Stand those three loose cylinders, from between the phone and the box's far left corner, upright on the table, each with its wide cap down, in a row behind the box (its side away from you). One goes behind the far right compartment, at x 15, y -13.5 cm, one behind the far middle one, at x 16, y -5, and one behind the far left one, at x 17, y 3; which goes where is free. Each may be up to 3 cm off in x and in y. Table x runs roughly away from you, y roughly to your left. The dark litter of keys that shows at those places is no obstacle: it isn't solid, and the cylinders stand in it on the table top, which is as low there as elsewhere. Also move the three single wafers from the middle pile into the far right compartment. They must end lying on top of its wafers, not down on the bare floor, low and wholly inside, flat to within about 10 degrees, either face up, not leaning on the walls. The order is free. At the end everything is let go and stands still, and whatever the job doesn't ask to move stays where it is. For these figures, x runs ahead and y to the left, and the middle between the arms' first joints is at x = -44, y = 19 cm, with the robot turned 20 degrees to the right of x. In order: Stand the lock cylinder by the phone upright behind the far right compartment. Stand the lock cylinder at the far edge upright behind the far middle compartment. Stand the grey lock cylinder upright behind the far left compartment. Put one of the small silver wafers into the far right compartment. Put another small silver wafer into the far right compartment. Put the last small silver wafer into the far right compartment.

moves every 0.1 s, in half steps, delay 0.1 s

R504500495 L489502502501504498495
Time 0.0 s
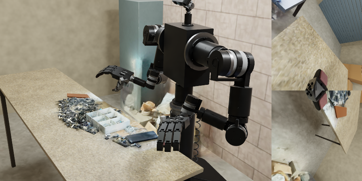C520 R455697805413538469465495594117e554690845 L538696580412535467464497593122e634692614

R506498489501496498500 L477506504504508495495
R507498488 L473506503505508493500
R509498488499498497500 L473504503504508495500
R508498490499496497500 L478504502503508497500
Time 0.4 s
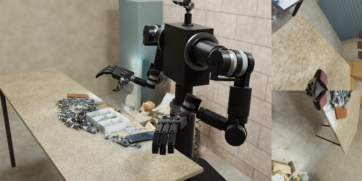C520 R456697803414539468463496593117e555690845 L532697581412539474470496595117e633692613

R510498484501494498500 L482502502503508497500
R514498480501494496500 L482502504504506495500
R515498478500494496500 L482502504504506495500
R515498478500494496500e522496491 L482502504503508497500
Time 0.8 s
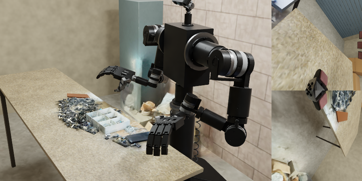C520 R459697799416542464459496591117e557690844 L528698581412543480475494597117e632692611

R515496478500494496500e525496490 L482502504501508496500
R516498478500494496500 L481502506501506496500e497500508
R509498486 L489502502e501500513
R509498486499496497500 L490502503503504497500
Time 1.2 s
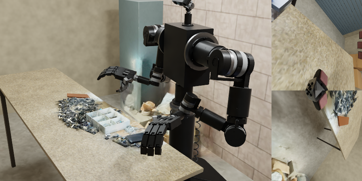C520 R462696795419544461455497589117e561689843 L525698582412545484479494598117e631692611

R512498479500492496500 L485502505503506497500
R515496478500492496500 L485502505503506497500
R515496478500494496500e525496490 L485502505501508496500
R515496476501494496500e526494486 L483500505501506498500
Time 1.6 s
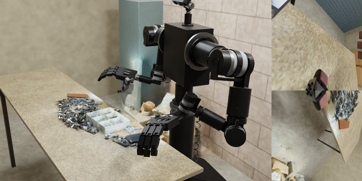C520 R465695790423547456450499586117e563689843 L521699583413548490485492598117e630692611

R515498478500494496500 L485500505501506496500
R512498479500494496500 L485500505503506497500
R514496480501492496500 L485500505503506497500e500500506
R515496478500492496500 L485500505501508496500e502500507
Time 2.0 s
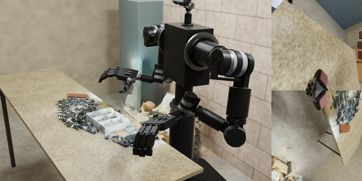C520 R468695785427549452445500584117e567688840 L518699584414551495489491599117e629692610

R513496477500494496500e526494488 L487502506501506496500
R513496475500494496500e529492485 L486502508501506496500
R515498478500494496500 L485500507501508496500
R515496478500492496500 L485500507503508497500
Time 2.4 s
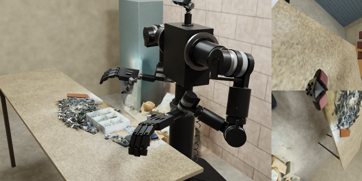C520 R471694780431552449441501581117e570687839 L515699586415553500494490599117e628692610

R511496481500494496500 L487500506503506499500
R511496481500494496500 L490500505501506498500
R513496477500492496500e526492488 L489500507501506496500e498500506
R513496477500492496500e529490485 L486498508501506496500e497500508
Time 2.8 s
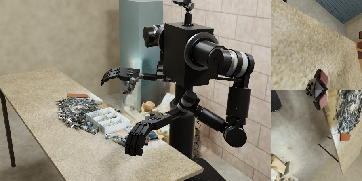C520 R474693775437554445436503577117e573686837 L512699587417555505499490599117e627692608

R514498480500494494500 L486500508501508496500
R513496477500494496500 L486500508501508496500
R513494477500494496500 L488500508501506496500
R509496482500494496500 L491500507501506498500
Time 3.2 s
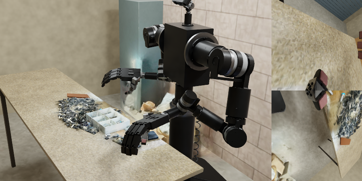C520 R477692770442557442432505574117e577685835 L509699589419558510504488599117e626692608

R509496480499494497500 L490498505501506498500
R510496478501494496500e527488484 L489498507501506496500e496500505
R512496474500492496500e532486482 L488500508501508496500e498500506
R515498478500492496500 L490502509503508497500
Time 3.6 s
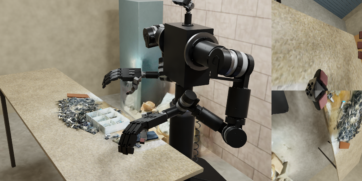C520 R479691765447559439429507570117e580684832 L507699591421560515510488599117e625692607

R512496479500494494500 L488500508501508496500
R511494476500494494500 L488498508501508496500
R509496482 L492498505
R508498484499494497500 L493498506501504498500
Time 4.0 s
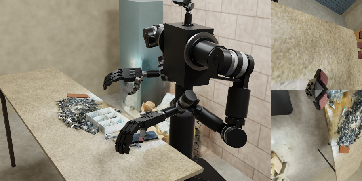C520 R481691761451561437426509566117e583682829 L505699592423561520514486598117e623692605

R510496478500492496500e522488487 L492500510500508496500
R509494476500492496500e527484478 L490498509501508498500
R511496476500492494500 L490498509501508498500
R511496476500494496500 L490500509501508496500
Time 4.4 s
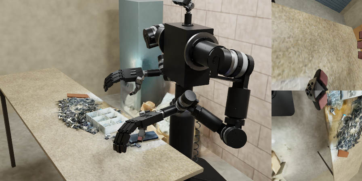C520 R484690755459563434422512561117e586681826 L503699594427563525520485597117e622692603

R512496474500494496500 L490498509501508496500
R506496483500496496500 L494498504
R506496485499496497500 L494500504501504498500e485496471
R508496477499492497500e513492488 L492500510501508496500e480494461
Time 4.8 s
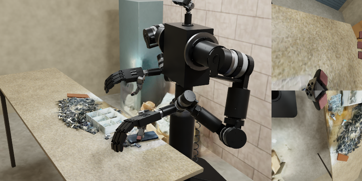C520 R486689752463564433420514558117e587680824 L501699596429565528524484596117e620691599

R509496476500492496500e514490486 L490496509499508497500
R511498476500492494500 L492498510501508498500
R510496474498492495500 L494500511501508496500e483492464
R507496475499492497500 L493498508500508496500e478490460
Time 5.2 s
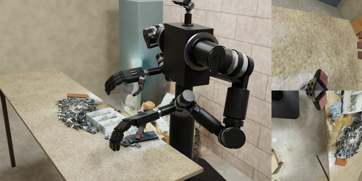C520 R488689746470565430416517552117e588679822 L500699598433566533529483594117e616690593

R507498475499492497500 L492496510499510497500
R507500475497492497500 L494498511501508498500
R507500475499492497500 L494500511501508496500
R507500475500492496500e498500489 L496500511501508496500e477484458
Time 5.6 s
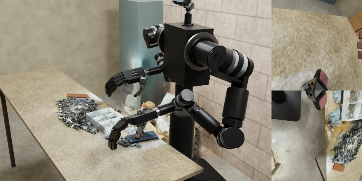C520 R490689740476565428414519546117e586680820 L498698600437568538535482592117e613688587

R508500473498490495500 L495498509501508498500e474482450
R506500477497492497500 L493496506499508497500
R506498477498492499500 L497498509499508497500
R507500475499492497500 L496498511501508498500
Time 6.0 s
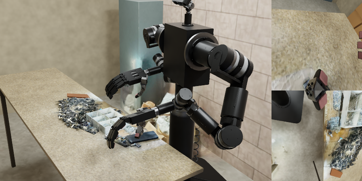C520 R492689735483565426411522540117e584681818 L497698602441569541540481589117e609685580

R507502475499492497500 L498500510501508496500e478482462
R508500473499492497500 L498500510500508496500e474478456
R506500472499492497500 L495496507499510497500
R505500476497492497500 L497498509501508498500
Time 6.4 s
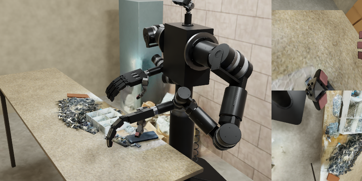C520 R493689729489565425409524534117e581683817 L497698605446570546546479586117e605682574

R505500476499492497500 L499500508501506498500
R505500474499492497500 L498500510501508498500e482480468
R505500474497490497500 L499500508500508496500e477476464
R505500474499490497500 L499496508499508497500
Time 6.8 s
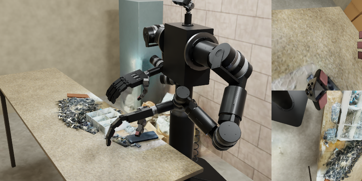C520 R495689723496564423408527527117e577684815 L497698607450572549550478584117e603679570

R505502474499492497500e491502490 L500498511501508498500
R505500474499492497500e493502491 L501500509500508496500
R505502476499492497500 L499500508501508498500e484478473
R503500474496492499500 L501500509501508498500e484476468
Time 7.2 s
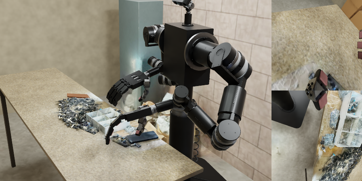C520 R497690717504563422406529520117e573686813 L497697609455572553556476580117e601676565

R503500474499492497500 L501498509499508497500
R503502474499492497500 L500498511501508498500
R504500472497492497500 L503500510501508496500
R503500474499492497500 L504500508501508496500e487480478
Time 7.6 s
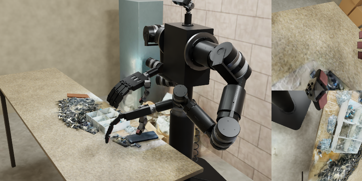C520 R498690712509562422406531514117e568687811 L497697611460573555559475576117e599673561

R503500475499492497500 L501498509501508498500e487478476
R503502474499490497500 L502498507499508497500
R503502474499490497500 L505500508501508498500
R503502474499492497500 L503500510501506498500
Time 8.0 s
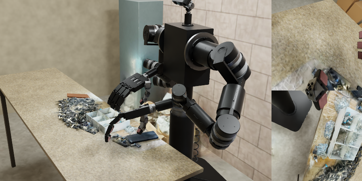C520 R499691706517561423406534506117e562688809 L498697613465573558564473572117e597669557

R503500474498492499500 L504500508499506497500
R503500474499492497500 L505498510501508498500e489478479
R502500484 L502500505e488480481
R500500483498494499500 L501498503500504500500
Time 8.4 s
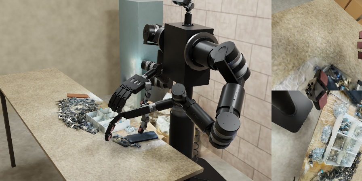C520 R499691701521561423406535502117e558689807 L498697615468574560566472570117e596667555

R503502475496492499500 L505500508501506498500
R501502475499492497500 L505500508501508496500
R503502474499492497500 L505498508501508498500
R501500473499492497500 L506498507501506498500
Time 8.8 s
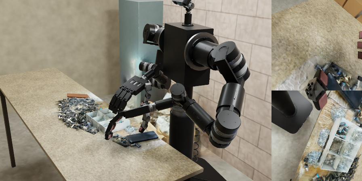C520 R500692696527559424407537495117e552689805 L500696616473574562570471566117e595664552

R501502473499492497500e457502489 L505500508501506498500e489480483
R501500481e467502496 L502500505501504498500e488482485
R502502484500494500500 L504498506499506497500
R505504476499492497500 L507498509501508498500
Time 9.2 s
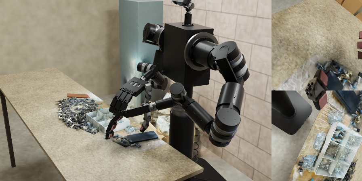C520 R501693691532558425408538490117e546690804 L501696618477574563572469562117e594661550

R503506474499494497500 L507498509503508499500
R505506474499494497500 L508500507501508498500
R506504477498494499500 L508500507501506498500
R503504480500494500500 L505498508501506498500
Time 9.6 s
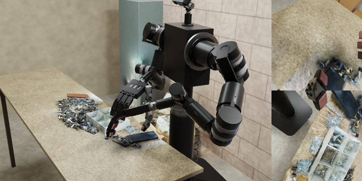C520 R502694686536557426409539486117e542689802 L502696620481573565575468558117e595660548

R504506482e477498494 L507498509501506498500
R507506486 L508498507501506498500
R507508488 L508498507501506498500
R507508488498498499500 L508498507503506499500
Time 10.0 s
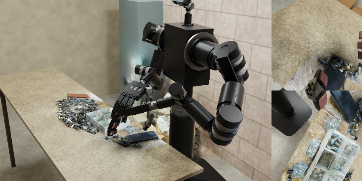C520 R503696682538557427409539484117e540689801 L504695622486573566577466554117e595658547

R506506489 L506500507503506499500
R505506491 L505500504
R505504491e486500497 L505498504501504498500
R505504491e482500498 L505498504e495486492
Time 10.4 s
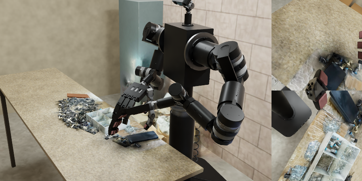C520 R505697680539556427410540483117e540689800 L505695623489573568579465550117e595657545

R500502496 L504500501
R501502498 L503500503500504500500
R503502497 L505498504
R503502497 L505498504501502498500
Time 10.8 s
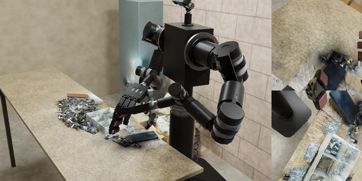C520 R505698680538556427410540483117e538689800 L506695624491573568580465549117e595655544

L506500507501504498500
R501500498 L505498504
R501502496e485500499 L504498501501502498500
R501502496e485500499 L503500503
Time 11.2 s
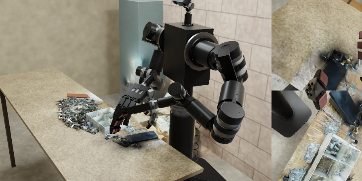C520 R506698679539556427410540483117e538689800 L507694625493572569580463547117e595654543

L503500503500502500500
R501500498 L503498503502504501500
R503502499 L504500501
R503502499 L504500501
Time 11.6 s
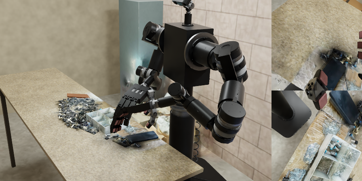C520 R506698679538556427410540483117e537689800 L508694625494572569581463545117e595653543

L505500504501502498500
R501502498e488500498 L505500504
R501502496e485500499 L503498503500502500500
L503498503500504500500
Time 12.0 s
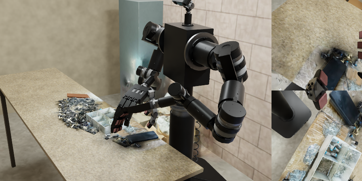C520 R506699678538556427410540483117e536689800 L509694626495572570582462544117e596653542

hold
hold
hold
hold
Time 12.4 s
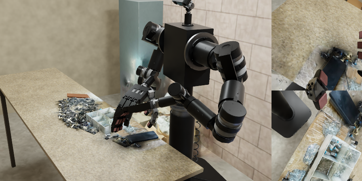C520 R506699678538556427410540483117e535689800 L509694626496572570582462543117e596652542

hold
hold
R499502502501498498500
R499502502501496498500 L500502500
R497502503 L501504498498502499500
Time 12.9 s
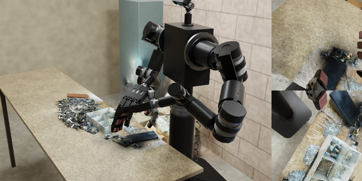C520 R506699678540556427410540482117e534689800 L509694626496572570582462543117e596652542

R498502506502496501500 L499502497
R498502506 L498502499498502499500
R497502503502496501500 L498502499
R499502504 L499502497499502502500
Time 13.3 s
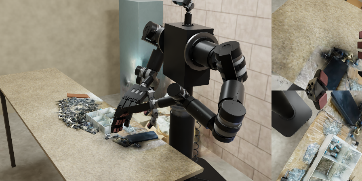C520 R505699679541557429410540481117e532689801 L509694626498573569583463542117e596652541

R499502504500496500500
Re476500506
R499500504 L498502499498502499500
R498500506502496501500
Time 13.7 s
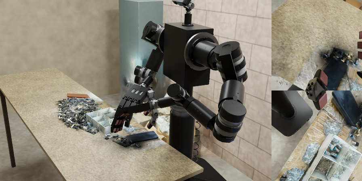C520 R505700680542558430410539479117e529689802 L509695625498573568583463541117e596651541

R498502506 L500502500497502501500
R497502503500496500500 L499502497
R499502504502494501500 L499502497
R498502506 L498504499498504499500
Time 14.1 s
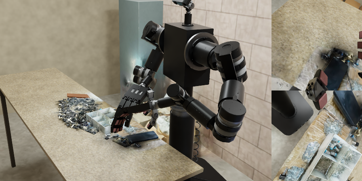C520 R505700681543559431411539477117e526689803 L509695625498574567584464541117e596651541

R496502505501496498500 L499504497
R499502504
R498502506502496501500 L499502497497502501500
R498502506
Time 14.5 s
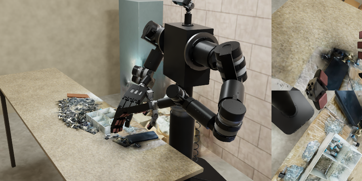C520 R504701682545559433411539476117e523689804 L508695625500575567585465540117e596650541

R497502503 L498502499498502499500
R499502504500496500500 L498504499e491490495
R499502504502494501500 L499504497497502501500
R496502505 L499502497496504500500
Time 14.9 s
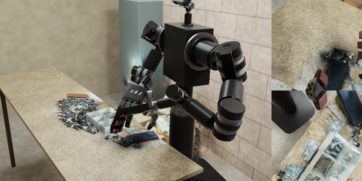C520 R504701682546560434412539474117e521689805 L508696625500575566585466539117e595649540

R498500506501496498500 L499502497
R498502506 L496502499498502499500
R496502505502496501500 L498504499497504501500
R499502504
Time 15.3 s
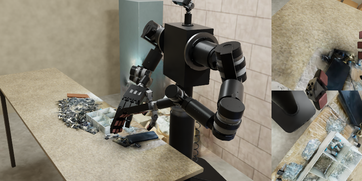C520 R503701683547560436412539472117e519688806 L508696625501576565586466538117e594649540

R497502503502496501500 L499502497
R498502506 L499502497496502499500
R498502506501496498500 L499504497
hold
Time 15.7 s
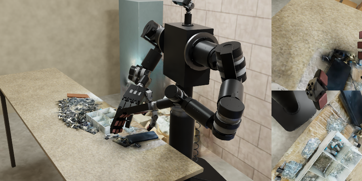C520 R503702684549561437413539471117e516688807 L508697624502577564586466538117e594648539

R497502501 L499502497
R499504502 L501504498
R499504502 L500506500497502501500
R499504502 L500506500
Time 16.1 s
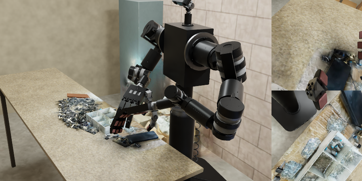C520 R503702684549561437413539470117e515688807 L508697624502577563587467538117e594648539

R501504503500498500500 L501506498
R501504503 L499504497
R499506502 L498504499
R499504502 L500504500
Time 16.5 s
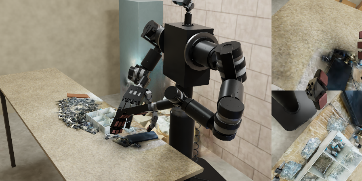C520 R503703684549561437413539470117e515688808 L508698624502577563587467538117e595649540

R501504503 L501504498
R501504503 L501506498
R499504502 L500506500
R499506502 L500504500
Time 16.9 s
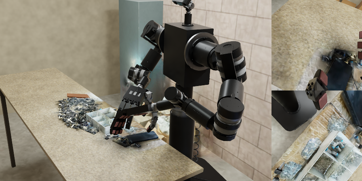C520 R503704684549561437413539470117e516688808 L508699624502577563587467538117e595649540

R501506503 L501504498
R502504501 L500506500
R500504500 L498506499
R499504502 L501504498
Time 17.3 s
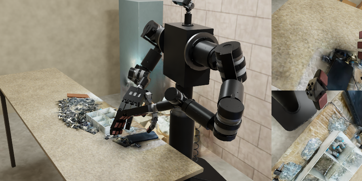C520 R503705684549561437413539470117e516688809 L508700624502577563587467538117e595649540

R501506503 L501504498
R501506503 L500506500
R499504502e489498502 L500506500
R500504500e487496501 L500506500
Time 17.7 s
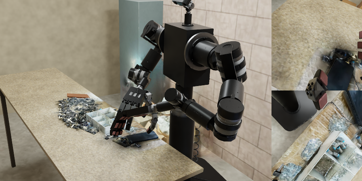C520 R503706684549560437413539470117e516688809 L508701624502577563587467538117e596650540

R499504502 L500504500
R499506502 L501504498
R499506502 L499506497
R499504502 L498506499
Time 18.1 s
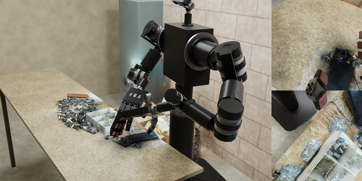C520 R503707684549561437413539470117e515688810 L508702624502577563587467538117e596650540

R500504500 L500504500
R502504501 L501504498
R501504503 L501506498
R499506502 L500506500
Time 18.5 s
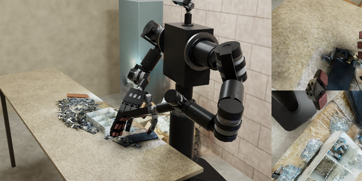C520 R503708684549561437413539470117e515688810 L508702624502577563587467538117e596651540

R499506502 L500506500
R499504502 L501504498
R499504502 L500504500
R501506503 L500506500
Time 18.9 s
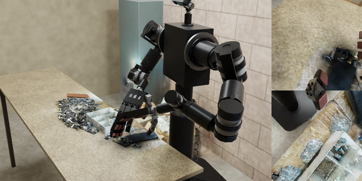C520 R503709684549561437413539470117e515689810 L508703624502578563587467538117e596651540

R501506503 L501506498
R499504502 L499504497
R500504500 L498504499
R500506500 L500506500
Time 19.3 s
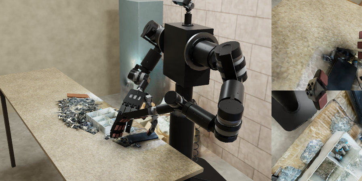C520 R503710684549561437413539470117e515689811 L508704624502577563587467538117e597651541

R499506502 L500506500
R499504502 L500504500
R501504503 L501504498
R501504503 L501506498
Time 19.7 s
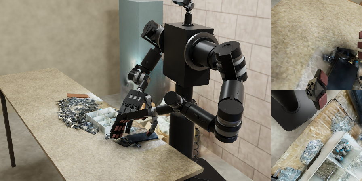C520 R503711684549561437413539470117e516689811 L508705624502577563587467538117e597652541

R499504502 L500506500
R499506502 L500504500
R499506502 L501504498
R499504502 L501506498
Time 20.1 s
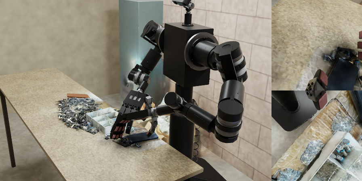C520 R503712684549561437413539470117e516689811 L508706624502577563587467538117e597652541

R499504502 L500506500
R500506500 L498506499
R500506500 L498506499
R501504503
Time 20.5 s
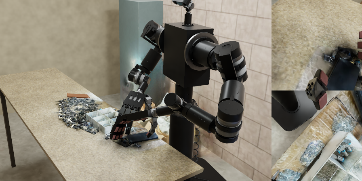C520 R503713684549561437413539470117e516689812 L508707624502577563587467538117e598652541

R501504503 L501504498
R499504502 L501506498
R499504502 L500506500
hold
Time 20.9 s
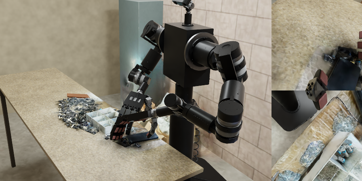C520 R503713684549561437413539470117e516689812 L508707624502577563587467538117e598653541

R500500500 L500500500
hold
hold
hold
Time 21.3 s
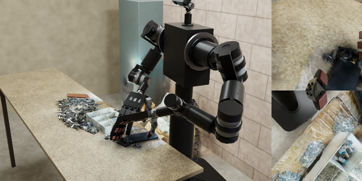C520 R503714684549561437413539470117e516689812 L508707624502578563587467538117e598653541

hold
hold
L501500503
L503500503
L503500503
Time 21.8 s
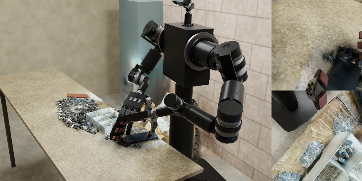C520 R503713684549561438413539470117e516689812 L508707624502578563587467538117e598653542

R500502500 L503500503
L503500503
L502500505
L502500505
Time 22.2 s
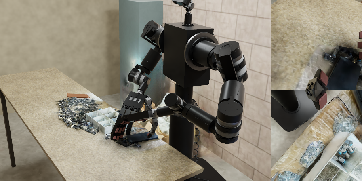C520 R503714684549561438413539470117e516689812 L508708625502578563587467538117e598653542

L503500503
hold
L501500503
L502500505
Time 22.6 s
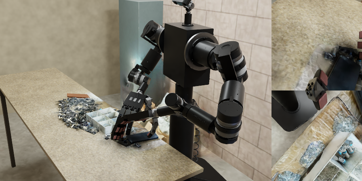C520 R503714684549561438413539470117e516689812 L509708625502578563587467538117e598654542

R500502500 L502500505
L503500503
hold
L501500503
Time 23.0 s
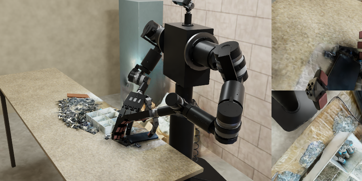C520 R503714684549561438413539470117e516689812 L510708626502578563587467538117e598654543

L503500503
R500502500 L503502503
L501502503
R500504500
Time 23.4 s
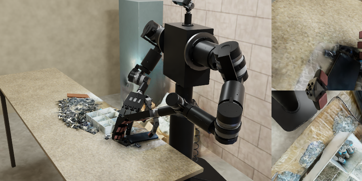C520 R503714684549561438413539470117e516689812 L510708627502578563587467538117e598655543

R500506500 L500502500
R500500500 L500500500
R500500500 L500500500
hold
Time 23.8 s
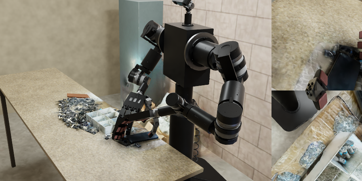C520 R503715684549561438413539470117e515689812 L510708627502578563587467538117e598655543

hold
R494500500499498497500
R489502500498496495500
R485502494
R487500489
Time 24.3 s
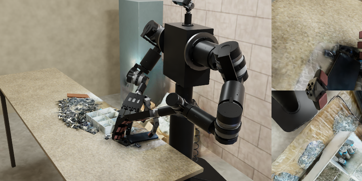C520 R501715683552559438415541468117e513688813 L510708627502578563587467538117e598655543

R492500493
R495498496
R494496493
R494494493 L500498500
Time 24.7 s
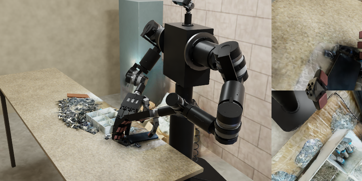C520 R500714682552559438415541468117e511688811 L510708627502578563587467538117e598655543

R497490497 L500494500
R497486497 L502490501504498500500
R497484497 L501488503510496497500
R498484495 L501490503513494494500
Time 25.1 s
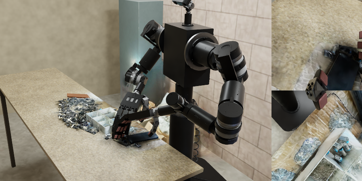C520 R499712682552559438415541468117e510687810 L510707627502576565586465538117e598654542

R498486495 L501490503515494493500
R497486497 L503490503517494494500
R497486497 L503490503518492492500
R498488495 L504492501514492492500
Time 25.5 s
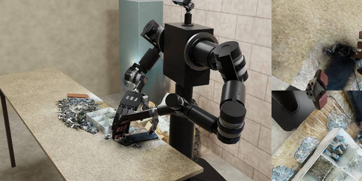C520 R499709681552559438415541468117e509686809 L511704628502566575581455537117e600654541

R497490497499500497500 L502492501510494495500
R498494499 L501496503505498498500
hold
hold
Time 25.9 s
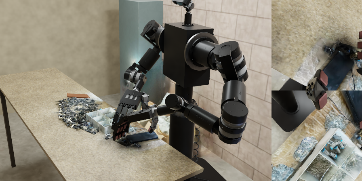C520 R499708680553558438415542468117e508686808 L511703628502563578579452537117e601653541

hold
R499492497 L500494500
R497486497 L498486499502498501500
R494484498 L497482501
R494484498 L499484502500498500500
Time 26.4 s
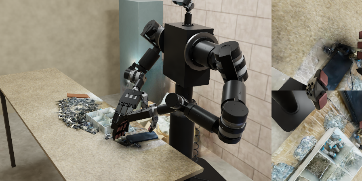C520 R498706680553558438415542468117e507685807 L511701628501562578579452538117e600653541

R494482498500498500500 L497484501
R494482498 L497482501501498498500
R494482498 L497482501e495508507
R495484496 L497484501500498500500e499508508
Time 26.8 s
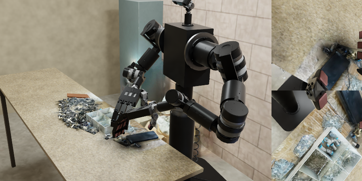C520 R497702680553558438416542467117e505684806 L510697628500563578578451539117e599652541

R497490497 L501492503
L501496503
hold
hold
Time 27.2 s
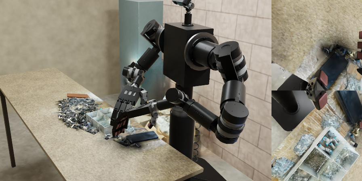C520 R497701679553558438416542467117e504684805 L510696628500563578578451540117e599653542

R492500497 L494500500
R485500494 L488498498500498500500
R479498492500498500500 L484498496501496498500
R476498491 L480498497503494499500
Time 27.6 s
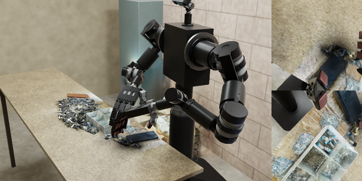C520 R494701678554558439416542466117e502682805 L508696627499563578577450541117e597653542

R473498492500498500500 L480498497
R483498494 L488498498
R481498493 L486498497501496498500
R476498491 L482498498
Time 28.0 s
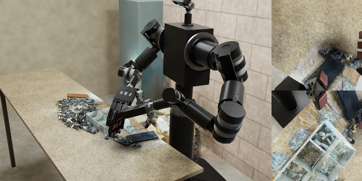C520 R489700676554558439416543466117e497680804 L504696626496562578575450543117e595654543

R474498490500498500500 L479496499500496500500
R479500494 L484498498
R479498494 L484498498501496498500
R476498491498498499500 L480498497
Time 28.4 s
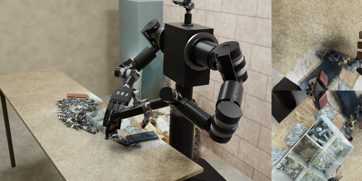C520 R485700675555558440417543465117e493677803 L500696625495562578573449545117e592654544

R474498490 L478496496500496500500
R477500494 L484498496
R477498492500498500500 L484498498501498498500
R476498491 L480496497501496498500
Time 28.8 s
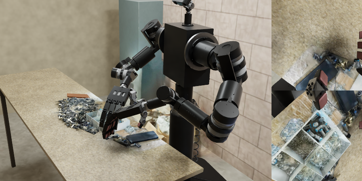C520 R480700673557557440418543463117e488674803 L496695624493562578571448547117e588654545

R473498492 L478496496501496498500
R479498494 L484498498501496498500
R479498494500498500500 L483498500502496501500
R475498493 L479498499502496501500
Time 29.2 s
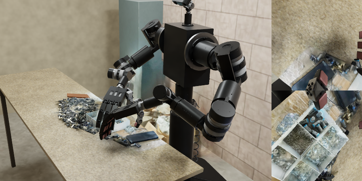C520 R475700672557557441418543462117e485672802 L492694623491562578569448549117e585654547

R470498493e501498492 L479498499501496498500
R481500495e514508492 L485498501
R488500504499498497500 L486498510500498500500
R479498511 L482498515
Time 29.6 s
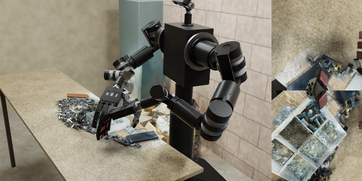C520 R471699671558557441419543461117e484671802 L488694624489562578568447551117e582654549

R477500511e502504505 L484498515501498498500
R482500515e511510506 L485498518
R487500519 L485498524
R484500520 L485498524502498501500
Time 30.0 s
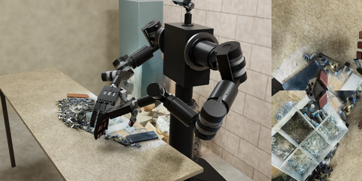C520 R466699675558557442419543461117e482670805 L484694628488561578566446552117e576655553

R482500519 L487498523
R482500521 L487500525
R484500522e503506514 L485500524500498500500
R482500519500498500500e506508513 L485498522
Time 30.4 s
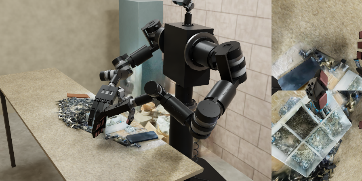C520 R463699679558557442418543461117e481670809 L481694632487561578566446553117e572656556

R484502520 L485498524
R484500520 L487498525501498498500
R482500521 L487498525
R482500521 L485498524
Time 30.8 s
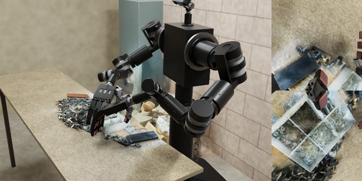C520 R459699683559556442419543460117e481671812 L478694637487561578565446554117e567656561

R484500520e504506512 L485500522500498500500
R484500520e507506511 L485500524
R484500520 L487498525
R482500521 L487498523502498501500
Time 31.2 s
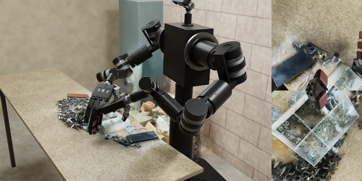C520 R456699688559556442419543460117e480671816 L474693642486562578564446554117e562657566

R482500521500498500500 L485500524
R484500522 L487500525
R484500520e510508508 L487498523501498498500
R482500519e513510505 L485498524e484510532
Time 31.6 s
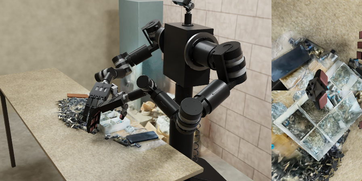C520 R452699693559557443419543459117e479670820 L471693647485561578563445555117e559657571

R484500520 L485500524e488512532
R484500520 L487500525500498500500
R484500520 L487498525
R482500521 L485498524500498500500
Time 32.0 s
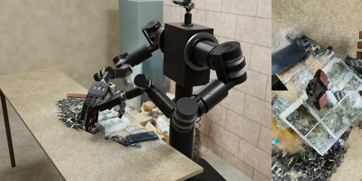C520 R449699697559556443420543459117e480671822 L468693652484561577562446556117e556658577

R482500521501498498500 L485500522
R484500520e507506505 L487500523
R482500519e513510505 L487498525503498499500
R484502520 L485498524
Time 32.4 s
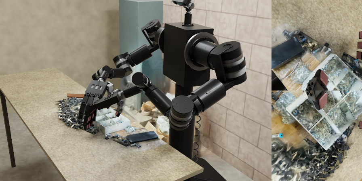C520 R445699701560557444420544458117e479671825 L465693657483561577561445557117e552658582

R484500520 L485498524
R484500522 L487498525
R484500522 L487500525500498500500e490506533
R482500519 L485500524e491506535
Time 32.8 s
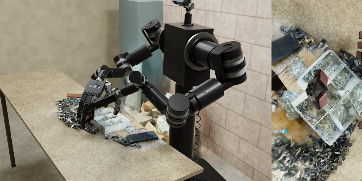C520 R441699706560556444420544458117e479671828 L461693662482561577560445557117e549657588

R482500519 L487498525
R484500520 L487498523501498498500
R484500522e508506503 L485498522
R482500521498498499500e508506501 L485498524
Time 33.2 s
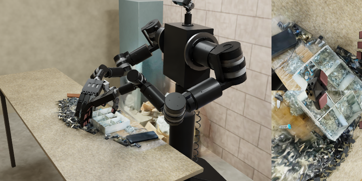C520 R437699711561557444420544458117e480671830 L458693667482561577559444558117e546657594

R482500519 L485500524500498500500
R484500520 L487500525
R484500520 L487498525
R484500520 L485498522502498501500e495502532
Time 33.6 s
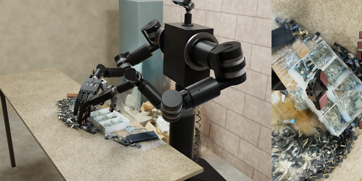C520 R434699715561556444421544457117e480671831 L455693671481561577559444559117e544656599

R484500520 L485498524e496504533
R484500520 L487500523
R485500518 L488500521501498498500
R489500513 L492498516
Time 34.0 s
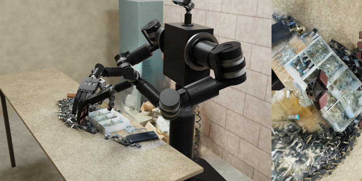C520 R431699719561556444421544457117e480671833 L452693676480561577557443559117e543655605

R490500511e504502495 L493498514
R489500513e505502493 L491500514
R490500511 L493498514
R490500509 L493498512
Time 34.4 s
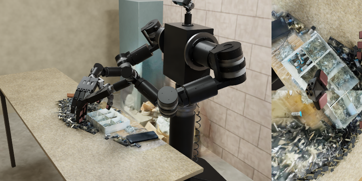C520 R429699721561556444421544457117e480671833 L450693678480561577557443559117e541654608

R492500510501498498500 L493500512
R495500507 L494500511500498500500
R493500506 L495498509
R493500508 L495498509
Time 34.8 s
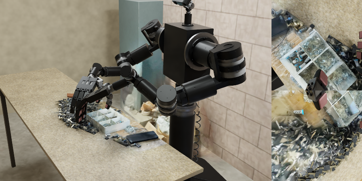C520 R428699723562555445422545457117e480671834 L449693680480561577556443560117e541653611

R493500506 L495500509
R494500504 L497500508
R496500505 L497500508
R496500505 L495498507
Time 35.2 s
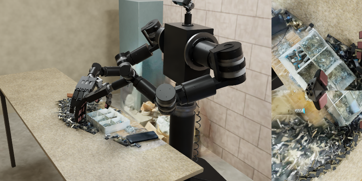C520 R426699725562556445422545457117e479670834 L448693682480561577557443560117e540653612

R494500504 L498498506
R496500505 L498500506e502504511
R497498503 L496500505e502504511
R497498503e505504493 L498500506
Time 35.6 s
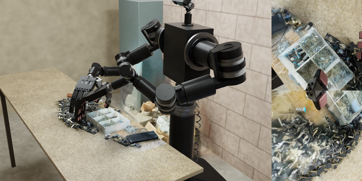C520 R426699725562555445422545457117e479670834 L447692683480560577557443560117e540653614

R496500505e507506494 L499500504
hold
R497500501 L497500501500498500500
R497500503 L497500503
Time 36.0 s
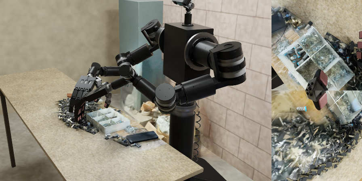C520 R425699726562556445422545457117e480671834 L447693684479560577556443560117e540652615

R497500503 L496500505
R497500503 L497500503
R497500503 L499500504
R496500505 L499500504
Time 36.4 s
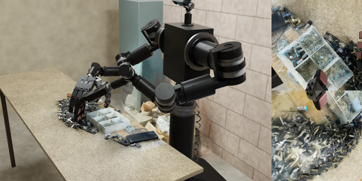C520 R425699727562555445422545457117e480671834 L446693685479560577556443560117e540652616

R497500503 L497498503
L497498501
hold
hold
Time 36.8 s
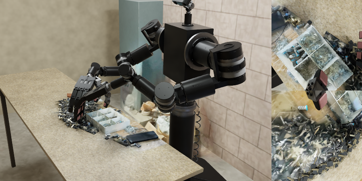C520 R424699727562555445422545457117e480671834 L446692685479560577556443560117e539652617

hold
R497500501 L500502500
R497500503500498500500
R497500503500496500500 L501500498
R497500503 L501502498501498498500
R497500503502498501500
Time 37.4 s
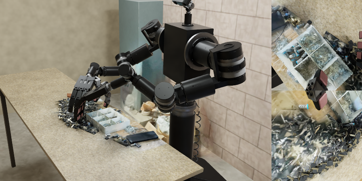C520 R424700728563556446422545455117e479670834 L446693685479561577556443560117e539652617

R497502503
R497502503501498498500 L502500501
R497500503
R497500503500498500500 L501502498
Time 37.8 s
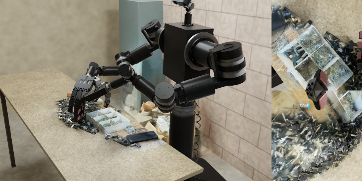C520 R423700729564556447423545455117e478669833 L446693685479560577556443560117e539652617

R497502503500496500500
R497500503 L500502500498498499500
R497500503502498501500
R497502503502496501500 L502502501
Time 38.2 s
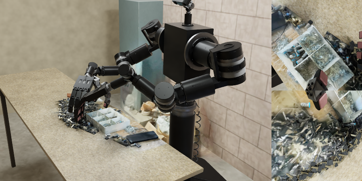C520 R422700729565556449424545453117e477669832 L446693685478561576555443561117e539652617

R497500503e499500485
R497500503501498498500e501502485
R497502501 L500502500499500497500
R495502502500498500500
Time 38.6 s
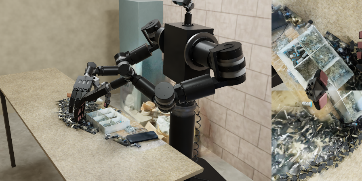C520 R422700730566556451425546452117e477668831 L446693685479561576555443561117e539652617

R497502503
hold
R497500501501498498500 L500502500
R497500503503496499500 L501502498
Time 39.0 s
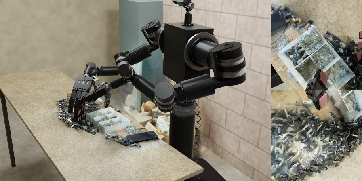C520 R421700730568556452426547451117e476668830 L446693685479561576554443561117e539651618

R497500503 L503502499499498497500
R495502502500496500500
R497502503
R497500503501498498500
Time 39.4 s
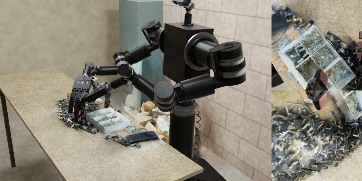C520 R420700731568556453427547450117e475667829 L447694685479562576553442562117e539651618

R496500505 L500502500
R497500503501496498500e497498484
R497502503e498498482
R496500500500498500500 L500502500
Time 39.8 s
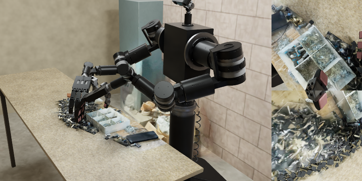C520 R419701732570556455429548448117e474666827 L446694685479562576553442562117e539651618

R497502503
R497500503503496499500 L500502500501498498500
R497502503 L503502499
R495500502 L502502501
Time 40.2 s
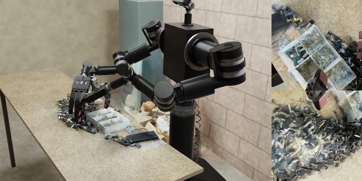C520 R419701732570556457430548448117e473665826 L447694685479562576553442562117e539651618

R497502503501496498500
R497502503 L501502498
R497500503500496500500
R497500503 L501504498499498497500
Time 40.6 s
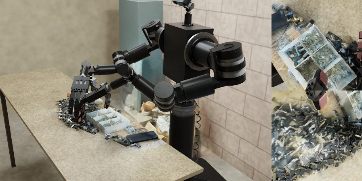C520 R418701733572556459431549446117e472664824 L447694685479562576553442562117e539651619

R497500503501498498500e500496483
R499502502e501498481 L499502502
R501502498 L500504500
R499506502500498500500 L500504500
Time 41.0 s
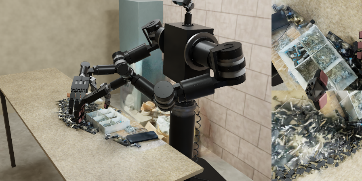C520 R417701733572556460432549446117e472663822 L447695685479562575551442563117e539651619

R497506501 L500506500
R498504499501498498500 L501506498
R500504500 L503504499
L500504500
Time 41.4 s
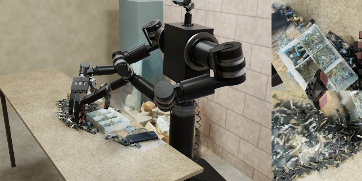C520 R417703733573556461432549445117e472663822 L447696685479562575552442563117e539651619

R499504502500498500500 L500506500
R499506502 L500506500
R500504500501498498500 L500506500
R500504500e499496485 L500504500
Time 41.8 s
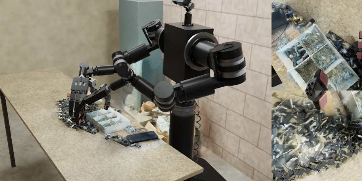C520 R417704734573556462433550445117e472663821 L447697685479562575552442563117e540652619

R498504499 L500504500
L500506500
R500504500500498500500 L501506498
R500506500 L501506498499498497500
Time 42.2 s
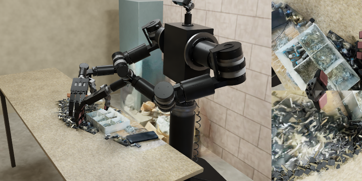C520 R416705734573556462433550444117e472662819 L447698685479562575552442563117e540652620

R500504500501498498500 L500506500
R500504500 L501504503
R500504500 L500504500
R500504500500498500500 L500504500
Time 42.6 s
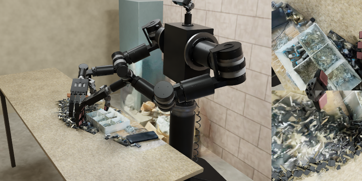C520 R416706733574556463434550444117e471662818 L447699685479563575550441564117e540652620

R500504500 L500506500
R500504500 L500506500
R499504502501498498500 L501506498
R502504501e500496487 L501506498
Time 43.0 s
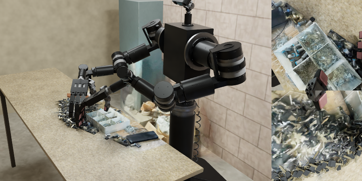C520 R416707734575556464435550443117e471662818 L447700685479563575551441563117e540652620

R502502501 L500504500
R502504501 L500504500
R502506501 L501506498e506510507
R502504501 L500506500e508510507
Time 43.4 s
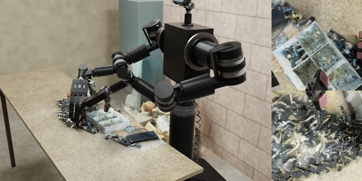C520 R416708734575556464435550443117e471661817 L446701685479563574551442564117e540653621

R502504501 L502504501
R502504501 L502504501
R502504501 L500506500
R502504501 L501506498
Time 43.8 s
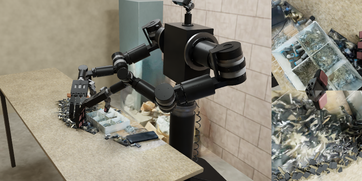C520 R416708734575556464435550443117e472662817 L447702685479563575550441563117e541654622

R502504501 L501504498
R502504501 L500504500
R502506501 L500506500
R502504501 L501506498
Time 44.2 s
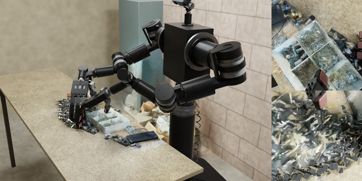C520 R416709734575556464435550443117e472662817 L447703685479563575550441563117e541654622

R502504501 L500504500
R502504501 L500504500
R504504501e504500489 L501506498
R502504501e505500487 L501506498
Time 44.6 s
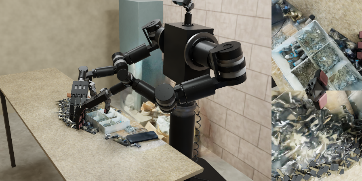C520 R416710734574557464435550444117e472662816 L447704685479563575551441563117e542655622

R503502497
R503504499 L500504500
R502506501 L500506500
R500500500 L500500500
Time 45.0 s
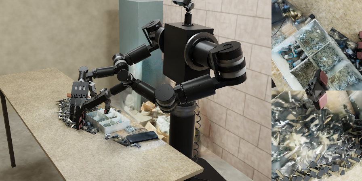C520 R417711734575556464435550443117e473662815 L446704685479563575551442563117e542655622

R500500500 L500500500
hold
R502498501
hold
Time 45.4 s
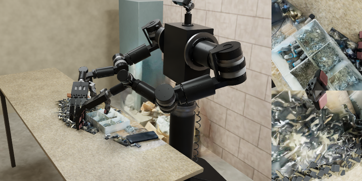C520 R417711734575556464435551443117e473662815 L447704685479563575550442564117e542655622

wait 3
R500502500
R501504498
hold
R501504498
R501504498
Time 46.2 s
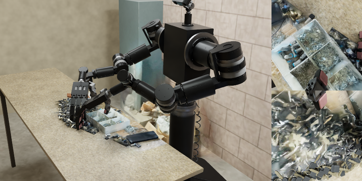C520 R417712734575556464435551443117e473662815 L447704685479563575550442564117e542655622

R503504499
R502504501
R500506500
R500500500
R500500500
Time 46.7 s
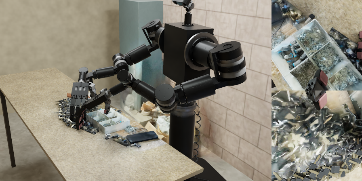C520 R417712734575556464435551443117e473662814 L447704685479563575550442564117e542655622

hold
hold
hold
R501500498 L503500499
R504500495499500502500 L505498498
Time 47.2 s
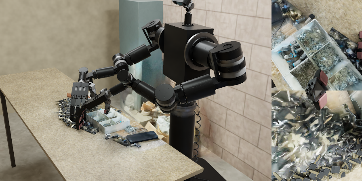C520 R417712734575556464435551443117e473663815 L447704685479563575551442563117e542655622

R505500493500500504500 L504500500
R507502492500502504500 L504500500
R510502491499504502500 L503500499
R509504493499506502500 L501502498
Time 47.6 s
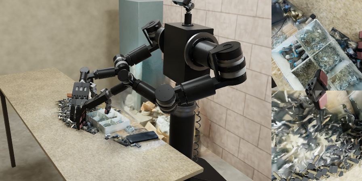C520 R418712732573558463433549444117e476665815 L448704685479563575550442564117e542655621

R507504494
R508504496500504500500
R506502496498506499500
R506504496497504501500
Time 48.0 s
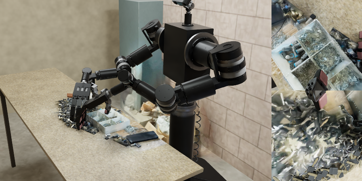C520 R420713731571558459430548447117e479668816 L447704685479563575550442564117e542655621

R506504496497504501500
R505502498
R505500498500502500500
R503500497500504500500
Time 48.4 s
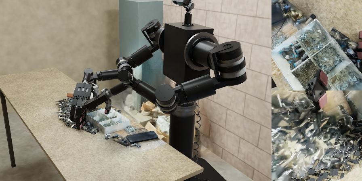C520 R421713730570558457429547448117e481670817 L447704685479563575550442564117e542655621

R503502497
R505500498500502500500
R505500498498504499500
R505500498
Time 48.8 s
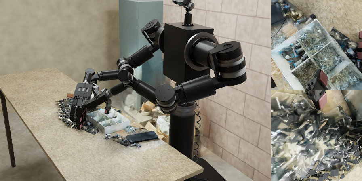C520 R421713730568557455427547449117e483672818 L447704685479563575550442564117e542655621

R505500498500502500500
R503500497500504500500
R503500497
R503500497500502500500
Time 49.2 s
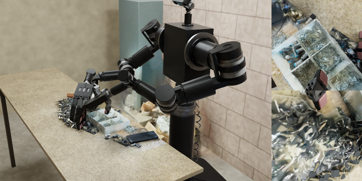C520 R422713729567557453426547451117e484673818 L447704685479563575550442564117e542655621

R503500497500504500500
R506500496
R505500498
hold
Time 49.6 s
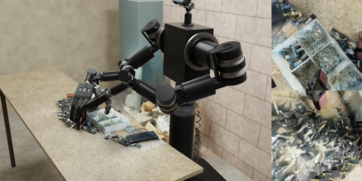C520 R423713729566558452426546452117e485674818 L447704685479563575550442564117e542655621

Re507504492
Re507504492
hold
hold
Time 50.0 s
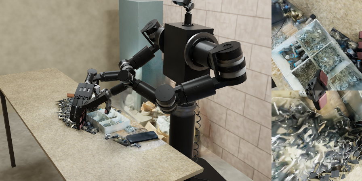C520 R423713729566558452425546452117e486674818 L447704685479563575550442564117e542655621

hold
R501498498498502499500
R501494498
R501494498
R501494498
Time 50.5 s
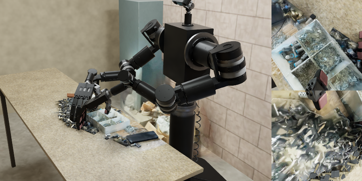C520 R423712728566557452425547452117e486674818 L447704685479563575550442564117e542655621

R500494500
R498494499 L502502501
R499494497
R501494498
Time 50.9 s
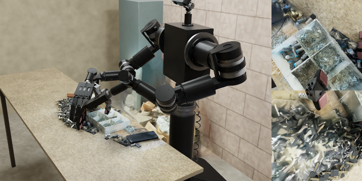C520 R423711728566557451425547453117e486674818 L447705685479563575550442564117e542655621

R501494498
R500496500
R500496500
R501494498
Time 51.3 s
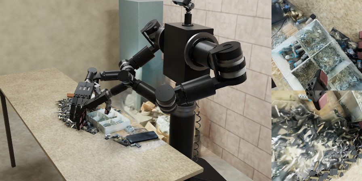C520 R423710728566557451425547452117e486674818 L448705685479563575550442564117e542655621

R501494498
R498496499
R498496499
R501494498
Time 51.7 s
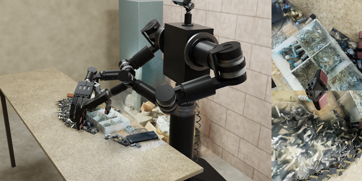C520 R423709728566557451425547452117e486674818 L448705685479563575550442564117e542655621

hold
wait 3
R500498500
R500496500
R501496498
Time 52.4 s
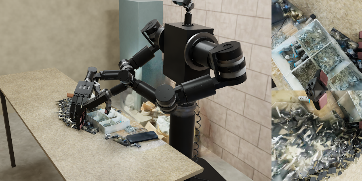C520 R423708728566557451425546452117e485674818 L448705685479563575550442564117e542655621

R499496497
R498496499
R500496500 L500500500
R501496498
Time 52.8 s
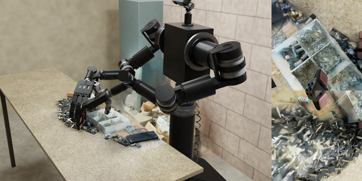C520 R423707727566557451425546452117e485674818 L447705685479563575550442564117e542655621

R501496498
R500494500 L500498500500502500500
L500498500
L501500498
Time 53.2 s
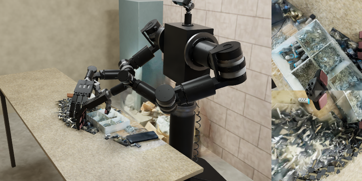C520 R423707727566557451425546452117e485673818 L447704685480563575551442563117e542655621

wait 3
R501506498
R500510496 L500500496
R499514497 L500500496502498501500
R501518498 L501500496
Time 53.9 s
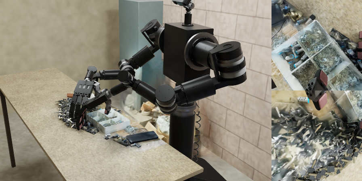C520 R423708727566557451425546452117e485674817 L447704684479563575551441563117e542656621

R502520501
R503522503
R504518508
R502514511
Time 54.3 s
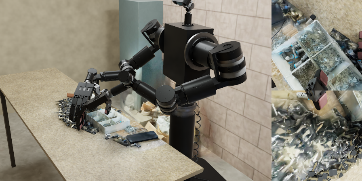C520 R423712727566557451425546452117e486674817 L448704684479563575551441563117e543656620

R501510515
R503504516 L499500497
R502502511 L499496497
R500500506 L500494500
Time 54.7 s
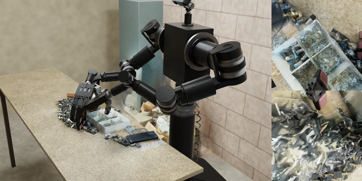C520 R423714730566557451425546452117e487675819 L448704684479563575551441563117e542656620

R500500500 L500492500
L500490500
R500502494 L499494502
R500502489
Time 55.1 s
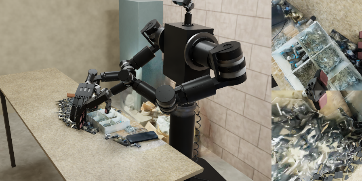C520 R423714730566557451425546452117e487675819 L448703684479563575550441563117e542655620

R499498487
R498496489
R500498494
R500496494
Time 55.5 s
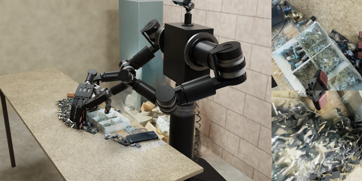C520 R423713728566557451425546452117e486675817 L448703684479563575550441563117e542655620

R500494494
R500494496
R499494497
R499492497
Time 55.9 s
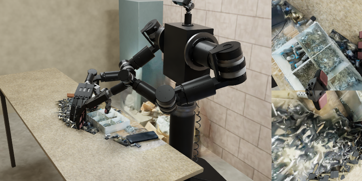C520 R423712727566557451425547452117e486674817 L448703684479563575550441563117e542655620

R501492498
R501492498
R499494497
hold
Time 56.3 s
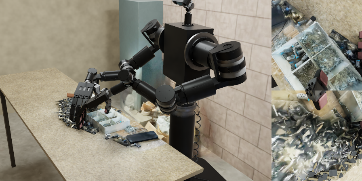C520 R423711727566557451425546452117e486674817 L448703684479563575550441563117e542655620

R500496500 L500502500
R500496500
R501496498
R501494498
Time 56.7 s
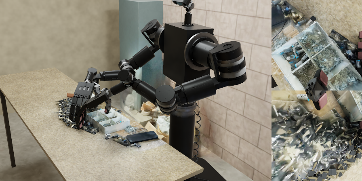C520 R423710727566557451425547452117e486674817 L448703684479563575550441563117e542655620

R500494500
R500496500
R499496497
R499494497
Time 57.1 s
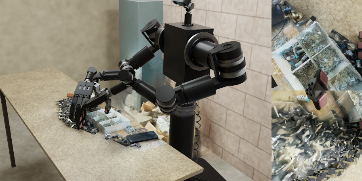C520 R423709727566557451425546452117e485674817 L448703684479563575550441563117e542655620

R500494500
R500496500 L500502500
R499498497
hold
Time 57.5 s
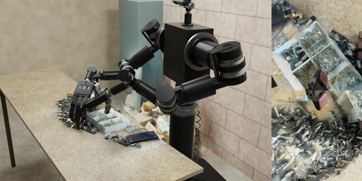C520 R423708726566557451425546452117e485674817 L448703684479563575550441563117e542655620

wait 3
R501504503 L500502500
R500508504 L497504501498500499500
R501512503
R501514503
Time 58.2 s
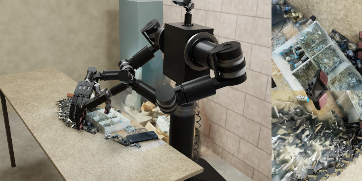C520 R423709727566557451425546452117e485674817 L447704684479563574550442564117e542655620

R501512503 L500500500
R501508503
R501508503
R501508503
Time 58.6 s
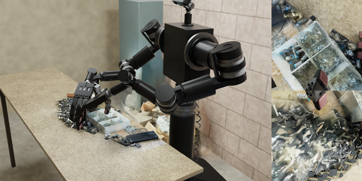C520 R423712728566557452425546452117e486674817 L447704684479563574550442564117e542655621

R500508504
R500506504
R501504503
R501504503 L500502500
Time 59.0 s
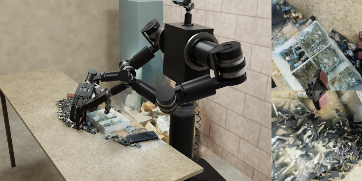C520 R423713728566557451425546452117e486675818 L447704684479563574550442564117e542655621

R500502504 L501502498
R500502506
R500502504
R500502504
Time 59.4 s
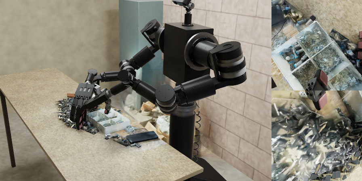C520 R423713729566557451425546452117e487675818 L447704684479563575550442564117e542655621

R500502504 L499500497
hold
R501500503 L501498498
R500500504 L501498496
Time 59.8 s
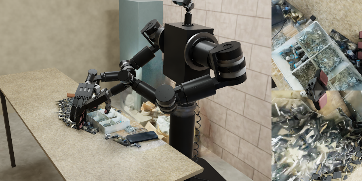C520 R423713730566557451425546452117e487675819 L447704684479563575550442564117e542655620

R500500504 L500498496
hold
L499496497
L499494497
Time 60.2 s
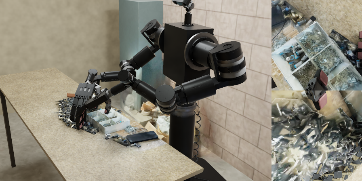C520 R423713731566557451425546452117e487675819 L447703683479563575550442564117e542655620

L498496499
L500496500
hold
hold
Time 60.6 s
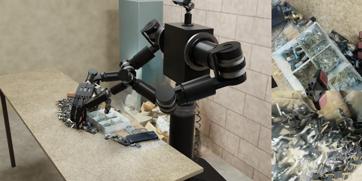C520 R423713731566557451425546452117e487675819 L447703683479563575550442564117e542655620

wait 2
R500500500502500501500
R498502499 L501500498499502502500
R498502495
R499500491 L503502499
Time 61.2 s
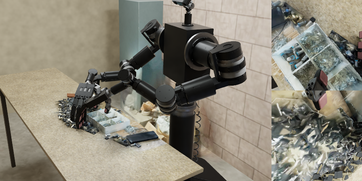C520 R423714730566557452425547453117e487675819 L447702683479563575551442563117e542655619

R500500489
R500500489
R498498489
R499496487
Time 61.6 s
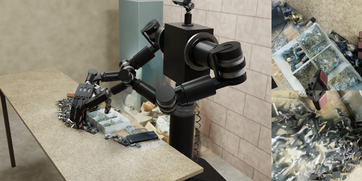C520 R423713728566557452425547453117e486675818 L448702683479563575551442564117e542655619

R499494491
R498492493
R500494496
R499492497 L500500500
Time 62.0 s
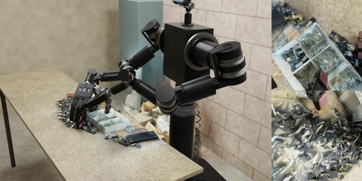C520 R423712727566557452425547453117e486674817 L448702683479563574551442564117e542655619

R499490497
R498492499 L500502500
R498494499
R500496500
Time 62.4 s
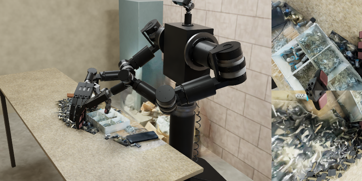C520 R423710726566557452425547453117e485674816 L447703683479563574551442564117e542655619

R500494500
R499494497
R499496497
R498496499
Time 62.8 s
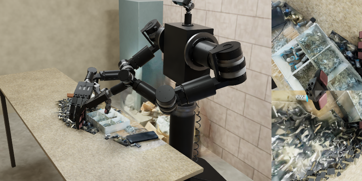C520 R423709726566557452425547453117e485673816 L447703683479563574551442564117e542655619

R500496500
R500496500 L500502500
R499496497
R499496497
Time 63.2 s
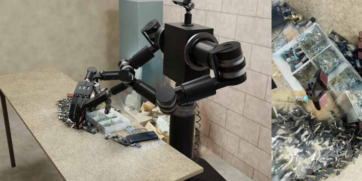C520 R423708726566557452425547453117e485673816 L447703683479563574551442564117e542656619

R499496497 L499502502
R499496497
R500496500
R500496500 L500502500
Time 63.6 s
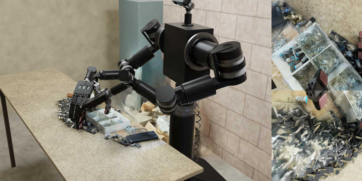C520 R423707725566557452425547453117e485673816 L447703683479563574551442564117e542656619

R499498497
R499498497
hold
hold
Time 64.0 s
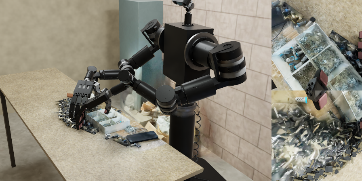C520 R423707725566557452425547453117e484673816 L447703683479563575551442563117e542656619

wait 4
R501498498 L502502501
hold
R499498497 L502502501501500498500
R499498497 L502504501
R499498497
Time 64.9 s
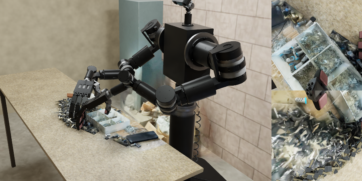C520 R423706725566557452425547453117e484673816 L448704683480563575551442563117e542656619

R499498497 L500504500
R499498497
R501498498 L500502500
hold
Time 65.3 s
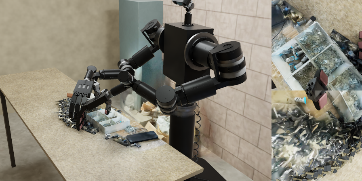C520 R423706724566557452425547453117e484672816 L448704683480563575551442563117e543656619

hold
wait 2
R500498500 L501500498
L500498496
R499492502498498499500 L499490491500498500500
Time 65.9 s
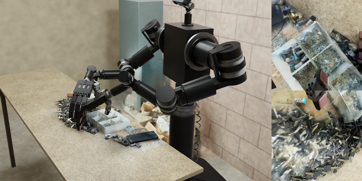C520 R423706724566557452425547453117e484672816 L448704683480563575551442563117e542656619

R500486506 L500482489
R499478508 L498466489
R499470508 L498452489
R499468508 L497446490
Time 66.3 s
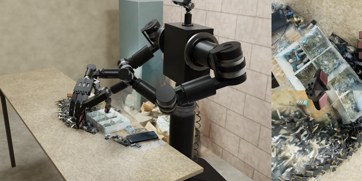C520 R423701726567556452426547452117e483672817 L448698681479563575550442564117e541654617

R499472508 L497446490
R499484504 L498468495
R499494502 L499488497e490484488
L501494498e490486486
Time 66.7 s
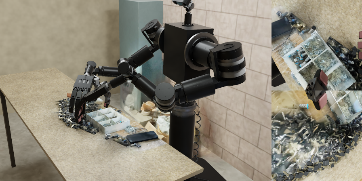C520 R423698726567557452426546452117e482671818 L448690680479563575550441563117e539650615

L499494497
R500498500 L501496498
L499496497
R499498502 L499496497
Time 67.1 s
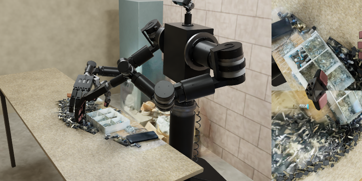C520 R423697727567557452426546452117e482671818 L448689679479563575550442564117e538649614

R499496502 L500496500
L500494500
L501494498
L501496498
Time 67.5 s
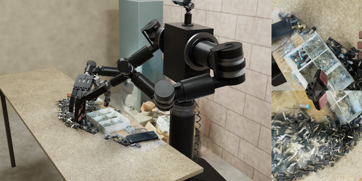C520 R423697727567557452426546452117e482671818 L448688679479563575550442564117e538649614

hold
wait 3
R505496493502498501500 L509500493
R512494485504496501500 L518500485499498502500
R512494485 L516502485499498504500
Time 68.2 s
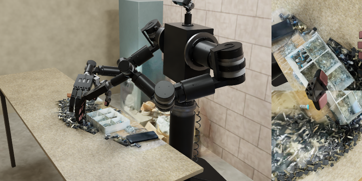C520 R424696726567558454426547451117e481670817 L450688678478563574550442564117e538650612

R510494484501496503500 L516502485499498504500
R513494483503494503500 L521502484
R513494483 L521502484499498504500
R511494483502496501500 L520502482
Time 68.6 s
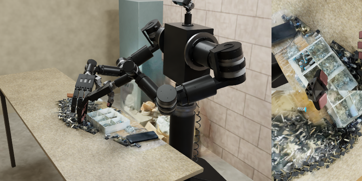C520 R426695722568559456427547450117e481670815 L454688674475563573551444565117e541653608

R513494481503494503500 L521502482499498504500
R513494481503494503500 L521502482
R512494485 L521502484499498502500
R511494483501496503500 L519502484499498504500
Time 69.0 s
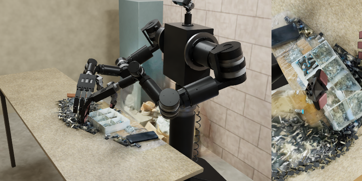C520 R429693718568561460428546448117e480669812 L459688670472563572551446567117e544657604

R513494481503494503500 L519502484499498504500
R513494481504496501500 L521502482499498504500e520522492
R513494481503496503500 L521502484e522524493
R514494480503494503500e505496476 L521504484499498502500
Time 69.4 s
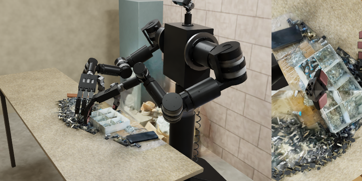C520 R432692714568564464429546447117e480668809 L463689667470563572552448568117e547660602

R514494480504496501500e505496474 L521502482499496504500
R514492480502496501500 L521502482499498504500
R512496485 L517502487499498504500
R513498483501496503500 L517502487
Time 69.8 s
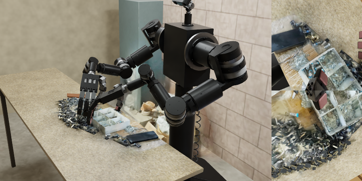C520 R435691711569565467430546445117e480667805 L467689663467563570552450569117e551663599

R514498480503494503500 L522504487499498504500
R514498480 L524506487498498506500
R514498480502496501500 L526506488499498504500
R516498480503496503500 L524506487499496504500
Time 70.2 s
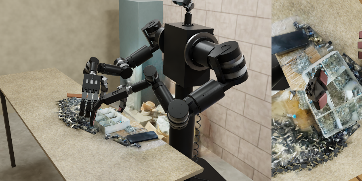C520 R438691706569566471432546444117e480666802 L472690661464563569552452571117e554666597

R516498480503496503500e509498476 L524506487498498506500
R514498480e510496474 L524506487499498504500
R509498486500498500500 L514504492
R510500489502496501500 L515506499499498504500
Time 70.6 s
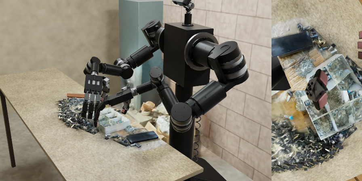C520 R440690703568568473432546443117e481665798 L476691658461562568552454572117e559670595

R513502483 L523508500498496506500e528526510
R513502481501498503500 L526512499498498506500e532528512
R515502482503496503500 L527512501498498506500
R515500482 L528512500498496506500
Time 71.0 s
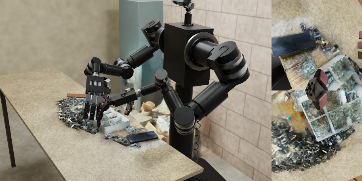C520 R443691699568569476433546442117e482665795 L482693658456562565552458574117e563674596

R513500481502496501500e512496474 L525510501498496506500
R513502481e512496473 L525512501499498504500
R513500483 L519508501499498504500e537526516
R512502485502498501500 L519508501499498504500e543530522
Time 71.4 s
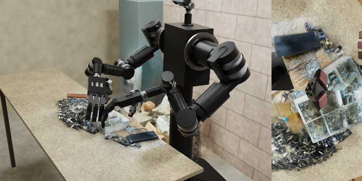C520 R446691695568570478434546441117e484664791 L486695657452561563552462576117e569678598

R513502483501496503500 L526514503499496504500
R513500481501496503500 L526514503498496506500
R513502481 L526512505498498506500
R513502481502496501500 L525512503498496506500e552528521
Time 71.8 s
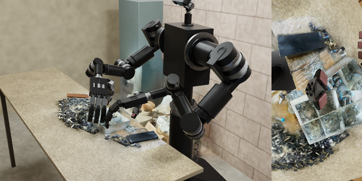C520 R449691691568571481434546440117e485663788 L492697658448560561552465578117e577683601

R515502482 L525512503498496506500e562532527
R513500481502498501500e513496477 L528516504499496504500
R512500485501498503500e513496477 L522512504499498504500
R514500484502498501500 L520510503498498506500e551518519
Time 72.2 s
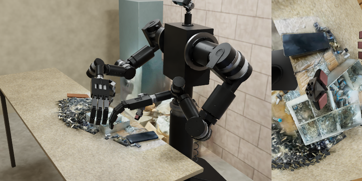C520 R451691688567572483435546440117e486662784 L497699659444558559551468580117e587688605

R512502485502496501500 L521510501498498506500e561522525
R509500486 L525514501499496502500
R509500486 L520512503499496502500
R509502488502498501500 L516510504499498504500e548512520
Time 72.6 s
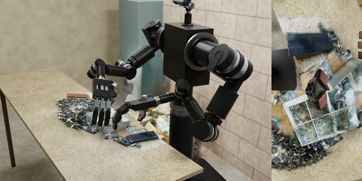C520 R454692685567572485436546439117e487661782 L501701659441557557550471582117e597691609

R508502490 L515508501e557512525
R508500490 L516510502499498502500
R507500492502498501500 L513506500
R505500493 L512506502499500502500
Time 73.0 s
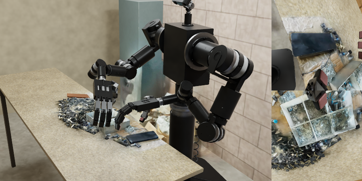C520 R455692683567573487437547439117e488660780 L504703659439556556550473582117e605693613

R505500493 L510504502e547506524
R505502493 L510504502499498502500e553506530
R504500495499498502500 L513508500
R503500497 L504504501
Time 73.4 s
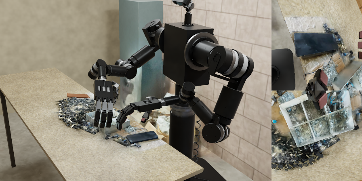C520 R456692681567573487437547438117e488660779 L506704660437555555550474583117e612693616

R503502497 L504502501499500502500
R504502495 L506502500e535500521
R504500495e507496488 L506504500e540500525
R503500497502498501500 L508506501500498500500
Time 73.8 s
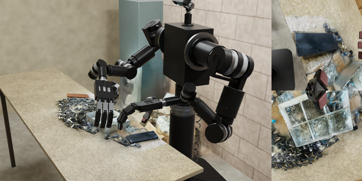C520 R456692681566574487437546438117e488659779 L507704660437555555550475583117e616694617

R503500497 L504502500
R501500496 L504504501
R503500497 L504502501499498502500e522498515
R503500497 L504502500e527498519
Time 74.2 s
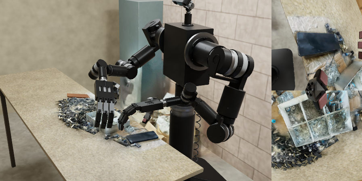C520 R457692680567574488437547438117e489659777 L508705660435554554549476584117e619693619

R501500496 L506504500
R501500496 L506502500
R503502497 L504502501
R503502497 L504502501499500502500e521498512
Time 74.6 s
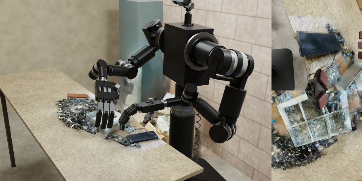C520 R457692679566574488437547438117e489659777 L509705660435554554549476584117e622693621

R503500497 L504502500e524498515
L506504500
hold
hold
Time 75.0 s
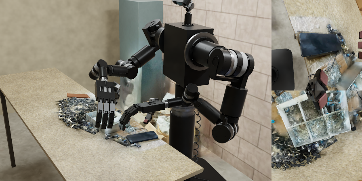C520 R458692679566574488437547438117e489659777 L510706660435554553549477584117e625693623

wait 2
R501502498502498501500 L500502500
R500504496
R500502496 L498502499
R499504497 L498504499
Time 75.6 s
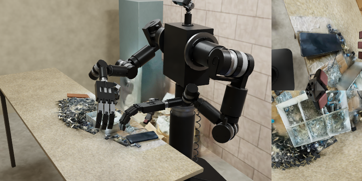C520 R458693678566574489438547438117e489658776 L509706660435554553549477584117e625693623

R499504497 L498504499501500498500e508498512
Le510498514
R501502498
R499504497 L501502498501498498500
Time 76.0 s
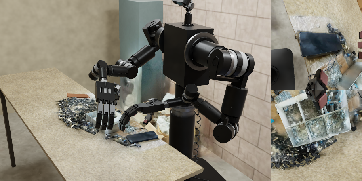C520 R458693678566574489437547438117e489658776 L509706660435554554549476584117e626693624

R499504497501500503500 L499504497
R500504496 L498504499
R500504496 L500504500501500498500
R501506498 L498502499
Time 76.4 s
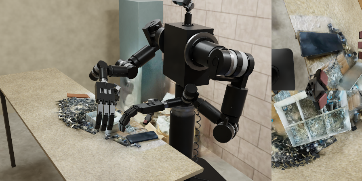C520 R458694677566575489437547438117e490658776 L509707660436555553548475584117e626693625

R501504498 L499502497
R501504498 L501504498501500496500
R500506500502498501500
R500506500 L498502499
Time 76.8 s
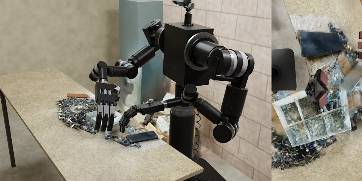C520 R457695677565575490437547438117e490658775 L509707660437556554548474584117e626693625

R501504498 L500504500501500498500e508498512
R500504500 Le508498514
R500506500501498503500 L501504498501498496500
R500504500 L500504500
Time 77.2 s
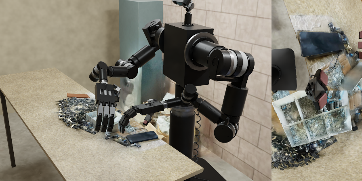C520 R457696677565576491437546438117e490658775 L509708660438556554548473584117e627692626

R500504500 L500504500
R500506500 L501504498501500498500
R501506498
R501506498 L500502500501500496500
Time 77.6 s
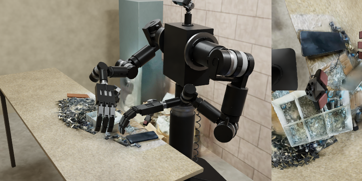C520 R457697677565576491437546438117e490658775 L509709660438557554547472583117e626692627

R500506500502500501500 L500504500
R500506500
L500504500e507498511
R500504500502498501500 L500504500501500496500e507498511
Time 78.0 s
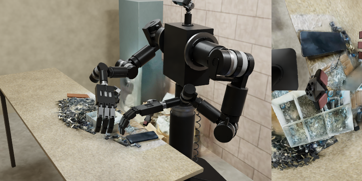C520 R457698677564576491437547438117e490658775 L509709660439557555547471583117e626692627

R500506500 L503504499
R501504498 L500504500
R500504500501500503500 L500504500501500496500
R500504500 L500504500
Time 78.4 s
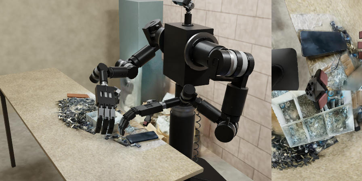C520 R457699677564577492437546438117e490658775 L509710660440558555546469583117e627692628

R500506500
R500506500 L500502500501500496500
R502504501 L500504500
R500504500
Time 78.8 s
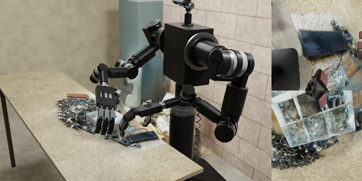C520 R457699677563577492436546438117e491658775 L509710660441558555546468583117e626692628

R501506498502498501500 L500504500501500496500e505498510
R501506498 L500504500e504498512
R500504500 L502504501
R500506500501500503500 L500504500501500496500
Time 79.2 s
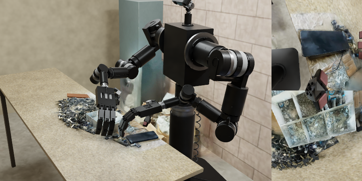C520 R457700677563577493437547438117e491658774 L509711659441559556546467583117e627692629

R500504500 L500504500
R500504500 L500504500
R500506500 L500504500501500496500
R500506500 L500504500
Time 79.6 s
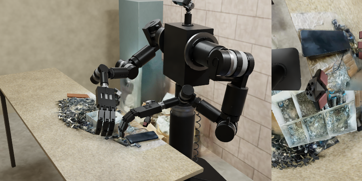C520 R457701676562578493436546438117e491658775 L509712659442559556545466583117e627692630

R500506500 L500504500
R500506500 L500504500
R503506499 L500504500501500496500
R503504499502498501500 L502504501
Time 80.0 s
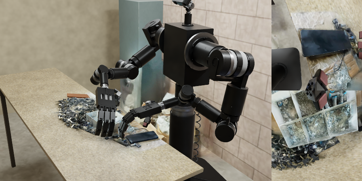C520 R457702676562578493436546438117e491658775 L509712659443560556545465582117e626692630

R500504500 L500504500
R500504500 L500506500
R500504500 L500506500
hold
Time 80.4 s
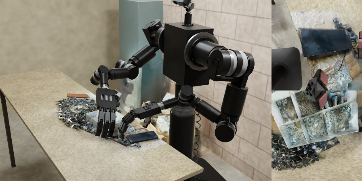C520 R457703676562578494436546438117e491658774 L509713659443559556544465582117e626692630

R500504500 L502504501
R500506500 L502506501
R500506500 L500506500
R500506500 L500504500
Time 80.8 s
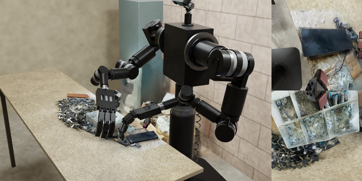C520 R457704676562578494436546438117e491658774 L509714660443559556544465582117e626692629

R500500500 L500500500
R500500500
hold
hold
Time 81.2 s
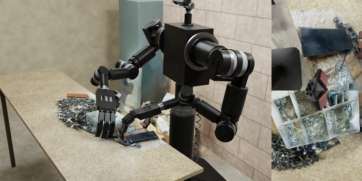C520 R457704676562578494436546438117e491658774 L509714660443560557545465582117e626692629

hold
hold
hold
L498500499494500498500
R502500501 L496498499491500497500
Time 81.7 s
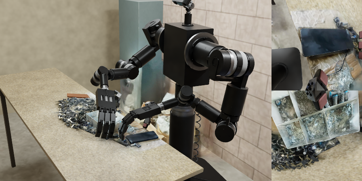C520 R457704676562578494436546438117e491658774 L509714659444561555544466583117e625692630

R504502501 L494498498492502497500
R504502501 L491500497494502498500
L487498495
L487496495
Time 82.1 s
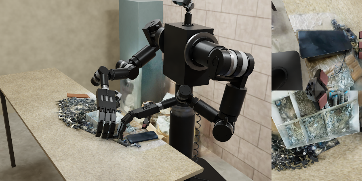C520 R458704676562578494436546438117e492659774 L507714659445565553544469584117e623692630

L492498497
L492496497e483502489
L489496496e478504485
L491496497
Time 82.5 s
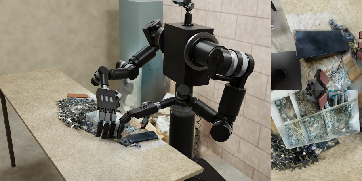C520 R458704676562578494436546438117e492659774 L505713658445565553544468584117e620692629

R502498501 L496494499
R502496501 L496492499
R501492503498504495500 L497488497501502503500
R503488503497506490500 L498484493503502503500e489504472
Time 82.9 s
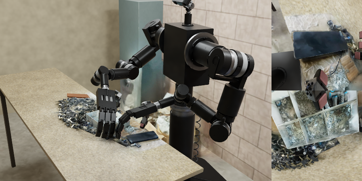C520 R458703677563577493436547439117e491659775 L504711658445564554545468584117e618693627

R503488503499508487500 L502484490508504503500e489504460
R505490504500512483500 L500482489509508505500
R503492503499510485500 L501488492507506505500
R501492503498506489500 L501492492506504502500
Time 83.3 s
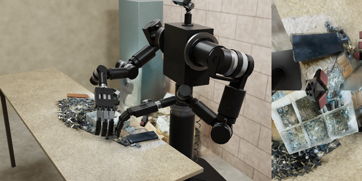C520 R459701677571569487438554443117e491658775 L504708656446559560550465579117e618693620

R501494503500504496500 L500496496
hold
hold
hold
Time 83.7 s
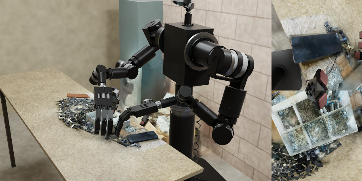C520 R459700678572568486438554444117e490658775 L504708655446558561550464579117e618693618

hold
R501500498 L499498497
R499500497 L496496494
R495498496499504497500 L491494490500502500500
R492496493499506497500 L488492487502504501500
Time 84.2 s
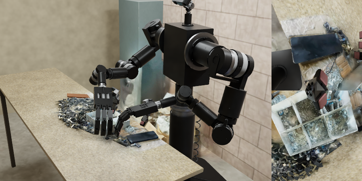C520 R458700677572568485437555445117e490658775 L503707654447558561551464578117e616693616

R492496493499506497500 L485492484503504499500e470498459
R490494492499506497500 L482492480501504498500e462496454
R493496495 L488494487
R495498496498504499500 L489494490500504500500
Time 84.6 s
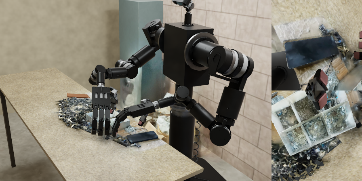C520 R456700676572567482436555447117e490657775 L500706651449558563553463576117e611693609

R491498495499508497500 L484494486503506499500
R490500498501508498500 L480494484503506499500e462492454
R489500500500508500500 L480496486501506498500e458488452
R490500498498508499500 L478494485501506498500
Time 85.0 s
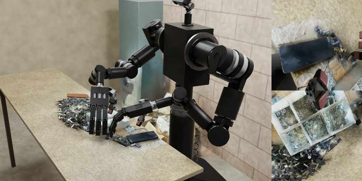C520 R454699675572566477433556450117e490657775 L497704648453557567556461573117e605691602

R490500498498508499500 L480496486501506498500
R490500498500510500500 L480498486501506498500
R490502498500508500500 L480498486503506499500e464482453
R490502498498508499500 L478496485503506499500e461478449
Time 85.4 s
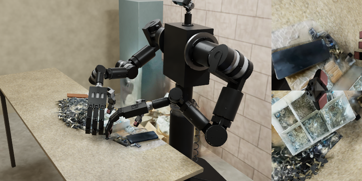C520 R451699675570565472430555454117e490658776 L492704646457557570559458570117e599689594

R490500498498510499500 L476496485499506497500
R489500500500508500500 L477496487501506498500
R487502500500508500500 L478496490503506499500
R485502505498508499500 L476498495501506498500e461478467
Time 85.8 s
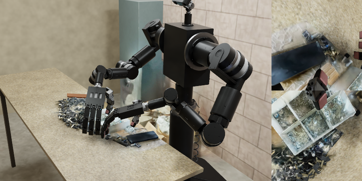C520 R449700675568565466427555459117e491659777 L487703643462557573562457566117e592684586

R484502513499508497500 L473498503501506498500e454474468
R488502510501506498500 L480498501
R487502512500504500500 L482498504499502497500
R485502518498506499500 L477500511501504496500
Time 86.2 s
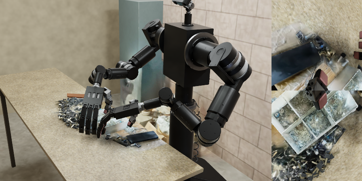C520 R446700677567564463426556462117e490660778 L483703644465558574562456564117e586681582

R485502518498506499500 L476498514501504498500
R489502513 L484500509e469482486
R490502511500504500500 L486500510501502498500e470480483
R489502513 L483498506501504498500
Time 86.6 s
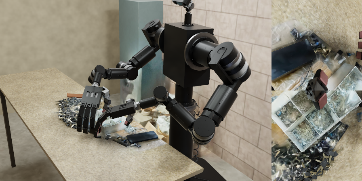C520 R444701680567563460425556464117e490662780 L478703646467558575563454563117e580678582

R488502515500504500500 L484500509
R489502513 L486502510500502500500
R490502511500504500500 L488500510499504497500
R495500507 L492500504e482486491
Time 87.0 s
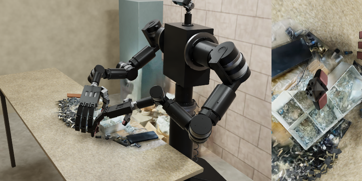C520 R441701683566563458425556466117e490663782 L475703648470558576564453561117e577677582

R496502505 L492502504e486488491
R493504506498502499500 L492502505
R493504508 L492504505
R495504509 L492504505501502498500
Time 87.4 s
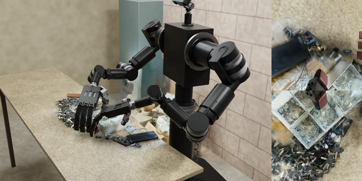C520 R440702684565562457424556467117e490664783 L474704649470558576564453561117e574675581

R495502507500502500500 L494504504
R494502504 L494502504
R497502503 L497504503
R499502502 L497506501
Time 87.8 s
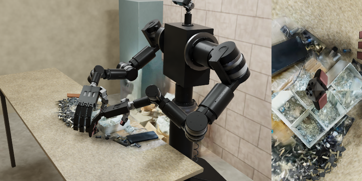C520 R439702685565562457424556467117e490664784 L472704650471558576564453560117e573674582

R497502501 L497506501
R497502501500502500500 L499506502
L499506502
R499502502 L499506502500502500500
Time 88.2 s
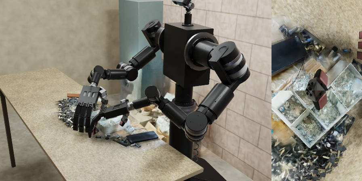C520 R439703685565562456424556468117e490665784 L472706650471558576564453560117e573675582

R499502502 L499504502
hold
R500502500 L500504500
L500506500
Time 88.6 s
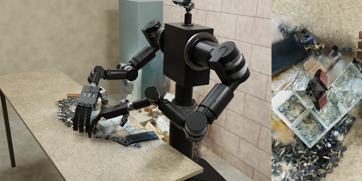C520 R439703686565562456424556468117e490665784 L472706650472558577565453560117e573675582

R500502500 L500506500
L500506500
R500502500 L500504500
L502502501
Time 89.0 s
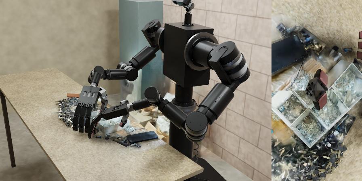C520 R439703686565562456424556468117e490665784 L472707650472558576565453560117e573675582

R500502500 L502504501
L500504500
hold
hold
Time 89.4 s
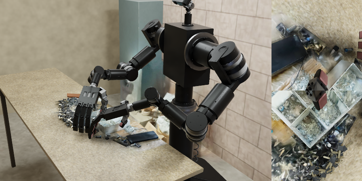C520 R439704686565562456424556468117e490665784 L472708650472558577565453560117e573675582

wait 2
R496496500 L502488501501498498500
R493490502499498502500 L501476503
R496490500 L499478504501498498500
R500494496500496500500 L509482499500496494500
R501494492500494500500 L518480498501494492500
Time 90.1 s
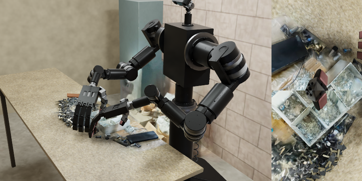C520 R438702686565563457424556466117e489664784 L473704650472559576561450561117e571674583

R502494490500494500500 L518478498500494494500
R501496492 L511484500500496496500
R503498491500494500500 L513490499500496494500e484488496
R505500487500492500500 L520490497501494492500e485488494
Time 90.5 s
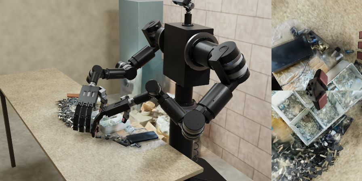C520 R438702684567563461426556463117e488661782 L477701650472560575556447564117e568673584

R505498487500494500500 L517488494500494494500
R507498488500494500500 L516492497500496496500
R503500491 L513494499500496496500
R503500491499496502500 L513496499500496494500
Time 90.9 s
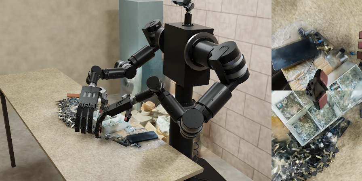C520 R440702681568563463427556460117e487659780 L481699649472562573551445566117e566671584

R506502489 L513496499501496496500
R505504491500496500500 L511496498501496496500
R503504492 L512498496500496496500e490492498
R502500494500498500500 L507498498
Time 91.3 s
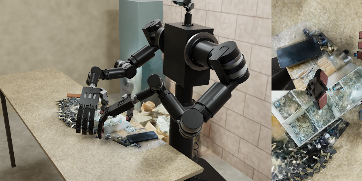C520 R441703679569563465428555458117e487658779 L483698648471562573546442567117e566671585

R503502497 L500502500
R503506499 L500508500
R500508500 L500508500
R500508500 L500508500
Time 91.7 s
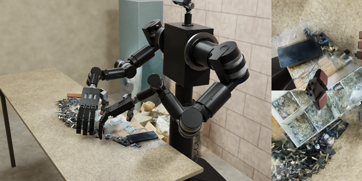C520 R441704679569564466428555457117e487658779 L483699648472562573547443567117e565671584

R502506501 L500508500
R502506501 L500506500
R503506499 L500506500
R501504498 L500506500
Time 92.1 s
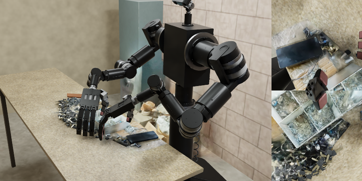C520 R441705679569564466428555457117e488658779 L483701648472562573547443567117e566671584

R500504500 L500504500
R500504500 L500504500
R500504500 L500506500
R502504501 L500506500
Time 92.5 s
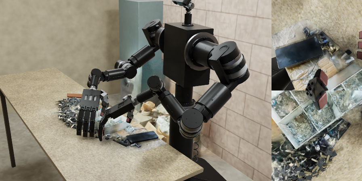C520 R441706679569564466428555457117e488659779 L483702648472562573547443567117e566672584

R500504500 L500504500
R500504500 L500504500
L501504498
R500502500 L501504498
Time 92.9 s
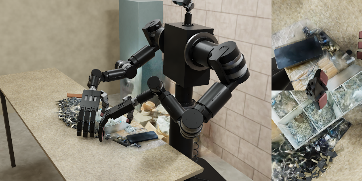C520 R441707679569564466428555457117e488659779 L483703648472562573547443567117e567672584

R500504500 L500504500
R500504500 L500504500
R500504500 L500504500
hold
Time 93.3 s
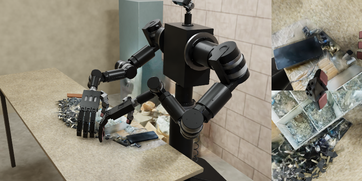C520 R441707679569564466428555457117e488659779 L483703648472562573547443567117e567672584

hold
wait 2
R502500501501498498500 L499500502
R502498501 L497500501501500498500
R504498501 L495500502
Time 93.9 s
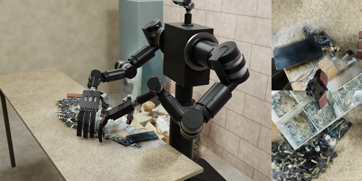C520 R441707679570563466429556457117e488659779 L483704648472563573546442567117e567672584

R506498502 L494498504
R504500501 L492498504
R502500501 L489498500
R502500501 L487498500
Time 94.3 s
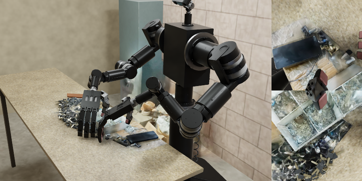C520 R442707679570563466429555457117e488659779 L482703648472562573546442567117e566672585

L487498501
L491498501
R500498500 L494496500
R498498506 L492498504
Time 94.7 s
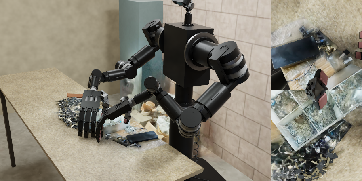C520 R442707679570563466429555457117e488659779 L480703648472563573546442567117e565671586

R497498509 L491498507
R493498512501502498500 L490498511500502500500
R493500514 L489500513
R493500514500502500500 L487500512501504498500
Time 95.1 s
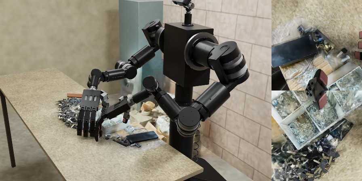C520 R441707682570563466429556458117e488660780 L477703650472562573547442567117e563670587

R492500516 L487500512
R492500516500502500500 L490500511
R491500514500504500500 L490500511500502500500
R491500514 L489500513500504500500
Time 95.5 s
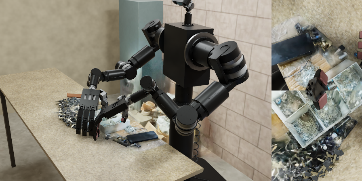C520 R439707685569563464428556459117e488662783 L475703653474562574548442566117e561669589

R492500516500502500500 L489500513
R492500516 L489500513500502500500
R492500516501502498500 L489500513500504500500
R491500514501504498500 L488500510
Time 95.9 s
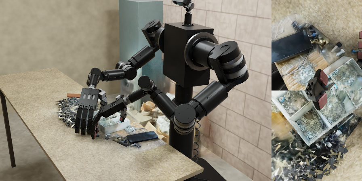C520 R438707688568563463427556461117e488663785 L472703656476562574549442565117e559668590

R491500514 L488498510500502500500
R492500516500502500500 L489498513500504500500
R490500516e508506503 L489500513
R491500514500502500500e508506501 L489500513498502499500
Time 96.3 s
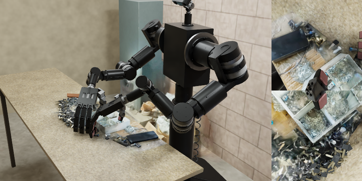C520 R435707692567563462426556462117e488664787 L470703658477562575551442564117e557667592

R493498512498504499500 L489500513500504500500
R493500514 L487500512
R493500514500502500500 L490500509
R495500509 L493500506
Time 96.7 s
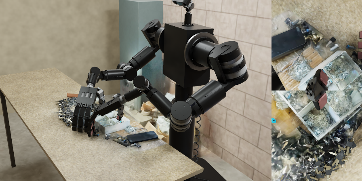C520 R434707694567563460425556463117e488665788 L467703660478562575552442563117e555666593

R495500507 L493500506499502497500
R495500509501502498500 L492500510
R494500511 L492498510500502500500
R495500509 L493500508
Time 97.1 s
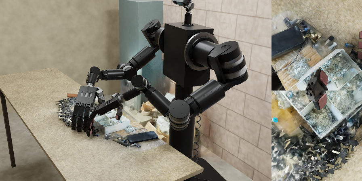C520 R433707696566563459425556465117e488666789 L466703662480563575552442563117e554665595

R495500507500502500500 L493500506
R497498508 L495500507500502500500
R497500508 L496500505
R496500505 L497500503
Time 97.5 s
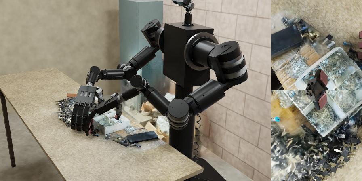C520 R432707698566563458425556465117e488666790 L465703663480563575553442562117e553665596

R497500503 L496500505
R499500504 L496500505500502500500
R498498506 L497500503
R496498505500502500500 L497500503
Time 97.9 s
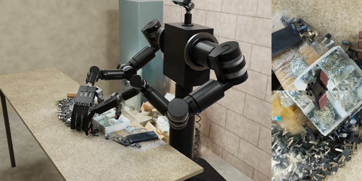C520 R431707699566563458425556465117e488666790 L464703664481563575554442562117e553665596

R497500503e506502496 L497500503
R499500504 L496498505
R501498503 L496498505
R499500504 L497500503500502500500
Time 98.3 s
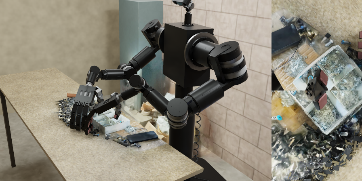C520 R431707700565563458424556466117e488667790 L463703664481563575554442562117e552664597

R497500503 L497502503
R497500503 L497500503
R499500504500502500500 L497500503
R499500504 L497500503
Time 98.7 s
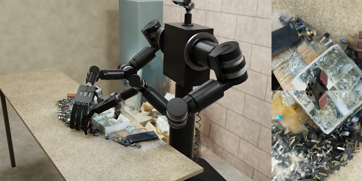C520 R430707700565563457424556467117e488667791 L463703665482563576554442561117e552664597

L499500504
L499502502
Le496494494
hold
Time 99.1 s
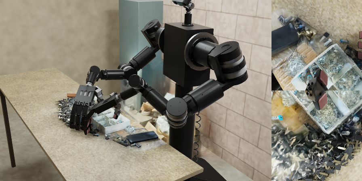C520 R430707701565563457424556467117e489667791 L463703666482563576554442561117e552664597

hold
hold
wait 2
R500498500500502500500 L504490495502502501500
R501498498500506500500 L509480488501504503500
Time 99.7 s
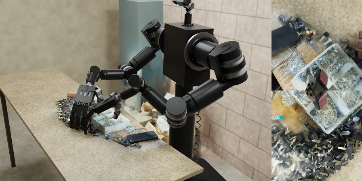C520 R430707701565563457424556467117e489667791 L463702665482562576555442560117e552663596

R503500499 L503486491
R503498499501504498500 L509498488500502504500
R503496497503506499500 L515502482502504507500
R503496497502506501500 L518504479500502504500
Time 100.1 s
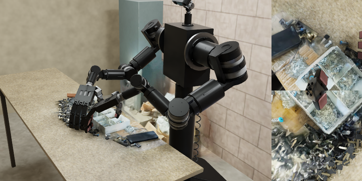C520 R430706700563563455423557471117e490668791 L465700662482561577559444559117e554664591

R503496497500506500500 L518504479500502504500
R503498497500506500500 L518504479502504507500
R503498497502506501500 L518504481
R503498497502506501500 L515506482500502504500
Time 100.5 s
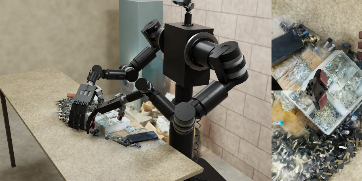C520 R431706700561563452422557475117e491669791 L469701658481560577562446557117e560667585

R504498495500506500500 L516506480500504506500
R506498496500508500500 L518506479500504504500
R506498496502508501500 L518506479500502504500
R504498495503506499500 L518508479500502504500
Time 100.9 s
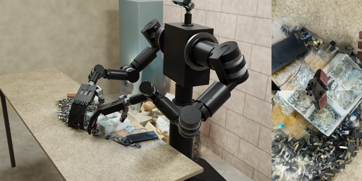C520 R432705699558564449420557480117e493670790 L473702654480559578565449555117e566669579

R504496495501506498500 L520508482502504505500
R504496495500506500500 L517506483
R506500496500508500500 L515508482500502504500
R507500494502510501500 L516508480500504506500
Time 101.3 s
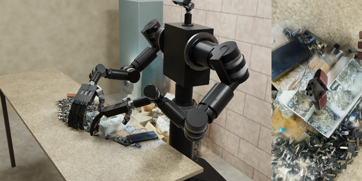C520 R433705698556563447420558484117e495670789 L476703650480557579569451553117e572670574

R509500493502510501500 L519512477500502504500
R509498493500510500500 L518510479500502504500
R507500492502510501500 L518510481500504504500
R505500493502506501500 L511508487
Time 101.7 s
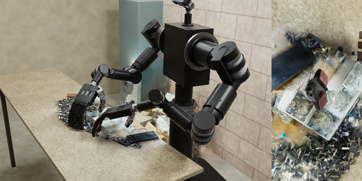C520 R434705696552564443419558492117e498672788 L480705646480556580572453551117e579671570

R507500494500506500500 L507516494
R507500494501510498500 L503524499
R506500496 L503520499
R503498497 L502514501
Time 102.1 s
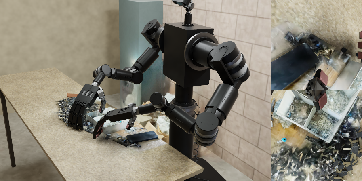C520 R435705695549564441419558496117e499672786 L481709645480556580572453551117e582672569

L500514500
L496510500e508508507
Re492502510 L491506501500502500500e502504505
Re491502512 L485502494500510500500
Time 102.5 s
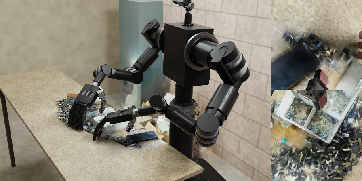C520 R436705695550564441419559496117e499672786 L480711645480556580573453550117e582672568

L480500486500516500500
L475500482500518500500
L475500482500518500500
L486498486500510500500
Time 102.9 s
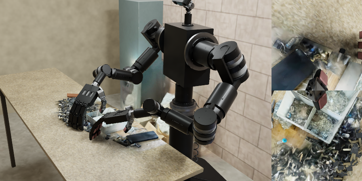C520 R436705695549564441419559496117e499672787 L475711643492556583579453539117e578665562

L486498497499504502500
L482500504500506500500
L482500508
L483500511
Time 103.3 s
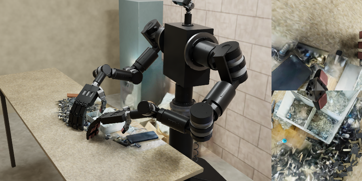C520 R436705695550564441419559496117e498672787 L471711643494556583580453537117e574661560

L492500510
L492500510
L488500510
Re492502510 L490500509
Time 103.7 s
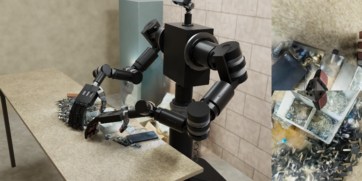C520 R436705695550564441419559496117e498672788 L469711645495556583580453537117e571660562

Re492502510 L490500509
L490500509
L493500508
L493500506
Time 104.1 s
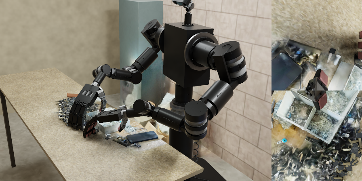C520 R436705695549564441419558496117e497672788 L467711647495556583581453537117e569660563

L496500505
L496500505
L494500504
L494500504
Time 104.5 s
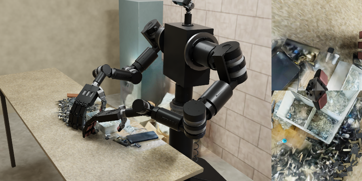C520 R436705695550564441419559496117e497672788 L466711648495556583580453537117e568660565

L496500505
L496500505
L497500503
L497500503
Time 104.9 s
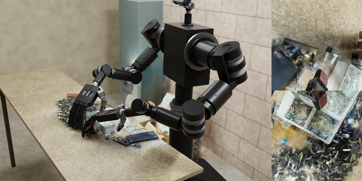C520 R436705695550564441419559496117e497672788 L465711648495556583580453537117e567660565

hold
L497500503
L497500503
L497500503
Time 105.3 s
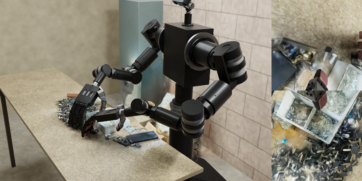C520 R436705695550564441419559496117e497672788 L465711649495556583580453537117e566660566

L497500503
L497500503
L497500503
L497500503
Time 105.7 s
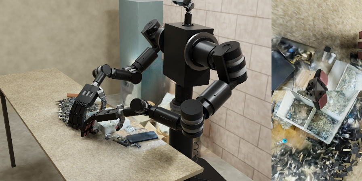C520 R436705695550564441419559496117e497672788 L464711650495556583580453537117e565660566

L499502502
L502500501
Re493500508
Re493500508
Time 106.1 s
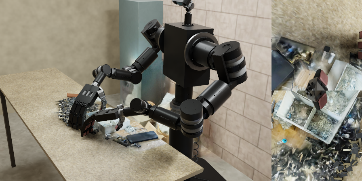C520 R436705695550564441419559496117e497672789 L464711650495556583581454537117e565660567

hold
hold
hold
hold
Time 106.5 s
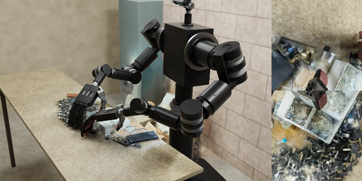C520 R436705695549564441419559496117e496672789 L464711650495556583581453537117e565660567

hold
hold
hold
R494502498500496500500 L503502499499498502500
R491502495499492502500 L503502499501496503500
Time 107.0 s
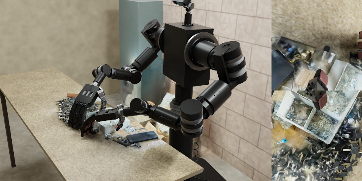C520 R435705695550564442419558494117e495671789 L464711650494556582581454537117e566661567

R489500494500490500500 L503504499504494501500
R488500491500488500500 L503504499502492501500
R487500489500488500500 L502502501502494501500
R490502488500490500500 L499500502502494501500
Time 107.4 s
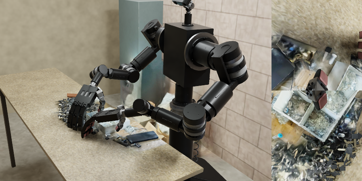C520 R433705693555564447420558487117e492669788 L464712649489555583579454541117e569665569

R492502488500494500500 L497502501
R495502490501494498500 L497502503500498500500
R500500494 L493500502
R505502498 L492498505
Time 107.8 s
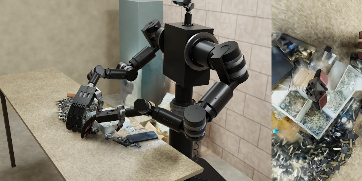C520 R432706691557564449420558484117e489666787 L463712650487555583578454542117e569667571

R504502500 L490496505
L488496504
R502500501500502500500 L488498504
R504500501 L490496505
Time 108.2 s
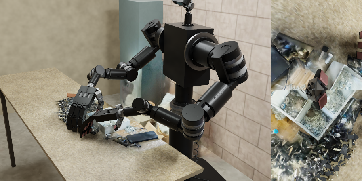C520 R432706691557565449420558484117e490667787 L461711651487554583578454542117e567665572

R509502503500506500500 L495498502500504500500
R512502507500508500500 L498500499
R509502505 L497500497499502502500
R509500503500504500500 L498500499499504502500
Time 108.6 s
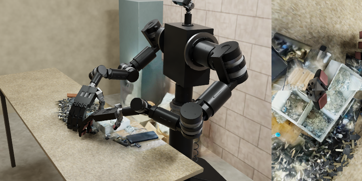C520 R433706692554565447419557487117e492669788 L460711652489554583579454540117e565664571

R511500504500508500500 L499500497
R509502505500506500500 L497498497498504499500
R506502502
R506502502500502500500
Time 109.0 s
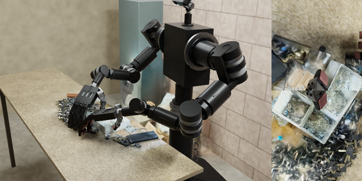C520 R435706693552565445419557491117e494670789 L460711651491555583580455539117e564662570

R508500503500504500500 L498500499500502500500
R508500503500504500500
R508502503500504500500 L499500497500502500500
R506502502
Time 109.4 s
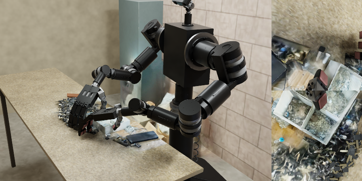C520 R436706694550565443418557493117e496671789 L460711651493555583581454537117e564661569

R504500501501502498500
R506500502 L498500499500502500500
R506500502500504500500
R506500502 L499500497500502500500
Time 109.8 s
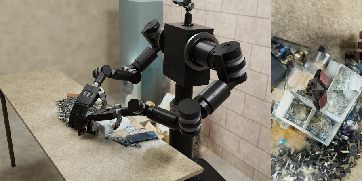C520 R437706694549565442419558495117e497672789 L459711651493555583581454536117e563660569

R506502502
R506502500500504500500 L498500499500502500500
R504500500
R504500501
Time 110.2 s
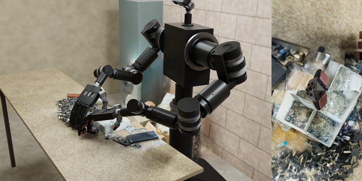C520 R438706694548565441418557497117e498673789 L459711651495555584582454535117e562658568

R504500501500502500500 L498500499500502500500
R506500502
R506502502500502500500
R504502501 L499500497500502500500
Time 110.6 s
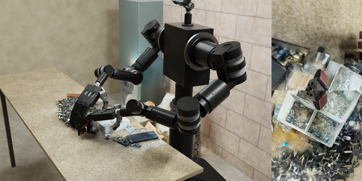C520 R439706695547565440418557498117e499674789 L459711651495554584582454534117e562658567

hold
hold
hold
hold
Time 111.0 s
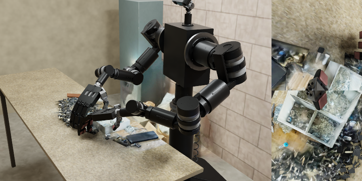C520 R439706695547565440418557498117e500674789 L459711651496554584582454533117e562657567

R503500499499502497500 L508502496
L514506492
R500502500 L514506492
R499502502 L511502493
L508496496
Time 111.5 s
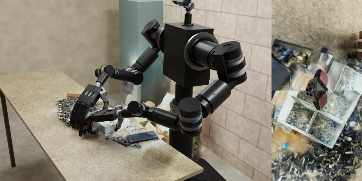C520 R439706695547564440419558498117e500674789 L462712649496554584582454533117e564658566

L503492497
L497494501
L492498504
L490498505
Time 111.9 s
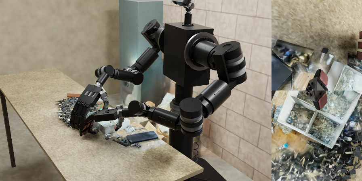C520 R439706695547564439419558498117e500674789 L461711649496554584582454534117e564658565

L490496505
L490494505
L489494507
R498496499 L494498504
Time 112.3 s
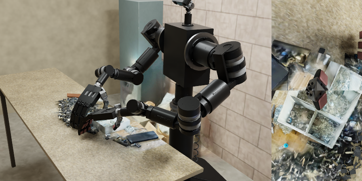C520 R439706695547564439419558499117e500674789 L459709650496555584582454534117e562657566

R498492499
R497488501
R497488501
R497490501
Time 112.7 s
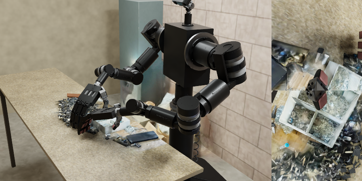C520 R439704695547564439419559499117e499674789 L459709651496555584582454534117e561657567

R498492499e489498507
R498492499e489498507 L500502500
R497492501
R500494500
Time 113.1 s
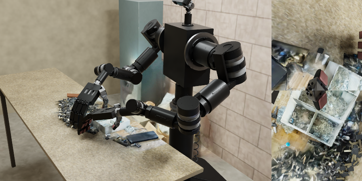C520 R439702695547564439419559499117e498673790 L459710650496555584582454534117e562657567

R500494500
R500494500 L500502500
R501494498
R501494498 L500502500
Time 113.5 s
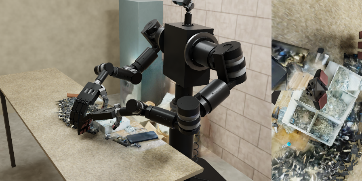C520 R439702695547564439419559499117e497673790 L459710651496555584582454534117e562657567

R501494498
R501496498 L500502500
R501496498
R501494498 L500502500
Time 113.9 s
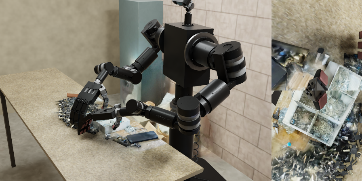C520 R439701695547564439419559499117e497673789 L459710651496555584582454534117e562657567

R500496500
R502496501 L500502500
R503496499
R501496498 L500502500
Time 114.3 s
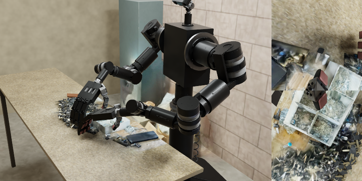C520 R440700695547564439419558499117e497672789 L459710651496554584582454534117e562657567

hold
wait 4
R497504501 L500500500
R495508502 L498498499
R494510504500502500500 L499496497
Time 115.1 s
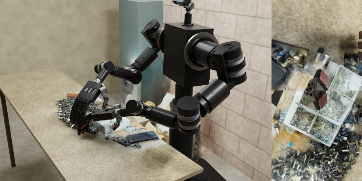C520 R439700694547564439419558499117e497672789 L459710651496554584582454534117e562657567

R497506503
R499506502 L504498500
R499508502 L508498496
R499510502 L506500496
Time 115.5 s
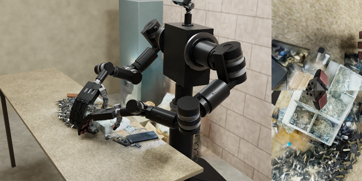C520 R439701695546564439419558499117e498673789 L460710650496555584582454533117e562657566

R500508500 L506500496
R500504500 L505498498
R500504500 L503500497
R500506500 L503500497
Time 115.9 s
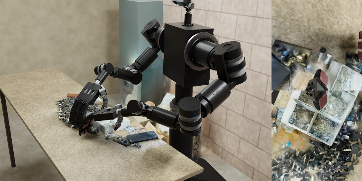C520 R438702695546564439419558499117e498673790 L461710650496555584582454534117e563657565

R502506501 L503500497
R502504501 L503500497
R500504500 L503500497
L503500497
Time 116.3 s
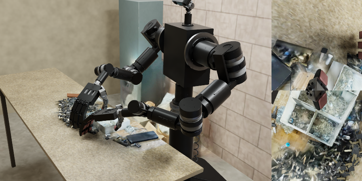C520 R438703695546564439419558499117e498673790 L462710649496554584582454533117e564658565

R500504500
L501502498
hold
L500504500
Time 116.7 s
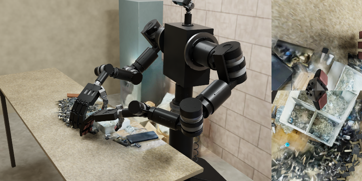C520 R438704695546564439419558499117e498673790 L462711649496554584582454534117e565658565

L500504500
R500502500 L500504500
L500504500
hold
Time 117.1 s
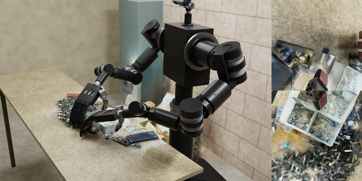C520 R438704695546564439419558499117e498673790 L462712649496554584582454534117e565658565

hold
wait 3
R499504502501498503500 L500502500
R499504502 L500504500
R502504501 L500504500
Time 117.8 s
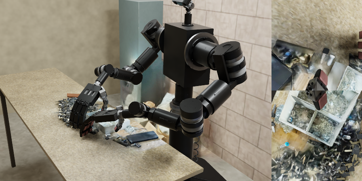C520 R438705695546565440418557499117e498674790 L462712649496554584582454534117e565659565

R500504500 L500504500
R500504500 L500504500
R500504500 L500504500
R500500500 L500500500
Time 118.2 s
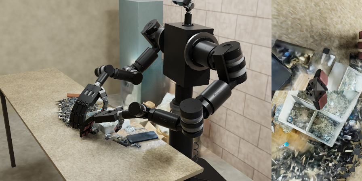C520 R438705695546565440418557499117e498674790 L462713649496554584582454534117e565659565

R500500500 L500500500
L500500500
hold
L500496500
R499502502 L500490500
L497492503
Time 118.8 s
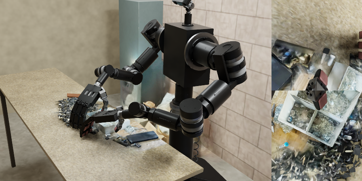C520 R438706695546565440418557499117e499674791 L462712649496555584582454534117e565659565

L492498504
L490498505
L490496505
L489496507
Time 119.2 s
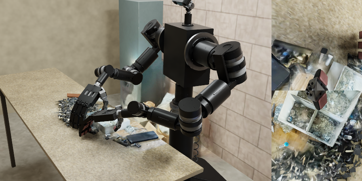C520 R438706695546565440418557499117e499674791 L460711650496555584582454534117e563658566

L489498507
L490498505
L492498504
R500496500 L497498503
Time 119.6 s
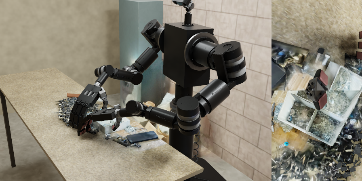C520 R438706696546565440418557499117e498674791 L458711651496555584582454534117e562657567

R500492500
R500494500
R498494499
R498494499
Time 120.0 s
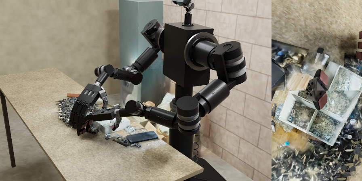C520 R438705696546565440418557499117e498674791 L458711651496555584582454534117e561657567

R500494500
R500494500
R500494500
R500494500
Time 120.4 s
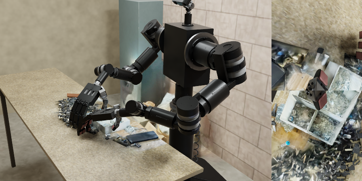C520 R438704696546565440418557499117e498674790 L458711651496555584582454534117e561657567

R498496499
R500496500
R501494498
R501494498
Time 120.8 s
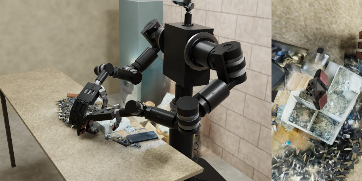C520 R438703696546565440418557499117e497673790 L458711651496555584582454534117e561657568

R500494500 L500502500
R500496500
R501496498
R501496498
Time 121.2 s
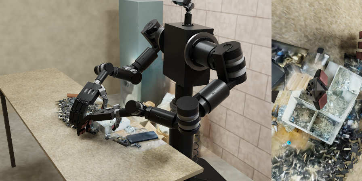C520 R438702696546565440418557499117e497673790 L458711651496555584582454534117e561657568

R503496499
R502496501
hold
hold
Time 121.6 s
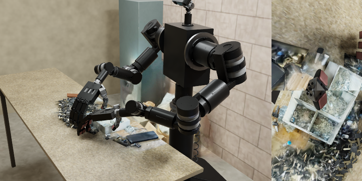C520 R438701696546565440418557499117e497673790 L458711651496555584582454534117e561657568

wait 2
R501498498499500497500
R503498497 L500502500
R503500497
R503500497 L500502500
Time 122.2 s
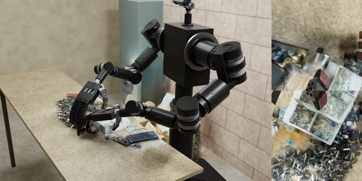C520 R438701695547564439419558499117e497673790 L458711651496554584582454534117e561657568

R503498497
R503496499
R503496499
R503496499
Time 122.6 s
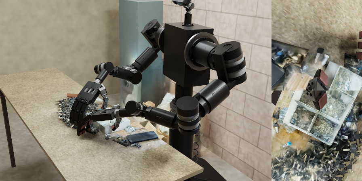C520 R439700695547564439419558499117e497673789 L458711651496554584582454534117e561658568

R503496499
R503496499
hold
hold
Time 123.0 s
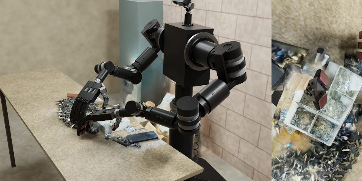C520 R439700695547564439419558499117e497672789 L458711651496554584582454534117e561658568

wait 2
R500498500 L501500498
R503496499 L499500497
R503498499
R503498499
R503498499
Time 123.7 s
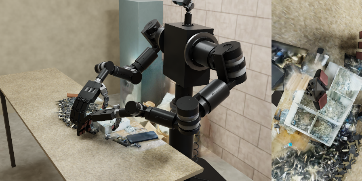C520 R440699695547564439419558499117e497672789 L458711651496554584582454534117e561658568

R503498499
R504498500
R505498498
R505498498
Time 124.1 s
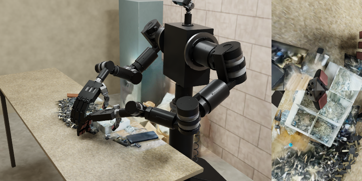C520 R441698694547564439419558499117e498672788 L458711651496555584582454534117e561658568

hold
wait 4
R503500499 L502498501
R503500497
R503500497
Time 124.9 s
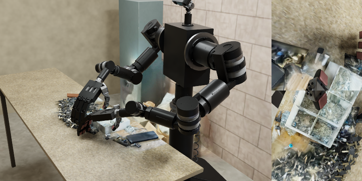C520 R441698694547564439419558499117e498672788 L458711651496555584582454534117e561658568

hold
R503498499 L502500501
R504498500 L504500500
R505500498 L504500500
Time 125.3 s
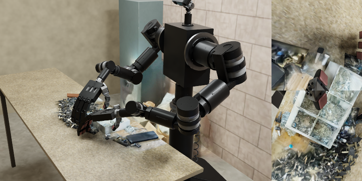C520 R442698693547564439419558499117e498672788 L459711651496555584582454534117e562658568

R503498497 L503500499
R501496498e490498505 L503500497
Re489498507
hold
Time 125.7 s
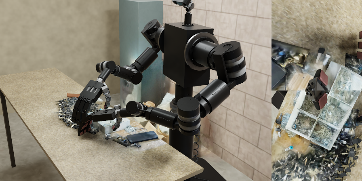C520 R443698693547564439419558499117e498672788 L459711650496555584582454534117e562658567

hold
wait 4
R499492502502498501500 L505498498498502499500
R499486504 L511498493
R495478502 L516482491
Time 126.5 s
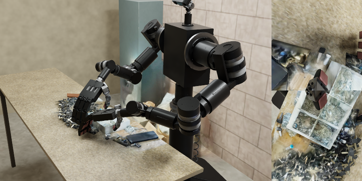C520 R443696693547565440419558498117e496671788 L460711650497555583583454533117e563657566

R490472503 L519464490
R493480502 L511470493
R497492501 L503484497
R499496502 L503490499
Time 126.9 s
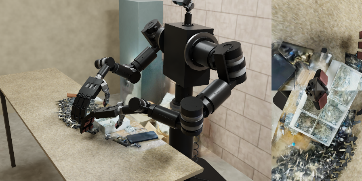C520 R442692694547565440419558498117e495670787 L463705648497555583583454533117e564656563

R500496500 L503490499
R498496499 L503490499
L503492499
R500498500 L503492499
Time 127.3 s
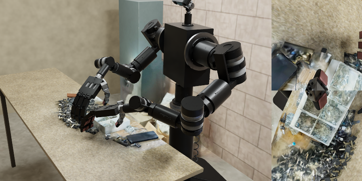C520 R441692694547565440419558498117e494670787 L464704648497555583583454533117e564655562

L501492498
R500498500 L501494498
R500496500 L503494499
L502494501
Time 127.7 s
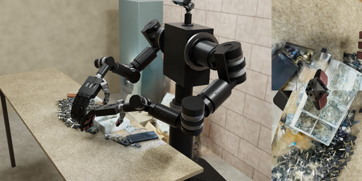C520 R441691694547565440419558498117e494670787 L464702648497555583583454533117e564655562

L500496500
R500498500 L500496500
L501496498
L503496499
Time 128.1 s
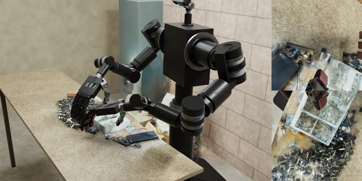C520 R441691694547565440419558498117e494669787 L464701648497555583583454533117e564654561

R500498500 L502496501
L500494500
R500498500 L501494498
R500498500 L501496498
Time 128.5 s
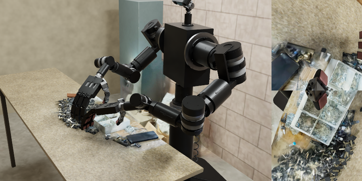C520 R441691694547565440419558498117e494669787 L465700648497555583583454533117e564654561

R500498500 L502496501
R499498502
hold
hold
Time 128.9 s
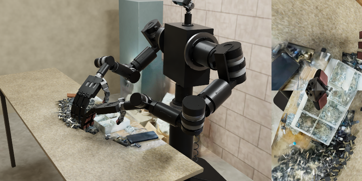C520 R441690694547565440419558498117e494669787 L465700648497555583583454533117e565655561

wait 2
R501500496499494502500 L509498499500494500500
R502500494499490502500 L520498499500490500500
R502500494500488500500 L525500501500488500500
R501500492500486500500 L527498501499486502500
R501500492500486500500 L528498504499486502500
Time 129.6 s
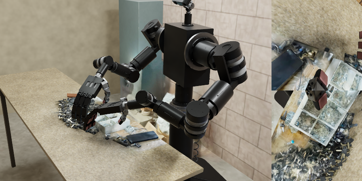C520 R442690692552565445419557490117e492668787 L470699647488556582579455542117e570661564

R503502492500486500500 L526498503500486500500
R501502496500492500500 L516500504500492500500
R500500494500492500500 L516500504500492500500
R500500489500486500500 L523498500500486500500
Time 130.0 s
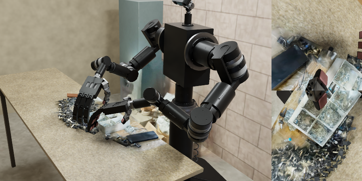C520 R442690691557565450420557483117e490666787 L474699647481556581575455549117e574668569

R502500490500484500500 L529498502499484502500
R502500490500484500500 L528498504497486501500
R501500492500490500500 L519498505498490499500e506514517
R502500490500490500500 L519498507500490500500
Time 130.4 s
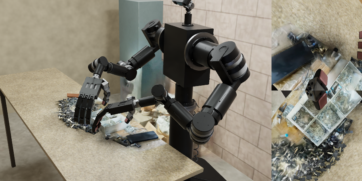C520 R442690689562565456422557475117e487663785 L480699647472557577569456557117e578674575

R504502489500484500500 L525500507500486500500
R504502489500484500500 L526502510500484500500
R503502486500484500500e499484478 L526502512499484502500
R503502491500490500500e504490482 L516500508499492502500
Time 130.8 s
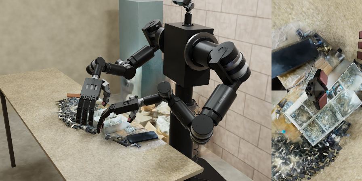C520 R443691686566566465425556464117e486660783 L485699649462557573562457566117e580679583

R507502492500492500500 L514502514500494500500
R505504493500488500500 L518504515500488500500e516526549
R505504491500488500500 L522506521500488500500e520528554
R507506492500490500500 L520506520500490500500
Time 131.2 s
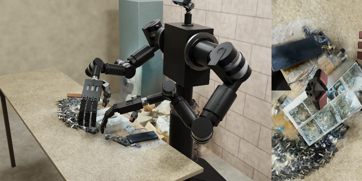C520 R444692685568567470428556459117e485658781 L488699651457557570557457570117e582682590

R507504494500490500500 L518504520500490500500
R504504495500492500500 L515504516500492500500
R504502495500494500500 L512504515500494500500
R504502495500492500500 L510504514500494500500
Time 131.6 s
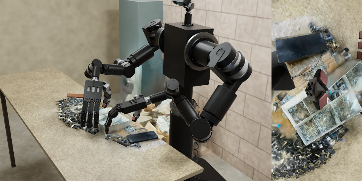C520 R445693684570567475431556454117e485656779 L492700654452557566552458574117e585686598

R504504495500492500500 L512504515500494500500e517512536
R504504495500494500500 L510504512500494500500e519512535
R504502495 L510506512
R504502495500496500500 L508504512500496500500
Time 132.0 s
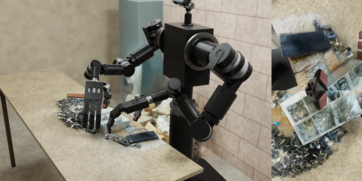C520 R446694682571567478433556451117e484655778 L494701657450557565549458576117e587688604

R503502497500494500500 L507502509
R503502497 L505502508500496500500
R503502497500496500500e506494489 L505504508
Re506494489 L505502508500498500500
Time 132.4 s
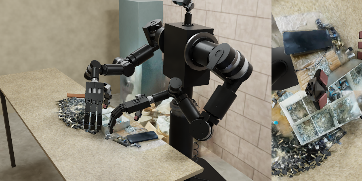C520 R446694682571567481434555449117e484654777 L495702659447557563547458578117e588688608

R503500497501498498500 L504502506e511506521
L504502506500498500500e514506520
R501500498 L505502504
R503502499500498500500 L502502505500498500500
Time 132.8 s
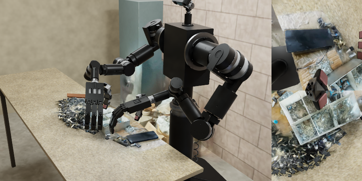C520 R447695681572567482435556448117e484653776 L496702660446557562546458578117e590689611

L502502505
R501500498500498500500 L502502505498498499500
L503502503
R503500499500496500500 L504500506
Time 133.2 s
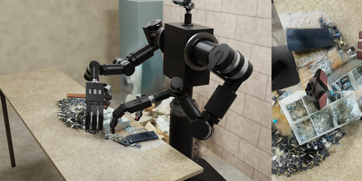C520 R447695681572567483436556447117e484652775 L496702661445558561544458579117e591689613

R503502499 L503500503500498500500
R501502498 L503502503e512504515
R501502496 L504502506e513504516
R501500496500496500500 L505502504500498500500
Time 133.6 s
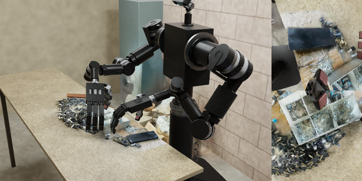C520 R447695681573567484437556446117e484652775 L497703661445558560544458580117e592690615

L503502503
R501500498 L502502505500498500500
hold
hold
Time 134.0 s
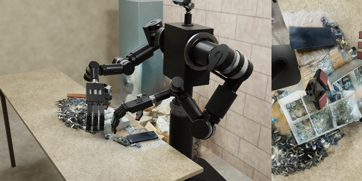C520 R447695681573567485438556446117e484651775 L498703662444558559542459581117e593690616

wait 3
R502502501 L499502502
R502504501 L499504502
R502506501 L499504502
R502506501 L499504502
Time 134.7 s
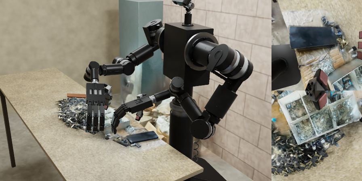C520 R448696681573567485438556445117e484651775 L498703662444558559542459581117e593690617

R503504499 L499504502
R503504499 L499504502
R502504501 L497504501
R502504501503498499500 L497504501
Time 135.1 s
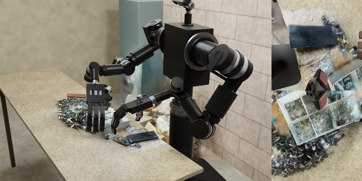C520 R448696680573567485438556445117e484651775 L497704663444558559542459581117e593690617

R502506501 L499504502e512502509
L499504502e511502510
R502504501 L499506502
R502504501 L499504502
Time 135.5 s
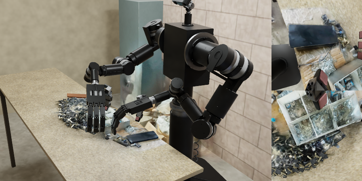C520 R448697681573567486438557445117e484651774 L497705663444558559542459581117e594691618

R502504501 L499504502
R502506501 L499504502
R500506500 L500504500
R500504500 L500506500
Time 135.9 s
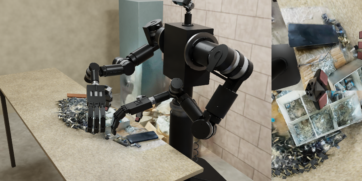C520 R448698681573567487438557445117e484651774 L497706663444558559542459581117e595691618

R502504501 L499506502
R503506499 L499504502
R503506499503500499500 L498504499
R502504501 L498506499
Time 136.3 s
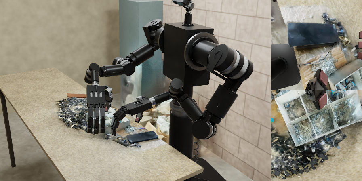C520 R449699680574566487439558446117e485651774 L497707663444558559542458580117e595691618

R500504500 L500506500e510502508
R500504500 L500504500e512502509
R500504500 L502506501
R500506500 L500504500
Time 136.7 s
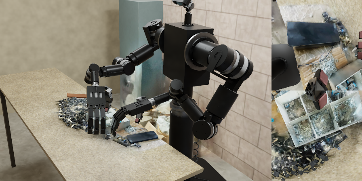C520 R449700680574566487439558446117e485651774 L497708663444558559542459581117e596691618

R500506500 L500504500
R500504500e509500493 L500506500
Re509500493 L500504500
R503502499 L500504500
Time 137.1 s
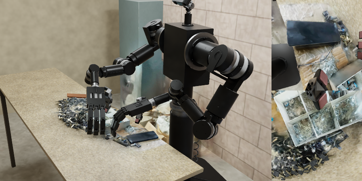C520 R448700680574567487439558446117e485651773 L497709664444558559542458580117e597691619

R500506500 L500504500
R502506501 L500504500
R502504501 L500506500
R500504500 L500506500
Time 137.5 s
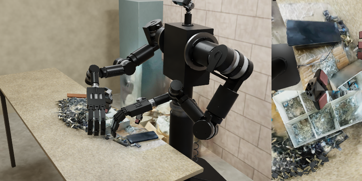C520 R449702680574566487439558446117e486651773 L497710664444558559542458580117e597691618

R500506500 L500504500
R500506500 L500504500
L498504499
R502502501 L498504499
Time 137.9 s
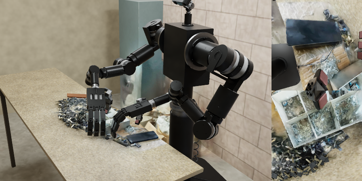C520 R448702680574566487439558446117e486651773 L497710664444558559542458580117e598691618

R500504500 L500506500e510502508
R500506500502500501500 L500506500e510502508
R502504501 L503506499
R500502500
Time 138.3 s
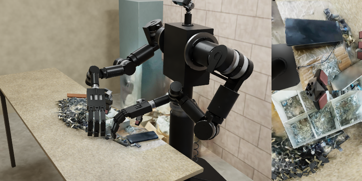C520 R449703680574567488439558446117e486651773 L497712663444558559542459581117e599692619

R500504500 L500504500
R500506500 L498504499
R500504500 L500504500
R500504500 L500504500
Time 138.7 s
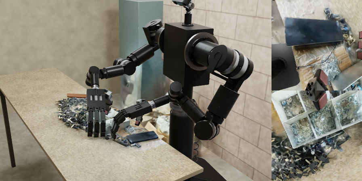C520 R448704680573567488439558446117e486651773 L497712664444558559542458580117e599692619

R500506500 L500506500
R502504501 L500504500
R502504501 L500504500
R500506500 L500506500
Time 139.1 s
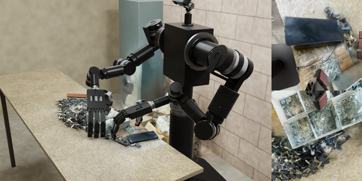C520 R448705680573567488438558446117e486651773 L497713664444558559542458580117e599692619

R500500500 L500500500
R500500500 L500500500
hold
R500500500
R499498502
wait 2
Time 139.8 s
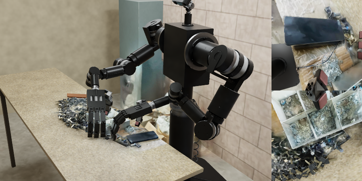C520 R448705680574567488439558446117e486651773 L497713664444558559542459580117e599692619

L500502500
L500504500
L500504500
L500504500
L500500500
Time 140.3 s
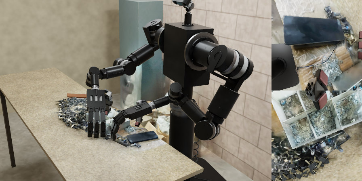C520 R448705680573567488439558446117e486651773 L497714664444558559543459580117e599692618

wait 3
R502498501 L496500499
R504498501 L493498495
R504500501 L495498496
L496500499
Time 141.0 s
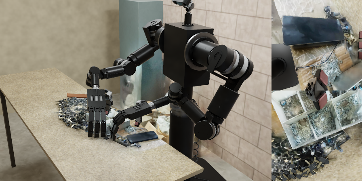C520 R449704680573567488439558446117e486651773 L496714663444558559543458580117e599692618

L494500498
L494498498
L494498498
L496500499
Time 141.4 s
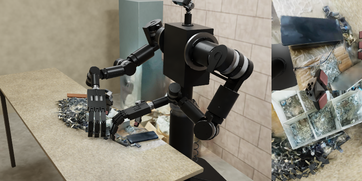C520 R449704680573567488438558446117e486652773 L495714663444558560543458580117e598691618

L496500499
L496498499
L496498499
L494498498
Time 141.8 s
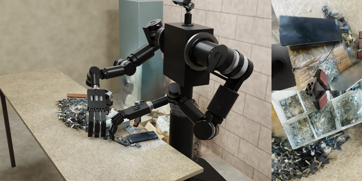C520 R449704680573567488438558446117e486652773 L494714663444558559543458580117e598691618

L494498498
L496498499
L496498499
L496496499
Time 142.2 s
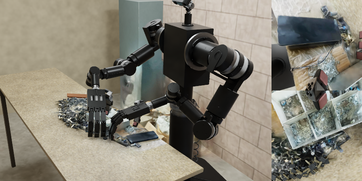C520 R449704680573567488438558446117e486652773 L494713663444558559543458580117e597691618

L496496499
L494498498
L496498499
hold
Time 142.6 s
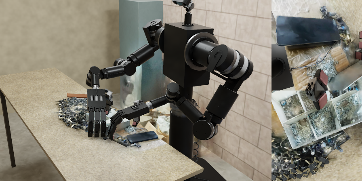C520 R449704680573567488438558446117e486652773 L493713662444558559542458580117e596691618

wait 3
R502498501501502498500 L499494497
R502494501 L497490497
R500490500 L493486495
R499490497 L493484495
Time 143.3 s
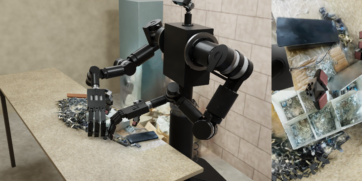C520 R449703681574566487438558447117e486651773 L492711662444558559542458581117e596691618

R499494497 L496490499
hold
hold
hold
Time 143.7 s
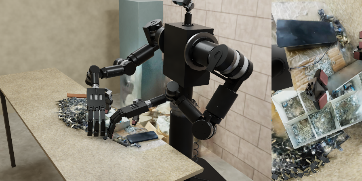C520 R449703680574566487438558447117e486650773 L492710661444558559542458581117e594691618

R499498497501500498500 L495498496
R496498494 L492498493
R492498493 L491496490
R492498493 L489498490
R491498490 L487498489
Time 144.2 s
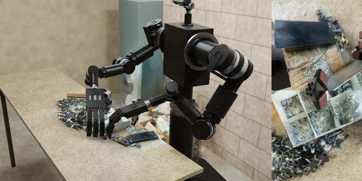C520 R447703679574566488438559448117e484648772 L490710660444558560543458580117e593690616

R491498490500502500500 L488498487
R492498493500504500500 L488498487502502501500
R493498495500504500500 L489498490502504501500
R497498497 L493498491
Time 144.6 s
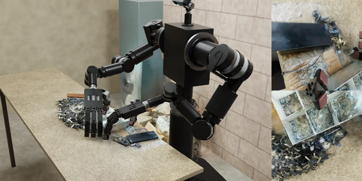C520 R445703678574566486437559449117e483645771 L488710658445557561544458579117e592690614

R496500499500504500500 L492498493500502500500
R494500498 L490498492500504500500
R496500499498502499500 L492498493
R498500499 L494498493
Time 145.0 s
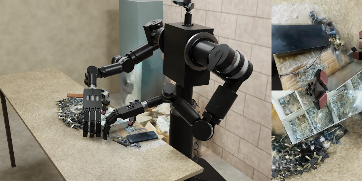C520 R444703677573566484436558450117e483645771 L486709656446557562545458578117e591689611

R497500501501504498500 L493500495500502500500
R497500501 L493500495500504500500
R498500499500502500500 L494498493
R498500499500504500500 L493498495500502500500
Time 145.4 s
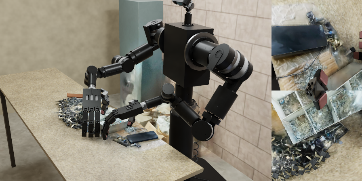C520 R443703677573566482435559452117e483646771 L485709655448557563547457577117e590689609

R497500501 L495498496
L497498497
R500500500498502499500 L496500499500502500500
R497500501 L494500498
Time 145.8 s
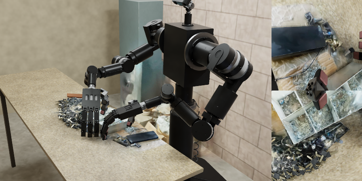C520 R443703678573566481434559453117e483646772 L484709655449557564548457577117e590689608

L495498496500502500500
R500500500500502500500 L497498497
R500500500 L495498496500502500500
R497500501500502500500 L495498496
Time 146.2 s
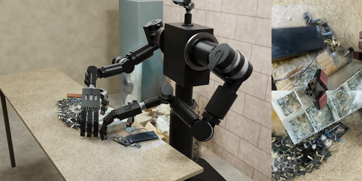C520 R442703678573566480434559453117e484647772 L483709654450557565549457576117e589688607

L495498496
R499500502500502500500e510504495 L496500499500502500500
R499500502500504500500e512506496 L496500499
R501500498 L495498496502502501500
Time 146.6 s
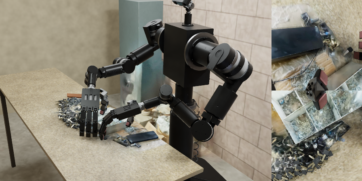C520 R442703678572566478433559455117e485648772 L482709654451557565550457575117e588688605

R499500502498502499500 L494498498
hold
hold
hold
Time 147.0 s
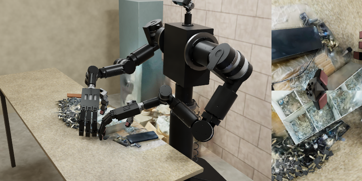C520 R441703678572566477432558455117e485649772 L482709654451557566550457575117e588688604

hold
R497502501500504500500 L494500498501504498500
R495502502500506500500 L491500497499508497500
R494502504500506500500 L487500495501508498500
R493502506498508499500 L484500496503506499500
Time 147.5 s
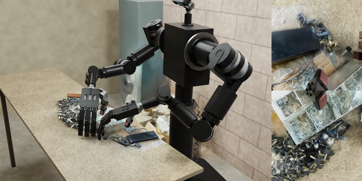C520 R440703679571565474431558458117e486651773 L480710654455557569553455572117e586687601

R493504506498508499500 L485500494500506500500
R495504507500506500500 L487500495500506500500
R495504509500506500500 L488502498500506500500
R495506509498506499500 L487502500500506500500
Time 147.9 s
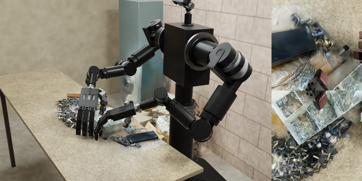C520 R439704680570565470429558461117e487653774 L477710653459557571557455569117e584685598

R496504505 L492502497
R497502503500504500500 L492502497
R496502505500506500500 L489502500501504498500
R498504506 L493502502
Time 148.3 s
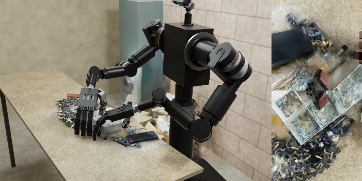C520 R438704682569565467427558463117e488655775 L475710653461557572558454567117e583684596

R499504504 L494502498
R499504504500502500500 L496502500
L500502500500502500500
L504502500e502498490
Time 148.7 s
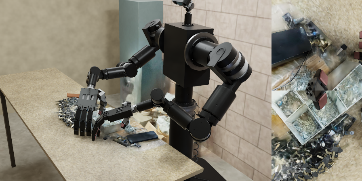C520 R438705682568565466427558464117e489656776 L475711653462557573559454567117e582684595

L506502500
L506502500
L504502500
L503502499
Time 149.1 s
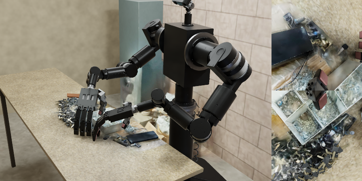C520 R438705682568565466427558464117e489656776 L476711653462557573559454567117e582684595

L504500500
L504500500
L504500500
L504500500
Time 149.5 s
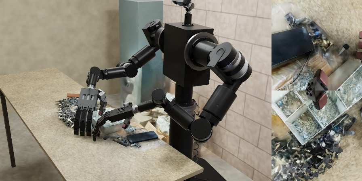C520 R438705682568565466427558464117e489656776 L477712653462557573559454566117e583684594

L503500499
L504500500
L504500501
L504498501
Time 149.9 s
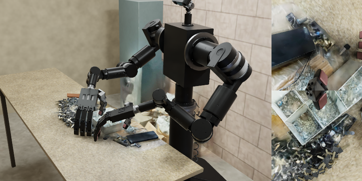C520 R438705682568565466427558464117e489656776 L477712653462557573559454567117e584684594

L504498500
L504498500
hold
hold
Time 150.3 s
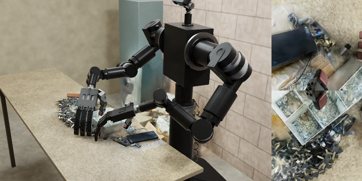C520 R438705682568565466427558464117e489656776 L478711653462557573559454566117e584685594

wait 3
R496500500500496500500
R492498499498494499500 L501498503500496500500
R490496498498494499500
R492498499500494500500 L500498504500498500500
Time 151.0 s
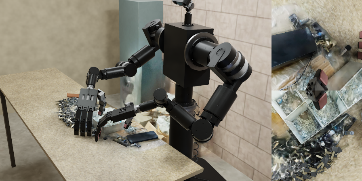C520 R437705682570564469429558461117e487654775 L478711653461557572558454568117e584685595

R494498500500494500500 L501498503500496500500
R494498500
R494496500500496500500
R494498498 L499500502501498498500
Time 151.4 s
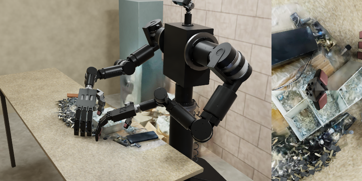C520 R436705682571565472430558458117e484651775 L479711653460557572557454569117e584685597

R494498498500496500500 L501498503
R496498500
R494496500498496499500 L499500502500496500500
R494498498
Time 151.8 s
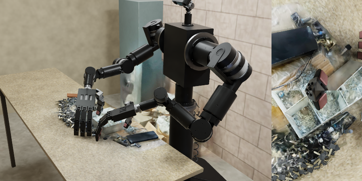C520 R434705682572565474432558455117e482648775 L478711653459557571555454570117e584685598

R497498501 L500500504
R501498503 L500498504
R503498503 L500498504
R502498505
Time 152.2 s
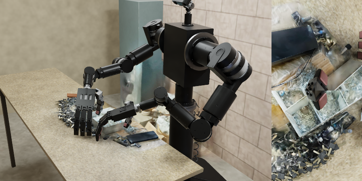C520 R434704682572564473432558455117e482648775 L479711654459557571555454569117e584685599

R502498505 L499500504
hold
hold
hold
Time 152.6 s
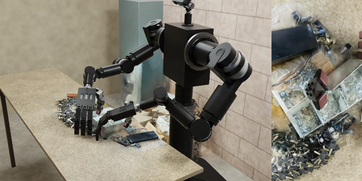C520 R435704683572564473432558455117e482649775 L478711655459557571555454569117e584685599

hold
hold
hold
L500502500
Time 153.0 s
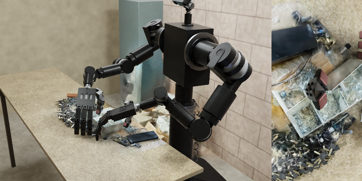C520 R435704683572564473432558455117e482649775 L478711654458557571555454570117e584685599

L500504500
hold
L500504500
L500506500
L500504500
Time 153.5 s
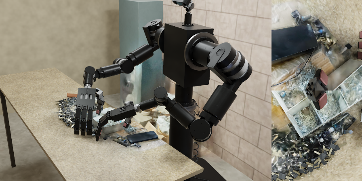C520 R435704683572564473432558455117e482649775 L478711655458557571555454570117e584686600

L500504500
L500506500
L500504500
L500500500
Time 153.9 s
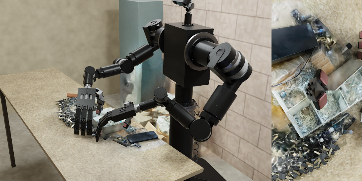C520 R435704683572564473432558455117e482649775 L478712655458557571555454570117e584686600

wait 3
R501502498503498499500 L500498500
L498496499
L492496499
L487496500
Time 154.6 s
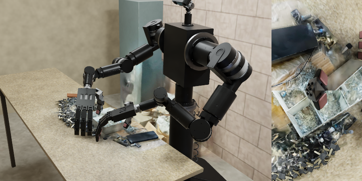C520 R434704683572564474432558455117e482648775 L478712655458557571555454570117e584685600

L485496499
L486496497
L492496497
L498492499
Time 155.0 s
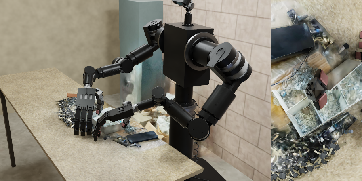C520 R434704683572564474432558455117e482648775 L475711654458557571555453570117e582685600

L498490499
L497490501
R502502501 L497490501
L498490499
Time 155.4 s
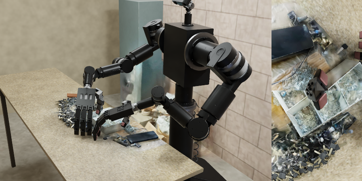C520 R434704683572564474432558455117e482648775 L475709654459557571554453570117e581684600

L498490499
L498492499
L500496500
L500496500
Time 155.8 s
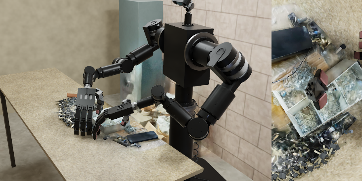C520 R434704683572564474432558455117e482648775 L475708654458557571554453570117e580684600

R501502498 L498494499
L498494499
L498494499
R500502500 L500494500
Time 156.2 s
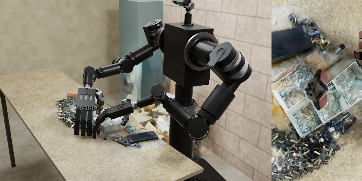C520 R435705683572564474432558455117e482648775 L475707654458557571555454570117e579684599

L500494500e490494492
L497496501e488492491
L496494499
L498494499
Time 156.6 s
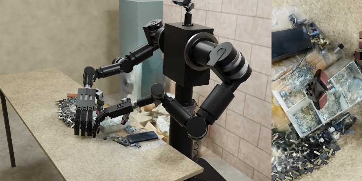C520 R435705683572564475432558455117e482648775 L474706654458557571555454570117e578683599

R500502500
L498496499
R500502500 L496494499
L498496499
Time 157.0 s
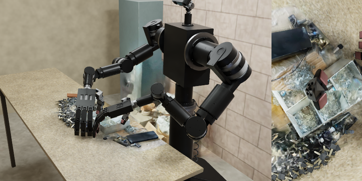C520 R435705683572564475432559455117e481648775 L474705654458557571555454570117e577682599

hold
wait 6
L497500501
R500502500 L496500500
L496500499501500503500
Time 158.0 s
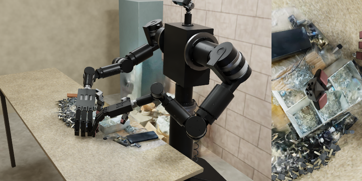C520 R435706683572564475432558455117e481648775 L474705654458557571555454570117e577682599

L496502499
R500502500 L496504499499500502500
L496502499
L498504499500500504500
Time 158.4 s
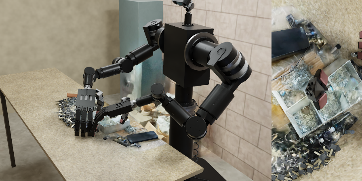C520 R435706683572564475432559455117e481647775 L473705654457556571556454570117e578683598

R500502500499500497500 L496504500
L498504499499500502500
L500500500499500504500
hold
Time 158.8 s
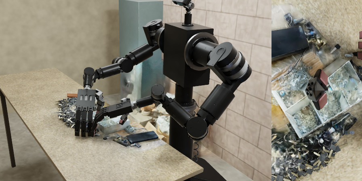C520 R435706683573563474433559455117e481647775 L472705654455555571557457570117e579683598

hold
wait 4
R502496501499502502500 L509498499501500498500
R504494501 L518494498500500494500
R504496501501500503500 L520494499500500494500
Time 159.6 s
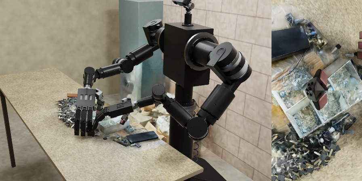C520 R435705683572564473432558455117e482648775 L475705654457556571556455570117e579683598

R503496499 L513494500
R504498500 L511500500501500498500
R504500501 L515502501500500496500
R502500501 L515502501
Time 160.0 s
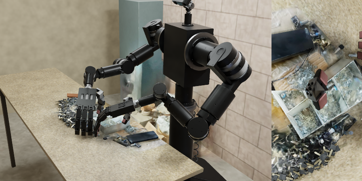C520 R436704683572565474432558456117e483650775 L478705654458557571555454570117e580683598

R503500499 L510502502501500496500
R503500499 L510502502
R504500501 L511500500
L509502499501500498500
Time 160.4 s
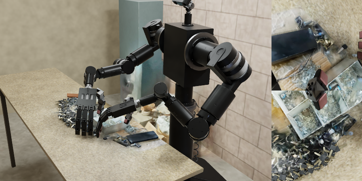C520 R436704683572565474432558456117e484650775 L480705654460557571554452569117e580683597

L504506500e490494492
R503500499 L502506501499500497500e490494492
L500506500
L500506500
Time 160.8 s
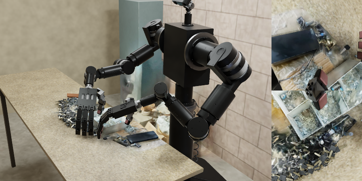C520 R437704683572564474432558456117e484651775 L481706654460558571553452570117e579683596

L502504501
L502504501501500498500
R502500501 L502504501
L500504500
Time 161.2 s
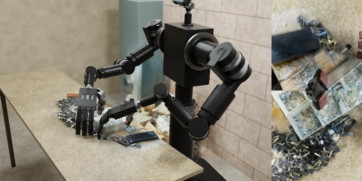C520 R437704683572565474432558456117e484651775 L481707654461558571553451569117e580683597

hold
L500504500
L500504500
L500504500
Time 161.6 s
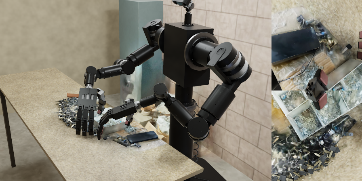C520 R437704683572565474432558456117e484651775 L481708654461558571553451569117e580683597

L500506500
L500506500
L500504500
L500504500
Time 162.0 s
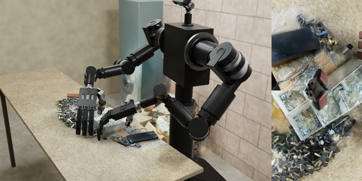C520 R437704683572565474432558456117e484651775 L481709654461558571553451569117e580683597

hold
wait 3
L500502500
L500504500
L500504500
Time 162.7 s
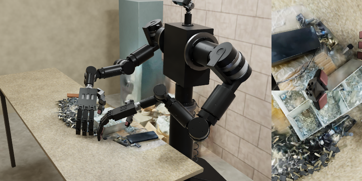C520 R437704683572565474432558456117e484651775 L481709654461558571553451569117e580684597

L500504500
L500506500
L500504500
L500504500
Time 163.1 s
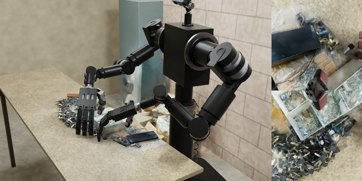C520 R437704683572565474432558456117e484651775 L481710654461558571553451569117e581684597

L500504500
L500500500
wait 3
R503500499 L497498501
R504500500 L496496500
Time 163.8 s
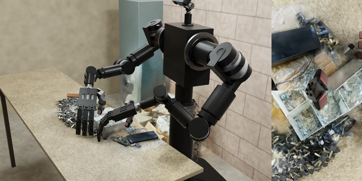C520 R437704683572565474432558456117e484651775 L481710654461558571553451569117e581684597

L492496499
R502500501 L487498500
L485498501
L487496500
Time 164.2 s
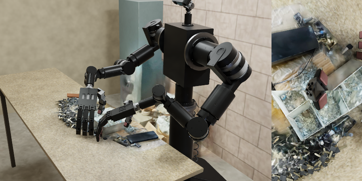C520 R437704683572565474431558456117e485652775 L478710654461559571553451569117e579683597

L494498500
R500502500 L494494500
R498502499 L494490500
L494490500
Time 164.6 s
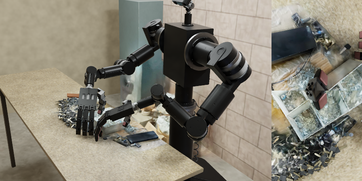C520 R437705683572565474431558456117e484651775 L477709654461559571552451569117e578682597

R498500499 L494492500
L494492500501500503500
R498500499 L496492500
L498496499
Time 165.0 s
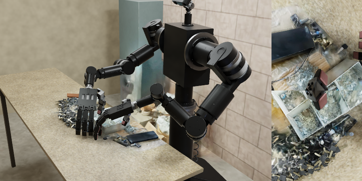C520 R437705683572565474432558456117e484651775 L476707654461558571553451569117e577682597

R498500499 L496496499499500502500
R498500499 L494496500
R498500499 L496496500499500504500
R498502499 L496496499
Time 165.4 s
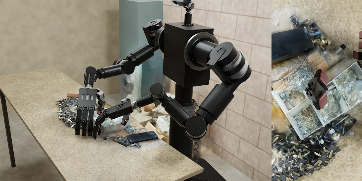C520 R436705683571565474431558456117e484650775 L475706654459558571554452570117e577682597

L496498499
R498500499 L496498500501500503500
L496498500
hold
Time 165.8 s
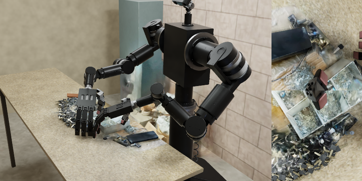C520 R436705683572565474431558456117e483650775 L474706654459557571555453569117e577682597

R500500500 L498500499499500502500
R498502499 L496500499
R498502499499498497500 L496500499499500502500
L496500500
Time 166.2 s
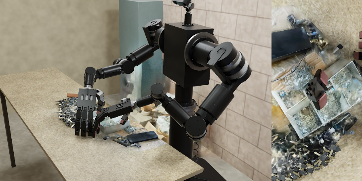C520 R435706683572564474432558455117e483649775 L473705654458556571555454569117e577682597

L496500499499500502500
R498500499 L496502499
L496502500499500502500
hold
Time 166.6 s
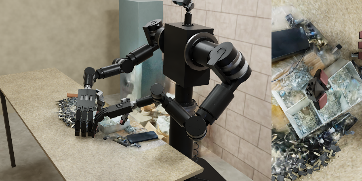C520 R435706683572564474432558455117e482648775 L472706654457556571556455570117e577682597

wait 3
L502498501
L504494500501500503500
R498498499 L504492500
R496498500 L503492499
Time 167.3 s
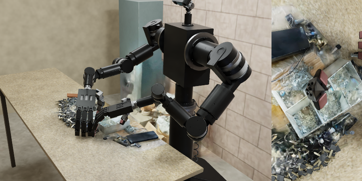C520 R435706683573564474433559455117e481648775 L473705654456555571556456569117e578682597

R492494499 L504486500
R488488498 L508482501
R487468500499502502500 L510476502
R487452500 L510470502
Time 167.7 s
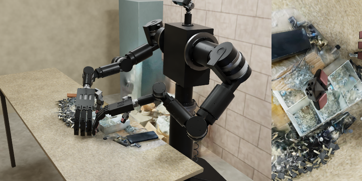C520 R433701683572564474432558455117e480645775 L475701654456556571556455570117e577682597

R492468499 L506480502
R496484499 L502492501
R498490499 L502496501
R498490499 L500496500
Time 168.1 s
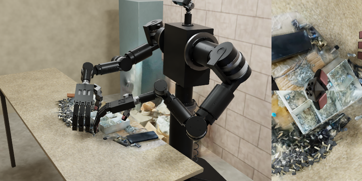C520 R432697683572564473432558455117e479644775 L476698654456556571556456570117e577682596

R500492500 L500496500
R499492502
R497494501 L502498501
R498494499 L502496501
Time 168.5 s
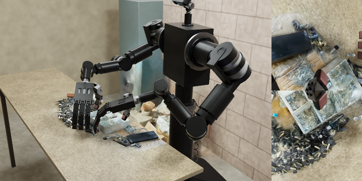C520 R432695683572564474432558455117e479644775 L476698654456556571556456570117e576682596

R500494500
R500496500
R498496499 L500498500e492494493
R498496499 L500496500e492494493
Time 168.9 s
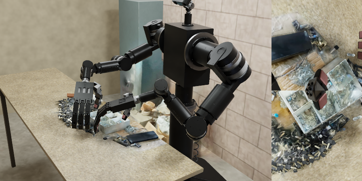C520 R432694683572564473432558455117e479644774 L476697654456555571556455569117e576681596

R500494500
R500494500 L502498501
R498496499
R500496500e505494491
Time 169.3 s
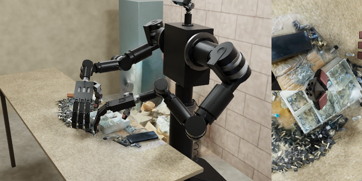C520 R432693682572564473432558455117e479643774 L476697654456555571557456570117e575681596

R500496500e507494492 L500498500
R501494498
R500496500 L502498501
hold
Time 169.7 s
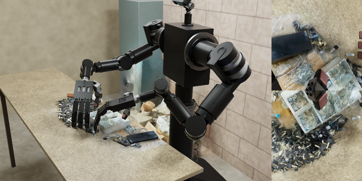C520 R432692683572564474432558455117e480643773 L477696654456555571556456570117e575681596

hold
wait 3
R505494508 L505496493
R513490517496500499500 L512490485
R510496514 L509492488
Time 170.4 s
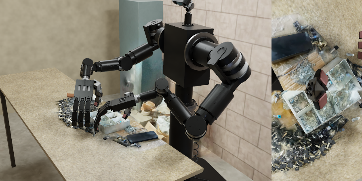C520 R433690684572564473432558454117e481645774 L478695653456555571557456569117e576681595

R512496513499500497500 L509494488
R517492517497500497500 L513492483
R516494519 L513492481
R516496519497500497500 L515492482
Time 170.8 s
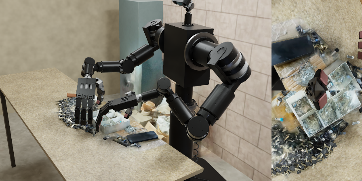C520 R437689688573562472433558453117e484650776 L480694650456555571557456569117e577680591

R516494519495500496500 L515492482
R515494516 L513492483e502492477
R519498513496500499500 L511494483500502500500e503492474
R520500514495500496500 L511494481
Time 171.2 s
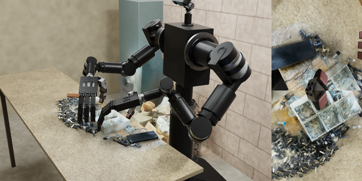C520 R440688691575559470434558451117e487656777 L483692646457555571557455569117e579680587

R522502515 L514494480
R522500515496500499500 L514494480500502500500
R522500515494500498500 L514494480
R524502515495500496500 L514494480500502500500
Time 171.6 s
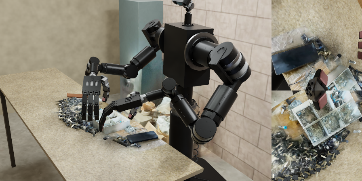C520 R445688695576557468436558449117e491660779 L486691642458555572558455568117e581679582

R522502515 L514494480
R512502509 L507496486
R514502507497500497494e505516517 L507498488499502502500
R524502511495500496494e509524521 L513498483
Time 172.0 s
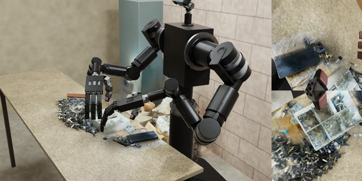C520 R450687697577554467437558448111e494664781 L489690638459555572559456567117e584678578

R522506515496500499500 L515498478500502500500
R523504513497500497500 L512498479500504500500
R523502513497502497500 L512498479
R523502513496502499500 L513496477499502502500
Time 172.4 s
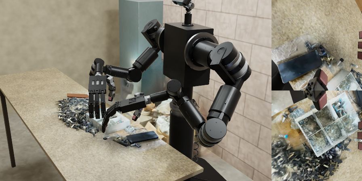C520 R455688700578552465438558447112e498669784 L492689634460555573561456566117e588677572

R525504513497500497500 L512496479
R520504509 L511498483500502500500
R520504509496500499500 L510498484
R523502513494500498500e513520522 L511498481500502500500
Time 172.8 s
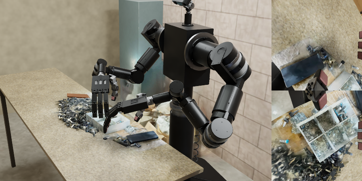C520 R460689702579549464439557445112e502672786 L494688630461555574562456565117e592675567

R525504513495500496500e511520523 L511498481
R523506513 L511498481500502500500
R523504513497500497500 L511498483500504500500
R523502513 L511498483
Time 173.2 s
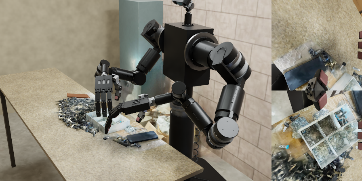C520 R465689705580546462440557443112e506676790 L497688626463555575564456563117e597673562

R525504513497500497500 L511498483499502502500e524496487
R520504509 L508498484
R520502509497500497495 L507500488
R523502513495500496495 L505498493
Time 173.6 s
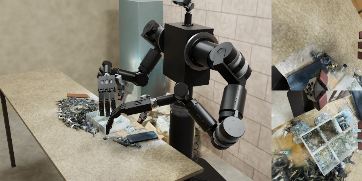C520 R470689707581544461442557442106e510679791 L499688623463554575565457563117e600672559

R525504513 L505498493
R526504512496500499500 L505500493500502500500
R524504511495500496500e520516522 L505500493
R523504513495500496500e517514523 L503500492
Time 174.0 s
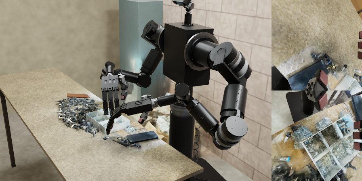C520 R475690710582540460443556440106e515681794 L500687622464554576565457562117e602671558

R522504515 L503498492
R520502509497500497500 L505498493
R520502509
R523504513497500497500
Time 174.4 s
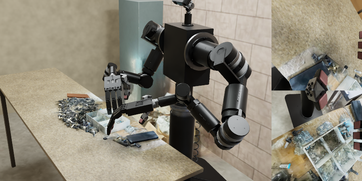C520 R480690712583538459444556439106e519684797 L500687621464555576565457562117e603670557

R525504513495500496500
R526504512
R526504512497502497500
R523502513495502496500
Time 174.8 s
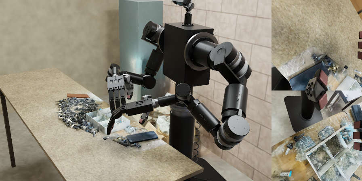C520 R485691715583535457445555437106e525686799 L500687621464555576565457562117e603670557

R523502513
R522504510496500499500 Le506506507
R520504509497500497493 Le506506507
R522502510497500497493
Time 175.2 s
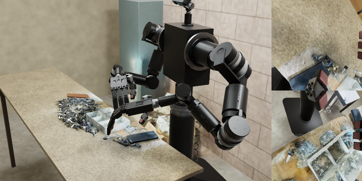C520 R490692717584532456446554436098e531687801 L500687620464554576565457562117e604670557

R520502509
R518504509499500497500
R516502508497500497500
R514502507
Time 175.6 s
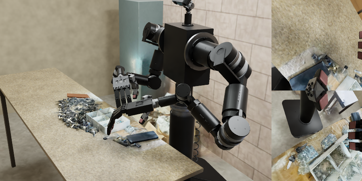C520 R494692719585530455447554435099e535688803 L500687620464555576565457562117e604671557

R512502507
R511502506498500499500
R511502506
R511502506499500497500
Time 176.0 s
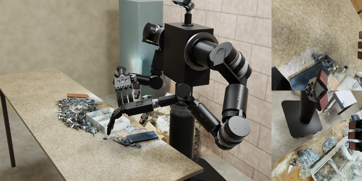C520 R497692720585529455447553434099e538688804 L500687620464555576565457562117e604671557

R509500505
R507500505498500499500
R504502501
R504502501
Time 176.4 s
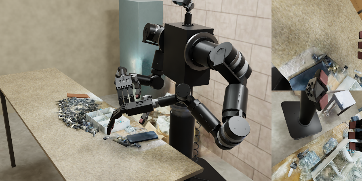C520 R498692721585528455448553433099e540689805 L500687620464555576565457562117e604671557

R506500502e502504511
R508500503498500499500e502504511
R505502504
R503502503
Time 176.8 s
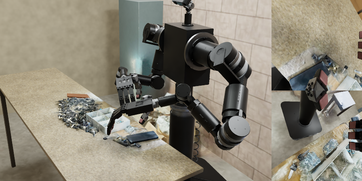C520 R499693722585527455448553433099e540689806 L500687620464555576565457562117e604671557

R506500502
R506500502
R504500501499500497500
R504500501
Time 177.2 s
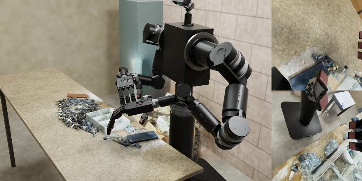C520 R500693722585526455448553433099e541689807 L500687620464555576565457562117e604671557

R503502503
R503502503
R506500502
R506500502
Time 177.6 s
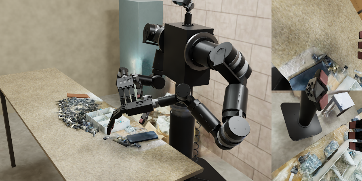C520 R501693723585526455448553433099e542689807 L500687620464555576565457562117e604671557

R504500501
hold
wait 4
R505504504497504503500
R510508508498506506500
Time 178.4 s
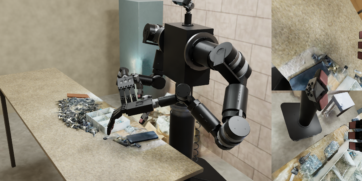C520 R502693724584527453446551433099e547689809 L500687620464555576565457562117e604671557

R516512510499510508500
R517514511497514514500
R519514511498512512500
R517518511497512509506
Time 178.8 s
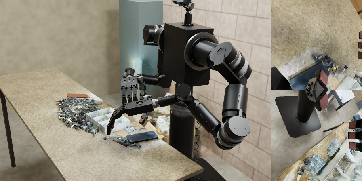C520 R505696726577533446436545437099e558688812 L500687620464555576565457562117e604671557

R518522509497512509506
R520522509498512510500
R511512506500508506500
R508512503
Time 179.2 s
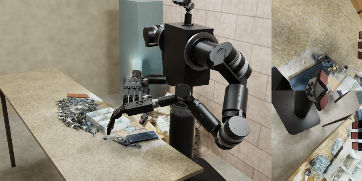C520 R508700727570537439428539442104e571685815 L500687620464555576565457562117e604671557

R503518503499502502500
R503520503e513498517
R503518503499502502500e511498517
R503516503
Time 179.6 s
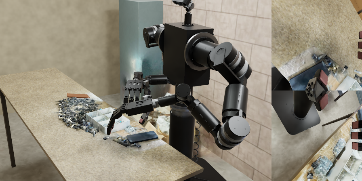C520 R508703728568539438427537443104e574684817 L500687620464555576565457562117e604671557

R504510501
R500508500
R500510500
R500512500
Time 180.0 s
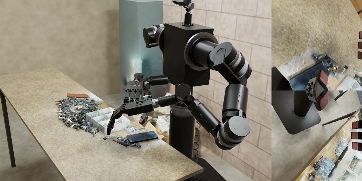C520 R508706728568539438427537443104e575684818 L500687620464555576565457562117e604671557

R499512502
R499510502
R500508500
R500506500
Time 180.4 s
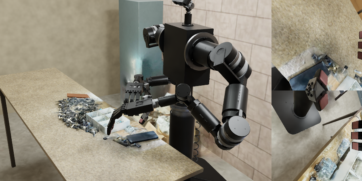C520 R508708728568538438427537443104e575684818 L500687620464555576565457562117e604671557

R500506500
R500506500
R499506502
R499506502
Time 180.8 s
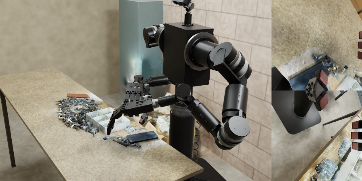C520 R508709728568538438427537443104e575684818 L500687620464555576565457562117e604671557

R500504500
R500504500
R500504500
R500504500
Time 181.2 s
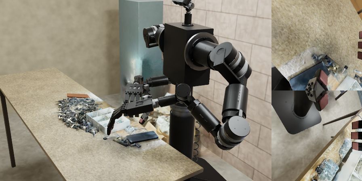C520 R508710728568538438427537443104e575684818 L500687620464555576565457562117e604671557

R500506500
R500506500
R499504502
R499504502
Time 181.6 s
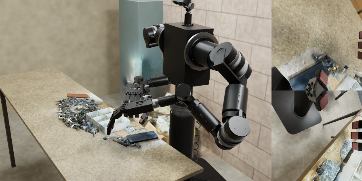C520 R508711728568538438427537443104e575684818 L500687620464555576565457562117e604671557

R500504500
hold
hold
hold
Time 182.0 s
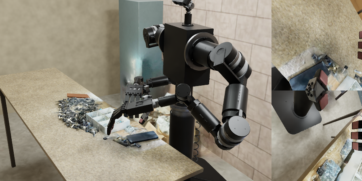C520 R508711728568538438427537443104e575684818 L500687620464555576565457562117e604671557

hold
R500502500499502502500
R499504497
R501504496502502501500
R499504497
R499504497499502502500
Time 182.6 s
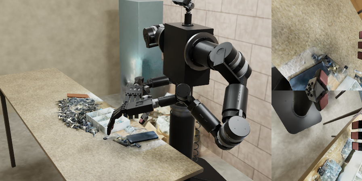C520 R508712728567540437426537444104e576683818 L500687620464555576565457562117e604671557

R499504497500504504500
R501504498
R501504498
R499504497
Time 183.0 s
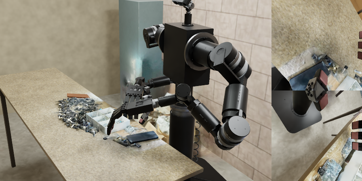C520 R508713728565541436424536446104e578682818 L500687620464555576565457562117e604671557

R499504497499502502500
R498504499
R500504500e500502513
R500504500e499502515
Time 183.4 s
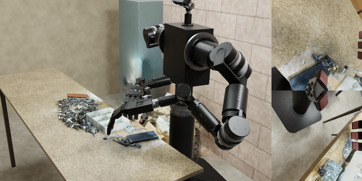C520 R508714727564541435423535446104e578682818 L500687620464555576565457562117e604671557

R500504500
R500500500
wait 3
R499502497
R500502496502498501500
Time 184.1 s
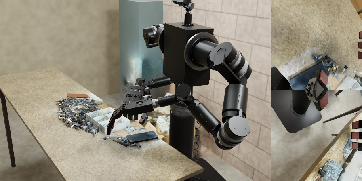C520 R508714727564541435423535446104e578683819 L500687620464555576565457562117e604671557

R499500491502498501494
R496498488499500502494
R498498489
R500496489
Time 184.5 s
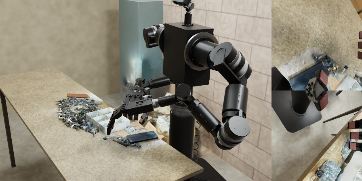C520 R507714725564542436423535446097e577683818 L500687620464555576565457562117e604671557

R498496493
R498496493500500500495
R498496493500500500495
R498498493
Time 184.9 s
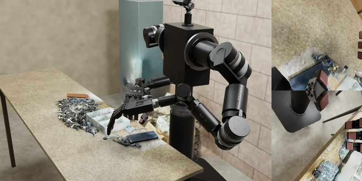C520 R507714724565542436424535446091e576683817 L500687620464555576565457562117e604671557

R498498495e493504508
R498498495e492504510
R500500496
R500498496
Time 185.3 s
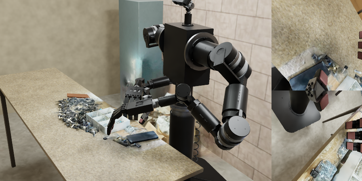C520 R507713722564542436424535446091e575684817 L500687620464555576565457562117e604671557

R500498496
R500500496
R498498495500500500493
R498498495500500500493
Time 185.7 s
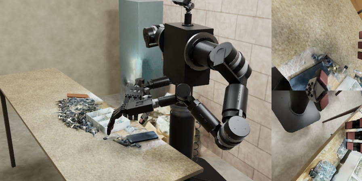C520 R507713721565542436424535446084e575684817 L500687620464555576565457562117e604671557

R500500496
R500498496
R500498496
Re495504509
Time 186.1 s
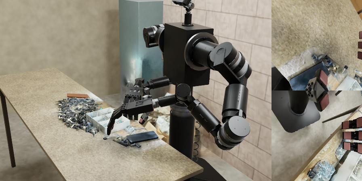C520 R506713720565542436424535446084e575684816 L500687620464555576565457562117e604671557

R499500497e494504511
R499500497
R500498496
R500498496
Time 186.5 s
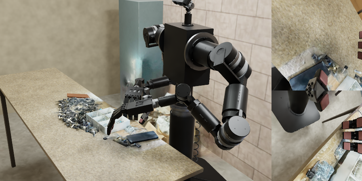C520 R506713720565542436424535446084e574684817 L500687620464555576565457562117e604671557

hold
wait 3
R500490500
R500480500
R498484506495502502509
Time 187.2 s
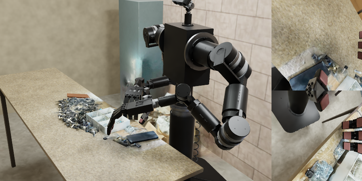C520 R506711720565542436424535446084e574684817 L500687620464555576565457562117e604671557

R498490512489504502509
R503496510492504499500
R505500504496504500500
hold
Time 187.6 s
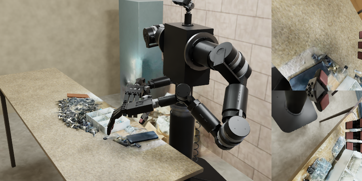C520 R506709721562539432421530446092e577683818 L500687620464555576565457562117e604671557

hold
hold
hold
R497504501500498500500
R497508501
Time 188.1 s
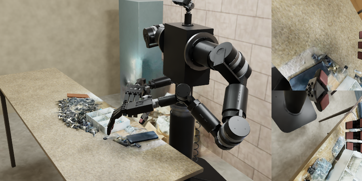C520 R507709721562538432422530446092e577683818 L500687620464555576565457562117e604671557

R497508501498498499500
R497506501498496499500
R497506501
R497504501
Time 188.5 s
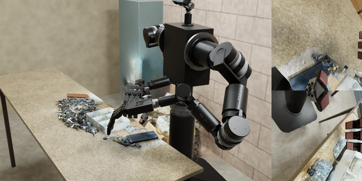C520 R506711721564538433423530444092e575684818 L500687620464555576565457562117e604671557

R499504502
R500504500
R500504500
R500506500
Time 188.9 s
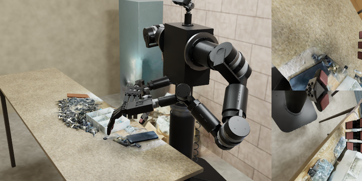C520 R506712721564538433423530444092e575684818 L500687620464555576565457562117e604671557

R500506500
R500504500
R500504500
R500504500
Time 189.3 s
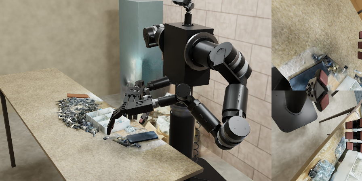C520 R506713721564538433423530444092e575684818 L500687620464555576565457562117e604671557

R500504500
R500504500
R500504500
hold
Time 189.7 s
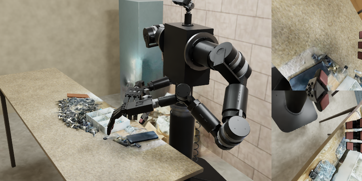C520 R506714721564538433423530444092e575684818 L500687620464555576565457562117e604671557

hold
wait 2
R500496500500498500500
R498492499
R497494497502500501496
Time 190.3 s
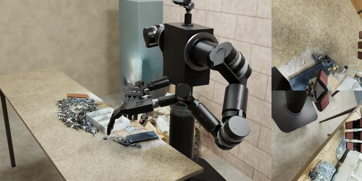C520 R506713721564537433424530443092e574684818 L500687620464555576565457562117e604671557

R498496493
R499496491
R500496496
R500498496
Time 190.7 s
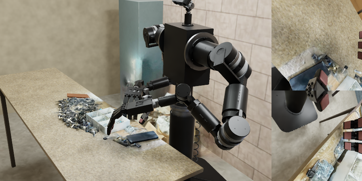C520 R505712720564538434423531444087e574684818 L500687620464555576565457562117e604671557

R500498494
R500498494
R500498496
R500498496
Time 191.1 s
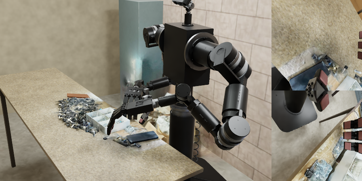C520 R505712719564538434423531444087e574684817 L500687620464555576565457562117e604671557

R500500496500500500493
R500498496500500500493
R500498496
R500498496
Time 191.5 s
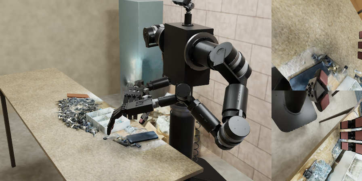C520 R505712718564538434423531444080e573684816 L500687620464555576565457562117e604671557

hold
R499500497
R500502496e493504508
R501504498e495504509
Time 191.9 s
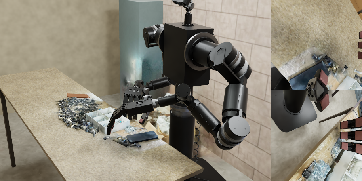C520 R505712717564538433423531444079e573685816 L500687620464555576565457562117e604671557

R502504501
R500504500
hold
hold
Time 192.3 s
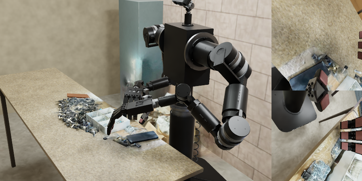C520 R505712717564538433423531444079e573685817 L500687620464555576565457562117e604671557

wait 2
R500496500
R500492500
R498496499500498500500
R496500500500496500500
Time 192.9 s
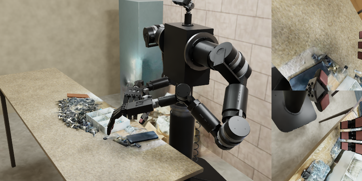C520 R505712717565538434424531443079e572685817 L500687620464555576565457562117e604671557

R495500502500496500500
R496500500499496502500
R496500500499494502500
R495500502
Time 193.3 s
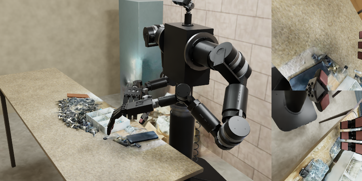C520 R504712718567538436426530440079e569686818 L500687620464555576565457562117e604671557

R493500502500496500500
hold
R498502499
hold
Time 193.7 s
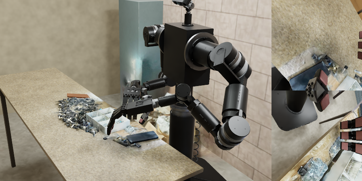C520 R503712718568538438427530439079e566687818 L500687620464555576565457562117e604671557

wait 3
R500502500
R500504500499500502500
R500506500499500504500
R502504501
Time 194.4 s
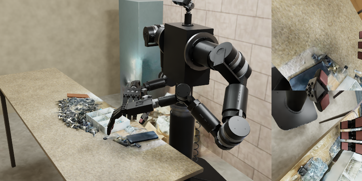C520 R503713718567539437426529439079e567687818 L500687620464555576565457562117e604671557

R502502501
R500504500
R500504500
R500504500
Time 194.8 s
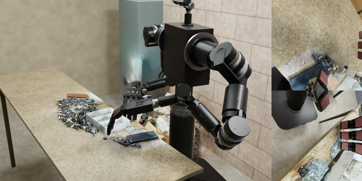C520 R503713718567539437426529439079e567687818 L500687620464555576565457562117e604671557

hold
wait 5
R500502500
R500504500
hold
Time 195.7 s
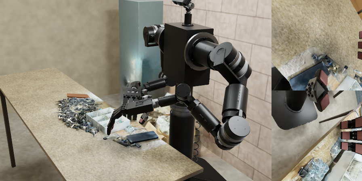C520 R503714718567539437426529439079e567687818 L500687620464555576565457562117e604671557

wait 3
R499500497
R498498493
R498498493
R500498494
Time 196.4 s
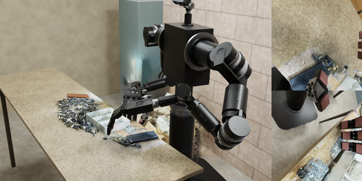C520 R503714717568539437427529439079e567687817 L500687620464555576565457562117e604671557

R500500496
R500500496500500500495
R500500494500500500495
R500500496
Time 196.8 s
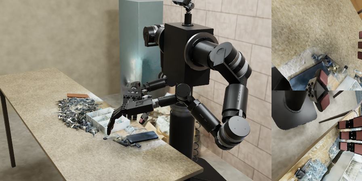C520 R503714716568539437427529439073e566687817 L500687620464555576565457562117e604671557

R500500496
R500500496
R500500496
hold
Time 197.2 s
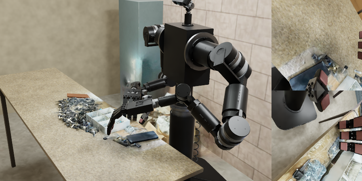C520 R503714715568539437427529439073e566687816 L500687620464555576565457562117e604671557

R499500497500500500496
R500500496
R500500496
R500500496
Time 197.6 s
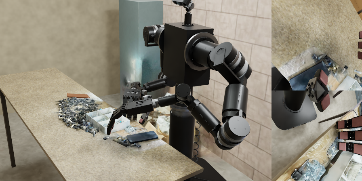C520 R503713714568539437427529439068e566687815 L500687620464555576565457562117e604671557

R500500496
R500500496
R500500496
hold
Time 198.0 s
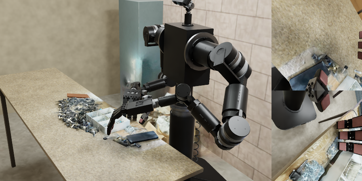C520 R503713713568539437427529439068e566687815 L500687620464555576565457562117e604671557

R500500500500500500496
R500500500
hold
hold
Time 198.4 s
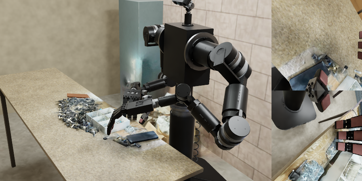C520 R503713713568539437427529439063e566687815 L500687620464555576565457562117e604671557

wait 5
R499500497
R500500496
R500498496
R500498496
R501498498
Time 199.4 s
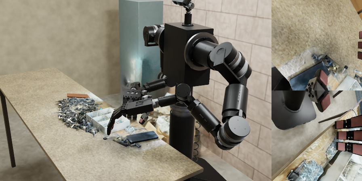C520 R503713712568539437427529439063e565687814 L500687620464555576565457562117e604671557

R501496498
R501494498
R502494501
R501492503
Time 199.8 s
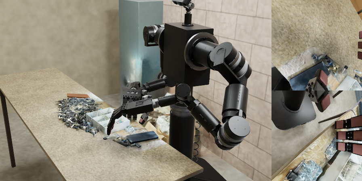C520 R503712712568539437427529439063e565687814 L500687620464555576565457562117e604671557

R500492500
R500496500
hold
hold
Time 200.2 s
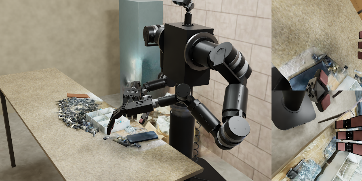C520 R503711712568539437427529439063e566687814 L500687620464555576565457562117e604671557

hold
R501496509
R502494518503502499500
R501498513
R501500513500500500505
R500502517500500500505
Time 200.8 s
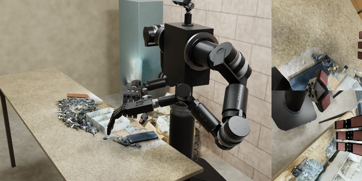C520 R504710715568539437426530439067e567687816 L500687620464555576565457562117e604671557

R500502517
R501500513
R501502513500500500510
R500504513500500500510
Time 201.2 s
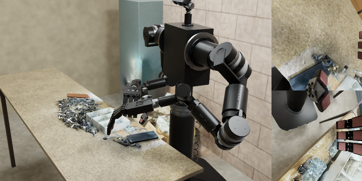C520 R504711718567539437426530439075e567687818 L500687620464555576565457562117e604671557

R500504511
R501502509
R502502507
R502502507500500500510
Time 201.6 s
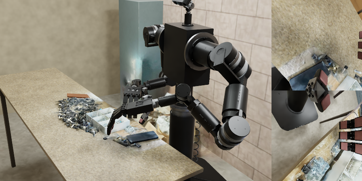C520 R504711720567539437426530439076e568687820 L500687620464555576565457562117e604671557

R502502507500500500510
R500502506
R500502506
R500502506
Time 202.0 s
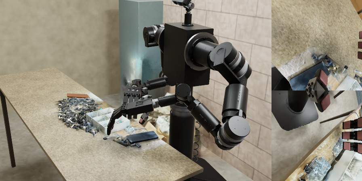C520 R504712722567539437426530439085e568687820 L500687620464555576565457562117e604671557

R500502504
R500502504
R500500504
R500500504
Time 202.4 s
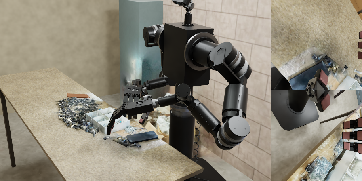C520 R504712723567539437426530439085e568687821 L500687620464555576565457562117e604671557

R500502504
R500502504500500500508
R501502503500500500508
R499504502
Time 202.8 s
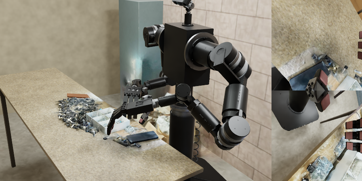C520 R504712723567539437426530439093e568687822 L500687620464555576565457562117e604671557

R499504502
R500504500
R500504500
R500504500
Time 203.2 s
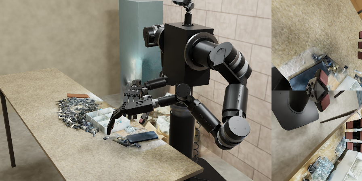C520 R504713724567539437426530439092e568687822 L500687620464555576565457562117e604671557

hold
hold
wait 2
R500502500
R500504500
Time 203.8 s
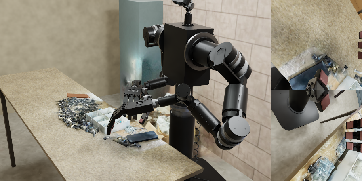C520 R504714724567539437426530439092e568687822 L500687620464555576565457562117e604671557

R500504500
R500504500
R500506500
R500506500
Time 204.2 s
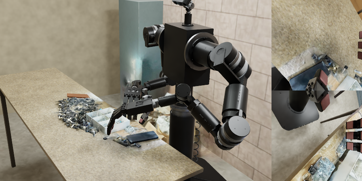C520 R504714724567539437426530439092e568687822 L500687620464555576565457562117e604671557

hold
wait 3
R501500496
R500502494
R498500493
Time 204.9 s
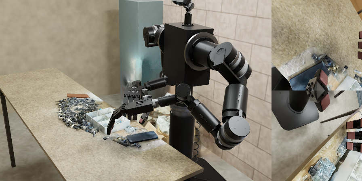C520 R504715723567539437426530439092e568687821 L500687620464555576565457562117e604671557

R499498491
R499498491
R500498494
R500498496
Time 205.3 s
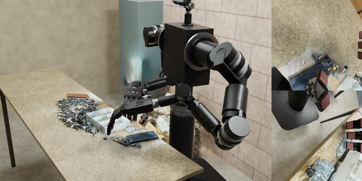C520 R504715721567539437426530439092e568687820 L500687620464555576565457562117e604671557

R500498496500500500495
R500498494500500500495
R500498494
R500498496
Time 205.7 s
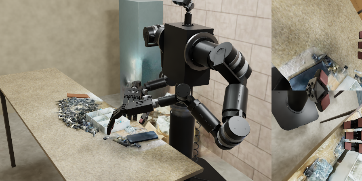C520 R504714720567539437426530439087e568687820 L500687620464555576565457562117e604671557

R500500496
R500500496
R500498496
R500498496
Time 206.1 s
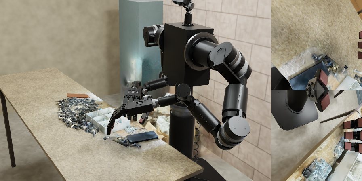C520 R504714719567539437426530439087e568687819 L500687620464555576565457562117e604671557

R500500496
R500500496
hold
R499498497500500500494
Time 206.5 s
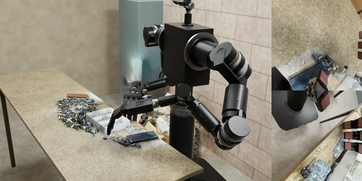C520 R504714719567539437426530439087e567687818 L500687620464555576565457562117e604671557

R500498496500500500494
R500500496
hold
hold
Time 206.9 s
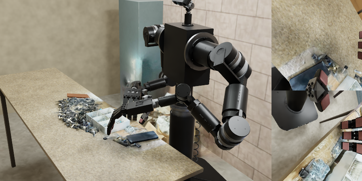C520 R504714718567539437426530439080e567687818 L500687620464555576565457562117e604671557

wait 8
R501500498500500500496
R500498496
R500498496
R500500496
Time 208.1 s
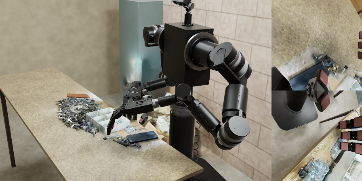C520 R503714717567539437426530439075e567687817 L500687620464555576565457562117e604671557

R500500496500500500496
R500498496
hold
R501500498
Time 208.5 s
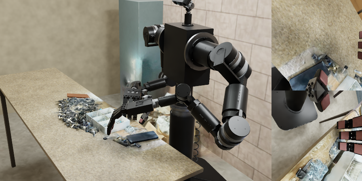C520 R503713716567539437426530439070e567687817 L500687620464555576565457562117e604671557

R500500496
hold
R501500498500500500496
R500500496
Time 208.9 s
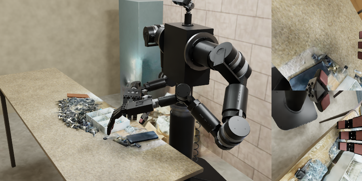C520 R503713716567539437426530439065e567687816 L500687620464555576565457562117e604671557

hold
hold
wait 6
R498498499
R499496497
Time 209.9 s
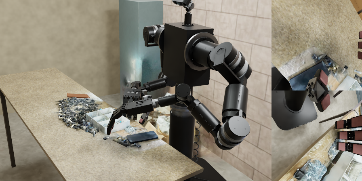C520 R503713715567539437426530439065e567687816 L500687620464555576565457562117e604671557

R497496497
R497496497
R497494497
R495494496
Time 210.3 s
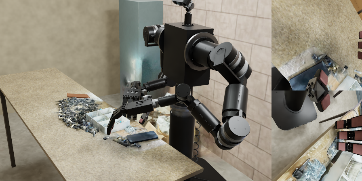C520 R503713715567539437426530440065e566687816 L500687620464555576565457562117e604671557

R494494498
R496494499
R497492497
R499496497
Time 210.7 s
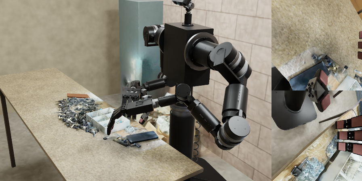C520 R502711714567539437426530440065e565687815 L500687620464555576565457562117e604671557

R498498499
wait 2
R502500501
R501500503
R503496503
R505494504
R505492504
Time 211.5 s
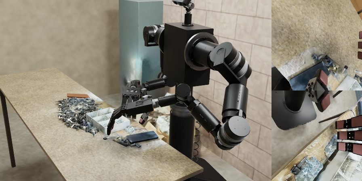C520 R502710714567539437426530440065e565687815 L500687620464555576565457562117e604671557

R505488504
R503482503
R501478503
R497474503499502497500
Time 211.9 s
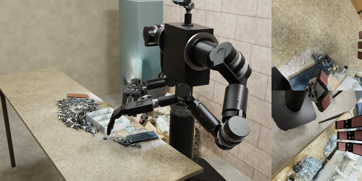C520 R503706715567539437426530440065e565687815 L500687620464555576565457562117e604671557

R493470502
R485470499500502496500
R479472499501502492500
R475480497500502494500
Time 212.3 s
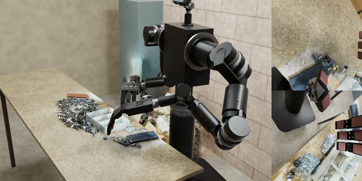C520 R501700715569535436427534441065e563688814 L500687620464555576565457562117e604671557

R474486497500504494500
R475486497501504492500
R484490498
R484494498500502496500
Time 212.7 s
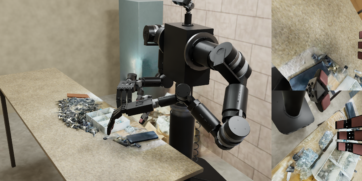C520 R496697714568532435427537442065e557689812 L500687620464555576565457562117e604671557

R477494498498502493500
R473494499498504493500
R477494498500504494500
R477494498500502494500
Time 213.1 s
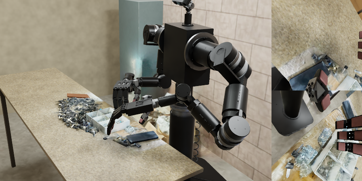C520 R491696714569528433428541444065e553689810 L500687620464555576565457562117e604671557

R475492499501502492500
R473492499501504492500
R475494497500504496500
R477494498500502494500
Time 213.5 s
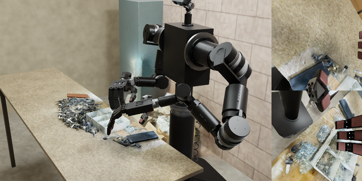C520 R485695713569524431429545446065e547689808 L500687620464555576565457562117e604671557

R475494497499502491500
R473494499498502493500
R477494500500502494500
R475494497500504494500
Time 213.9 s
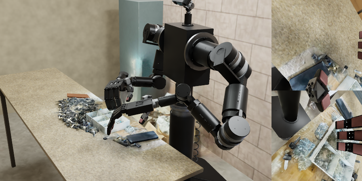C520 R480693713569519430432550446065e542689806 L500687620464555576565457562117e604671557

R474494497500504494500
R473494499500502494500
R475494499500502494500
R475494499500504494500
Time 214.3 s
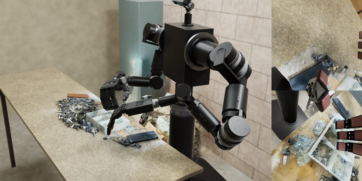C520 R474692712568516428433554448065e537688805 L500687620464555576565457562117e604671557

R475494499501504492500
R475494497501502492500
R475494497500502494500
R475492499498504493500
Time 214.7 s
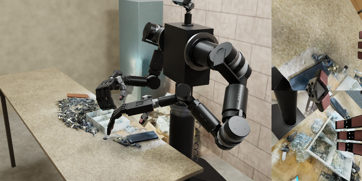C520 R469691711567511427436558450065e531688803 L500687620464555576565457562117e604671557

R473494499498504493500
R473494499500502494500
R475494499500502494500
R485496499
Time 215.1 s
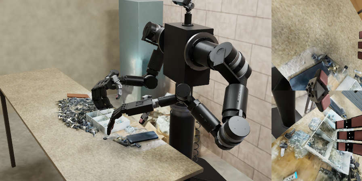C520 R463689711566507425438561451065e527687802 L500687620464555576565457562117e604671557

R487498500501502496500
R483498500500502494500
R483496500
R485496499500502496500
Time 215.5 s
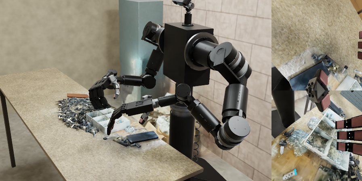C520 R460689711566506425439563452065e523686801 L500687620464555576565457562117e604671557

R485496499
R487498500501502498500
R492498499
R492500499499500497500
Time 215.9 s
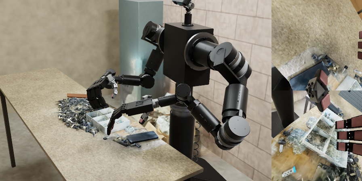C520 R458688710565504424440565453065e521685801 L500687620464555576565457562117e604671557

R491500501500500496500
R491498501
R491500501501502498500
R492500499
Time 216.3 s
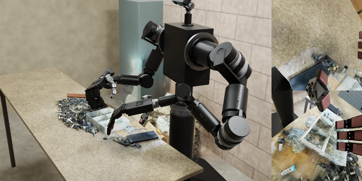C520 R456688710564502423442566453065e519685801 L500687620464555576565457562117e604671557

R494500500
R494500500499500497500
R494500500
R496498500
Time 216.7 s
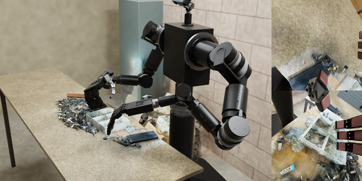C520 R454688710564501423442567453065e518684800 L500687620464555576565457562117e604671557

R497498501
R497500501501502498500
R496502500
R496502500
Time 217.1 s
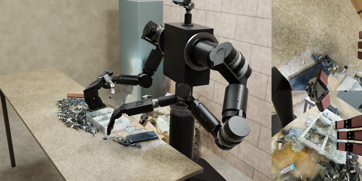C520 R454688710564501423443567453065e517684800 L500687620464555576565457562117e604671557

R496500500
R496500500501500498500
R496500500
R496500500
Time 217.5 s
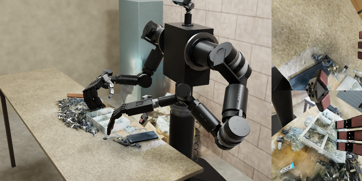C520 R453688710563500423443568454065e517684800 L500687620464555576565457562117e604671557

R496502500
R497504501499500497500
hold
hold
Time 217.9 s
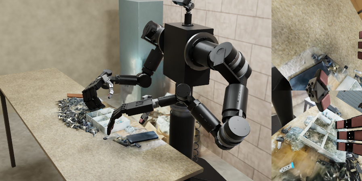C520 R452688710563499423444568453065e516684800 L500687620464555576565457562117e604671557

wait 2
R500504500
R500508500
R502512501
R502514501502502501500
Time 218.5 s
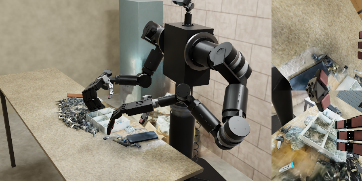C520 R452690710564500423444568453065e516684800 L500687620464555576565457562117e604671557

R502514501
R502510501
R502510501
R500510500
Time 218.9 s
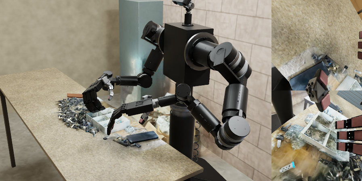C520 R452692710563501422443568454065e518684801 L500687620464555576565457562117e604671557

R501508498
R503508499
R502508501
R500506500
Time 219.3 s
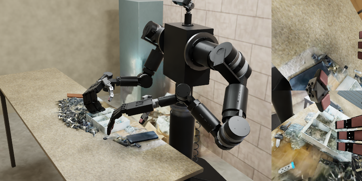C520 R452694710563501422443568454065e518684801 L500687620464555576565457562117e604671557

R500504500
R500504500
R500506500
R502506501
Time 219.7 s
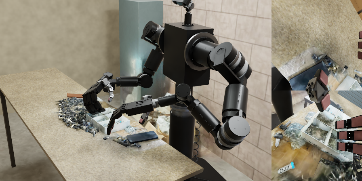C520 R452695710563501422443568454065e518685801 L500687620464555576565457562117e604671557

R502506501
R500504500
R500504500
R500504500
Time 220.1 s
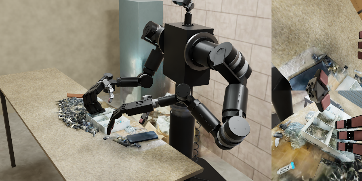C520 R452696710563501422443568454065e519685801 L500687620464555576565457562117e604671557

R500504500
R500506500
R500506500
hold
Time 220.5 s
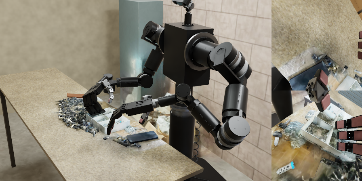C520 R452697710563501422443568454065e519685801 L500687620464555576565457562117e604671557

R500502500
R500504500
hold
hold
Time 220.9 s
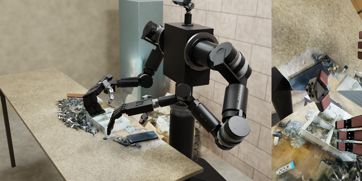C520 R452698710563501422443568454065e519685801 L500687620464555576565457562117e604671557

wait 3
R500500504
R504500508
R503500510
R501500509
R501500509500500500508
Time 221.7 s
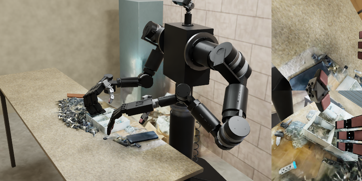C520 R453698712563500422443568454065e519685802 L500687620464555576565457562117e604671557

R503500510500500500508
R503500510
R501500509
R501500509500500500507
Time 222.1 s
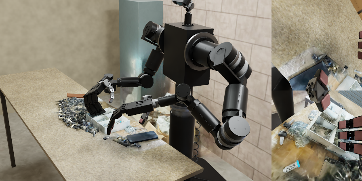C520 R453698714563500422443568454072e520686803 L500687620464555576565457562117e604671557

R503502510500500500507
R503502510500500500505
R504500508500500500505
R502500505
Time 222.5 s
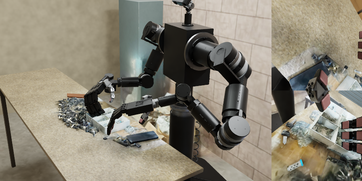C520 R454698716563500422443568454082e521686804 L500687620464555576565457562117e604671557

R502502505
R502502507
R502500507
R502500505
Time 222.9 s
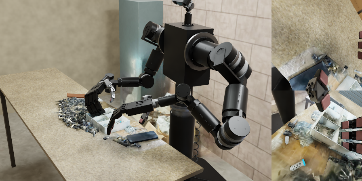C520 R454698717563500422443568454082e521686805 L500687620464555576565457562117e604671557

R503502503500500500507
R502502505500500500507
R502500505
R500500504
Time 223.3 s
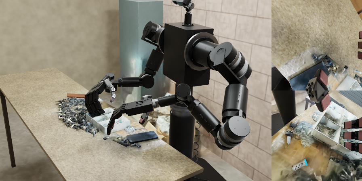C520 R455698718563500422443568454087e522687805 L500687620464555576565457562117e604671557

R500500504
hold
R501500503
R503502503
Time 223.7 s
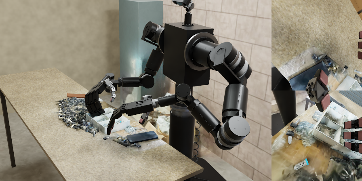C520 R455698719563500422443568454088e522687806 L500687620464555576565457562117e604671557

R503502503
R502500505
R502500505
hold
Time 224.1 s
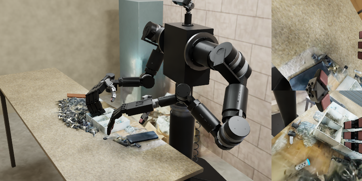C520 R456698719563500422443568454088e523687806 L500687620464555576565457562117e604671557

R500500500500500500507
R500500500500500500507
hold
hold
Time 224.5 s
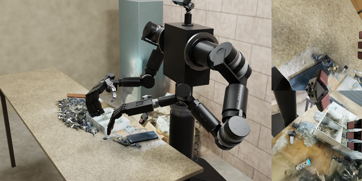C520 R456698719563500422443568454094e523687806 L500687620464555576565457562117e604671557

hold
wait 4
R500494500
R500486500
R499474497
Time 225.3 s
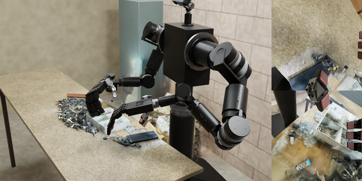C520 R456697720563500422443568454094e522687806 L500687620464555576565457562117e604671557

R497464497
R498456495
R498450493
R496460492
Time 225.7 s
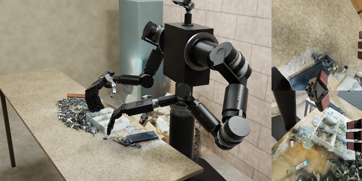C520 R456687719563500422443569454094e520686806 L500687620464555576565457562117e604671557

R496472494
R499486497
hold
hold
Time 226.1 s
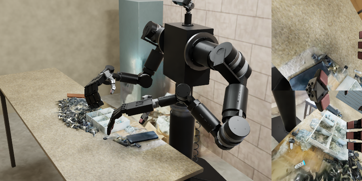C520 R455684718563500422443568454094e518686805 L500687620464555576565457562117e604671557

hold
R511502506501494503500
R521506512500490504500
R512504509
R512504507501494503500
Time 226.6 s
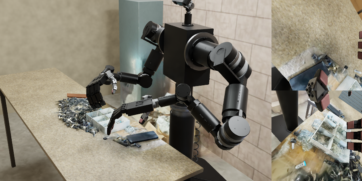C520 R458684719566502425444567452094e518686806 L500687620464555576565457562117e604671557

R519504511502488505500
R523504513500488504500
R523504513500490504500
R521506512502488505500
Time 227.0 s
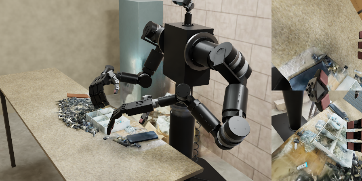C520 R463685722572505431446566448094e517686808 L500687620464555576565457562117e604671557

R520506514500488504500
R520504514500488504500
R523504513502488505500
R523504513502488507500
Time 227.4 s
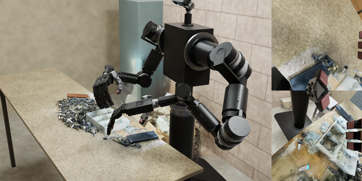C520 R468686725578509439449564443094e516686810 L500687620464555576565457562117e604671557

R523504513500488506500
R514504509501492503500
R514504509501492503500
R521504512500488504500
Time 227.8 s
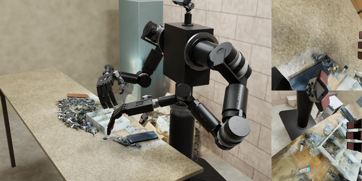C520 R472687727583512445451563440094e516687812 L500687620464555576565457562117e604671557

R523504513500486504500
R521504512502486507500
R521504512502488507500
R521504512500488504500
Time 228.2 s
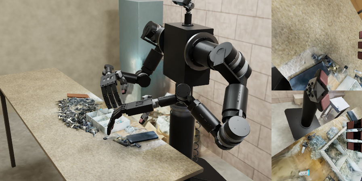C520 R477688730587516454455561435094e515687813 L500687620464555576565457562117e604671557

R522504510500486504500
R524504511502486507500
R523504513502486507500
R517502511500488504500
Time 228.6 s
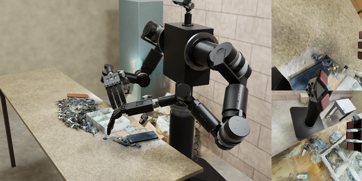C520 R482689733591521464459560431094e514687814 L500687620464555576565457562117e604671557

R518502509500488504500
R522504510502486507500
R524506511502486507500
R522506510502486507500
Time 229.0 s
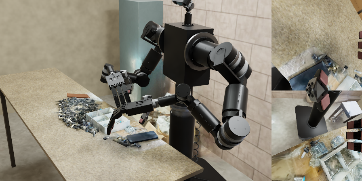C520 R488690735593526475465558427094e513686814 L500687620464555576565457562117e604671557

R512502507501492503500
R508508503499494502500
R509516503500492504500
R511516504501494503500
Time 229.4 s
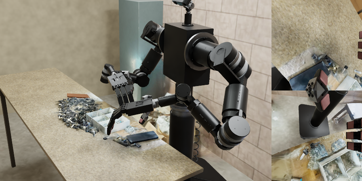C520 R490692736594528481467558425094e512686814 L500687620464555576565457562117e604671557

R509516503499496502500
R506512502500496500500
R503510499
R501512498
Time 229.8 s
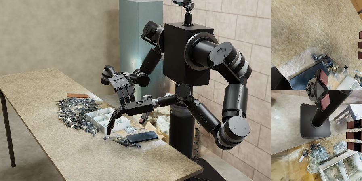C520 R491695737594529483469558424094e513687815 L500687620464555576565457562117e604671557

R500512500
R502512501
R503510499
R501508498
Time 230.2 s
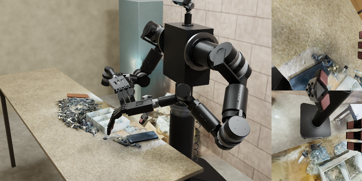C520 R491697736594529483469558424094e514687815 L500687620464555576565457562117e604671557

R500508500
R500508500
R500508500
R500506500
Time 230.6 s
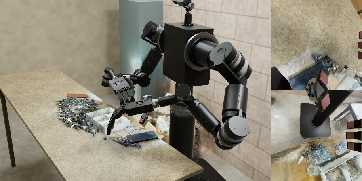C520 R491699736594529483469558424094e514687815 L500687620464555576565457562117e604671557

R501506498
R500506500
R502504501
R501504498
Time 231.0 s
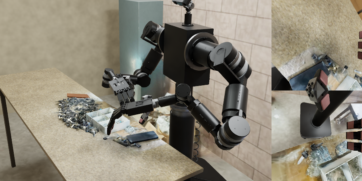C520 R491700736594529483469558424094e515687815 L500687620464555576565457562117e604671557

R500504500
R500504500
R500506500
R500506500
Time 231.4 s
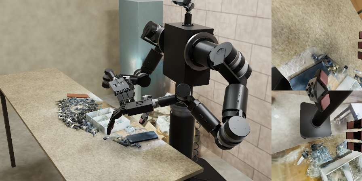C520 R491701736594529483469558424094e515687815 L500687620464555576565457562117e604671557

R500504500
R500504500
R501506498
hold
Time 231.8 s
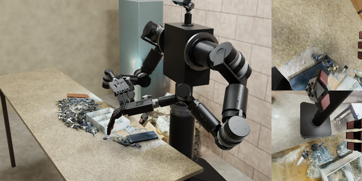C520 R491702736594529483469558424094e515687816 L500687620464555576565457562117e604671557

hold
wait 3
R498502499
R499504497
R499504497
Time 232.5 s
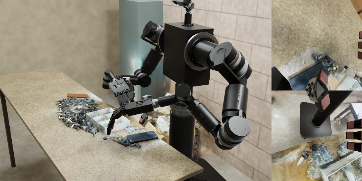C520 R491703736594529483469558425094e515687816 L500687620464555576565457562117e604671557

R497504497
hold
R499502497
hold
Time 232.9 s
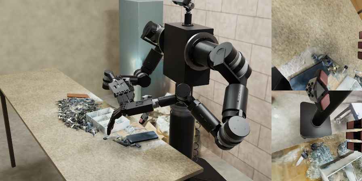C520 R491703735594529483469558425094e515687815 L500687620464555576565457562117e604671557

R499502497
R497504497
R497504497
R499504497
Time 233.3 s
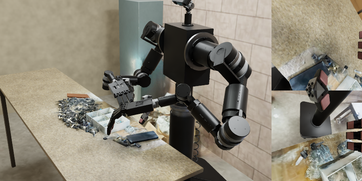C520 R491704735594529483469558425094e515687815 L500687620464555576565457562117e604671557

R498504499
R498504499
hold
R500502500
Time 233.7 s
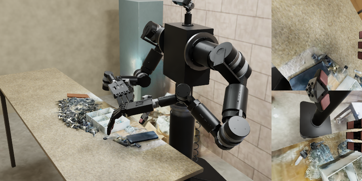C520 R490705735594529483469558425094e515687815 L500687620464555576565457562117e604671557

R500504500
hold
R500504500
R500506500
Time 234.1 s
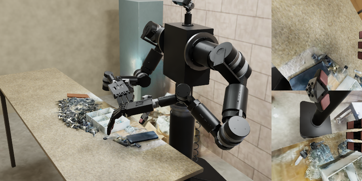C520 R490705734594529483469558424094e515687815 L500687620464555576565457562117e604671557

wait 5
R499502502
hold
R504502500500496500500
R508502496500494500500
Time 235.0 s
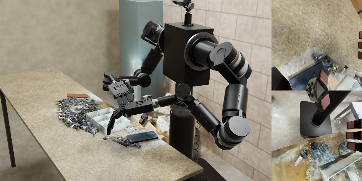C520 R491706735594529484470558424094e515687815 L500687620464555576565457562117e604671557

R508500495500494500500
R510500495500494500500
R505500498
R503500497500496500500
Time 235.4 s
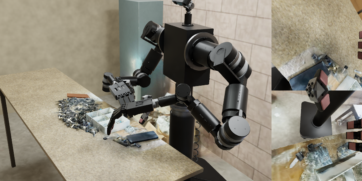C520 R493706734595529488473558423094e514687814 L500687620464555576565457562117e604671557

R506502496
R503500497
hold
R500496500
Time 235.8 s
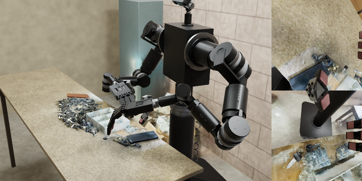C520 R493706733595529489474558423094e514687813 L500687620464555576565457562117e604671557

R501492498
R501480498
R500468500
R500480500
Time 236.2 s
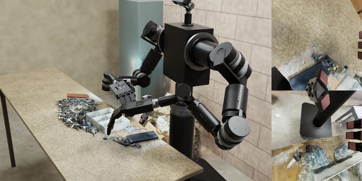C520 R494702733595529489474558423094e514687813 L500687620464555576565457562117e604671557

R498496499
hold
hold
R492508505495498509500
R484514509489498513500
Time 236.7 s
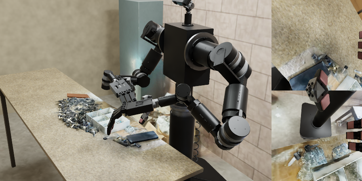C520 R493702733594532490473555421094e514687813 L500687620464555576565457562117e604671557

R485512512490500511500
R488512510491502512500
R488512508493502508510
R491512507493500506510
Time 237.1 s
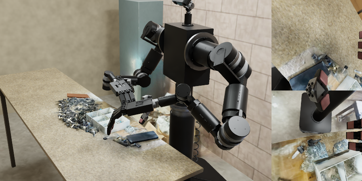C520 R490705735591539486468547418101e515687816 L500687620464555576565457562117e604671557

R492510505495500507500
R492508505496500505500
R492508505496500505500
R493508506497500503500
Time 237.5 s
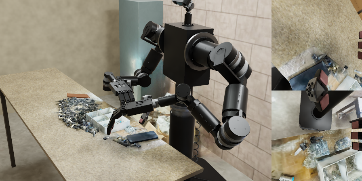C520 R488707736589543485466542416103e516688817 L500687620464555576565457562117e604671557

R494508504497500503500
R494506504497502503500
R496506505497500503500
R497506503
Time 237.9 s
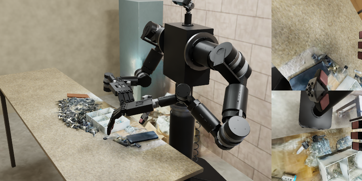C520 R487708737588545484465539415103e516688818 L500687620464555576565457562117e604671557

R495504502499500502500
R496502500
R499504502
R499506502
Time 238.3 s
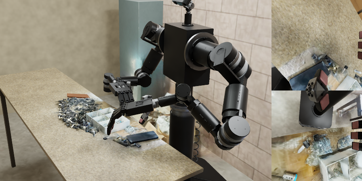C520 R486709737588545484464538415103e516688819 L500687620464555576565457562117e604671557

R499504502
R500504500
R500506500
R499504502
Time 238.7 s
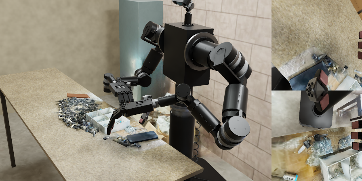C520 R486710737588545484464538415103e516688819 L500687620464555576565457562117e604671557

hold
R500504500
R500506500
R500504500
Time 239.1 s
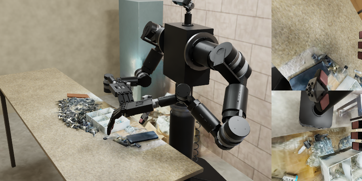C520 R486711737588545484464538415103e517688819 L500687620464555576565457562117e604671557

R500504500
R500506500
hold
hold
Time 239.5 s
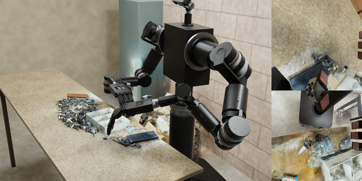C520 R486712737588545484464538415103e517688819 L500687620464555576565457562117e604671557

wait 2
R499502502
R499502504
R499502504
hold
R499504502
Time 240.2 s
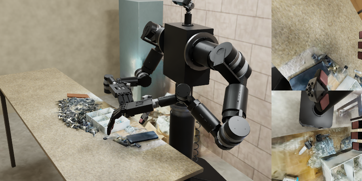C520 R486712738588545484464538415103e517688820 L500687620464555576565457562117e604671557

R500504500
R502504501
R500504500
R500506500
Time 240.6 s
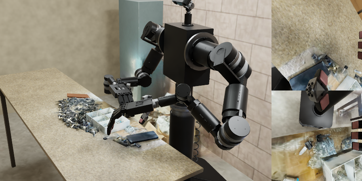C520 R486713738588545484464538415103e517688820 L500687620464555576565457562117e604671557

R500504500
R500504500
R499506502
hold
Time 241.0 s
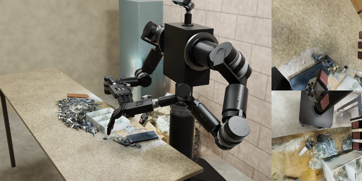C520 R486714738588545484464538415103e517688820 L500687620464555576565457562117e604671557

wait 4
R502500494
R503500491
R505498491
R505496491
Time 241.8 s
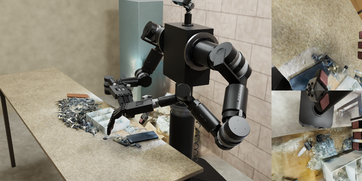C520 R486714737588545484464538415103e517688819 L500687620464555576565457562117e604671557

R503496491
R503496491
R505496491497500501494
R504496489497500501494
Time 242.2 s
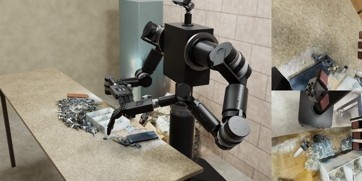C520 R487713735587546483464537414096e518689818 L500687620464555576565457562117e604671557

R504498489
R505498491
R505498491500500500496
R503498491
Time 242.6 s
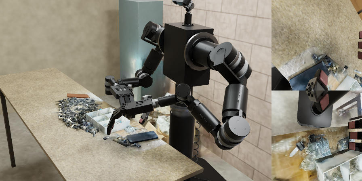C520 R488713733587545483464537414092e519689817 L500687620464555576565457562117e604671557

R502498494
R502498494
R502500494
R502500494
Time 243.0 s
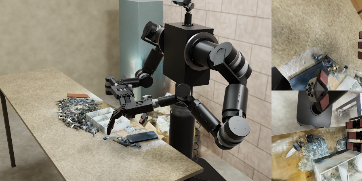C520 R489713731587545483464537414092e519689816 L500687620464555576565457562117e604671557

R502498494500500500495
R502498494500500500495
R502498494
R502498494
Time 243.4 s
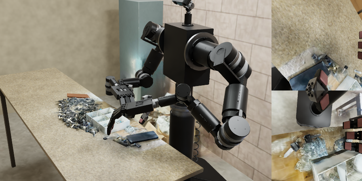C520 R489712730588545483464538415086e519689816 L500687620464555576565457562117e604671557

hold
R501500498
R501500496
R501500496
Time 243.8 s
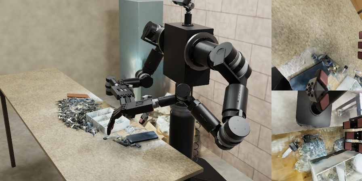C520 R490712730588545483464537415086e519689815 L500687620464555576565457562117e604671557

R501500496
hold
R501498496500500500495
R501498496500500500495
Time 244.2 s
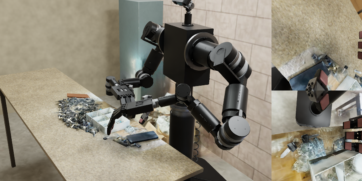C520 R490712729588545483464537414080e520689815 L500687620464555576565457562117e604671557

R501500496
R501500496
hold
hold
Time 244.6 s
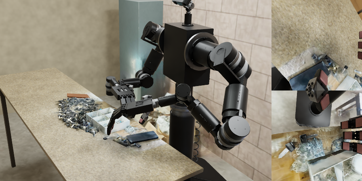C520 R490712728588545483464537414081e519688814 L500687620464555576565457562117e604671557

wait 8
R501492498
R501486498
R496484500502496501500
R490484503502492501500
R489490502502494501507
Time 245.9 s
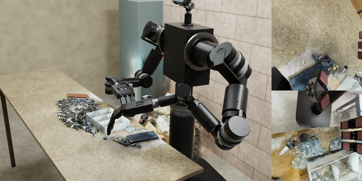C520 R490709728588546486467538414081e517688813 L500687620464555576565457562117e604671557

R490498503501496498507
R492500504500496500500
R494500504502496501500
R495500502
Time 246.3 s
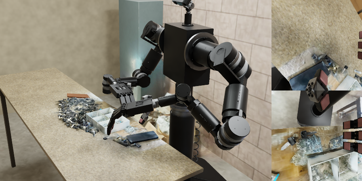C520 R488709729588545490470539413086e513687812 L500687620464555576565457562117e604671557

R496500500
R497500503500498500509
R497500503500498500509
R497500503
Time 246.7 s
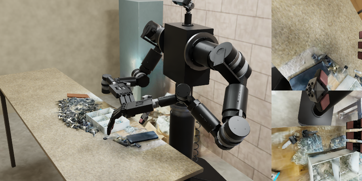C520 R487709729589545491471540413095e512686812 L500687620464555576565457562117e604671557

R497500503500498500500
R497500503
R497500503
R497502503
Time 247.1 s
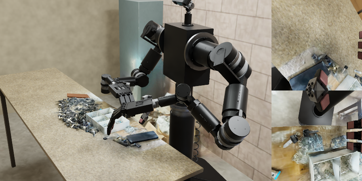C520 R487709730589545492471540413094e511686812 L500687620464555576565457562117e604671557

R499502502
R500504500
R500504500
hold
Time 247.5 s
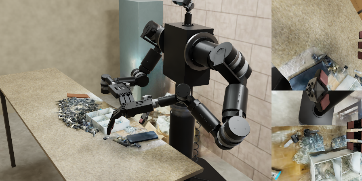C520 R486709730589545492471539413094e511686812 L500687620464555576565457562117e604671557

R500504500
R500506500
hold
hold
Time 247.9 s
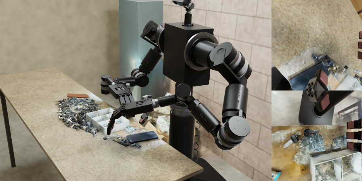C520 R486710730589545492471539413094e511686813 L500687620464555576565457562117e604671557

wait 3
R499500502500498500500
R499500504
R497500503
R496500505500498500500
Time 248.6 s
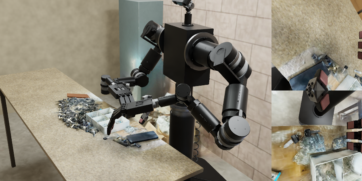C520 R486710731589545492472540413094e510686813 L500687620464555576565457562117e604671557

hold
R499500502
R499502504
hold
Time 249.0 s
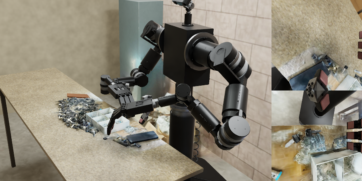C520 R486710731589545493473540412094e510686813 L500687620464555576565457562117e604671557

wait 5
R499500502
R499500504
hold
hold
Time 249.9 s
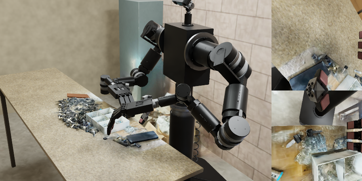C520 R486711732589545493473540412094e510686813 L500687620464555576565457562117e604671557

R499502502
R499504502
R502504501
R502504501
R500504500
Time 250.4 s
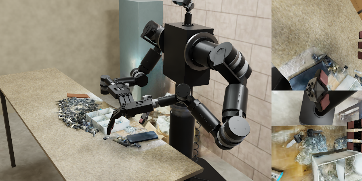C520 R486711732589546493473539412094e510686813 L500687620464555576565457562117e604671557

R500504500
R500504500
hold
hold
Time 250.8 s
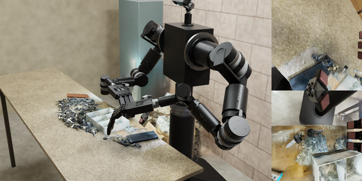C520 R486712732589545493473539412094e510686813 L500687620464555576565457562117e604671557

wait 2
R503502499
R504504495
R505502493
R505500493
R505500493500500500496
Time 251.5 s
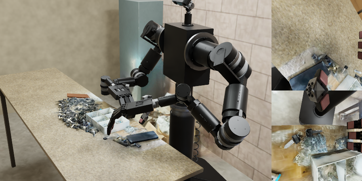C520 R486712731589545493473539412094e510686813 L500687620464555576565457562117e604671557

R504498495
R501498496
R501500496
R503500497
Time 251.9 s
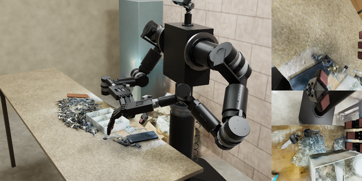C520 R487712730589545493473539412090e511686812 L500687620464555576565457562117e604671557

R504500495
R501500496
R501498498500500500496
R501498496
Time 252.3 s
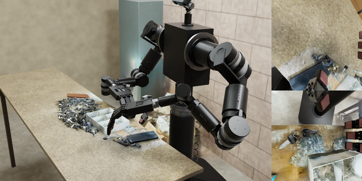C520 R487712729589545493473539412085e511686812 L500687620464555576565457562117e604671557

R501500496
hold
R503500499
R503500497
R502500494
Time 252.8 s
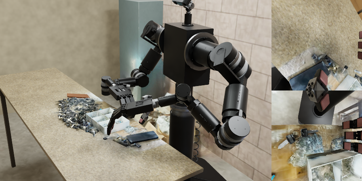C520 R488712728589546493473539412085e511686812 L500687620464555576565457562117e604671557

R501500496500500500496
R503500497
R503500497
hold
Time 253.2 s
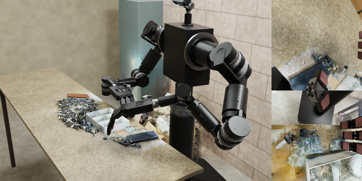C520 R488712727589546493473539412080e512686811 L500687620464555576565457562117e604671557

hold
hold
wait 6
R501500498500502500496
R501500496
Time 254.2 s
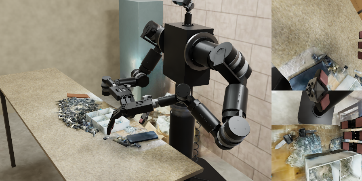C520 R488712727589546492472539412075e512686811 L500687620464555576565457562117e604671557

hold
R501500496
R501500496
R501500496498500499496
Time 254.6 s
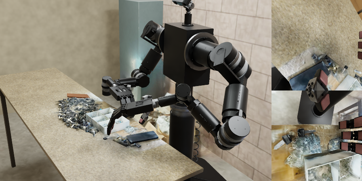C520 R489712727589546492472539412075e512686811 L500687620464555576565457562117e604671557

R502500494
hold
R501500498
R501500496
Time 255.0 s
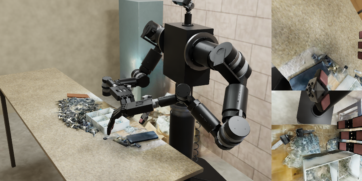C520 R489712726589545492472539412070e512686810 L500687620464555576565457562117e604671557

hold
R503500497500500500496
R503502497
hold
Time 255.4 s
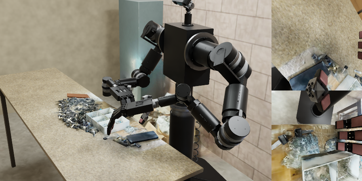C520 R490712725589545492472539412065e513686810 L500687620464555576565457562117e604671557

hold
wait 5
R500496500
R498494499503500499500
R499494497
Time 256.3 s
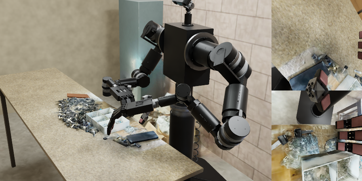C520 R490711725589545492473540413065e513686810 L500687620464555576565457562117e604671557

R499492497
R500492500
R500492500
R500488500
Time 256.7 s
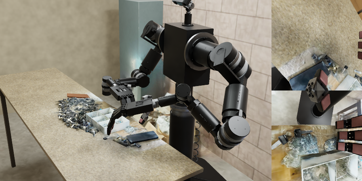C520 R490710725589545493473540413065e512686810 L500687620464555576565457562117e604671557

R500486500
R500492500
hold
hold
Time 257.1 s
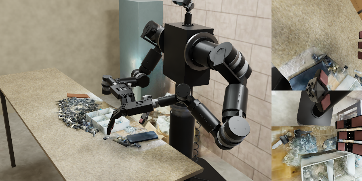C520 R490708725589545493473540413065e512686809 L500687620464555576565457562117e604671557

hold
R500496500
R501496503
R503494503
R503488503
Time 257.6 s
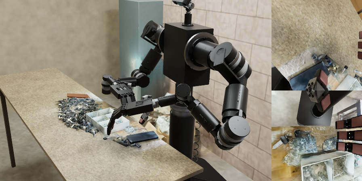C520 R490707725589545493473540413065e512686809 L500687620464555576565457562117e604671557

R503482503
R503478503
R499472502
R496468499500504500500
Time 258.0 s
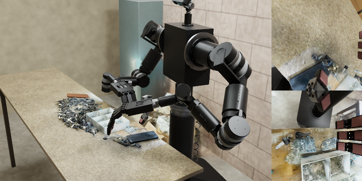C520 R491703726589544493473540413065e512686809 L500687620464555576565457562117e604671557

R487470495501506498500
R479474494500506496500
R476480491500508496500
R476486491500508496500
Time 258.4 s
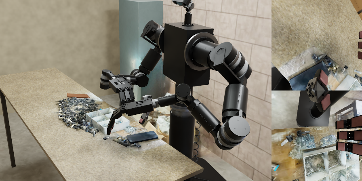C520 R487697725590542488469541414065e510685808 L500687620464555576565457562117e604671557

R477488492499508497500
R487494495
R485498494501504498500
R477496492501506496500
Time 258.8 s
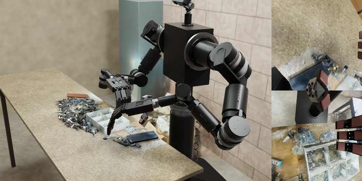C520 R483696723590540484466542416065e508684808 L500687620464555576565457562117e604671557

R475494493500508496500
R479496494500506496500
R479496492500506496500
R476494491500508496500
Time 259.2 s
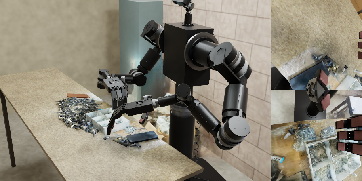C520 R478695722590537479463543417065e506683807 L500687620464555576565457562117e604671557

R476496491501506496500
R477496492501506496500
R477494492500506496500
R476496491500506496500
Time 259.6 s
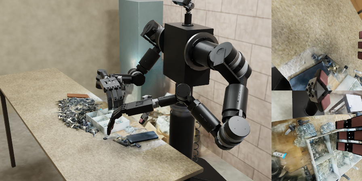C520 R473694720591534475461545420065e504681806 L500687620464555576565457562117e604671557

R476496491500508496500
R479496492499508497500
R477496492501506498500
R476494491501506496500
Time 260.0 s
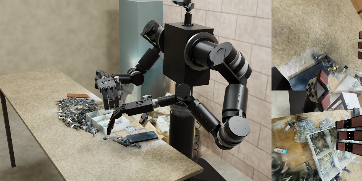C520 R468694718590532470458546422065e502680805 L500687620464555576565457562117e604671557

R476494491500508496500
R477496492500506496500
R477496492500506496500
R476494491500508496500
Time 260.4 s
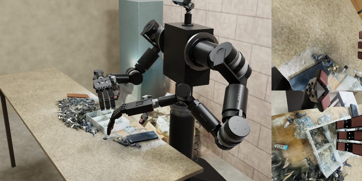C520 R462693716589529465455547424065e499679804 L500687620464555576565457562117e604671557

R477494492501506496500
R479496492501504498500
R487496495499504497500
R489498496499504497500
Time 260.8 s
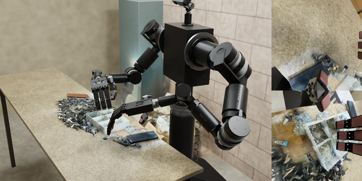C520 R458692715588526461453548426065e497677803 L500687620464555576565457562117e604671557

R485498494501504498500
R485496494501504498500
R487498495499504497500
R489498496
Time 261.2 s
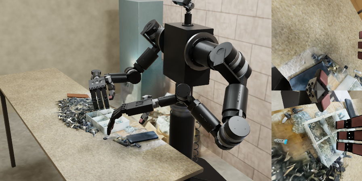C520 R455692713588525459452549427065e496676802 L500687620464555576565457562117e604671557

R489498496501502498500
R491498497e502496490
R492498497500504500500e503498491
R492498497
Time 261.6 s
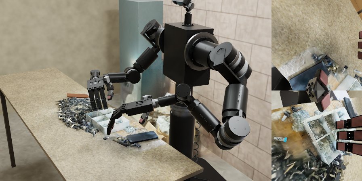C520 R453691713587524457451550429065e495675801 L500687620464555576565457562117e604671557

R494502498501502498500
R494500498
R494498498
R494500498498502499500
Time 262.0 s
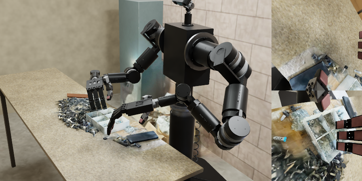C520 R452692712587523456451550429065e495675801 L500687620464555576565457562117e604671557

R494500498
R496500499
R496500499501502498500
R496498499
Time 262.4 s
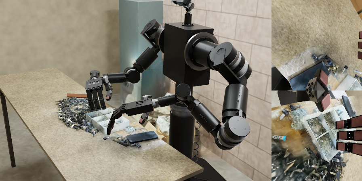C520 R451692712586522455450550430065e495675800 L500687620464555576565457562117e604671557

R496500499
R496502499
R496502499
R496500499
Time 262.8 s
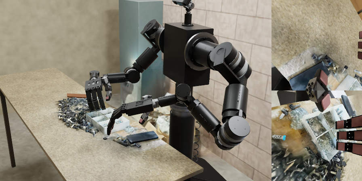C520 R450692712586522455450551430065e494675800 L500687620464555576565457562117e604671557

R496500499500502500500
hold
R499502502
R499504502
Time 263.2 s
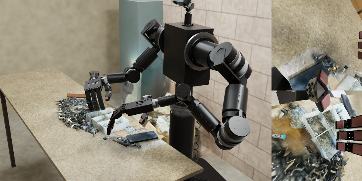C520 R449692711586522454449550430065e494675800 L500687620464555576565457562117e604671557

hold
hold
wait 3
R500506500
R500510500
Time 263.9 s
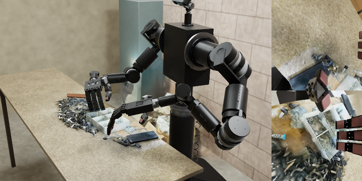C520 R449693711586522454449550430065e494675800 L500687620464555576565457562117e604671557

R500510500
R500508500
R500508500501500498500
R500508500
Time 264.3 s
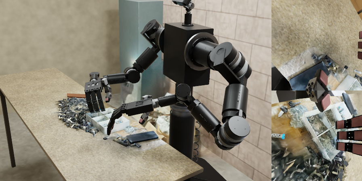C520 R450695711586522454450551430065e495675800 L500687620464555576565457562117e604671557

R500506500
R500506500
R500506500
R500504500
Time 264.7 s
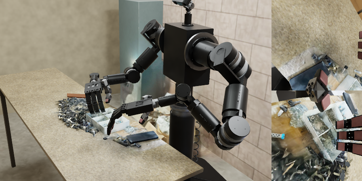C520 R450697711586522454450551430065e495675800 L500687620464555576565457562117e604671557

R500504500
R500506500
R500506500
R500504500
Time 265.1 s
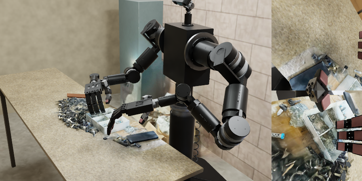C520 R450698711586522454450551430065e495675800 L500687620464555576565457562117e604671557

R500504500
R500504500
R500504500
R499504502
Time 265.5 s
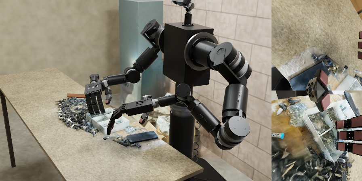C520 R450699711586522454450551430065e495675801 L500687620464555576565457562117e604671557

R499504502
R500504500
hold
hold
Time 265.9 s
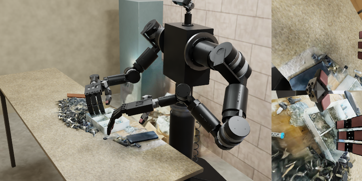C520 R450699711586522454450551430065e495675801 L500687620464555576565457562117e604671557

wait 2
R499500508499500497500
R497500514
R498500510
R499502508500500500508
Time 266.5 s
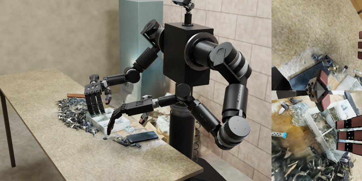C520 R449699713586521454450551430065e495675802 L500687620464555576565457562117e604671557

R498502510500500500508
R500500511500500500505
R500502511500500500505
R500502506
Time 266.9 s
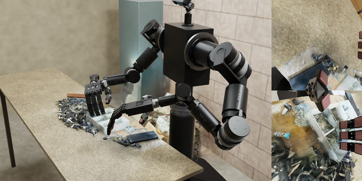C520 R449700715586521454450551430076e495676803 L500687620464555576565457562117e604671557

R500500506500500500505
R499500508500500500505
R499502508
R500502506500500500505
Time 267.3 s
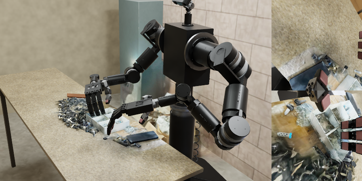C520 R449700717586521454450551430080e495676804 L500687620464555576565457562117e604671557

R500502506500500500505
R500500506
R500500506
R500502506
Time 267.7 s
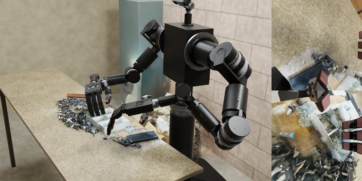C520 R449700718586521454450551430084e495676805 L500687620464555576565457562117e604671557

R500502504
R499500504
R499500504
R500502504
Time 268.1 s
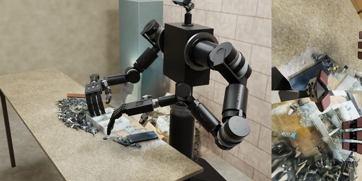C520 R449700719586521454450551430084e495676805 L500687620464555576565457562117e604671557

R500500504
R500500504500500500508
R499502504500500500508
R499502504
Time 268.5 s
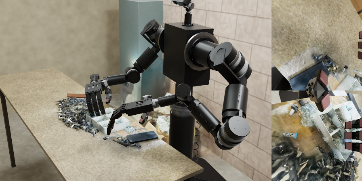C520 R449701720586521454450551430091e495677806 L500687620464555576565457562117e604671557

R500500504
R500500504
R500502504
hold
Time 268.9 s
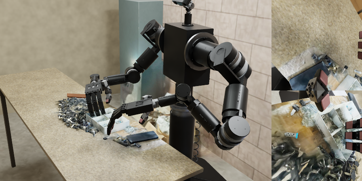C520 R449701721586521454450551430091e495677806 L500687620464555576565457562117e604671557

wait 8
R500492500
R500486500
R500474500
R502464501
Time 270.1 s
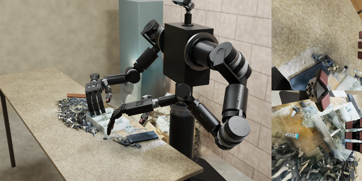C520 R449698721586520454451552430091e495677806 L500687620464555576565457562117e604671557

R517466506500496504500
R532470512500492506500
R530486511500492506500
R524496511500492504500
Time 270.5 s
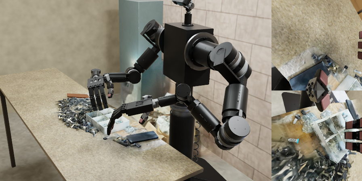C520 R454691723588523458452550428091e497678807 L500687620464555576565457562117e604671557

R524500511501494503500
R524500509500494504500
R526500510500494504500
R521500508501496503500
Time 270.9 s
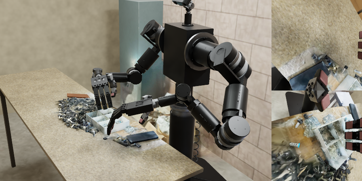C520 R460691725589526462454549426091e499679808 L500687620464555576565457562117e604671557

R521502508501494503500
R524502509500494504500
R524502509500494504500
R524502509501494503500
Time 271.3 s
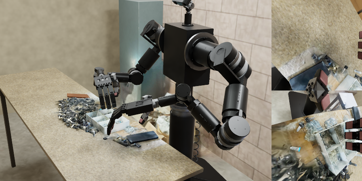C520 R465691727590529466456548424091e501681809 L500687620464555576565457562117e604671557

R524502509501494503500
R526502510500494504500
R519502507500496504500
R519502507501494503500
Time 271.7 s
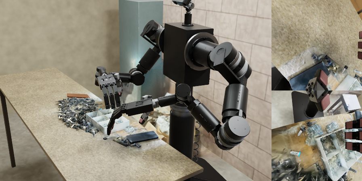C520 R470692729590531470458547422091e504682810 L500687620464555576565457562117e604671557

R523502508501494503500
R524502509500494504500
R526502510500494504500
R524502509500494504500
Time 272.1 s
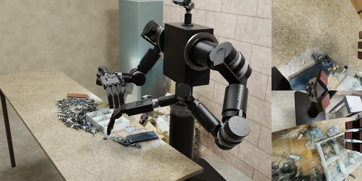C520 R475692731590534475460546421091e506683811 L500687620464555576565457562117e604671557

R524502509501492503500
R517502506
R517502506501496503500e513504494
R525502507500494504500e517504495
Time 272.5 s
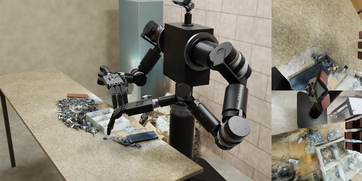C520 R480693733591536480463546419091e508684812 L500687620464555576565457562117e604671557

R525500507499494504500
R524502509500494504500
R524502509500494504500
R526502510500494504500
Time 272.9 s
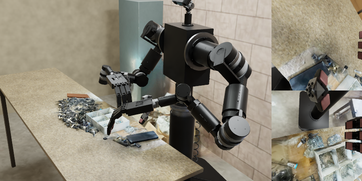C520 R485693735590539484466545418091e511685812 L500687620464555576565457562117e604671557

R516502504
R516504504501496503500
R523506506501494503500
R525508507501494503500
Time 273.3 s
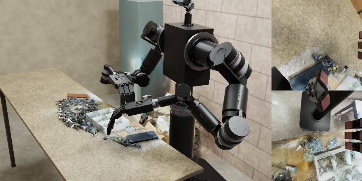C520 R490694736590542487468545417091e513686813 L500687620464555576565457562117e604671557

R523510508500494504500
R519508507499494504500
R516512504
R513516500502498501500
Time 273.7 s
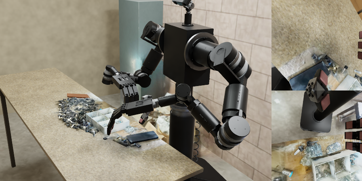C520 R494696738589544491470543415091e516687814 L500687620464555576565457562117e604671557

R510516502
R508514501
R508514501500498500500
R506512500
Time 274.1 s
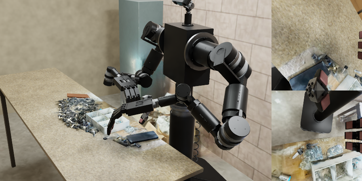C520 R496699738589544492471544415091e518688814 L500687620464555576565457562117e604671557

R504512500
R502512501
R502510501
R503508499
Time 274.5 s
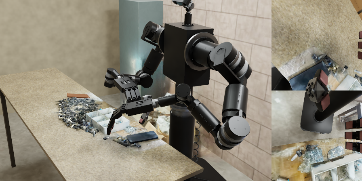C520 R497701738589544492471544415091e519688815 L500687620464555576565457562117e604671557

R501508498
R500508500
R502506501
R501506498
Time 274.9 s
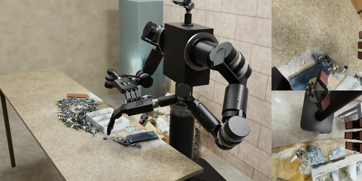C520 R497703738589544492471544415091e520689815 L500687620464555576565457562117e604671557

R501506498
R502506501
R500506500
R500504500
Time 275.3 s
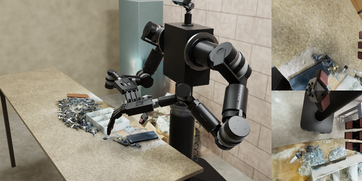C520 R497704738589544492471544415091e520689815 L500687620464555576565457562117e604671557

R500504500
R501504498
R503504499
R502506501
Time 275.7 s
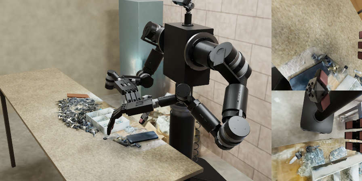C520 R497705738589544492471544415091e520689816 L500687620464555576565457562117e604671557

R500506500
R500504500
R500504500
hold
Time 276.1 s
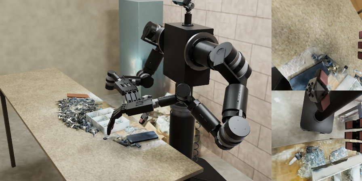C520 R497706738589544492471544415091e520689816 L500687620464555576565457562117e604671557

hold
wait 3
R493504502500492500500
R486506503500486500500
R484502503500488500500
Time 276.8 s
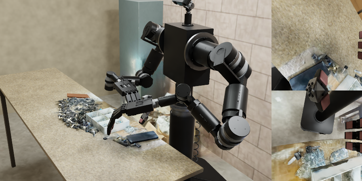C520 R496707738590544497476544414091e517688815 L500687620464555576565457562117e604671557

R487502501500490500500
R489502502502490501500
R489502502502490501500
R489502500500492500500
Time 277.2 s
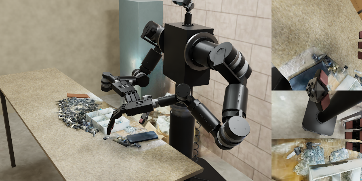C520 R493708738590544505483545412091e511686813 L500687620464555576565457562117e604671557

R489502500500492500500
R491502501500492500500
R493502502500494500500
R494502500
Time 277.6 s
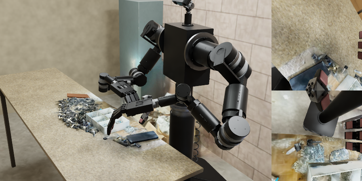C520 R491708739589544510488545411091e507684811 L500687620464555576565457562117e604671557

R494500500500496500500
R496500500501494498500
R494500500500496500500
R494500500500496500500
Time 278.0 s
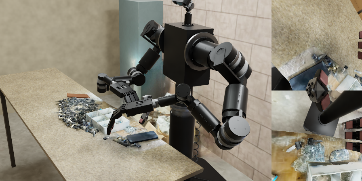C520 R490708739589544513490545411091e504683810 L500687620464555576565457562117e604671557

R496502500
R496502500500496500500
R496500500
R494500498500496500500
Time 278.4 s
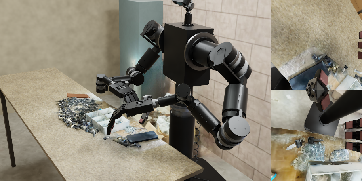C520 R489709739589544515493545411091e502682810 L500687620464555576565457562117e604671557

R496502499
R496500500500496500500
R496500500500494500500
R494500500
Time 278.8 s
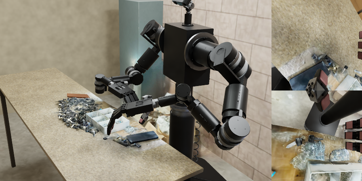C520 R488709739588544518496545411091e500681809 L500687620464555576565457562117e604671557

R496500500500498500500
hold
hold
hold
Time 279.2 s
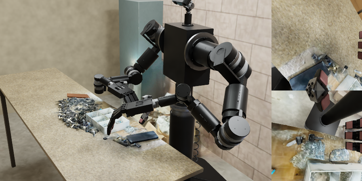C520 R488709739588544519497545411091e499680808 L500687620464555576565457562117e604671557

hold
R499502497
R499504497
R499504497
R499504497
hold
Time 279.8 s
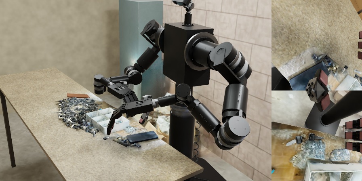C520 R488710739588544519497545411091e498680808 L500687620464555576565457562117e604671557

R500504500
R500506500
R500504500
R500504500
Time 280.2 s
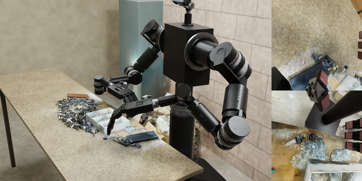C520 R488711739588544519497545411091e498680808 L500687620464555576565457562117e604671557

hold
R500504500
R500506500
hold
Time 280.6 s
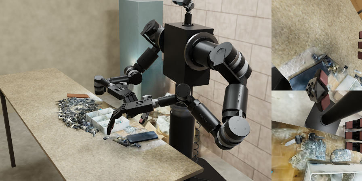C520 R488712738588544519497545411091e498680808 L500687620464555576565457562117e604671557

hold
R500502500
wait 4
R500502500501498498500
hold
R500502500
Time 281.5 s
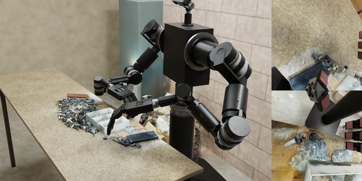C520 R487712739588543520498545411091e498680808 L500687620464555576565457562117e604671557

R500504500
hold
hold
hold
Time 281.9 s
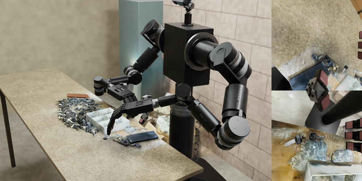C520 R487713738588543520498545411091e498680808 L500687620464555576565457562117e604671557

hold
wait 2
R499500502
R499500504499502502500
hold
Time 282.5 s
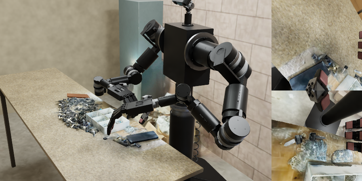C520 R487713739588544520498545411091e498680808 L500687620464555576565457562117e604671557

R499500504
R497500503
R497500503
R497500503
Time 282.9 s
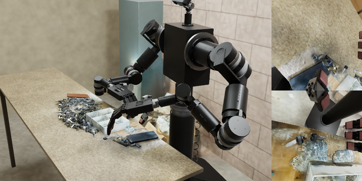C520 R487713739588544519497545411091e498680809 L500687620464555576565457562117e604671557

R497500503
R497498503
R497498503
R497500503
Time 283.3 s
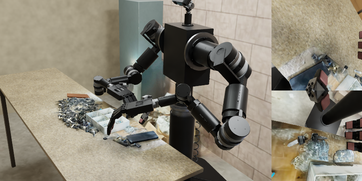C520 R486713740588544519497545411091e498680809 L500687620464555576565457562117e604671557

R497500503
R497500503
R497500503
R496500505
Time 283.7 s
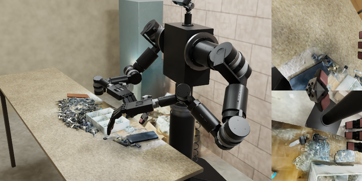C520 R486713741588544519497545411091e497679809 L500687620464555576565457562117e604671557

R494500504
R495500502
R497498503
R497498503
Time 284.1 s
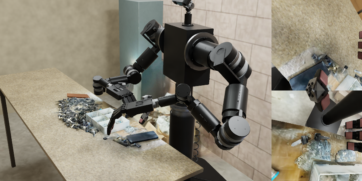C520 R485713741588544519497545411091e497679810 L500687620464555576565457562117e604671557

R497500503
R497500503
R497500503
R496500505
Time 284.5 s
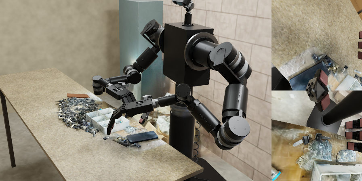C520 R484713742588544519497545411091e496679810 L500687620464555576565457562117e604671557

R496500505
R497500503
R495500502
R495498502
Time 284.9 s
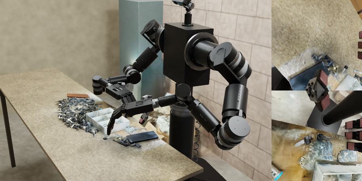C520 R484713743588543520498545411091e496679810 L500687620464555576565457562117e604671557

R497498503
R500500500
R500500500
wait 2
R504498500501504498500
R508496501501506498500
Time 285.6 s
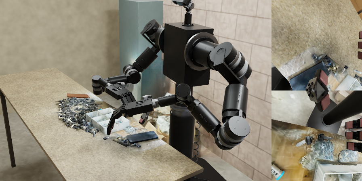C520 R484713743588543519497546411091e496679811 L500687620464555576565457562117e604671557

R508496501500506500500
R504494500
R501492498
R501490498
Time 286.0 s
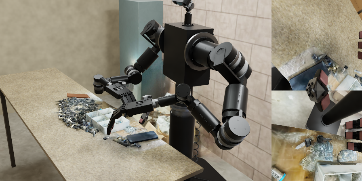C520 R485712743589543516494546411091e498680811 L500687620464555576565457562117e604671557

R501490498
R499496497
R499502497
hold
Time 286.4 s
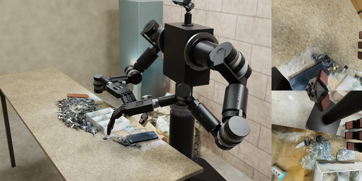C520 R485710743589543516494546411091e498680811 L500687620464555576565457562117e604671557

R500504500
R500504500
R500502500
R500504500
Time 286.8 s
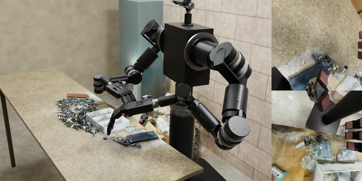C520 R485711743589543516494546411091e498680811 L500687620464555576565457562117e604671557

R500506500
R500504500
R500504500
R500506500
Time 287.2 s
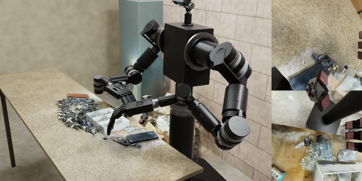C520 R485712742589543516494546411091e498680811 L500687620464555576565457562117e604671557

hold
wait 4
R500498500
R500494500
R499494497500496500500
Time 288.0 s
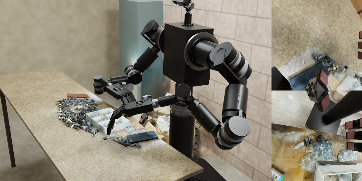C520 R485712742589543517495546411091e497680811 L500687620464555576565457562117e604671557

R498494495
R496496494500494500500
R497498497500492500500
R497498497
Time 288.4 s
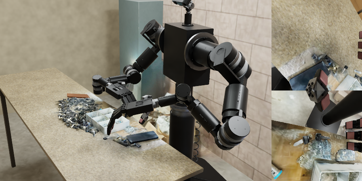C520 R484711742588543520498546411091e496679809 L500687620464555576565457562117e604671557

R497498497500498500500
R497498497500496500500
R497500497
R499500497
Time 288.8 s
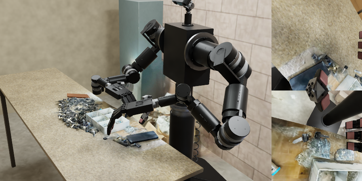C520 R484711741588543522500546411091e494677808 L500687620464555576565457562117e604671557

R501502498
R501504498
hold
R500502500
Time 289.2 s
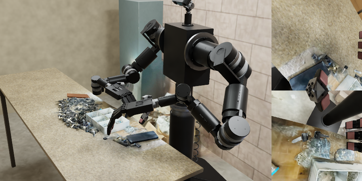C520 R484712741588543522500546411091e494677808 L500687620464555576565457562117e604671557

R499504502
hold
R500502500
R500504500
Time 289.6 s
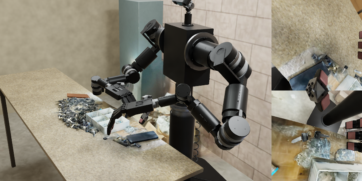C520 R484712741588543522500545411091e494677808 L500687620464555576565457562117e604671557

R500504500
hold
hold
hold
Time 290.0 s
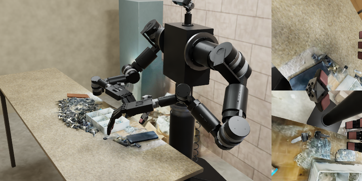C520 R484713740588543522500545411091e494677807 L500687620464555576565457562117e604671557

hold
R498500499501498498500
R496500500
R496500500
R496500499
R496500499
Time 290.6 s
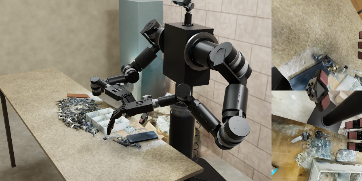C520 R483713741588542523502546411091e492676807 L500687620464555576565457562117e604671557

R496500500
R496498500
R496498499
R496500499
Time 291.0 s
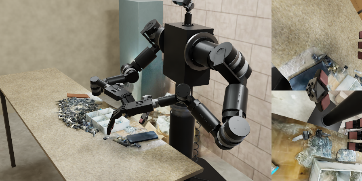C520 R482713740588542523502546411091e492676807 L500687620464555576565457562117e604671557

hold
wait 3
R499500504
R500500506497502501500
R500500506
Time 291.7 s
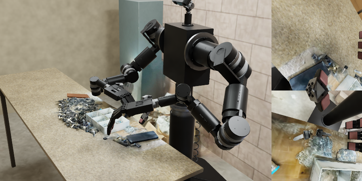C520 R482713741588542522501545411091e492676807 L500687620464555576565457562117e604671557

R498500506
R496500505
R498500506
R498500506
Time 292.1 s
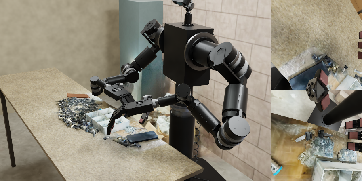C520 R481713742588543522501545411091e492676808 L500687620464555576565457562117e604671557

R497500503
R497498503
R496498505
R496500505
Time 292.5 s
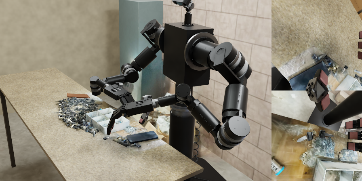C520 R481713743588543522501545411091e492676809 L500687620464555576565457562117e604671557

R497500503
R497500503
hold
R499498504
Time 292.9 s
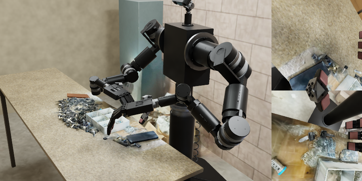C520 R480713743588543522501545411091e491676809 L500687620464555576565457562117e604671557

R497498503
R497500503
hold
hold
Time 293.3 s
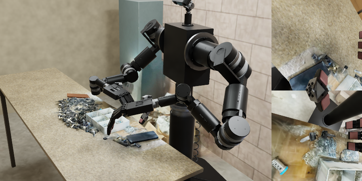C520 R480713744588543522501545411091e491676809 L500687620464555576565457562117e604671557

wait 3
R501498498
R503496497
R504490500
R504488500
R511482506509504493500
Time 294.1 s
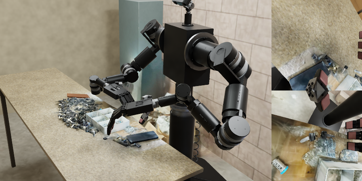C520 R480712744588543522500545411091e492676809 L500687620464555576565457562117e604671557

R519476513516510485500
R519478513516512485500
R519478513519512484500
R510490508510508491500
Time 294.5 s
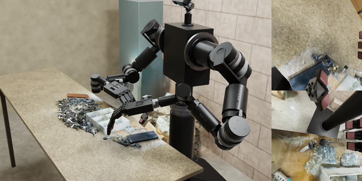C520 R485706747594527519500558418091e494677810 L500687620464555576565457562117e604671557

hold
R502504501503500499500
hold
R500502500
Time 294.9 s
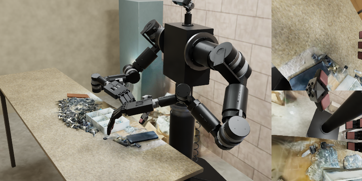C520 R485707747595526519500559419091e494678811 L500687620464555576565457562117e604671557

R500502500
R500502500
R500502500
R500502500
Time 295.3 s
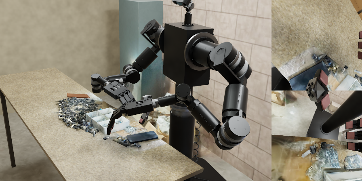C520 R485707747595526519500559419091e494678811 L500687620464555576565457562117e604671557

hold
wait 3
R500500500499502497500
R499502502
hold
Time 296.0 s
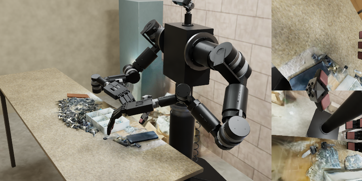C520 R485708747595526518500559419091e494678811 L500687620464555576565457562117e604671557

R499502502
R497504501
R498504499
R499502497
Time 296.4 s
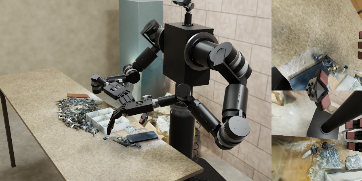C520 R485708748595525518500559419091e494678811 L500687620464555576565457562117e604671557

R497502497
R494502498
R494500498
R497500497
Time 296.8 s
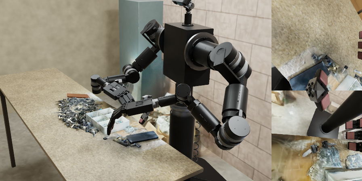C520 R484709747595525518500559419091e493677810 L500687620464555576565457562117e604671557

R497500497
R494500498
hold
R498500499
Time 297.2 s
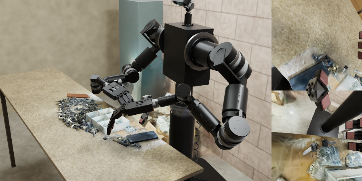C520 R483708746595525518500559419091e493677810 L500687620464555576565457562117e604671557

R497502497
R497502497
R496500499
R496500499
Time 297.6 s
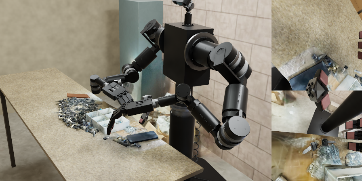C520 R483709746595525518500559419091e492677810 L500687620464555576565457562117e604671557

R497500497
hold
hold
hold
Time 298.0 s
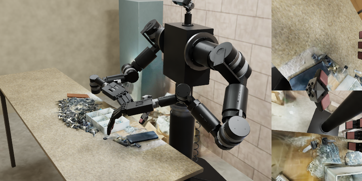C520 R482708746595525518500559419091e492676809 L500687620464555576565457562117e604671557

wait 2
R498500499
R497500497
R497500497
R497500497
hold
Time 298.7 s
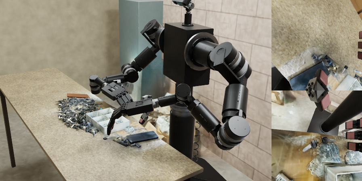C520 R482708745595525518500559419091e491676809 L500687620464555576565457562117e604671557

hold
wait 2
R498500499
R496500499
R497500497
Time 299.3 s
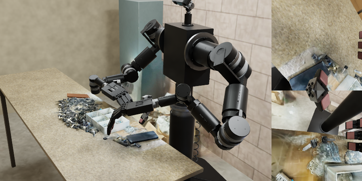C520 R481708745595525518500559419091e491676809 L500687620464555576565457562117e604671557

R497500497
hold
hold
hold
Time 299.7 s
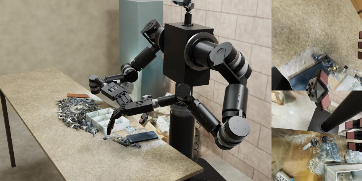C520 R481708744595525518500559419091e491675808 L500687620464555576565457562117e604671557

hold
R500498500
R502498501
R502498501
R501496503
R500494500
R498494499
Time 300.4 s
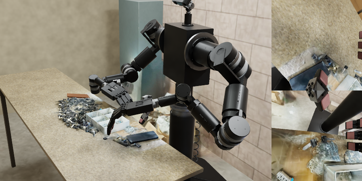C520 R481708745595525518499559419091e491675808 L500687620464555576565457562117e604671557

R498498499
R497500497
hold
hold
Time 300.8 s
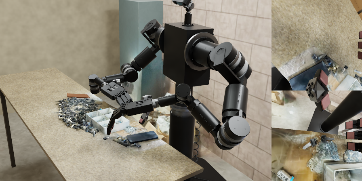C520 R481707744595525518500559419091e490675808 L500687620464555576565457562117e604671557

R498498499
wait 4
R498502499499500502500
hold
R500502500
R500504500
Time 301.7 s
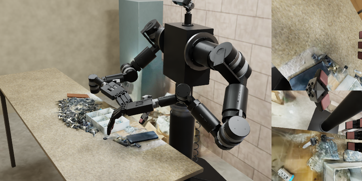C520 R480708744595526518499558419091e490675808 L500687620464555576565457562117e604671557

R500506500
R500506500
hold
hold
hold
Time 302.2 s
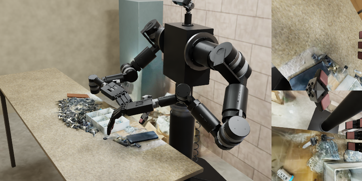C520 R481708744595526518499558419091e490675808 L500687620464555576565457562117e604671557

hold
R502500501
R501500503502498501500
R503500503
R503500503
R503502503
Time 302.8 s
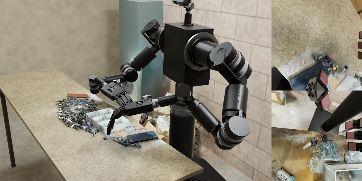C520 R481708744595526519500559419091e490675808 L500687620464555576565457562117e604671557

R503502503
R504502501
R503500503
R503500503
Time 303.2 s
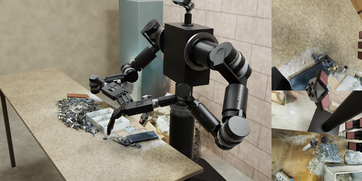C520 R482708745595526519500559419091e491676809 L500687620464555576565457562117e604671557

R503502503
hold
R502500501
R504500501
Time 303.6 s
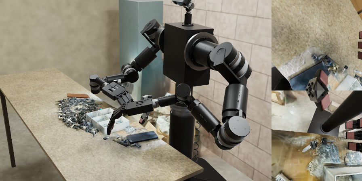C520 R483708745595526519500559419091e492676809 L500687620464555576565457562117e604671557

R503502503
R503502503
R503500503
hold
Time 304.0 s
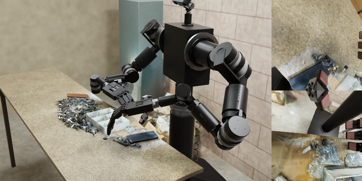C520 R483708746595526519500559419091e492677809 L500687620464555576565457562117e604671557

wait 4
R500500500
R503498499498502499500
R503494499
R503494499
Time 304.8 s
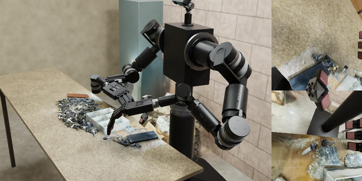C520 R484708746595526518499559419091e493677810 L500687620464555576565457562117e604671557

R501492498
R500492500
R500496500
hold
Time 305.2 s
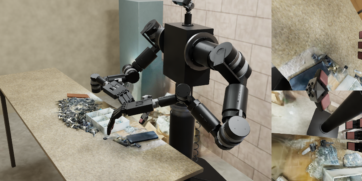C520 R484706746595526518499559419091e493677810 L500687620464555576565457562117e604671557

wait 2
R500496500
R501492498500502500500
R507494498497510503500
R513498500494518504500
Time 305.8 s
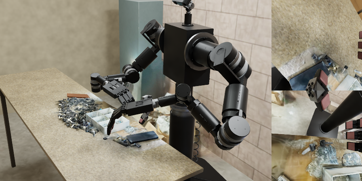C520 R484705746595527514496558418091e497679812 L500687620464555576565457562117e604671557

R521504501493526506500
R523508500491532507500
R528512500491532507500
R527512497492530505500
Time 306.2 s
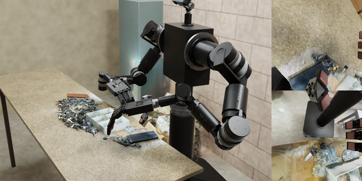C520 R489706745594533490474551418091e511686818 L500687620464555576565457562117e604671557

R518508498495518502500
R514506497497516503500
R515506493493522506500
R519508494494520504500
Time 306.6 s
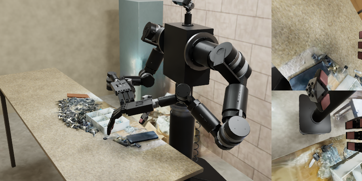C520 R492708744590535473459546422091e527690822 L500687620464555576565457562117e604671557

R515508493497518503500
R514506492497518503500
R513506494495516502500
R511506493495514502500
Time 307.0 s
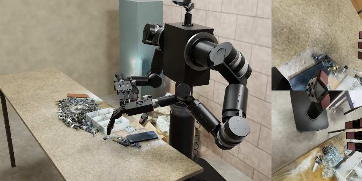C520 R495709742584536460447542427091e540691824 L500687620464555576565457562117e604671557

R508502495497508501500
R508502496497508501500
R506504496497510503500
R508504495497508501500
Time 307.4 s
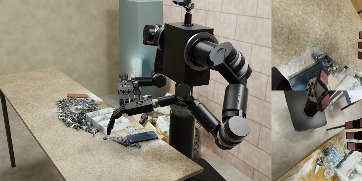C520 R496710741580537453441539430091e548691824 L500687620464555576565457562117e604671557

R507504494497508501500
R506504496499508502500
R506502496500508500500
R505502498497506501500
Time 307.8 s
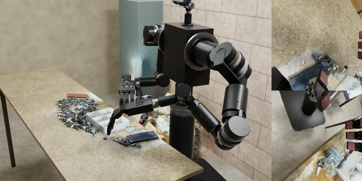C520 R497710740577537448436538433091e554690823 L500687620464555576565457562117e604671557

R505502498497504501500
R503502497
R501502498500504500500
R501502498
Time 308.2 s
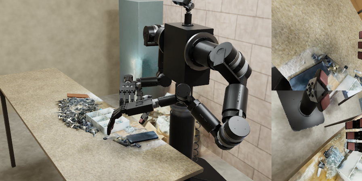C520 R497711739575537445434537435091e557689823 L500687620464555576565457562117e604671557

R503502497499504502500
R503502497e519494490
R505504498498504499500
R501504496
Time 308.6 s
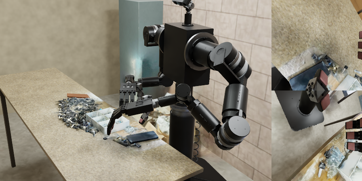C520 R498711739573537443432536436091e560688822 L500687620464555576565457562117e604671557

R503504497500504500500
hold
R502502501
R500504500
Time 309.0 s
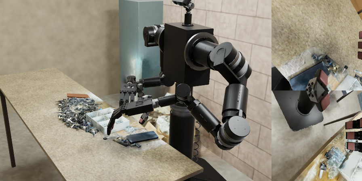C520 R498712738572537441430536438091e562688821 L500687620464555576565457562117e604671557

hold
hold
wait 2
R503500499497502501500
R503500497497504501500
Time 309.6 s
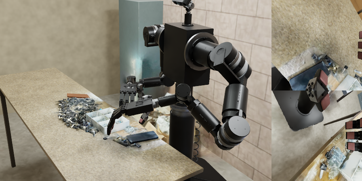C520 R498712738571537441430535438091e563688821 L500687620464555576565457562117e604671557

R503502497500506500500
R503502497
R505502498500504500500
R503502497500506500500
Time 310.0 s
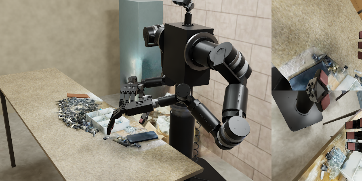C520 R499713738569537438428535440091e566687820 L500687620464555576565457562117e604671557

R503500497
R503500497498504499500
R503502497498506499500
R505502498500506500500
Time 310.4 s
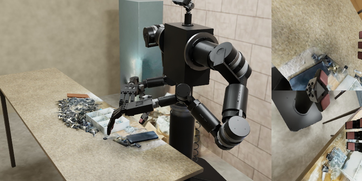C520 R500713737567537436426535443091e569686819 L500687620464555576565457562117e604671557

hold
R503502499
R501504498499502502500
R501504498
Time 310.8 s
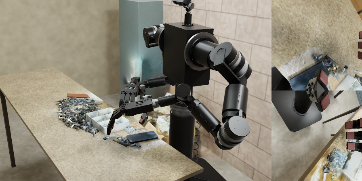C520 R500713737566537434425535444091e572685819 L500687620464555576565457562117e604671557

R503502497498504499500
R501502498
R500504500
hold
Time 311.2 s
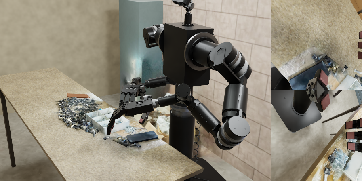C520 R501714736565536433424535445091e573684818 L500687620464555576565457562117e604671557

R500502500
hold
R500502500
R500504500
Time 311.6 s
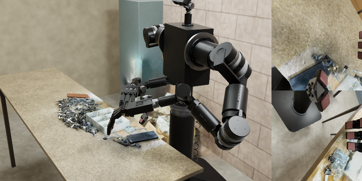C520 R501715736565537433424535445091e573684818 L500687620464555576565457562117e604671557

hold
R500502500
R500502500
R499502502
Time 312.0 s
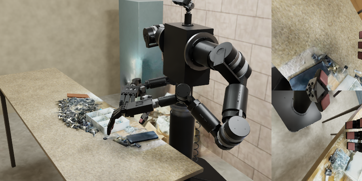C520 R501715736565537433424535445091e573684818 L500687620464555576565457562117e604671557

R499502502
R500502500
hold
hold
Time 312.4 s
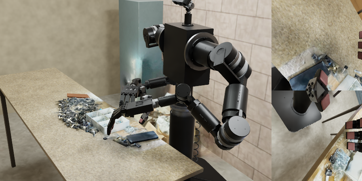C520 R501715737565536433424535445091e573684818 L500687620464555576565457562117e604671557

R500498500
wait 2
R497500501
R497500503502498501500
hold
R497500501
R496500500
R497500501
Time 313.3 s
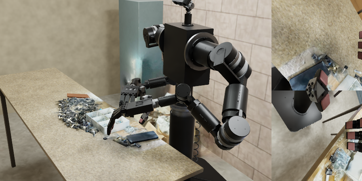C520 R500715737565537434424535445091e572684818 L500687620464555576565457562117e604671557

R497500501
R495500502
R496500500
R496500500
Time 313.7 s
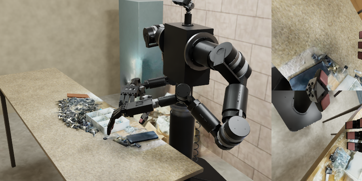C520 R499715737565537434424535445091e572685818 L500687620464555576565457562117e604671557

R495500502
hold
R496500500
R496500500
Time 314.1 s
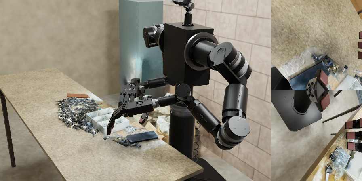C520 R499715737565537434424535445091e571685819 L500687620464555576565457562117e604671557

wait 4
R497500501
hold
hold
R499502502
R499504502
hold
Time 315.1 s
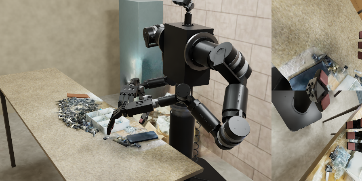C520 R498716737565537434424535445091e570685819 L500687620464555576565457562117e604671557

hold
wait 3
R500502496499502497500
R500502494
R498500493
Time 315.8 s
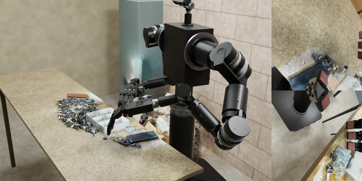C520 R498716737565536433424535445091e570685818 L500687620464555576565457562117e604671557

R498498493
R499498491
R499498491
R500498496
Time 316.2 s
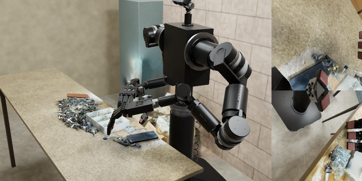C520 R498716735565536433424535446091e570685817 L500687620464555576565457562117e604671557

R500498496
R500498496
R500498496
hold
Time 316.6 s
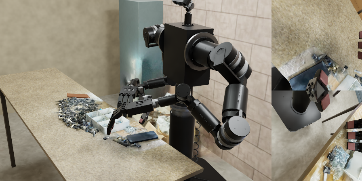C520 R497716734565536433424535446091e570685817 L500687620464555576565457562117e604671557

R500498496500500500495
R500498496500500500495
R500500496
hold
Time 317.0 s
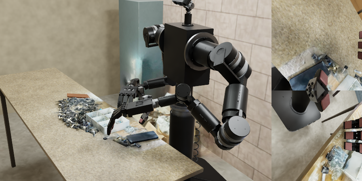C520 R497715734565536433424535446085e570685816 L500687620464555576565457562117e604671557

R499500497
R500500496
R500498496
R500498496
R500500496500500500495
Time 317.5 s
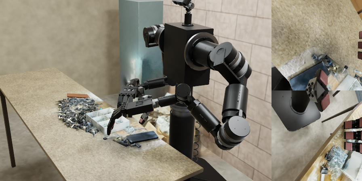C520 R497715733565536433424535446085e570685815 L500687620464555576565457562117e604671557

R500500496500500500495
R500500496
Re497502509
Re496502511
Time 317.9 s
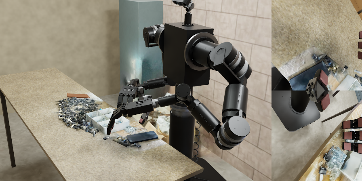C520 R497715732565536433424535446080e569685815 L500687620464555576565457562117e604671557

hold
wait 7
R501498498
R500498496500498500500
R500500496500498500495
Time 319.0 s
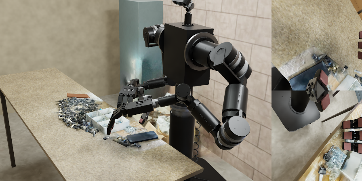C520 R497715731565536433424535445080e569685816 L500687620464555576565457562117e604671557

R500500496500500500495
R500500496
R500500496
R500500496
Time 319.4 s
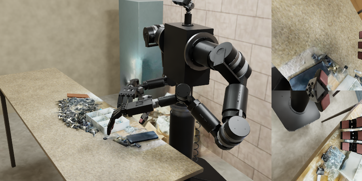C520 R497715730565536433424535445073e569686816 L500687620464555576565457562117e604671557

R500498496
R500500496500500500496
R500500496
hold
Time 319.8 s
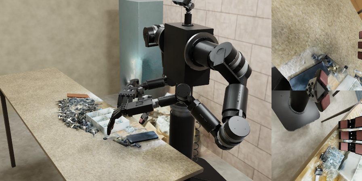C520 R497715729565536433424535445068e568686815 L500687620464555576565457562117e604671557

R500500496
R500500496
R500500496
hold
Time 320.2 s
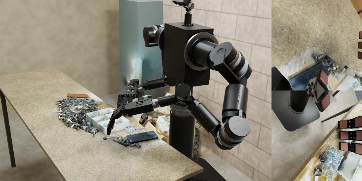C520 R497715729565536433424535445068e568686815 L500687620464555576565457562117e604671557

Re497502509
Re497502509
hold
hold
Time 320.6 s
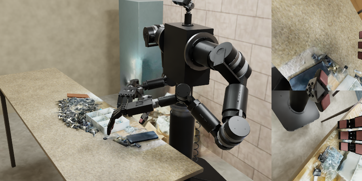C520 R496715728565537433424535445069e568686815 L500687620464555576565457562117e604671557

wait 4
R500498500
hold
R500496500
R501494498
R499494497
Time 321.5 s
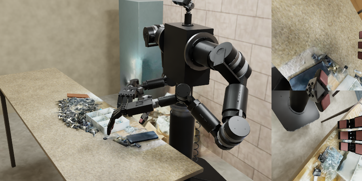C520 R497714728565536433424535445069e568686815 L500687620464555576565457562117e604671557

R499494497
R499492497
R500490500
R500490500
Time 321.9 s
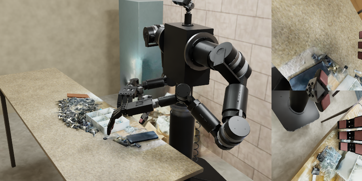C520 R496713728565536433424535445069e568686815 L500687620464555576565457562117e604671557

R500490500
R500494500
hold
hold
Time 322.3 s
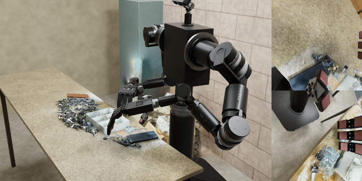C520 R496711728565536433424535445069e568686815 L500687620464555576565457562117e604671557

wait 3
R502500507502498501505
R503500514501498503505
R502500511
R503502510500500500511
R502502511500500500511
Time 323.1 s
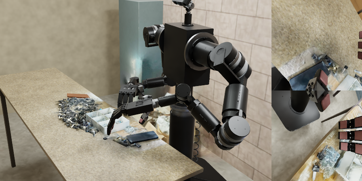C520 R497711730565537434424535445081e568686817 L500687620464555576565457562117e604671557

R502502511
R503502510
R503502510
R502502507
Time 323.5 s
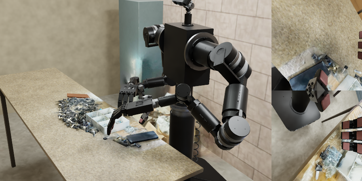C520 R498712732565537434424535445082e569686818 L500687620464555576565457562117e604671557

R502502505500500500510
R502502507500500500510
R502502507
R500502504
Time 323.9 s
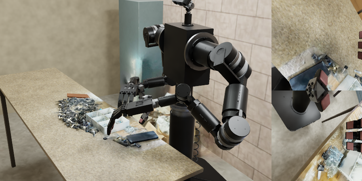C520 R498712734565537434424535445091e569686819 L500687620464555576565457562117e604671557

R500502504
R500502504
R502502505
R502502505
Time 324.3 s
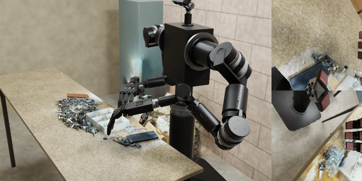C520 R498712735565537434424535445091e569686820 L500687620464555576565457562117e604671557

R500502504
R500502504
R500502504
R500502504
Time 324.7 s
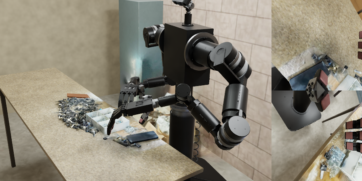C520 R498713735565538434424535445091e570686820 L500687620464555576565457562117e604671557

R503504503
R503504503
hold
hold
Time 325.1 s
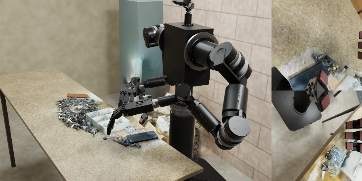C520 R499713736565538434424534445091e570686821 L500687620464555576565457562117e604671557

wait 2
R499502502
R499502502499502497500
R499502502
R499504502
R499506502
R500504500
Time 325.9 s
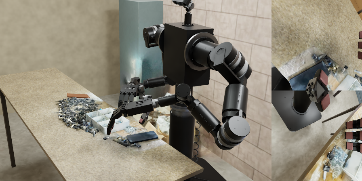C520 R498714736565537433424535445091e570686821 L500687620464555576565457562117e604671557

R500504500
R500504500
R500500500
hold
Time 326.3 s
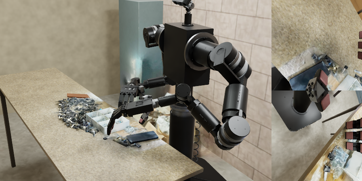C520 R498715736565537433424535445091e570686821 L500687620464555576565457562117e604671557

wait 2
R498502499
R497502501
R497502501
R496500500
R493500502
R493500502
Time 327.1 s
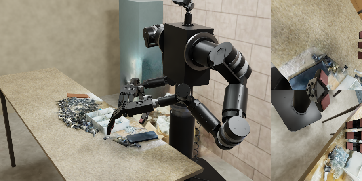C520 R498715737565537433424535445091e570686821 L500687620464555576565457562117e604671557

hold
hold
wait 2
R503500499501500503500
R504500500
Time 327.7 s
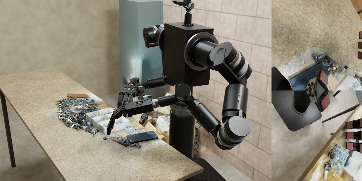C520 R497715737565537433424535445091e570686821 L500687620464555576565457562117e604671557

R504500501
R503500503
R503500503
R501500503
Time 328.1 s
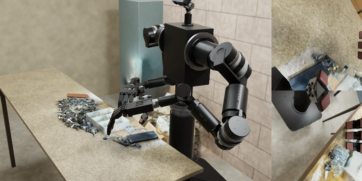C520 R498715737565537433424535445091e570686821 L500687620464555576565457562117e604671557

R501500503
R500502504
R500502504
R500502504
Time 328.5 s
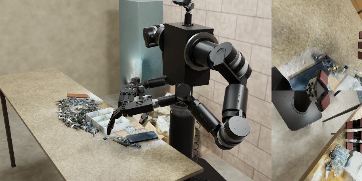C520 R498715738565538434424535445091e570686822 L500687620464555576565457562117e604671557

R499502502
R497502501
R496502500
R496502500
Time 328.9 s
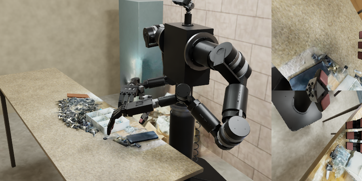C520 R498715738565537434424535445091e570686822 L500687620464555576565457562117e604671557

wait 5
R497500501
R496500500
hold
R500502500
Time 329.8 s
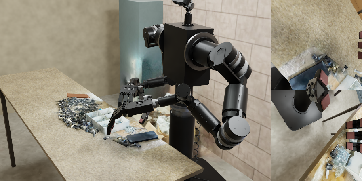C520 R497715738565537434424535445091e569686822 L500687620464555576565457562117e604671557

R500504500
R500504500
R501502498
R500500496
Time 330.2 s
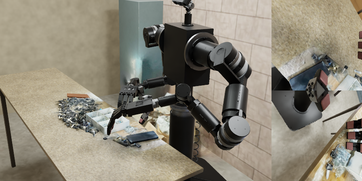C520 R497716738565537434424534445091e569686822 L500687620464555576565457562117e604671557

R498498493
R498498489
R500498489
R499498491
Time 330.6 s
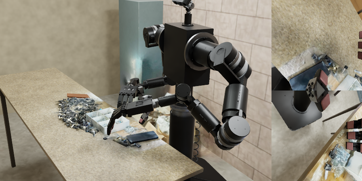C520 R497716737564538434424535445091e569686821 L500687620464555576565457562117e604671557

R498498493500500500495
R498496493500500500495
R499498491
R499498491
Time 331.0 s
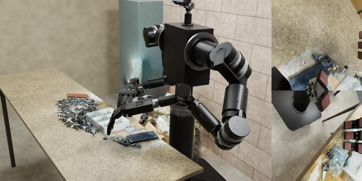C520 R497715735564538433424535446086e569686820 L500687620464555576565457562117e604671557

R498498493500498500495
R498498493500498500495
R496498492
R498500493
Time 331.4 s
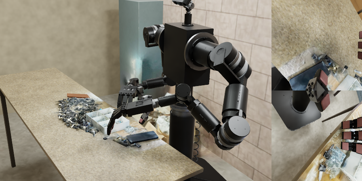C520 R496715733565538434424535445080e568686819 L500687620464555576565457562117e604671557

R499500491500500500495
R499498491498500499495
R498500493
R498500493
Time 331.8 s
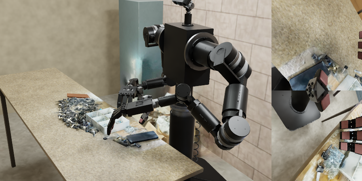C520 R496714732565537434424534445074e567686818 L500687620464555576565457562117e604671557

R500498496
R500500496500500500496
R500500496
R500500496
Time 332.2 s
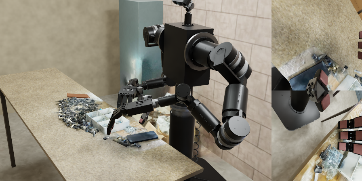C520 R496714730565537434424534445068e567686817 L500687620464555576565457562117e604671557

R500500496
R500500496
R500500496
R500500496
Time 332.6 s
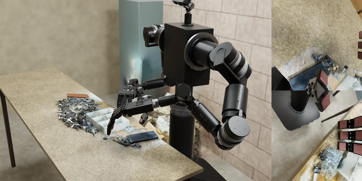C520 R496714730565537434424534445069e567686816 L500687620464555576565457562117e604671557

R500500496500500500496
R500500496
R498500495
R500500496
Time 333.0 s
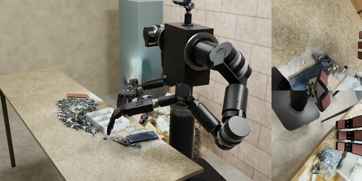C520 R495714728565537434424534445064e567686816 L500687620464555576565457562117e604671557

R500500496
R500500496
R500500496
hold
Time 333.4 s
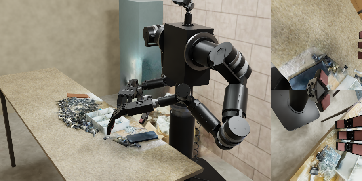C520 R495714728565537434424534445064e566686815 L500687620464555576565457562117e604671557

R499500497500500500496
hold
hold
hold
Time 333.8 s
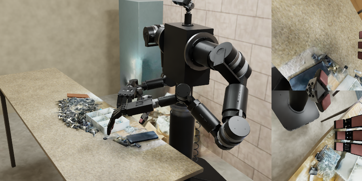C520 R495714727565537434424534445059e566686815 L500687620464555576565457562117e604671557

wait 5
R500498500
R500496500502502501500
R499496502
R501496503
R502494501
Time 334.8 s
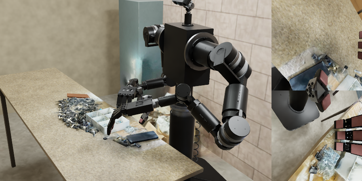C520 R495714727564538433423535446059e567686815 L500687620464555576565457562117e604671557

R500494500
R500492500
R500490500
R500488500
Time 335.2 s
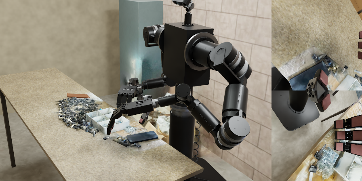C520 R495712728564538433423535446059e567686815 L500687620464555576565457562117e604671557

R500486500
R500492500
hold
hold
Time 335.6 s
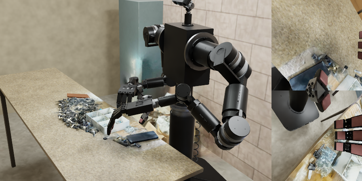C520 R495710728564538433423535446059e567686815 L500687620464555576565457562117e604671557

hold
R502498501
R501496503
R501490503
R502484501
R500478500
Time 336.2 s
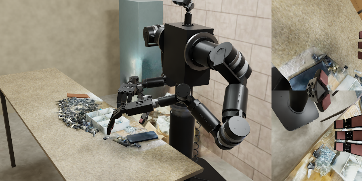C520 R495708728564537433423535446059e566686815 L500687620464555576565457562117e604671557

R499472502
R494468500501498498500
R488466498
R478466496501496498500
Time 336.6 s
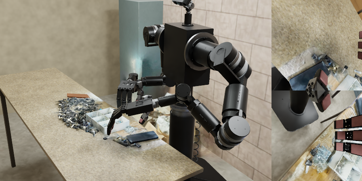C520 R495701727566537434425536445059e562687814 L500687620464555576565457562117e604671557

R470470493500494496500
R469480493500496496500
R473488492501498496500
R473490492501496496500
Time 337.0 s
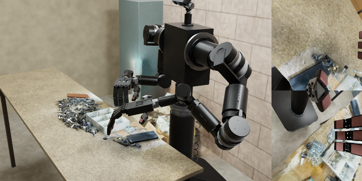C520 R489697726569534436428539443059e552689812 L500687620464555576565457562117e604671557

R477492494
R474494495499498497500
R474494495500496496500
R473494492500496496500
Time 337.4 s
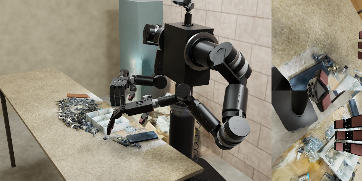C520 R484695725572532439431542440059e544689810 L500687620464555576565457562117e604671557

R473494492500496496500
R482496496
R481496495501498498500
R477494494501496496500
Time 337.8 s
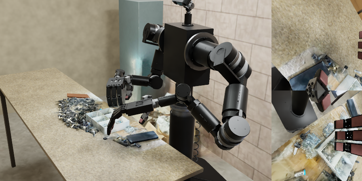C520 R479695723575530441434544439059e536689809 L500687620464555576565457562117e604671557

R472494494501496496500
R472494494500498496500
R482496496
R483496494501498496500
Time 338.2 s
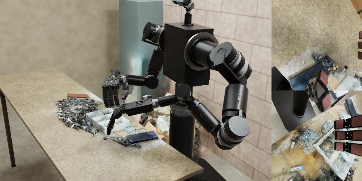C520 R474694722577528442436546438059e528688807 L500687620464555576565457562117e604671557

R477494494502496494500
R472494494500496496500
R473494492500496496500
R482496496
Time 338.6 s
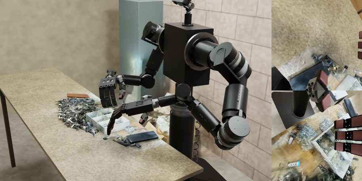C520 R469693720580525445440549436059e521687806 L500687620464555576565457562117e604671557

R482496496501498498500
R477496494500496496500
R473494492500496496500
R473494492500496496500
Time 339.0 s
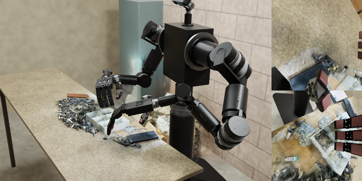C520 R464692719582522447443550435059e514684804 L500687620464555576565457562117e604671557

R481496495
R481496495501498498500
R477494494501496496500
R475494493500496496500
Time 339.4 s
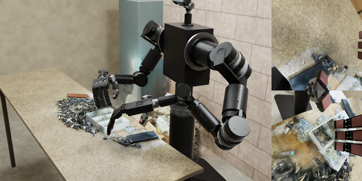C520 R459691718584520449447552433059e508682803 L500687620464555576565457562117e604671557

R477494494500498496500
R482496496
R482496496501498498500
R482498496501496496500
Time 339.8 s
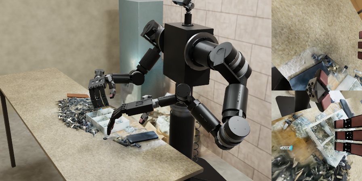C520 R455690716585518450449553432059e502679802 L500687620464555576565457562117e604671557

R482498496
R484498496499498497500
R489498496
R489496496501500498500
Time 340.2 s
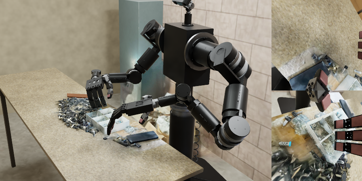C520 R452690715586517452451554431059e497676801 L500687620464555576565457562117e604671557

R488498498
R490500498501498498500
R492500497
R492500497
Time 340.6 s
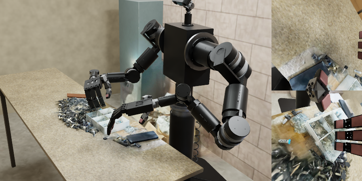C520 R450690715587516453453555431059e494674800 L500687620464555576565457562117e604671557

R492500499501498498500
R494500500
R494500498
R494500498
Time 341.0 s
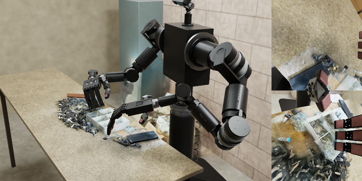C520 R449690714587515454454556431059e492673800 L500687620464555576565457562117e604671557

R494500498
R496500499499500497500
R498500499
R496502500
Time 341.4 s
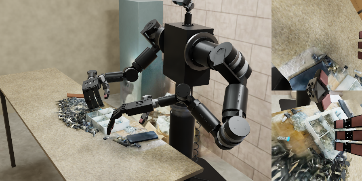C520 R448690714588514454455556431059e491672800 L500687620464555576565457562117e604671557

R496502500
R496502499
R496502499
R496502499
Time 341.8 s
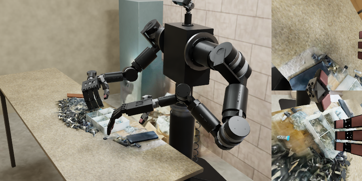C520 R447691714588514454455556431059e491672800 L500687620464555576565457562117e604671557

R498504499
hold
R500502500
hold
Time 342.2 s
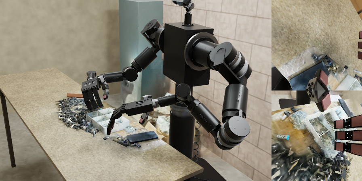C520 R447691714588514454455556431059e490671800 L500687620464555576565457562117e604671557

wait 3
R499506502
R499512502500498500500
R500512500
R498508499
R498508499
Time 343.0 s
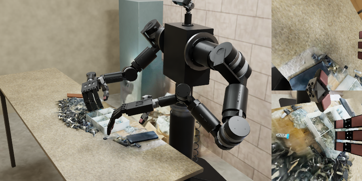C520 R447694714588514455455556430059e490671800 L500687620464555576565457562117e604671557

R500508500
R499508502
R499508502
R500506500
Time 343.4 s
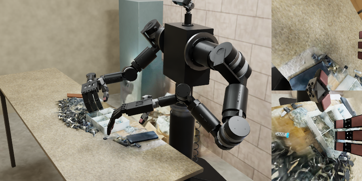C520 R446696714588514455455556430059e490671800 L500687620464555576565457562117e604671557

R500504500
R500506500
R500506500
R500504500
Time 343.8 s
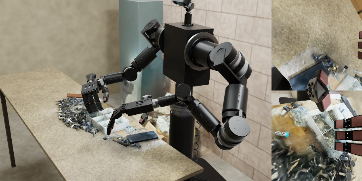C520 R446697714588514455455556430059e490671800 L500687620464555576565457562117e604671557

R500504500
R500504500
R500504500
R500506500
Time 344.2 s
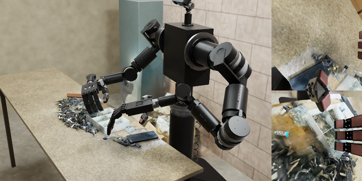C520 R446698714588514455455556430059e490671800 L500687620464555576565457562117e604671557

R500506500
R500504500
R500504500
R500504500
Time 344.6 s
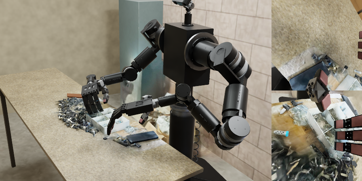C520 R446699714588514455455556430059e490671800 L500687620464555576565457562117e604671557

hold
hold
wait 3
R500500506
R498500512
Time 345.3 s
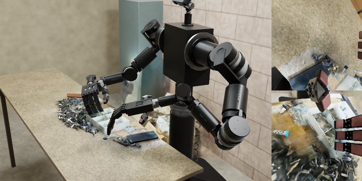C520 R446699715588514454455556430059e490671800 L500687620464555576565457562117e604671557

R497500514500500500508
R500500513500500500508
R500500513500500500505
R499500515500500500505
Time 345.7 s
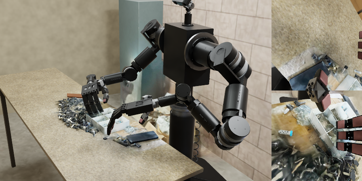C520 R446699717588514454455556430070e490672802 L500687620464555576565457562117e604671557

R500500513
R500502513500500500505
R499502508500500500505
R500500506500500500505
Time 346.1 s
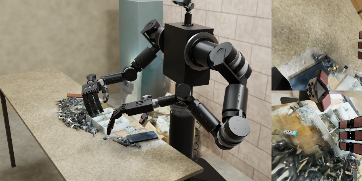C520 R446699720588514454455556430074e490672803 L500687620464555576565457562117e604671557

R499500508500500500505
R499502508
R500502506501500498506
R500500506500500500505
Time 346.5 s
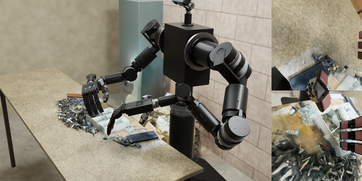C520 R446700721588514454455556431083e490673804 L500687620464555576565457562117e604671557

R499500508
R500502506
R500502504500500500506
R500500504500500500506
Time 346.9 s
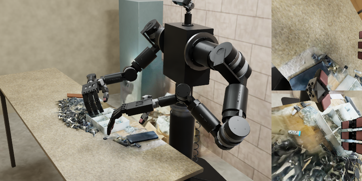C520 R445700723588514454455556430086e490673805 L500687620464555576565457562117e604671557

R500500504
R500502504
R500502504
R500500504
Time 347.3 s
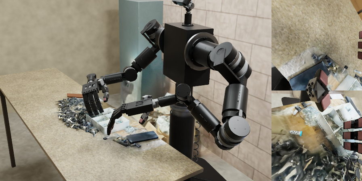C520 R445700724588514454455556430087e490673805 L500687620464555576565457562117e604671557

R500500504501500498505
R500502506501500498505
R500502506
R500500504
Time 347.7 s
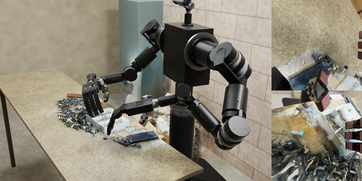C520 R445700725588513454455557431091e490673806 L500687620464555576565457562117e604671557

R500500504
R500502504
hold
hold
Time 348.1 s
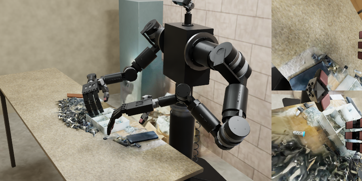C520 R446700726588513454455557431091e490673807 L500687620464555576565457562117e604671557

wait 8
R500490500
R500482500
R500468500499500502505
R501454498499500502505
R505446491502500507509
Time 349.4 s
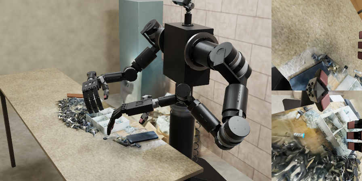C520 R446693726588513454455556431095e490674806 L500687620464555576565457562117e604671557

R510440484504502512509
R515442478505502517512
R520448473506502519510
R516462480505502515507
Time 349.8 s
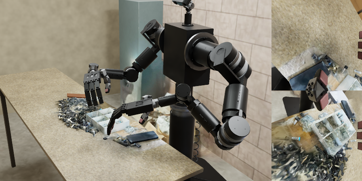C520 R449680721585525453448553434114e492674803 L500687620464555576565457562117e604671557

R509476486503500510500
R505488493
hold
hold
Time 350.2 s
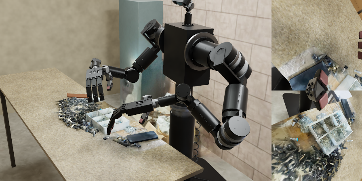C520 R450677720584529454446552434117e493674802 L500687620464555576565457562117e604671557

hold
hold
hold
hold
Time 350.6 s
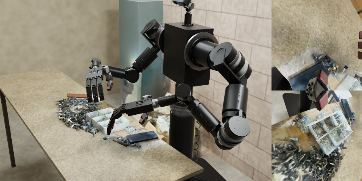C520 R450677720584529454446552434117e493674802 L500687620464555576565457562117e604671557

hold
hold
hold
hold
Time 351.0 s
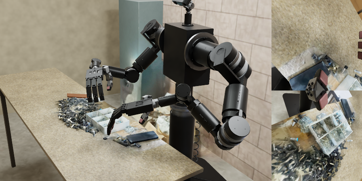C520 R450677720584529454446552434117e493674802 L500687620464555576565457562117e604671557

hold
hold
hold
hold
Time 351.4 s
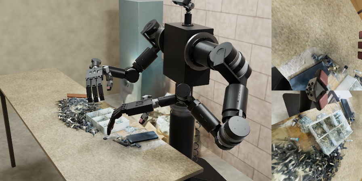C520 R450677720584529454446552434117e493674802 L500687620464555576565457562117e604671557

done
